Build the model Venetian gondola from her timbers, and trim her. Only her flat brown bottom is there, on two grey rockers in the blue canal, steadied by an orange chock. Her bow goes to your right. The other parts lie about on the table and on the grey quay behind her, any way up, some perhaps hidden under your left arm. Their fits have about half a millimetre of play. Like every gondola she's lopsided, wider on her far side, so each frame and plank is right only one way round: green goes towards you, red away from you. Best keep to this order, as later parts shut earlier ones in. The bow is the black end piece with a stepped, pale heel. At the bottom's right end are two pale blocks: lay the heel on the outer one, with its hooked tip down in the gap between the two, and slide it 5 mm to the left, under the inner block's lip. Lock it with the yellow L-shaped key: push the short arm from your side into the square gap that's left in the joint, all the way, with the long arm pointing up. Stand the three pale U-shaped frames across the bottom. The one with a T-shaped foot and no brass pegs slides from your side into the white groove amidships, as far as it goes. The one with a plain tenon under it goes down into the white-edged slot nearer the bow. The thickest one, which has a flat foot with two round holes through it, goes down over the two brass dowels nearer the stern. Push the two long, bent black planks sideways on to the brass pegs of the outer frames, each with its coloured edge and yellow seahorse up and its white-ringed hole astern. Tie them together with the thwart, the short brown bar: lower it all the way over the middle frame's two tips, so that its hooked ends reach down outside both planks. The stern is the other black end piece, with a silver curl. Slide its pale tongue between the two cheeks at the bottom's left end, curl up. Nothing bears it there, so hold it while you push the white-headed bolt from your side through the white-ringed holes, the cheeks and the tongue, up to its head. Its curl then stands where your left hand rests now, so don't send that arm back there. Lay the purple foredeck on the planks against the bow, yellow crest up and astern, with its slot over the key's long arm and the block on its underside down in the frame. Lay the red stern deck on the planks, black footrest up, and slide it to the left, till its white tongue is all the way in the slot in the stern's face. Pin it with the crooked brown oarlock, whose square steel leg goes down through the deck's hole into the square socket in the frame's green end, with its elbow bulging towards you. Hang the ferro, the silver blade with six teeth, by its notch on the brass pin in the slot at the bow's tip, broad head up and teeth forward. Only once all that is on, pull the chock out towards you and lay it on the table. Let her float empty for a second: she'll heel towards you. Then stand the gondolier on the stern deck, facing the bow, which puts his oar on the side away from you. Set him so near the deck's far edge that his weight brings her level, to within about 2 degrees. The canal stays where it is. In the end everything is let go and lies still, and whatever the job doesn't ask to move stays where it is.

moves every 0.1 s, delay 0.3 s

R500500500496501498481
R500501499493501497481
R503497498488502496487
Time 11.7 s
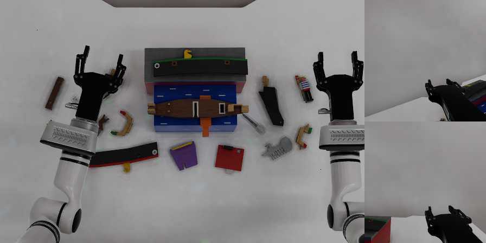C577 R585753347500503600600491500062e584701244 L464746345521501598597514479063e438701237

R504499496484503493500
R496502490483503494500
R492503486483503494500
R482506480482502495500
R479506477482501495500
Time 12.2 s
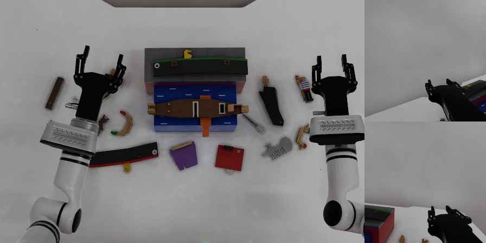C577 R583755345504523597598481500044e602692248 L464746345521501598597514479063e438701237

R476508476483501496500
R476508476484501496500
R482505483489500497500
R479506482489500497500
R479509478486500496500
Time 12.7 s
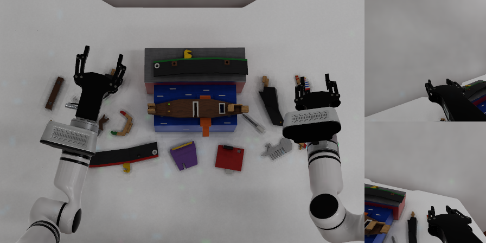C577 R573759334511551585595471506044e606686252 L464746345521501598597514479063e438701237

R477507482489499498500
R480509483488499497500
R479513480484499496500
R482508487489499498500
R486509491489499498500
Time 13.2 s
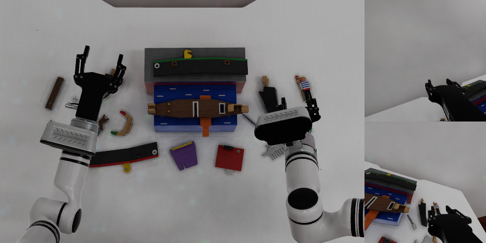C577 R564763324514568572593466513044e600685258 L464746345521501598597514479063e438701237

R490514490486498496500
R489509493490498498500
R493510497490499499500
R496512499488499498500
R496511501489499498500
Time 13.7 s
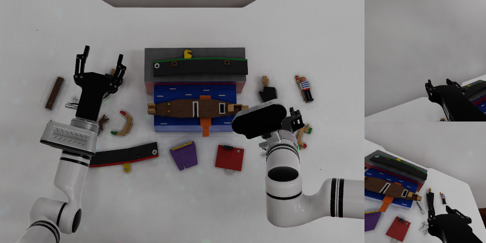C577 R557769317517582555591465524044e593683265 L464746345521501598597514479063e438701237

R496506500494499499500
R498505501497500500500
R499506501497500500500
R500507503497500500500
R500507503497499500500
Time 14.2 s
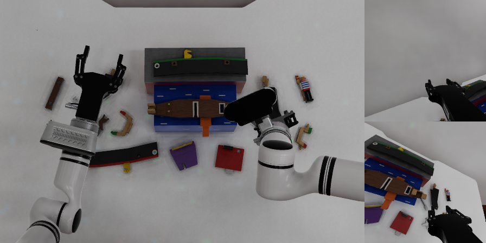C577 R556774317519589542589467531044e588681269 L464746345521501598597514479063e438701237

R500506502497499500500
R499504502
R499502501
hold
hold
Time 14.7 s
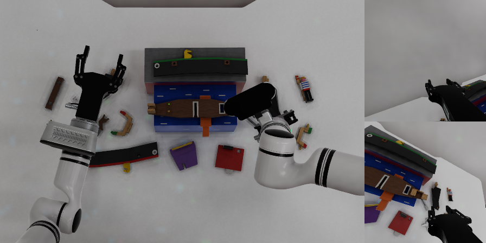C577 R557777317519591537589468534044e587681269 L464746345521501598597514479063e438701237

hold
R501510504499500499500
R503519507
R503520506
R502515503500500499500
R502512503
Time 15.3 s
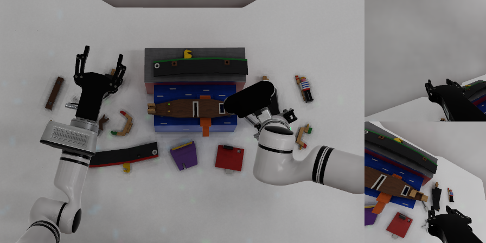C577 R557780319519591537588468534044e585681269 L464746345521501598597514479063e438701237

R501510503
R501508504
R501507503
R501507502
R501507502
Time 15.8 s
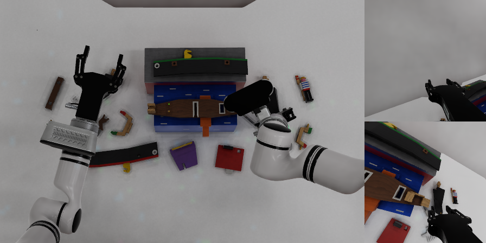C577 R558787321520591536588467533044e582684268 L464746345521501598597514479063e438701237

R501504501499500500487
R501502500499500500487
R500502501500500500491
R500503501
R499502501500500500470
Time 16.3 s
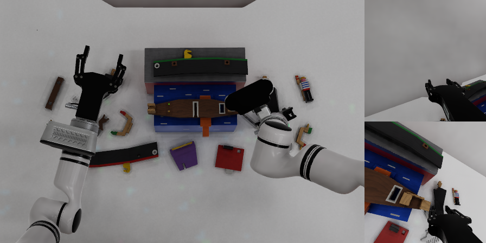C577 R559790322520591536588467534036e580685268 L464746345521501598597514479063e438701237

R500501500500500500470
R500500500500500500476
R500500500500500500476
R500500500500500500476
hold
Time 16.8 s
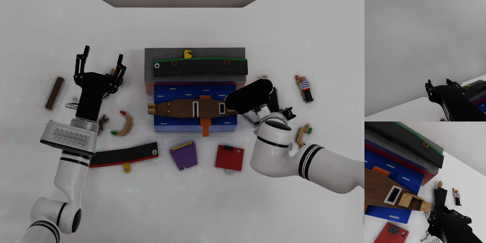C577 R559791322520591536588467534025e580685268 L464746345521501598597514479063e438701237

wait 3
R500489500
R500477500
R502474503504492498490
R503477504507485496490
R504477501508483495490
R504473502508484495490
R504471502508484494490
R504470502509484493490
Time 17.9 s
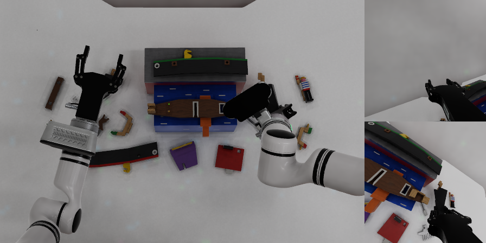C577 R557781322517588544582463544025e587681269 L464746345521501598597514479063e438701237

R503470501509484493490
R502470501509484493490
R502472501509485492490
R502473501509485491490
R500475501510485491490
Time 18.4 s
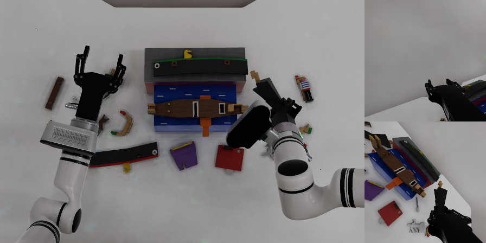C577 R557766322510579560561448559025e595676269 L464746345521501598597514479063e438701237

R499476501511485491490
R499480500510486491490
R499482499510487491490
R499485500511487490490
R498487499511487489490
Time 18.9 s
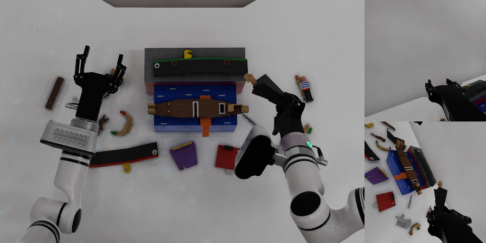C577 R557754322503567574535430562025e599672270 L464746345521501598597514479063e438701237

R497491498511488489490
R497492498511489490490
R497495498511489489490
R497496499511489489490
R497498499512490489490
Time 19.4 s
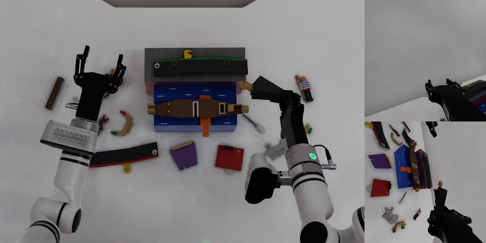C577 R556748321496552585507415552025e598674269 L464746345521501598597514479063e438701237

R498499499512490488490
R497502498512491488490
R497503498513492488490
R497505498513492488490
R497506498512492488490
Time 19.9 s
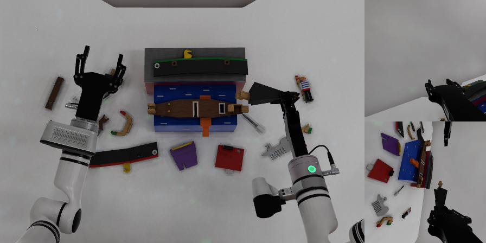C577 R555746321489535593479408532025e594680267 L464746345521501598597514479063e438701237

R498507498513493488490
R498509498513494488490
R498510498508497492490
R497509498503499497490
R498508498
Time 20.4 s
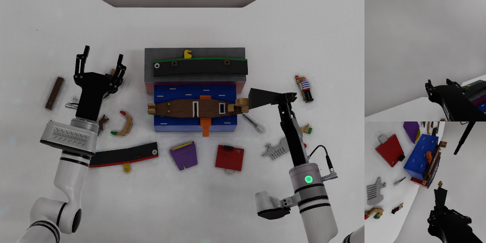C577 R555749321482516597455411506025e589689261 L464746345521501598597514479063e438701237

R499508499501499499490
R499508499
R499507499502499499490
R499504499
R500502499
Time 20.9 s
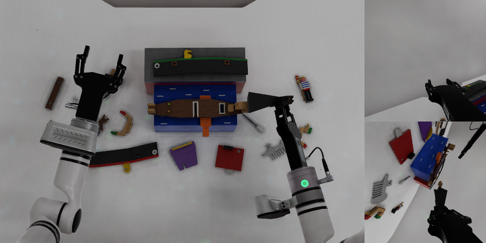C577 R555753321480512597450413500025e586695255 L464746345521501598597514479063e438701237

hold
hold
R500502499
R500503499
R500505499501501501490
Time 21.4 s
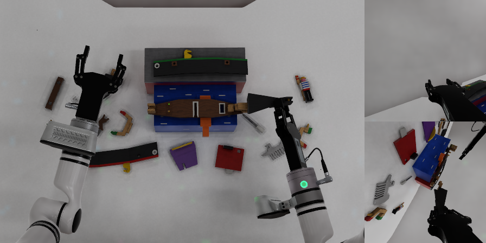C577 R555754321480510597449414499025e585697253 L464746345521501598597514479063e438701237

R500505499
R499506498
R499506499
R499507499
R499507499
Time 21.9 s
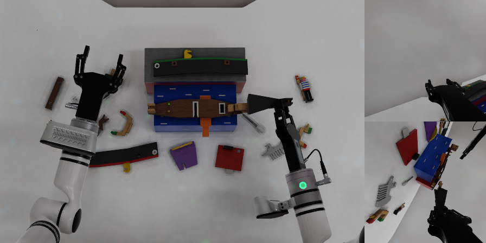C577 R555756321481509598450413498025e584698250 L464746345521501598597514479063e438701237

R499507499e502505490
R499507500e502505489
R499505499
R498501500
R497500500
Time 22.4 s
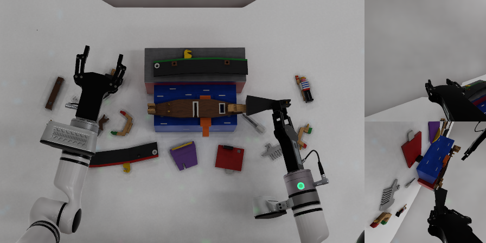C577 R555759321480509598450413498025e583701247 L464746345521501598597514479063e438701237

R496499500
R495499500
R495499501
R497499501
R497499500
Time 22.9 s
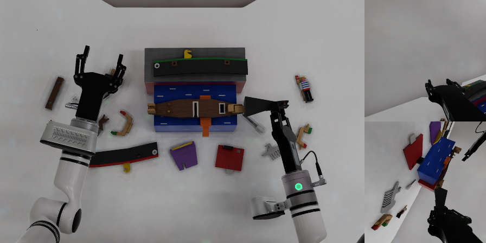C577 R554760321481509598450413498025e583701245 L464746345521501598597514479063e438701237

R497499500
R497499500
R497499500
R497499500
R497499500
R497499500
R497500500
R497500500
R497500500
R498500499
R498500499
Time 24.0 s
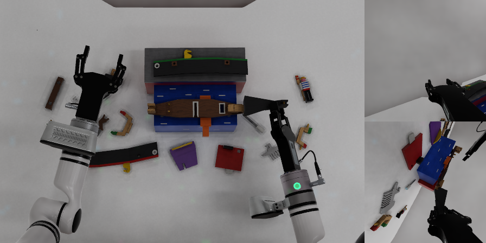C577 R553760321481509598450414499025e582701246 L464746345521501598597514479063e438701237

R498500499500499501515
R498500499500499501514
R498500499500499500512
R504501500
R503501500
R502500501
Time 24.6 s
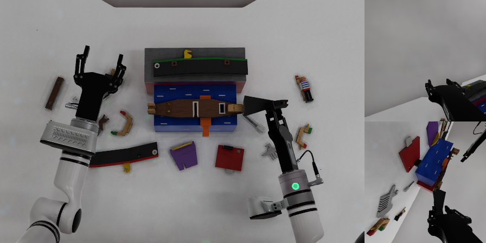C577 R552760321479509597451413498037e582701246 L464746345521501598597514479063e438701237

R502500501
hold
hold
hold
hold
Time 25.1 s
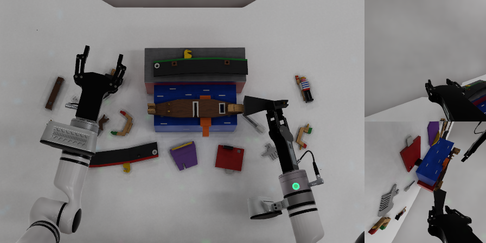C577 R552760321480509598451413498038e583701246 L464746345521501598597514479063e438701237

R503499489 L503505507497502501460
R505498478 L505511514493503503460
R505499474497499495500 L509515521489505506470
R505498476495497491500 L512518523486507507489
R503496485493495488482 L511519520485507507500
R502495492492494485482 L510518515485507508500
R499492495492494485488 L509518509485507508500
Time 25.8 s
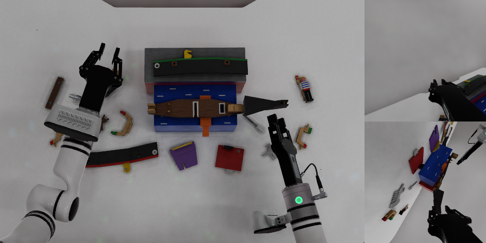C577 R553760312479513597446416500038e586700246 L467752350526515595595516472024e434699240

R498492494492494485500e514474526 L507517505485507508500
R496491494491493485500e511473526 L504517499484506509500
R497490494491493486500 L502516496484506509500
R496487495492492486500 L500516490484506508500e491489510
R494487494491491486500 L496515487485506509500
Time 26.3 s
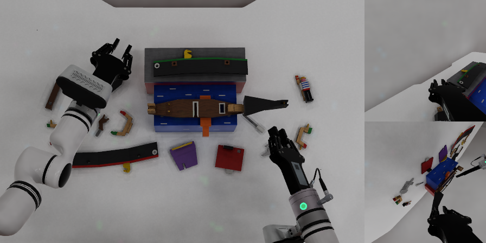C577 R552758307475534591425434504021e593689259 L472763355533544583588519456023e427692247

R493486494491490487500 L493513483485505509500
R492485495491490487500 L491513480485505509500
R492484497492490487500 L487510478484505509500
R491483497492489488500 L484509476484505510500
R491482497492488489500 L481505474485504510500
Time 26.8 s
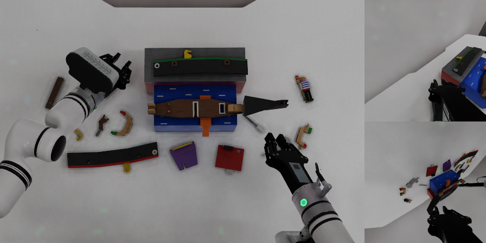C577 R550752302473555579411455500021e593673272 L470772348531570564580517442023e424688251

R491481499492487489500 L480504471485504510500
R494486502496492494500 L486501483491502506500
R494486503496492495500 L486499483492501505500
R494487498493490493500 L482500475488502507500
R495486502496491494500 L483500479490502507500
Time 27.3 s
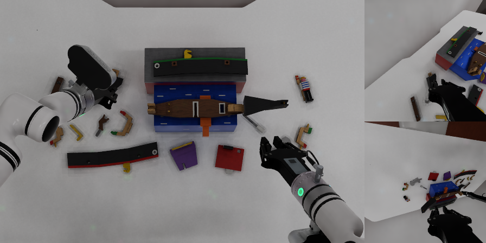C577 R546745300472571564404473488021e587649281 L462776334522589541573513433023e420680257

R495486503497491495500 L483498481491501506500
R495487500495489495500 L481498473489501506500
R495485503496490496500 L481497476490501506500
R496486505497489497500e496464486 L481497476490501506500
R495486504497488497500e500467484 L480497473488501507500
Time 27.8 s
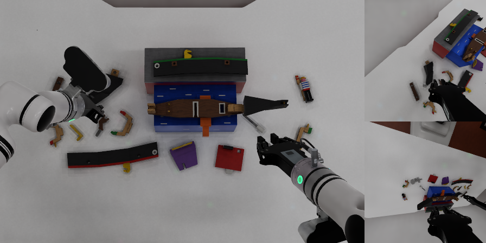C577 R544741299470580551405480474021e583628280 L454776323513596523571508430023e419675260

R495486505497488497500 L480498474489500506500
R494485506496486498500 L485506480492500505500
R494484507496483498500 L487515483493500504500
R497483509497482499500 L494511489496500502500
R499485508497482500500 L500504496
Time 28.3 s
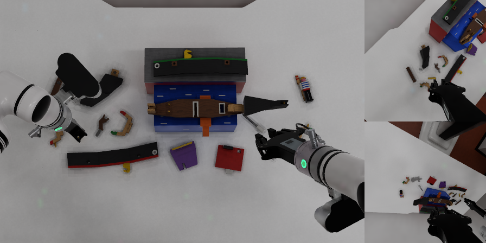C577 R542735300465586538411483457021e585612273 L445776310503600505569502428023e418672263

R503489508497483500500
R505491507498483501500
R505494505498483503500
R505495505498484504500
R503496504498484504500
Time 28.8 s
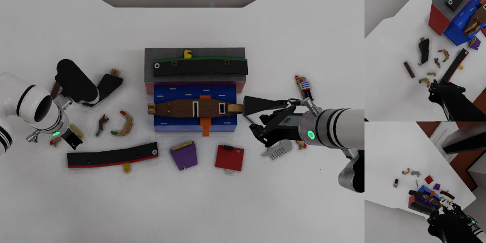C577 R538727304456587520431481430021e601613266 L442779307500600500569500428023e420673263

R501497503499483505500
R500498503500483506500e506530507
R500499502500484506500
R500500501500483506500
R498499501501483507500
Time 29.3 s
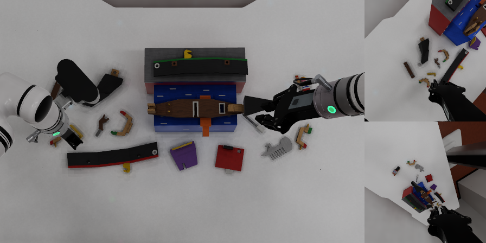C577 R540723307445584505459479411021e610625266 L442779307500600500569500428023e420673263

R497499501502483507500
R498500501502483507500
R497501500502484508500
R496501499503484508500
R496503498502487507500
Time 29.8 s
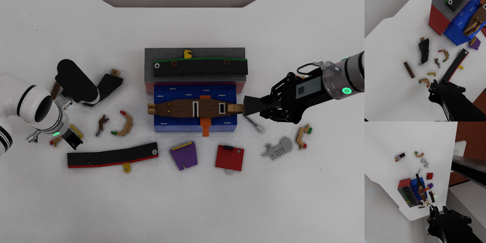C577 R540721310438578490491480402021e608638271 L442779306500600500569500428023e420673263

R495506499501490505500
R495505498500495502500
R495502498
R498499499
hold
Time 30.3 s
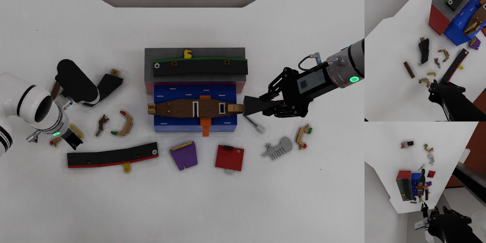C577 R540723310433572479515486402021e599648277 L442779306500600500569500428023e420673263

hold
L500509500499499500500
L501518501499498500500
L503521501499497499500
L505518501500497499500
L503513501
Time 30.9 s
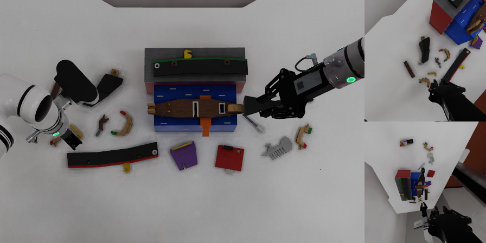C577 R539723310433571479516485402021e598649277 L441782306499600500570500429023e421674263

L503510502
L502509502
L503508501
L503507501
L502506502
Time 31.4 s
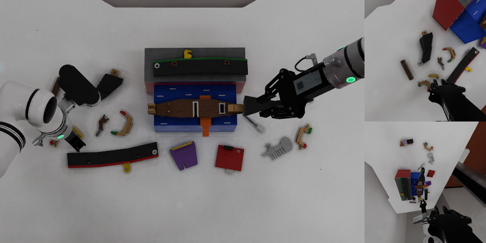C577 R539723310433571478516485402021e598648277 L442790306500600499572500431023e426678264

L503506502
L503504502500500500487
L503502501500500500487
L503501502500500499491
L502502502
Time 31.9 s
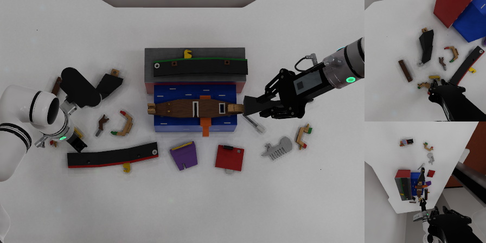C577 R539723310433571478516485402021e598648277 L442793306500600499572500431020e430680264

L502501502500500500491
L502500502501500500491
L502499502
hold
hold
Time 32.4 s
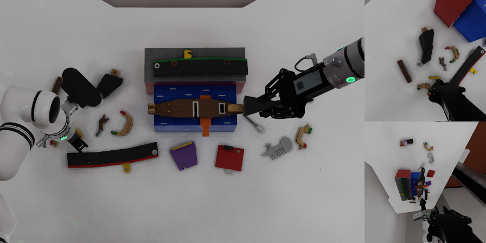C577 R539723310433571478516485402021e598648277 L442794306500600499573499431004e431681264

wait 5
R493507497 L500489500
R486515494 L500478500
R482520492 L500478501502508496496
R481523492 L500483500504514492496
R489515494 L502485499505514491496
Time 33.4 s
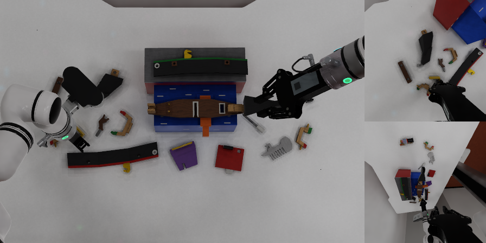C577 R537724310433572479516486402021e598649277 L443791307500600499573499432004e429680264

R497506496 L505485500506514491496
R501502499 L510484501507514491496
R501502499 L512484501507514491496
R501502499 L517484501508514491496
R501502499 L520484500508513491496
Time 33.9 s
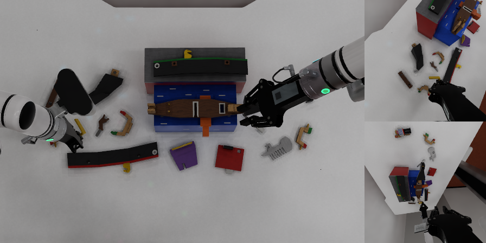C577 R531730307433571479516486402021e597652277 L446783307514599506553497415004e417676258

L524483500509514492497
L526483501509513492496
L531483501509513492496
L532483501510513493497
L521489500506508495497
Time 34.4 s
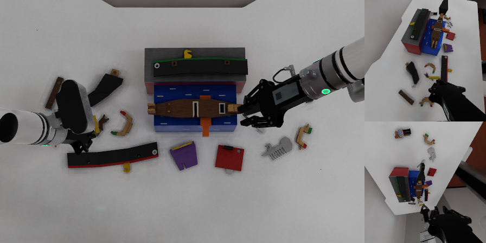C577 R532731307433571479516486402021e597652277 L456774307532594514528504404004e410675251

L521490500506507495496
L528488501509510495496
L526489500507508495496
L527489500507507495497
L531488501509509495496
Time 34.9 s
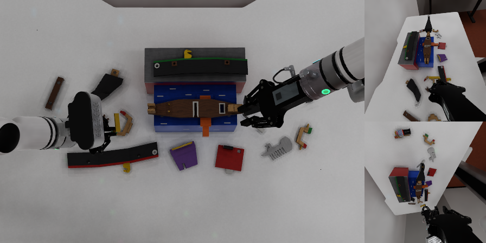C577 R532731307433571479516486402021e597652277 L469768307544588519510516402004e408676247

L529490500508508496496
L528490500508508496497
L533489500510509495497
L529490499508507495497
L528491499508508496496
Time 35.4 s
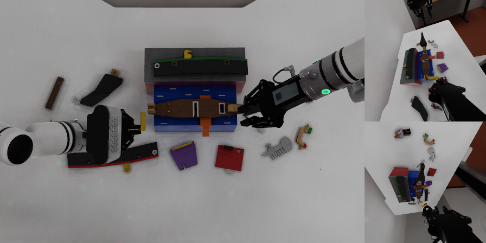C577 R532731307433571479516485402021e597652277 L482762308553581524497530405004e409679245

L532489500510509495497
L528491500508507496497
L528491499509506496496
L533489500513509495496
L526492499508506495497
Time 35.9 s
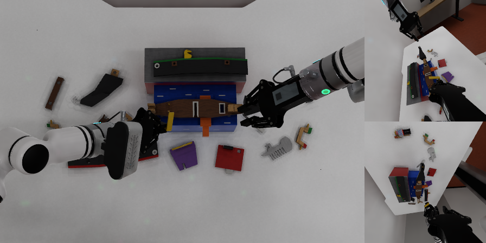C577 R532731307433571479516485402021e597652277 L496757308563572528486546412004e412682244

L523493500508505496497
L527492501513508496497
L521494499508505496497
L518495499508504496497
L519494501512506496497
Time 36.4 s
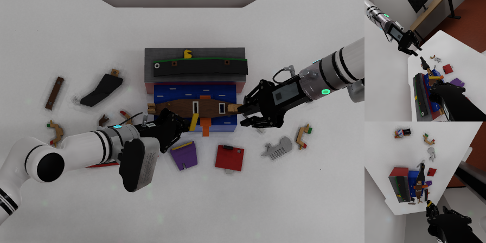C577 R532731307433571479516485402021e597652277 L509753308571562532478563426004e415687243

L517495500508504496497
L514495501507503496496
L513495501510504497496
L513496499508503497497
L509498499504502497497
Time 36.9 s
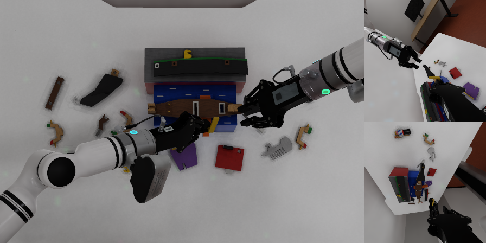C577 R532731307433571479516485402021e597652277 L518750308578552535475577441004e420692239

L507497500505502497497
L507497500508503497497
L509497499509503497496
L507498499506501497497
L506498499509503496497
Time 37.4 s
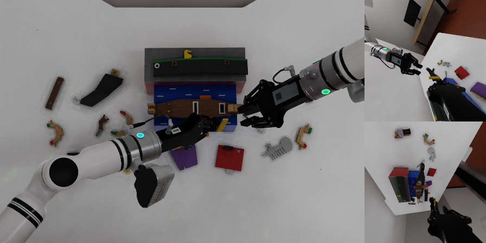C577 R532731307433571479516485402021e597652277 L522748308582544537474586455004e425696236

L506498500514505496497e517509493
L505499500512503496497
L504499499509502496497
L502499500504501497497
L502500499
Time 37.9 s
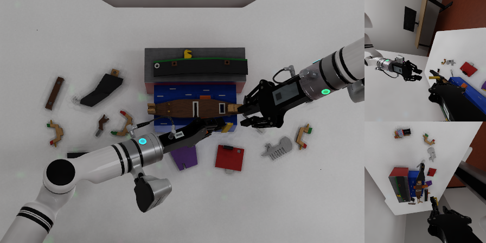C577 R532731307433571479516485402021e597652277 L525747308586532539476594477004e432700231

hold
L502498500
L501498501
L501499501
hold
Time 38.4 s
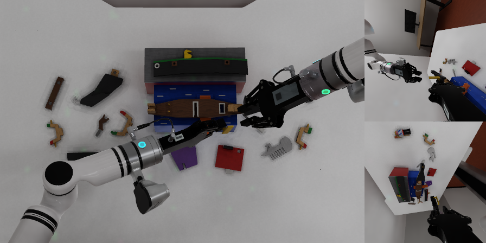C577 R532731307433571479516485402021e597652277 L525747308588527539478596482004e435702231

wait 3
R495506496501502500500
R490511493502504500500
R492511491501504500500
R498506497
R497505499
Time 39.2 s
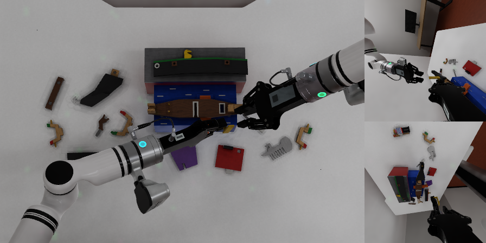C577 R529732306433571480514486402021e599652276 L526747308588527539478596482004e435702231

R495506500
R494507498
R495506498
R496505499
R495505499
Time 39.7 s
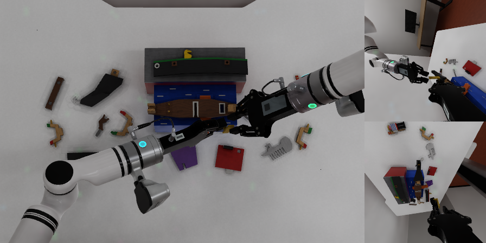C577 R527736304432572483511487401021e601652275 L526747308588527539478596482004e435702231

R496505499500500500488
R497504499500500500488
R499503500500500500485
R500501500500500500492
hold
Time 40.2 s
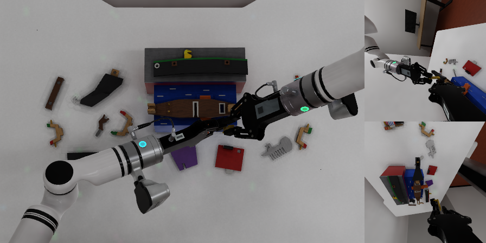C577 R524738304432571483511487402012e600654275 L526747308588527539478596482004e435702231

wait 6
L500500500500499500514
L500500500500499500512
L500500499500500500509
hold
hold
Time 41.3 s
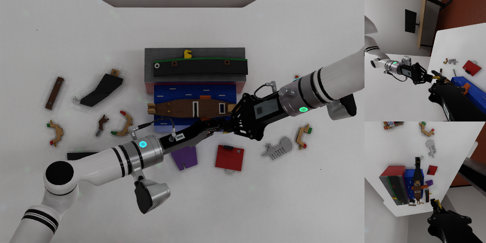C577 R524739304432571483511487402003e600654275 L526747308588527540478596482010e435702230

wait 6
R501503501503501497498 L489497495
R502505501505502494498 L479494491
R510516501507503491498 L471494493499499505500
R516526502508504489498 L471494496498499510500
R515525501506503491498 L476495499500499510500
R511524505505502493498 L486500516500499510500
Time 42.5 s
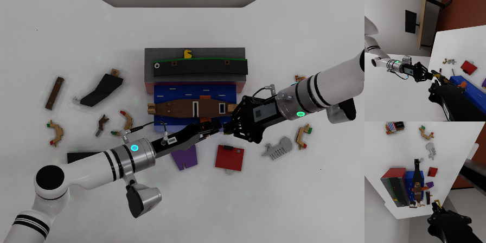C577 R525741303436576487508490401003e601652275 L521745306588528539478596481015e431700229

R511529509505503494498 L495505530498499511500e485482540
R510532507505502494498 L499503538499500512500e490478550
R505524510503501496498 L500505537499500512500
R500514513 L502505535500500510500
R497508512 L504504530501501508500
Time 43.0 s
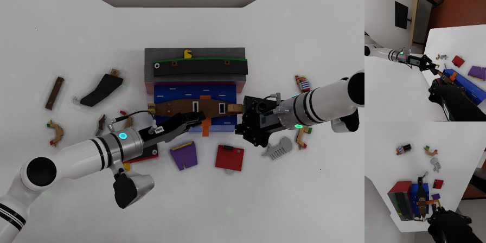C577 R533755306448585499502500400003e602651275 L514746312580545539462589475015e421693235

R496506508 L503503524500500506500
R497505505 L503502517499500505500
R498503502 L502502513500501504500
R498501500 L501502513500501503500
R498500499 L502502511
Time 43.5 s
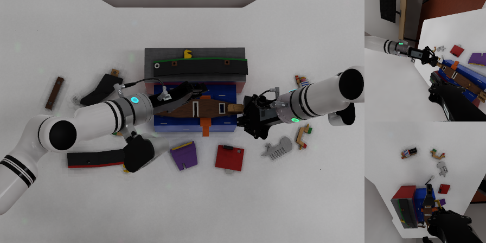C577 R534762312451587501501502400003e598656276 L514748326573557539450583473015e423686252

R498499500 L504500509500500501500
R498499500 L503501507499500502500
L503500507
L503501507500500502500
L503501506
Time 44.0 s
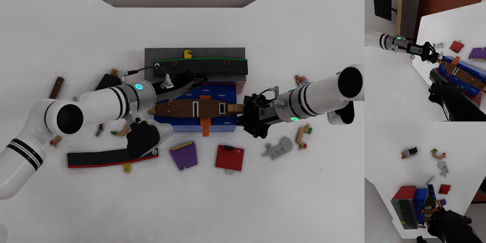C577 R534762312450587501501501400003e597657276 L514750331570560538446580473015e426684258

L503499503
L502499501
L502499501
L502499501
L502498500
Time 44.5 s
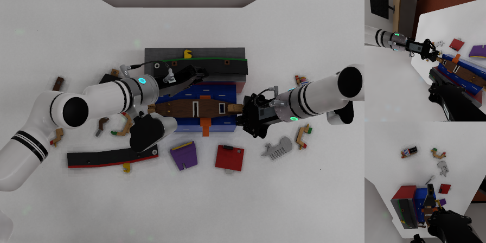C577 R533762312450587500501501400003e597657276 L515751334569562538444578472015e428683261

hold
hold
hold
hold
R500501501
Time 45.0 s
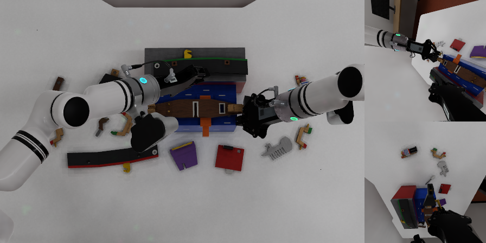C577 R533762312450587500501501400003e597657276 L515750333569562538445579472015e428683261

R499502503499500501498
R498502504
R498503504
R499502504
R499501506
R499500507
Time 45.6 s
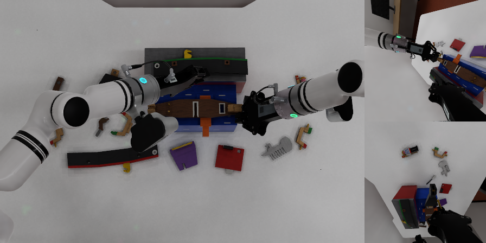C577 R533762313449586500501501400003e596659276 L515750333569562538445579473015e428683261

R499500507
R499500503
hold
hold
hold
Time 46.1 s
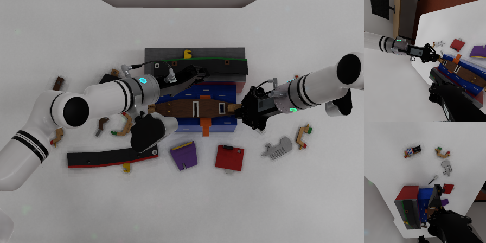C577 R533763316449586500501500400003e593660277 L515750334569562538445579472015e428683261

hold
R500500504
R500500506
R499500507
R499500507
R499500504
hold
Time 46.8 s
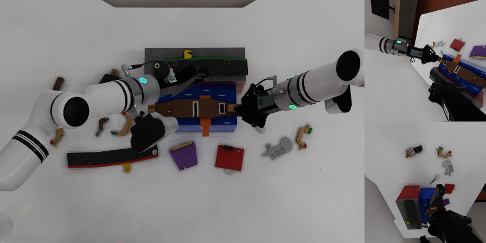C577 R533763318450586500501500400003e592661277 L515750333569562538445579472015e428683261

hold
hold
R500500501500500500514
R500500501500500500513
R500500501500500500510
hold
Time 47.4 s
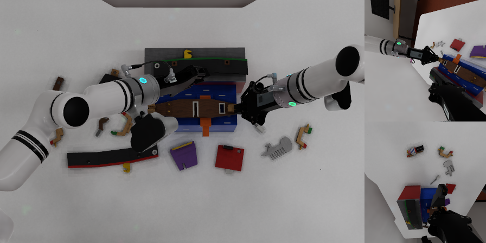C577 R533763319450586499501500400004e590662278 L515750333569562538445579472015e428683261

hold
hold
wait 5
R506490500 L500500500497497500515
R511480500 L500500500494495499515
R516475503500506501500 L499499501490493499511
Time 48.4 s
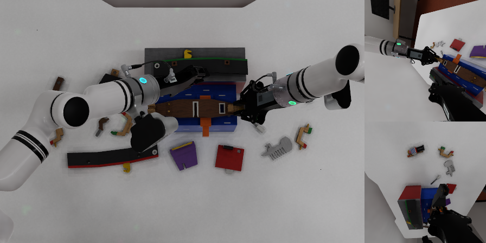C577 R533763319449586499501500400015e591661278 L515750333569562538445579472015e428682261

R516476503500511503500 L498500500486489499500
R514482502500515505509 L496500499487489500500
R511486502500518506509 L495499498488489500500
R507487500499518507506 L492499497487488500500
R507487500499518507500 L491499495487489500500
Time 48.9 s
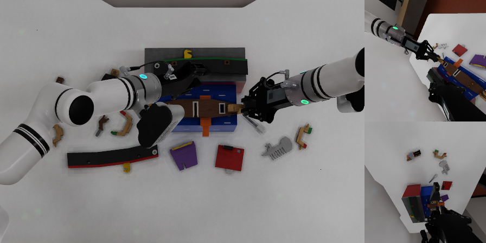C577 R536754319446584504492499400017e600654275 L514751333565567536452573450030e428679264

R505487499499518507500 L489499495488488500500
R503488497498517508500 L487499494488487500500
R502488496498517509500 L485499492488488500500
R501488496498517509500 L483499492488487500500
R500488495498517510500 L481500491488486501500
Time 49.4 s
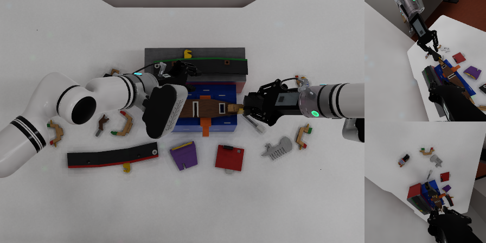C577 R537746318439577520462494408024e612650268 L510751331558575533469557424030e426674267

R499488494497517510500 L480500490489486501500
R498489492496516511500 L479500490489486501500
R496488493497515512500 L477501489489486501500
R496489492497516512500 L476503488489485501500
R495491490496515512500 L476504488489485501500
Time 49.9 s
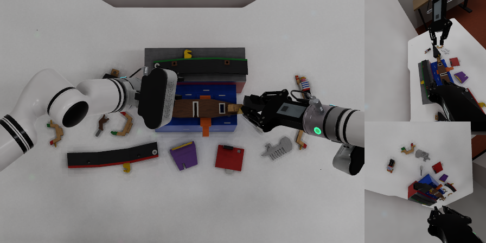C577 R535740316434566535440481423024e621650259 L501750326550582529491539408030e422669267

R493491489496514513500 L476505488490485501500
R493491490496514514500 L476505489490484501500
R493492489495514515500 L476507488490484501500
R493492489495513515500 L477509489491484501500
R492493489496512515500 L478511489491484502500
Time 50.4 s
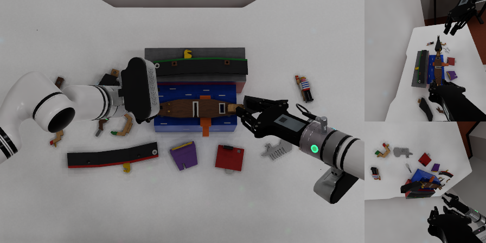C577 R532733313432553550428463441024e626659247 L490752320541588525517520403030e417667265

R492493490496512515500 L479512489491484502500
R493493491496512516500e490534459 L481514490491484502500
R493493492496511517500 L482516490491483502500
R493494492496510516500 L485518491492483502500
R494495493496510517500 L487519491492483502500
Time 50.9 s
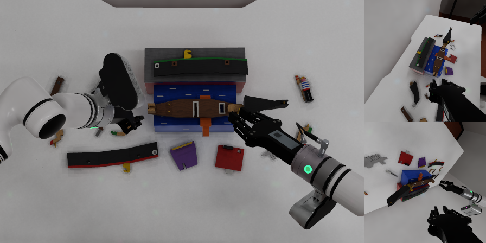C577 R528728308432539562430441460024e625675229 L479757315532592521546505411030e414667262

R495495494496510518500 L489521492492483502500e507504504
R496496495496510518500 L491521493493483503500e509505505
R497496496496508518500 L495519497494483503500
R498497497497507518500 L498518498494485502500
R499498499498505512500e468511478 L499512497496491501500
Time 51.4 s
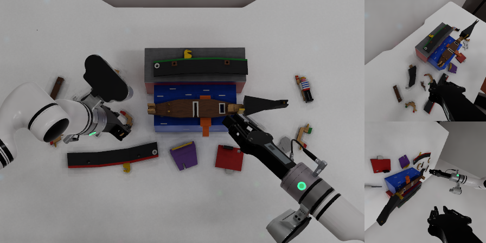C577 R525725305434522571445421474024e613690207 L471766312522596516572495431030e416669262

R499498499498505511500 L500510498497491502500
R499498499499504510500 L501511499496489502500
R499500499498504511500 L502511499496490502500
R500499500499503507500 L502507499498494501500
R501500500499502505500 L502506500499497501500
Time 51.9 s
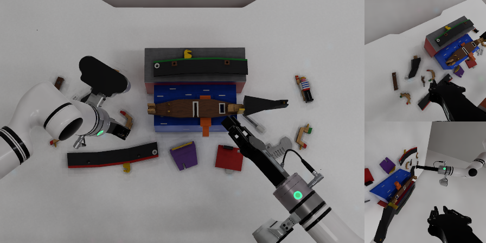C577 R524723304437509577463409481024e596697194 L469773311515598513586494450030e421672264

R501500500499502505500 L501507500499497501500
R501500500499502506500 L502507500499497500500
R500499500499502506500 L503508500499497500500
R500500500499501504500 L503506500499497500500
Re503500501 L503503500
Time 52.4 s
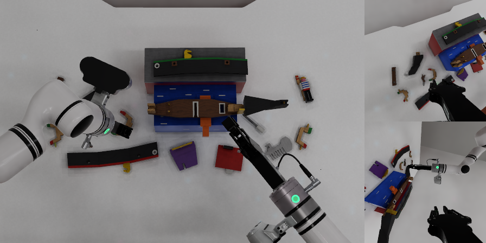C577 R524723304439503579474405484024e589699192 L469777311511599511591494459030e425674265

hold
hold
L502499500
L502499500
hold
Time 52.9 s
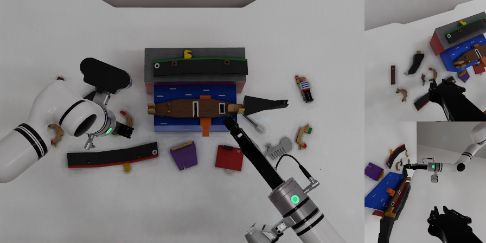C577 R524722304440501580478404485024e588699192 L469779311511599511592494462030e426675266

hold
hold
hold
hold
L503509504
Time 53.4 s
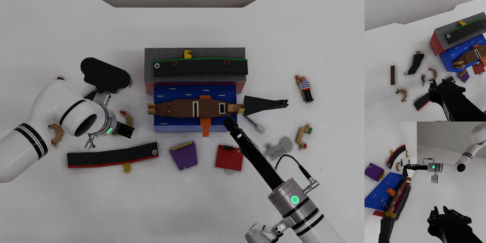C577 R524723304440501580478404485024e588699192 L469779311511599511592494462030e427676266

L506517508499500501500
L507520509
L508518508
L505514506
L503511503
L501510502
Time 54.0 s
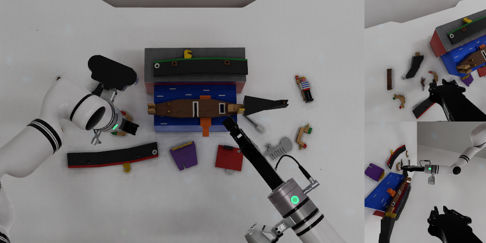C577 R524723304440501580478404485024e588699192 L471785314510599510592494462030e433678267

L501509501
L501508501
L501505501
L500505500
L500506501
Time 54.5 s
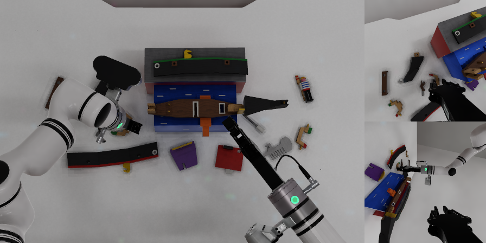C577 R524723304440501580478404485024e588699192 L473790315510599510592494462030e439680268

L500505501500500501487
L501503501500500501487
L501502501500500500491
L499503500
L499502500500500500482
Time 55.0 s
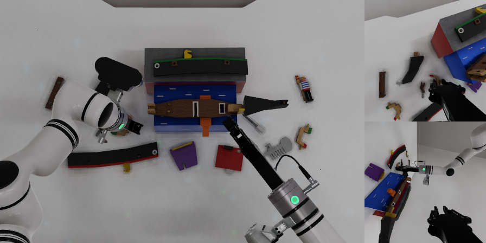C577 R524723304440501580478404485024e588699192 L473792316510599510592495462023e442682267

L499501500500500500482
L499500501500500500488
L499500501500500500488
L499500500500499500488
hold
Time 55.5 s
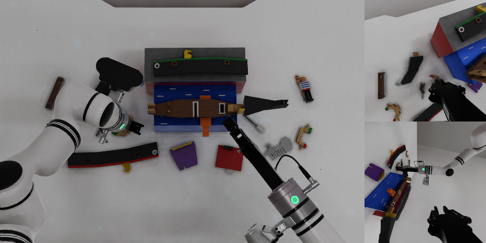C577 R524723304440501580478404485024e588699192 L473793316510599509592495461013e443682268

hold
L498501500
hold
hold
hold
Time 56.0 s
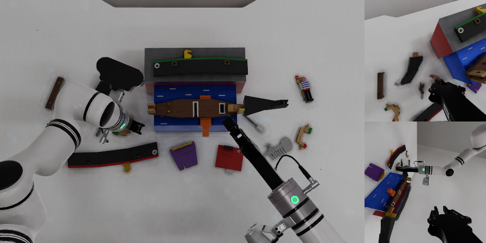C577 R524723304440501580478404485024e588699192 L473793316510599509592494462013e443682268

hold
R494500509 L500488500
R488501517 L500476500
R485499519 L499467502
R487498517 L499464502
R488498516 L500462502
R493499511 L499474503
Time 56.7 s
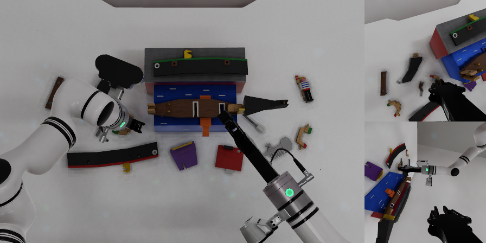C577 R521723308440502580478404485024e588701195 L474787315510599509593494463013e439679268

R497498505 L502474504
R500500502 L504468501
L506461504
Re507499503 L502475503
Re508499503 L504476503500492500490
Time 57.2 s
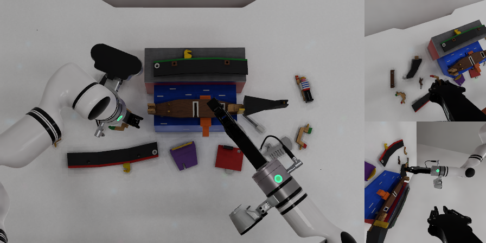C577 R517723313440501580478404485024e586703200 L474772315510599509593494463013e432672271

L507469502499484499490
L507475504500490499490
L506476503500490499490
L508471501498484498490
L513465504499482498490
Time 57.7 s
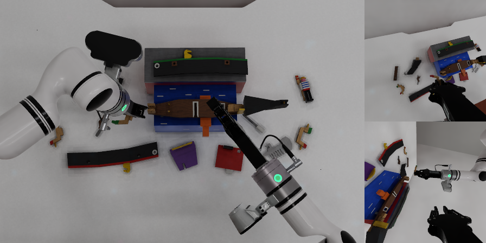C577 R517723313440501580478404485024e587703201 L477758316510599510597493475013e430665273

L512467504499482499490
L514470503499483498490
L514473504499482498490
Re506499503 L514476503499482498490
Re507499503 L516478504499482498490
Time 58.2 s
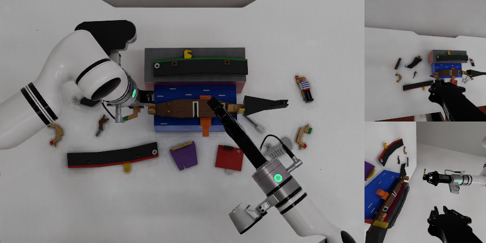C577 R517723313440501580478404485024e587703201 L482744317509599510599490506013e432659276

L516481503499482498490
L517484502499482498490
L516487502499482498490
L516489502498482498490
L516490502498482498490
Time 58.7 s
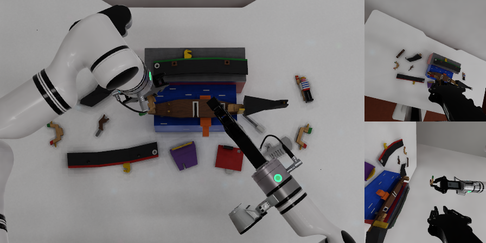C577 R517723313440501580478404485024e589703202 L489733319510599511590487541013e438654279

L516492502499482498490
L515494502499483498490
L514495502499482498490
L513496502499482498490
L513496501498482498490
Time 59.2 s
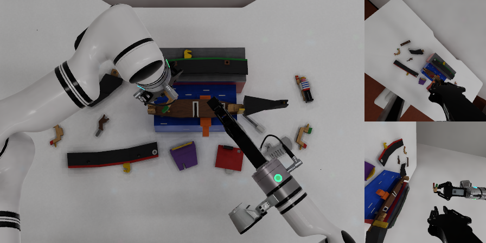C577 R517723313440501580478404485024e589703202 L496729320509599512570485569013e445652281

Re505499503 L508498500499490499490
Re506499503 L507498500499490498490
L507498501499485498490
L506498501499490499490
L506498500499490499490
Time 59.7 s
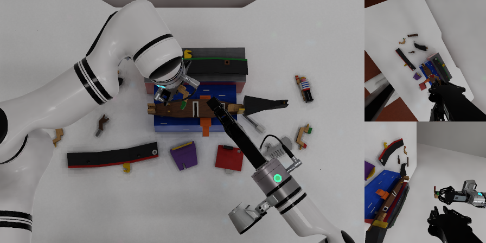C577 R517723313440501580478404485024e590703202 L501727321509599512547485587013e450651282

L506498500499484498490
L506498500499482497490
L505498500499482497490
L504498500498482498490
L503498500498482498490
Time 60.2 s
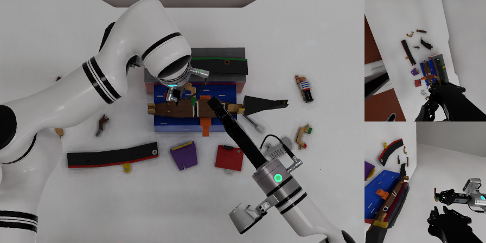C577 R517723313440501580478404485024e590703203 L504727321509599513522485597013e453651282

L502498500499485498490
L501499499499488499490
L501499499499494499490
hold
hold
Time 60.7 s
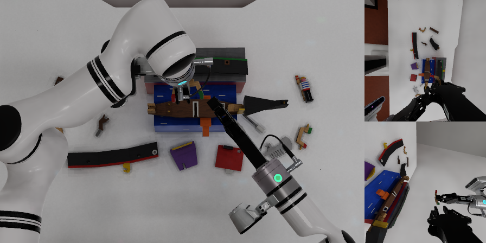C577 R517723313440501580478404485024e590703203 L505726322509599513490488599013e454651282

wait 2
R495499507
R491499513501499499500
R490497515
R492497513
R493498510
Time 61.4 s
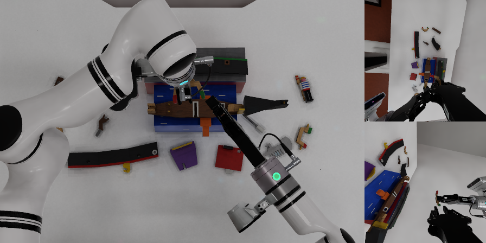C577 R516724315440502580478404485024e590703204 L505726321510599513487488598013e455652282

R494498508
R495499507
R496499507e501501510
R496499507e501501510
R496499505499499501487
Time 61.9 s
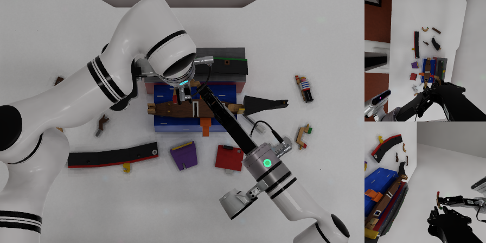C577 R512723320439501579477404484024e588705210 L505726321510599513487488598013e455652282

R497500504500499500487
R499500503500500500481
R500499502500500501488
R501500501500500500495
R501500501500500500495
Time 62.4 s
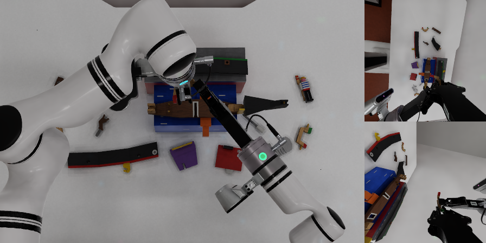C577 R510723322439501579478404484010e589705213 L505726321510599513487488598013e455652282

R501499501500501500495
hold
hold
hold
hold
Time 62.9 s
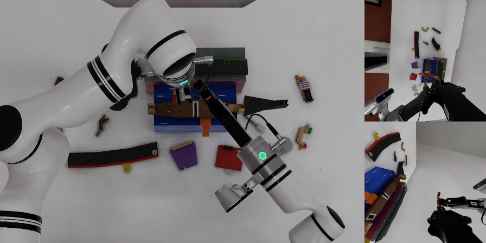C577 R510723322439501579478404484007e589705214 L505726321510599513487488598013e455652282

L500501500500500500514
L500501500500500500512
L500501499500500500510
hold
hold
hold
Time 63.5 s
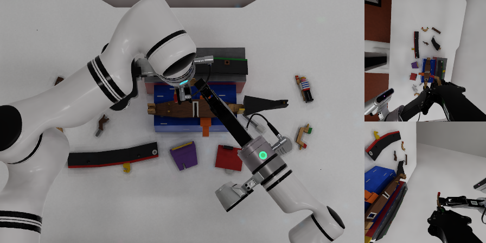C577 R511723323439501579478404484007e588705213 L505726321510599513487488598023e455651282

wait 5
L499489499
L498478497
L498469498502501495500
L498467497504501491500
L492479497505501487500
L490490496506502484500
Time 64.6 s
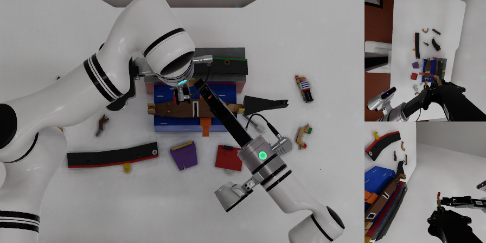C577 R511723323439501579478404484007e588705213 L505721320511599513487488598023e452650282

L485503493506502483500
L483510491506502483500
R507493495 L478519489505501484500
R515485490e521492492 L477524488505501484500
R514491493e518493494 L484517492503500490500
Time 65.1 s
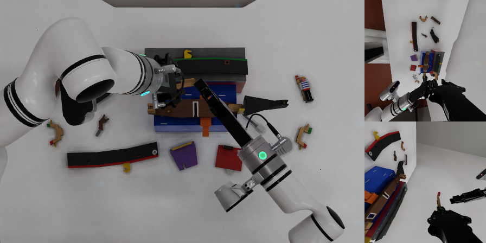C577 R511723323439501579478404484007e589705213 L502714317536591521488482598023e431657276

R508499496493499503495 L485518492502499490500
R504500497488498506495 L486520492505501487500
R503497498491498504495 L482524490502499489500
R503499498490498504495 L485522491502499488500
R502498497486498506495 L484523491504500486500
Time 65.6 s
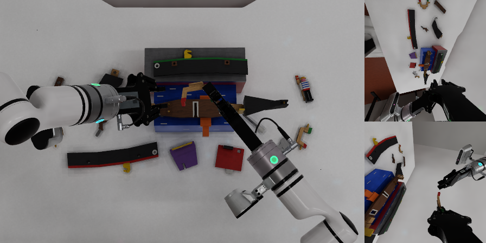C577 R514718320439503579482402490007e595703212 L493724313556578527487476596023e413673255

R502498498490499504495 L484522492501498489500
R503499498489499504495 L487520494502498487500
R503499497484498507495 L488520494505501484500
R502496497483498507495 L486524493503499483500
R503497497483498506495 L491517495503499482500
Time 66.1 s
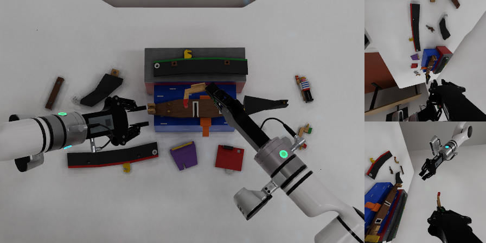C577 R515717318436512576492401509007e604699216 L486735309571564530485473595023e409685234

R503496497483498507495 L497509497502500484500
R503496498483498507495 L499504499501500487500
R503497498483499506495 L502498502501500493500
R503496498483499505495 L501499502
R502497497483499505495e519468530 L502498502
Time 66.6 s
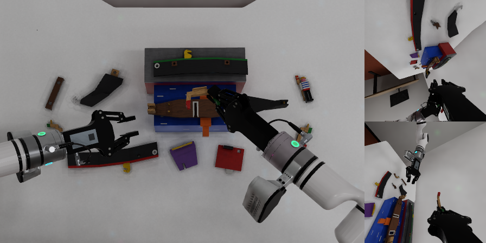C577 R516716316431525568507409540007e614691225 L481743306586540532479470593023e416692228

R502496498483499505495e518463531 L501498501
R502497497485498504495 L501498501
R502497497483499505495
R502499498482500504495
R502497499483500503495
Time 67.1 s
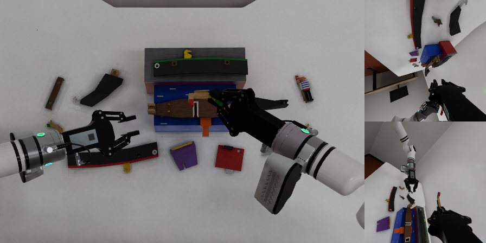C577 R516714314426536556516428568007e622676238 L481743306587537532478471593023e417693230

R501498499483500503495
R501498500483501503495
R500497501483502502495
R499496501484502502495
R497496502485502501495
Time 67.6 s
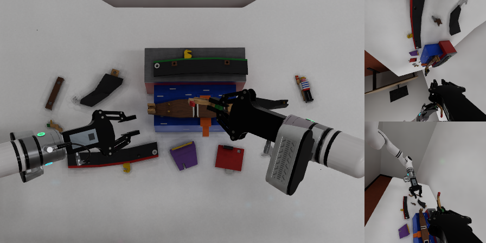C577 R516715310422547542522458588007e624655253 L481743306587536533478471593023e417693230

R495497501485501501495
R493499499485501500495
R493503498485502499495
R491506496485504498495e476487512
R493511495485505497495e477491511
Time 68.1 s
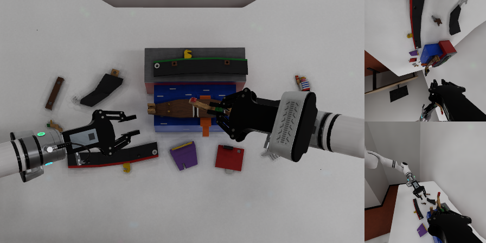C577 R516718308422556528529492595007e611631267 L481742306587536533478471593023e417693230

R494516495485507496495
R494520496486508494495
R492522495487510493495
R494525496489512492495
R494527495490514492495e508528505
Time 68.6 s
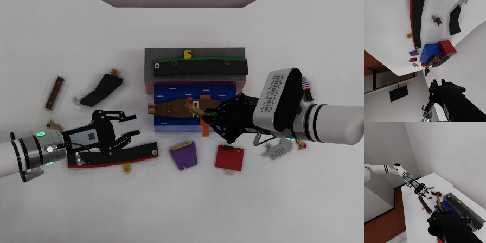C577 R514724306428567519541519589007e600625273 L481742306587536533478471593023e417693230

R496529495491515491495
R501532495493517491495
R503534494494518491495e503557502
R502533495496517491495
R498529496498516491495
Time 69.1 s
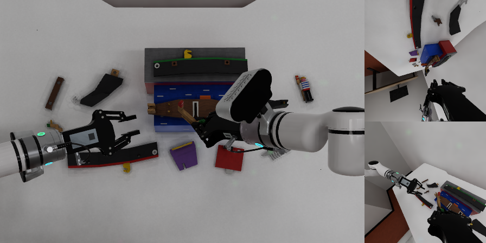C577 R510736305443579522563526573007e597636277 L481742306587536533478471593023e417693230

R495525497500516492495
R495524497501516492495
R496522498502517493495
R496520499503517493495
R496518499504516494495
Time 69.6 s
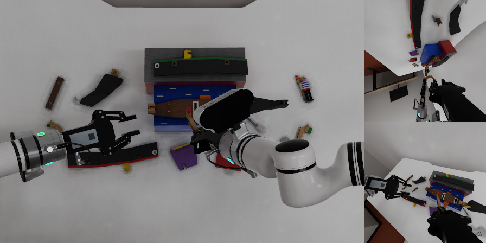C577 R512751304465588533587517546007e590658278 L481742306587536533478471593023e417693230

R496516499504516494495
R497514500504517495495
R497511500505517495495
R496505499504510497495
R495504499502503499495
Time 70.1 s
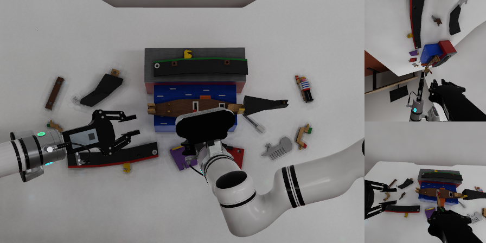C577 R512761304488588545599505516006e572671277 L481742306587536533478471593023e417693230

R499505504
R501506505501502500495
R500506504501503500495e492497500
R499507504e491496500
R499504504501501499495
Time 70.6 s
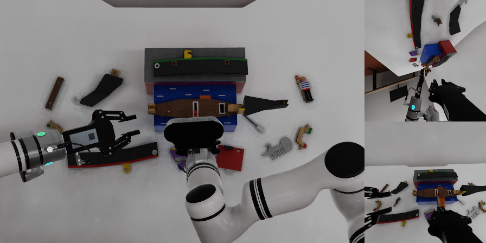C577 R511764305497586550600501504006e562675274 L481742306587536533478470593023e417693230

R500502502
hold
hold
R500499502
R500499502
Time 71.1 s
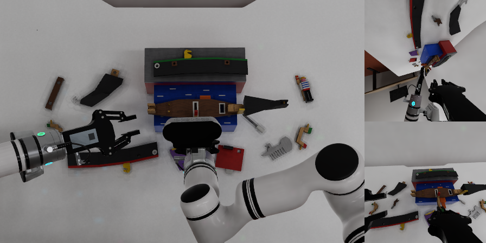C577 R511767306499586551600500501006e559675274 L481742306587536533478470593023e417693230

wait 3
R500501501
R500503502
R500504502499499501495
R501505502
R502505503
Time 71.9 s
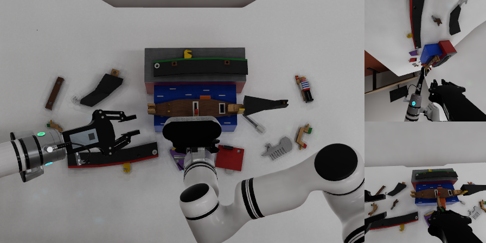C577 R511767306500586551600500501006e559675274 L481742306587536533478470593023e417693230

R501505503
R501503504e497495502
R500501504e497493503
R500500506
R500500507
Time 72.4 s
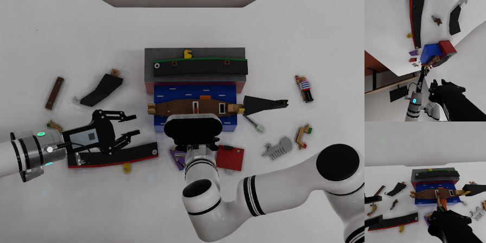C577 R511769307499586551600501501007e560675274 L481742306587536533478470593023e417693230

R501500504
hold
hold
hold
R500500503
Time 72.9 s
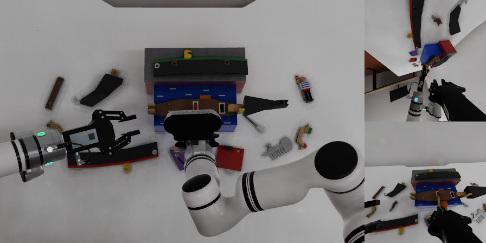C577 R511769309498586550600501502007e559674275 L481742306587536533478470593023e417693230

R500500505
R500500506
R500500506
R500500503
hold
hold
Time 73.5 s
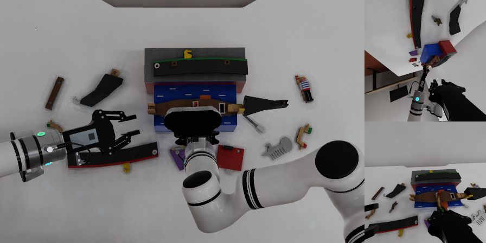C577 R511769311498586550600501502007e559673275 L481742306587536533478470593023e417693230

hold
R500500503
R500500506
R500500508
R500500508
R500500507
R500500507
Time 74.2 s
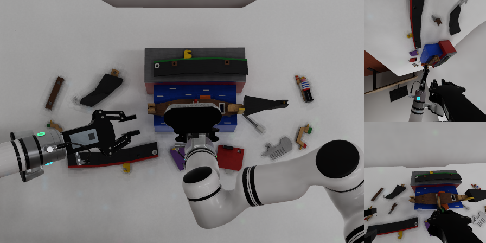C577 R511769312498586550600501502007e559673275 L481742306587536533478470593023e417693230

R500500508
R500499507
R500499504e497494502
Re497495502
hold
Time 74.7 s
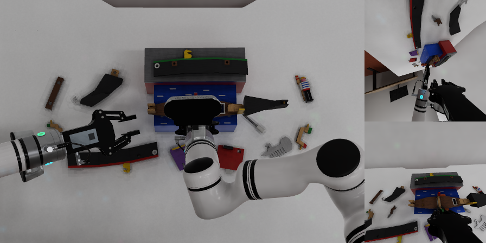C577 R511769316498586550600501502007e559673275 L481742306587536533478470593023e417693230

hold
hold
R500500501501500500514
R500500501501500500514
R500500501500499500512
hold
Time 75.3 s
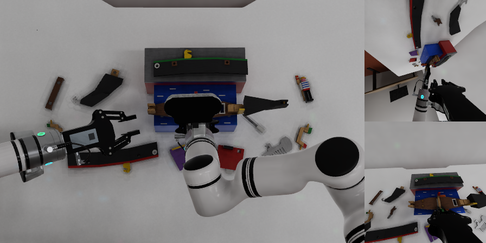C577 R511769316498586550600501501007e559671276 L481742306587536533478470593023e417693230

hold
hold
hold
hold
hold
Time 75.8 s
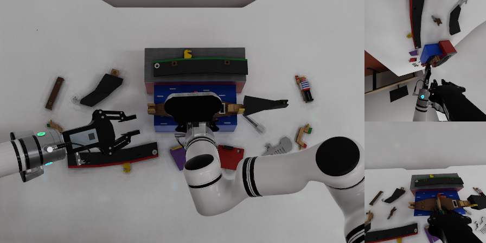C577 R511769317498586551600501502020e559671276 L481742306587536533478470593023e417693230

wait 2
R500491494 L499501500502501503519
R500482489 L499501500504503507519
R500472488499500502500 L497502499505504510512
R501467488497500504500 L495503499505504512500
R503469490497500504500 L494504499505504512500
R505468492496500505500 L492504499505505512500
R505466491495499505500 L490505499505505512500
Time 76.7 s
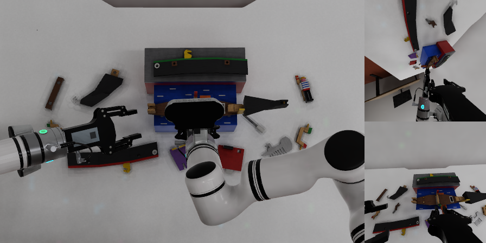C577 R511762311496587548600503503020e562667278 L481743306585543531485464592041e416692229

R507467495496499505500 L490504500505505511500
R508467494496500505500 L489504500505506511500
R509466493495500505500 L487506500505507512500
R509468494496500504500 L486506500504506511500
R510468494496500504500 L484506500504506511500
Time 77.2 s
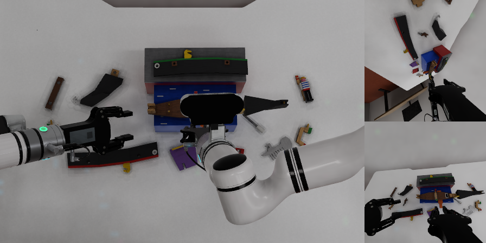C577 R512746305487591540599512504020e573657282 L478745306577556529500454589041e412688229

R510467491495499505500 L482507500504507512500
R510469493496500505500 L482506500504507511500
R511469492495500505500 L481507500504507511500
R511467490494499506500 L478509499503508512500
R511469492494500506500 L479508500503508511500
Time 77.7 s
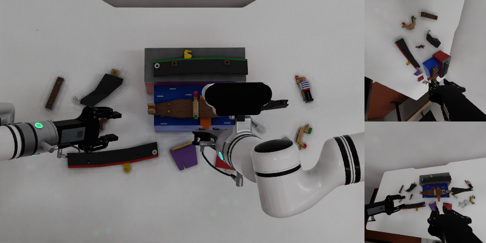C577 R516730300479592532598521505020e585646281 L470748306568568526519449584041e408684232

R510473494495501505500 L474510500503509512500
R509475493496501504500 L469514499503511515500
R506485496 L465516500503512516500
R503495500 L466515500503512515500
L466516500502512515500
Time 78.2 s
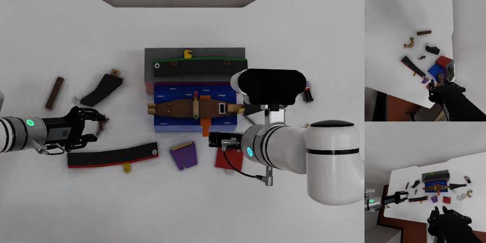C577 R520715294470593522595530504020e598638277 L459752306557580521542450576041e406680236

L467516500501513515500
L470516500501513515500
L472517500500513515500
L476518500500514514500
L479517501499514514500
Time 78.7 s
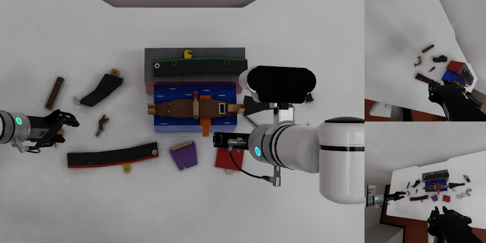C577 R521713294469593521595531503020e600636276 L443761306538592514570462561041e405675242

L485517500498514513500
L489516501498514512500
L494510500499508507500
L497509500499507507500
L496511500498509508500
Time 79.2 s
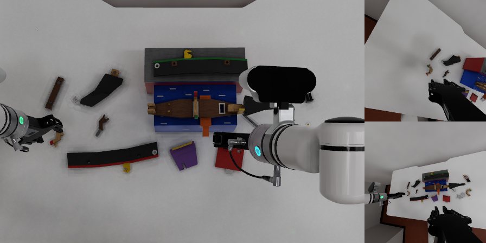C577 R521713294469593521595532503020e600636276 L432769306517598506590482541041e408673250

L499511500498509507500
L499507500499505505500
L499506499499504503500
L499506500499503502500
L499507500499503502500
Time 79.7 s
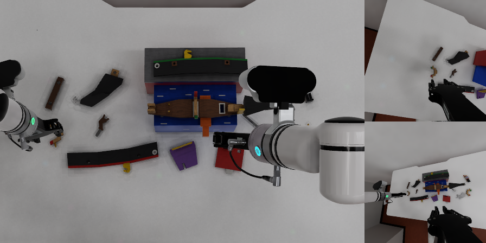C577 R521713294469593521595532503020e600636276 L430774306505600502596495528041e413674255

L500508500499503502500
L500507500499502502500
L500504500
hold
hold
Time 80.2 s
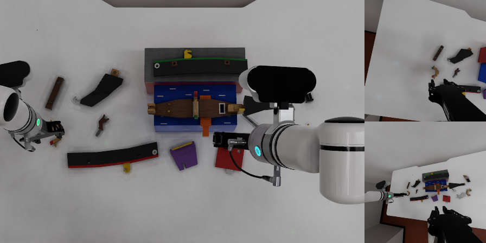C577 R521713294469593521595532503020e600636276 L430778306501600500597499523041e415675257

hold
L500509500
L500518500
L501522499
L501520499
L502514499
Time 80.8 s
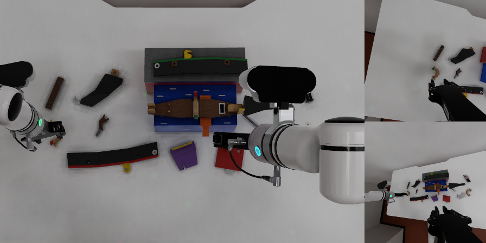C577 R521713294469593521595532503020e600636276 L430780306500600500597500523041e417676258

L501511499
L500510500
L501510500
L502508500
L502506500
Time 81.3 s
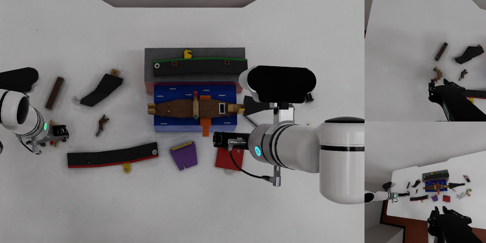C577 R521713294469593521595532503020e600636276 L430788306500600500597500522041e422680259

L501506500
L501507500
L501505500499500500488
L501502500499500500488
L502501501500500499491
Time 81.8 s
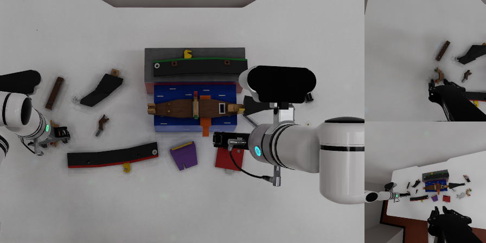C577 R521713294469593521595532503020e600636276 L430792306500600500597500522041e425681260

hold
L500501499500499500470
L500501499500499500470
L500501499500500500476
L500500499500500500476
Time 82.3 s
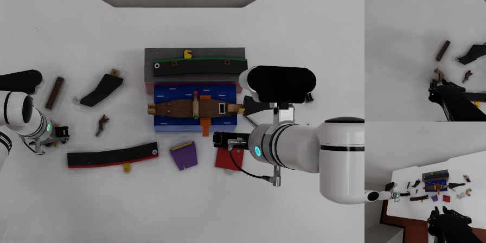C577 R521713294469593521595532503020e600636276 L430793306500600500597500522027e426682261

L500500499500500500476
hold
hold
hold
hold
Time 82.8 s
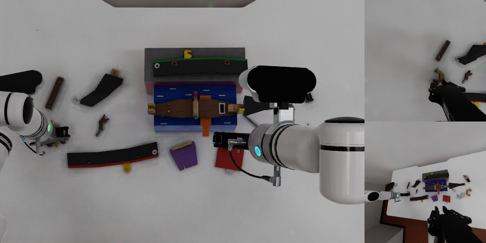C577 R521713294469593521595532503020e600636276 L430793306500600500597500522025e426681260

L499489500
L499478500
L498478502500493497490
L499485502500486494490
L501487501500483493490
L503486501499483492490
L505485502499483492490
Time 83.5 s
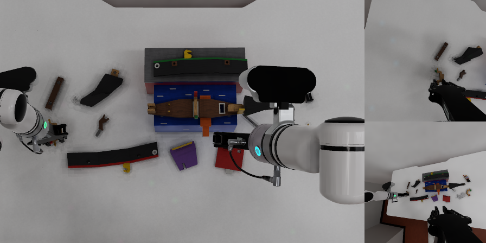C577 R521713294469593521595532503020e600636276 L431787306504600499595497530025e421679259

L506485502498482492490
L509484501498483492490
L511484502497484492490
L514483502497484492490
L516482503496483492490
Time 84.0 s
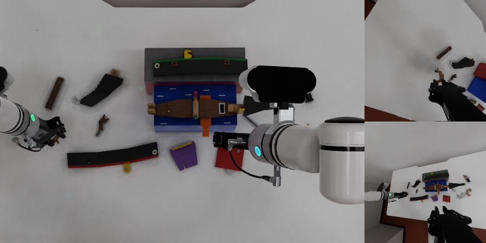C577 R521713294469593521595532503020e600636276 L434780306518598500580485558025e416678256

L518481502496484492490
L519482502496485493490
L522481502495485492490
L524481502495485492490
L526480503494485492490
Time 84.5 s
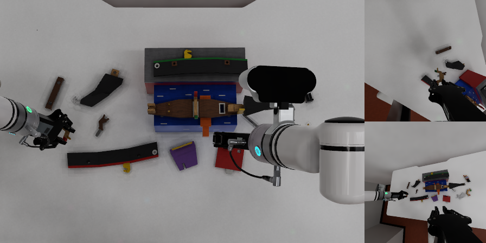C577 R521713294469593521595532503020e600636276 L442772306532595500556481581025e414676255

L528480502494485492490
L529480503494485492490
L531480502494486491490
L531481502493487492490
L533481501492487492490
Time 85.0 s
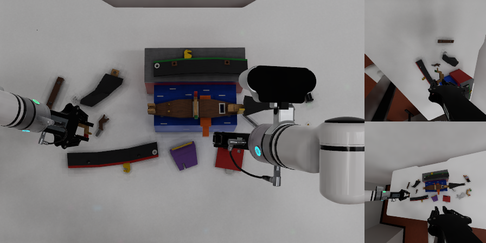C577 R521713294469593521595532503020e600636276 L455762306545589501527485595025e413676254

L535481502492487491490
L536480503492487491490
L522488502495493495490
L522488502495494495490
L528485503492489493490
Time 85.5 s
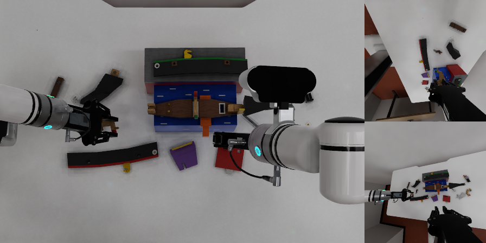C577 R521713294469593521595532503020e600636276 L471753307557582502499499600025e414678253

L536481503491488491490
L535482503491488491490
L534483503490488491490
L533483502490489491490
L531484502489489491490
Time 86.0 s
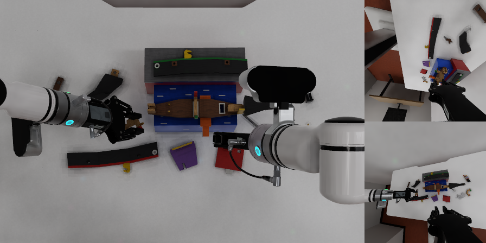C577 R521713294469593521595532503020e600636276 L484747307566575502480515597025e417680254

L530484503489489491490
L528486503489490491490
L527486502488490491490
L524488502487490491490
L522488502488491491490
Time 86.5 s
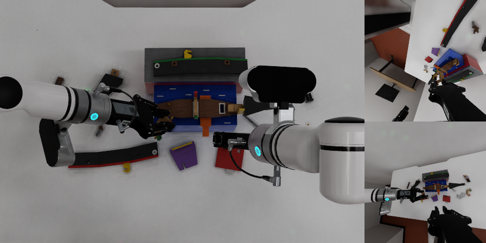C577 R521713294469593521595532503020e600636276 L499740307576565503464539585025e420682255

L520490502487491491490
L519490502487491491490
L516491502486491491490
L513492502486491491490
L510494501485492491490
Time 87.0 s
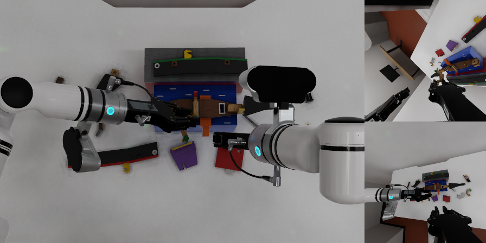C577 R521713294469593521595532503020e600636276 L510734308585553503458563565025e425685255

L509495501485493491490
R497508502 L507496501486494491490
R495515504 L506496500488495492490
R494515502 L504498500490496494490
R495512501 L503498500494498496490
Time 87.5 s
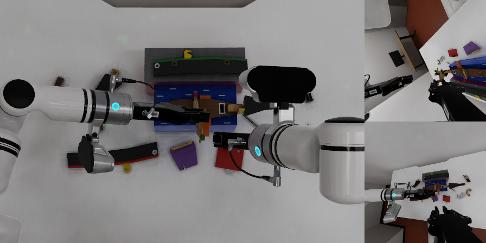C577 R521713294469592521595531503020e600637276 L515732308592540504462584539025e428688255

R496511501 L502498501496499498490
R497510501 L502497501497499498490
R497509501 L502497501
R497508501 L502498500498499499490
R497508501 L501498500498499499490
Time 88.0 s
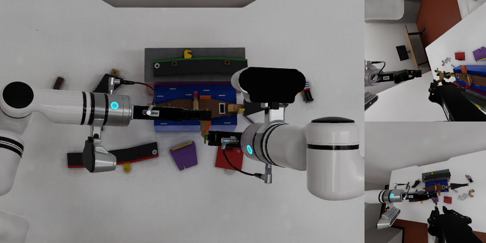C577 R519719296469593522595531503020e598641277 L516731308594534504467591525025e430689255

R497508501 L501499500498499498490
R498506500
R499503499
L501498501
L501498501
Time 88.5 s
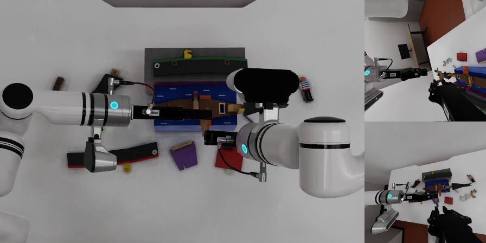C577 R518723296469593521595531503020e597643278 L516731308595532504468592521025e431689255

L501498501
hold
hold
hold
hold
R497509502499499500500
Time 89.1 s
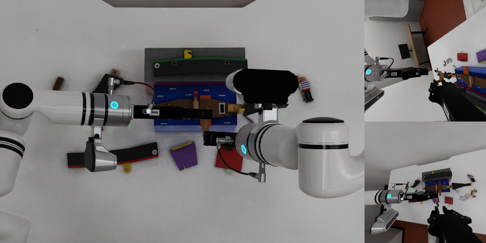C577 R518723296469593521595531503020e597644278 L516731308595531504469593521025e431689255

R495516504
R496516503498499499500
R495512502
R496510501
R496508501
R497507501
R497507501
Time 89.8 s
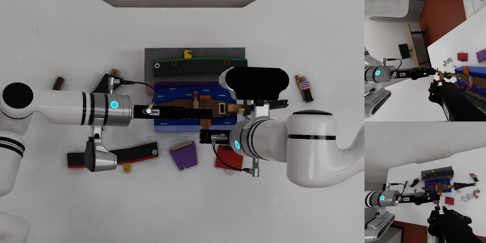C577 R516729298469593519595531504020e595648279 L516731308595531504469593521025e431689255

R497507501
R498506501500500500491
R498504501500500500491
R499502500500500500484
R500501500500500500489
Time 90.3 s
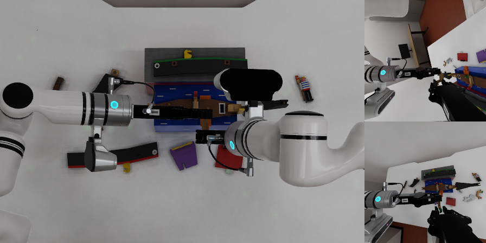C577 R515733298469593519595531504018e593650279 L516731308595531504469593521025e431689255

R500500500500500500495
R500500500500500500495
R500500500500500500495
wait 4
L500500500500500500514
L500500500500500500512
L500500500500500500510
hold
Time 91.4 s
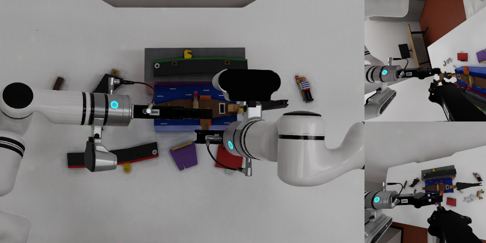C577 R515734299469593519595531504007e593651279 L516731308595531504469593521025e431689256

hold
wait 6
L489497499
L478493499
L466495501502495502500
L462498502504490503500
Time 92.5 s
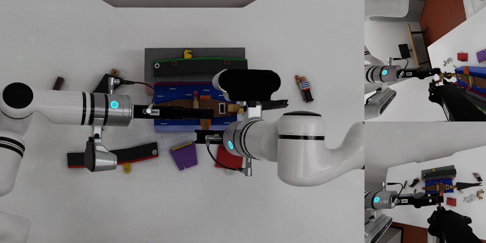C577 R515734298469593519595531504007e593651279 L516730308595531504469593521035e430689255

L470501500503492503500
R503503504499500499495 L478515503503491503500
R505507508499500498495 L481527508505488504500
R505508508499501497495 L481532506504488504500
R508512512497500495495 L486531505503489503500
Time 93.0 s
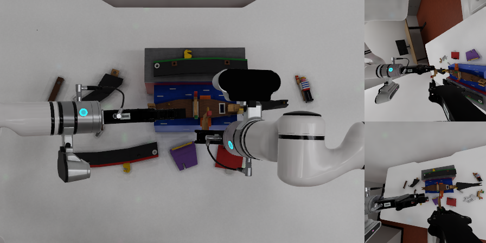C577 R515734299469593519595531504007e592651279 L502729309593533514464591522035e422690246

R511516518495499492495 L488534506504488503500
R513517521494501491495 L489534506504488503500
R511520519494501492495 L492523503503489502500
R511524519495500491495 L495514502502490502500
R509522515495500492495 L498508500502493502500
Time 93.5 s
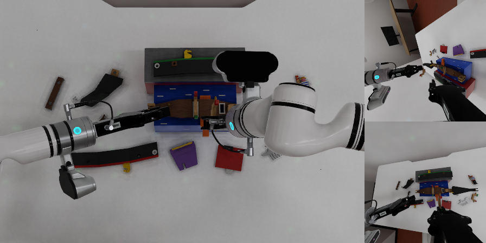C577 R520740306478597514598522503007e588652280 L494744313586537536454586521035e423695234

R504522509495500493495 L500504499501497501500
R503524506496500494495
R501522503496500494495
R500518502497500495495
R499511501498500497495
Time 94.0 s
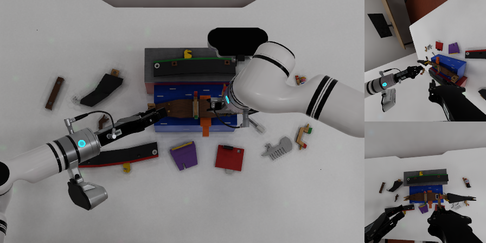C577 R525751315492599506600508501007e576656282 L493749314580538547450584519035e426699226

R499509499
R499509500499500499495 Le495497500
R499509499 Le494497500
R499508499 L497500501
R499507500500500499495 L499500501
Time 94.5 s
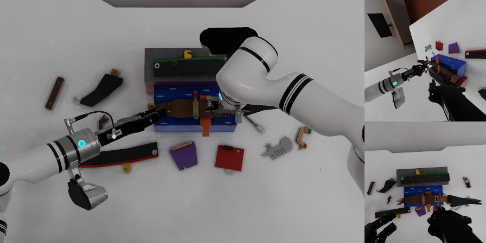C577 R526759316498600502600502501007e567660281 L493749314580538547450584519035e426699225

R501508501
R499507500499499499495
R499504500
R498501499
R498499499
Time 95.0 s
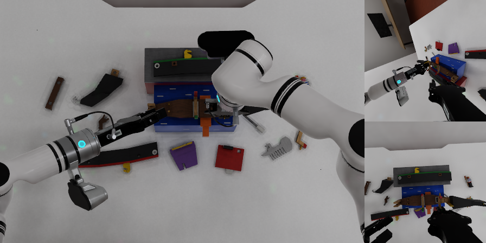C577 R526763316499600501600501501007e564662280 L493749314580538547449584519035e425698226

hold
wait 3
R499502500
R500504500
R500506500501500499495
R500506500
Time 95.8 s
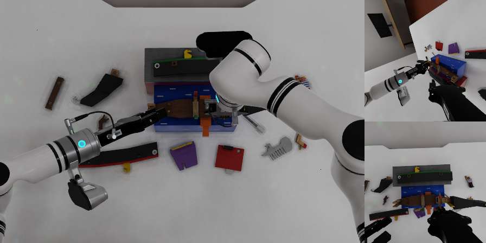C577 R526763316500600500600500501007e562663280 L493749314580538547449584519035e425698226

R501507500
R501507500
R501507500
R501507500
R501505500
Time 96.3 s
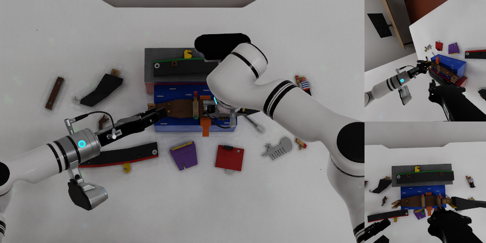C577 R525766316500600501600500501007e561664279 L493749314580538547449584519035e425698226

R500502500
hold
hold
R500503501
R500505501
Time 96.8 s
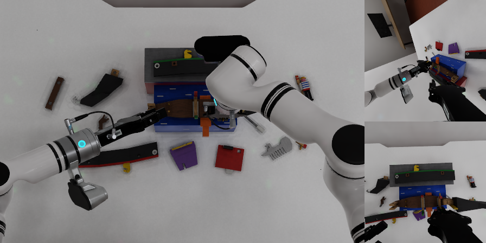C577 R526767316501600501600499501007e560665279 L493749314580538547449584519035e425698226

R500503500
hold
hold
hold
hold
R500501501500500500514
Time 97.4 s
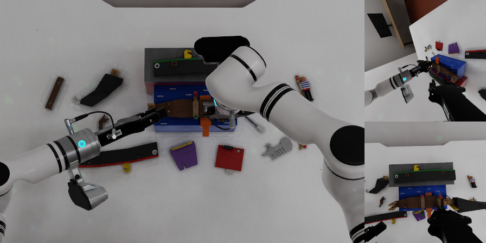C577 R526768316501600501600499501007e559666278 L493749314580538547449584519035e425698226

R500501501500500500514
R500501500500500500511
hold
hold
hold
hold
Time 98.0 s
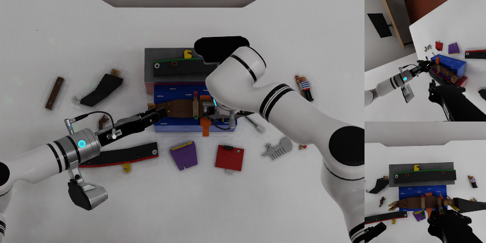C577 R525769316500600501600500501019e559665278 L493749314580538547449584519035e425698226

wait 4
R500488500 L503496499503503501491
R500477499 L506493498505505503491
R505468501 L509489498507508504493
R509464502 L510487497508510505500
R511465502 L509487497508509505500
R520475501501503501506 L509489496509509505500
R530483499501506501506 L509490496509510505500
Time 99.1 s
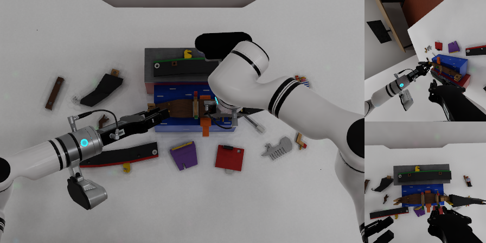C577 R526760315501600501600499502019e565661280 L495746313582538543448580529027e424697227

R538487499500508500500 L509489496508510505500
R538493499500507500500 L509489496508509505500
R537499498500506500500 L509490495509510505500
R538503497500506500500 L508491495509510505500
R537508498500507500500 L507491495508509505500
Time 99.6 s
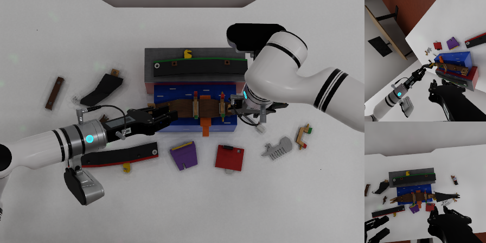C577 R539750314500600501600500494025e580654282 L499741312585539535448570549027e422696231

R537513498500507500500e527510489 L507492494508509505500
R536515497499506500500e525512488 L507492494508510505500
R532519496499506500500 L507492495509510505500
R529523497500507500500 L507492495509510505500
R528525497500506500500 L506493494508509505500
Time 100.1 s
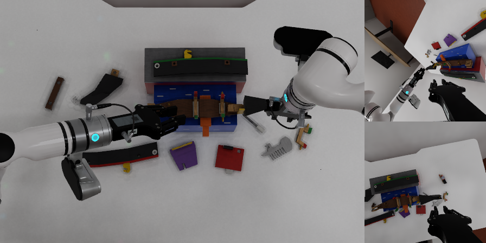C577 R556753312500600501599500484025e594656278 L503736309587541527452557567027e420693235

R524529497500506500500 L505494494508509505500
R519533498500507500500 L505494493509510505500
R514534497499507500500 L505494494509510504500
R508534497499506500500 L505493493510511505500
R503534497499505501500 L505493492511513507500
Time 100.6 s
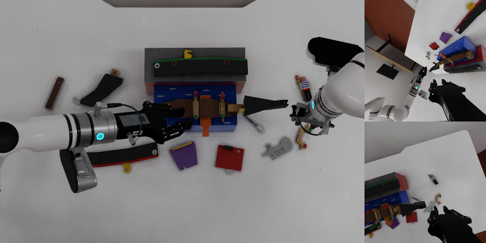C577 R570765312500600501596500473025e601662273 L506733307587545520460541582027e419691240

R499521497499503501500 L505493491513514507500
R498508497 L505493491513514507500
R497501500 L503494491512514507500e495488514
L503494492513515507500
L501495493513514507500
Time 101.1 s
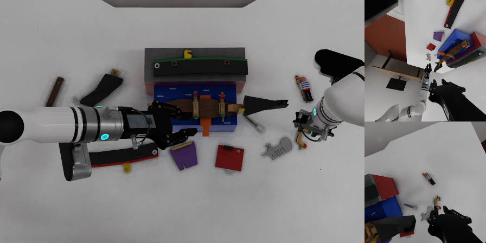C577 R574778311500600500594500465025e599670271 L509729303585551511476520595027e418687245

L501495492513514507500
L500496492513514507500
L499497493512514507500
L498497494512515507500
L498497495513515507500
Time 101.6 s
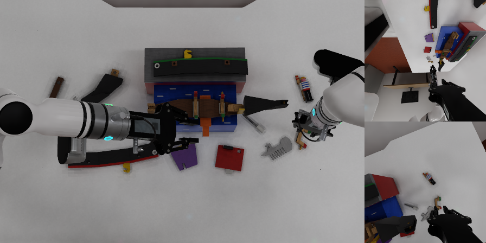C577 R573779311500600500594500465025e598670271 L510727299580559502500496600027e417682251

L497497495513514507500
L496498494512514507500
L496498496512514507500
L495498497512514507500
L494497497512514507500
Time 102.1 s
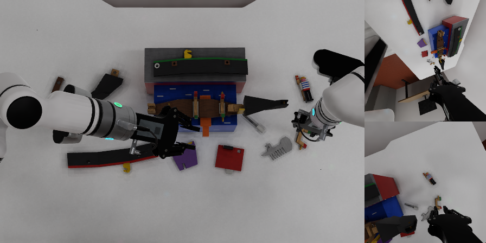C577 R573779311500600500594500465025e598670271 L509725296573568497527475593027e417677257

L494498498512514508500
L494498499512515508500
L493497499513515507500
L492497500512514507500
L491497500512514508500
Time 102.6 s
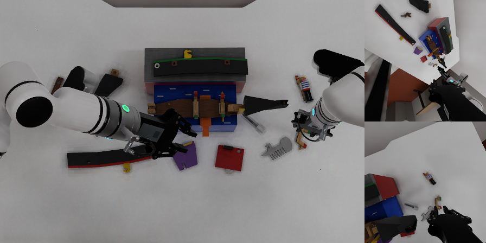C577 R573779311500600500594500465025e598670271 L506724294563578496553462576027e417671262

L491497502512514508500
L491497503512514508500
L491496504512514508500
L491495504512515508500e500482508
L490495505512514508500e500481508
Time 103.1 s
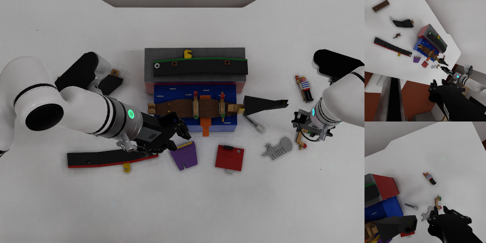C577 R573779311500600500594500465025e598670271 L503723295552586499574456550027e418665266

L490494506512514508500
L490493507512514508500
L490493507511513509500
L494496504507508506500
L495496504506507504500
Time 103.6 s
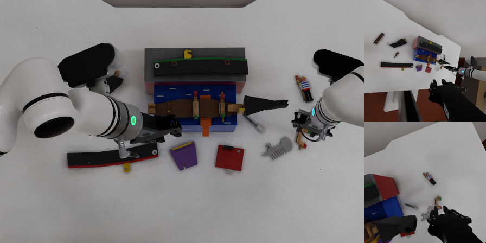C577 R573779311500600500594500465025e598670271 L498720297540591506589460520027e418657270

L494496504506507505500
L494495505506507505500
L495496503505506504500
L495496504505505504500
L495496504505506504500
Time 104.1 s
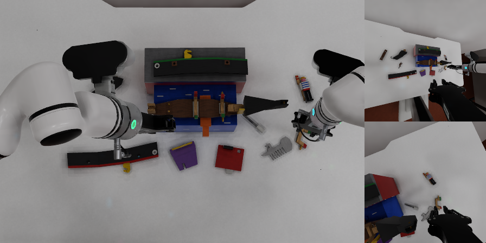C577 R573779311500600500594500465025e598670271 L495718299532594512595467501027e420653272

L496496504505506504500
L497498502502503502500
hold
hold
hold
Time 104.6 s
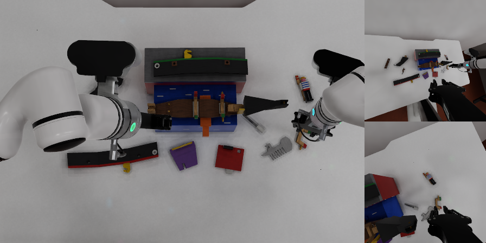C577 R573779311500600500594500465025e598671271 L493716301528595517596474489026e420650273

hold
R500509500
R500518500
R499522498
R499521497498500500500
R499515498
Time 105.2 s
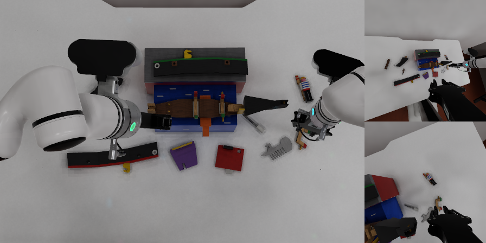C577 R573781311500600500594500465025e597672271 L493716301528595516596474488026e420650273

R497511499
R497510500
R499509499
R498508499
R498507500
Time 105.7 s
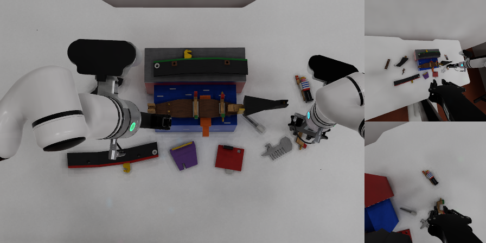C577 R573789311500600499594499465025e591677270 L493716301528595516596474489026e420650273

R498507500
R498505500500500500487
R499503500500500500487
R499502500500499500492
R499502500
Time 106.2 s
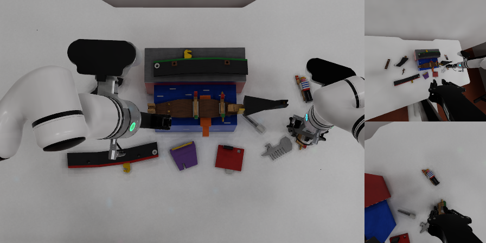C577 R573792311500600499594499465023e588679270 L493716301528595516596474489026e420650273

R498501500500500500488
R499501500500500500488
R500500500501500500494
R500500500501500500494
R501500500500500500494
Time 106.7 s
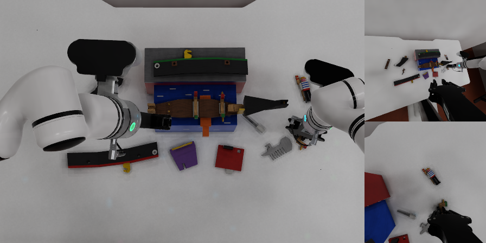C577 R573793311501600498594499466008e587680270 L493716301528595516596474489026e420650273

R503500500
hold
hold
hold
hold
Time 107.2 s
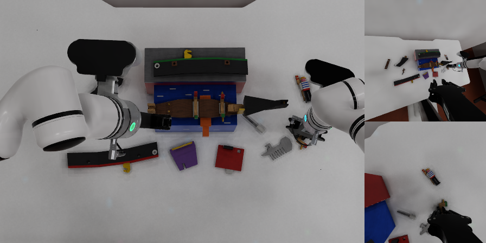C577 R573793311501600499594499465008e587679270 L493716301528595516596474489026e420650273

hold
R500489500 L502510502
R500478500 L505519504
R503477502501507503494 L509527503
R504482502501514506494 L511528503
R502482501500517508494 L507518501
R499480501499517508494 L504506500
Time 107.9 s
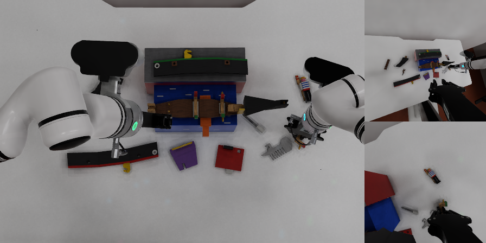C577 R571788310499600499593501463008e592677270 L494721303527595517596474489026e421652273

R497477501499517508494
R496475500499517508494
R494474500498517509494
R493474501498517509494
R489473501497517508494
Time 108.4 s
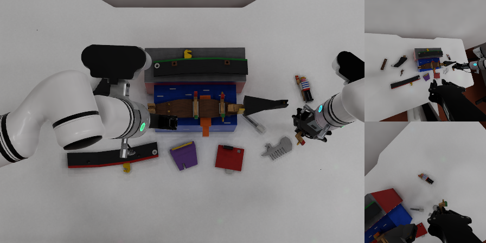C577 R570778311485599501577512438008e603672267 L495726303527595516596474489026e423656273

R488473500497516508494
R485473501497516509494
R485474501496516509494
R482475501495516509494
R479476500495515509494e504501495
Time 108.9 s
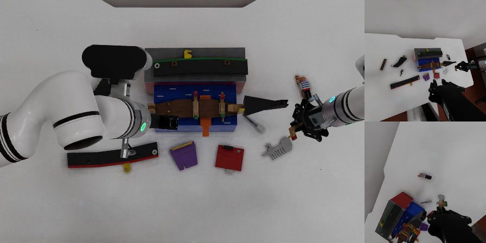C577 R564765311470595503552519417008e610668264 L496726303528595516596474489026e423656273

R477478500494515509494e502503496
R477481499493515509494
R474482499493514509494
R473482500493514509494
R471484501493514509494
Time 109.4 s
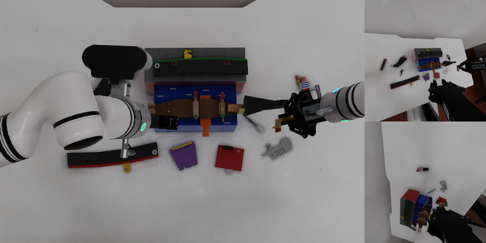C577 R554753311456590505522516404008e614667261 L496726303528595516596474489026e423656273

R470485501493514510494
R469487500492513510494
R470489500491513510494
R469490500491513510494
R469491501491513510494
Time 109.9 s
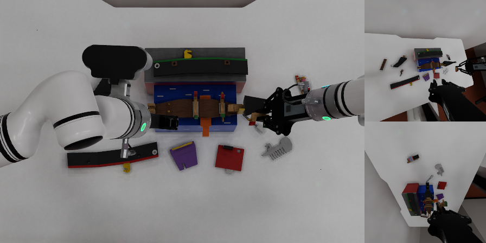C577 R540745311444582506494504400008e613668261 L496726303528595516596474489026e423656273

R470492500490513510494
R470493500490512510494
R471494500490512510494e490517497
R472495500489512510494e489519496
R473498499488511510494
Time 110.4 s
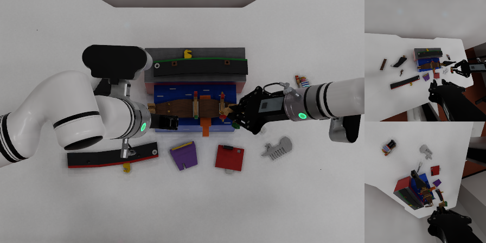C577 R525740311432573508472483406008e610672261 L496726303528595516596474489026e423656273

R474498500488511511494
R476497500488511511494
R477498500487510511494
R479498500487510510494
R480498500487510510494
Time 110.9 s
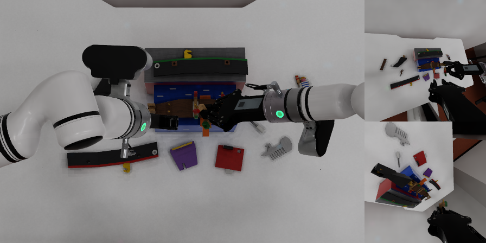C577 R512738312422562509458459419008e605680260 L496726303528595516596474489026e423656273

R488498500492506507494
R490499500491505507494
R490498501490506508494
R491499499492505506494
R492499500491505506494
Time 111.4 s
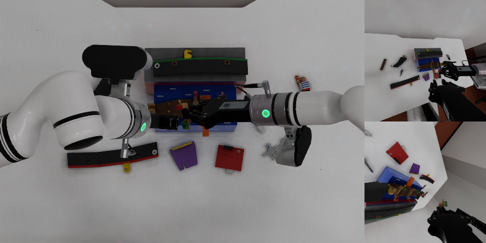C577 R504738312415551510455438436008e601686258 L496726303528595516596474489026e423656273

R492498501490506507494
R493498500491505507494
R493498499489505508494
R494499500486506510494
R494498500484506511494
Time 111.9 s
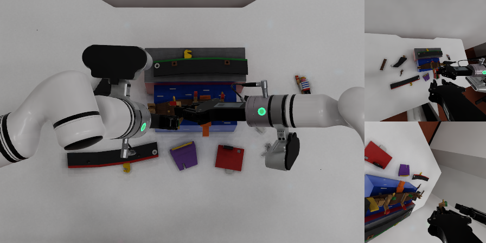C577 R500737312410542511458424451008e597689257 L496726303528595516596474489026e423656273

R495498500484506511494
R495497500487505509494
R496498499490503507494
R498498500495501504494
R498499500
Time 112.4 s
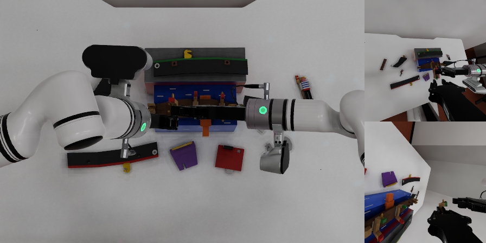C577 R499737312405530512468408476008e592692256 L496726303528595516596474489026e423656273

R499498501
hold
hold
hold
hold
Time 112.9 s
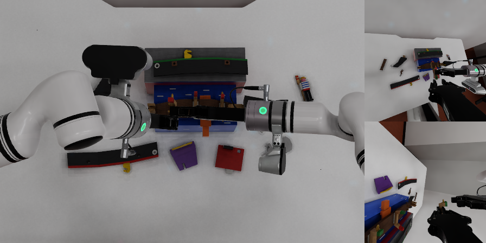C577 R498736312404526511472405483008e590693256 L496726303528595516596474489026e423657273

hold
L502509501500499500500
L504515502
L505516500499498500500
L504513501
L503511500
L502510500
L502509500
L501505500
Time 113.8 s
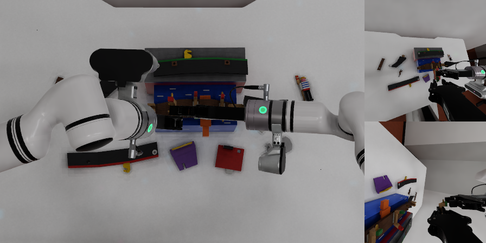C577 R498736312404526511473405482008e590693257 L498732304527595517596474490026e425660273

L500505500
L501506501
L501507501499500500487
L501505500500500500487
L500503500500500500478
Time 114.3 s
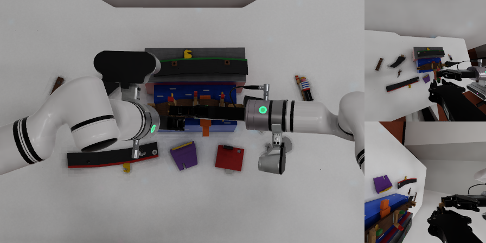C577 R498736312404526511473405482008e590693257 L499735305527595517596474490026e426662273

L500502499500500500484
L500501499499500500491
L500500499499500500491
L500500499500500500491
hold
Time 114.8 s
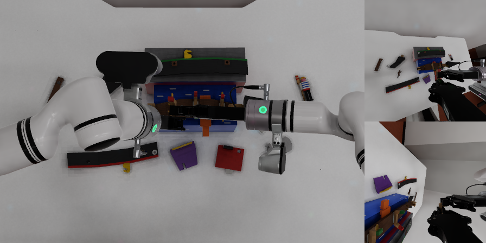C577 R498736312404526511473405483008e590693257 L499737305527595517596474490010e426662273

hold
hold
hold
R499500500500500500514
R499500500500500500512
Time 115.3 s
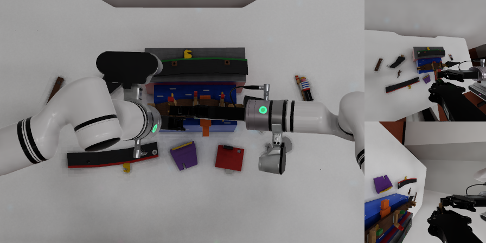C577 R498736312404526511473405482008e590693257 L499737305527595517596474490010e426663273

R500500500500500500510
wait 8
R511497498
R521495497
R530495499501506500500
R532494500503511500500
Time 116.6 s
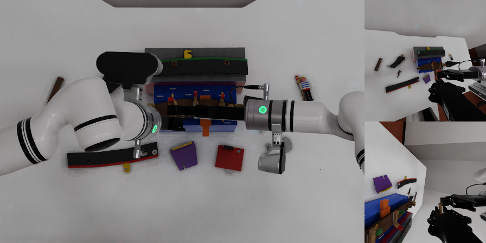C577 R498736312404525511473405482019e591693255 L499737305527595517596474490010e426663273

R531499503504516500500
R526503506505518500500
R523505509505519500500 L499506504498499502491
R523505512505519500500 L498511508497498504491
R521506515504517500500 L498520513494497508491
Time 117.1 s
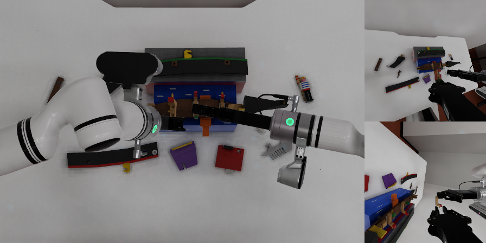C577 R511733312407524528471406482019e601696242 L499737305527595517596474490010e427663273

R520506516504516501500 L498527516492497511491
R514504511503512501500e485509479 L500522513494497509491
R510504508502511501500 L502522508495497507491
R508503508502510501500 L501524506495498507491
R508503508502509501500 L501523505495498507491
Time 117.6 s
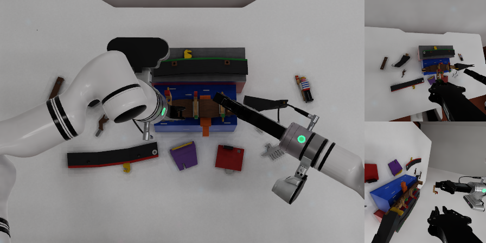C577 R521735319419520555466408483019e599701224 L497746311515598510599486496010e437663277

R508502507502508500500 L503518504496498506491
R505501504501505500500 L503511503497499503491
R504502503501503500500 L503509501499500502491
R505502504501503500500 L502509500
R504502503500503501500e503499499 L502509499499500501491
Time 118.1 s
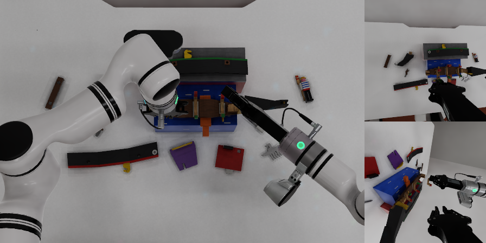C577 R525736322428517567464408485019e593704217 L496756314503600503600497500010e452664279

R503501503501503501500e505498500 L501508500
R504503502 L502507500
R505502503500502500500 L503507500500500501491
R504501503500502499500 L502507500
R503501502 L502504500
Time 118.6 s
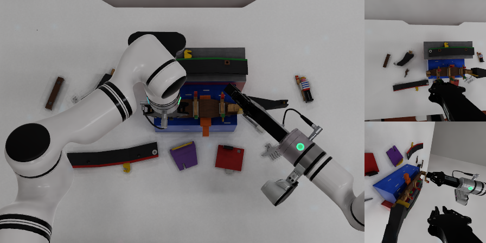C577 R527737324431515571464408485019e592704216 L496761314501600501600499501010e456665278

hold
hold
hold
hold
L501502501499500500491
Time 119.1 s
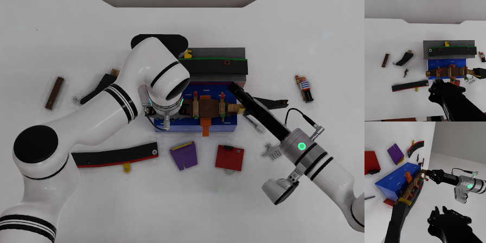C577 R528737325433516572463408486019e592704216 L497763314500600501600500501010e459666278

L501504501
L502505500
L502505500
L501505500
L501505500
L501505499
L501505499
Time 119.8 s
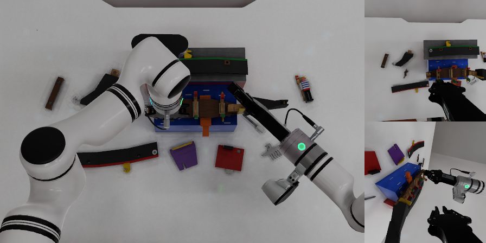C577 R528737325433516572463408486019e592704216 L496765314500600500600500501010e461667277

L500503500
hold
hold
hold
L500502500
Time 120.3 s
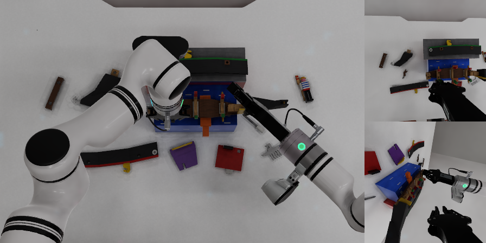C577 R528737325433516572463408486019e592704216 L497767314500600500600500501010e462668277

L500503500
L500504500
L500504500
L500503500
hold
hold
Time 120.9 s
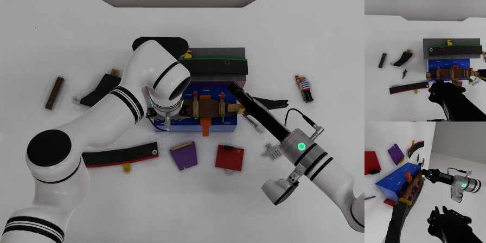C577 R528737325433516572463408486019e592704216 L497768314500600500600500501010e462668277

hold
L500501500500500501514
L500501500500500501513
L500501500500500500511
hold
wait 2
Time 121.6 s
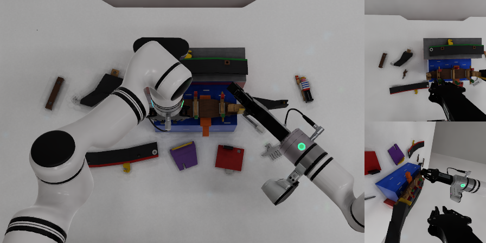C577 R528737325433516572463408486019e593704216 L497769314499600500600501501020e463668276

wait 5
R500499500499497501500 L500488500
R499498499498493501500 L501477500
R500495498496489501500 L495470496500498500500
R500492496495487501500 L489468490500496500500
R499493496497489500500 L487474490
R497491494497490499500 L483491486500498501510
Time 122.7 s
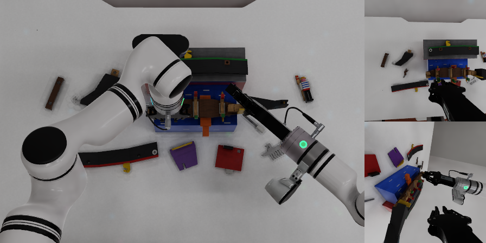C577 R527737324428517567466407486019e595703219 L497763314499600500600501502022e459667277

R496489491496489500500 L478505479500497500510
R497486490497488500500 L473512474500498501507
R499492494498493500500 L482507484
R497491492497493500500 L485509485500499500500
R495488487495491500500 L481514482500498500500
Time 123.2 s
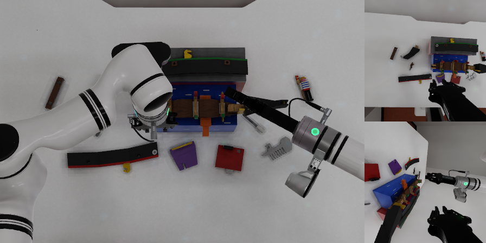C577 R525732320416520551470405487019e605697229 L489757306499600500600501508030e446665278

R494484486496489500500 L475519475499497500500
R497490491498493500500 L485511485
R496490490498493500500 L487515487
R494487485496490500500 L486522486501498500500
R493483484496488500500 L481527480
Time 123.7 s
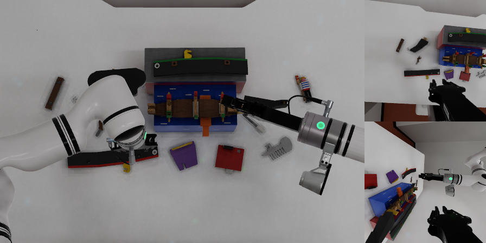C577 R523727315409522536472404489019e610692236 L479763297499600499599501511031e434670273

R497489491498493500500 L490516488
R496490489497492500500 L496517495
R494488484495490500500 L499520499
R494485486496489500500 L498522495
R496489489496490499500 L501512497
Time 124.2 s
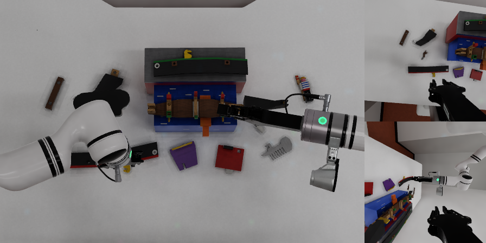C577 R520722308405523521474404491019e612688242 L473772291498600500599502513031e428675267

R496491491496491499500 L502504498
R496492492497492500500
R497493494498493500500
R498495496498495500500
R498495495497493500500
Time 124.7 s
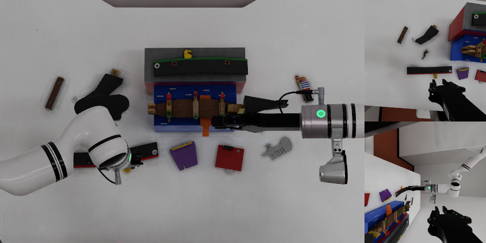C577 R517716301403525503475403495019e611683250 L472778290498600500599502514031e429677266

R498495494496490499500
R496493494495488500500
R496494497497493500500
R497496498497493500500
R499498498497491500500
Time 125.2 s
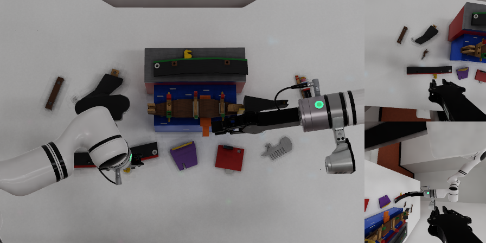C577 R517715298404525488475403497019e607679259 L472778290499600500599501513031e429678266

R497496499498494500500
R496496499
hold
hold
hold
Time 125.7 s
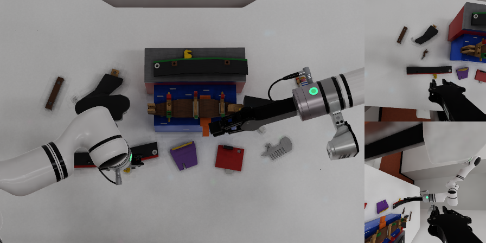C577 R516713297406525476475403499019e597675269 L472778290499600500599501513031e429678266

L500512500
L500521500
L498523498499500499500
L499519499
L499510499
L500508498
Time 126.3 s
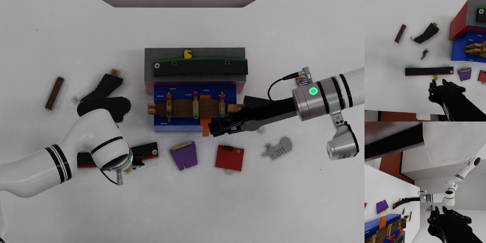C577 R516713297406525476475403499019e597675269 L472784290499600500599501513031e431680265

L499509500
L499510499
L499509499
L499506499
L499505499
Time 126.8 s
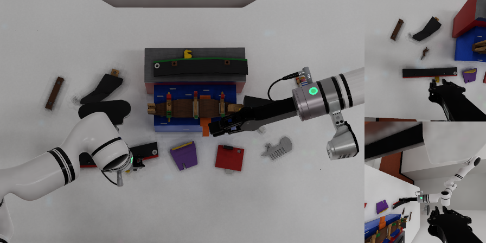C577 R516713297406525476475403499019e597675269 L472789290500600500599500513031e432682263

L500507500
L499507499500500500487
L499505499500500500487
L499502499500500500472
L499501500500500500479
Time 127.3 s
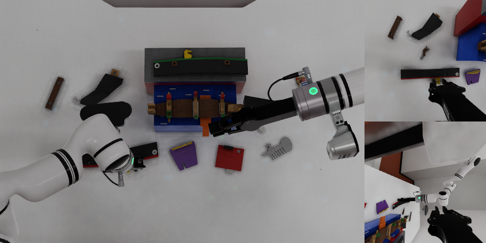C577 R516713297406525476475403499019e597675269 L473792290500600500599500513029e434684263

L499500500500500500485
L499500500500500500485
L499500500500500500485
L499500500
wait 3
R491502498 L499489500
R481505495 L499478500
R474508492 L501470501500508498490
R473509492 L503467502501516496490
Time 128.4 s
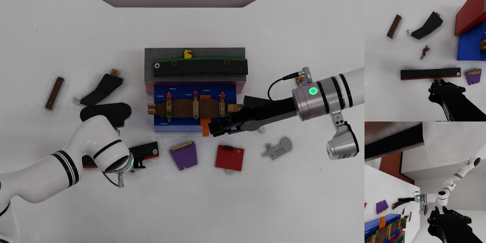C577 R515713297406525476475403499019e597676268 L472792290500600500599500513015e433683262

R483506495 L504464502502516496490
R494503497 L506463501502514496490
L507468501501512497490
L508469500501510498490
L510466499502511497490
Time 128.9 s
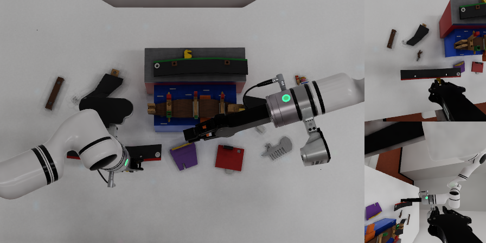C577 R505716295406524476475403498019e595679267 L474778289506600500600494494015e426676264

L512463499502512496490
L506478501502507498490
L508478501502507499490
L511471497502509498490
L516464498502511497490
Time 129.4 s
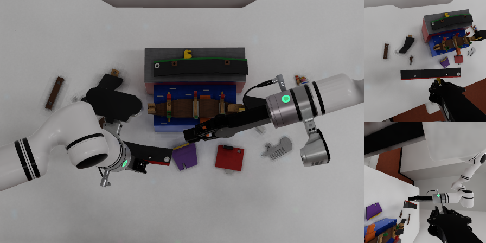C577 R505716295406524476475403499019e595679267 L479762288511599500596489475015e421668267

L508478500501507499490
L510478500502507498490
L512472497502510498490
L517465498503512497490
L510478500502507498490
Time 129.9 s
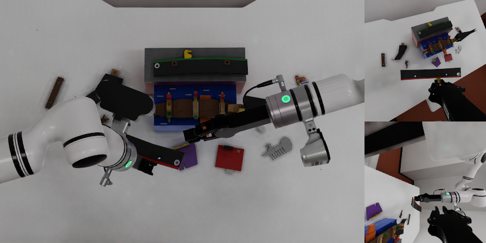C577 R505716295406524476475403499019e596679267 L484750287515599500592487462015e421661270

L510479499502508498490
L513472496503511498490
L517467497504512497490
L514472498503512497490
L512477499503511497490
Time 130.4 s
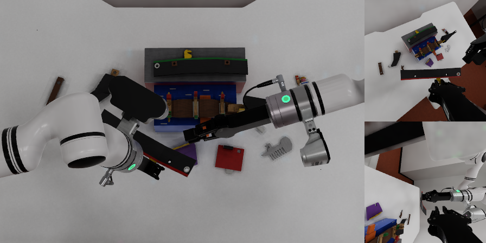C577 R505716295406524476475403499019e596679267 L490737285519598500583484447016e421655272

L510481499503509497490
L507485498502508498490e501487502
L506488499502505499490e502487503
L505489500
L505491499
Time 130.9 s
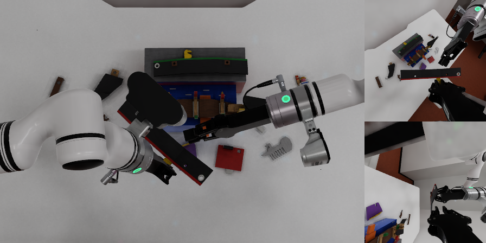C577 R505716295406524476475403499019e596679267 L496725283525597501571483432016e423649274

L504492500
L504492500500502500490
L504492500
L504492500
L502495500
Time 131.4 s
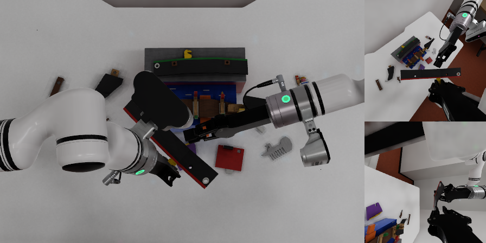C577 R505716295406524476475403499019e596679267 L498721282525597501568483429016e424645275

L501498501
hold
hold
hold
hold
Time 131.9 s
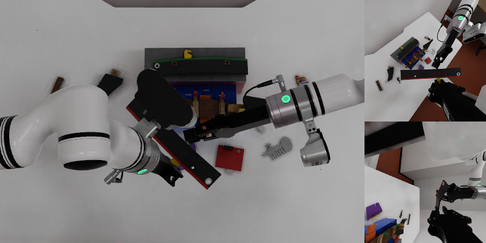C577 R505716295406524476475403499019e595679267 L499719282525597501568483428016e425644276

R492502498500499499500
R485505496
R483504494
R486504495
R489503497
R491502497
R492501497
R493501498
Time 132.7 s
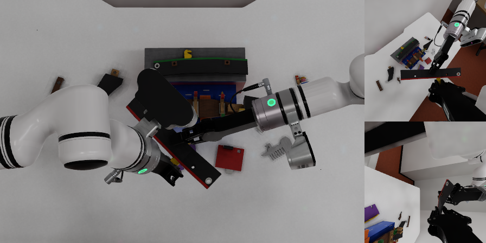C577 R500718293406525476474403498019e593681267 L499719282525597501568483428016e425644276

R493502498
R493502498500499500490
R494501498500499500490
R496500498500499500485
R499500499500500500492
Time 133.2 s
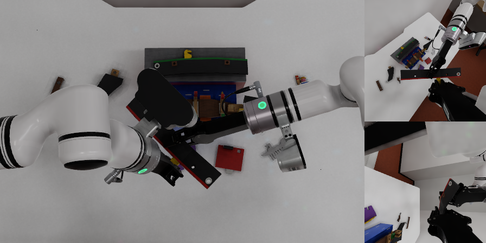C577 R496719292406525476474403499017e592682267 L499719282525597501568483428016e425644276

hold
hold
hold
hold
hold
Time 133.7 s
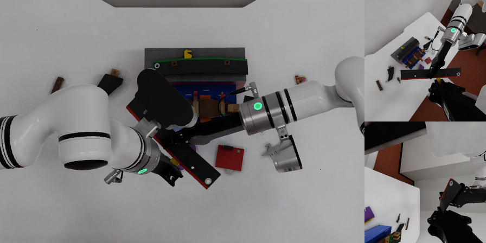C577 R495719292406525475474403498004e591682267 L499719282525597501568483428016e425644276

hold
hold
L501499500501500500514
L500499500501500500511
L500500500500501500509
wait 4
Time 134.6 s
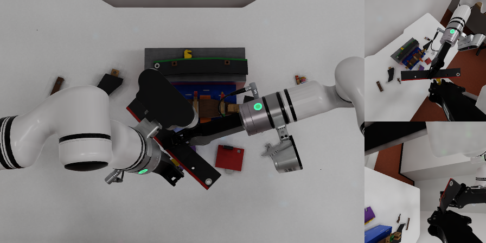C577 R495720292407526475474403498004e591682267 L499718283525597501567483428025e425644276

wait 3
L497489500
L494479500
L486473507
L479473510
L480479510
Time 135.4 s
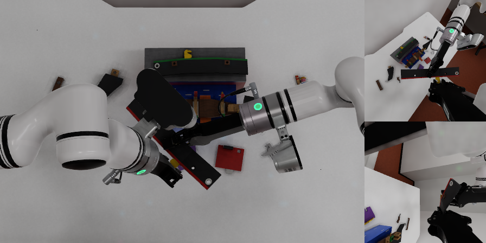C577 R495719292407526475474403498004e591682267 L498716282525597500567483428025e424642275

R499498501501502502498 L477495514504498500500
R499497502501504503498 L473508519506497500500
R500497502501505504498 L470512520507497500500
R500493509501508505498 L472513519508497500500
R499489516501510507498 L471515519509497500500
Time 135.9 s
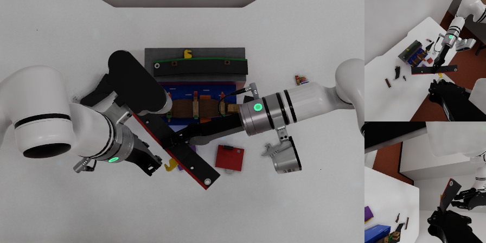C577 R494719292406524477476403498004e592683266 L489708287525597504567485427025e417637271

R499487519502511508498 L472516519509497500500
R497490522502511508498 L472517519508496500500
R496491526501510508498 L473518519508497500500
R495493529501510508498 L473518518507497501500
R495495525502510508498 L473518517507497501500e486506478
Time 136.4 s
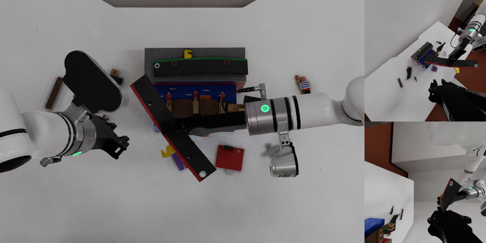C577 R494714299401514492486401497004e595687259 L475716297525595519570496429025e405642260

R495496520501511508498 L474518518508498500500e487507476
R496498518501511508498 L473519517508497500500
R497499511501509507498 L473520517507497500500
R498500505500507505498 L474521517508497500500
R499500502500506505498 L475520517508497500500
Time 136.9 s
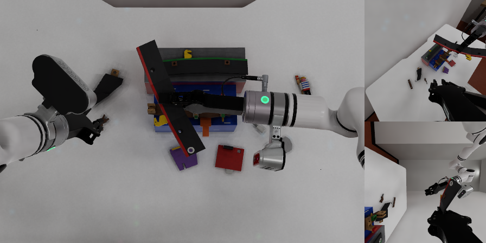C577 R493710312401500511500400495004e591692256 L462724306524591533573506432025e398647249

R499500502500504503498 L476521515507497500500
L478519515506497499500
L482517511504498499500
L486513510503498500500
L491508507
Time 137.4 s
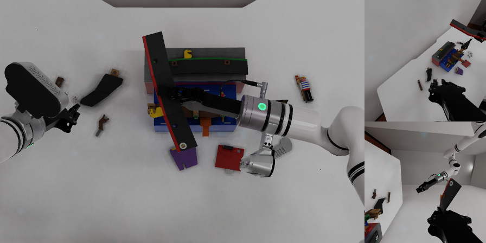C577 R492710315403492522507400493004e589697250 L450734315522586546575516436025e394654239

L493507505
L493507505
L494507504
L495506504
L496505504
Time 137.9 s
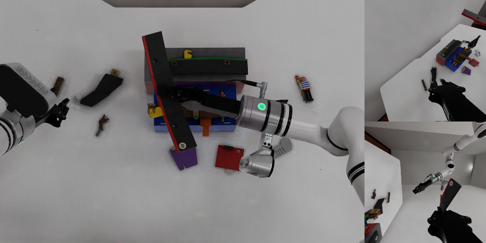C577 R492710314403492522507400493004e589697250 L444739319521584550576518438025e394657236

L496505504
L496505504
Re504497503 L497503504
Re504497503 L499501503
R502499501 L501500502
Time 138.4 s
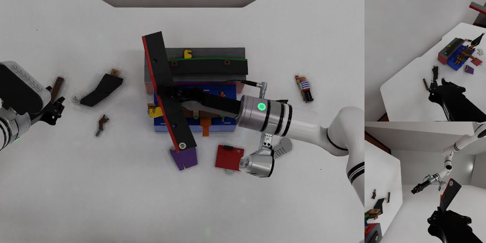C577 R492710314403492522507400493004e589697250 L441742320520584550577518438025e395658236

L502499501
L502499501
L501499501
hold
hold
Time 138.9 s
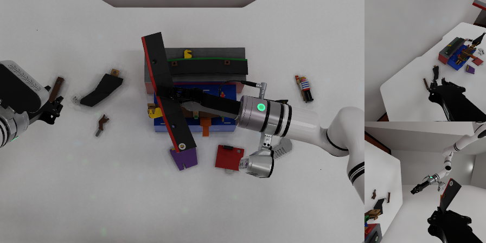C577 R492710314403492522507400493004e590697251 L440743321520584550577518438025e395658236

hold
L506490498501500500506
L511481495501500500506
L519469491499505501505
L523463487497509502500
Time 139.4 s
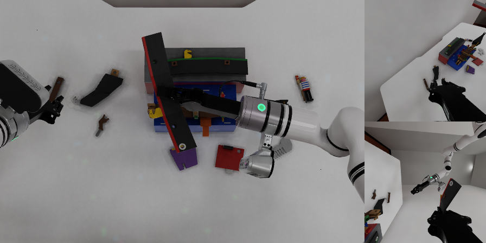C577 R492710314403492522507400493004e590697251 L441742321521584550577518438026e395657236

L529456487497513502500
L529458484496515502500
L530458485497515502500
L530459485497515502500
L532460484497516501500
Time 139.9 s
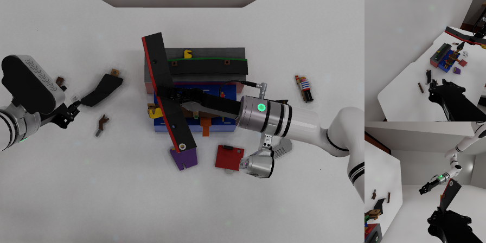C577 R492710314403492522507400493004e590697251 L453726315527586543567515428031e394647240

L533460484497516501500
L533463485497516500500
L534465485497517500500
L532477489498511500500
L529487493499506499500
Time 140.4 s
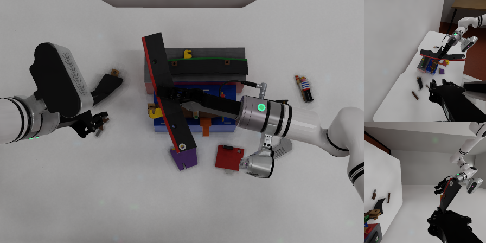C577 R492710314403492522507400493004e590697251 L470706306536589529544511411031e398635249

L523495494499503500500
L518496495500502500500
L512503498
L506509501
L504510501
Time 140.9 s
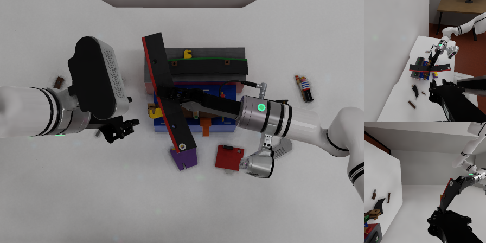C577 R492710314403492522507400493004e590697251 L484697301540589521531508405031e404631258

L505507501
L504506501
L504506501
L503507501
L503506501
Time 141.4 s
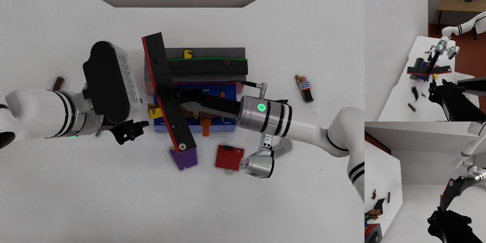C577 R492710314403492522507400493004e590697251 L487701302540589521530509405031e406633260

L502503500
hold
hold
hold
L503508502
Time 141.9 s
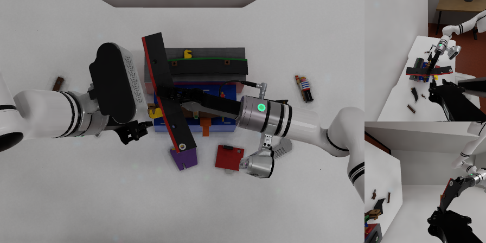C577 R492710314403492522507400493004e590697251 L488703302540589521530509405031e407635262

L506514504499500501500
L506514503
L506510503
L504510502
L504508501
L503507501
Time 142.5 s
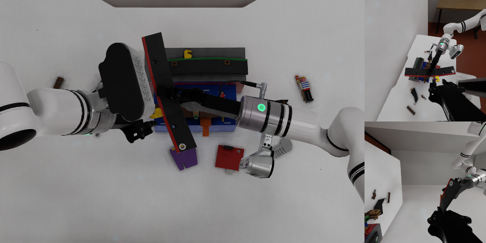C577 R492710314403492522507400493004e590697251 L490708303539590520530508405031e409637264

L502505501
L502505502
L503506502
L502505501500500500487
L502503501500500500487
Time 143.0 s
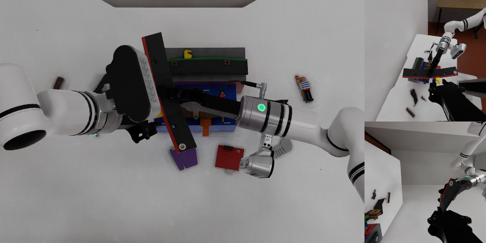C577 R492710314403492522507400493004e590697251 L492711304539590520530508405031e410639265

L501502501500500500473
L500501500500500500479
L500500500500500500485
L500500500500500500485
L499500500500500500485
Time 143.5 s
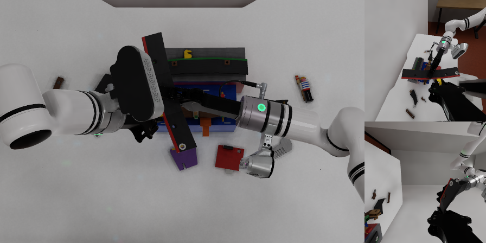C577 R492710314403492522507400493004e590697251 L493713304539590520530508405016e411641266

hold
hold
hold
hold
R500500500500500500514
R500500500500500500511
R500500500500500500509
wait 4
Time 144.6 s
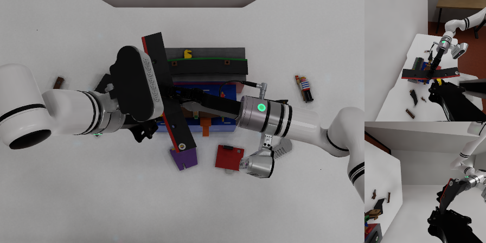C577 R492710314403492522507400493014e591696250 L492713304539590520529508405016e411641266

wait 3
R510501498
R520502496
R531504497500501496500
R536504497500502491500
R525505499500502493500
R519507510500503490500
R516508520499503485500
R516508531500503484500
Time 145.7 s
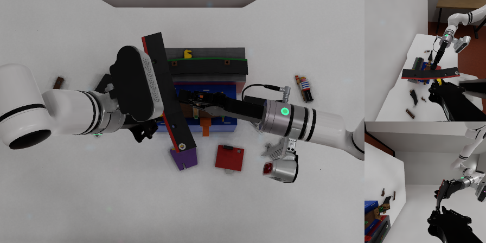C577 R503711312403498523501400494014e599694248 L492713304539590520529508405016e411641266

R511508535501503485500
R507507531501502488500
R505506532501501490500
R504508535500502489500
R502505533500502490500
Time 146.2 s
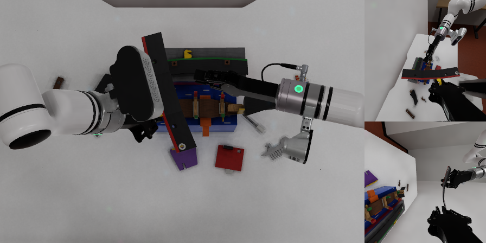C577 R510715324406520527478402497014e605686253 L492713304539590520529508405016e411641266

R502505531500501490500e483485524
R502506529500501490500e481485523
R499504524500500492500
R498503518500500493500
R498502511500500496500
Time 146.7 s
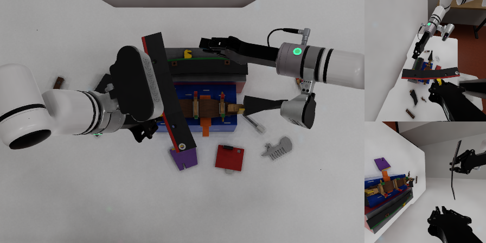C577 R513719340412537530461408499014e600677265 L492713304539590520529508405016e411641266

R499502509500500495500
R501503509499501494500
R500501509500501494500
R502502509501501495500
R501502509500500495500
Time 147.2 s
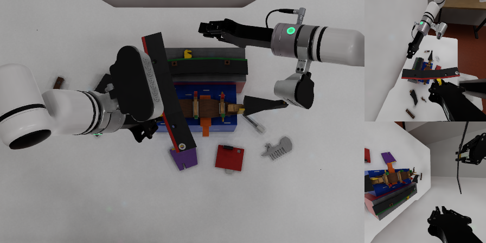C577 R513721347417546530452412500014e594672272 L492713304539590520529508405016e411641266

R501502509500501495500
R499500505500500496500
R500501503500500494500
R501501504499501491500
R500499503501500494500
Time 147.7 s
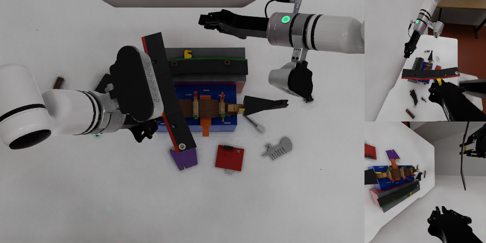C577 R513722351421553531444417502014e591667275 L492713304539590520529508405016e411641266

R500498503
R502500501
hold
hold
hold
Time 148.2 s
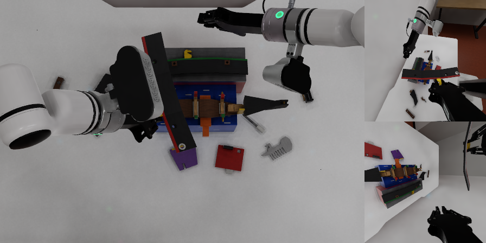C577 R513723352426559531438422502014e590664277 L492713304539590520529508405016e411641266

hold
L500500501502503501490
L500501501505505503490
L501501502509509505490
L502501502511513506490
L502502504511514507490
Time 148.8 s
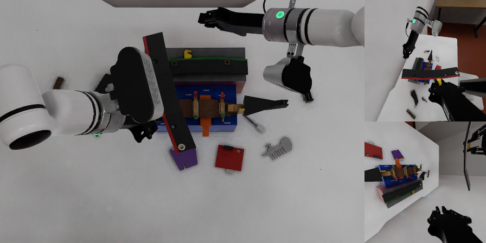C577 R513723352426560531438422502014e591664277 L492713304539590521527510404016e411641266

L502504505511514508490
L505505506511514508490
L505506506511514508490
L506507509511514509490
L506508510510514509490
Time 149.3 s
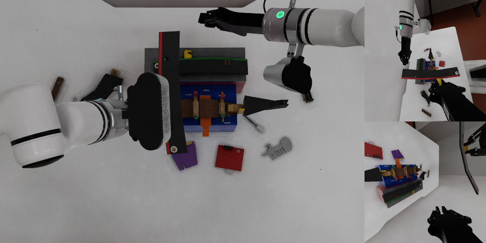C577 R513723352426560531438422502014e591664277 L492714307533589530504530405016e413640268

L508509512510514510490
L507511513510513510490
L509511514509514510490
L508513515509514510490
L509513517509513510490
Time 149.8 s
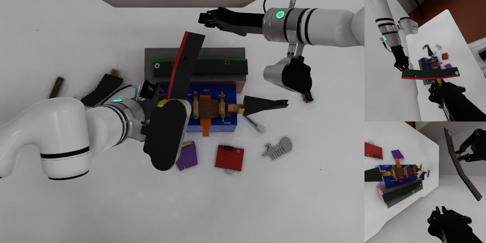C577 R513723352426560531438422502014e591664277 L494719312527588539476546415016e419641272

L510514516509513511490
L511514517509513511490
L510516516508513511490
L509516516508513512490
L510516516508513512490
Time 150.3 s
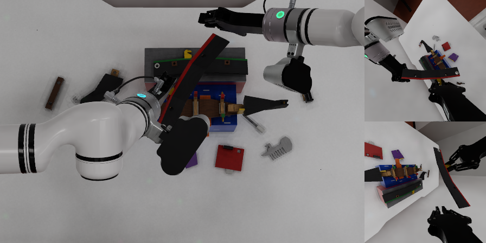C577 R513723352426560531438422502014e591664277 L497725320520585548448551432016e428644277

L510517515507512512490
L509517515507512512490
L509517514507513513490
L509518512507512513490
L509518510507512513490
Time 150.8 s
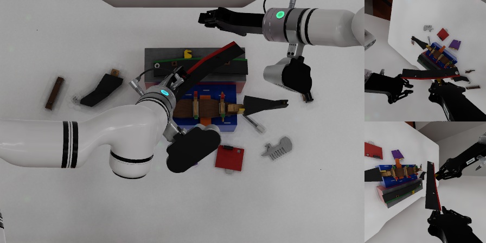C577 R513723352426560531438422502014e591664277 L500734329514582556424545453016e439648281

L508517508506512514490
L506517507506512514490
L506516506506512514490
L505517504506512515490
L506515503506511515490
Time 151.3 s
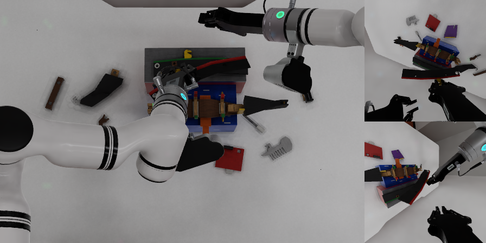C577 R513723352426560531438422502014e591664277 L503743335507577563408529475016e450652282

L504516500505511515490
L504516499505510514490
L503510499503506508490
L504509498501503503490
L502509500
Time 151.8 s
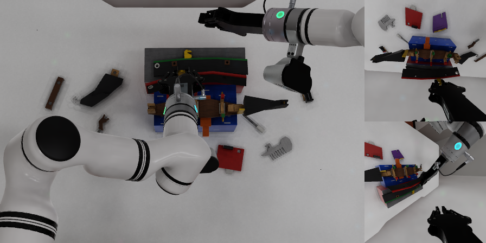C577 R513723352426560531438422502014e591664277 L503751337500571570400505495016e461658280

L502511499
L501509499
L501508499
L501508498
L501509498
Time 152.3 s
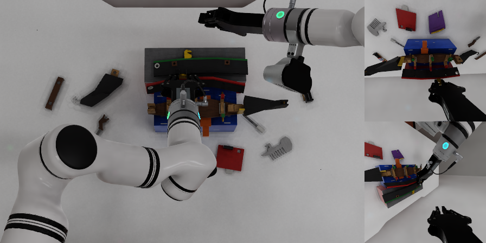C577 R513723352426560531438422502014e591664277 L504755336499570571400500499016e465662279

L501508499
L500504499
hold
hold
hold
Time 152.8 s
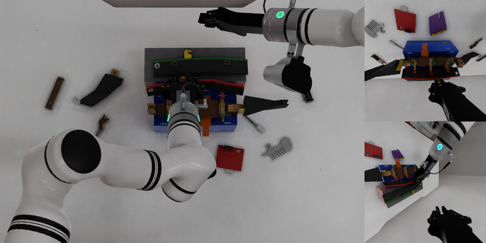C577 R513723352426560531438422502014e591664277 L504759336499570571400500499016e466664278

hold
L500503499
L500505499
L500507498
L501506498499500500490
L501504495
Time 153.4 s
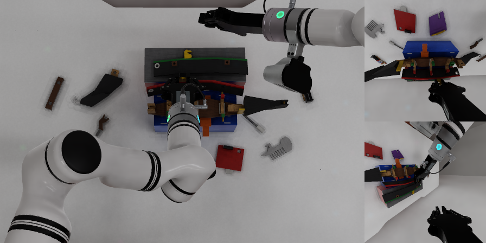C577 R513723352426560531438422502014e591664277 L504760336499570571400500499016e466665278

L500502494
L500501493
L500501493
L501500495
L501500498
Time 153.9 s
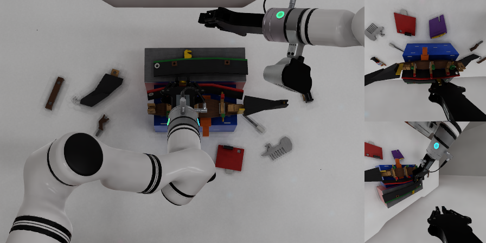C577 R513723352426560531438422502014e591664277 L504761334499571571400500499016e466666277

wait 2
L500500499
hold
L500500498
L500500497
L500500495
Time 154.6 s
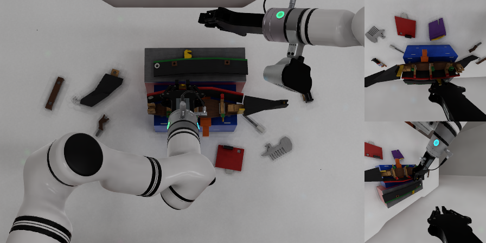C577 R513723352426560531438422502014e591664277 L504762332499571571400500499016e466666277

L500501495
L500501497
hold
hold
hold
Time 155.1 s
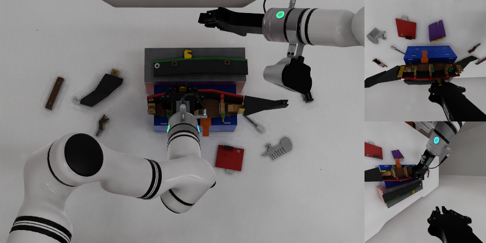C577 R513723352426560531438422502014e591664277 L504761331499571571400500499016e466666277

L500500499500500500514
L500500499500500500512
L500500499500500500511
hold
hold
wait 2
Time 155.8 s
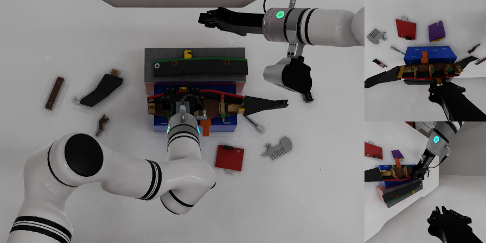C577 R513723352426560531438422502014e591664276 L504761331499571571400500499027e466666277

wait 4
R509503496 L500492492
R518505492 L500484484
R530508489500503496500 L501482486499503504500
R534509487500505494500 L500485491498505508500
R533508489501504493500 L500488495499505507500
R535509490501505492500 L499491499498506508500
R534509488501505491500 L496493502498507511500
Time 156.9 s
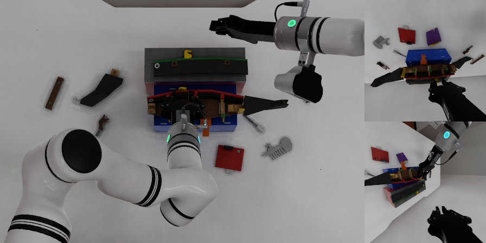C577 R520724348428561533436423504014e599664273 L504757325498572570400495502027e466663278

R535509488501505490500 L497493504498506510500
R535508489502505491500 L497493504498507510500
R536508488502505491500e521488484 L496492506497507510500
R535509488501505491500 L496492506497507509500
R534509488501504491500 L495492507498507509500
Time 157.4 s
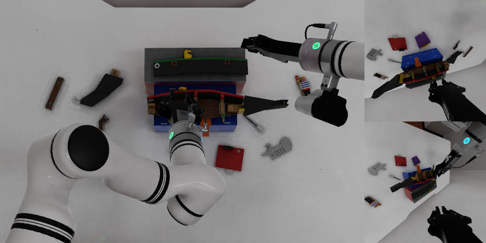C577 R536729342441571539426433509014e612658266 L502754324493574567403478514027e469658279

R534509488501504491500 L495492507497507510500
R534509488501505491500 L495493508497507509500
R533508488502505491500 L495492509497507508500
R534509487502504490500 L494492508497508509500
R533509488501504490500 L495491508498507509500
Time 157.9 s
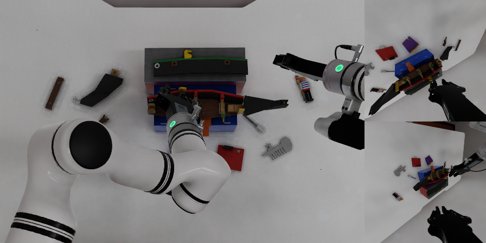C577 R552734335455578544419444516014e620651259 L499751326488576564412462529027e471652280

R533509488501504491500 L495492508497508509500
R534511487501504492500e510502485 L495492508496509509500
R532512486501504492500e509505485 L495492509497507508500
R528511487500502496500 L496492510497509509500
R526511488 L495491510495512512500
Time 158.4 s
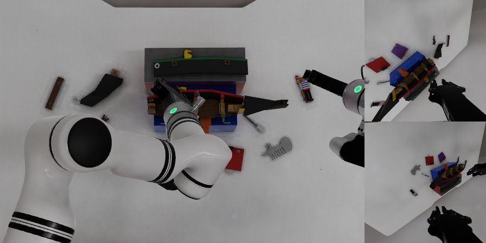C577 R568738329471582549413456522014e625645254 L496749328485578561425451545027e471647280

R519508493 L495490511495513512500
R508504497 L497490511496513511500
L497492510495513511500
L499493510495514511500
L500493510496514511500
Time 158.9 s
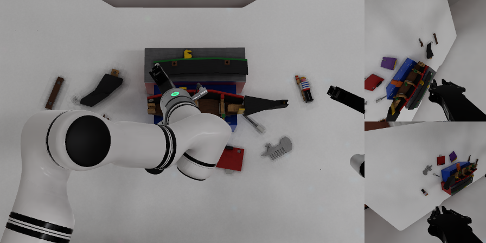C577 R579743324477584549411461524014e628646248 L493745332481579558448442563027e472643280

L501494508496514510500
L503495507496514510500
L504496507496515510500
L505497507496515510500
L506499505496515510500
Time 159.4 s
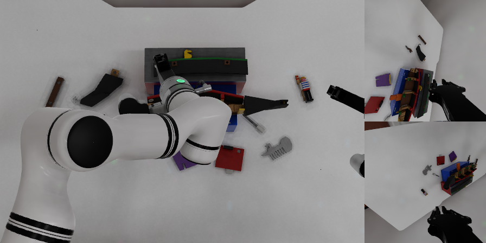C577 R579743324477584549411461524014e628646248 L492743336479580556480441578027e473641280

L507500504496516509500
L508501503496516509500
L508501504497516509500
L509501504497516509500
L510502503497516509500
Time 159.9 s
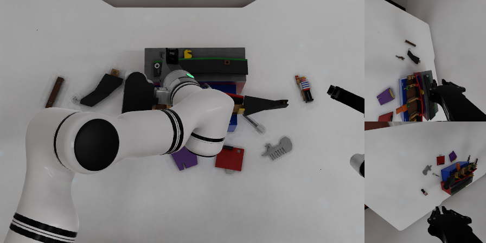C577 R579743324477584549411461525014e628646248 L494743338480581555515447583027e474641280

L510503503497516509500
L510505502498517509500
L510505502498517509500
L511505502498517509500
L511505502498517508500
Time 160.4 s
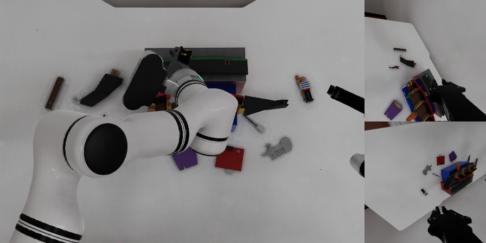C577 R579743324477584549411461525014e628646248 L498744340482580556547457577027e477642279

L510505502499518508500
L509506502499517509500
L509507501499517509500e508501497
L509507502499517508500
L509505502500518509500
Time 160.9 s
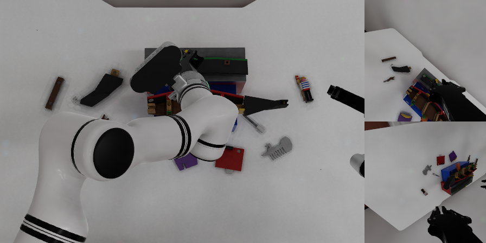C577 R579743324477584549411461524014e628646248 L502747341487580559575469558027e478643278

L509506502500518509500
L508506501500518509500
L506506502500517509500
L504505502501517509500
L504505502501517509500
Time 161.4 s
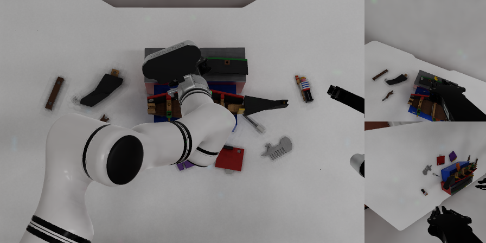C577 R579743324477584549411461524014e628646248 L505751342492578562593484532027e480645277

L502506502500512507500
L502506503500507503500
L501506505500505502500
L501504504500503502500
L501502501
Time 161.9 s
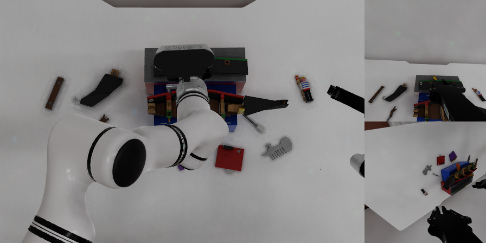C577 R579743324477584549411461525014e628646248 L507753343497577564600498506027e481646277

hold
hold
hold
L500507506
L500514511
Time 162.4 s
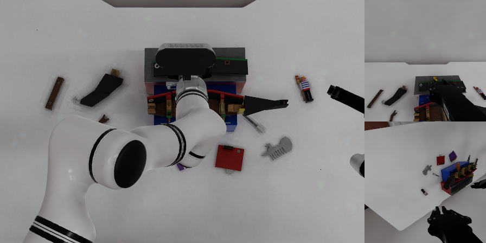C577 R579743324477584549411461525014e628646248 L507755344498577564600500503027e481648277

L499517513500499501500
L500516511
L501511507
L500510505
L500508506
L500508505
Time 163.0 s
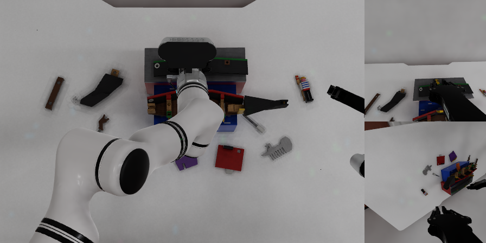C577 R579743324477584549411461525014e628646248 L507761349497576564600502503027e481656275

L501507504
L501505502
L501504503
L501505504
L500504503500499499491
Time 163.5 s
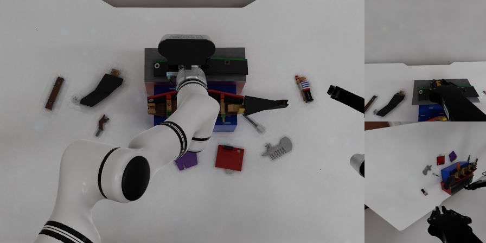C577 R579743324477584549411461525014e628646248 L507764352497576564600502503027e481662273

L501503500500499499491
L501501501500500500494
L501502501
L500501501500500499481
L500501500500500499481
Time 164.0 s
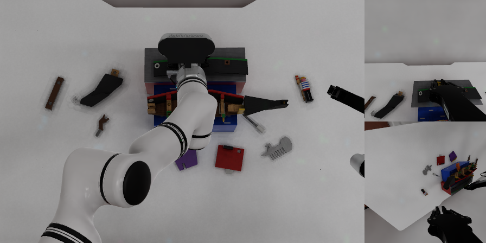C577 R579743324477584549411461525014e628646248 L507766353497576565600502503020e481665272

L500500500500500500485
L500500500500500500486
L500500500500500500485
hold
hold
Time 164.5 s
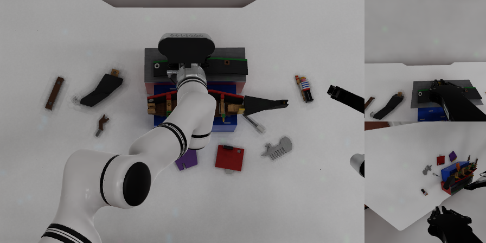C577 R579743324477584549411461525014e628646248 L507766353497576565600502503015e481665272

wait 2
L500489500
L500477500500499500490
L496466503499493496490
L493464504499486492490
L490468502498483491490
L490473499497483491490
L489478498497483491490
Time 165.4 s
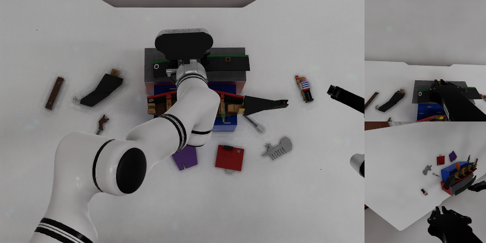C577 R579743324477584549411461525014e628646248 L506759352496578562599497511015e480656275

L489480498497483491490
L489484495496483492490
L489486494496482492490
L489490492496482491490
L489492491496483492490
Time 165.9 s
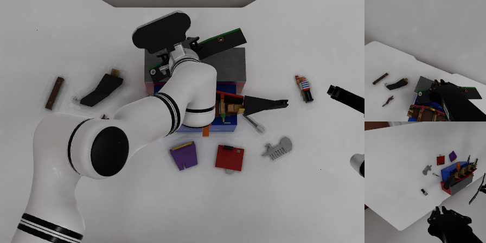C577 R579743324477584549411461525014e628646248 L500748350490583555590484541015e476645279

L489494490495483492490
L489496488494482492490
L488498486494482492490
L489499486494482493490
L491500484493483493490
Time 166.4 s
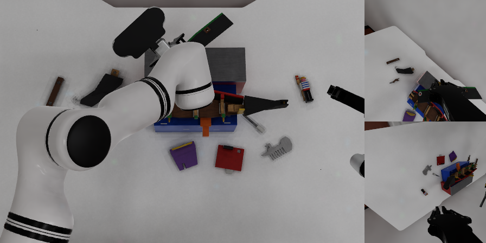C577 R579743324477584549411461525014e628646248 L495745344488589543570477567015e471641281

L493501484493483492490
L492502482493482493490
L493502481493482493490
L496503480492483493490
L496503480492483493490
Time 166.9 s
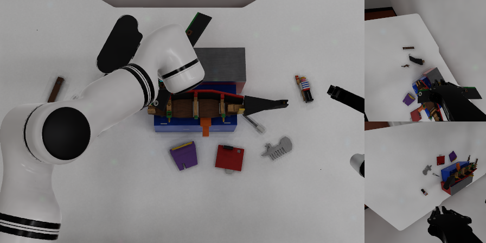C577 R579743324477584549411461525014e628646248 L491745336489595528543479588015e466639282

L498503479492483493490
L499503479492484493490
L500504478491484492490
L501504478491483492490
L502503477491483493490
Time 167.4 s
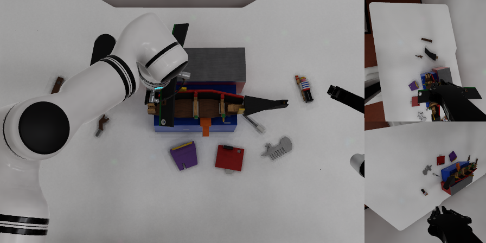C577 R579743324477584549411461525014e628646248 L490747325495599511512489599015e460640283

L505502477490484493490
L506502477490484493490
L507502478490484493490
L508501478490485492490
L509500479490484492490e482512498
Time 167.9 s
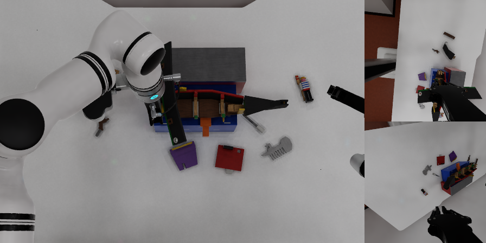C577 R579743324477584549411461525014e628646248 L492749313507600495483507598015e453642283

L510500479490484493490
L511500479489485493490
L513498480489485492490
L513497482489485492490
L514496483489485492490
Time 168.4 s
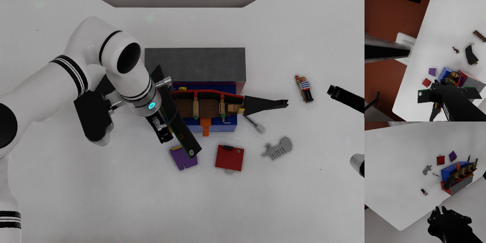C577 R579743324477584549411461525014e628646248 L497749301524595481459528587015e446647282

L515495484489485492490
L516495485490486491490
L516494486490486491490
L516493488489485491490
L516491490489485491490
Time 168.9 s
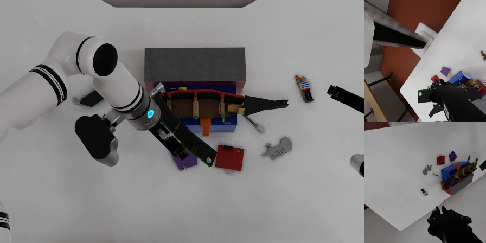C577 R579743324477584549411461525014e628646248 L504747292543586471444550566015e438652280

L516491492489486491490
L516490492489486491490
L517490493488486491490
L517489494488486490490
L516488497489486490490
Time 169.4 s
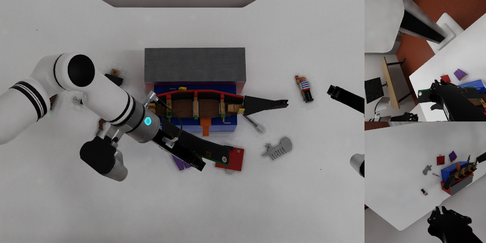C577 R579743324477584549411461525014e628646248 L513743286563571469440570540015e431658276

L515487498489487490490
L514486500489487489490
L514486502489486489490e490523482
L512487503488486489490
L512486503489487489490
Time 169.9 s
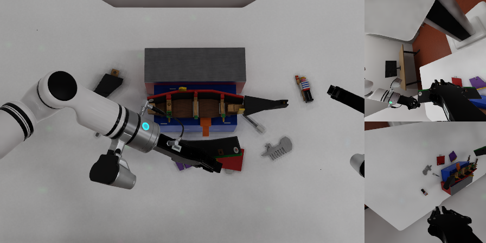C577 R579743324477584549411461525014e628646248 L521736284581553474448585511015e425666270

L510486506489487489490
L509485508489487489490
L507485509489487489490
L506485510490487488490
L504485512490487488490
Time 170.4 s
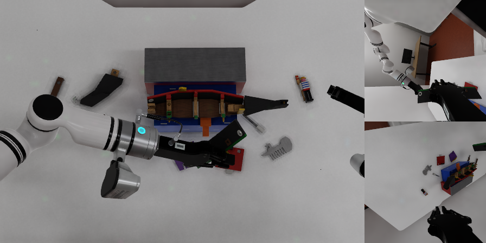C577 R579743324477584549411461525014e628646248 L527729286594532486466592483015e421676262

L502486513489487488490
L499486515490487487490
L498487515490487487490
L496487515490487487490
L494487516490487487490
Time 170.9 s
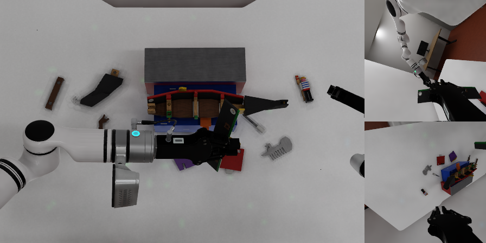C577 R579743324477584549411461525014e628646248 L529721292599511505492592461015e420684252

L491488517491486487490
L489489517491486487490
L487490518491487487490
L485490518492487487490
L483492518492487487490e515515476
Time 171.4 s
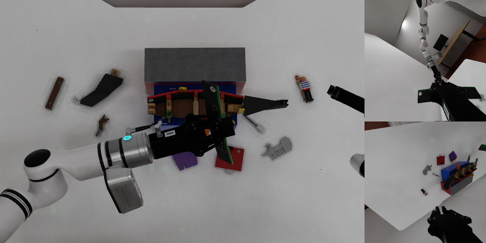C577 R579743324477584549411461525014e628646248 L526714301596491527522583448015e422692241

L481493517492487486490e517514476
L479495516493486486490
L477496516493486486490
L474497516493486486490
L473497515493486486490
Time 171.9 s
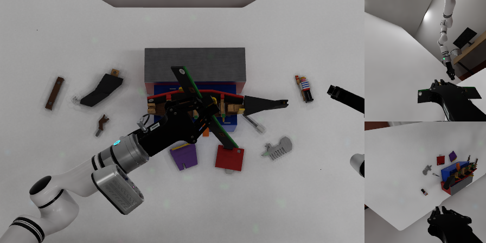C577 R579743324477584549411461525014e628646248 L517710310583476551552567447015e428699230

L471499513493486486490
L471500511494487487490
L482501507497492492490
L485501505498493494490
L483501505497493493490e503501497
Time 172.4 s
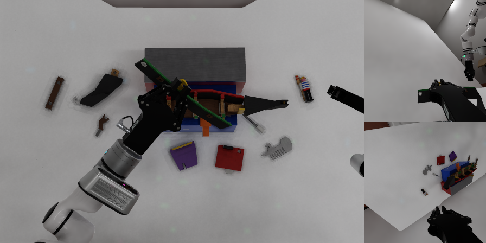C577 R579743324477584549411461525014e628646248 L503708317561466572577545456015e436703221

L483501504497493493490e501500497
L487501503498495495490
L491501502498496497490
L493501501499497497490
L493500502499497497490
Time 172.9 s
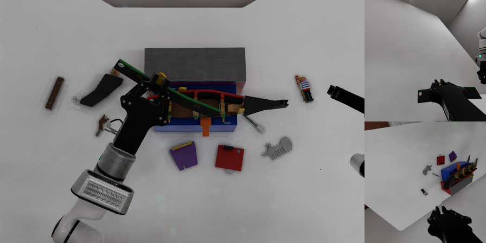C577 R579743324477584549411461525014e628646248 L495708320547463580587533464015e439704218

L493500502499497497490
L493500502499497496490e496499502
L492501502499496496490e495499503
L494500501499498498490
L497500500
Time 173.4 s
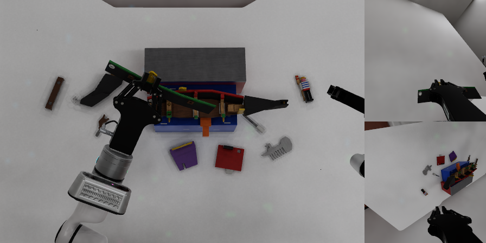C577 R579743324477584549411461525014e628646248 L491709321540463584591528469015e441704217

hold
hold
hold
hold
R491493500500500500506
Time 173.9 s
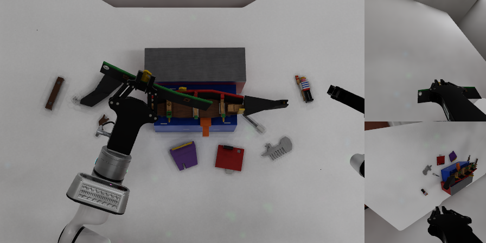C577 R579743324477584549411461525014e628645248 L489709321537462585592525471015e440704217

R483485499500500500506
R475480499500493498500
R475481499499486496500
R473480499499484496500
R472479499499484496500
R469479498499482496500
R466478498499482497500
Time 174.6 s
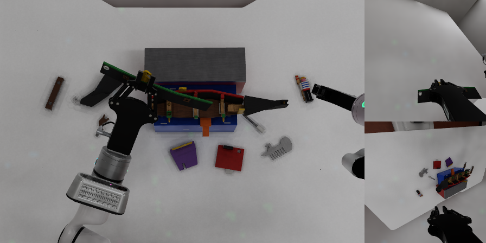C577 R569736323474585545408464514019e626641252 L489709321537462585592525471015e440704217

R462477499499483498500
R459477498499482498500
R461479497500483498500
R463480497500484499500
R473485497500488499500
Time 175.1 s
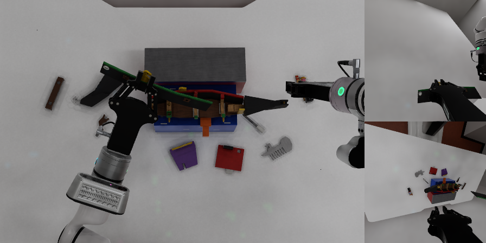C577 R554726321467588534406471484019e619636260 L489709321537462585592525471015e440704217

R472485498500489500500
R469485496500486499500
R472486498500488500500
R472487497500487500500
R469487496500485500500
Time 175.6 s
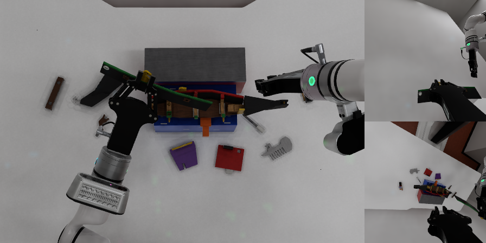C577 R538717320462589525412473461019e612635268 L489709321537462585592525471015e440704217

R473489496500489501500
R475490496500488501500
R472489496501484501500
R466487496501482502500
R469491495501482502500
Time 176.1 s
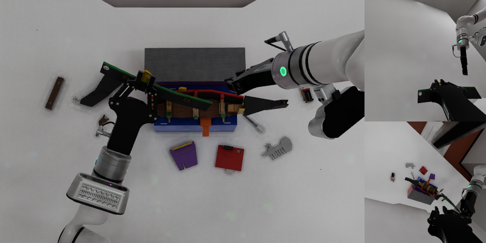C577 R525711319457589516423473442019e602635274 L489709321537462585592525471015e440704217

R473494495501482502500
R475496495501482502500
R479499495501482503500
R481501495501482504500e477514507
R485506495501483504500
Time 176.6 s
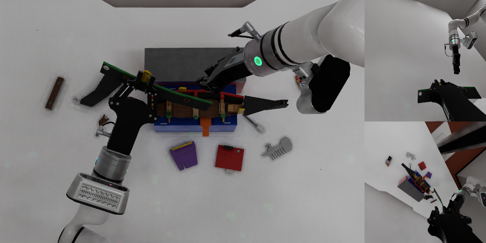C577 R512706318451587505446474420019e591638280 L489709321537462585592525471015e440704217

R487509494501483504500
R490510495500490502500
R491508496499497501500
R494507497
R496507499
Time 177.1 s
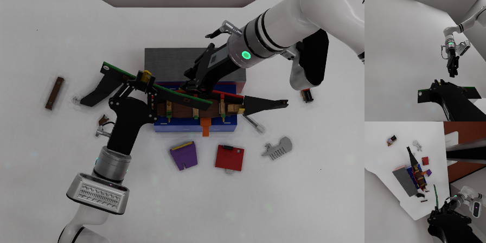C577 R505708317446584492474475407019e581643282 L489709321537462585592525471015e440704217

R496508499500499500500
R496508499
R497507499
R498504500
R500502500
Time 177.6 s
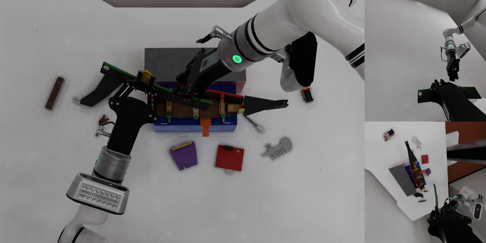C577 R502711316446583490477474406019e579645283 L489709321537462585592525471015e440704217

hold
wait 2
R496508499500499499500
R493514498
R491514498
R493511498
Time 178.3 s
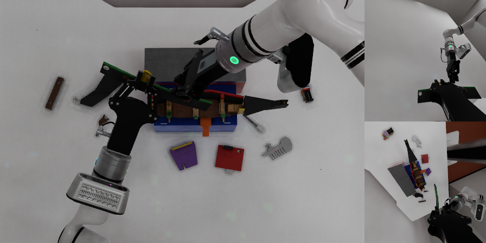C577 R501713316446584490477474406019e577646283 L489709321537462585592525471015e440704217

R494510499
R495508499
R496507499
R496506499
R496507499
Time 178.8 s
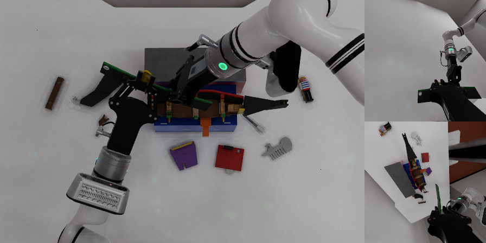C577 R498719315446584490478474406019e574649283 L489709321537462585592525471015e440704217

R497506499500499500489
R498506499500499500489
R499503499500500500485
R499501500500500500492
hold
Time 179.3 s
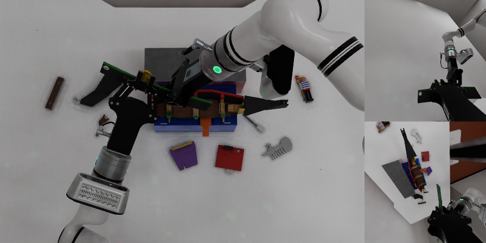C577 R496722315446584490478474406012e573650283 L489709321537462585592525471015e440704217

hold
hold
hold
hold
hold
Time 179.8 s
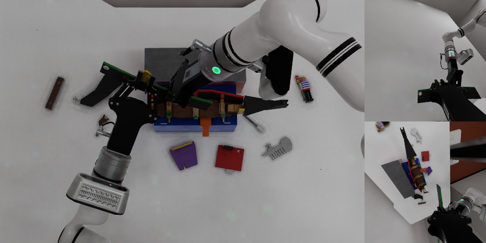C577 R495722315446584490478474406004e572651283 L489709321537462585592525471015e440704217

hold
L500500500500500500514
L500500500500500500511
L500500500500500500509
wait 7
R504507497501500499498 L496504490
R508515493502499499498 L492508480
R516524490507498497498 L489514475496501503500
R520528489511497495498 L489516474492503506500
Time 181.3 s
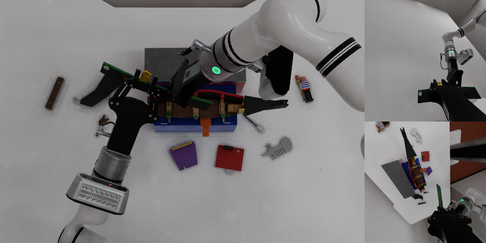C577 R495722315447584490479475406004e573651283 L489709321537462585592525471025e439704216

R516522491509497496498 L491513480493503506500
R516522492508497496498 L494516485493503506500
R517526490509497496498 L499521487491504507500
R518528488508497495498 L500522488490504508500
R516527490508497495498 L502527489490504508500
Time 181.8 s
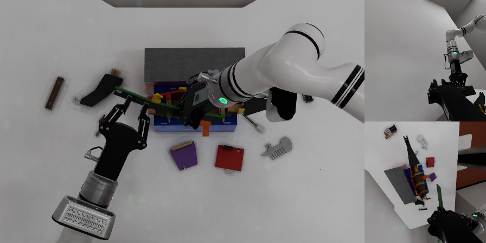C577 R502733309452588498482488402004e584655281 L485715310542472586589528466025e432700207

R515529490509496496498 L504533489491504508500
R516529490508496496498e511516493 L505535489491504508500
R515528493508497495498e506517494 L506535491491504507500
R512529494508496494498 L507535492491504506500
R510530493508495494498 L508536492492505506500
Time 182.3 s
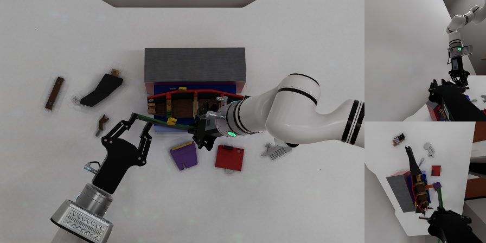C577 R510748304460591509487505401004e590658279 L486729305551493586583533454025e426697203

R505519495505497497498 L505523495495503504500
R502515500505497497498 L505524496495503505500
R502517507507497495498 L507530495494504506500
R503521507508496493498 L508536494492504506500
R501513503505497496498 L506522497495502503500
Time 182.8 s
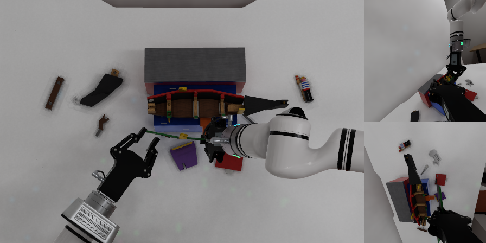C577 R515760302467593519494518402004e590665277 L489744301556509583576534445025e424696204

R499508506502498498498 L506522497495503504500
R500507511 L507526496494504505500
R499507511501499499498 L506527496494504506500
R498505508 L506521497495504504500
R498503504 L504513498497502502500
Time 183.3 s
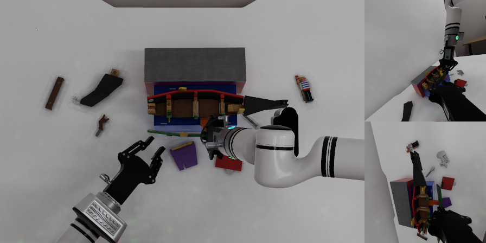C577 R516767307473593526500527404004e586668277 L491759299559523578570534437025e425697208

R499501501 L503510499e507504501
L503510499
L503510499
L503508499
L503506500
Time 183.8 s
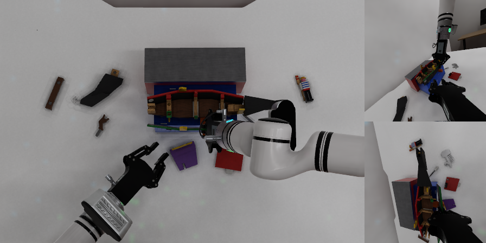C577 R516768310474593526501528404004e584669277 L493768298560531574566534433025e426698211

L503506500
L503506500
L502505500
L502502501
L502499501
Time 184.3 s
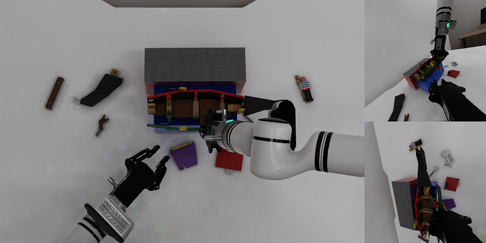C577 R516768310474593526501528404004e584669277 L493772297560531574566534433025e429700213

L502498501
hold
hold
hold
R500501502
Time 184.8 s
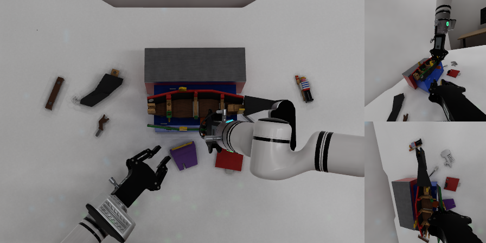C577 R516768310474593526501528404004e584669277 L494773297560531574566534433025e431701214

R500502503
R500502504499500500498
R499502504498500500498
R499501506
R498499507
R498499508
R498498510
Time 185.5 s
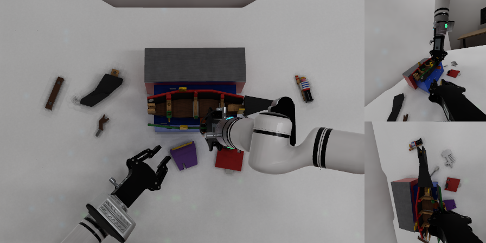C577 R516770311474593524502526403004e583669277 L494773297560531574566534433025e431701214

R499498510
R499498509
R499498509
R499498509
R499498508
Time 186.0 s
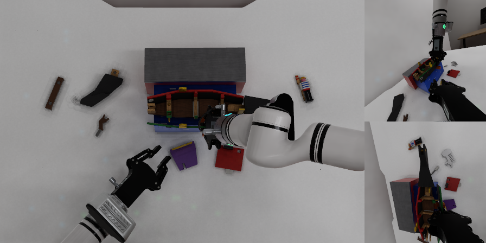C577 R516770311474594522501524403003e582668277 L494773297560531574566534433025e431701214

R499498508
R499498508
R499498508
R499498508
R500498508
R500498508
R499498507
R499498507
R499498507
R500498507
R500498505
R500497503
R500497501
R501498499
R501499501
R502500505
R502500508
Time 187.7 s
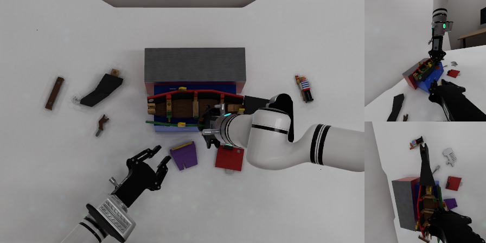C577 R515769311473593524501526403003e582668277 L494773297560531574566534433025e431701214

R500499508
R499499506
R499499503
hold
hold
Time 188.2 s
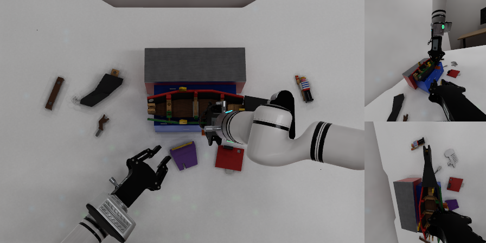C577 R516769313474593524501526403003e582668278 L494773297560531574566534433025e431701214

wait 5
R499500500
R499501500
R499501502
R500501503
R500500504
R500500503
R500500503
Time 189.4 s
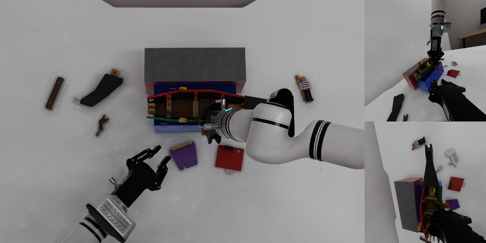C577 R516769315474593525501526403004e582668278 L494773297560531574566534433025e431701214

R500500503
R500500502
R500500502
R500500503
R500500503
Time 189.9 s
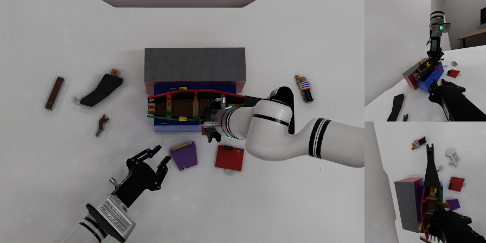C577 R516769315474593524501525403004e582668278 L494773297560531574566534433025e431701214

R500500503
R500500503
R500500502
R500500502
R500500503
R500500503
R500500503
R500500503502500500514
R500500502502500500514
R500500502501500500511
R501501499
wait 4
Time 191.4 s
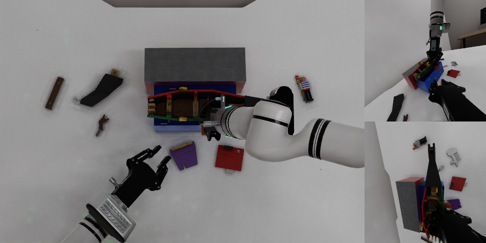C577 R515769316473593525501526404016e582668278 L494773297560531574566534433025e431701214

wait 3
R503490497 L500500500501501504505
R506479494 L499500500503502507505
R509470495500499504500 L497501500505502511500
R511465497500497508500 L495503500505502514500
R512472498499499508500 L497501499504502510500
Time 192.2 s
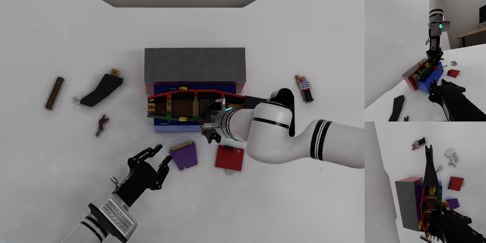C577 R516767314473593525501526403016e584667278 L495773297560531574564537432027e431701213

R516473500498499510500 L494501500504502510500
R517470498498497513500 L493502500505503514500
R519476502498500511500 L494501500504502511500
R521478501498500511500 L492501500504502510500
R523475499498498514500 L490502501505503513500
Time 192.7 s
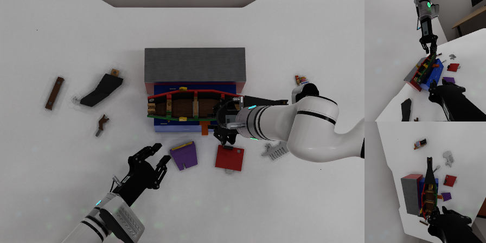C577 R520752311459589521504524403016e599659274 L493773298556536574550556434029e429700209

R525479501497500512500 L491501501504503511500
R527482501496501512500 L489501502504503512500
R527478499496498515500 L486501503506504515500
R522487500496500511500 L489501502503503510500
R516492498495500512500 L487501502503503511500
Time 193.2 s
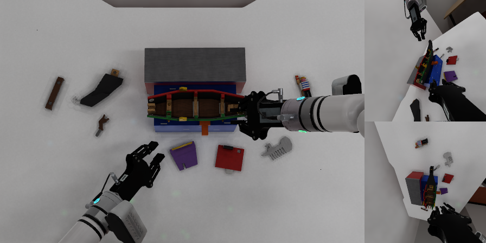C577 R529740310440578516505523403016e616658263 L490773299553541575534571438029e428699206

R512488498496496516500 L483500504505505515500
R510492500496498515500 L478499506506506517500
R502495498496498513500 L476500506506506518500
R499497499498499508500 L474500507506506518500
R498499501499500503500 L474499508505507517500
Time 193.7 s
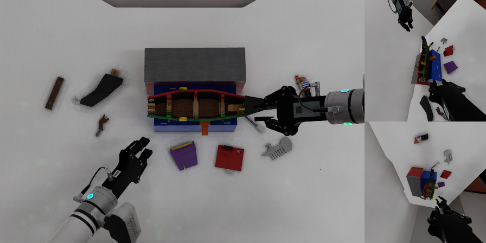C577 R539733310423563508506520402016e620665255 L484772301548546575511582443029e426697205

R498498501 L472499509505507518500
L472498509505507518500
L471499509505507518500
L469499510505508518500
L469499510504508517500
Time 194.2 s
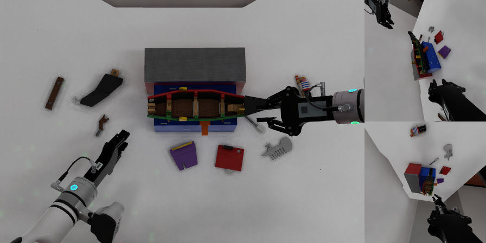C577 R539732309417556505506518402016e617670255 L472772305542552574478585453029e419694206

L469498510504508518500
L470499510504509518500
L471500509503509518500
L470500510503509518500
L470500510503509518500
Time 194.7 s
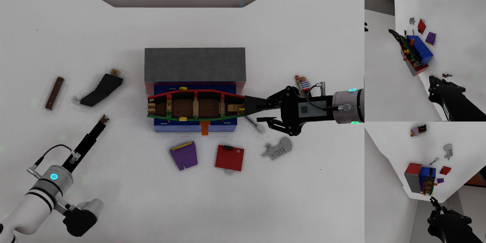C577 R539732309417556506506518402016e617670255 L457771310536558574447577465029e412689211

L471501510503509517500
L472501509503510517500
L475502509502510518500
L476502509502510518500
L478502510502510517500
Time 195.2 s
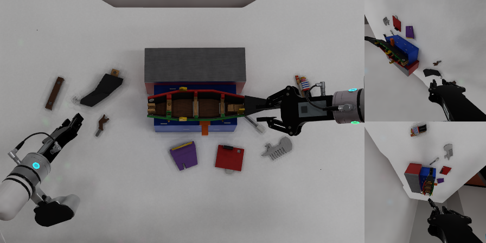C577 R539732310417556506506518402016e617670255 L444771315529563572421559480029e405683218

L478503509502510517500
L481503509502510517500
L483504509501510517500
L486504508501511517500
L487504509501511517500
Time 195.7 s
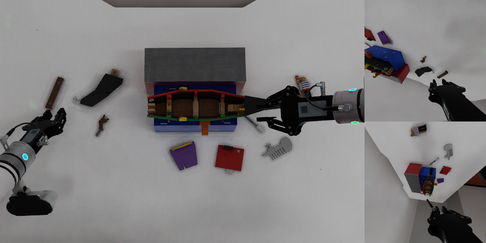C577 R539732310417556506506518402016e617670255 L434773319522568570405533498029e402678226

L489505508500511517500e499486530
L491505509501511516500e501485533
L493503512502513517500
L495503510501512516500
L497501508500507510500
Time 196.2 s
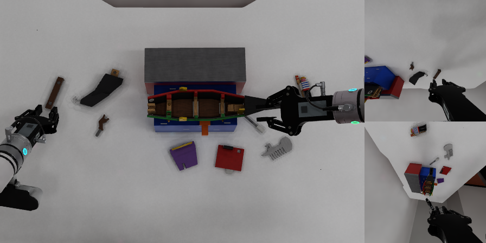C577 R539732310417556506506518402016e617670255 L429777322515573566402505517029e401673237

L498501507500503505500
L498504506500502504500
L499505506500502504500
L501505505500502503500
L500503504
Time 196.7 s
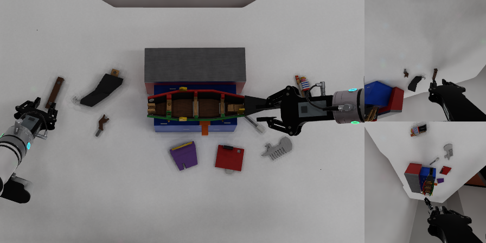C577 R539732310417556506506518402016e617670255 L427778326510575565406486531029e404669248

hold
hold
hold
hold
L501507506
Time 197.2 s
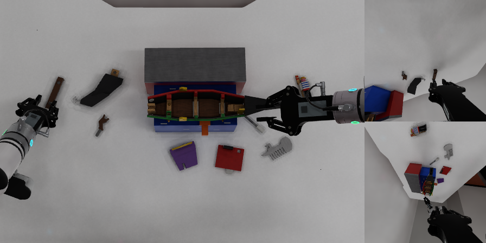C577 R539732310417556506506518402016e617670255 L427780327509576565407483533029e406671250

L502513511
L504516513501500500500
L504516511
L502514505
L501511503
L500509504
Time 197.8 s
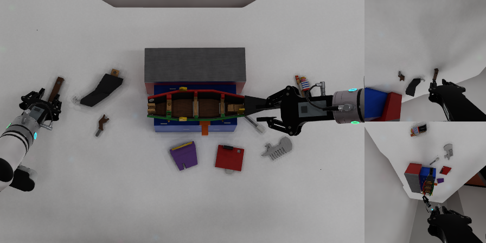C577 R539732310417556506506518402016e617670255 L428784332509575566407482533029e410676250

L500509504
L501508502
L501508501
L500508502
L500507500499500500488
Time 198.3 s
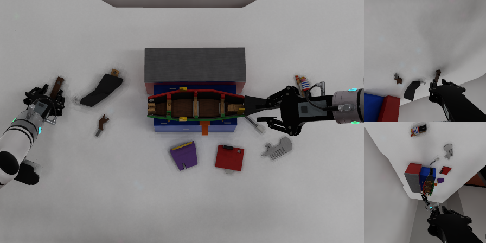C577 R539732310417556506506518402016e617670255 L428788336509575566407482533029e415684248

L501505497499500500488
L500503499500500500491
L499503501
L500504498499499500482
L501504497499499500483
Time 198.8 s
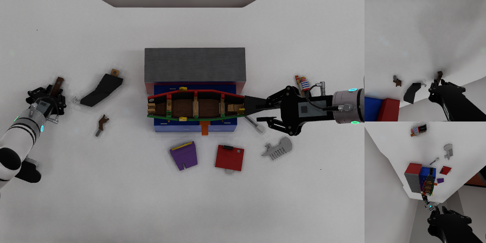C577 R539732310417556506506518402016e617670255 L429790337509575566407482533019e419688246

L500501499500501500487
L500501498499500500487
L499502497499499500487
Le500501498
L499501498
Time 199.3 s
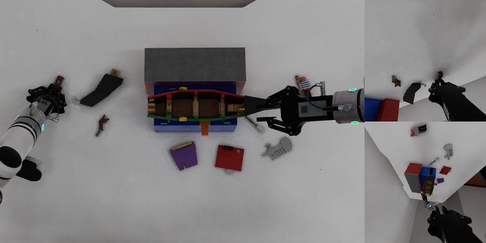C577 R539732310417556506506518402016e617670255 L429791338509575566407482532014e421689246

L500502498
hold
hold
hold
L500490499
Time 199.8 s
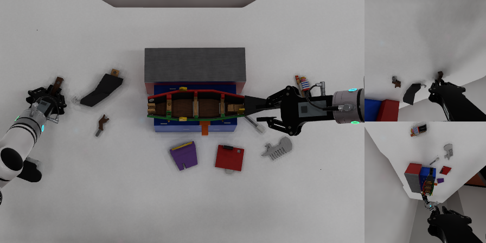C577 R539732310417556506506518402016e617670255 L429791337508575566407481533014e419687247

L500478499
L497457503503503497490
L495440510507502491490
L500440501506501490490
L505446491503501492490
L517446493504501493490
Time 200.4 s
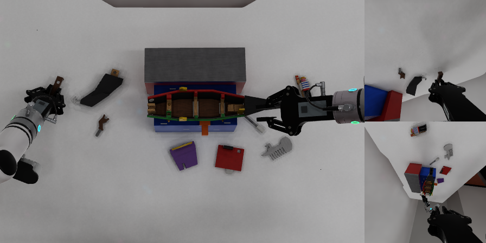C577 R539732310417556506506518402016e617670255 L430781336513574566407486534014e411675252

L524445495505500494490
L536453491503500494490e499453521
L541456493503500495490e506460524
L544464496504501496490
L543473497503500496490
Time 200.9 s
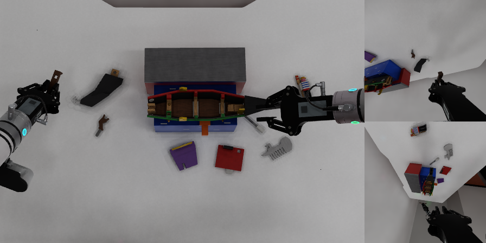C577 R539732310417556506506518402016e617670255 L437758330522569569406497533014e400656249

L541479495502499496490
L544481497502499496490
L546485496502499496490
L548486496502499496490
L549488496502499496490e528508526
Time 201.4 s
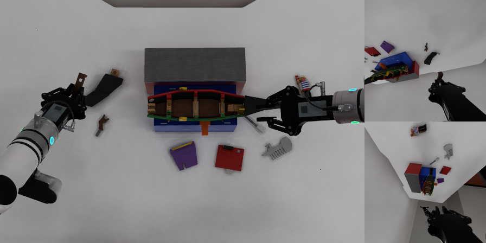C577 R539732310417556506506518402016e617670255 L453747325522568570405499531014e405646259

L549489498502499496490e533509527
L551489499502499496490
L551491499501498496490
L552492500501497496490
L551493501502497497490
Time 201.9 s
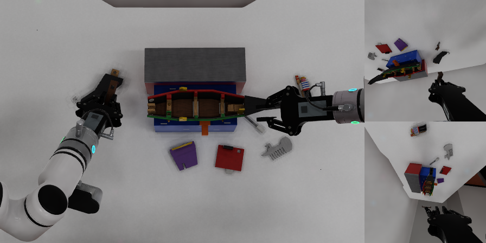C577 R539732310417556506506518402016e617670255 L470745320518569570404498527014e417650270

L551495503501496497490
L550497503501495497490
L550496505501495498490
L548500506500494500490e557506505
L547501510500492500490e558504501
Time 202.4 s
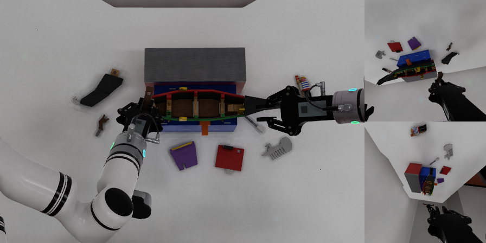C577 R539732310417556506506518402016e617670255 L488746318511572569402496521014e438658278

L543500511500492500490
L531497509501495498490
L522499510501493500490
L519503512501490502490
L522502513501490501490
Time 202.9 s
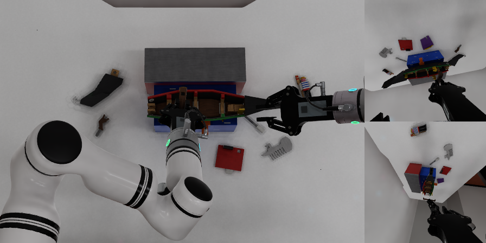C577 R539732310417556506506518402016e617670255 L505750319498576565401489511014e462661279

L516500510501494500490
L511499509503496498490
L508501508504497497490
L508501507503498497490
L507501508503498498490e509498497
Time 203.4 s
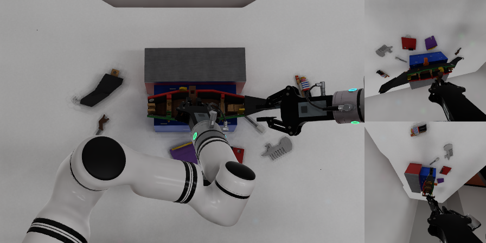C577 R539732310417556506506518402016e617670255 L509754321485578561402481500014e476664275

L507501508504498498490e510497497
L508500509504498497490
L508498508503498497490
L507495508504499497490
L508494507504499497490
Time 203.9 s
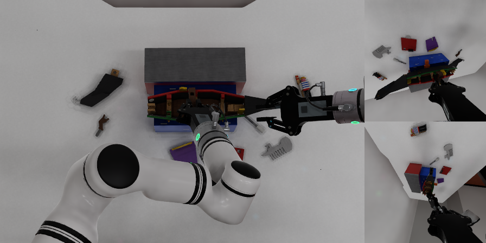C577 R539732310417556506506518402016e617670255 L509758321483578560402480498014e479664273

L507494507504499497490
L507494508504499497490
L507493508504499497490
L505496504502500498490
L503497503
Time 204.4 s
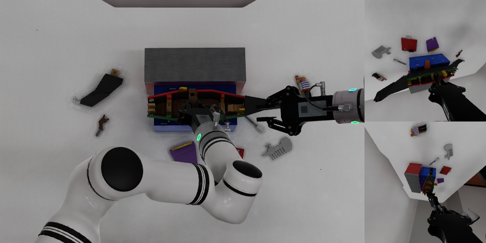C577 R539732310417556506506518402016e617670255 L510758321482578560402480497014e480665273

L501498502
L500499502
hold
hold
hold
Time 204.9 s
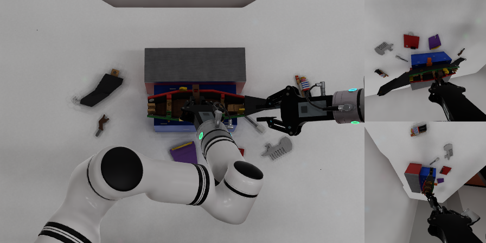C577 R539732310417556506506518402016e617670255 L511757322484577562402482497014e480665273

L500502501501500500490
L500505501502501499490
L500507500502503500490
L500508499502503500490
L501507498
L501507498
L501507499
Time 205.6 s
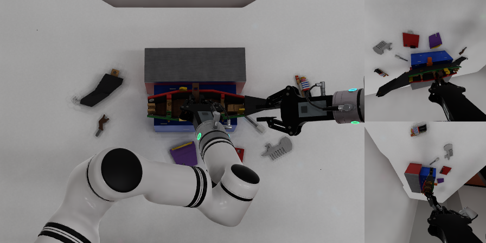C577 R539732310417556506506518402016e617670255 L511758324485575565402483498014e480666272

L500507499e505498498
L500505498e505497499
L500504498
L500504498
L500503498
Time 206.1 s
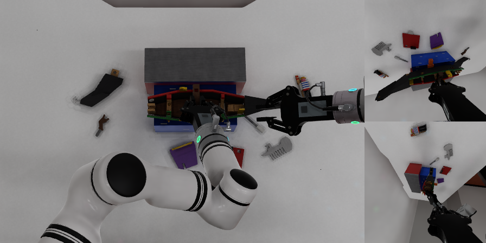C577 R539732310417556506506518402016e617670255 L511761323486574566402483499014e481667271

L500503498
L500504498
L500504498
L500503498
L500503498
L500503498
L500504498
L500504498
L500503498
L500501497501500500490
L500498496502500500490
L500500497
L501502499
L500503500
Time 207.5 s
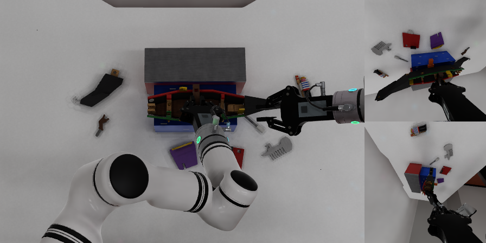C577 R539732310417556506506518402016e617670255 L511761323486573567401483498014e481667271

L500504499
L500503499
L500502499
hold
hold
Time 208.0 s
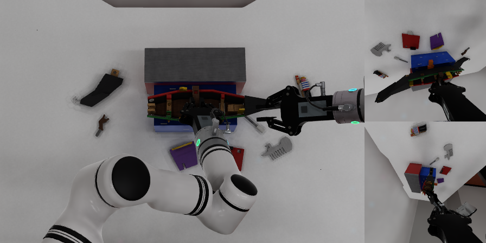C577 R539732310417556506506518402016e617670255 L511761323486572567402483498014e482668270

L500503500
L500506501
L500504500
hold
hold
hold
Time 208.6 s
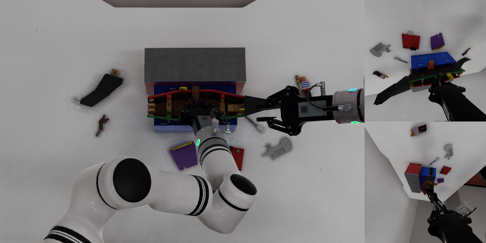C577 R539732310417556506506518402016e617670255 L511763323486572568402483498014e482668270

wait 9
L500502500500500500514
L500501500500500500513
L500501499500500500511
hold
hold
hold
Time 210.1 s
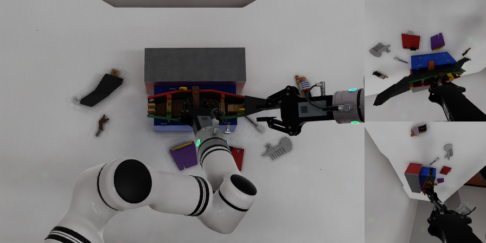C577 R539732310417556506506518402016e617670255 L511763323486572568402483498024e482669270

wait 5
R500500500503498499510 L502491492
R500500500506496497510 L504483484
R501501501510494495507 L497476481
R502502501512493494500 L488474481500499499500
R501501501509495496500 L488479487
R502502501510494495500 L489489496500494494519
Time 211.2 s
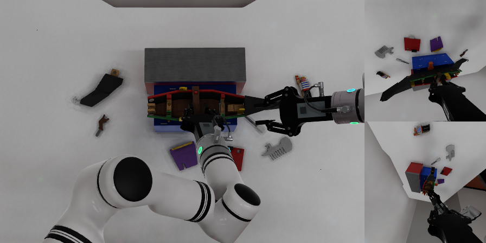C577 R539732309418558505510524403025e618669255 L512759318486573567401483498025e482667271

R503504501513492494500 L487495501500488488519
R504505501515490493500 L481497503499485486513
R504506500514490492500 L480498503499485487500e477494510
R504506501514490492500 L478499504499485488500e476494509
R505508500514489492500 L478499504499485488500
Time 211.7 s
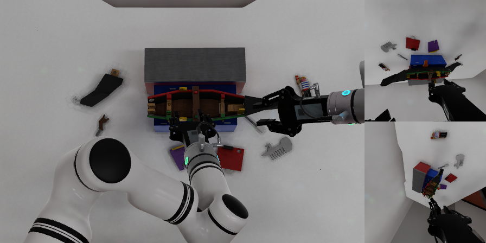C577 R539733309423564507526541413026e619667254 L506753313487574566401495487042e475663276

R506509500513489493500 L475500505499484487500
R507511500512489493500 L474501505499484487500
R507512500512489492500 L473502505499484488500
R506512499512488492500 L473502506499484488500
R507512499512487492500 L472503506499484488500
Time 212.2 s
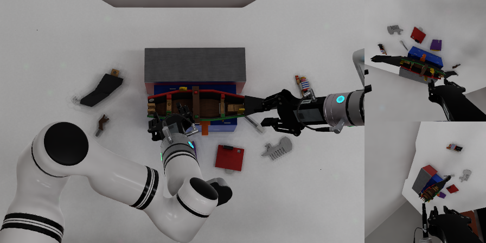C577 R542737310431571510548556432026e620666254 L495752315487578561410517460044e461661279

R507513500512488492500 L471503506499484488500
R507514500512488492500 L471504506499484488500
R507515500511487492500 L471505507499483489500
R508516499510487492500 L471506506499483489500
R506516499510487492500e497508499 L472507506499483489500
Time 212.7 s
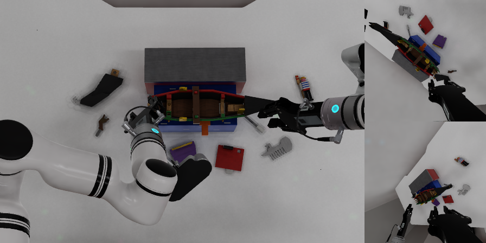C577 R545743310439578512569560458026e620666253 L482754317489582556430533437044e445662279

R506516500510487492500e497508499 L472508506498483490500
R505517499510486492500 L474509506498483490500
R506517499509486492500 L475510506499482489500
R505517499509486492500 L475511505499482490500
R504517500509486492500 L477511505499482491500
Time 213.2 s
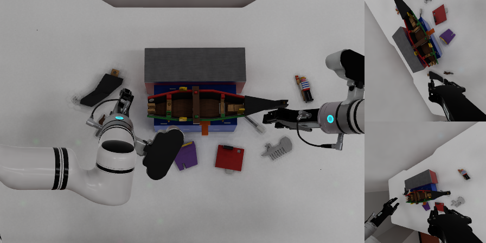C577 R549751310448584514584553488026e619668253 L470757320490586550459543419044e430664274

R504517500509485491500 L479512505498482490500
R503516501508485491500 L482513504498482490500
R503516501508485492500 L482513505498482491500
R502516501507485492500 L486514504498482491500
R503517500507485491500 L489515503499481491500
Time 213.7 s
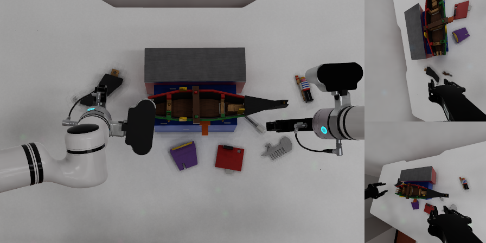C577 R552760309458589516590539518026e618670255 L460763323491589545494545411044e422667268

R500516502507485491500 L492515502498482491500
R500516501507485492500 L494515502498482491500
R499514502506484492500 L495514503498481491500
R500514502506484491500 L496514502498482492500
R498512503505486492500 L498513503499487494500
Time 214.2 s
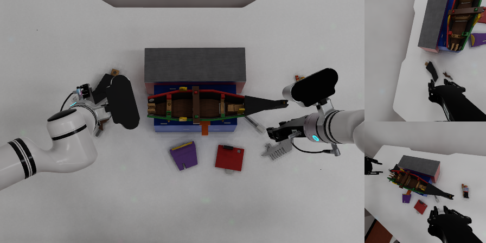C577 R554768310468593517586521547026e614671258 L454770325491591540530540413044e421671265

R497510501504488493500 L499512503499492496500
R497508502503490494500 L500510502499495498500
R498505501502494497500 L500505502499497499500
R498505501501497498500 L502501501
R499506501501497498500 L502499502
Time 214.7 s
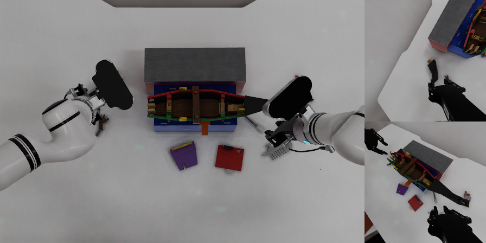C577 R554775310477595519574505567026e610673261 L452776326492593535553534422044e423675264

R498507500501496498500
R498507501501496498500
R498505501
R498502501
hold
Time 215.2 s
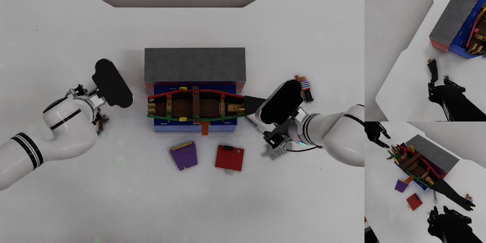C577 R554778311480596519569500572026e607674263 L452777326492594534554533423044e424676264

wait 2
R498509502
R496517504
R494521503499499501500
R493519502
R495513501
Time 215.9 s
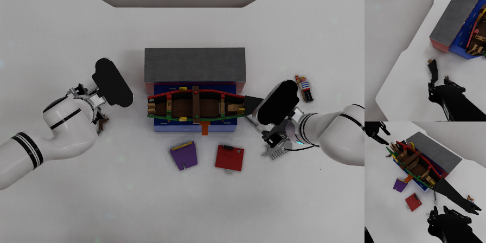C577 R553781312480596520568499574026e605676263 L452777327492593535554533423044e424676264

R495510501
R496509502
R497509501
R497508500
R497507500
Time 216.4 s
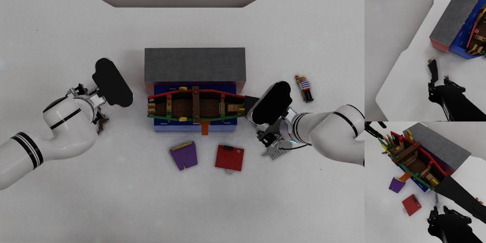C577 R552788314480596519567500574026e600680264 L452777327492593535554533423044e424676264

R497507500
R497505500500500500487
R498503500500500500487
R498502501500500500491
R499502501
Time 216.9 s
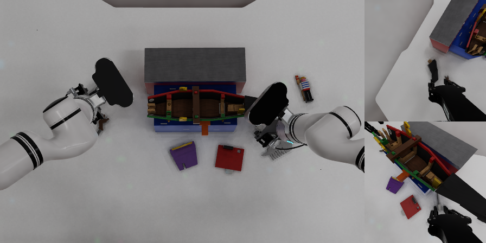C577 R551792314479596519567500574024e597682264 L452777327492593535554533423044e424676264

R498501500500500500487
R499500500500500500487
R500500500500500500492
R500500500500500500492
R500500499500500500492
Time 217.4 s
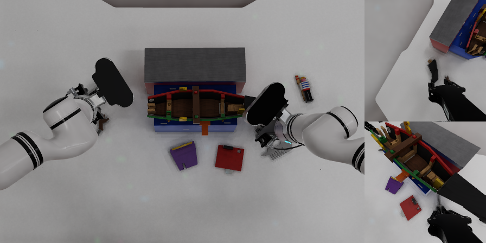C577 R550793314480596519567500574009e595683264 L452777327492593535554533423044e424676264

hold
hold
hold
hold
L499508503
L499517506
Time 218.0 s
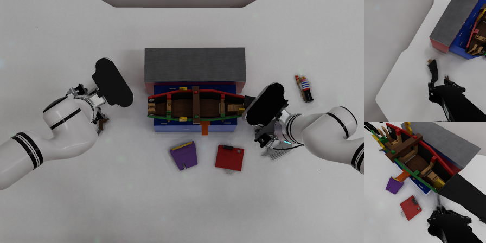C577 R550793314480596519567500574009e595683264 L452777327492593535554533423044e424676264

L499521506501499500500
L500519505
L499513503
L499510503
L500510503
L500509503
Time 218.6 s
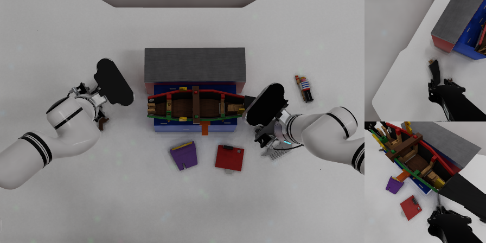C577 R550793314480596519567500574009e595683264 L452784330492593536555534424044e429679264

L499508502
L499507502
L499507502
L500505501500500500487
L501502501500500500487
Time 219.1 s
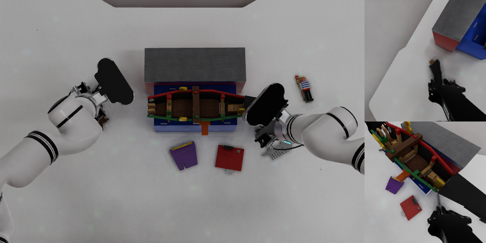C577 R550793314480596519567500574009e595683264 L451788331492593536555534424044e432681264

L501502500500500500491
L500503500
L500502500500500500468
L500501500500500500468
L500500500500500500472
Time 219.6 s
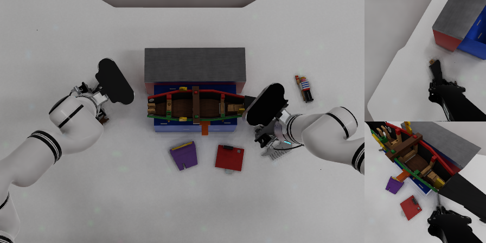C577 R550793314480596519567500574009e596683264 L451790332492593536555534424032e434682265

L500500500500500500472
L500500500500500500472
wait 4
R500489500 L500489500
R500478500 L500478500
R502476489 L497478502504505502490
R503478478 L494485501507509503490
R505482469 L495490497507510504490
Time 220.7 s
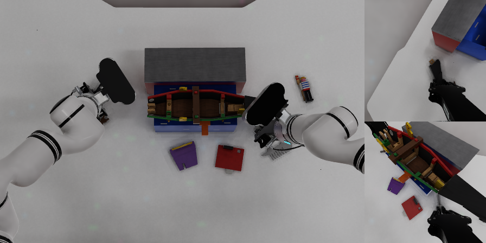C577 R550790313479596518567500574009e597682264 L453788332492593535555534424029e433681264

R504481475501504504492 L496487498509511505490
R501480480501508509492 L498484498511513506490
R496476485500511512492 L497484495511513506490
R490472488499512513492 L497484494511513507490
R482472492499511513492 L497484493511512507490
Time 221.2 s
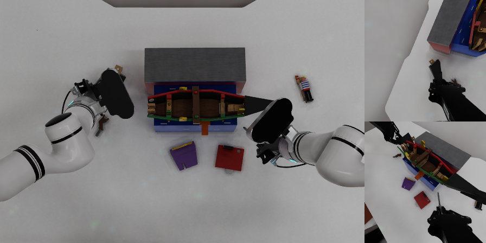C577 R549779302476595520570503572009e609677259 L453779332494587549540547421029e423680260

R478475493498510512492 L497485492511511507490
R482483496499507509492 L496491493507507505490
R479486497499507508492 L496492493506506506490
R472486497498508510492 L497488494509508507490
R470486497498506510492 L498490492508507506490
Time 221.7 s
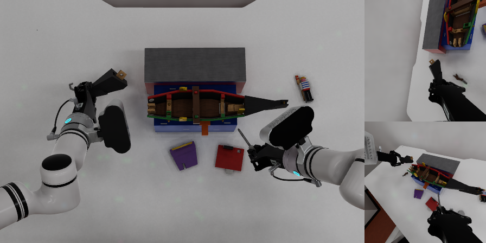C577 R541766297460588524580521557009e617677249 L453771330498575566517565426028e415682250

R469490497498506509492 L497492491507506506490
R465491498498507510492 L498490493508507506490
R464492497498506510492 L498491492507507506490
R464495498497507510492e485516497 L498491492508506507490
R461497498496507511492e483517497 L498490492509506508490
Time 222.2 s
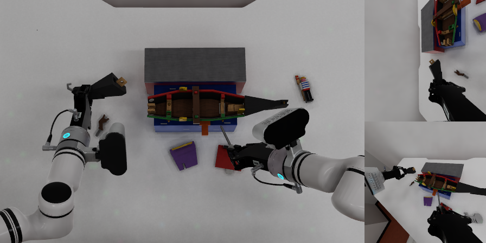C577 R528760296450582528582535545009e615682246 L452766328499564576500576436028e412684242

R463499497497505510492 L499493491508506507490
R463501498497506511492 L499493492508506507490
R462503499496507512492 L499492492509506509490
R467503498496506511492 L500494492508505507490
R467505497495506512492 L501494492509505508490
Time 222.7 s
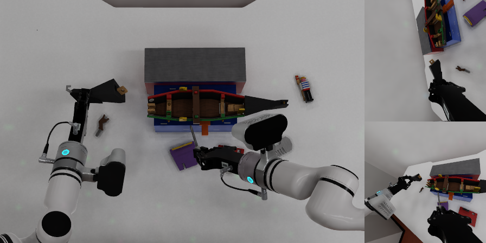C577 R510759296439574530579551534009e607691243 L453760325502552585483584449028e411686235

R465508498493507514492 L501493492511506511490e506507493
R476505498495505509492 L501497494507504507490
R481503499496505510492 L501497496508503508490
R480505500494506514492e495499509 L503494496512504511490
R484508498491507515492e500490524 L507498493513505512490
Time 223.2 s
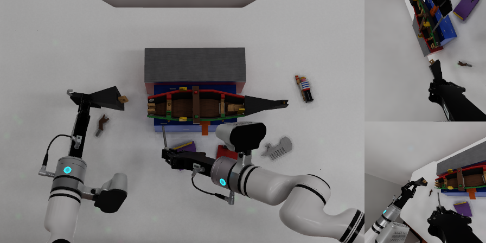C577 R494762295429563532570569520009e598698240 L453757321504538592465587466028e413689230

R489503502492507515492 L508499495513505513490
R497503511497504510492 L509501497512504513490
R501503519500502504492 L510502498511503511490
R499500518501500502492 L509502498509503507490
R498500508 L509502499505502504490
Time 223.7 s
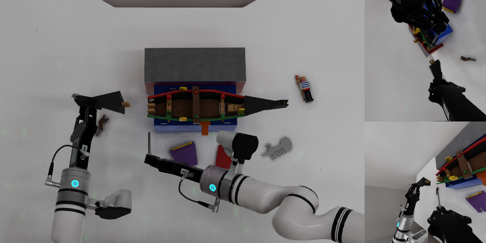C577 R486765293419549533552585503009e595696248 L456755320506519598446583488028e420695228

R499499503 L508503500502501503490
L509502500
L509502500502500501490
L508502500
L509503500502501501490
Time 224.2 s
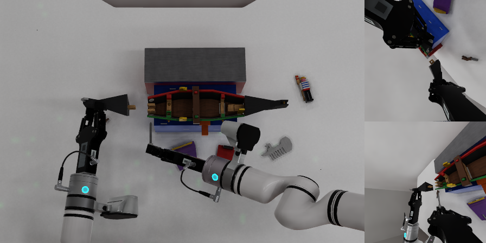C577 R486765298418546533550587503009e592691258 L459756319508510599438578497028e430700228

L506501500
L503500500
hold
hold
hold
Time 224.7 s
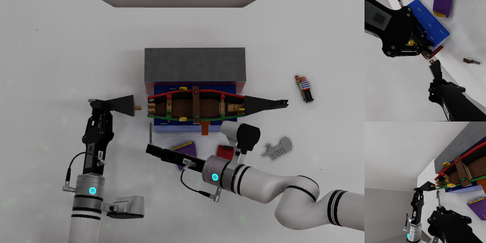C577 R486765298418546533550587503009e592691258 L462758319508507599437578499029e436702228

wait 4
L502501500
L505502500
L506502501499500500490
L506502501
L506502501
L506502500
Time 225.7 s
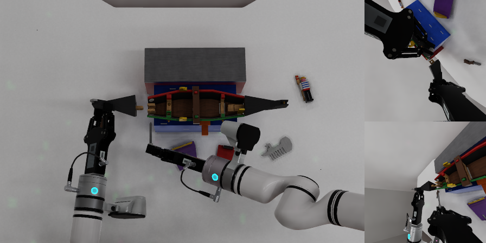C577 R486765298418546533550587503009e592691258 L463758319508507599437577500029e437703228

L507501500
L506501500
L503500500
hold
hold
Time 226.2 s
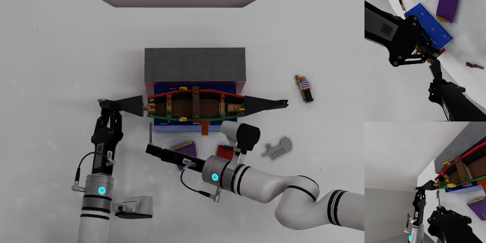C577 R486765298418546533550587503009e592691258 L467758319509508599437578500029e439703228

L498501500
L498501500
L498501500
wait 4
L502500500
L504500500
L506501500
L507501500
L505500501
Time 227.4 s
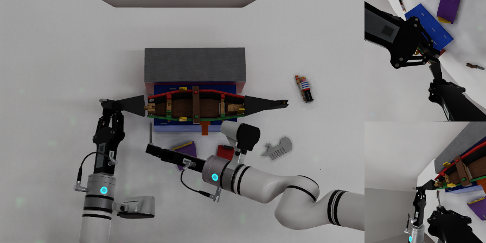C577 R486765298418546533550587503009e592691258 L467758319508508599437577499029e439703228

L503499501
hold
hold
hold
hold
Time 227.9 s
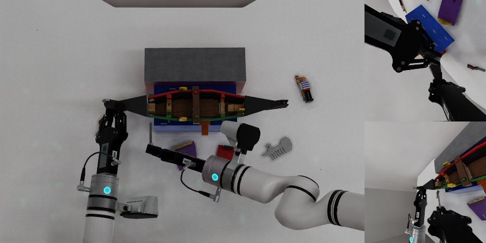C577 R486765298418546533550587503009e592690258 L469759319508508599437578499029e441703228

R500501502
R500502504
R500503505
R499502505499500500492
R499501505
R499500506
R499500506
R499500507
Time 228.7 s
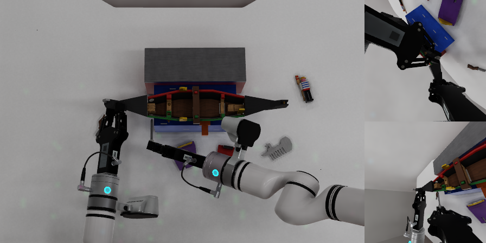C577 R487766300418547533550587502009e590689260 L469759319508508599437578499029e441703228

R499500504
hold
hold
hold
hold
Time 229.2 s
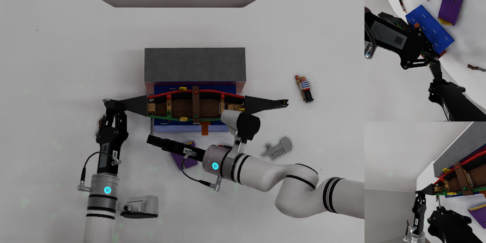C577 R487766303418547533550587502009e588688263 L469759319508508599437578499028e441703228

hold
R500500502
R500500505
R500500506
R499500506
R499500506
R500500506
R500500506
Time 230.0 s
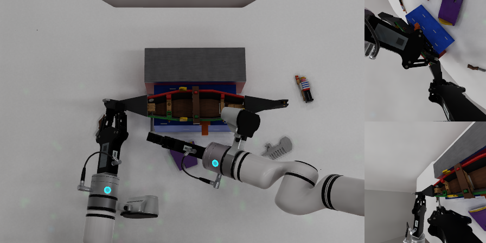C577 R487766305418547533550587502009e587687264 L469759319508508599437578499028e441703228

R500500506
R500500504
R500500502
hold
hold
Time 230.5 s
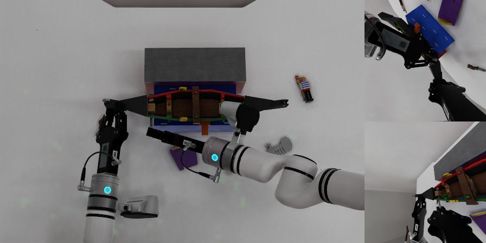C577 R486766307418547533550587502009e585686266 L469759319508508599437578499028e441703228

R500500503
R500500505
R500500506
R500500505
R500500503
hold
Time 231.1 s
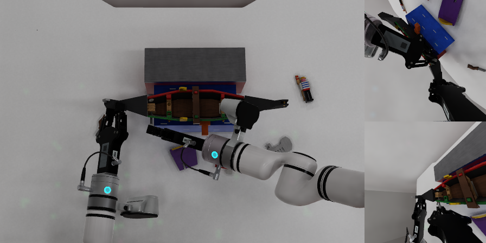C577 R486766309418546533550587502009e584685266 L469759319508508599437578499028e441703228

hold
hold
R500500503
R500500505
R500500506
R500500506
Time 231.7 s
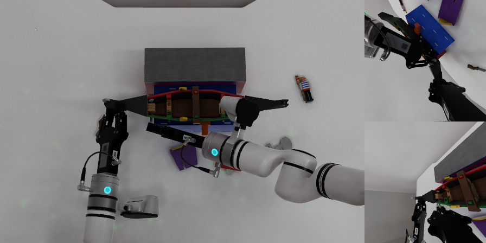C577 R486766310418547533550587502009e583685267 L469759319508508599437578499028e441703228

R500500504
hold
hold
hold
R500500500500500500514 L500500500500500499514
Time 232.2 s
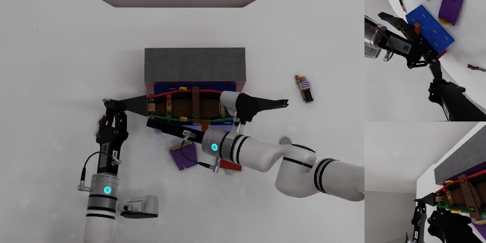C577 R486766312418547533550587502009e581684268 L469759319508508599437578499028e441703228

R500500500500500500514 L500500500500500499513
R500500500500500500512 L500500500500500500511
L498501500
hold
hold
hold
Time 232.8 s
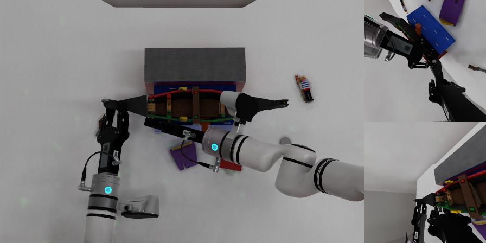C577 R486766312418547533550587502022e582684268 L470758320509508599437578500039e440703228

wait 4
R510495496 L499499488
R520489492 L498498476
R526489495495500497500 L497491470497505500500
R525491496491499493500 L496482470495510499500
R516492500495499494500 L492485480496507499500
R512493501495499494500 L493481496496507500500
R511495498491498493500 L499472505495510500500
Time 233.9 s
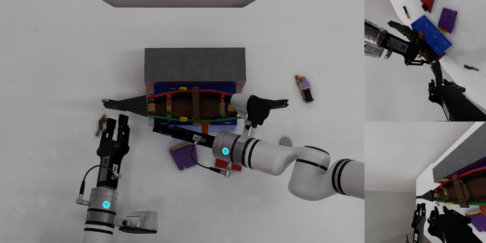C577 R492763308418550529552586498022e589679270 L470756311514510599438578501040e433701225

R511492499491497492500 L497463510495511500500
R506492502497497494500 L496476507497507500500
R507491500497498494500 L497479514497507500500
R514492496493499492500 L500480520495509500500
R516489497493499491500 L499471528496510500500
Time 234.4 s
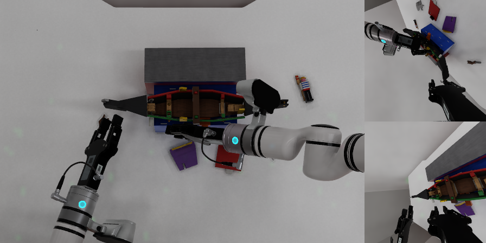C577 R498760306424562519561578488022e588663278 L469743310528517594439579504040e411687229

R508490500497498495500 L499481518498507500500
R509490498496499494500 L499487522498508500500
R516491495494501491500 L501493528495511500500
R517487496494501490500e481463501 L499488538496512502500
R510490498497501494500 L499491525499508503500
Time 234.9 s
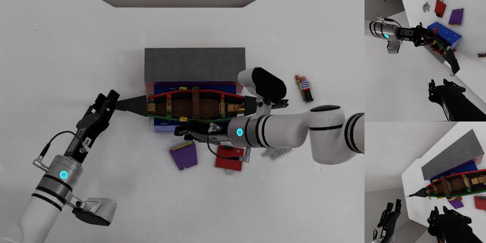C577 R504757304432573510570568480022e581648282 L470734319541523588442581506040e402673239

R512491498498502493500 L499499525498509502500
R518491494495506491500 L501509529494512500500
R517490496496506491500 L498505533497512503500
R514491496497509491500 L501510527499508503500
R516494495498514489500 L503518522500506501500
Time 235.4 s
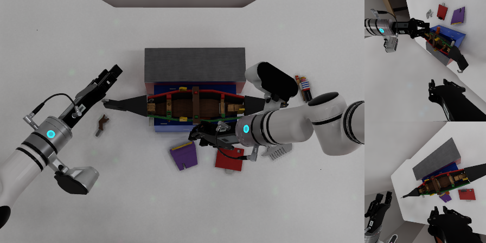C577 R512753301444583505578555469022e574635282 L470733332556530577445583507040e403662252

R513497496499517490500 L504513512500504501500
R508500497499518492500 L504504503
R507505498499519493500e529519504 L502499500
R506509498500520494500
R503512498501520495500
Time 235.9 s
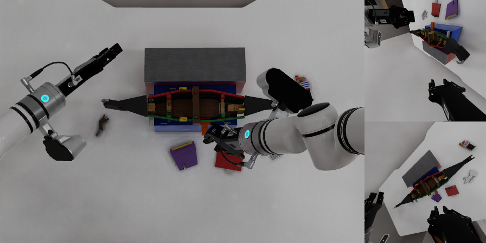C577 R519751298460591512577540450022e571626281 L470738343563533570445582511040e411662262

R499514496501518495500
R494515495501518496500
R491516496501518497500
R489517497501518497500
R488517497501518498500
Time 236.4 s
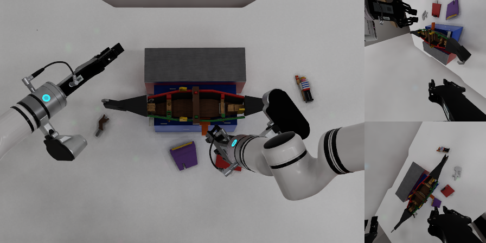C577 R520755298476594524557534425022e575638283 L470738343564533570444582511040e412662262

R483520497501512499500
R481522497500505499500
R482520497500503499500
R486515497
R490513498
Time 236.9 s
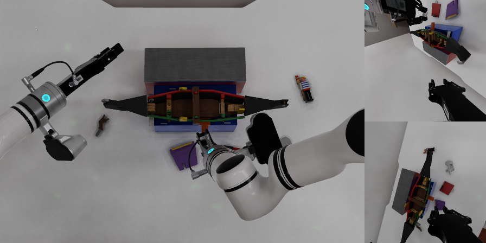C577 R514764299487594532534534413022e563650282 L470738343564533570444582511040e412662262

R493511500
R495511500
R497509499
R497508499
R497508500
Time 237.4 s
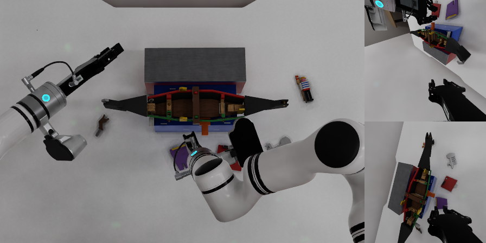C577 R508771299488594533533535412022e556657280 L470738343564533570444582511040e412662262

R497508500
R498507499
R499504499
R500502499
hold
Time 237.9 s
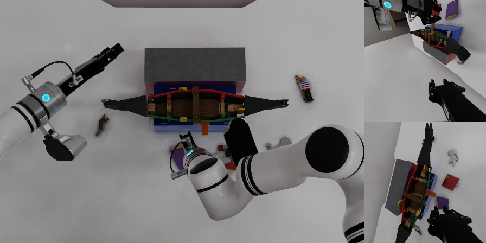C577 R507774300488594533533535412022e554660279 L470738343564533570444582511040e412662262

hold
R500509502
R499518505
R499521505
R498519503
R498514501
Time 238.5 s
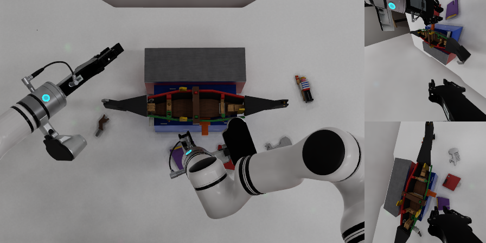C577 R506777301488594533533535412022e553662278 L470738343564533570444582511040e412662262

R498512500
R499510501
R499509502
R499508501
R499508500
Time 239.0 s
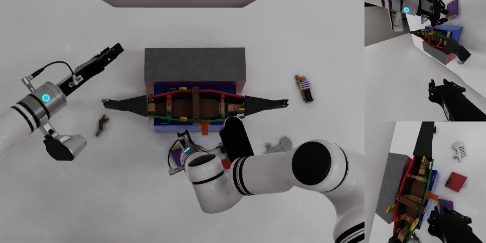C577 R506784303488594532533534412022e552668275 L470738343564533570444582511040e412662262

R499508501
R499506501499500500487
R500505500499500500487
R500503500499500500483
R500501499500500500491
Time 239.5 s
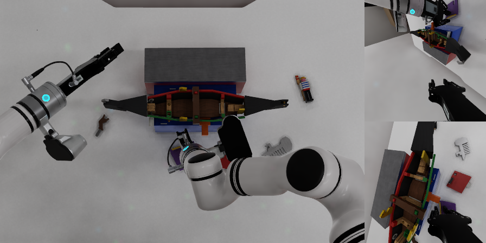C577 R505788304488594532533534412020e551671274 L470738343564533570444582511040e412662262

hold
hold
hold
hold
hold
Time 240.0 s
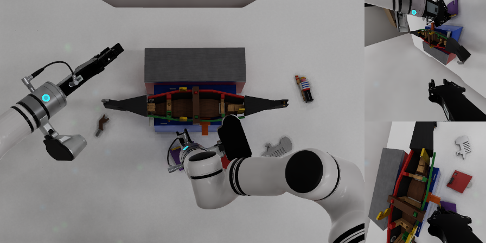C577 R505789304488594532533534412004e550671273 L470738343564533570444582511040e412662262

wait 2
R500489500
R500477499
R503467498499495497497
R507464493497489493497
R509458492496486492497
R509453494496485493497
R510446503496484494497
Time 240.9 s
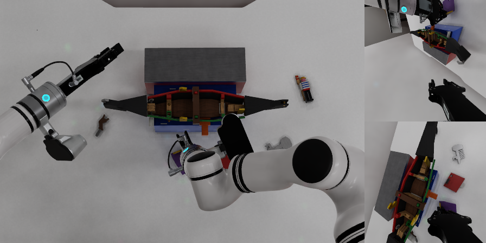C577 R506781301490595528540530413004e552664277 L470738343564533570444582511040e412662262

R511442508496484494497e522462509
R513443519497485496497e528467507
R515447524496484497497
R516455532497484499497
R513462536497484501497
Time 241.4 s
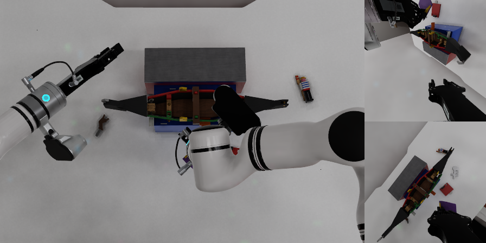C577 R511756298496598517568516429004e558645282 L470738343564533570444582511040e412662262

R515477535497485502497
R514488533498485504497
R513502526498484505497
R511510524499484506497
R509519516499485506497
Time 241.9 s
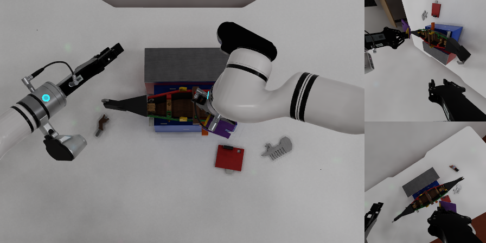C577 R518739313492599510589512456004e569638283 L470738343564533570444582511040e412662262

R505521510500486506497
R503516504500491505497
R501513503500492505497
R500512502501490505497
R500512501501491505497
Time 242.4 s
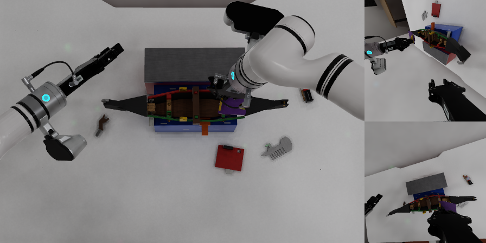C577 R523745322481598505597519484004e576647283 L470738343564533570444582511040e412662262

R500506501500495503497e506512498
R500505502500499502497
R500506501500499501497
R500508501500499501497
R499507501500498502497
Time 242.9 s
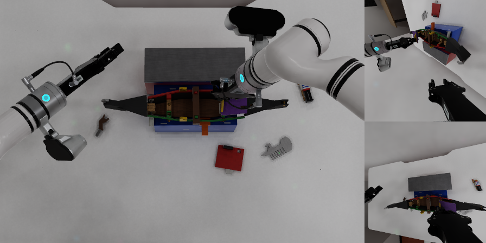C577 R524750322475597503597525498004e579653282 L470738343564533570444582511040e412662262

R499507501
R499505501
R498502501
R499500502
R500499502
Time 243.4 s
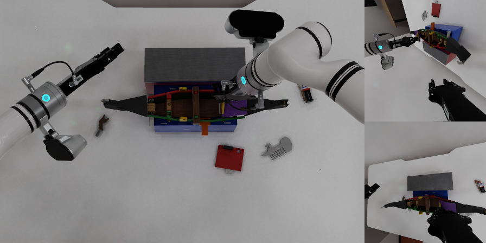C577 R524754322473596502596527501004e579656282 L470738343564533570444582511040e412662262

R499499502
hold
hold
hold
hold
R500502501
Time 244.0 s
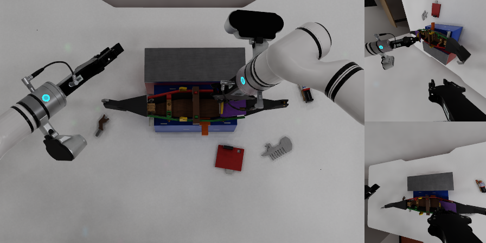C577 R524754322473596502596527501004e579657281 L470738343564533570444582511040e412662262

R500504500500499499497
R499506500500499498497
R499506499499500497497
R500506499
R500506499
R501506499
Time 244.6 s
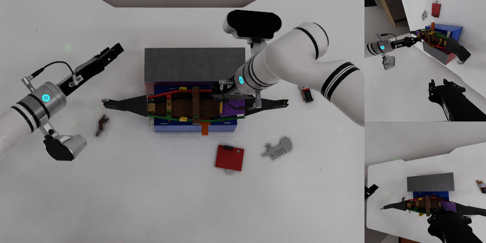C577 R524755323474597502597526501004e577658281 L470738343564533570444582511040e412662262

R501506499
R501504499
R501503499
R501502499
R502501499
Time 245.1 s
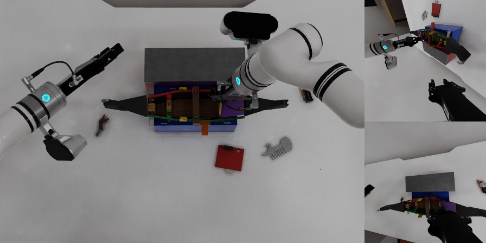C577 R523758323475597501597525501004e575659281 L470738343564533570444582511040e412662262

R502501500
hold
hold
hold
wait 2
R500502499
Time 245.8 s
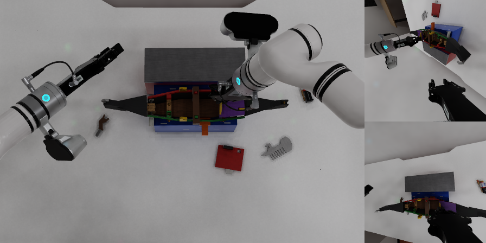C577 R524758323475597501597525501004e575659281 L470738343564533570444582511040e412662262

R500504500
R501504500
R502502501
R502502501500500499497
R501502501500500497497
R499502500500500495497
R499502500501500495497
R499504500501499495497
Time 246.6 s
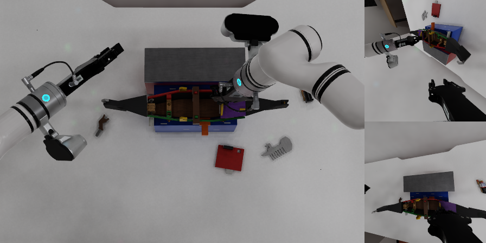C577 R524760323477597501597523501004e574660281 L470738343564533570444582511040e412662262

R499505500500499495497
R499503500500500497497
R499502500
hold
hold
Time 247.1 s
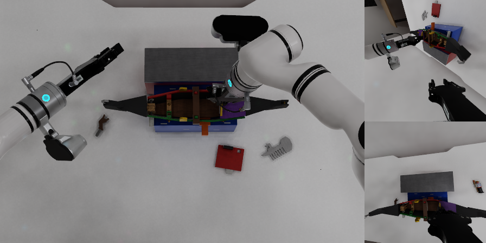C577 R524761323485599501599515501004e567660281 L470738343564533570444582511040e412662262

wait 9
R499501500500500500514
R499501500500500500514
R499501500500500500510
hold
hold
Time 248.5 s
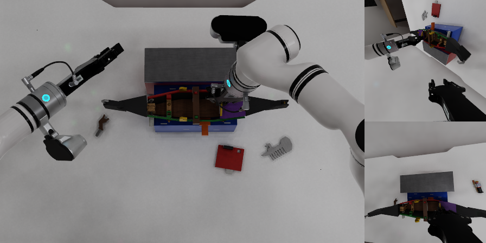C577 R524761322485599501599515501010e566660281 L470738343564533570444582511040e412662262

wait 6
R502489500
R504477499
R506470501502494501500
R507470502503488502500
R508479501504485504500
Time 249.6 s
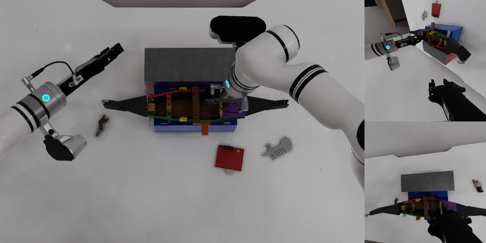C577 R524759322485599501599515501016e568659281 L470738343564533570444582511040e412662262

R509488498505484505500
R510496494505483505500
R511499493505483504500
R513505491505484504500
R514508489506484505500
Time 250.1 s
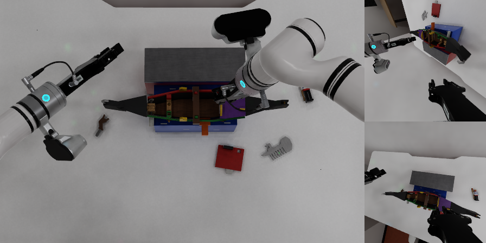C577 R526749320479598503594520527016e580652282 L470738343564533570444582511040e412662262

R516512486506483504500
R517515484506483504500e532517485
R516518483507484504500e531519482
R517521482506485504500
R516521483507484504500
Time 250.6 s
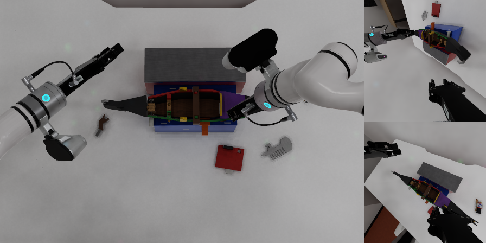C577 R531752314470595505578522558016e594655278 L470738343564533570444582511040e412662262

R516522484507484504500
R513523484507484504500
R511523485507485504500
R506522487508485504500
R503520490508486504500
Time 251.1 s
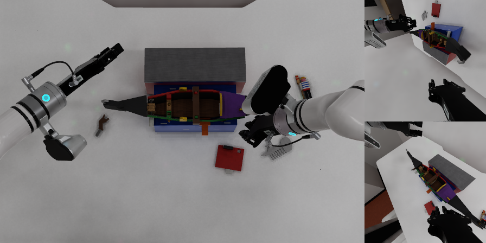C577 R538762306462592507554516583016e606664269 L470738343564533570444582511040e412662262

R501512495504493503500
R499511497503494502500
R496511499506490502500
R496512497505491502500
R497507498502496502500
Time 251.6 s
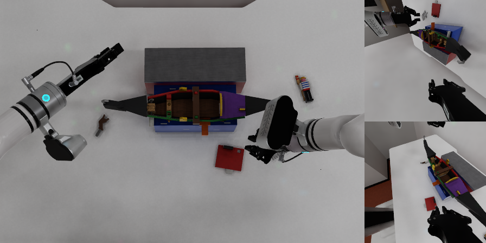C577 R540771302455589508531507595016e611671261 L470738343564533570444582511040e412662262

R497505500501499502500
R497505500501498501500
R497506500501498501500
R496506500502498501500
R496507500502498501500
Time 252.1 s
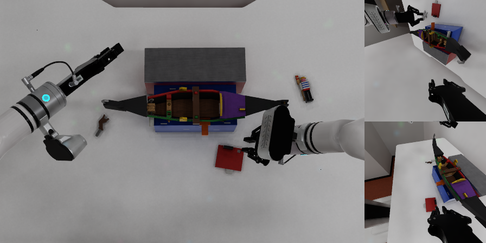C577 R539775302452587509520501598016e609676259 L470738343564533570444582511040e412662262

R497504499
R499501500
hold
hold
hold
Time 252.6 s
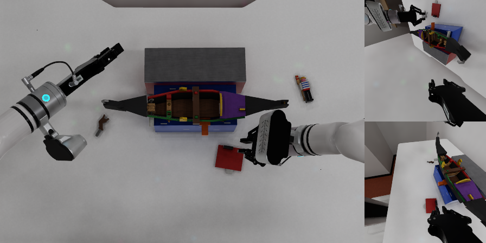C577 R537778302451587509516499599016e607679259 L470738343564533570444582511040e412662262

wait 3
R495508500
R491516501
R487519501
R487516501
R489511501
R492508502
R493508502
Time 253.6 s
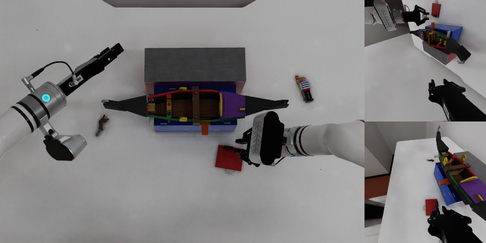C577 R535784302451587509517499599016e603682259 L470738343564533570444582511040e412662262

R494507501
R494506501
R496503502
R496503502
R496505502
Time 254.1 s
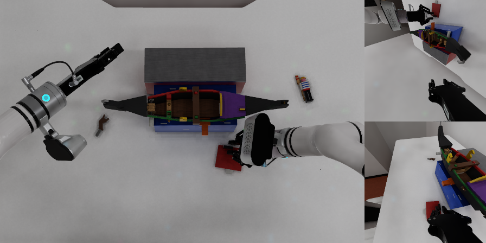C577 R532789302451587509517499599016e598686259 L470738343564533570444582511040e412662262

R496505501500500500494
R496503501500500500494
R497501501500500500486
R498500501500500500490
R499499501500500500495
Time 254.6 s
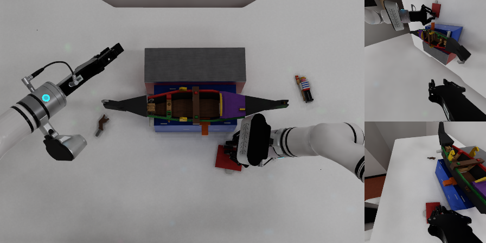C577 R530791303451587509517499599013e596687259 L470738343564533570444582511040e412662262

R500499501500500500495
R500500501500500500495
hold
hold
hold
hold
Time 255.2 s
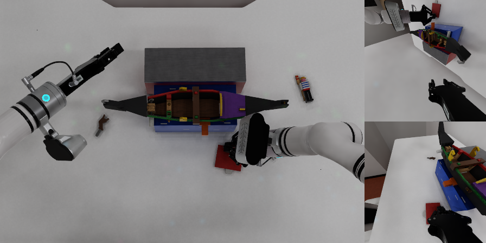C577 R530791303451587509517500599007e595687260 L470738343564533570444582511040e412662262

R500488500
R499477499
R499470493498504499495
R497468486495509499495
R496457488494510499495
R498448495493512498495
R496445503494512498495
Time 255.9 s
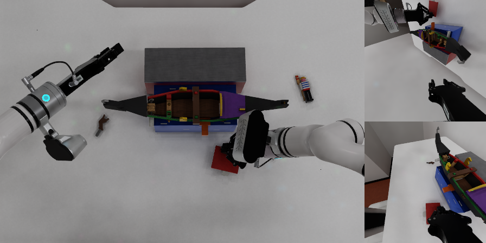C577 R527782300451587508524505597007e601681262 L470738343564533570444582511040e412662262

R494446505495512498495e505471512
R486449510496514497495e495476514
R481455512496515496495
R476466516497514497495
R474476518498514497495
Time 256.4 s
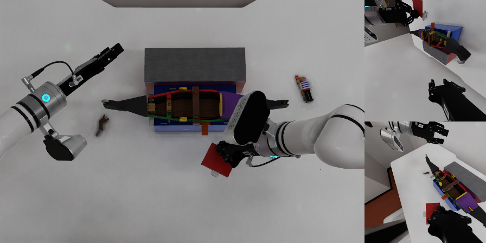C577 R523756298454588507548518586007e606666268 L470738343564533570444582511040e412662262

R482488512499509497495
R479494513501510497495
R477499519500516496495
R472502521502516496495
R475507520503516496495
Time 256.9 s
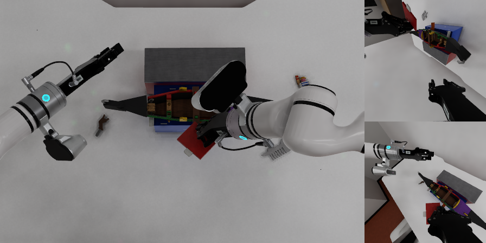C577 R513743305461591514569519569007e594658277 L470738343564533570444582511040e412662262

R480511517504515495495
R483512517504516496495
R488511515505516496495
R492510513506515496495
R495506506504508497495
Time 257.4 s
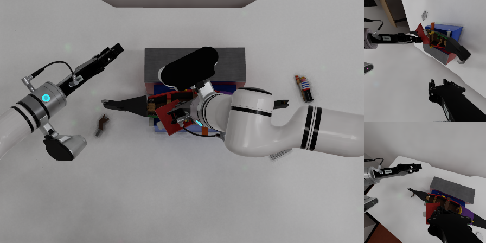C577 R502746316474593528589512544007e576659281 L470738343564533570444582511040e412662262

R497505505505509497495
R501505509506514497495
R500504506508515497495
R500502504508516497495
R499505500505508497495
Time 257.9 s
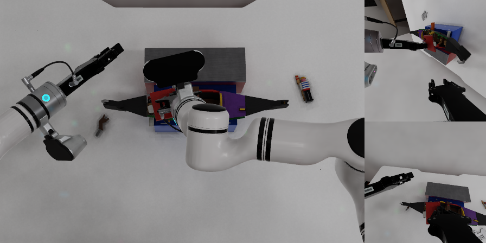C577 R500749322487591540598505520007e562662280 L470738343564533570444582511040e412662262

R498507499503502498495
R501508500502502499495
R500508501
R500508500501501500495
R500505500
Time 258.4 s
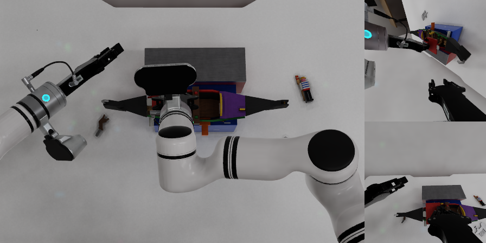C577 R500751324498587550600500503007e552664277 L470738343564533570444582511040e412662262

R501503500e498496501
Re498495501
R501499502
R501499502
hold
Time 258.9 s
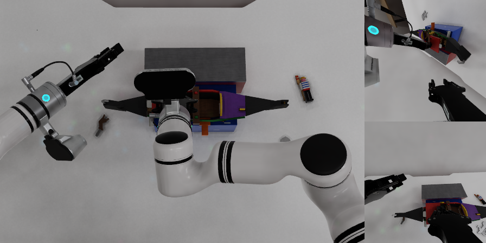C577 R500754323499586551600500502007e550665276 L470738343564533570444582511040e412662262

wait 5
R500503499
R500505499499501501495
R501507499
R501508498499502501495
R500508498
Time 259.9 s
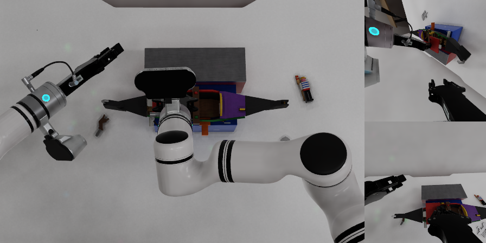C577 R500754324499586551600500501007e550665276 L470738343564533570444582511040e412662262

R500507499
R500506499e496497500
R500506499e495496500
R498505500
R499505501
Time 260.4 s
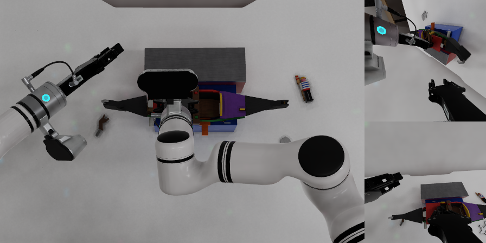C577 R501758324499587550600501499007e550666275 L470738343564533570444582511040e412662262

R499506499
R499507499
R498505499
R495502499
R494501499e491495498
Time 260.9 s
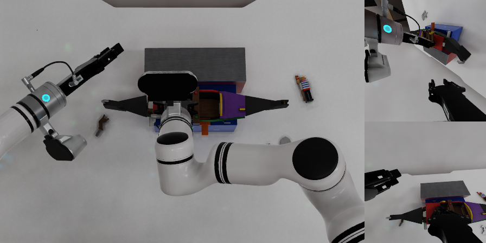C577 R501760324499586550600501499007e549666275 L470738343564533570444582511040e412662262

R492500498e490494498
R494500498
R496500498
R496501499
R496501499
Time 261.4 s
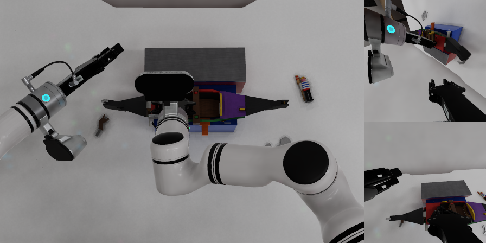C577 R499761324500586550600501499007e546665274 L470738343564533570444582511040e412662262

R496500498
R496500498
R496500498
R496500499
R497500499
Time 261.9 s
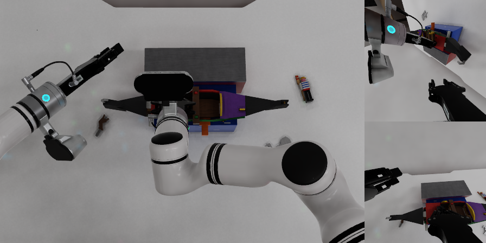C577 R499761324500586550600500499007e546665274 L470738343564533570444582511040e412662262

R497500499
R497500499
R497500499
R497500499
R497500499
R497500499
R497500499
R497500499
R497500499
R499501498
R501501498499499501495
R498501498
R500501501
hold
R502501499
R503501499
R503501499
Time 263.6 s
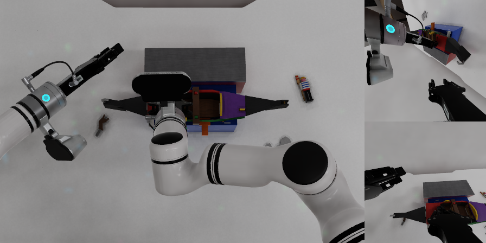C577 R497761324498587550600502501006e546665274 L470738343564533570444582511040e412662262

R503501500
R503501500
R503501500
R503501500
R503501500
R503501500
R503501500
R503501500
R503501500
R500500500
R497500500
R497501500
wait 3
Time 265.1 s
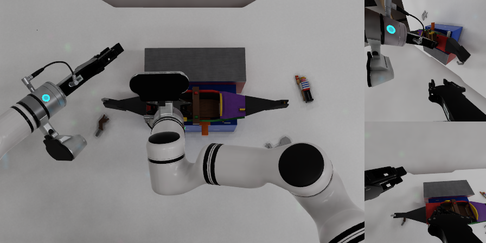C577 R497761324499587550600501500006e545665273 L470738343564533570444582511040e412662262

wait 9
R498500500499500501514
R498500500499500501514
R499500500500500501511
hold
R502501500
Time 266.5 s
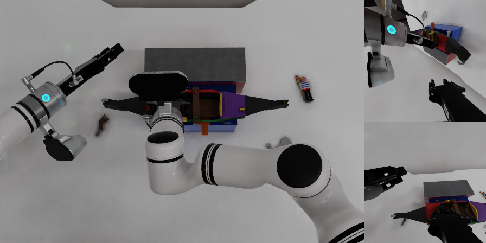C577 R496761324499587549600501500012e544665273 L470738343564533570444582511040e412662262

R502501500
R502501500
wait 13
R502491495 L496502492501500501482
R502481489 L492503483501500502482
R502470489498500504500 L487505476502500508487
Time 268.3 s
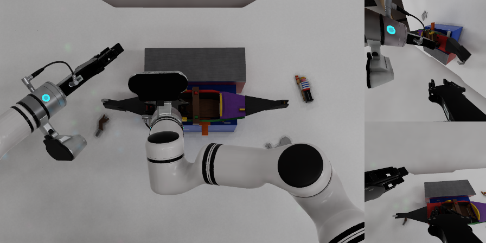C577 R496761324498587549600502500018e545665274 L470738343564533570444582511040e411662262

R502464491496501508500 L486503475504501513500
R505474499498502505500 L489502482502500509500
R506473504497502507514 L488504480501501509500
R504467501493502511514 L485506473503502513500
R506470507495502509509 L486506476502501510500
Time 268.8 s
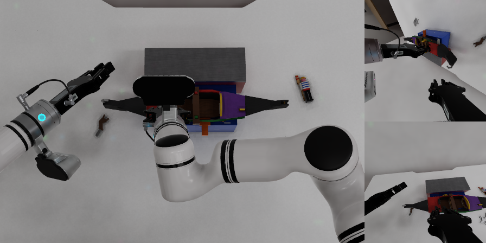C577 R496751317492589545600509500019e552659278 L467740334560538570434574517022e406659257

R508470510496502508500 L487508476501501509500
R507466507494502509500 L486510474502502511500
R509463512494503509500 L485513471501501511500
R510465513494503509500 L485515473502502511500
R510464513493503509500 L486519473502502511500
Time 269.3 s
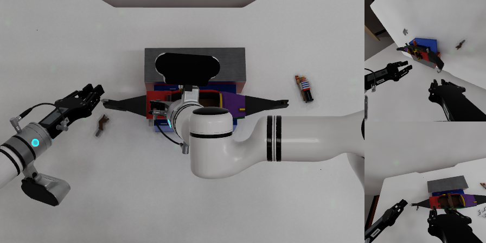C577 R497738316479591534597524497032e566652282 L461743322555545570422558524022e400655250

R511464514493503509500 L486521473501502511500
R512466515493503508500 L489525475500502510500
R512468514492503508500 L491529478501503511500e498517483
R511469513492503508500 L492530479501503510500e500519483
R510472512492503508500 L493532482501503510500
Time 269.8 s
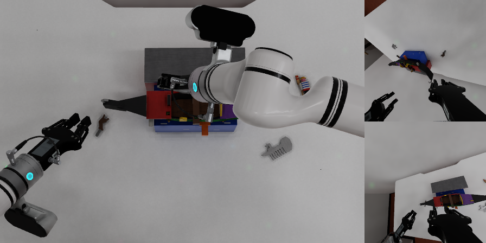C577 R500720320464590523592539491032e579645283 L454751310548553570413539530022e396657242

R510474511491503508500 L495535486501504512500
R509477509491502507500 L497534488500503511500
R507482507494502505500 L500530494500503509500
R504485505497501502500 L501525498500503508500
R504488504498500501500 L502520501500503507500
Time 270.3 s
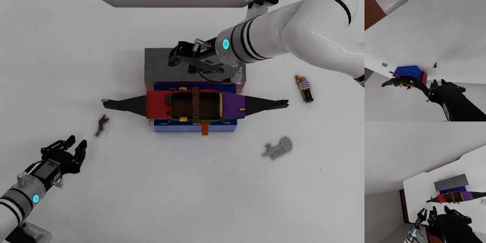C577 R504706325451587511585550482032e584643282 L449767301541560569409518538022e397666236

R503490504 L502516500500502505500
R503492503 L502513500500502504500
R502495502 L503509503500501503500
R502497502 L503507504500501503500
R502499501 L504505505501501502500
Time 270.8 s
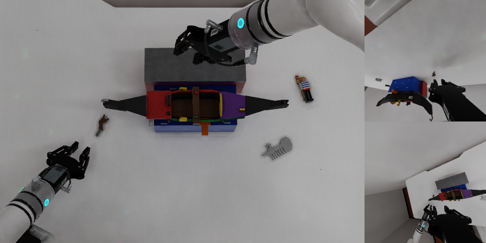C577 R505700327447585506582553478032e583641282 L449778300536565567410506543022e401673236

L503506505500501502500
L504506505500501502500
L504504505500501502500
L503503502
L501501502
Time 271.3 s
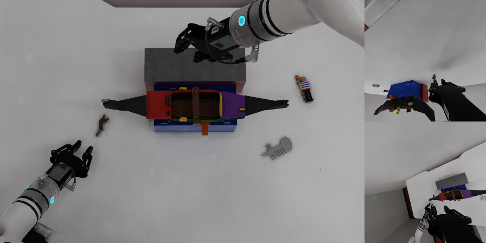C577 R506699327447585506582553478032e582640282 L450781302534567566410501544022e403675237

L501500501
hold
hold
hold
hold
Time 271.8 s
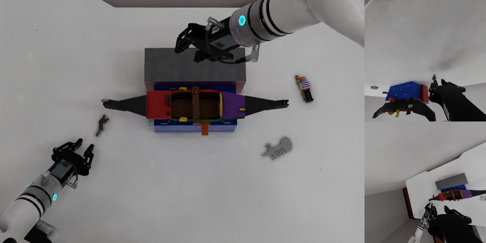C577 R506699327448585507582552478032e582640282 L450782303533567566411500545022e404677238

L504506506
L507512513500501500500
L509514516
L509512514501502500500
L507510508
L505508507
L504507507
L504506506
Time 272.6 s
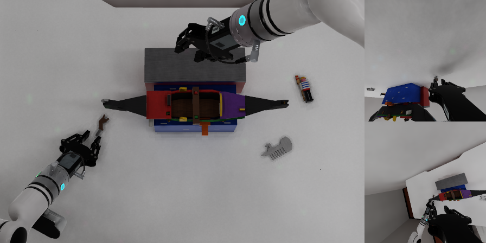C577 R506699327448585507582552478032e582640282 L453787308534567566411500546022e409681242

L503506504
L503506504
L503505505
L503503503500501500487
L501502501500501500487
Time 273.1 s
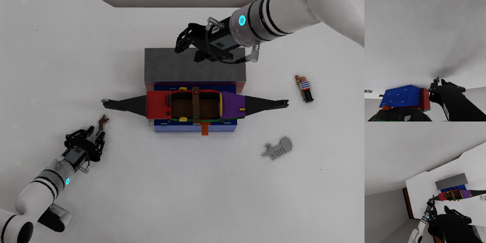C577 R506699327448585507582552478032e582640282 L455790312535567566411500546022e413684244

L500502501500501501492
L501502502
L501501501500500500491
L500501500500500500491
hold
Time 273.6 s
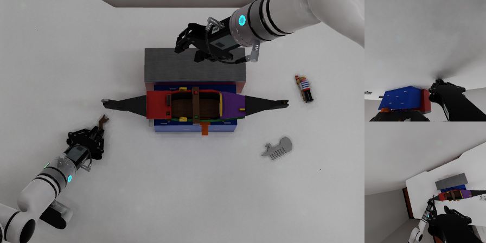C577 R506699327448585507582552478032e582640282 L456792313535567566412500547009e415685245

hold
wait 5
R495509501 L500489500
R489517501499500501500 L500478500
R485524500 L493468504505498501496
R486526500 L487465504510497503496
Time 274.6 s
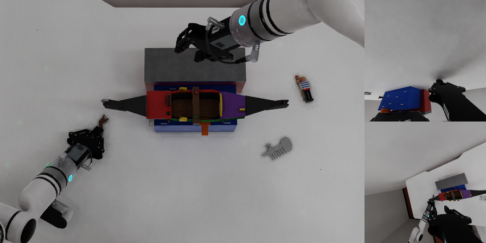C577 R506699328448585507582553478032e582641282 L456791313535567565412499548005e414684245

R491519500 L489476501507497501496
R496509500 L489476498507497501496
R500503500 L488469497509498503496
R500502500 L487465495510498503496
L488464495510498503496
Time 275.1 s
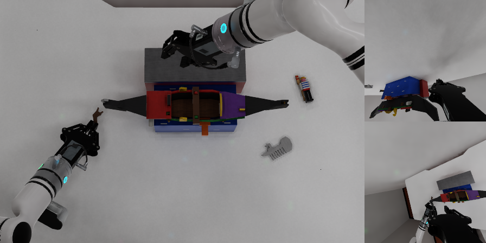C577 R500708328447584506582553478032e578645283 L454778314533561573412492547005e407679240

L489464494509498504496
L490464494509499503496
L492463496509499503496
L494462496510499504496
L496462497510499503496
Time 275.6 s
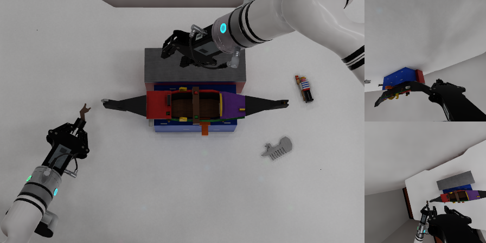C577 R500708328447585506582553478032e578645283 L451760312528549582412479543005e401674232

L500463498511500503496
L504463501512501503496
L506466501512501503496
L512469504513501503496
L520472507514502502496
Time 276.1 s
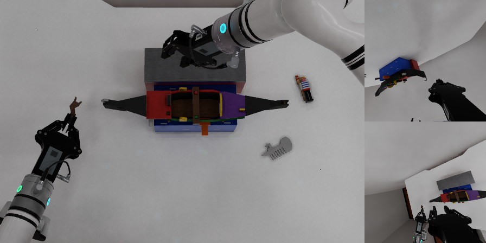C577 R500708328447585506582553478032e578645283 L450742310526535590414466538005e398671226

L520478507511502501496
L522485509511502500496
L528486512513503500496
L528488512512503500496
L529491512512503499496
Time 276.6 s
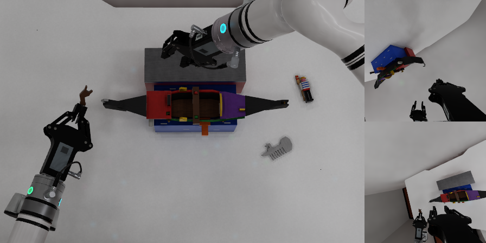C577 R500708328447585506582553478032e578645283 L458728313529516594417454533005e400676225

L532494513513503499496
L531496512512503499496
L529497510511503498496
L526497509510502498496
L524498508509502498496
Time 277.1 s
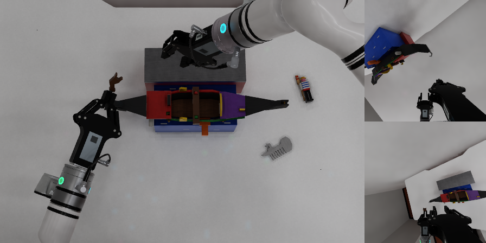C577 R500708328447585506582553478032e578645283 L473724318534495594419449527005e411688229

L518498506507501498496
L515498505504500500496
L512498503
L509498503
L507499503
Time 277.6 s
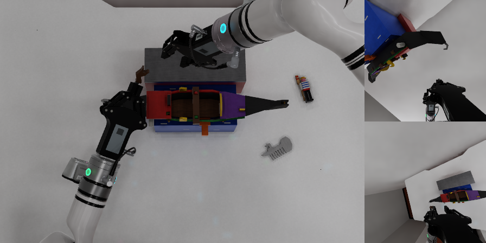C577 R500708328447585506582553478032e578645283 L484724322537481591418447523005e424696234

L507499503
L507499502
L506499502
L505499502
L502499502
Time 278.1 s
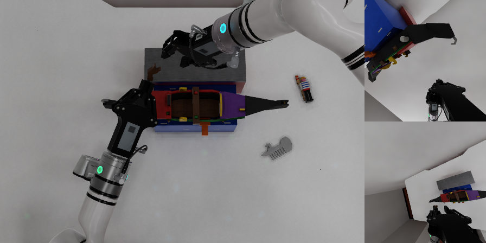C577 R500708328447585506582553478032e578645283 L489723323538480591418447522005e428698235

hold
hold
hold
hold
hold
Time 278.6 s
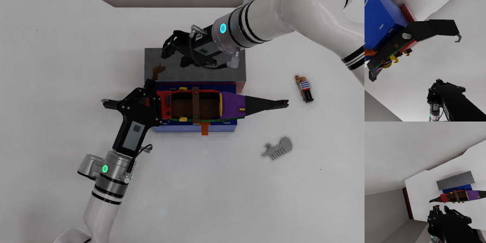C577 R500708328447585506582553478032e577646283 L491723323537480591418447522005e429698235

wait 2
R495508500501499499500
R491514500
R490514499500498498500
R491511499
R492509499
R494508500
R495506500
R496503500
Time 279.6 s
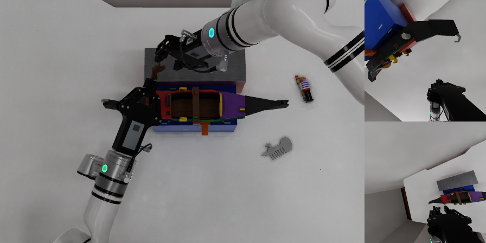C577 R497714328449586506583551480032e573647283 L491723323537480591418447522005e429698235

R497504500
R496505501
R496505500500500500487
R497503500500500500487
R498501500500500500472
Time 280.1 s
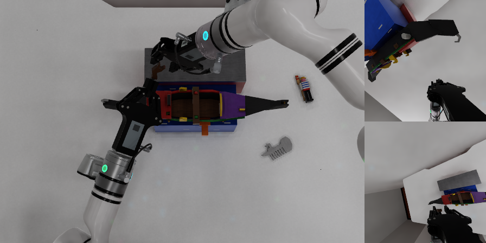C577 R495717329449586506583551480032e572649283 L491723323537480591418447522005e429698235

R499500500501500500480
R500499500501500500486
R500499499500500500486
R500499499500500500487
hold
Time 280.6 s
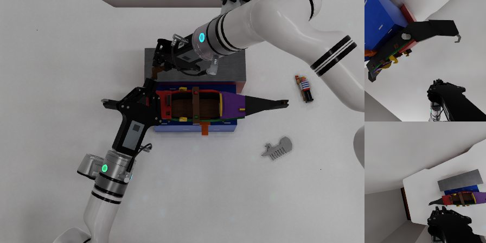C577 R494718329449586506583552480015e571650283 L491723323537480591418447522005e429698235

hold
hold
hold
L500501500500500500514
L500501500500500500511
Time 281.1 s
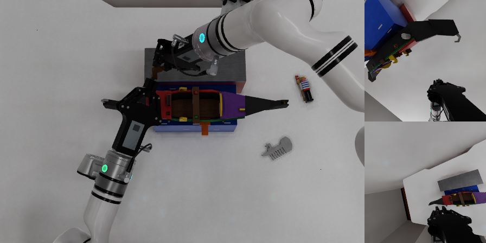C577 R494718329449586506583552480015e571650283 L491723323537480591418447522005e429698235

L500501500500500500509
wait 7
L497502491
L493504482
R500501500502496500490 L488506475498504500500
R500501500503493499490 L486506474497508501500
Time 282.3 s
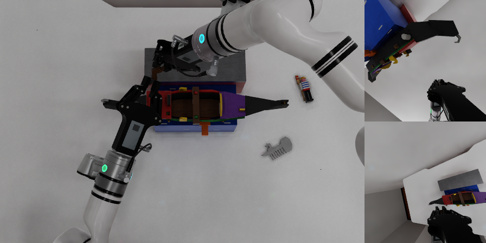C577 R494718328448585506583552480015e571650283 L491723323537480591418447522015e428698235

R500501499506489499490 L483500484497511503500
R498500497508484500490 L482494494496514504500
R498501497509483500490 L480488505496516504500
R499503497508484499490 L478486510496516505500
R499504494509484499490 L477484513497516506500
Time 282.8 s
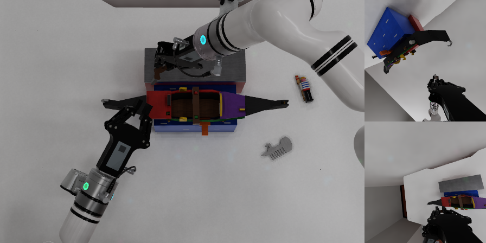C577 R494718329449586506586551495015e571650283 L486724313549484585422448535015e419692234

R499505494509484499490 L478485513497516505500
R500507493509483499490 L482488512497516505500
R501508494509484499490 L486490510497515506500
R500509491508484499490 L491494506498513505500
R500509491508483499490 L495497503499510504500
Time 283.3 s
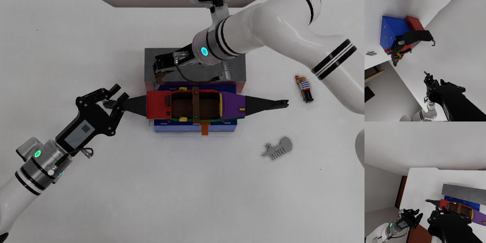C577 R494720327449586505583548530015e572652283 L477717317573493569438450560015e406673246

R500510491509483500490 L498500501499506503500
R500511491509484500490
R501513490509484499490
R500513491509483499490
R500513490508483499490
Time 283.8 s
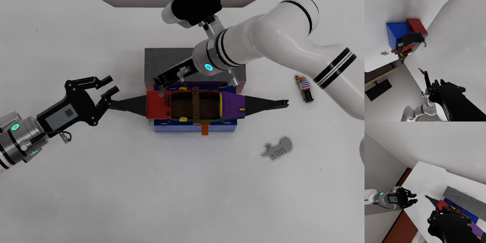C577 R494725323449586504570539560015e574655282 L474715319584500555453449572015e406666253

R500513491508484500490
R500514491509484500490
R500515492509484499490
R500515493508483499490
R499514494508483500490e498514496
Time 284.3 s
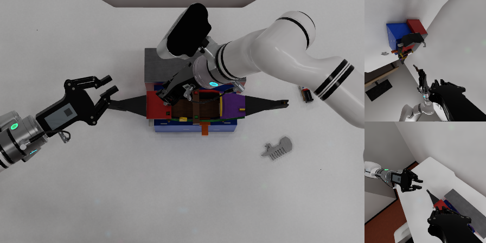C577 R495731319449586503548526584015e577659281 L474715319584500555453449572015e406665253

R499514495508484500490e499514496
R499515494508484500490
R499515496508484500490
R500514498508485500490
R499509498505491500490
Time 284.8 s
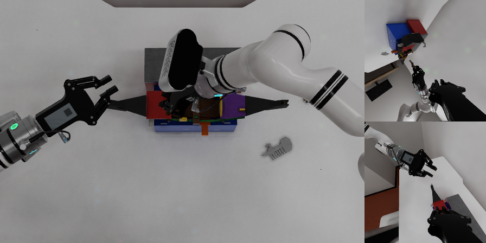C577 R495738317450587502520510598015e577664280 L474715319584500555453449572015e406665253

R499507498502496500490
R499507499
R500509499500498500490
R500508499
R499507498500499500490
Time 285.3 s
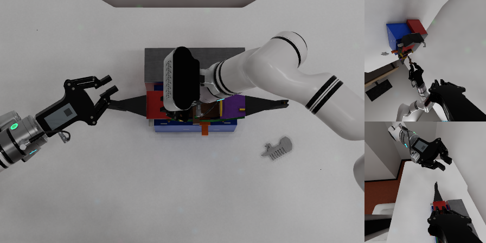C577 R495743316450586501502500600015e576667279 L474715319584500555453449572015e406665253

R498507499501498500490
R499505499
R499502499
hold
hold
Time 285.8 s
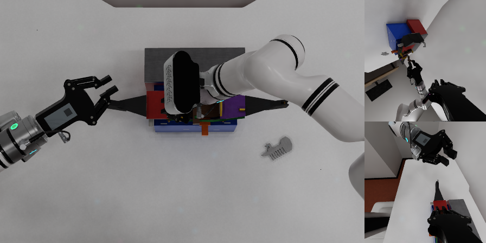C577 R495747316450587501499499600015e575669278 L474715319584500555453449572015e406665253

R499502499
R498505498
R498507498500500499490
R499507499
R499505499
R499504500
R499504499
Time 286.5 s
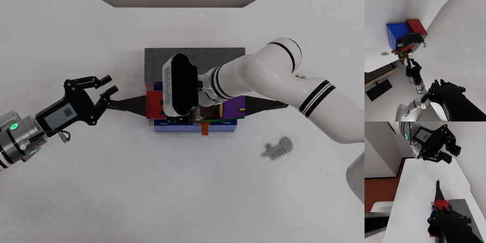C577 R495749316451587501499499600015e574669278 L474715319584500555453449572015e406665253

R499505499
R500506499
R501507500
R501504500
hold
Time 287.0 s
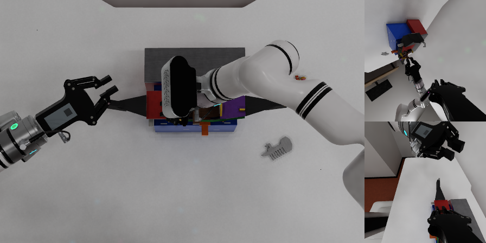C577 R494751316451587501499498600015e573670278 L474715319584500555453449572015e406665253

hold
hold
R499503499
R500506499
R500508499
R501508499500499499490
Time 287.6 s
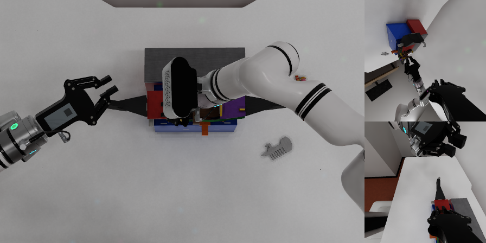C577 R495752316451587501499498600015e572671277 L474715319584500555453449572015e406665253

R500505499
R500502499
R500502499
R501502499
R501502499
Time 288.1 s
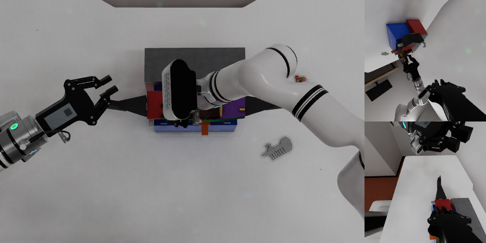C577 R495755316451587501498498600015e571672277 L474715319584500555453449572015e406665253

R501502499
R501502499
R501502499
R501502499
R501502499
R501502499
R501502499
R501502499
R501502499500500500515
R501502499500500500515
R501502499500500500512
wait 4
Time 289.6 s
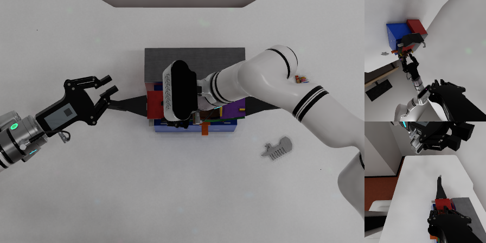C577 R495755315451587501498498600028e572672277 L474715319584500555453449572015e406665253

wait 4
R506490500
R512479500
R527471497501498494500
R539467492501497489500
R542479491502495490522
R540493493502495492522
R540502489500495492515
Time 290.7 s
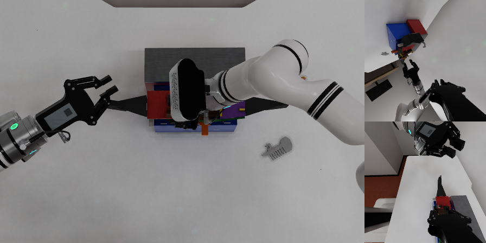C577 R501747312455589499496499600028e578669278 L474715319584500555453449572015e406665253

R525500494500497495500
R525503496501497496500
R531506494501495495500
R539509493501495493500
R526505496501497496500
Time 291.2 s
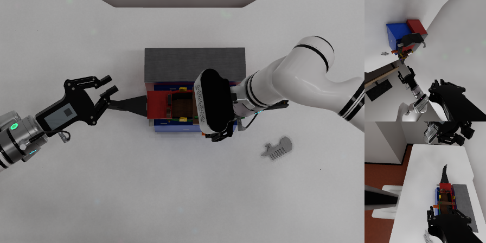C577 R517744308467594497488498599050e588663278 L474715319584500555453449572015e406665253

R526506497501496496500e511504494
R531509497501495495500
R537512496501494494500
R525508498501496496500
R525510499501496495500
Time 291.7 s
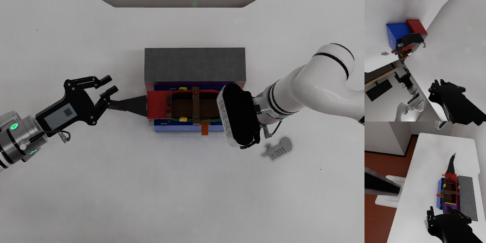C577 R532748305475597497478498598050e595663276 L474715319584500555453449572015e406665253

R529513499502493494500
R535516499502492492500
R523510500501495495500
R521513501502494495500
R526519502503491493500
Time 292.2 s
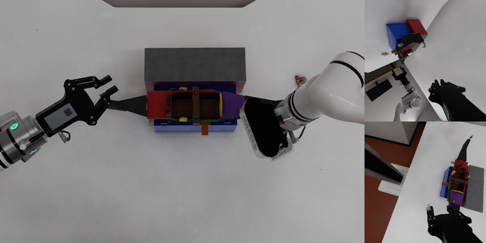C577 R546754303485599497467498594050e599664273 L474715319584500555453449572015e406665253

R529520501502491492500
R522522503502494495500
R517524503501496497500
R514523501500497497500
R510518502
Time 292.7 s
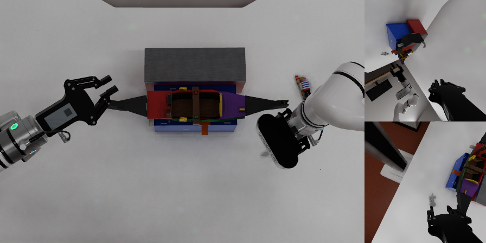C577 R559762304496600499454499589050e601666272 L474715319584500555453449572015e406665253

R505510501
R503509500
R501511500
R501512500
R500509500
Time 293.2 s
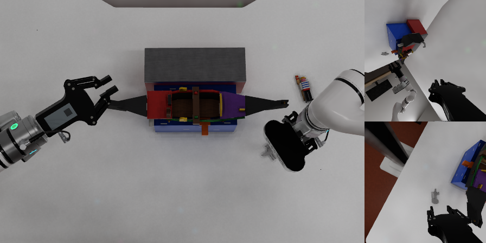C577 R564771305500600500451500587050e600669270 L474715319584500555453449572015e406665253

R501508500
R501508500
R501508501
R501507501
R501504500
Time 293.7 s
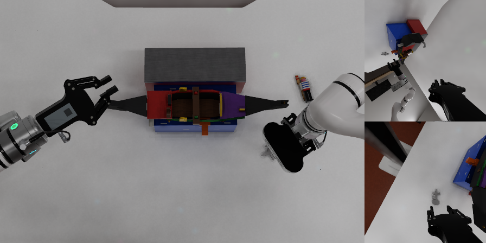C577 R565776305500600500451500587050e599672270 L474715319584500555453449572015e406665253

hold
hold
hold
R500509500501500499500
R499517501
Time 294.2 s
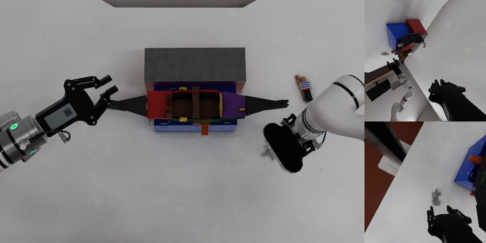C577 R565778305500600500451500587050e598673269 L474715319584500555453449572015e406665253

R499521499
R498519500
R499514499
R498511499
R500511499
R500510499
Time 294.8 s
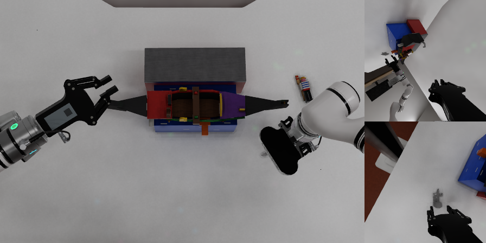C577 R565786306501600501451500587050e594677269 L474715319584500555453449572015e406665253

R500508500
R499506500
R499506500
R499507500
R499505500500500500487
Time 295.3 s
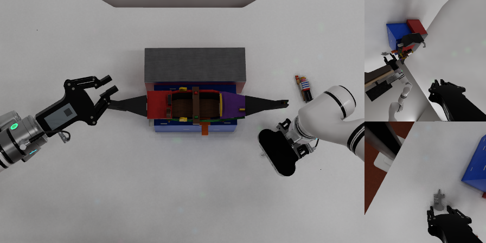C577 R565790306501600501451500587050e592680268 L474715319584500555453449572015e406665253

R499503499500500500487
R499501500500500500460
R500500500500500500462
R500500500500500500468
R500500500500500500468
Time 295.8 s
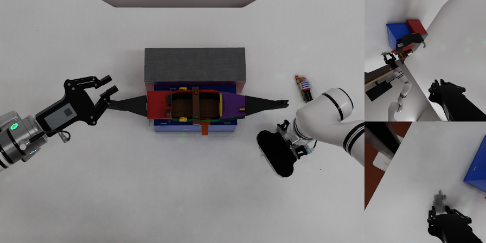C577 R565793305501600501450500587036e590681268 L474715319584500555453449572015e406665253

R500500500500500500468
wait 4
R500489500
R500477500
R503475503508495499490
R504479505515490499490
R505481502516488499490
R507479504516489498490
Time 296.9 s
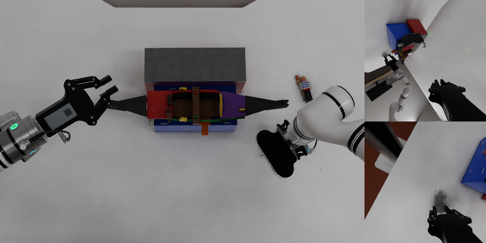C577 R564787305500600502450498586033e594679268 L474715319584500555453449572015e406665253

R506476505517489497490
R506476505517489497490
R506475506516489496490
R507474506516490495490
R507473507516490495490
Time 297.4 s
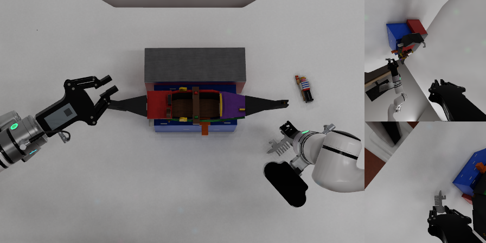C577 R564776307500595531434477571033e608674262 L474715319584500555453449572015e406665253

R507473507516490495490
R508473509517491494490
R508473508517492493490
R508473508516493493490e507500490
R507473509516493493490e506499492
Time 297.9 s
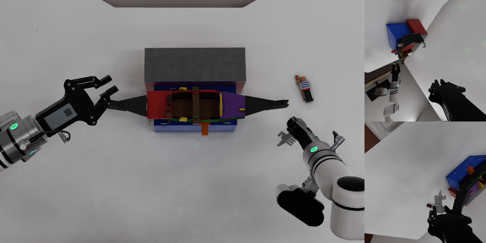C577 R567763311499582557420465549033e616674254 L474715319584500555453449572015e406665253

R506474510517492492490
R506476509517493492490
R505479507516494492490
R504480508516495491490
R503483507516495491490
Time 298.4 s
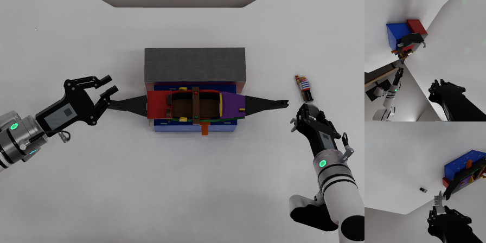C577 R570749316499562579410466526033e619676248 L474715319584500555453449572015e406665253

R501485506517495491490
R499488505517496490490
R497490504516497490490e485518498
R495494503516497490490e481520498
R493495504517497490490
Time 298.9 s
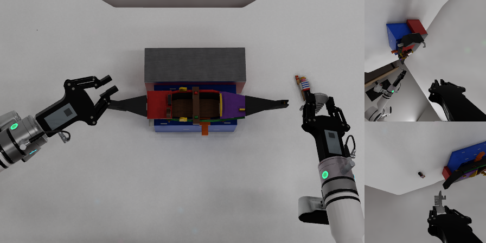C577 R571740320499536593403477508033e617682242 L474715319584500555453449572015e406665253

R490500501517498490490
R488503500516499490490
R487505499510499494490
R489505499504500498490
R492504499502500500490
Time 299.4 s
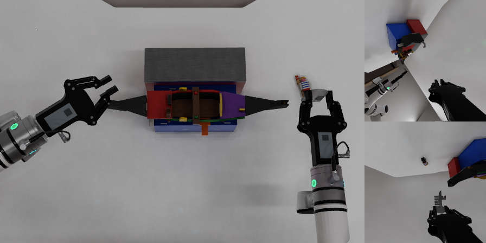C577 R570738321499508600400495499033e608692240 L474715319584500555453449572015e406665253

R494504499
R494504500502500499490
R494504500
R495502499
R498500499
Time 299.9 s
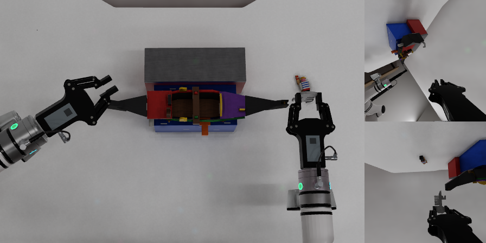C577 R565740321499500600400499499033e600698238 L474715319584500555453449572015e406665253

hold
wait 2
R499502500
R497504500501499500490
R495505499
R495505499
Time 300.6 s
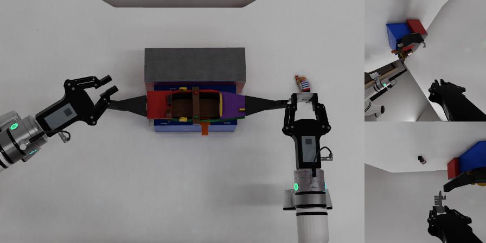C577 R564741321499499600400500499033e597700238 L474715319584500555453449572015e406665253

R495505499
R495504500
R496505500
R498506500
R499506500
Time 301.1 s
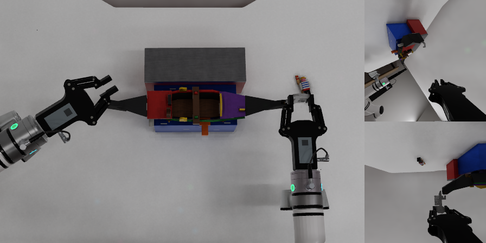C577 R562743321498498600400500498033e595701237 L474715319584500555453449572015e406665253

R499506500
R499504500
R499502499
hold
hold
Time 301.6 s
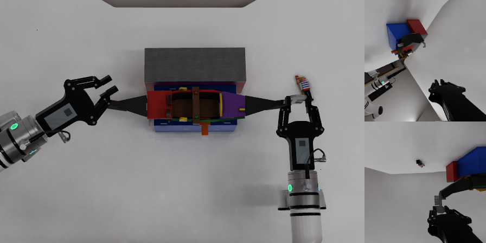C577 R562745321498498600400500498033e592702236 L474715319584500555453449572015e406665253

hold
hold
R500503500
R500506500
R500506500
R500503500
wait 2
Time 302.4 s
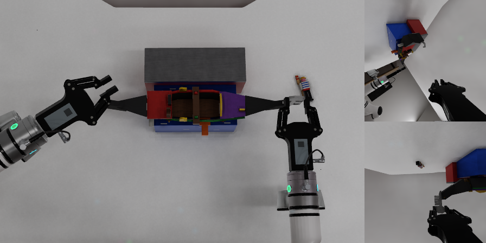C577 R561747321498498600400500498033e591703236 L474715319584500555453449572015e406665253

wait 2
R500501500500500500514
R500501500500500500514
R500501500500500500512
R500498500
R500498500
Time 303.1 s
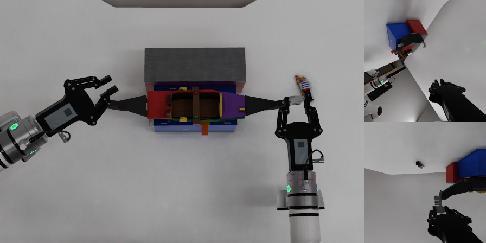C577 R561747321498498600400500498039e590703236 L474715319584500555453449572015e406665253

R500498500
hold
hold
hold
hold
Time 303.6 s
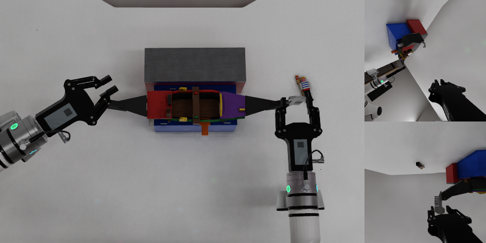C577 R561748321498498600400500498046e590703235 L474715319584500555453449572015e405665253

hold
R500500488 L507501495500499500485
R501500476 L514502491499499501485
R502501471493498500500 L514502490492498506493
R504500473487497499500 L510500494488496511500
R511496485484496499500 L510496494487496512500
R514495496482496499500 L512497493487496512500
R517491506481496499500 L514497492487497513500
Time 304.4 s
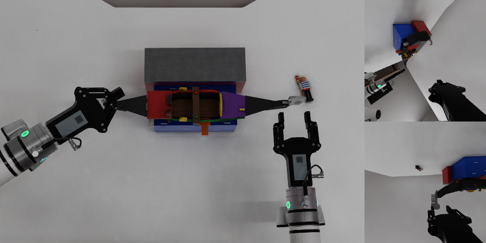C577 R560747312495504600400499495046e596701233 L479717316582509557454451574000e403659253

R519490512481495499500 L516498491487497513500
R522490518482495498500 L519498490487498513500
R524491522482495498500 L521500487486499513500
R523492524482495498500 L526503486487500513500
R524492525482495498500 L530505485487501513500
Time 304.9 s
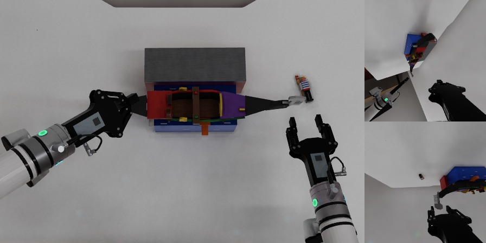C577 R566745311487537592401497488046e617681241 L485717313572540557460458581000e401637254

R519492521484495498500 L533511485489503513500
R516491519486495498500 L537511487493505512500
R511494514489497499500 L531513489495504509500
R510494512490497498500 L529518490497505508500
R505497507488497499500 L525525491499506508500
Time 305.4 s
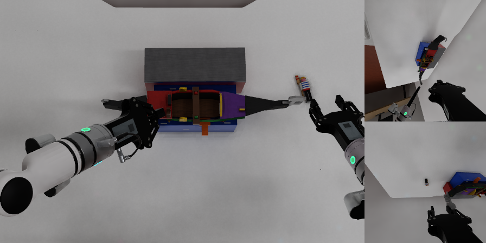C577 R575744319481565573402493481046e624649254 L496721307558567545469467589000e418621267

R504495509488496499500 L526528490500507507500
R501495507491497500500 L523531492501506506500
R500495505493497500500 L521533494503506506500e545524513
R499498502493497500500 L519534494504506505500e543526510
R499497503496499500500 L518535495505507504500
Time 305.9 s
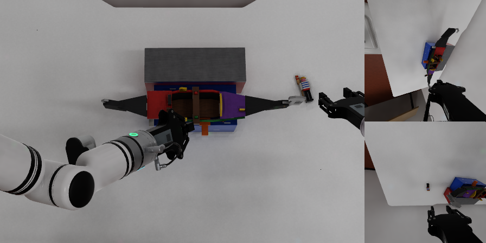C577 R579744323478580557403490478046e619631260 L509732303552576539481466592000e443621278

R497497503 L516536497506507504500
R498499501 L514537497507506504500
L512538498508506504500
L510537499509507503500
L509532500508506503500
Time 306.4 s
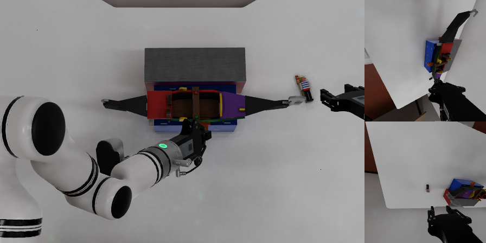C577 R580743324477584550404488476046e615626262 L517748302550576541493456589000e461635282

L506521499505503502500e516523494
L504516502506504501500e514521493
L503516505509505502500
L504515504508504502500
L504513500506503501500
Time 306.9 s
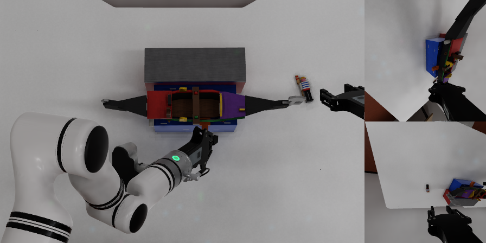C577 R579743324477584550404488476046e615626262 L521762304550573547503444583000e469652280

L501507504504502501500
L501504505e493506500
L501501507502501501500e491504502
L499501508
L499501508501501500500
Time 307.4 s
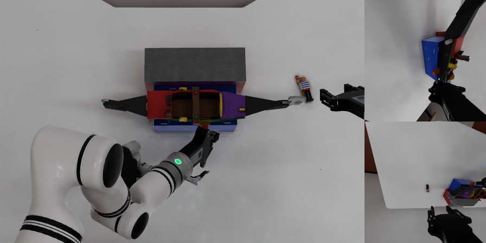C577 R579743324477584550404488476046e615626262 L522768306551568552509435575000e473660277

L499501507
L498501504
hold
hold
hold
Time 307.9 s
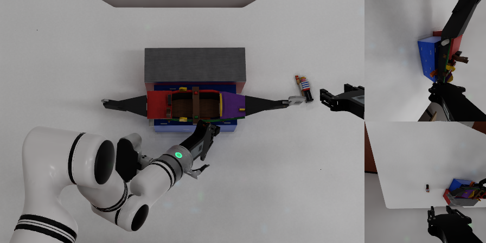C577 R579743324477584550404488476046e615626262 L523768310552567553511433574000e470661278

L500500503
L500500505
L500500507
L500500508
L499500505
L499500502
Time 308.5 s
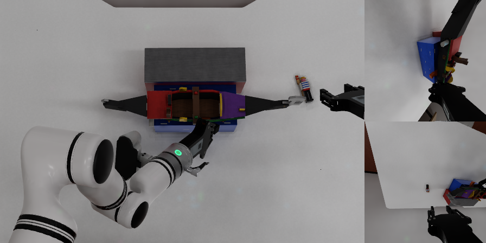C577 R579743324477584550404488476046e615626262 L522768311552567553511434574000e470661278

hold
hold
hold
R500500500499503502485 L500500490
R500500500498507503485 L500500479
R499500500497510505489 L496489474499499502500
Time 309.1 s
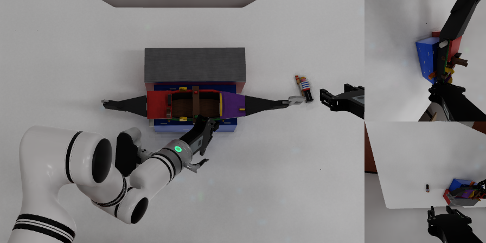C577 R579743324477584550404488476046e615626262 L522768312552567553511434574000e469660278

R498499500496512506500 L492477476498498505500
R498499500496511506500 L493472485499498505500
R496499500497510505500 L488471493499498504500
R496500500497511505500 L483470498499499503500
R496499499496511505500 L481468502500499503500
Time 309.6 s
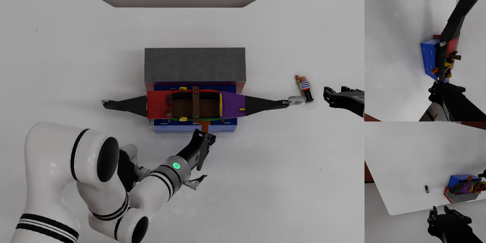C577 R579743324478584549402479493031e614625263 L520763303547570553512435575000e472656279

R496498499496511505500 L478470504500499503500
R494498499497511505500 L476471505499498503500
R493498499497511505500 L475473506499498503500
R493498498497511505500 L473475506
R493497499497511506500 L471478507500499502500
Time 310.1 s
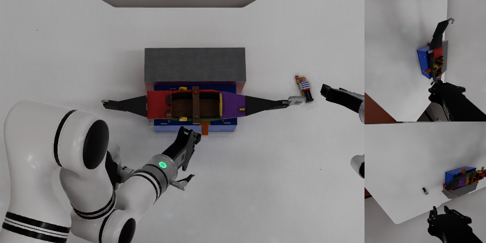C577 R578742324480585548406470514031e611624265 L510749302542574553514437577000e470640281

R493497498497511506500 L469479508499498503500e485469495
R491496498497511505500 L470482508499499503500e484470494
R490496498497511505500e489493505 L469483510500499503500
R490496497497511505500 L468485509
R489495497497510504500 L467488509499499502500
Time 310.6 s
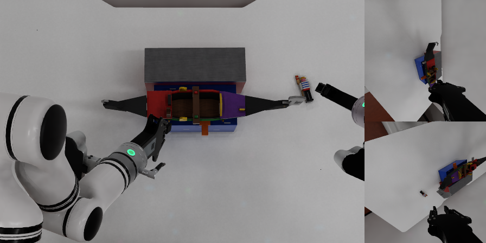C577 R574741323482586547414463535031e609622266 L496738306537577553515439578000e461625280

R488495496497511505500 L464491510498498503500e476481491
R488495496497511505500 L465492511499498503500e479483490
R488495496497511505500 L467494511500499503500
R487495496497512505500 L465498511500498502500
R488495495497512505500 L463500511499498502500
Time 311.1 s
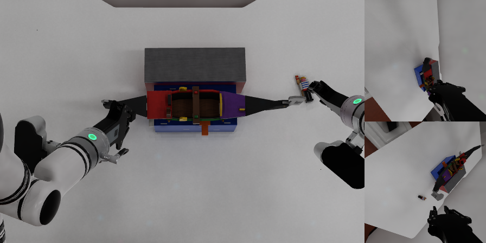C577 R569739321483587546428458554031e604619268 L479733310532579552516442580000e448614276

R486495495497511505500 L464503510499498503500
R486495495498511505500 L464505511499498504500e485500495
R485495494498511505500 L465507509499498503500
R486496493497511504500 L466510510499499503500
R485495494497511504500 L466514509499498503500
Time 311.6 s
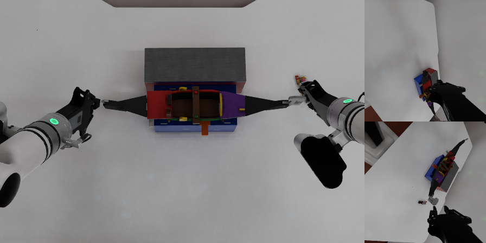C577 R563736319485588545446455571031e600617269 L462732315527581551516444581000e437611273

R484495494497511505500 L468516509499498504500e490512502
R482496492497514506500 L472519506e490517504
R479495490497517506500 L477523505
R476496488496517506500 L487516501
R478497489496516506500 L496506499
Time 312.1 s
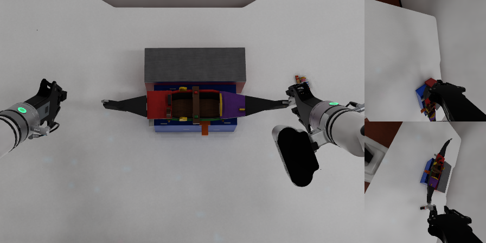C577 R556734316487589543467455583031e596616271 L445738321521583551517446582000e429615272

R478499489496517507500 L502501499
R478500489496517507500 L502500500
R478502489496517506500e479504508
R478503490497517506500e477504508 L502500500
R477503491497516506500
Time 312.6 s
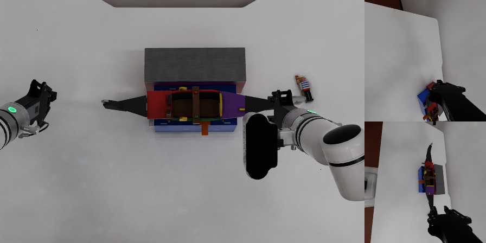C577 R545732312489590541502459591031e590617274 L440743321520584551517446582000e426620272

R478505491497517506500
R480507492497518505500
R480509491496517505500
R481511492496517506500
R482512493497517506500
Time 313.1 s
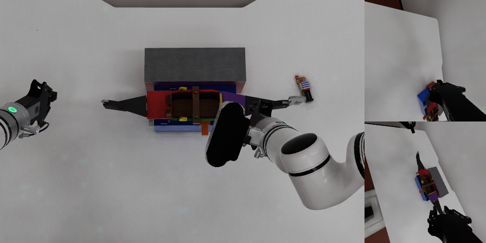C577 R534734307492592539537466586031e580621278 L440743321521584551517446582000e426620272

R484513493497517505500
R485515493496518505500
R486516494497518505500
R487517495497518505500
R488518496497517505500
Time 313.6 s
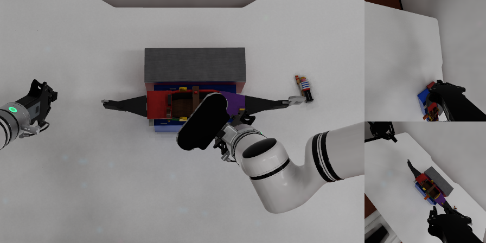C577 R525739305494593536567477571031e571628281 L440743321521584550517446582000e426620272

R490519497497518505500
R491519497497518505500
R492519497497518505500
R494518498497519505500
R495517499497518504500
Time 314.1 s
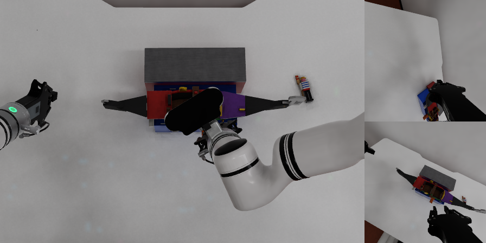C577 R519748304497594534588487545030e564637282 L440743321521584550517446582000e426620272

R497511499498511502500
R498509499498510503500e502513500
R499509500498512503500e503514500
R501509501498512503500
R500508500499508502500
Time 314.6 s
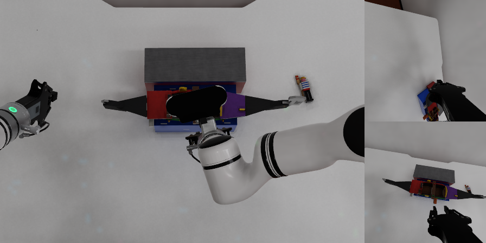C577 R517755304499595530598495519030e561645282 L440743321521584550517446582000e426620272

R500508501499505501500
R499508501499504501500
R500508501499504501500
R500505500
R501502499
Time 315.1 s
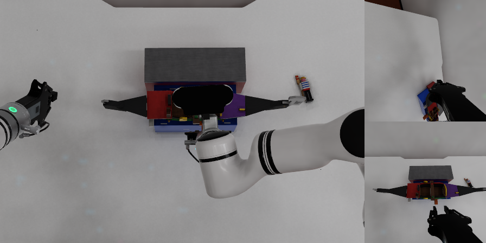C577 R516759305500596529600499503030e561650282 L440743321521584550517446582000e426620272

hold
hold
hold
hold
hold
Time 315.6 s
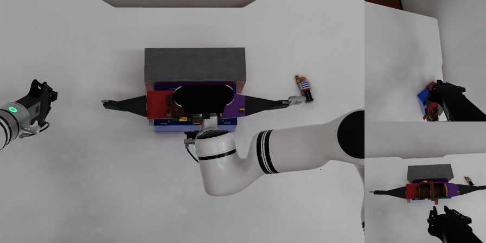C577 R516760305500596528600500501030e561652282 L440743321521584550517446582000e426620272

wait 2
R500509503
R500517505
R500521505500499500500
R500519504
R500514502
R499512501
R499510502
R500509502
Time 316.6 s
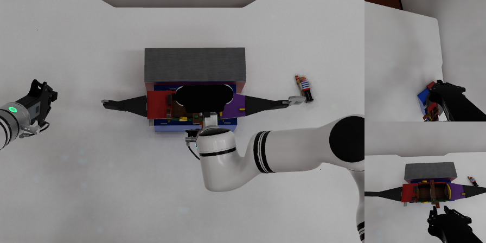C577 R517768307500596528600500501030e560656281 L440743321521584550517446582000e426620272

R499508502
R499505501
R499505501
R500507502
R500506501500500499487
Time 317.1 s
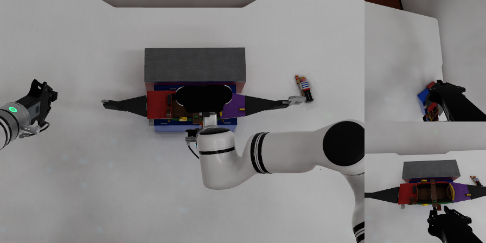C577 R517772308500596528600500501030e559660280 L440743321521584550517446582000e426620272

R499505500500500500487
R499502499500500500475
R500501500500500500482
R500500501500500500488
R500500501500500500488
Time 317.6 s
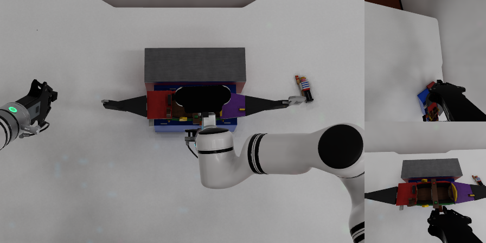C577 R517774309500596528600500502016e558662279 L440743321521584550517446582000e426620272

R500500501500500500488
hold
hold
hold
hold
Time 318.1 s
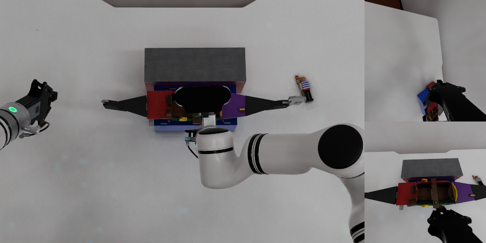C577 R517775309500596528600500502013e558662279 L440743321521584550517446582000e426620272

R500500499
R500500498
R500500497
R500500497
R500500497
R500500496
R500500496
R500500496
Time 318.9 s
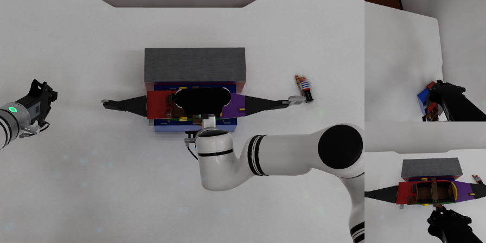C577 R517775308500596528600500502013e558662279 L440743321521584550517446582000e426620272

R500500496
R500500496
R500500496
R500500496
hold
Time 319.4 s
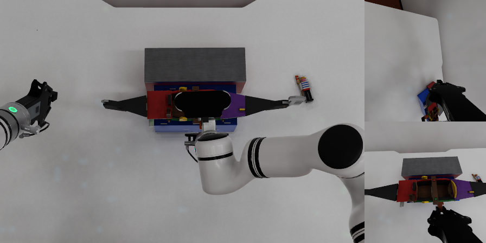C577 R517775306500596528600500502013e558662279 L440743321521584550517446582000e426620272

hold
hold
hold
R500501498
R500501496
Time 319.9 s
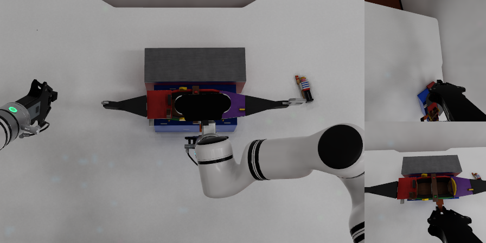C577 R517775305500596528600500502013e558662279 L440743321521584550517446582000e426620272

R500501493
R500501491
R501501489
R502500488500498500490
R506500486500492500490
R510500486500487500490
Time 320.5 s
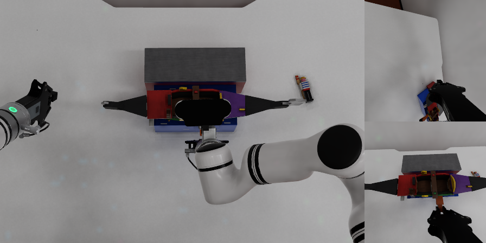C577 R517775302500596528600500501013e559662279 L440743321521584550517446582000e426620272

R511500487500487500490
R509500490500489500490
R507500492500492500490
R506500494500494500490
R505500494499494500490
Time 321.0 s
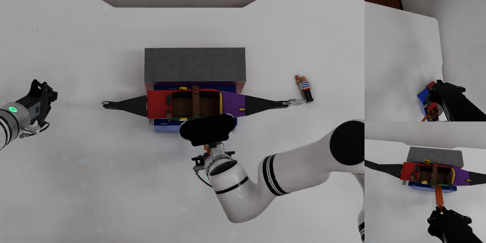C577 R520775295495596528598499519013e563660281 L440743321521584550517446582000e426620272

R505500494499494500490
R504500496500496500490
R504500496500495500490
R504500495500494500490
R503500497500496500490
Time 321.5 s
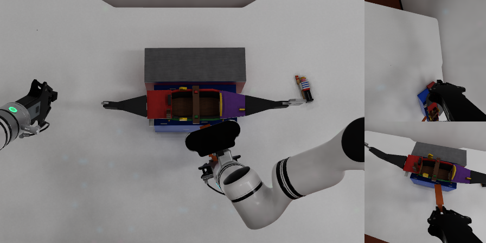C577 R523775292492596527595499530013e566659281 L440743321521584550517446582000e426620272

hold
hold
hold
hold
R504505496498499500490
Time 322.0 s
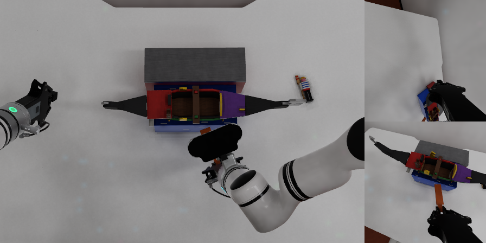C577 R524775291491596527593499536013e568659281 L440743321521584550517446582000e426620272

R507508492496497499490
R510514490494496497490
R509517490494496497490
R507516490495497498490
R504513490495497499490
R503508494497499499490
R501508498498500500490
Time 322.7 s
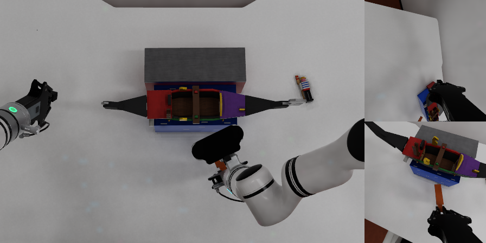C577 R528781287493598519591499542013e568660281 L440743321521584550517446582000e426620272

R500509499
R500509499
R499508498499499499490
R499508498
R499507499
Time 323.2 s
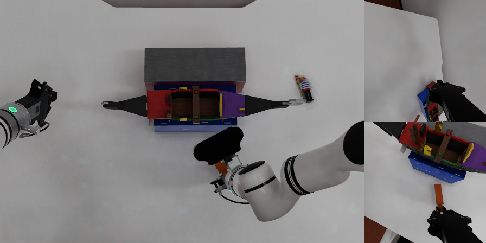C577 R529785285493599515590500544013e568662281 L440743321521584550517446582000e426620272

R499505499499500500490
R500503499
hold
hold
hold
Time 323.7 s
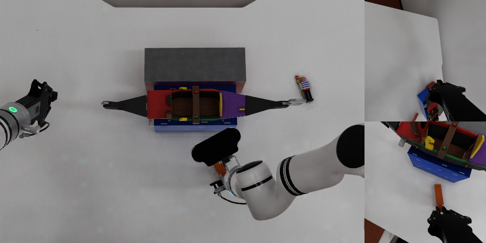C577 R529788285494599513589499545014e566664280 L440743321521584550517446582000e426620272

R500503500
R500506500501499500490
R500506499
R499506499
R500507500
R500505500
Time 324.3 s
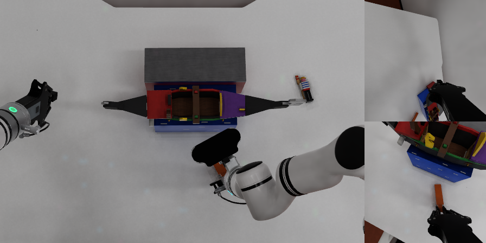C577 R529790285494599514589499546013e566665280 L440743321521584550517446582000e426620272

R500502499500500500514
R499501500500500500505
hold
hold
hold
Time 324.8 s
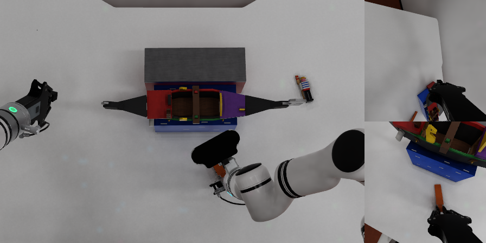C577 R529792285494599514589499546018e566667279 L440743321521584550517446582000e426620272

hold
hold
R500499500
R500498500
hold
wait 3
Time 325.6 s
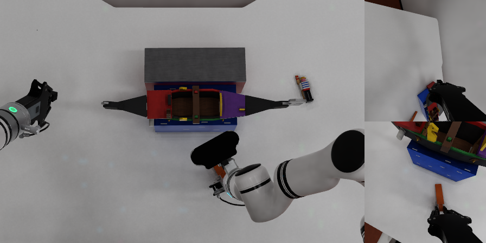C577 R529792284494599514589499546018e566667279 L440743321521584550517446582000e427619272

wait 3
R501489498 L506491499500500500528
R501479497 L512482498500500500528
R504469500506501501500 L523470498495499497522
R508463503511503502500 L530463496490498494506
R517472509512502503514 L529461500491499495500
R526484516511503503514 L518467501493499497500
R531491516510504503510 L509476497492496498500
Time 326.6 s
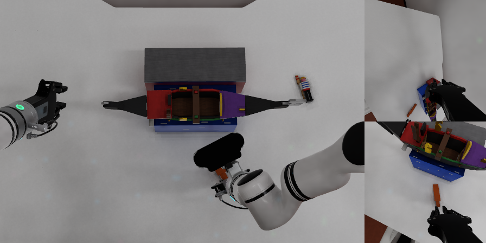C577 R530782283493598518590498543018e569662280 L449736319524586545514452586027e427613269

R531494516508503503500 L513480492490495497500
R534497517507503502500 L522476495492498497500
R535498519507503502500 L525474498493498496500
R534499518507503502500 L525475498493498497500
R535500518506503502500 L526476497492498497500
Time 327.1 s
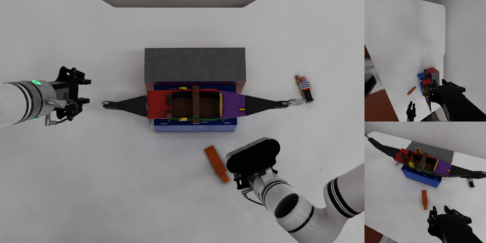C577 R542775290489593536592496538032e584662279 L461721317529590532509464593027e414610258

R534501517506502502500 L528476497492499497500e507501507
R535501518506502502500 L528477497492499497500e508502509
R536502518506503502500 L527478496491498497500
R536502518506503501500 L527478496491498497500
R534503518506503502500 L528478497491499497500
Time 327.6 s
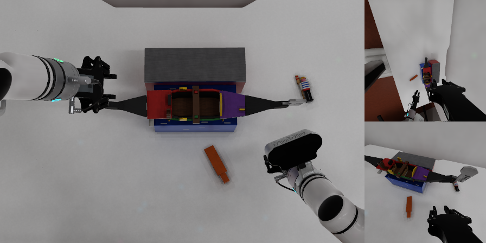C577 R557774300486587547594496534032e601662273 L475709315533592520504477597027e418608260

R532503520507503503500 L526479496489498497500
R534504519507502503500 L526480496489498497500
R528507517508502503500 L520485497489498497500
R522508515508503503500e509517480 L514490498490498497500
R514509510506502503500e504517485 L509494499492499498500
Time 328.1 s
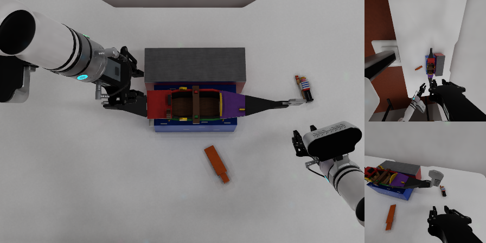C577 R573774311484580558596497529032e613664263 L487698313537593505500495600027e426609266

R509508509505501502500 L509495499493499498500
R507506506504501501500 L507496499495499499500
R502507503503500501500 L504497499496500499500
R499507504 L502498499496500499500
R498507504501500501500 L502499500497499500500
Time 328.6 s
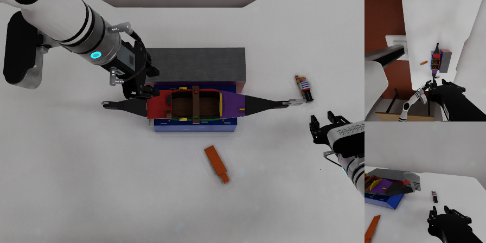C577 R582777319484571569597499525032e618670255 L493694312541591492497510599027e434613272

R498506504502500501500 L502500500497499500500
R499507503502500501500 L502499500497500499500
R498507503501501501500 L501500500496500499500
R498505502
R498503500
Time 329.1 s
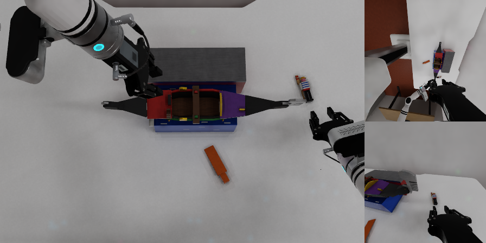C577 R582779322483568572597499524032e616674253 L494693312542590487496516599027e437615275

R500502499
hold
hold
hold
hold
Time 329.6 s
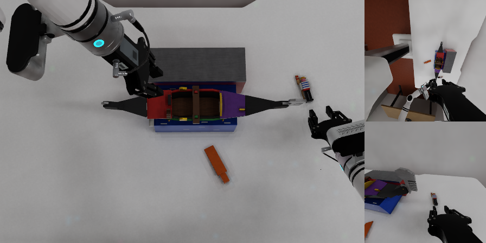C577 R582781322483567572597500523032e615677252 L494693312542589485496519598027e439617276

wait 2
R498506507
R496512513501500500500
R493514516
R492514513
R493509510
R494507508
R496506508
R496506508
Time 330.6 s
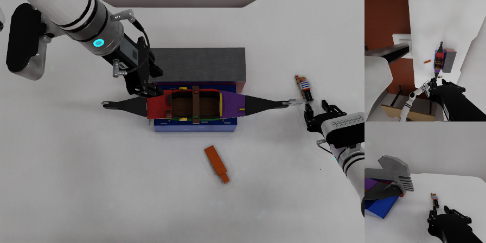C577 R581786328483567573597500523032e610682253 L494693312542589485496519598027e439617276

R496505507
R496503504
R497502504
R497503505
R498503505500499500487
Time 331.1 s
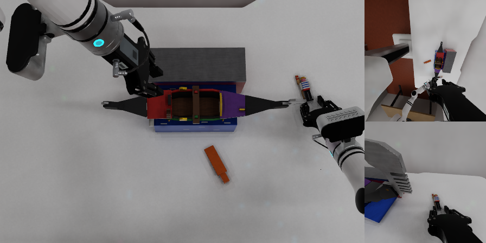C577 R580790331483567573597500523032e606685254 L494693312542589485496519598027e439617276

R497503503500499500487
R498501502500499500473
R498501500500499500480
R499500500500499500486
R499500500500500500486
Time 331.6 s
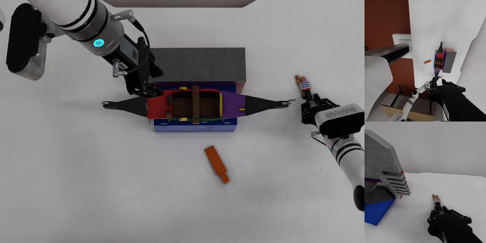C577 R579791333483566573597500523018e603686255 L494693312542589485496519598027e439617276

R500500500500500500486
hold
hold
hold
hold
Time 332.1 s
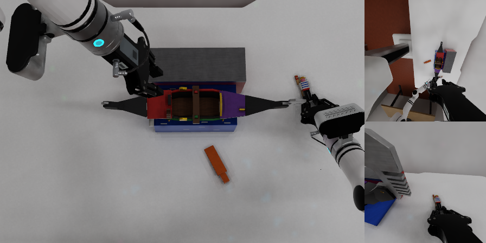C577 R579791333482566573597501523016e604686255 L494693312542589485496519598027e439617276

R500489500
R500477500501499500490
R502465503506496499490
R503460504511492498490
R502471502509492498490
R502473499506494498490
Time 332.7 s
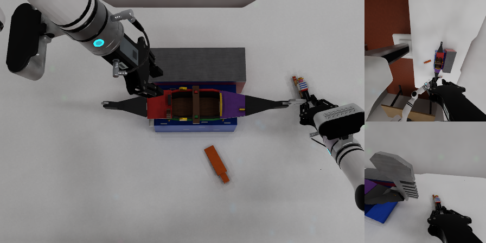C577 R577786332480566573596500526016e607683255 L494693312542589485496519598027e439617276

R499467499507494499490
R499461500508495499490
R502474501505497498490
R500475500504497499490
R497467500505496499490
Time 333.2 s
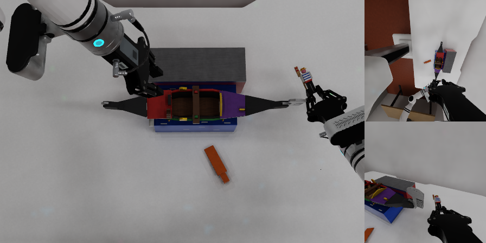C577 R576769332472556578592492538016e615674254 L494693312542589485496519598027e439617276

R495461500507495499490
R499473501505498499490
R498474500505498499490
R494468499505496499490
R494460500507496499490
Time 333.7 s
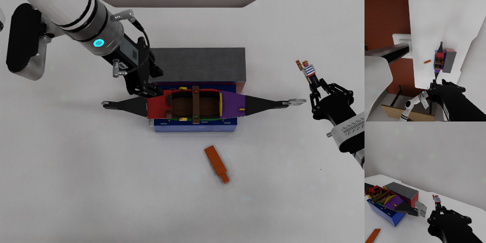C577 R574755331468549581589487544016e621666253 L494693312542589485496519598027e439617276

R497472501505498499490
R496473500505498499490
R493467499506496499490
R491461499507496499490
R495473501505498499490
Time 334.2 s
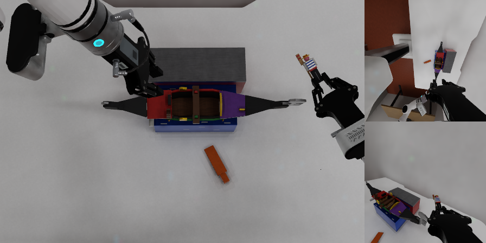C577 R571741330464544582586481548016e624658252 L494693312542589485496519598027e439617276

R493474500505498500490
R491468498506497499490
R488461497508496499490
R493473500505498499490
R491475499505497499490
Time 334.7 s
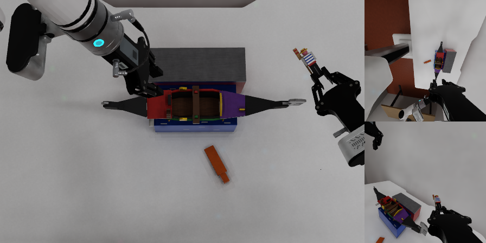C577 R567727329460537583582475551016e626651251 L494693312542589485496519598027e439617276

R487469497507496499490
R484463496509496499490
R490475498506498499490
R488476497506498499490
R484472495508497498490
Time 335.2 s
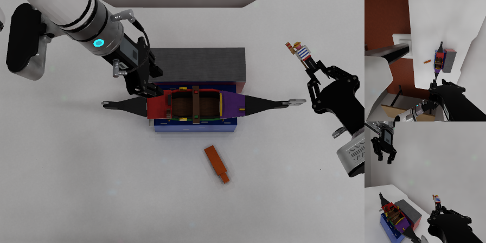C577 R561713327455530584578467553016e627645249 L494693312542589485496519598027e439617276

R479466494509496499490
R487477497506497500490
R484479496508497500490
R479477493510496498490
R471473490511495499490
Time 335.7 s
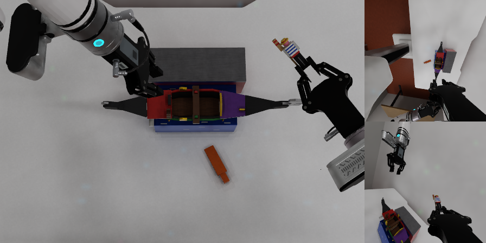C577 R553700324451521585574459553016e628643249 L494693312542589485496519598027e439617276

R483482495507497500490
R479487493508497500490
R472487490512497498490
R470488489511496500490
R470495489512496500490
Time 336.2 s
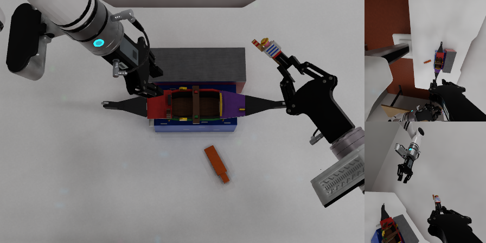C577 R544691321446510584569447550016e626647251 L494693312542589485496519598027e439617276

R468501489514496498490
R472504489510497499490
R474507490511497500490
R473513490514497499490
R476513490511498499490
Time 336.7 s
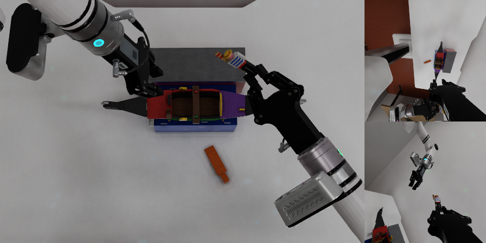C577 R529688316441494580562433541016e621662255 L494693312542589485496519598027e439617276

R478515491512498500490
R477520491515498499490
R479520491511499499490
R482519492507499501490
R483525494506500501490
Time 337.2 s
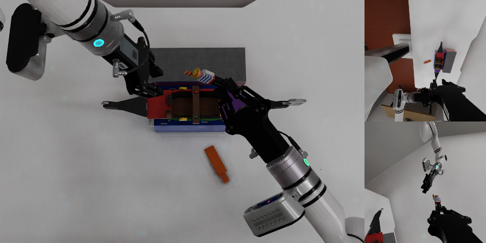C577 R518695312437478575558423527016e611679255 L494693312542589485496519598027e439617276

R482528493505500500490
R485524493 L503507499
R490521495 L506512498
R493517497 L506514497
R495511498 L503509498
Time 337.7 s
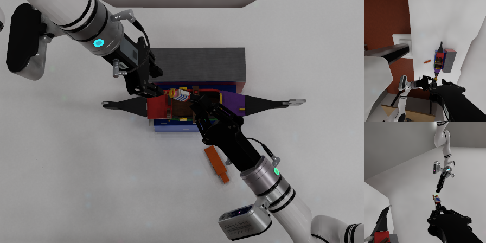C577 R509708309436470571557420518016e597692252 L494693312542589485496519598027e439617276

R498504499 L503509498
R500500499 L503510499
L503510499
L502508499
L502508499
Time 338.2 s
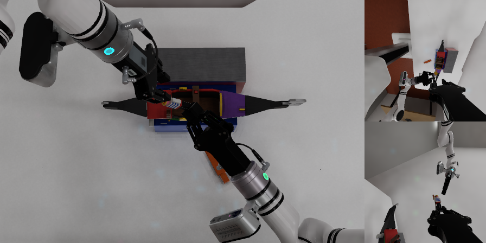C577 R507715308436470571557420518016e591697249 L497698311542589484496519598027e439618277

L502508499
L502508499
L502505499
L500503499
hold
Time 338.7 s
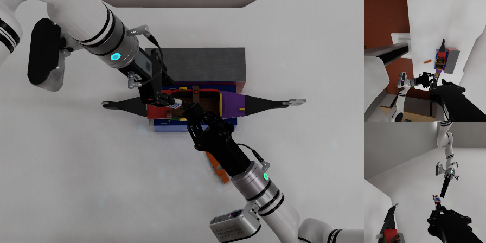C577 R507714308436470571557420518016e591697249 L499701310542589484496519598027e439619277

hold
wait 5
L503508499500499499500
L505515498501499498500
L505516497
L505512498
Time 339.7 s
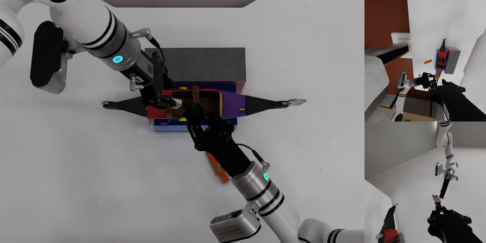C577 R507714308436470571557420518016e591697249 L499703310543589485496519598027e439620277

L505510498
L505509497
L504508497
L503505498
L503505498
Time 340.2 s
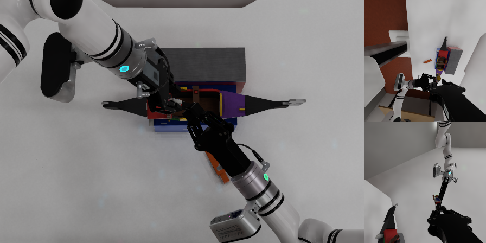C577 R507714308436470571557420518016e591697249 L501709309544589486495518598027e438622278

L503506499
L503506498499500500487
L503505498499500500487
L502503499500500500476
L501502499500500499483
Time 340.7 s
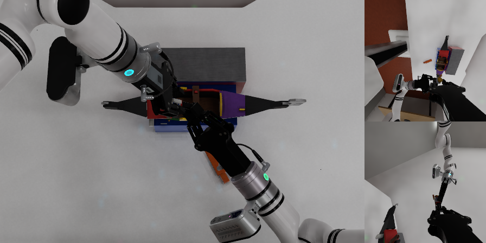C577 R507714308436470571557420518016e591697249 L503712309544589486495518598026e438623278

L500501500500500500489
L501500500500501500489
L501500500500501500489
hold
hold
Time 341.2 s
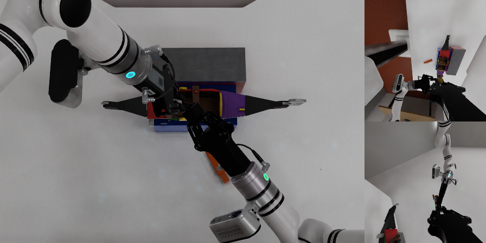C577 R507715308436470571557420518016e591697249 L503713308544588485495519598012e438624278

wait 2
R500499500500500500514
R499499500500500500512
R499499500500500500510
R500502501
R500502501
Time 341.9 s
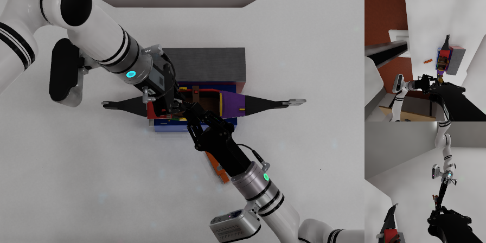C577 R507714308436470571558420518021e591697249 L503713308544589485496519598012e439624279

R500502501
hold
hold
hold
hold
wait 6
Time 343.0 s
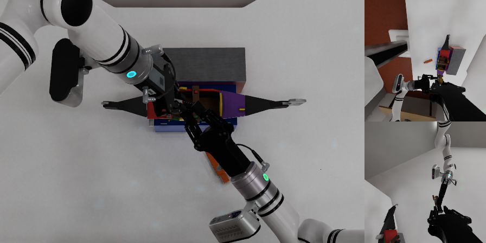C577 R507714308436470571557420518026e591697249 L504713308544588485496519598012e439624278

R507503492 L499500501503502501490
R513506485 L499500501506505501490
R520511480498498496500 L498501502511510502490
R524513479495497492500 L498502503513512502490
R524514498493495488500 L498503504514513503490
R521514516492494486500 L496504505514514504490
R517510531494495487500 L497504505512513504490
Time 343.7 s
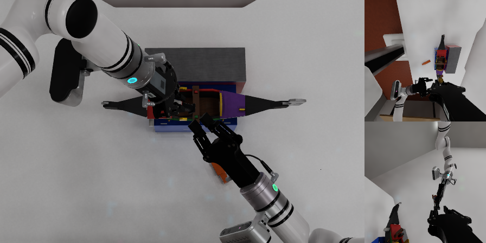C577 R512717302434473570555419520026e595695248 L503713308541590490506508599012e438622277

R512508534495496490500 L497505505510510503490
R508506533497497492500 L497505504509509503490
R507505533497497492500 L496505505508509503490
R506506535497496492500 L496506506509510503490
R506504534498497493500 L496507506508509503490
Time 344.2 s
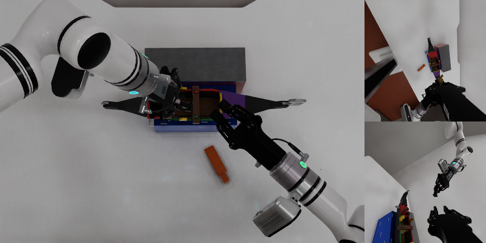C577 R520723312425495566537414535026e607681257 L502716310535594501527489596012e437618276

R505505533498497493500 L496507506508509504490
R505507533497496493500 L496508507509510504490
R505506533498496493500 L496508506508510504490
R504506532498496492500 L496509506507510505490
R504507533496495491500 L496510507508510505490
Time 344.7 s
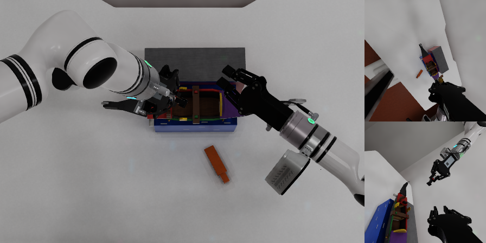C577 R523726328422508562525413543026e605671266 L500719313530595509544477587012e437616275

R503506531497495491500 L496510505507509504490e501505502
R502507528499496493500 L495512507508511506490e502506503
R501510525499497496500 L493516509509514507490
R499507513 L493519508510515508490
R496503500 L494518508510514509490
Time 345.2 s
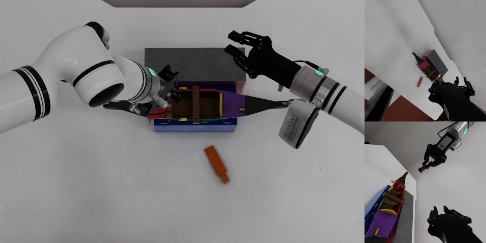C577 R526729346420522556511414549026e598665273 L498723317525595518561470574012e439617276

R498502496 L496518507509515509490
R499502498 L497518507509515509490
R499502498 L496519506509515510490
R500501499 L498519505508516511490
L498519504508515511490
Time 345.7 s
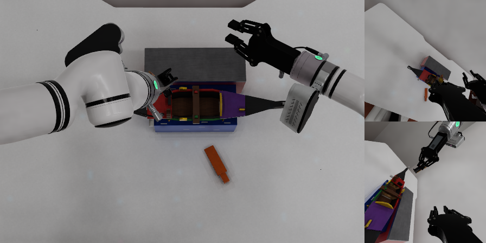C577 R526731351420524555508414550026e593669274 L494732322516594530581470551012e445619278

L498520503508515511490
L498520501507515512490
L498519501507514512490
L499518501506514512490
L499517500505513512490
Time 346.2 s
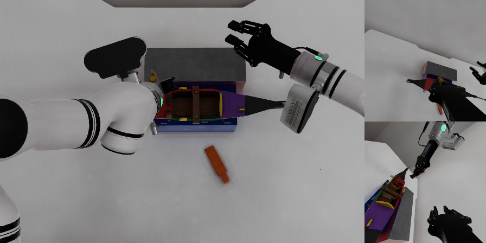C577 R526731351420524554508414550026e593669274 L492741325507591541595481524012e454623280

L500512500504509508490
L501509499502504504490
L499508499501502502490
L499509500
L498509500500501502490
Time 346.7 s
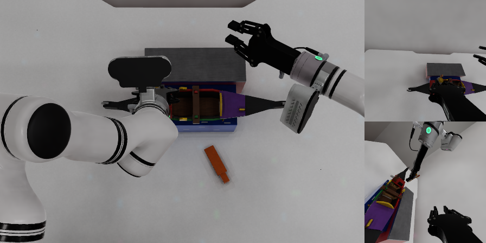C577 R526731351420524554508414550026e593669274 L491748326501587549600497504012e462630281

L498509500
L498509499501501502490
L498506500
L499504499
hold
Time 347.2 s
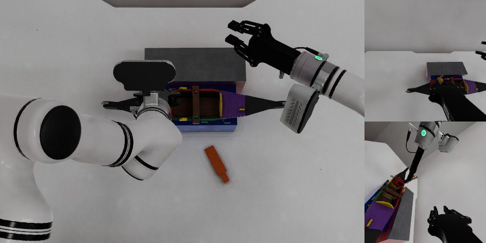C577 R526731351420524554508414550026e593669274 L492752326500587550600499502012e464634282

hold
hold
hold
hold
hold
hold
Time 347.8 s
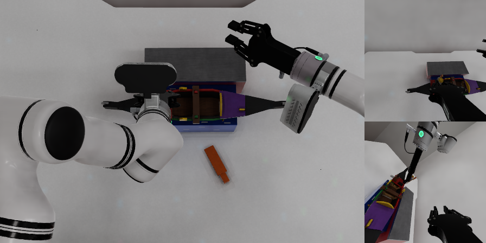C577 R526731351420524554508414550026e593669274 L491753325499586550600500501012e465635282

L500502499
L500503499499500500490
L500504499
L500505499498500500490
L500506498
L500505499
L500503499
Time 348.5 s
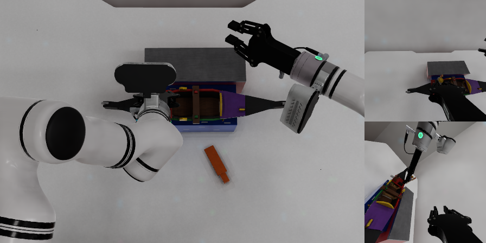C577 R526731351420524554508414550026e593669274 L491754325499587550600501501012e465636282

L501501499
hold
hold
L501501500500500500514
hold
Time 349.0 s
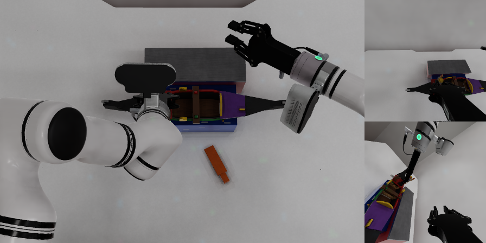C577 R526731351420524554508414550026e593669274 L491756325499587549600501501012e465637282

L500500499500500500496
L500500499500500500489
L500500500500500500492
hold
hold
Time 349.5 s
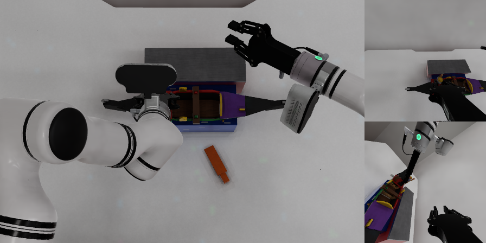C577 R526731351420524554508414550026e593669274 L491756325499587548600501501016e465637282

hold
L500500500500500500512
L500500500500500500512
L500500500500500500509
hold
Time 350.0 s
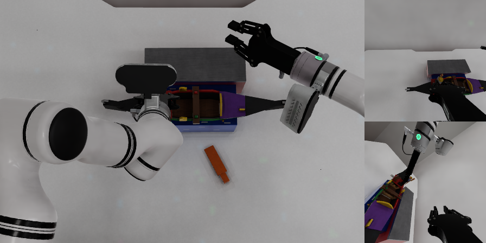C577 R526731351420524554508414550026e593669274 L491756325499587549600501501014e465637282

hold
hold
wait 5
R501500499498502497536 L500490495
R502500499497503494536 L500481490
R508495501496505491525 L499472486499500499500
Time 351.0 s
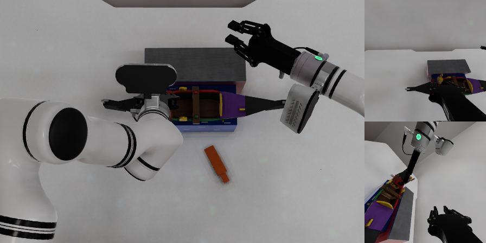C577 R526731351420524554508414550026e593668274 L491756325499587549600501501023e465636282

R513494500495505490506 L496468483498500499500
R513493499495505490500 L495469485498500499500
R522493495495506488500 L485476487494501495538
R530494489493507487500 L474482488489501492538
R526494494495505491500 L474488494492498494527e468475490
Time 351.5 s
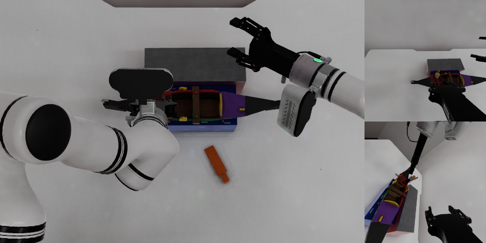C577 R528732348427539556499417556062e598654276 L490745318500589546600500501023e461626280

R525496494496504493500 L476493501496498492509
R530501488496505491500 L474497502497502491500
R535502486495505490500 L462499504497500491500
R535501486495505491500 L464498506500500493500
R535502486496505491500 L464498509502500494500
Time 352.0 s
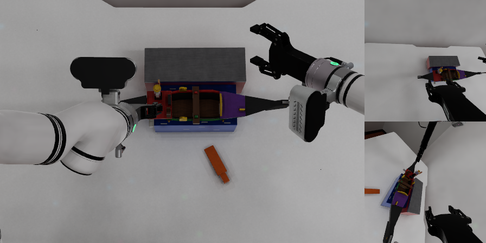C577 R540731343440556557489424564062e603637274 L480739314512593535599488498061e445616276

R535504485495505491500 L464499508503500495500
R534506486495505491500 L462498507504499497500
R534507486496505490500 L462496506505500498500
R533508485495505491500 L462496506506500499500
R529508486494505492500 L463496505506499500500
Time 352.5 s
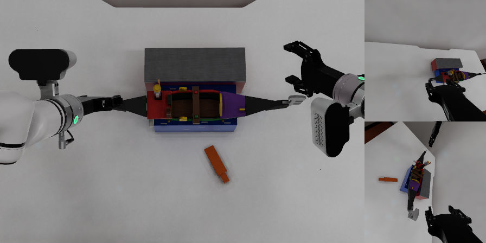C577 R557734335455570555483432572062e607627269 L463738318522591536597478495061e425616269

R524508489496504491500 L466496503505499501500
R519507491496504492500 L471496502504500501500
R512505494497504495500 L477496502503500501500
R506503496498502497500 L484497501
R505505495 L488497500502500501500
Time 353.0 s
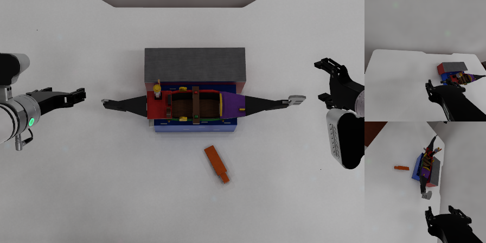C577 R572738328472581552478442578062e606621268 L447736321523586545597478492061e410619260

R506505496 L490497500
R508506495 L489498499502500501500
R506504497 L491498500
R505503498 L491499498
R506503498500500499500 L492498499501500501500
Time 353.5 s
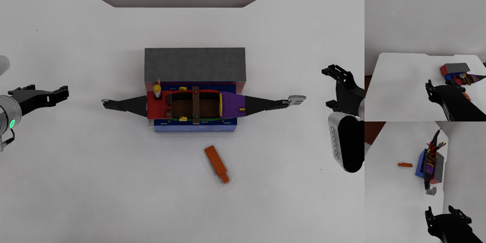C577 R576741325476583550477445581062e603620269 L440734321522585548597480490061e406619255

R506504498 L492497500
R505503498 L493499499
R502502498 L496500499
hold
hold
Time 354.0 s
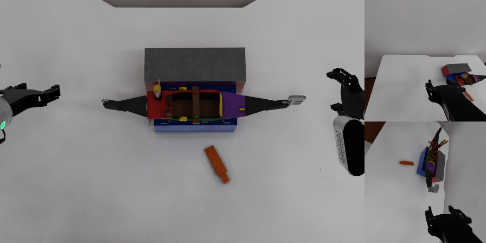C577 R579742324477583550477445580062e604621269 L436733321521584550598481490061e404619252

hold
hold
hold
hold
hold
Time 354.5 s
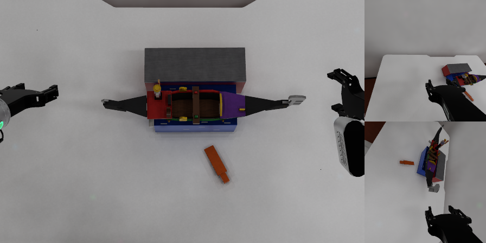C577 R579743324477583550477445580062e605622269 L436733321521584550598481490061e404619252

hold
hold
hold
hold
hold
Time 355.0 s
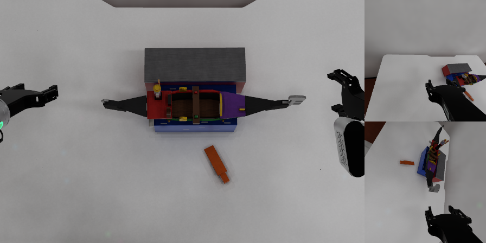C577 R579743324477583550477445580062e605622269 L435733321521584550598481490061e404619252

hold
hold
hold
hold
hold
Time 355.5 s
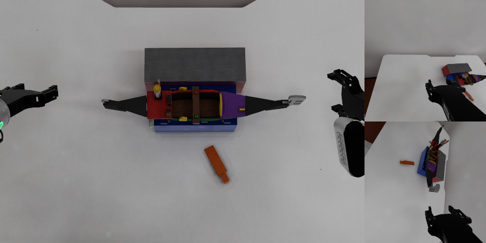C577 R579743324477583550477445580062e605622269 L435733321521584550598481490061e404619252

done
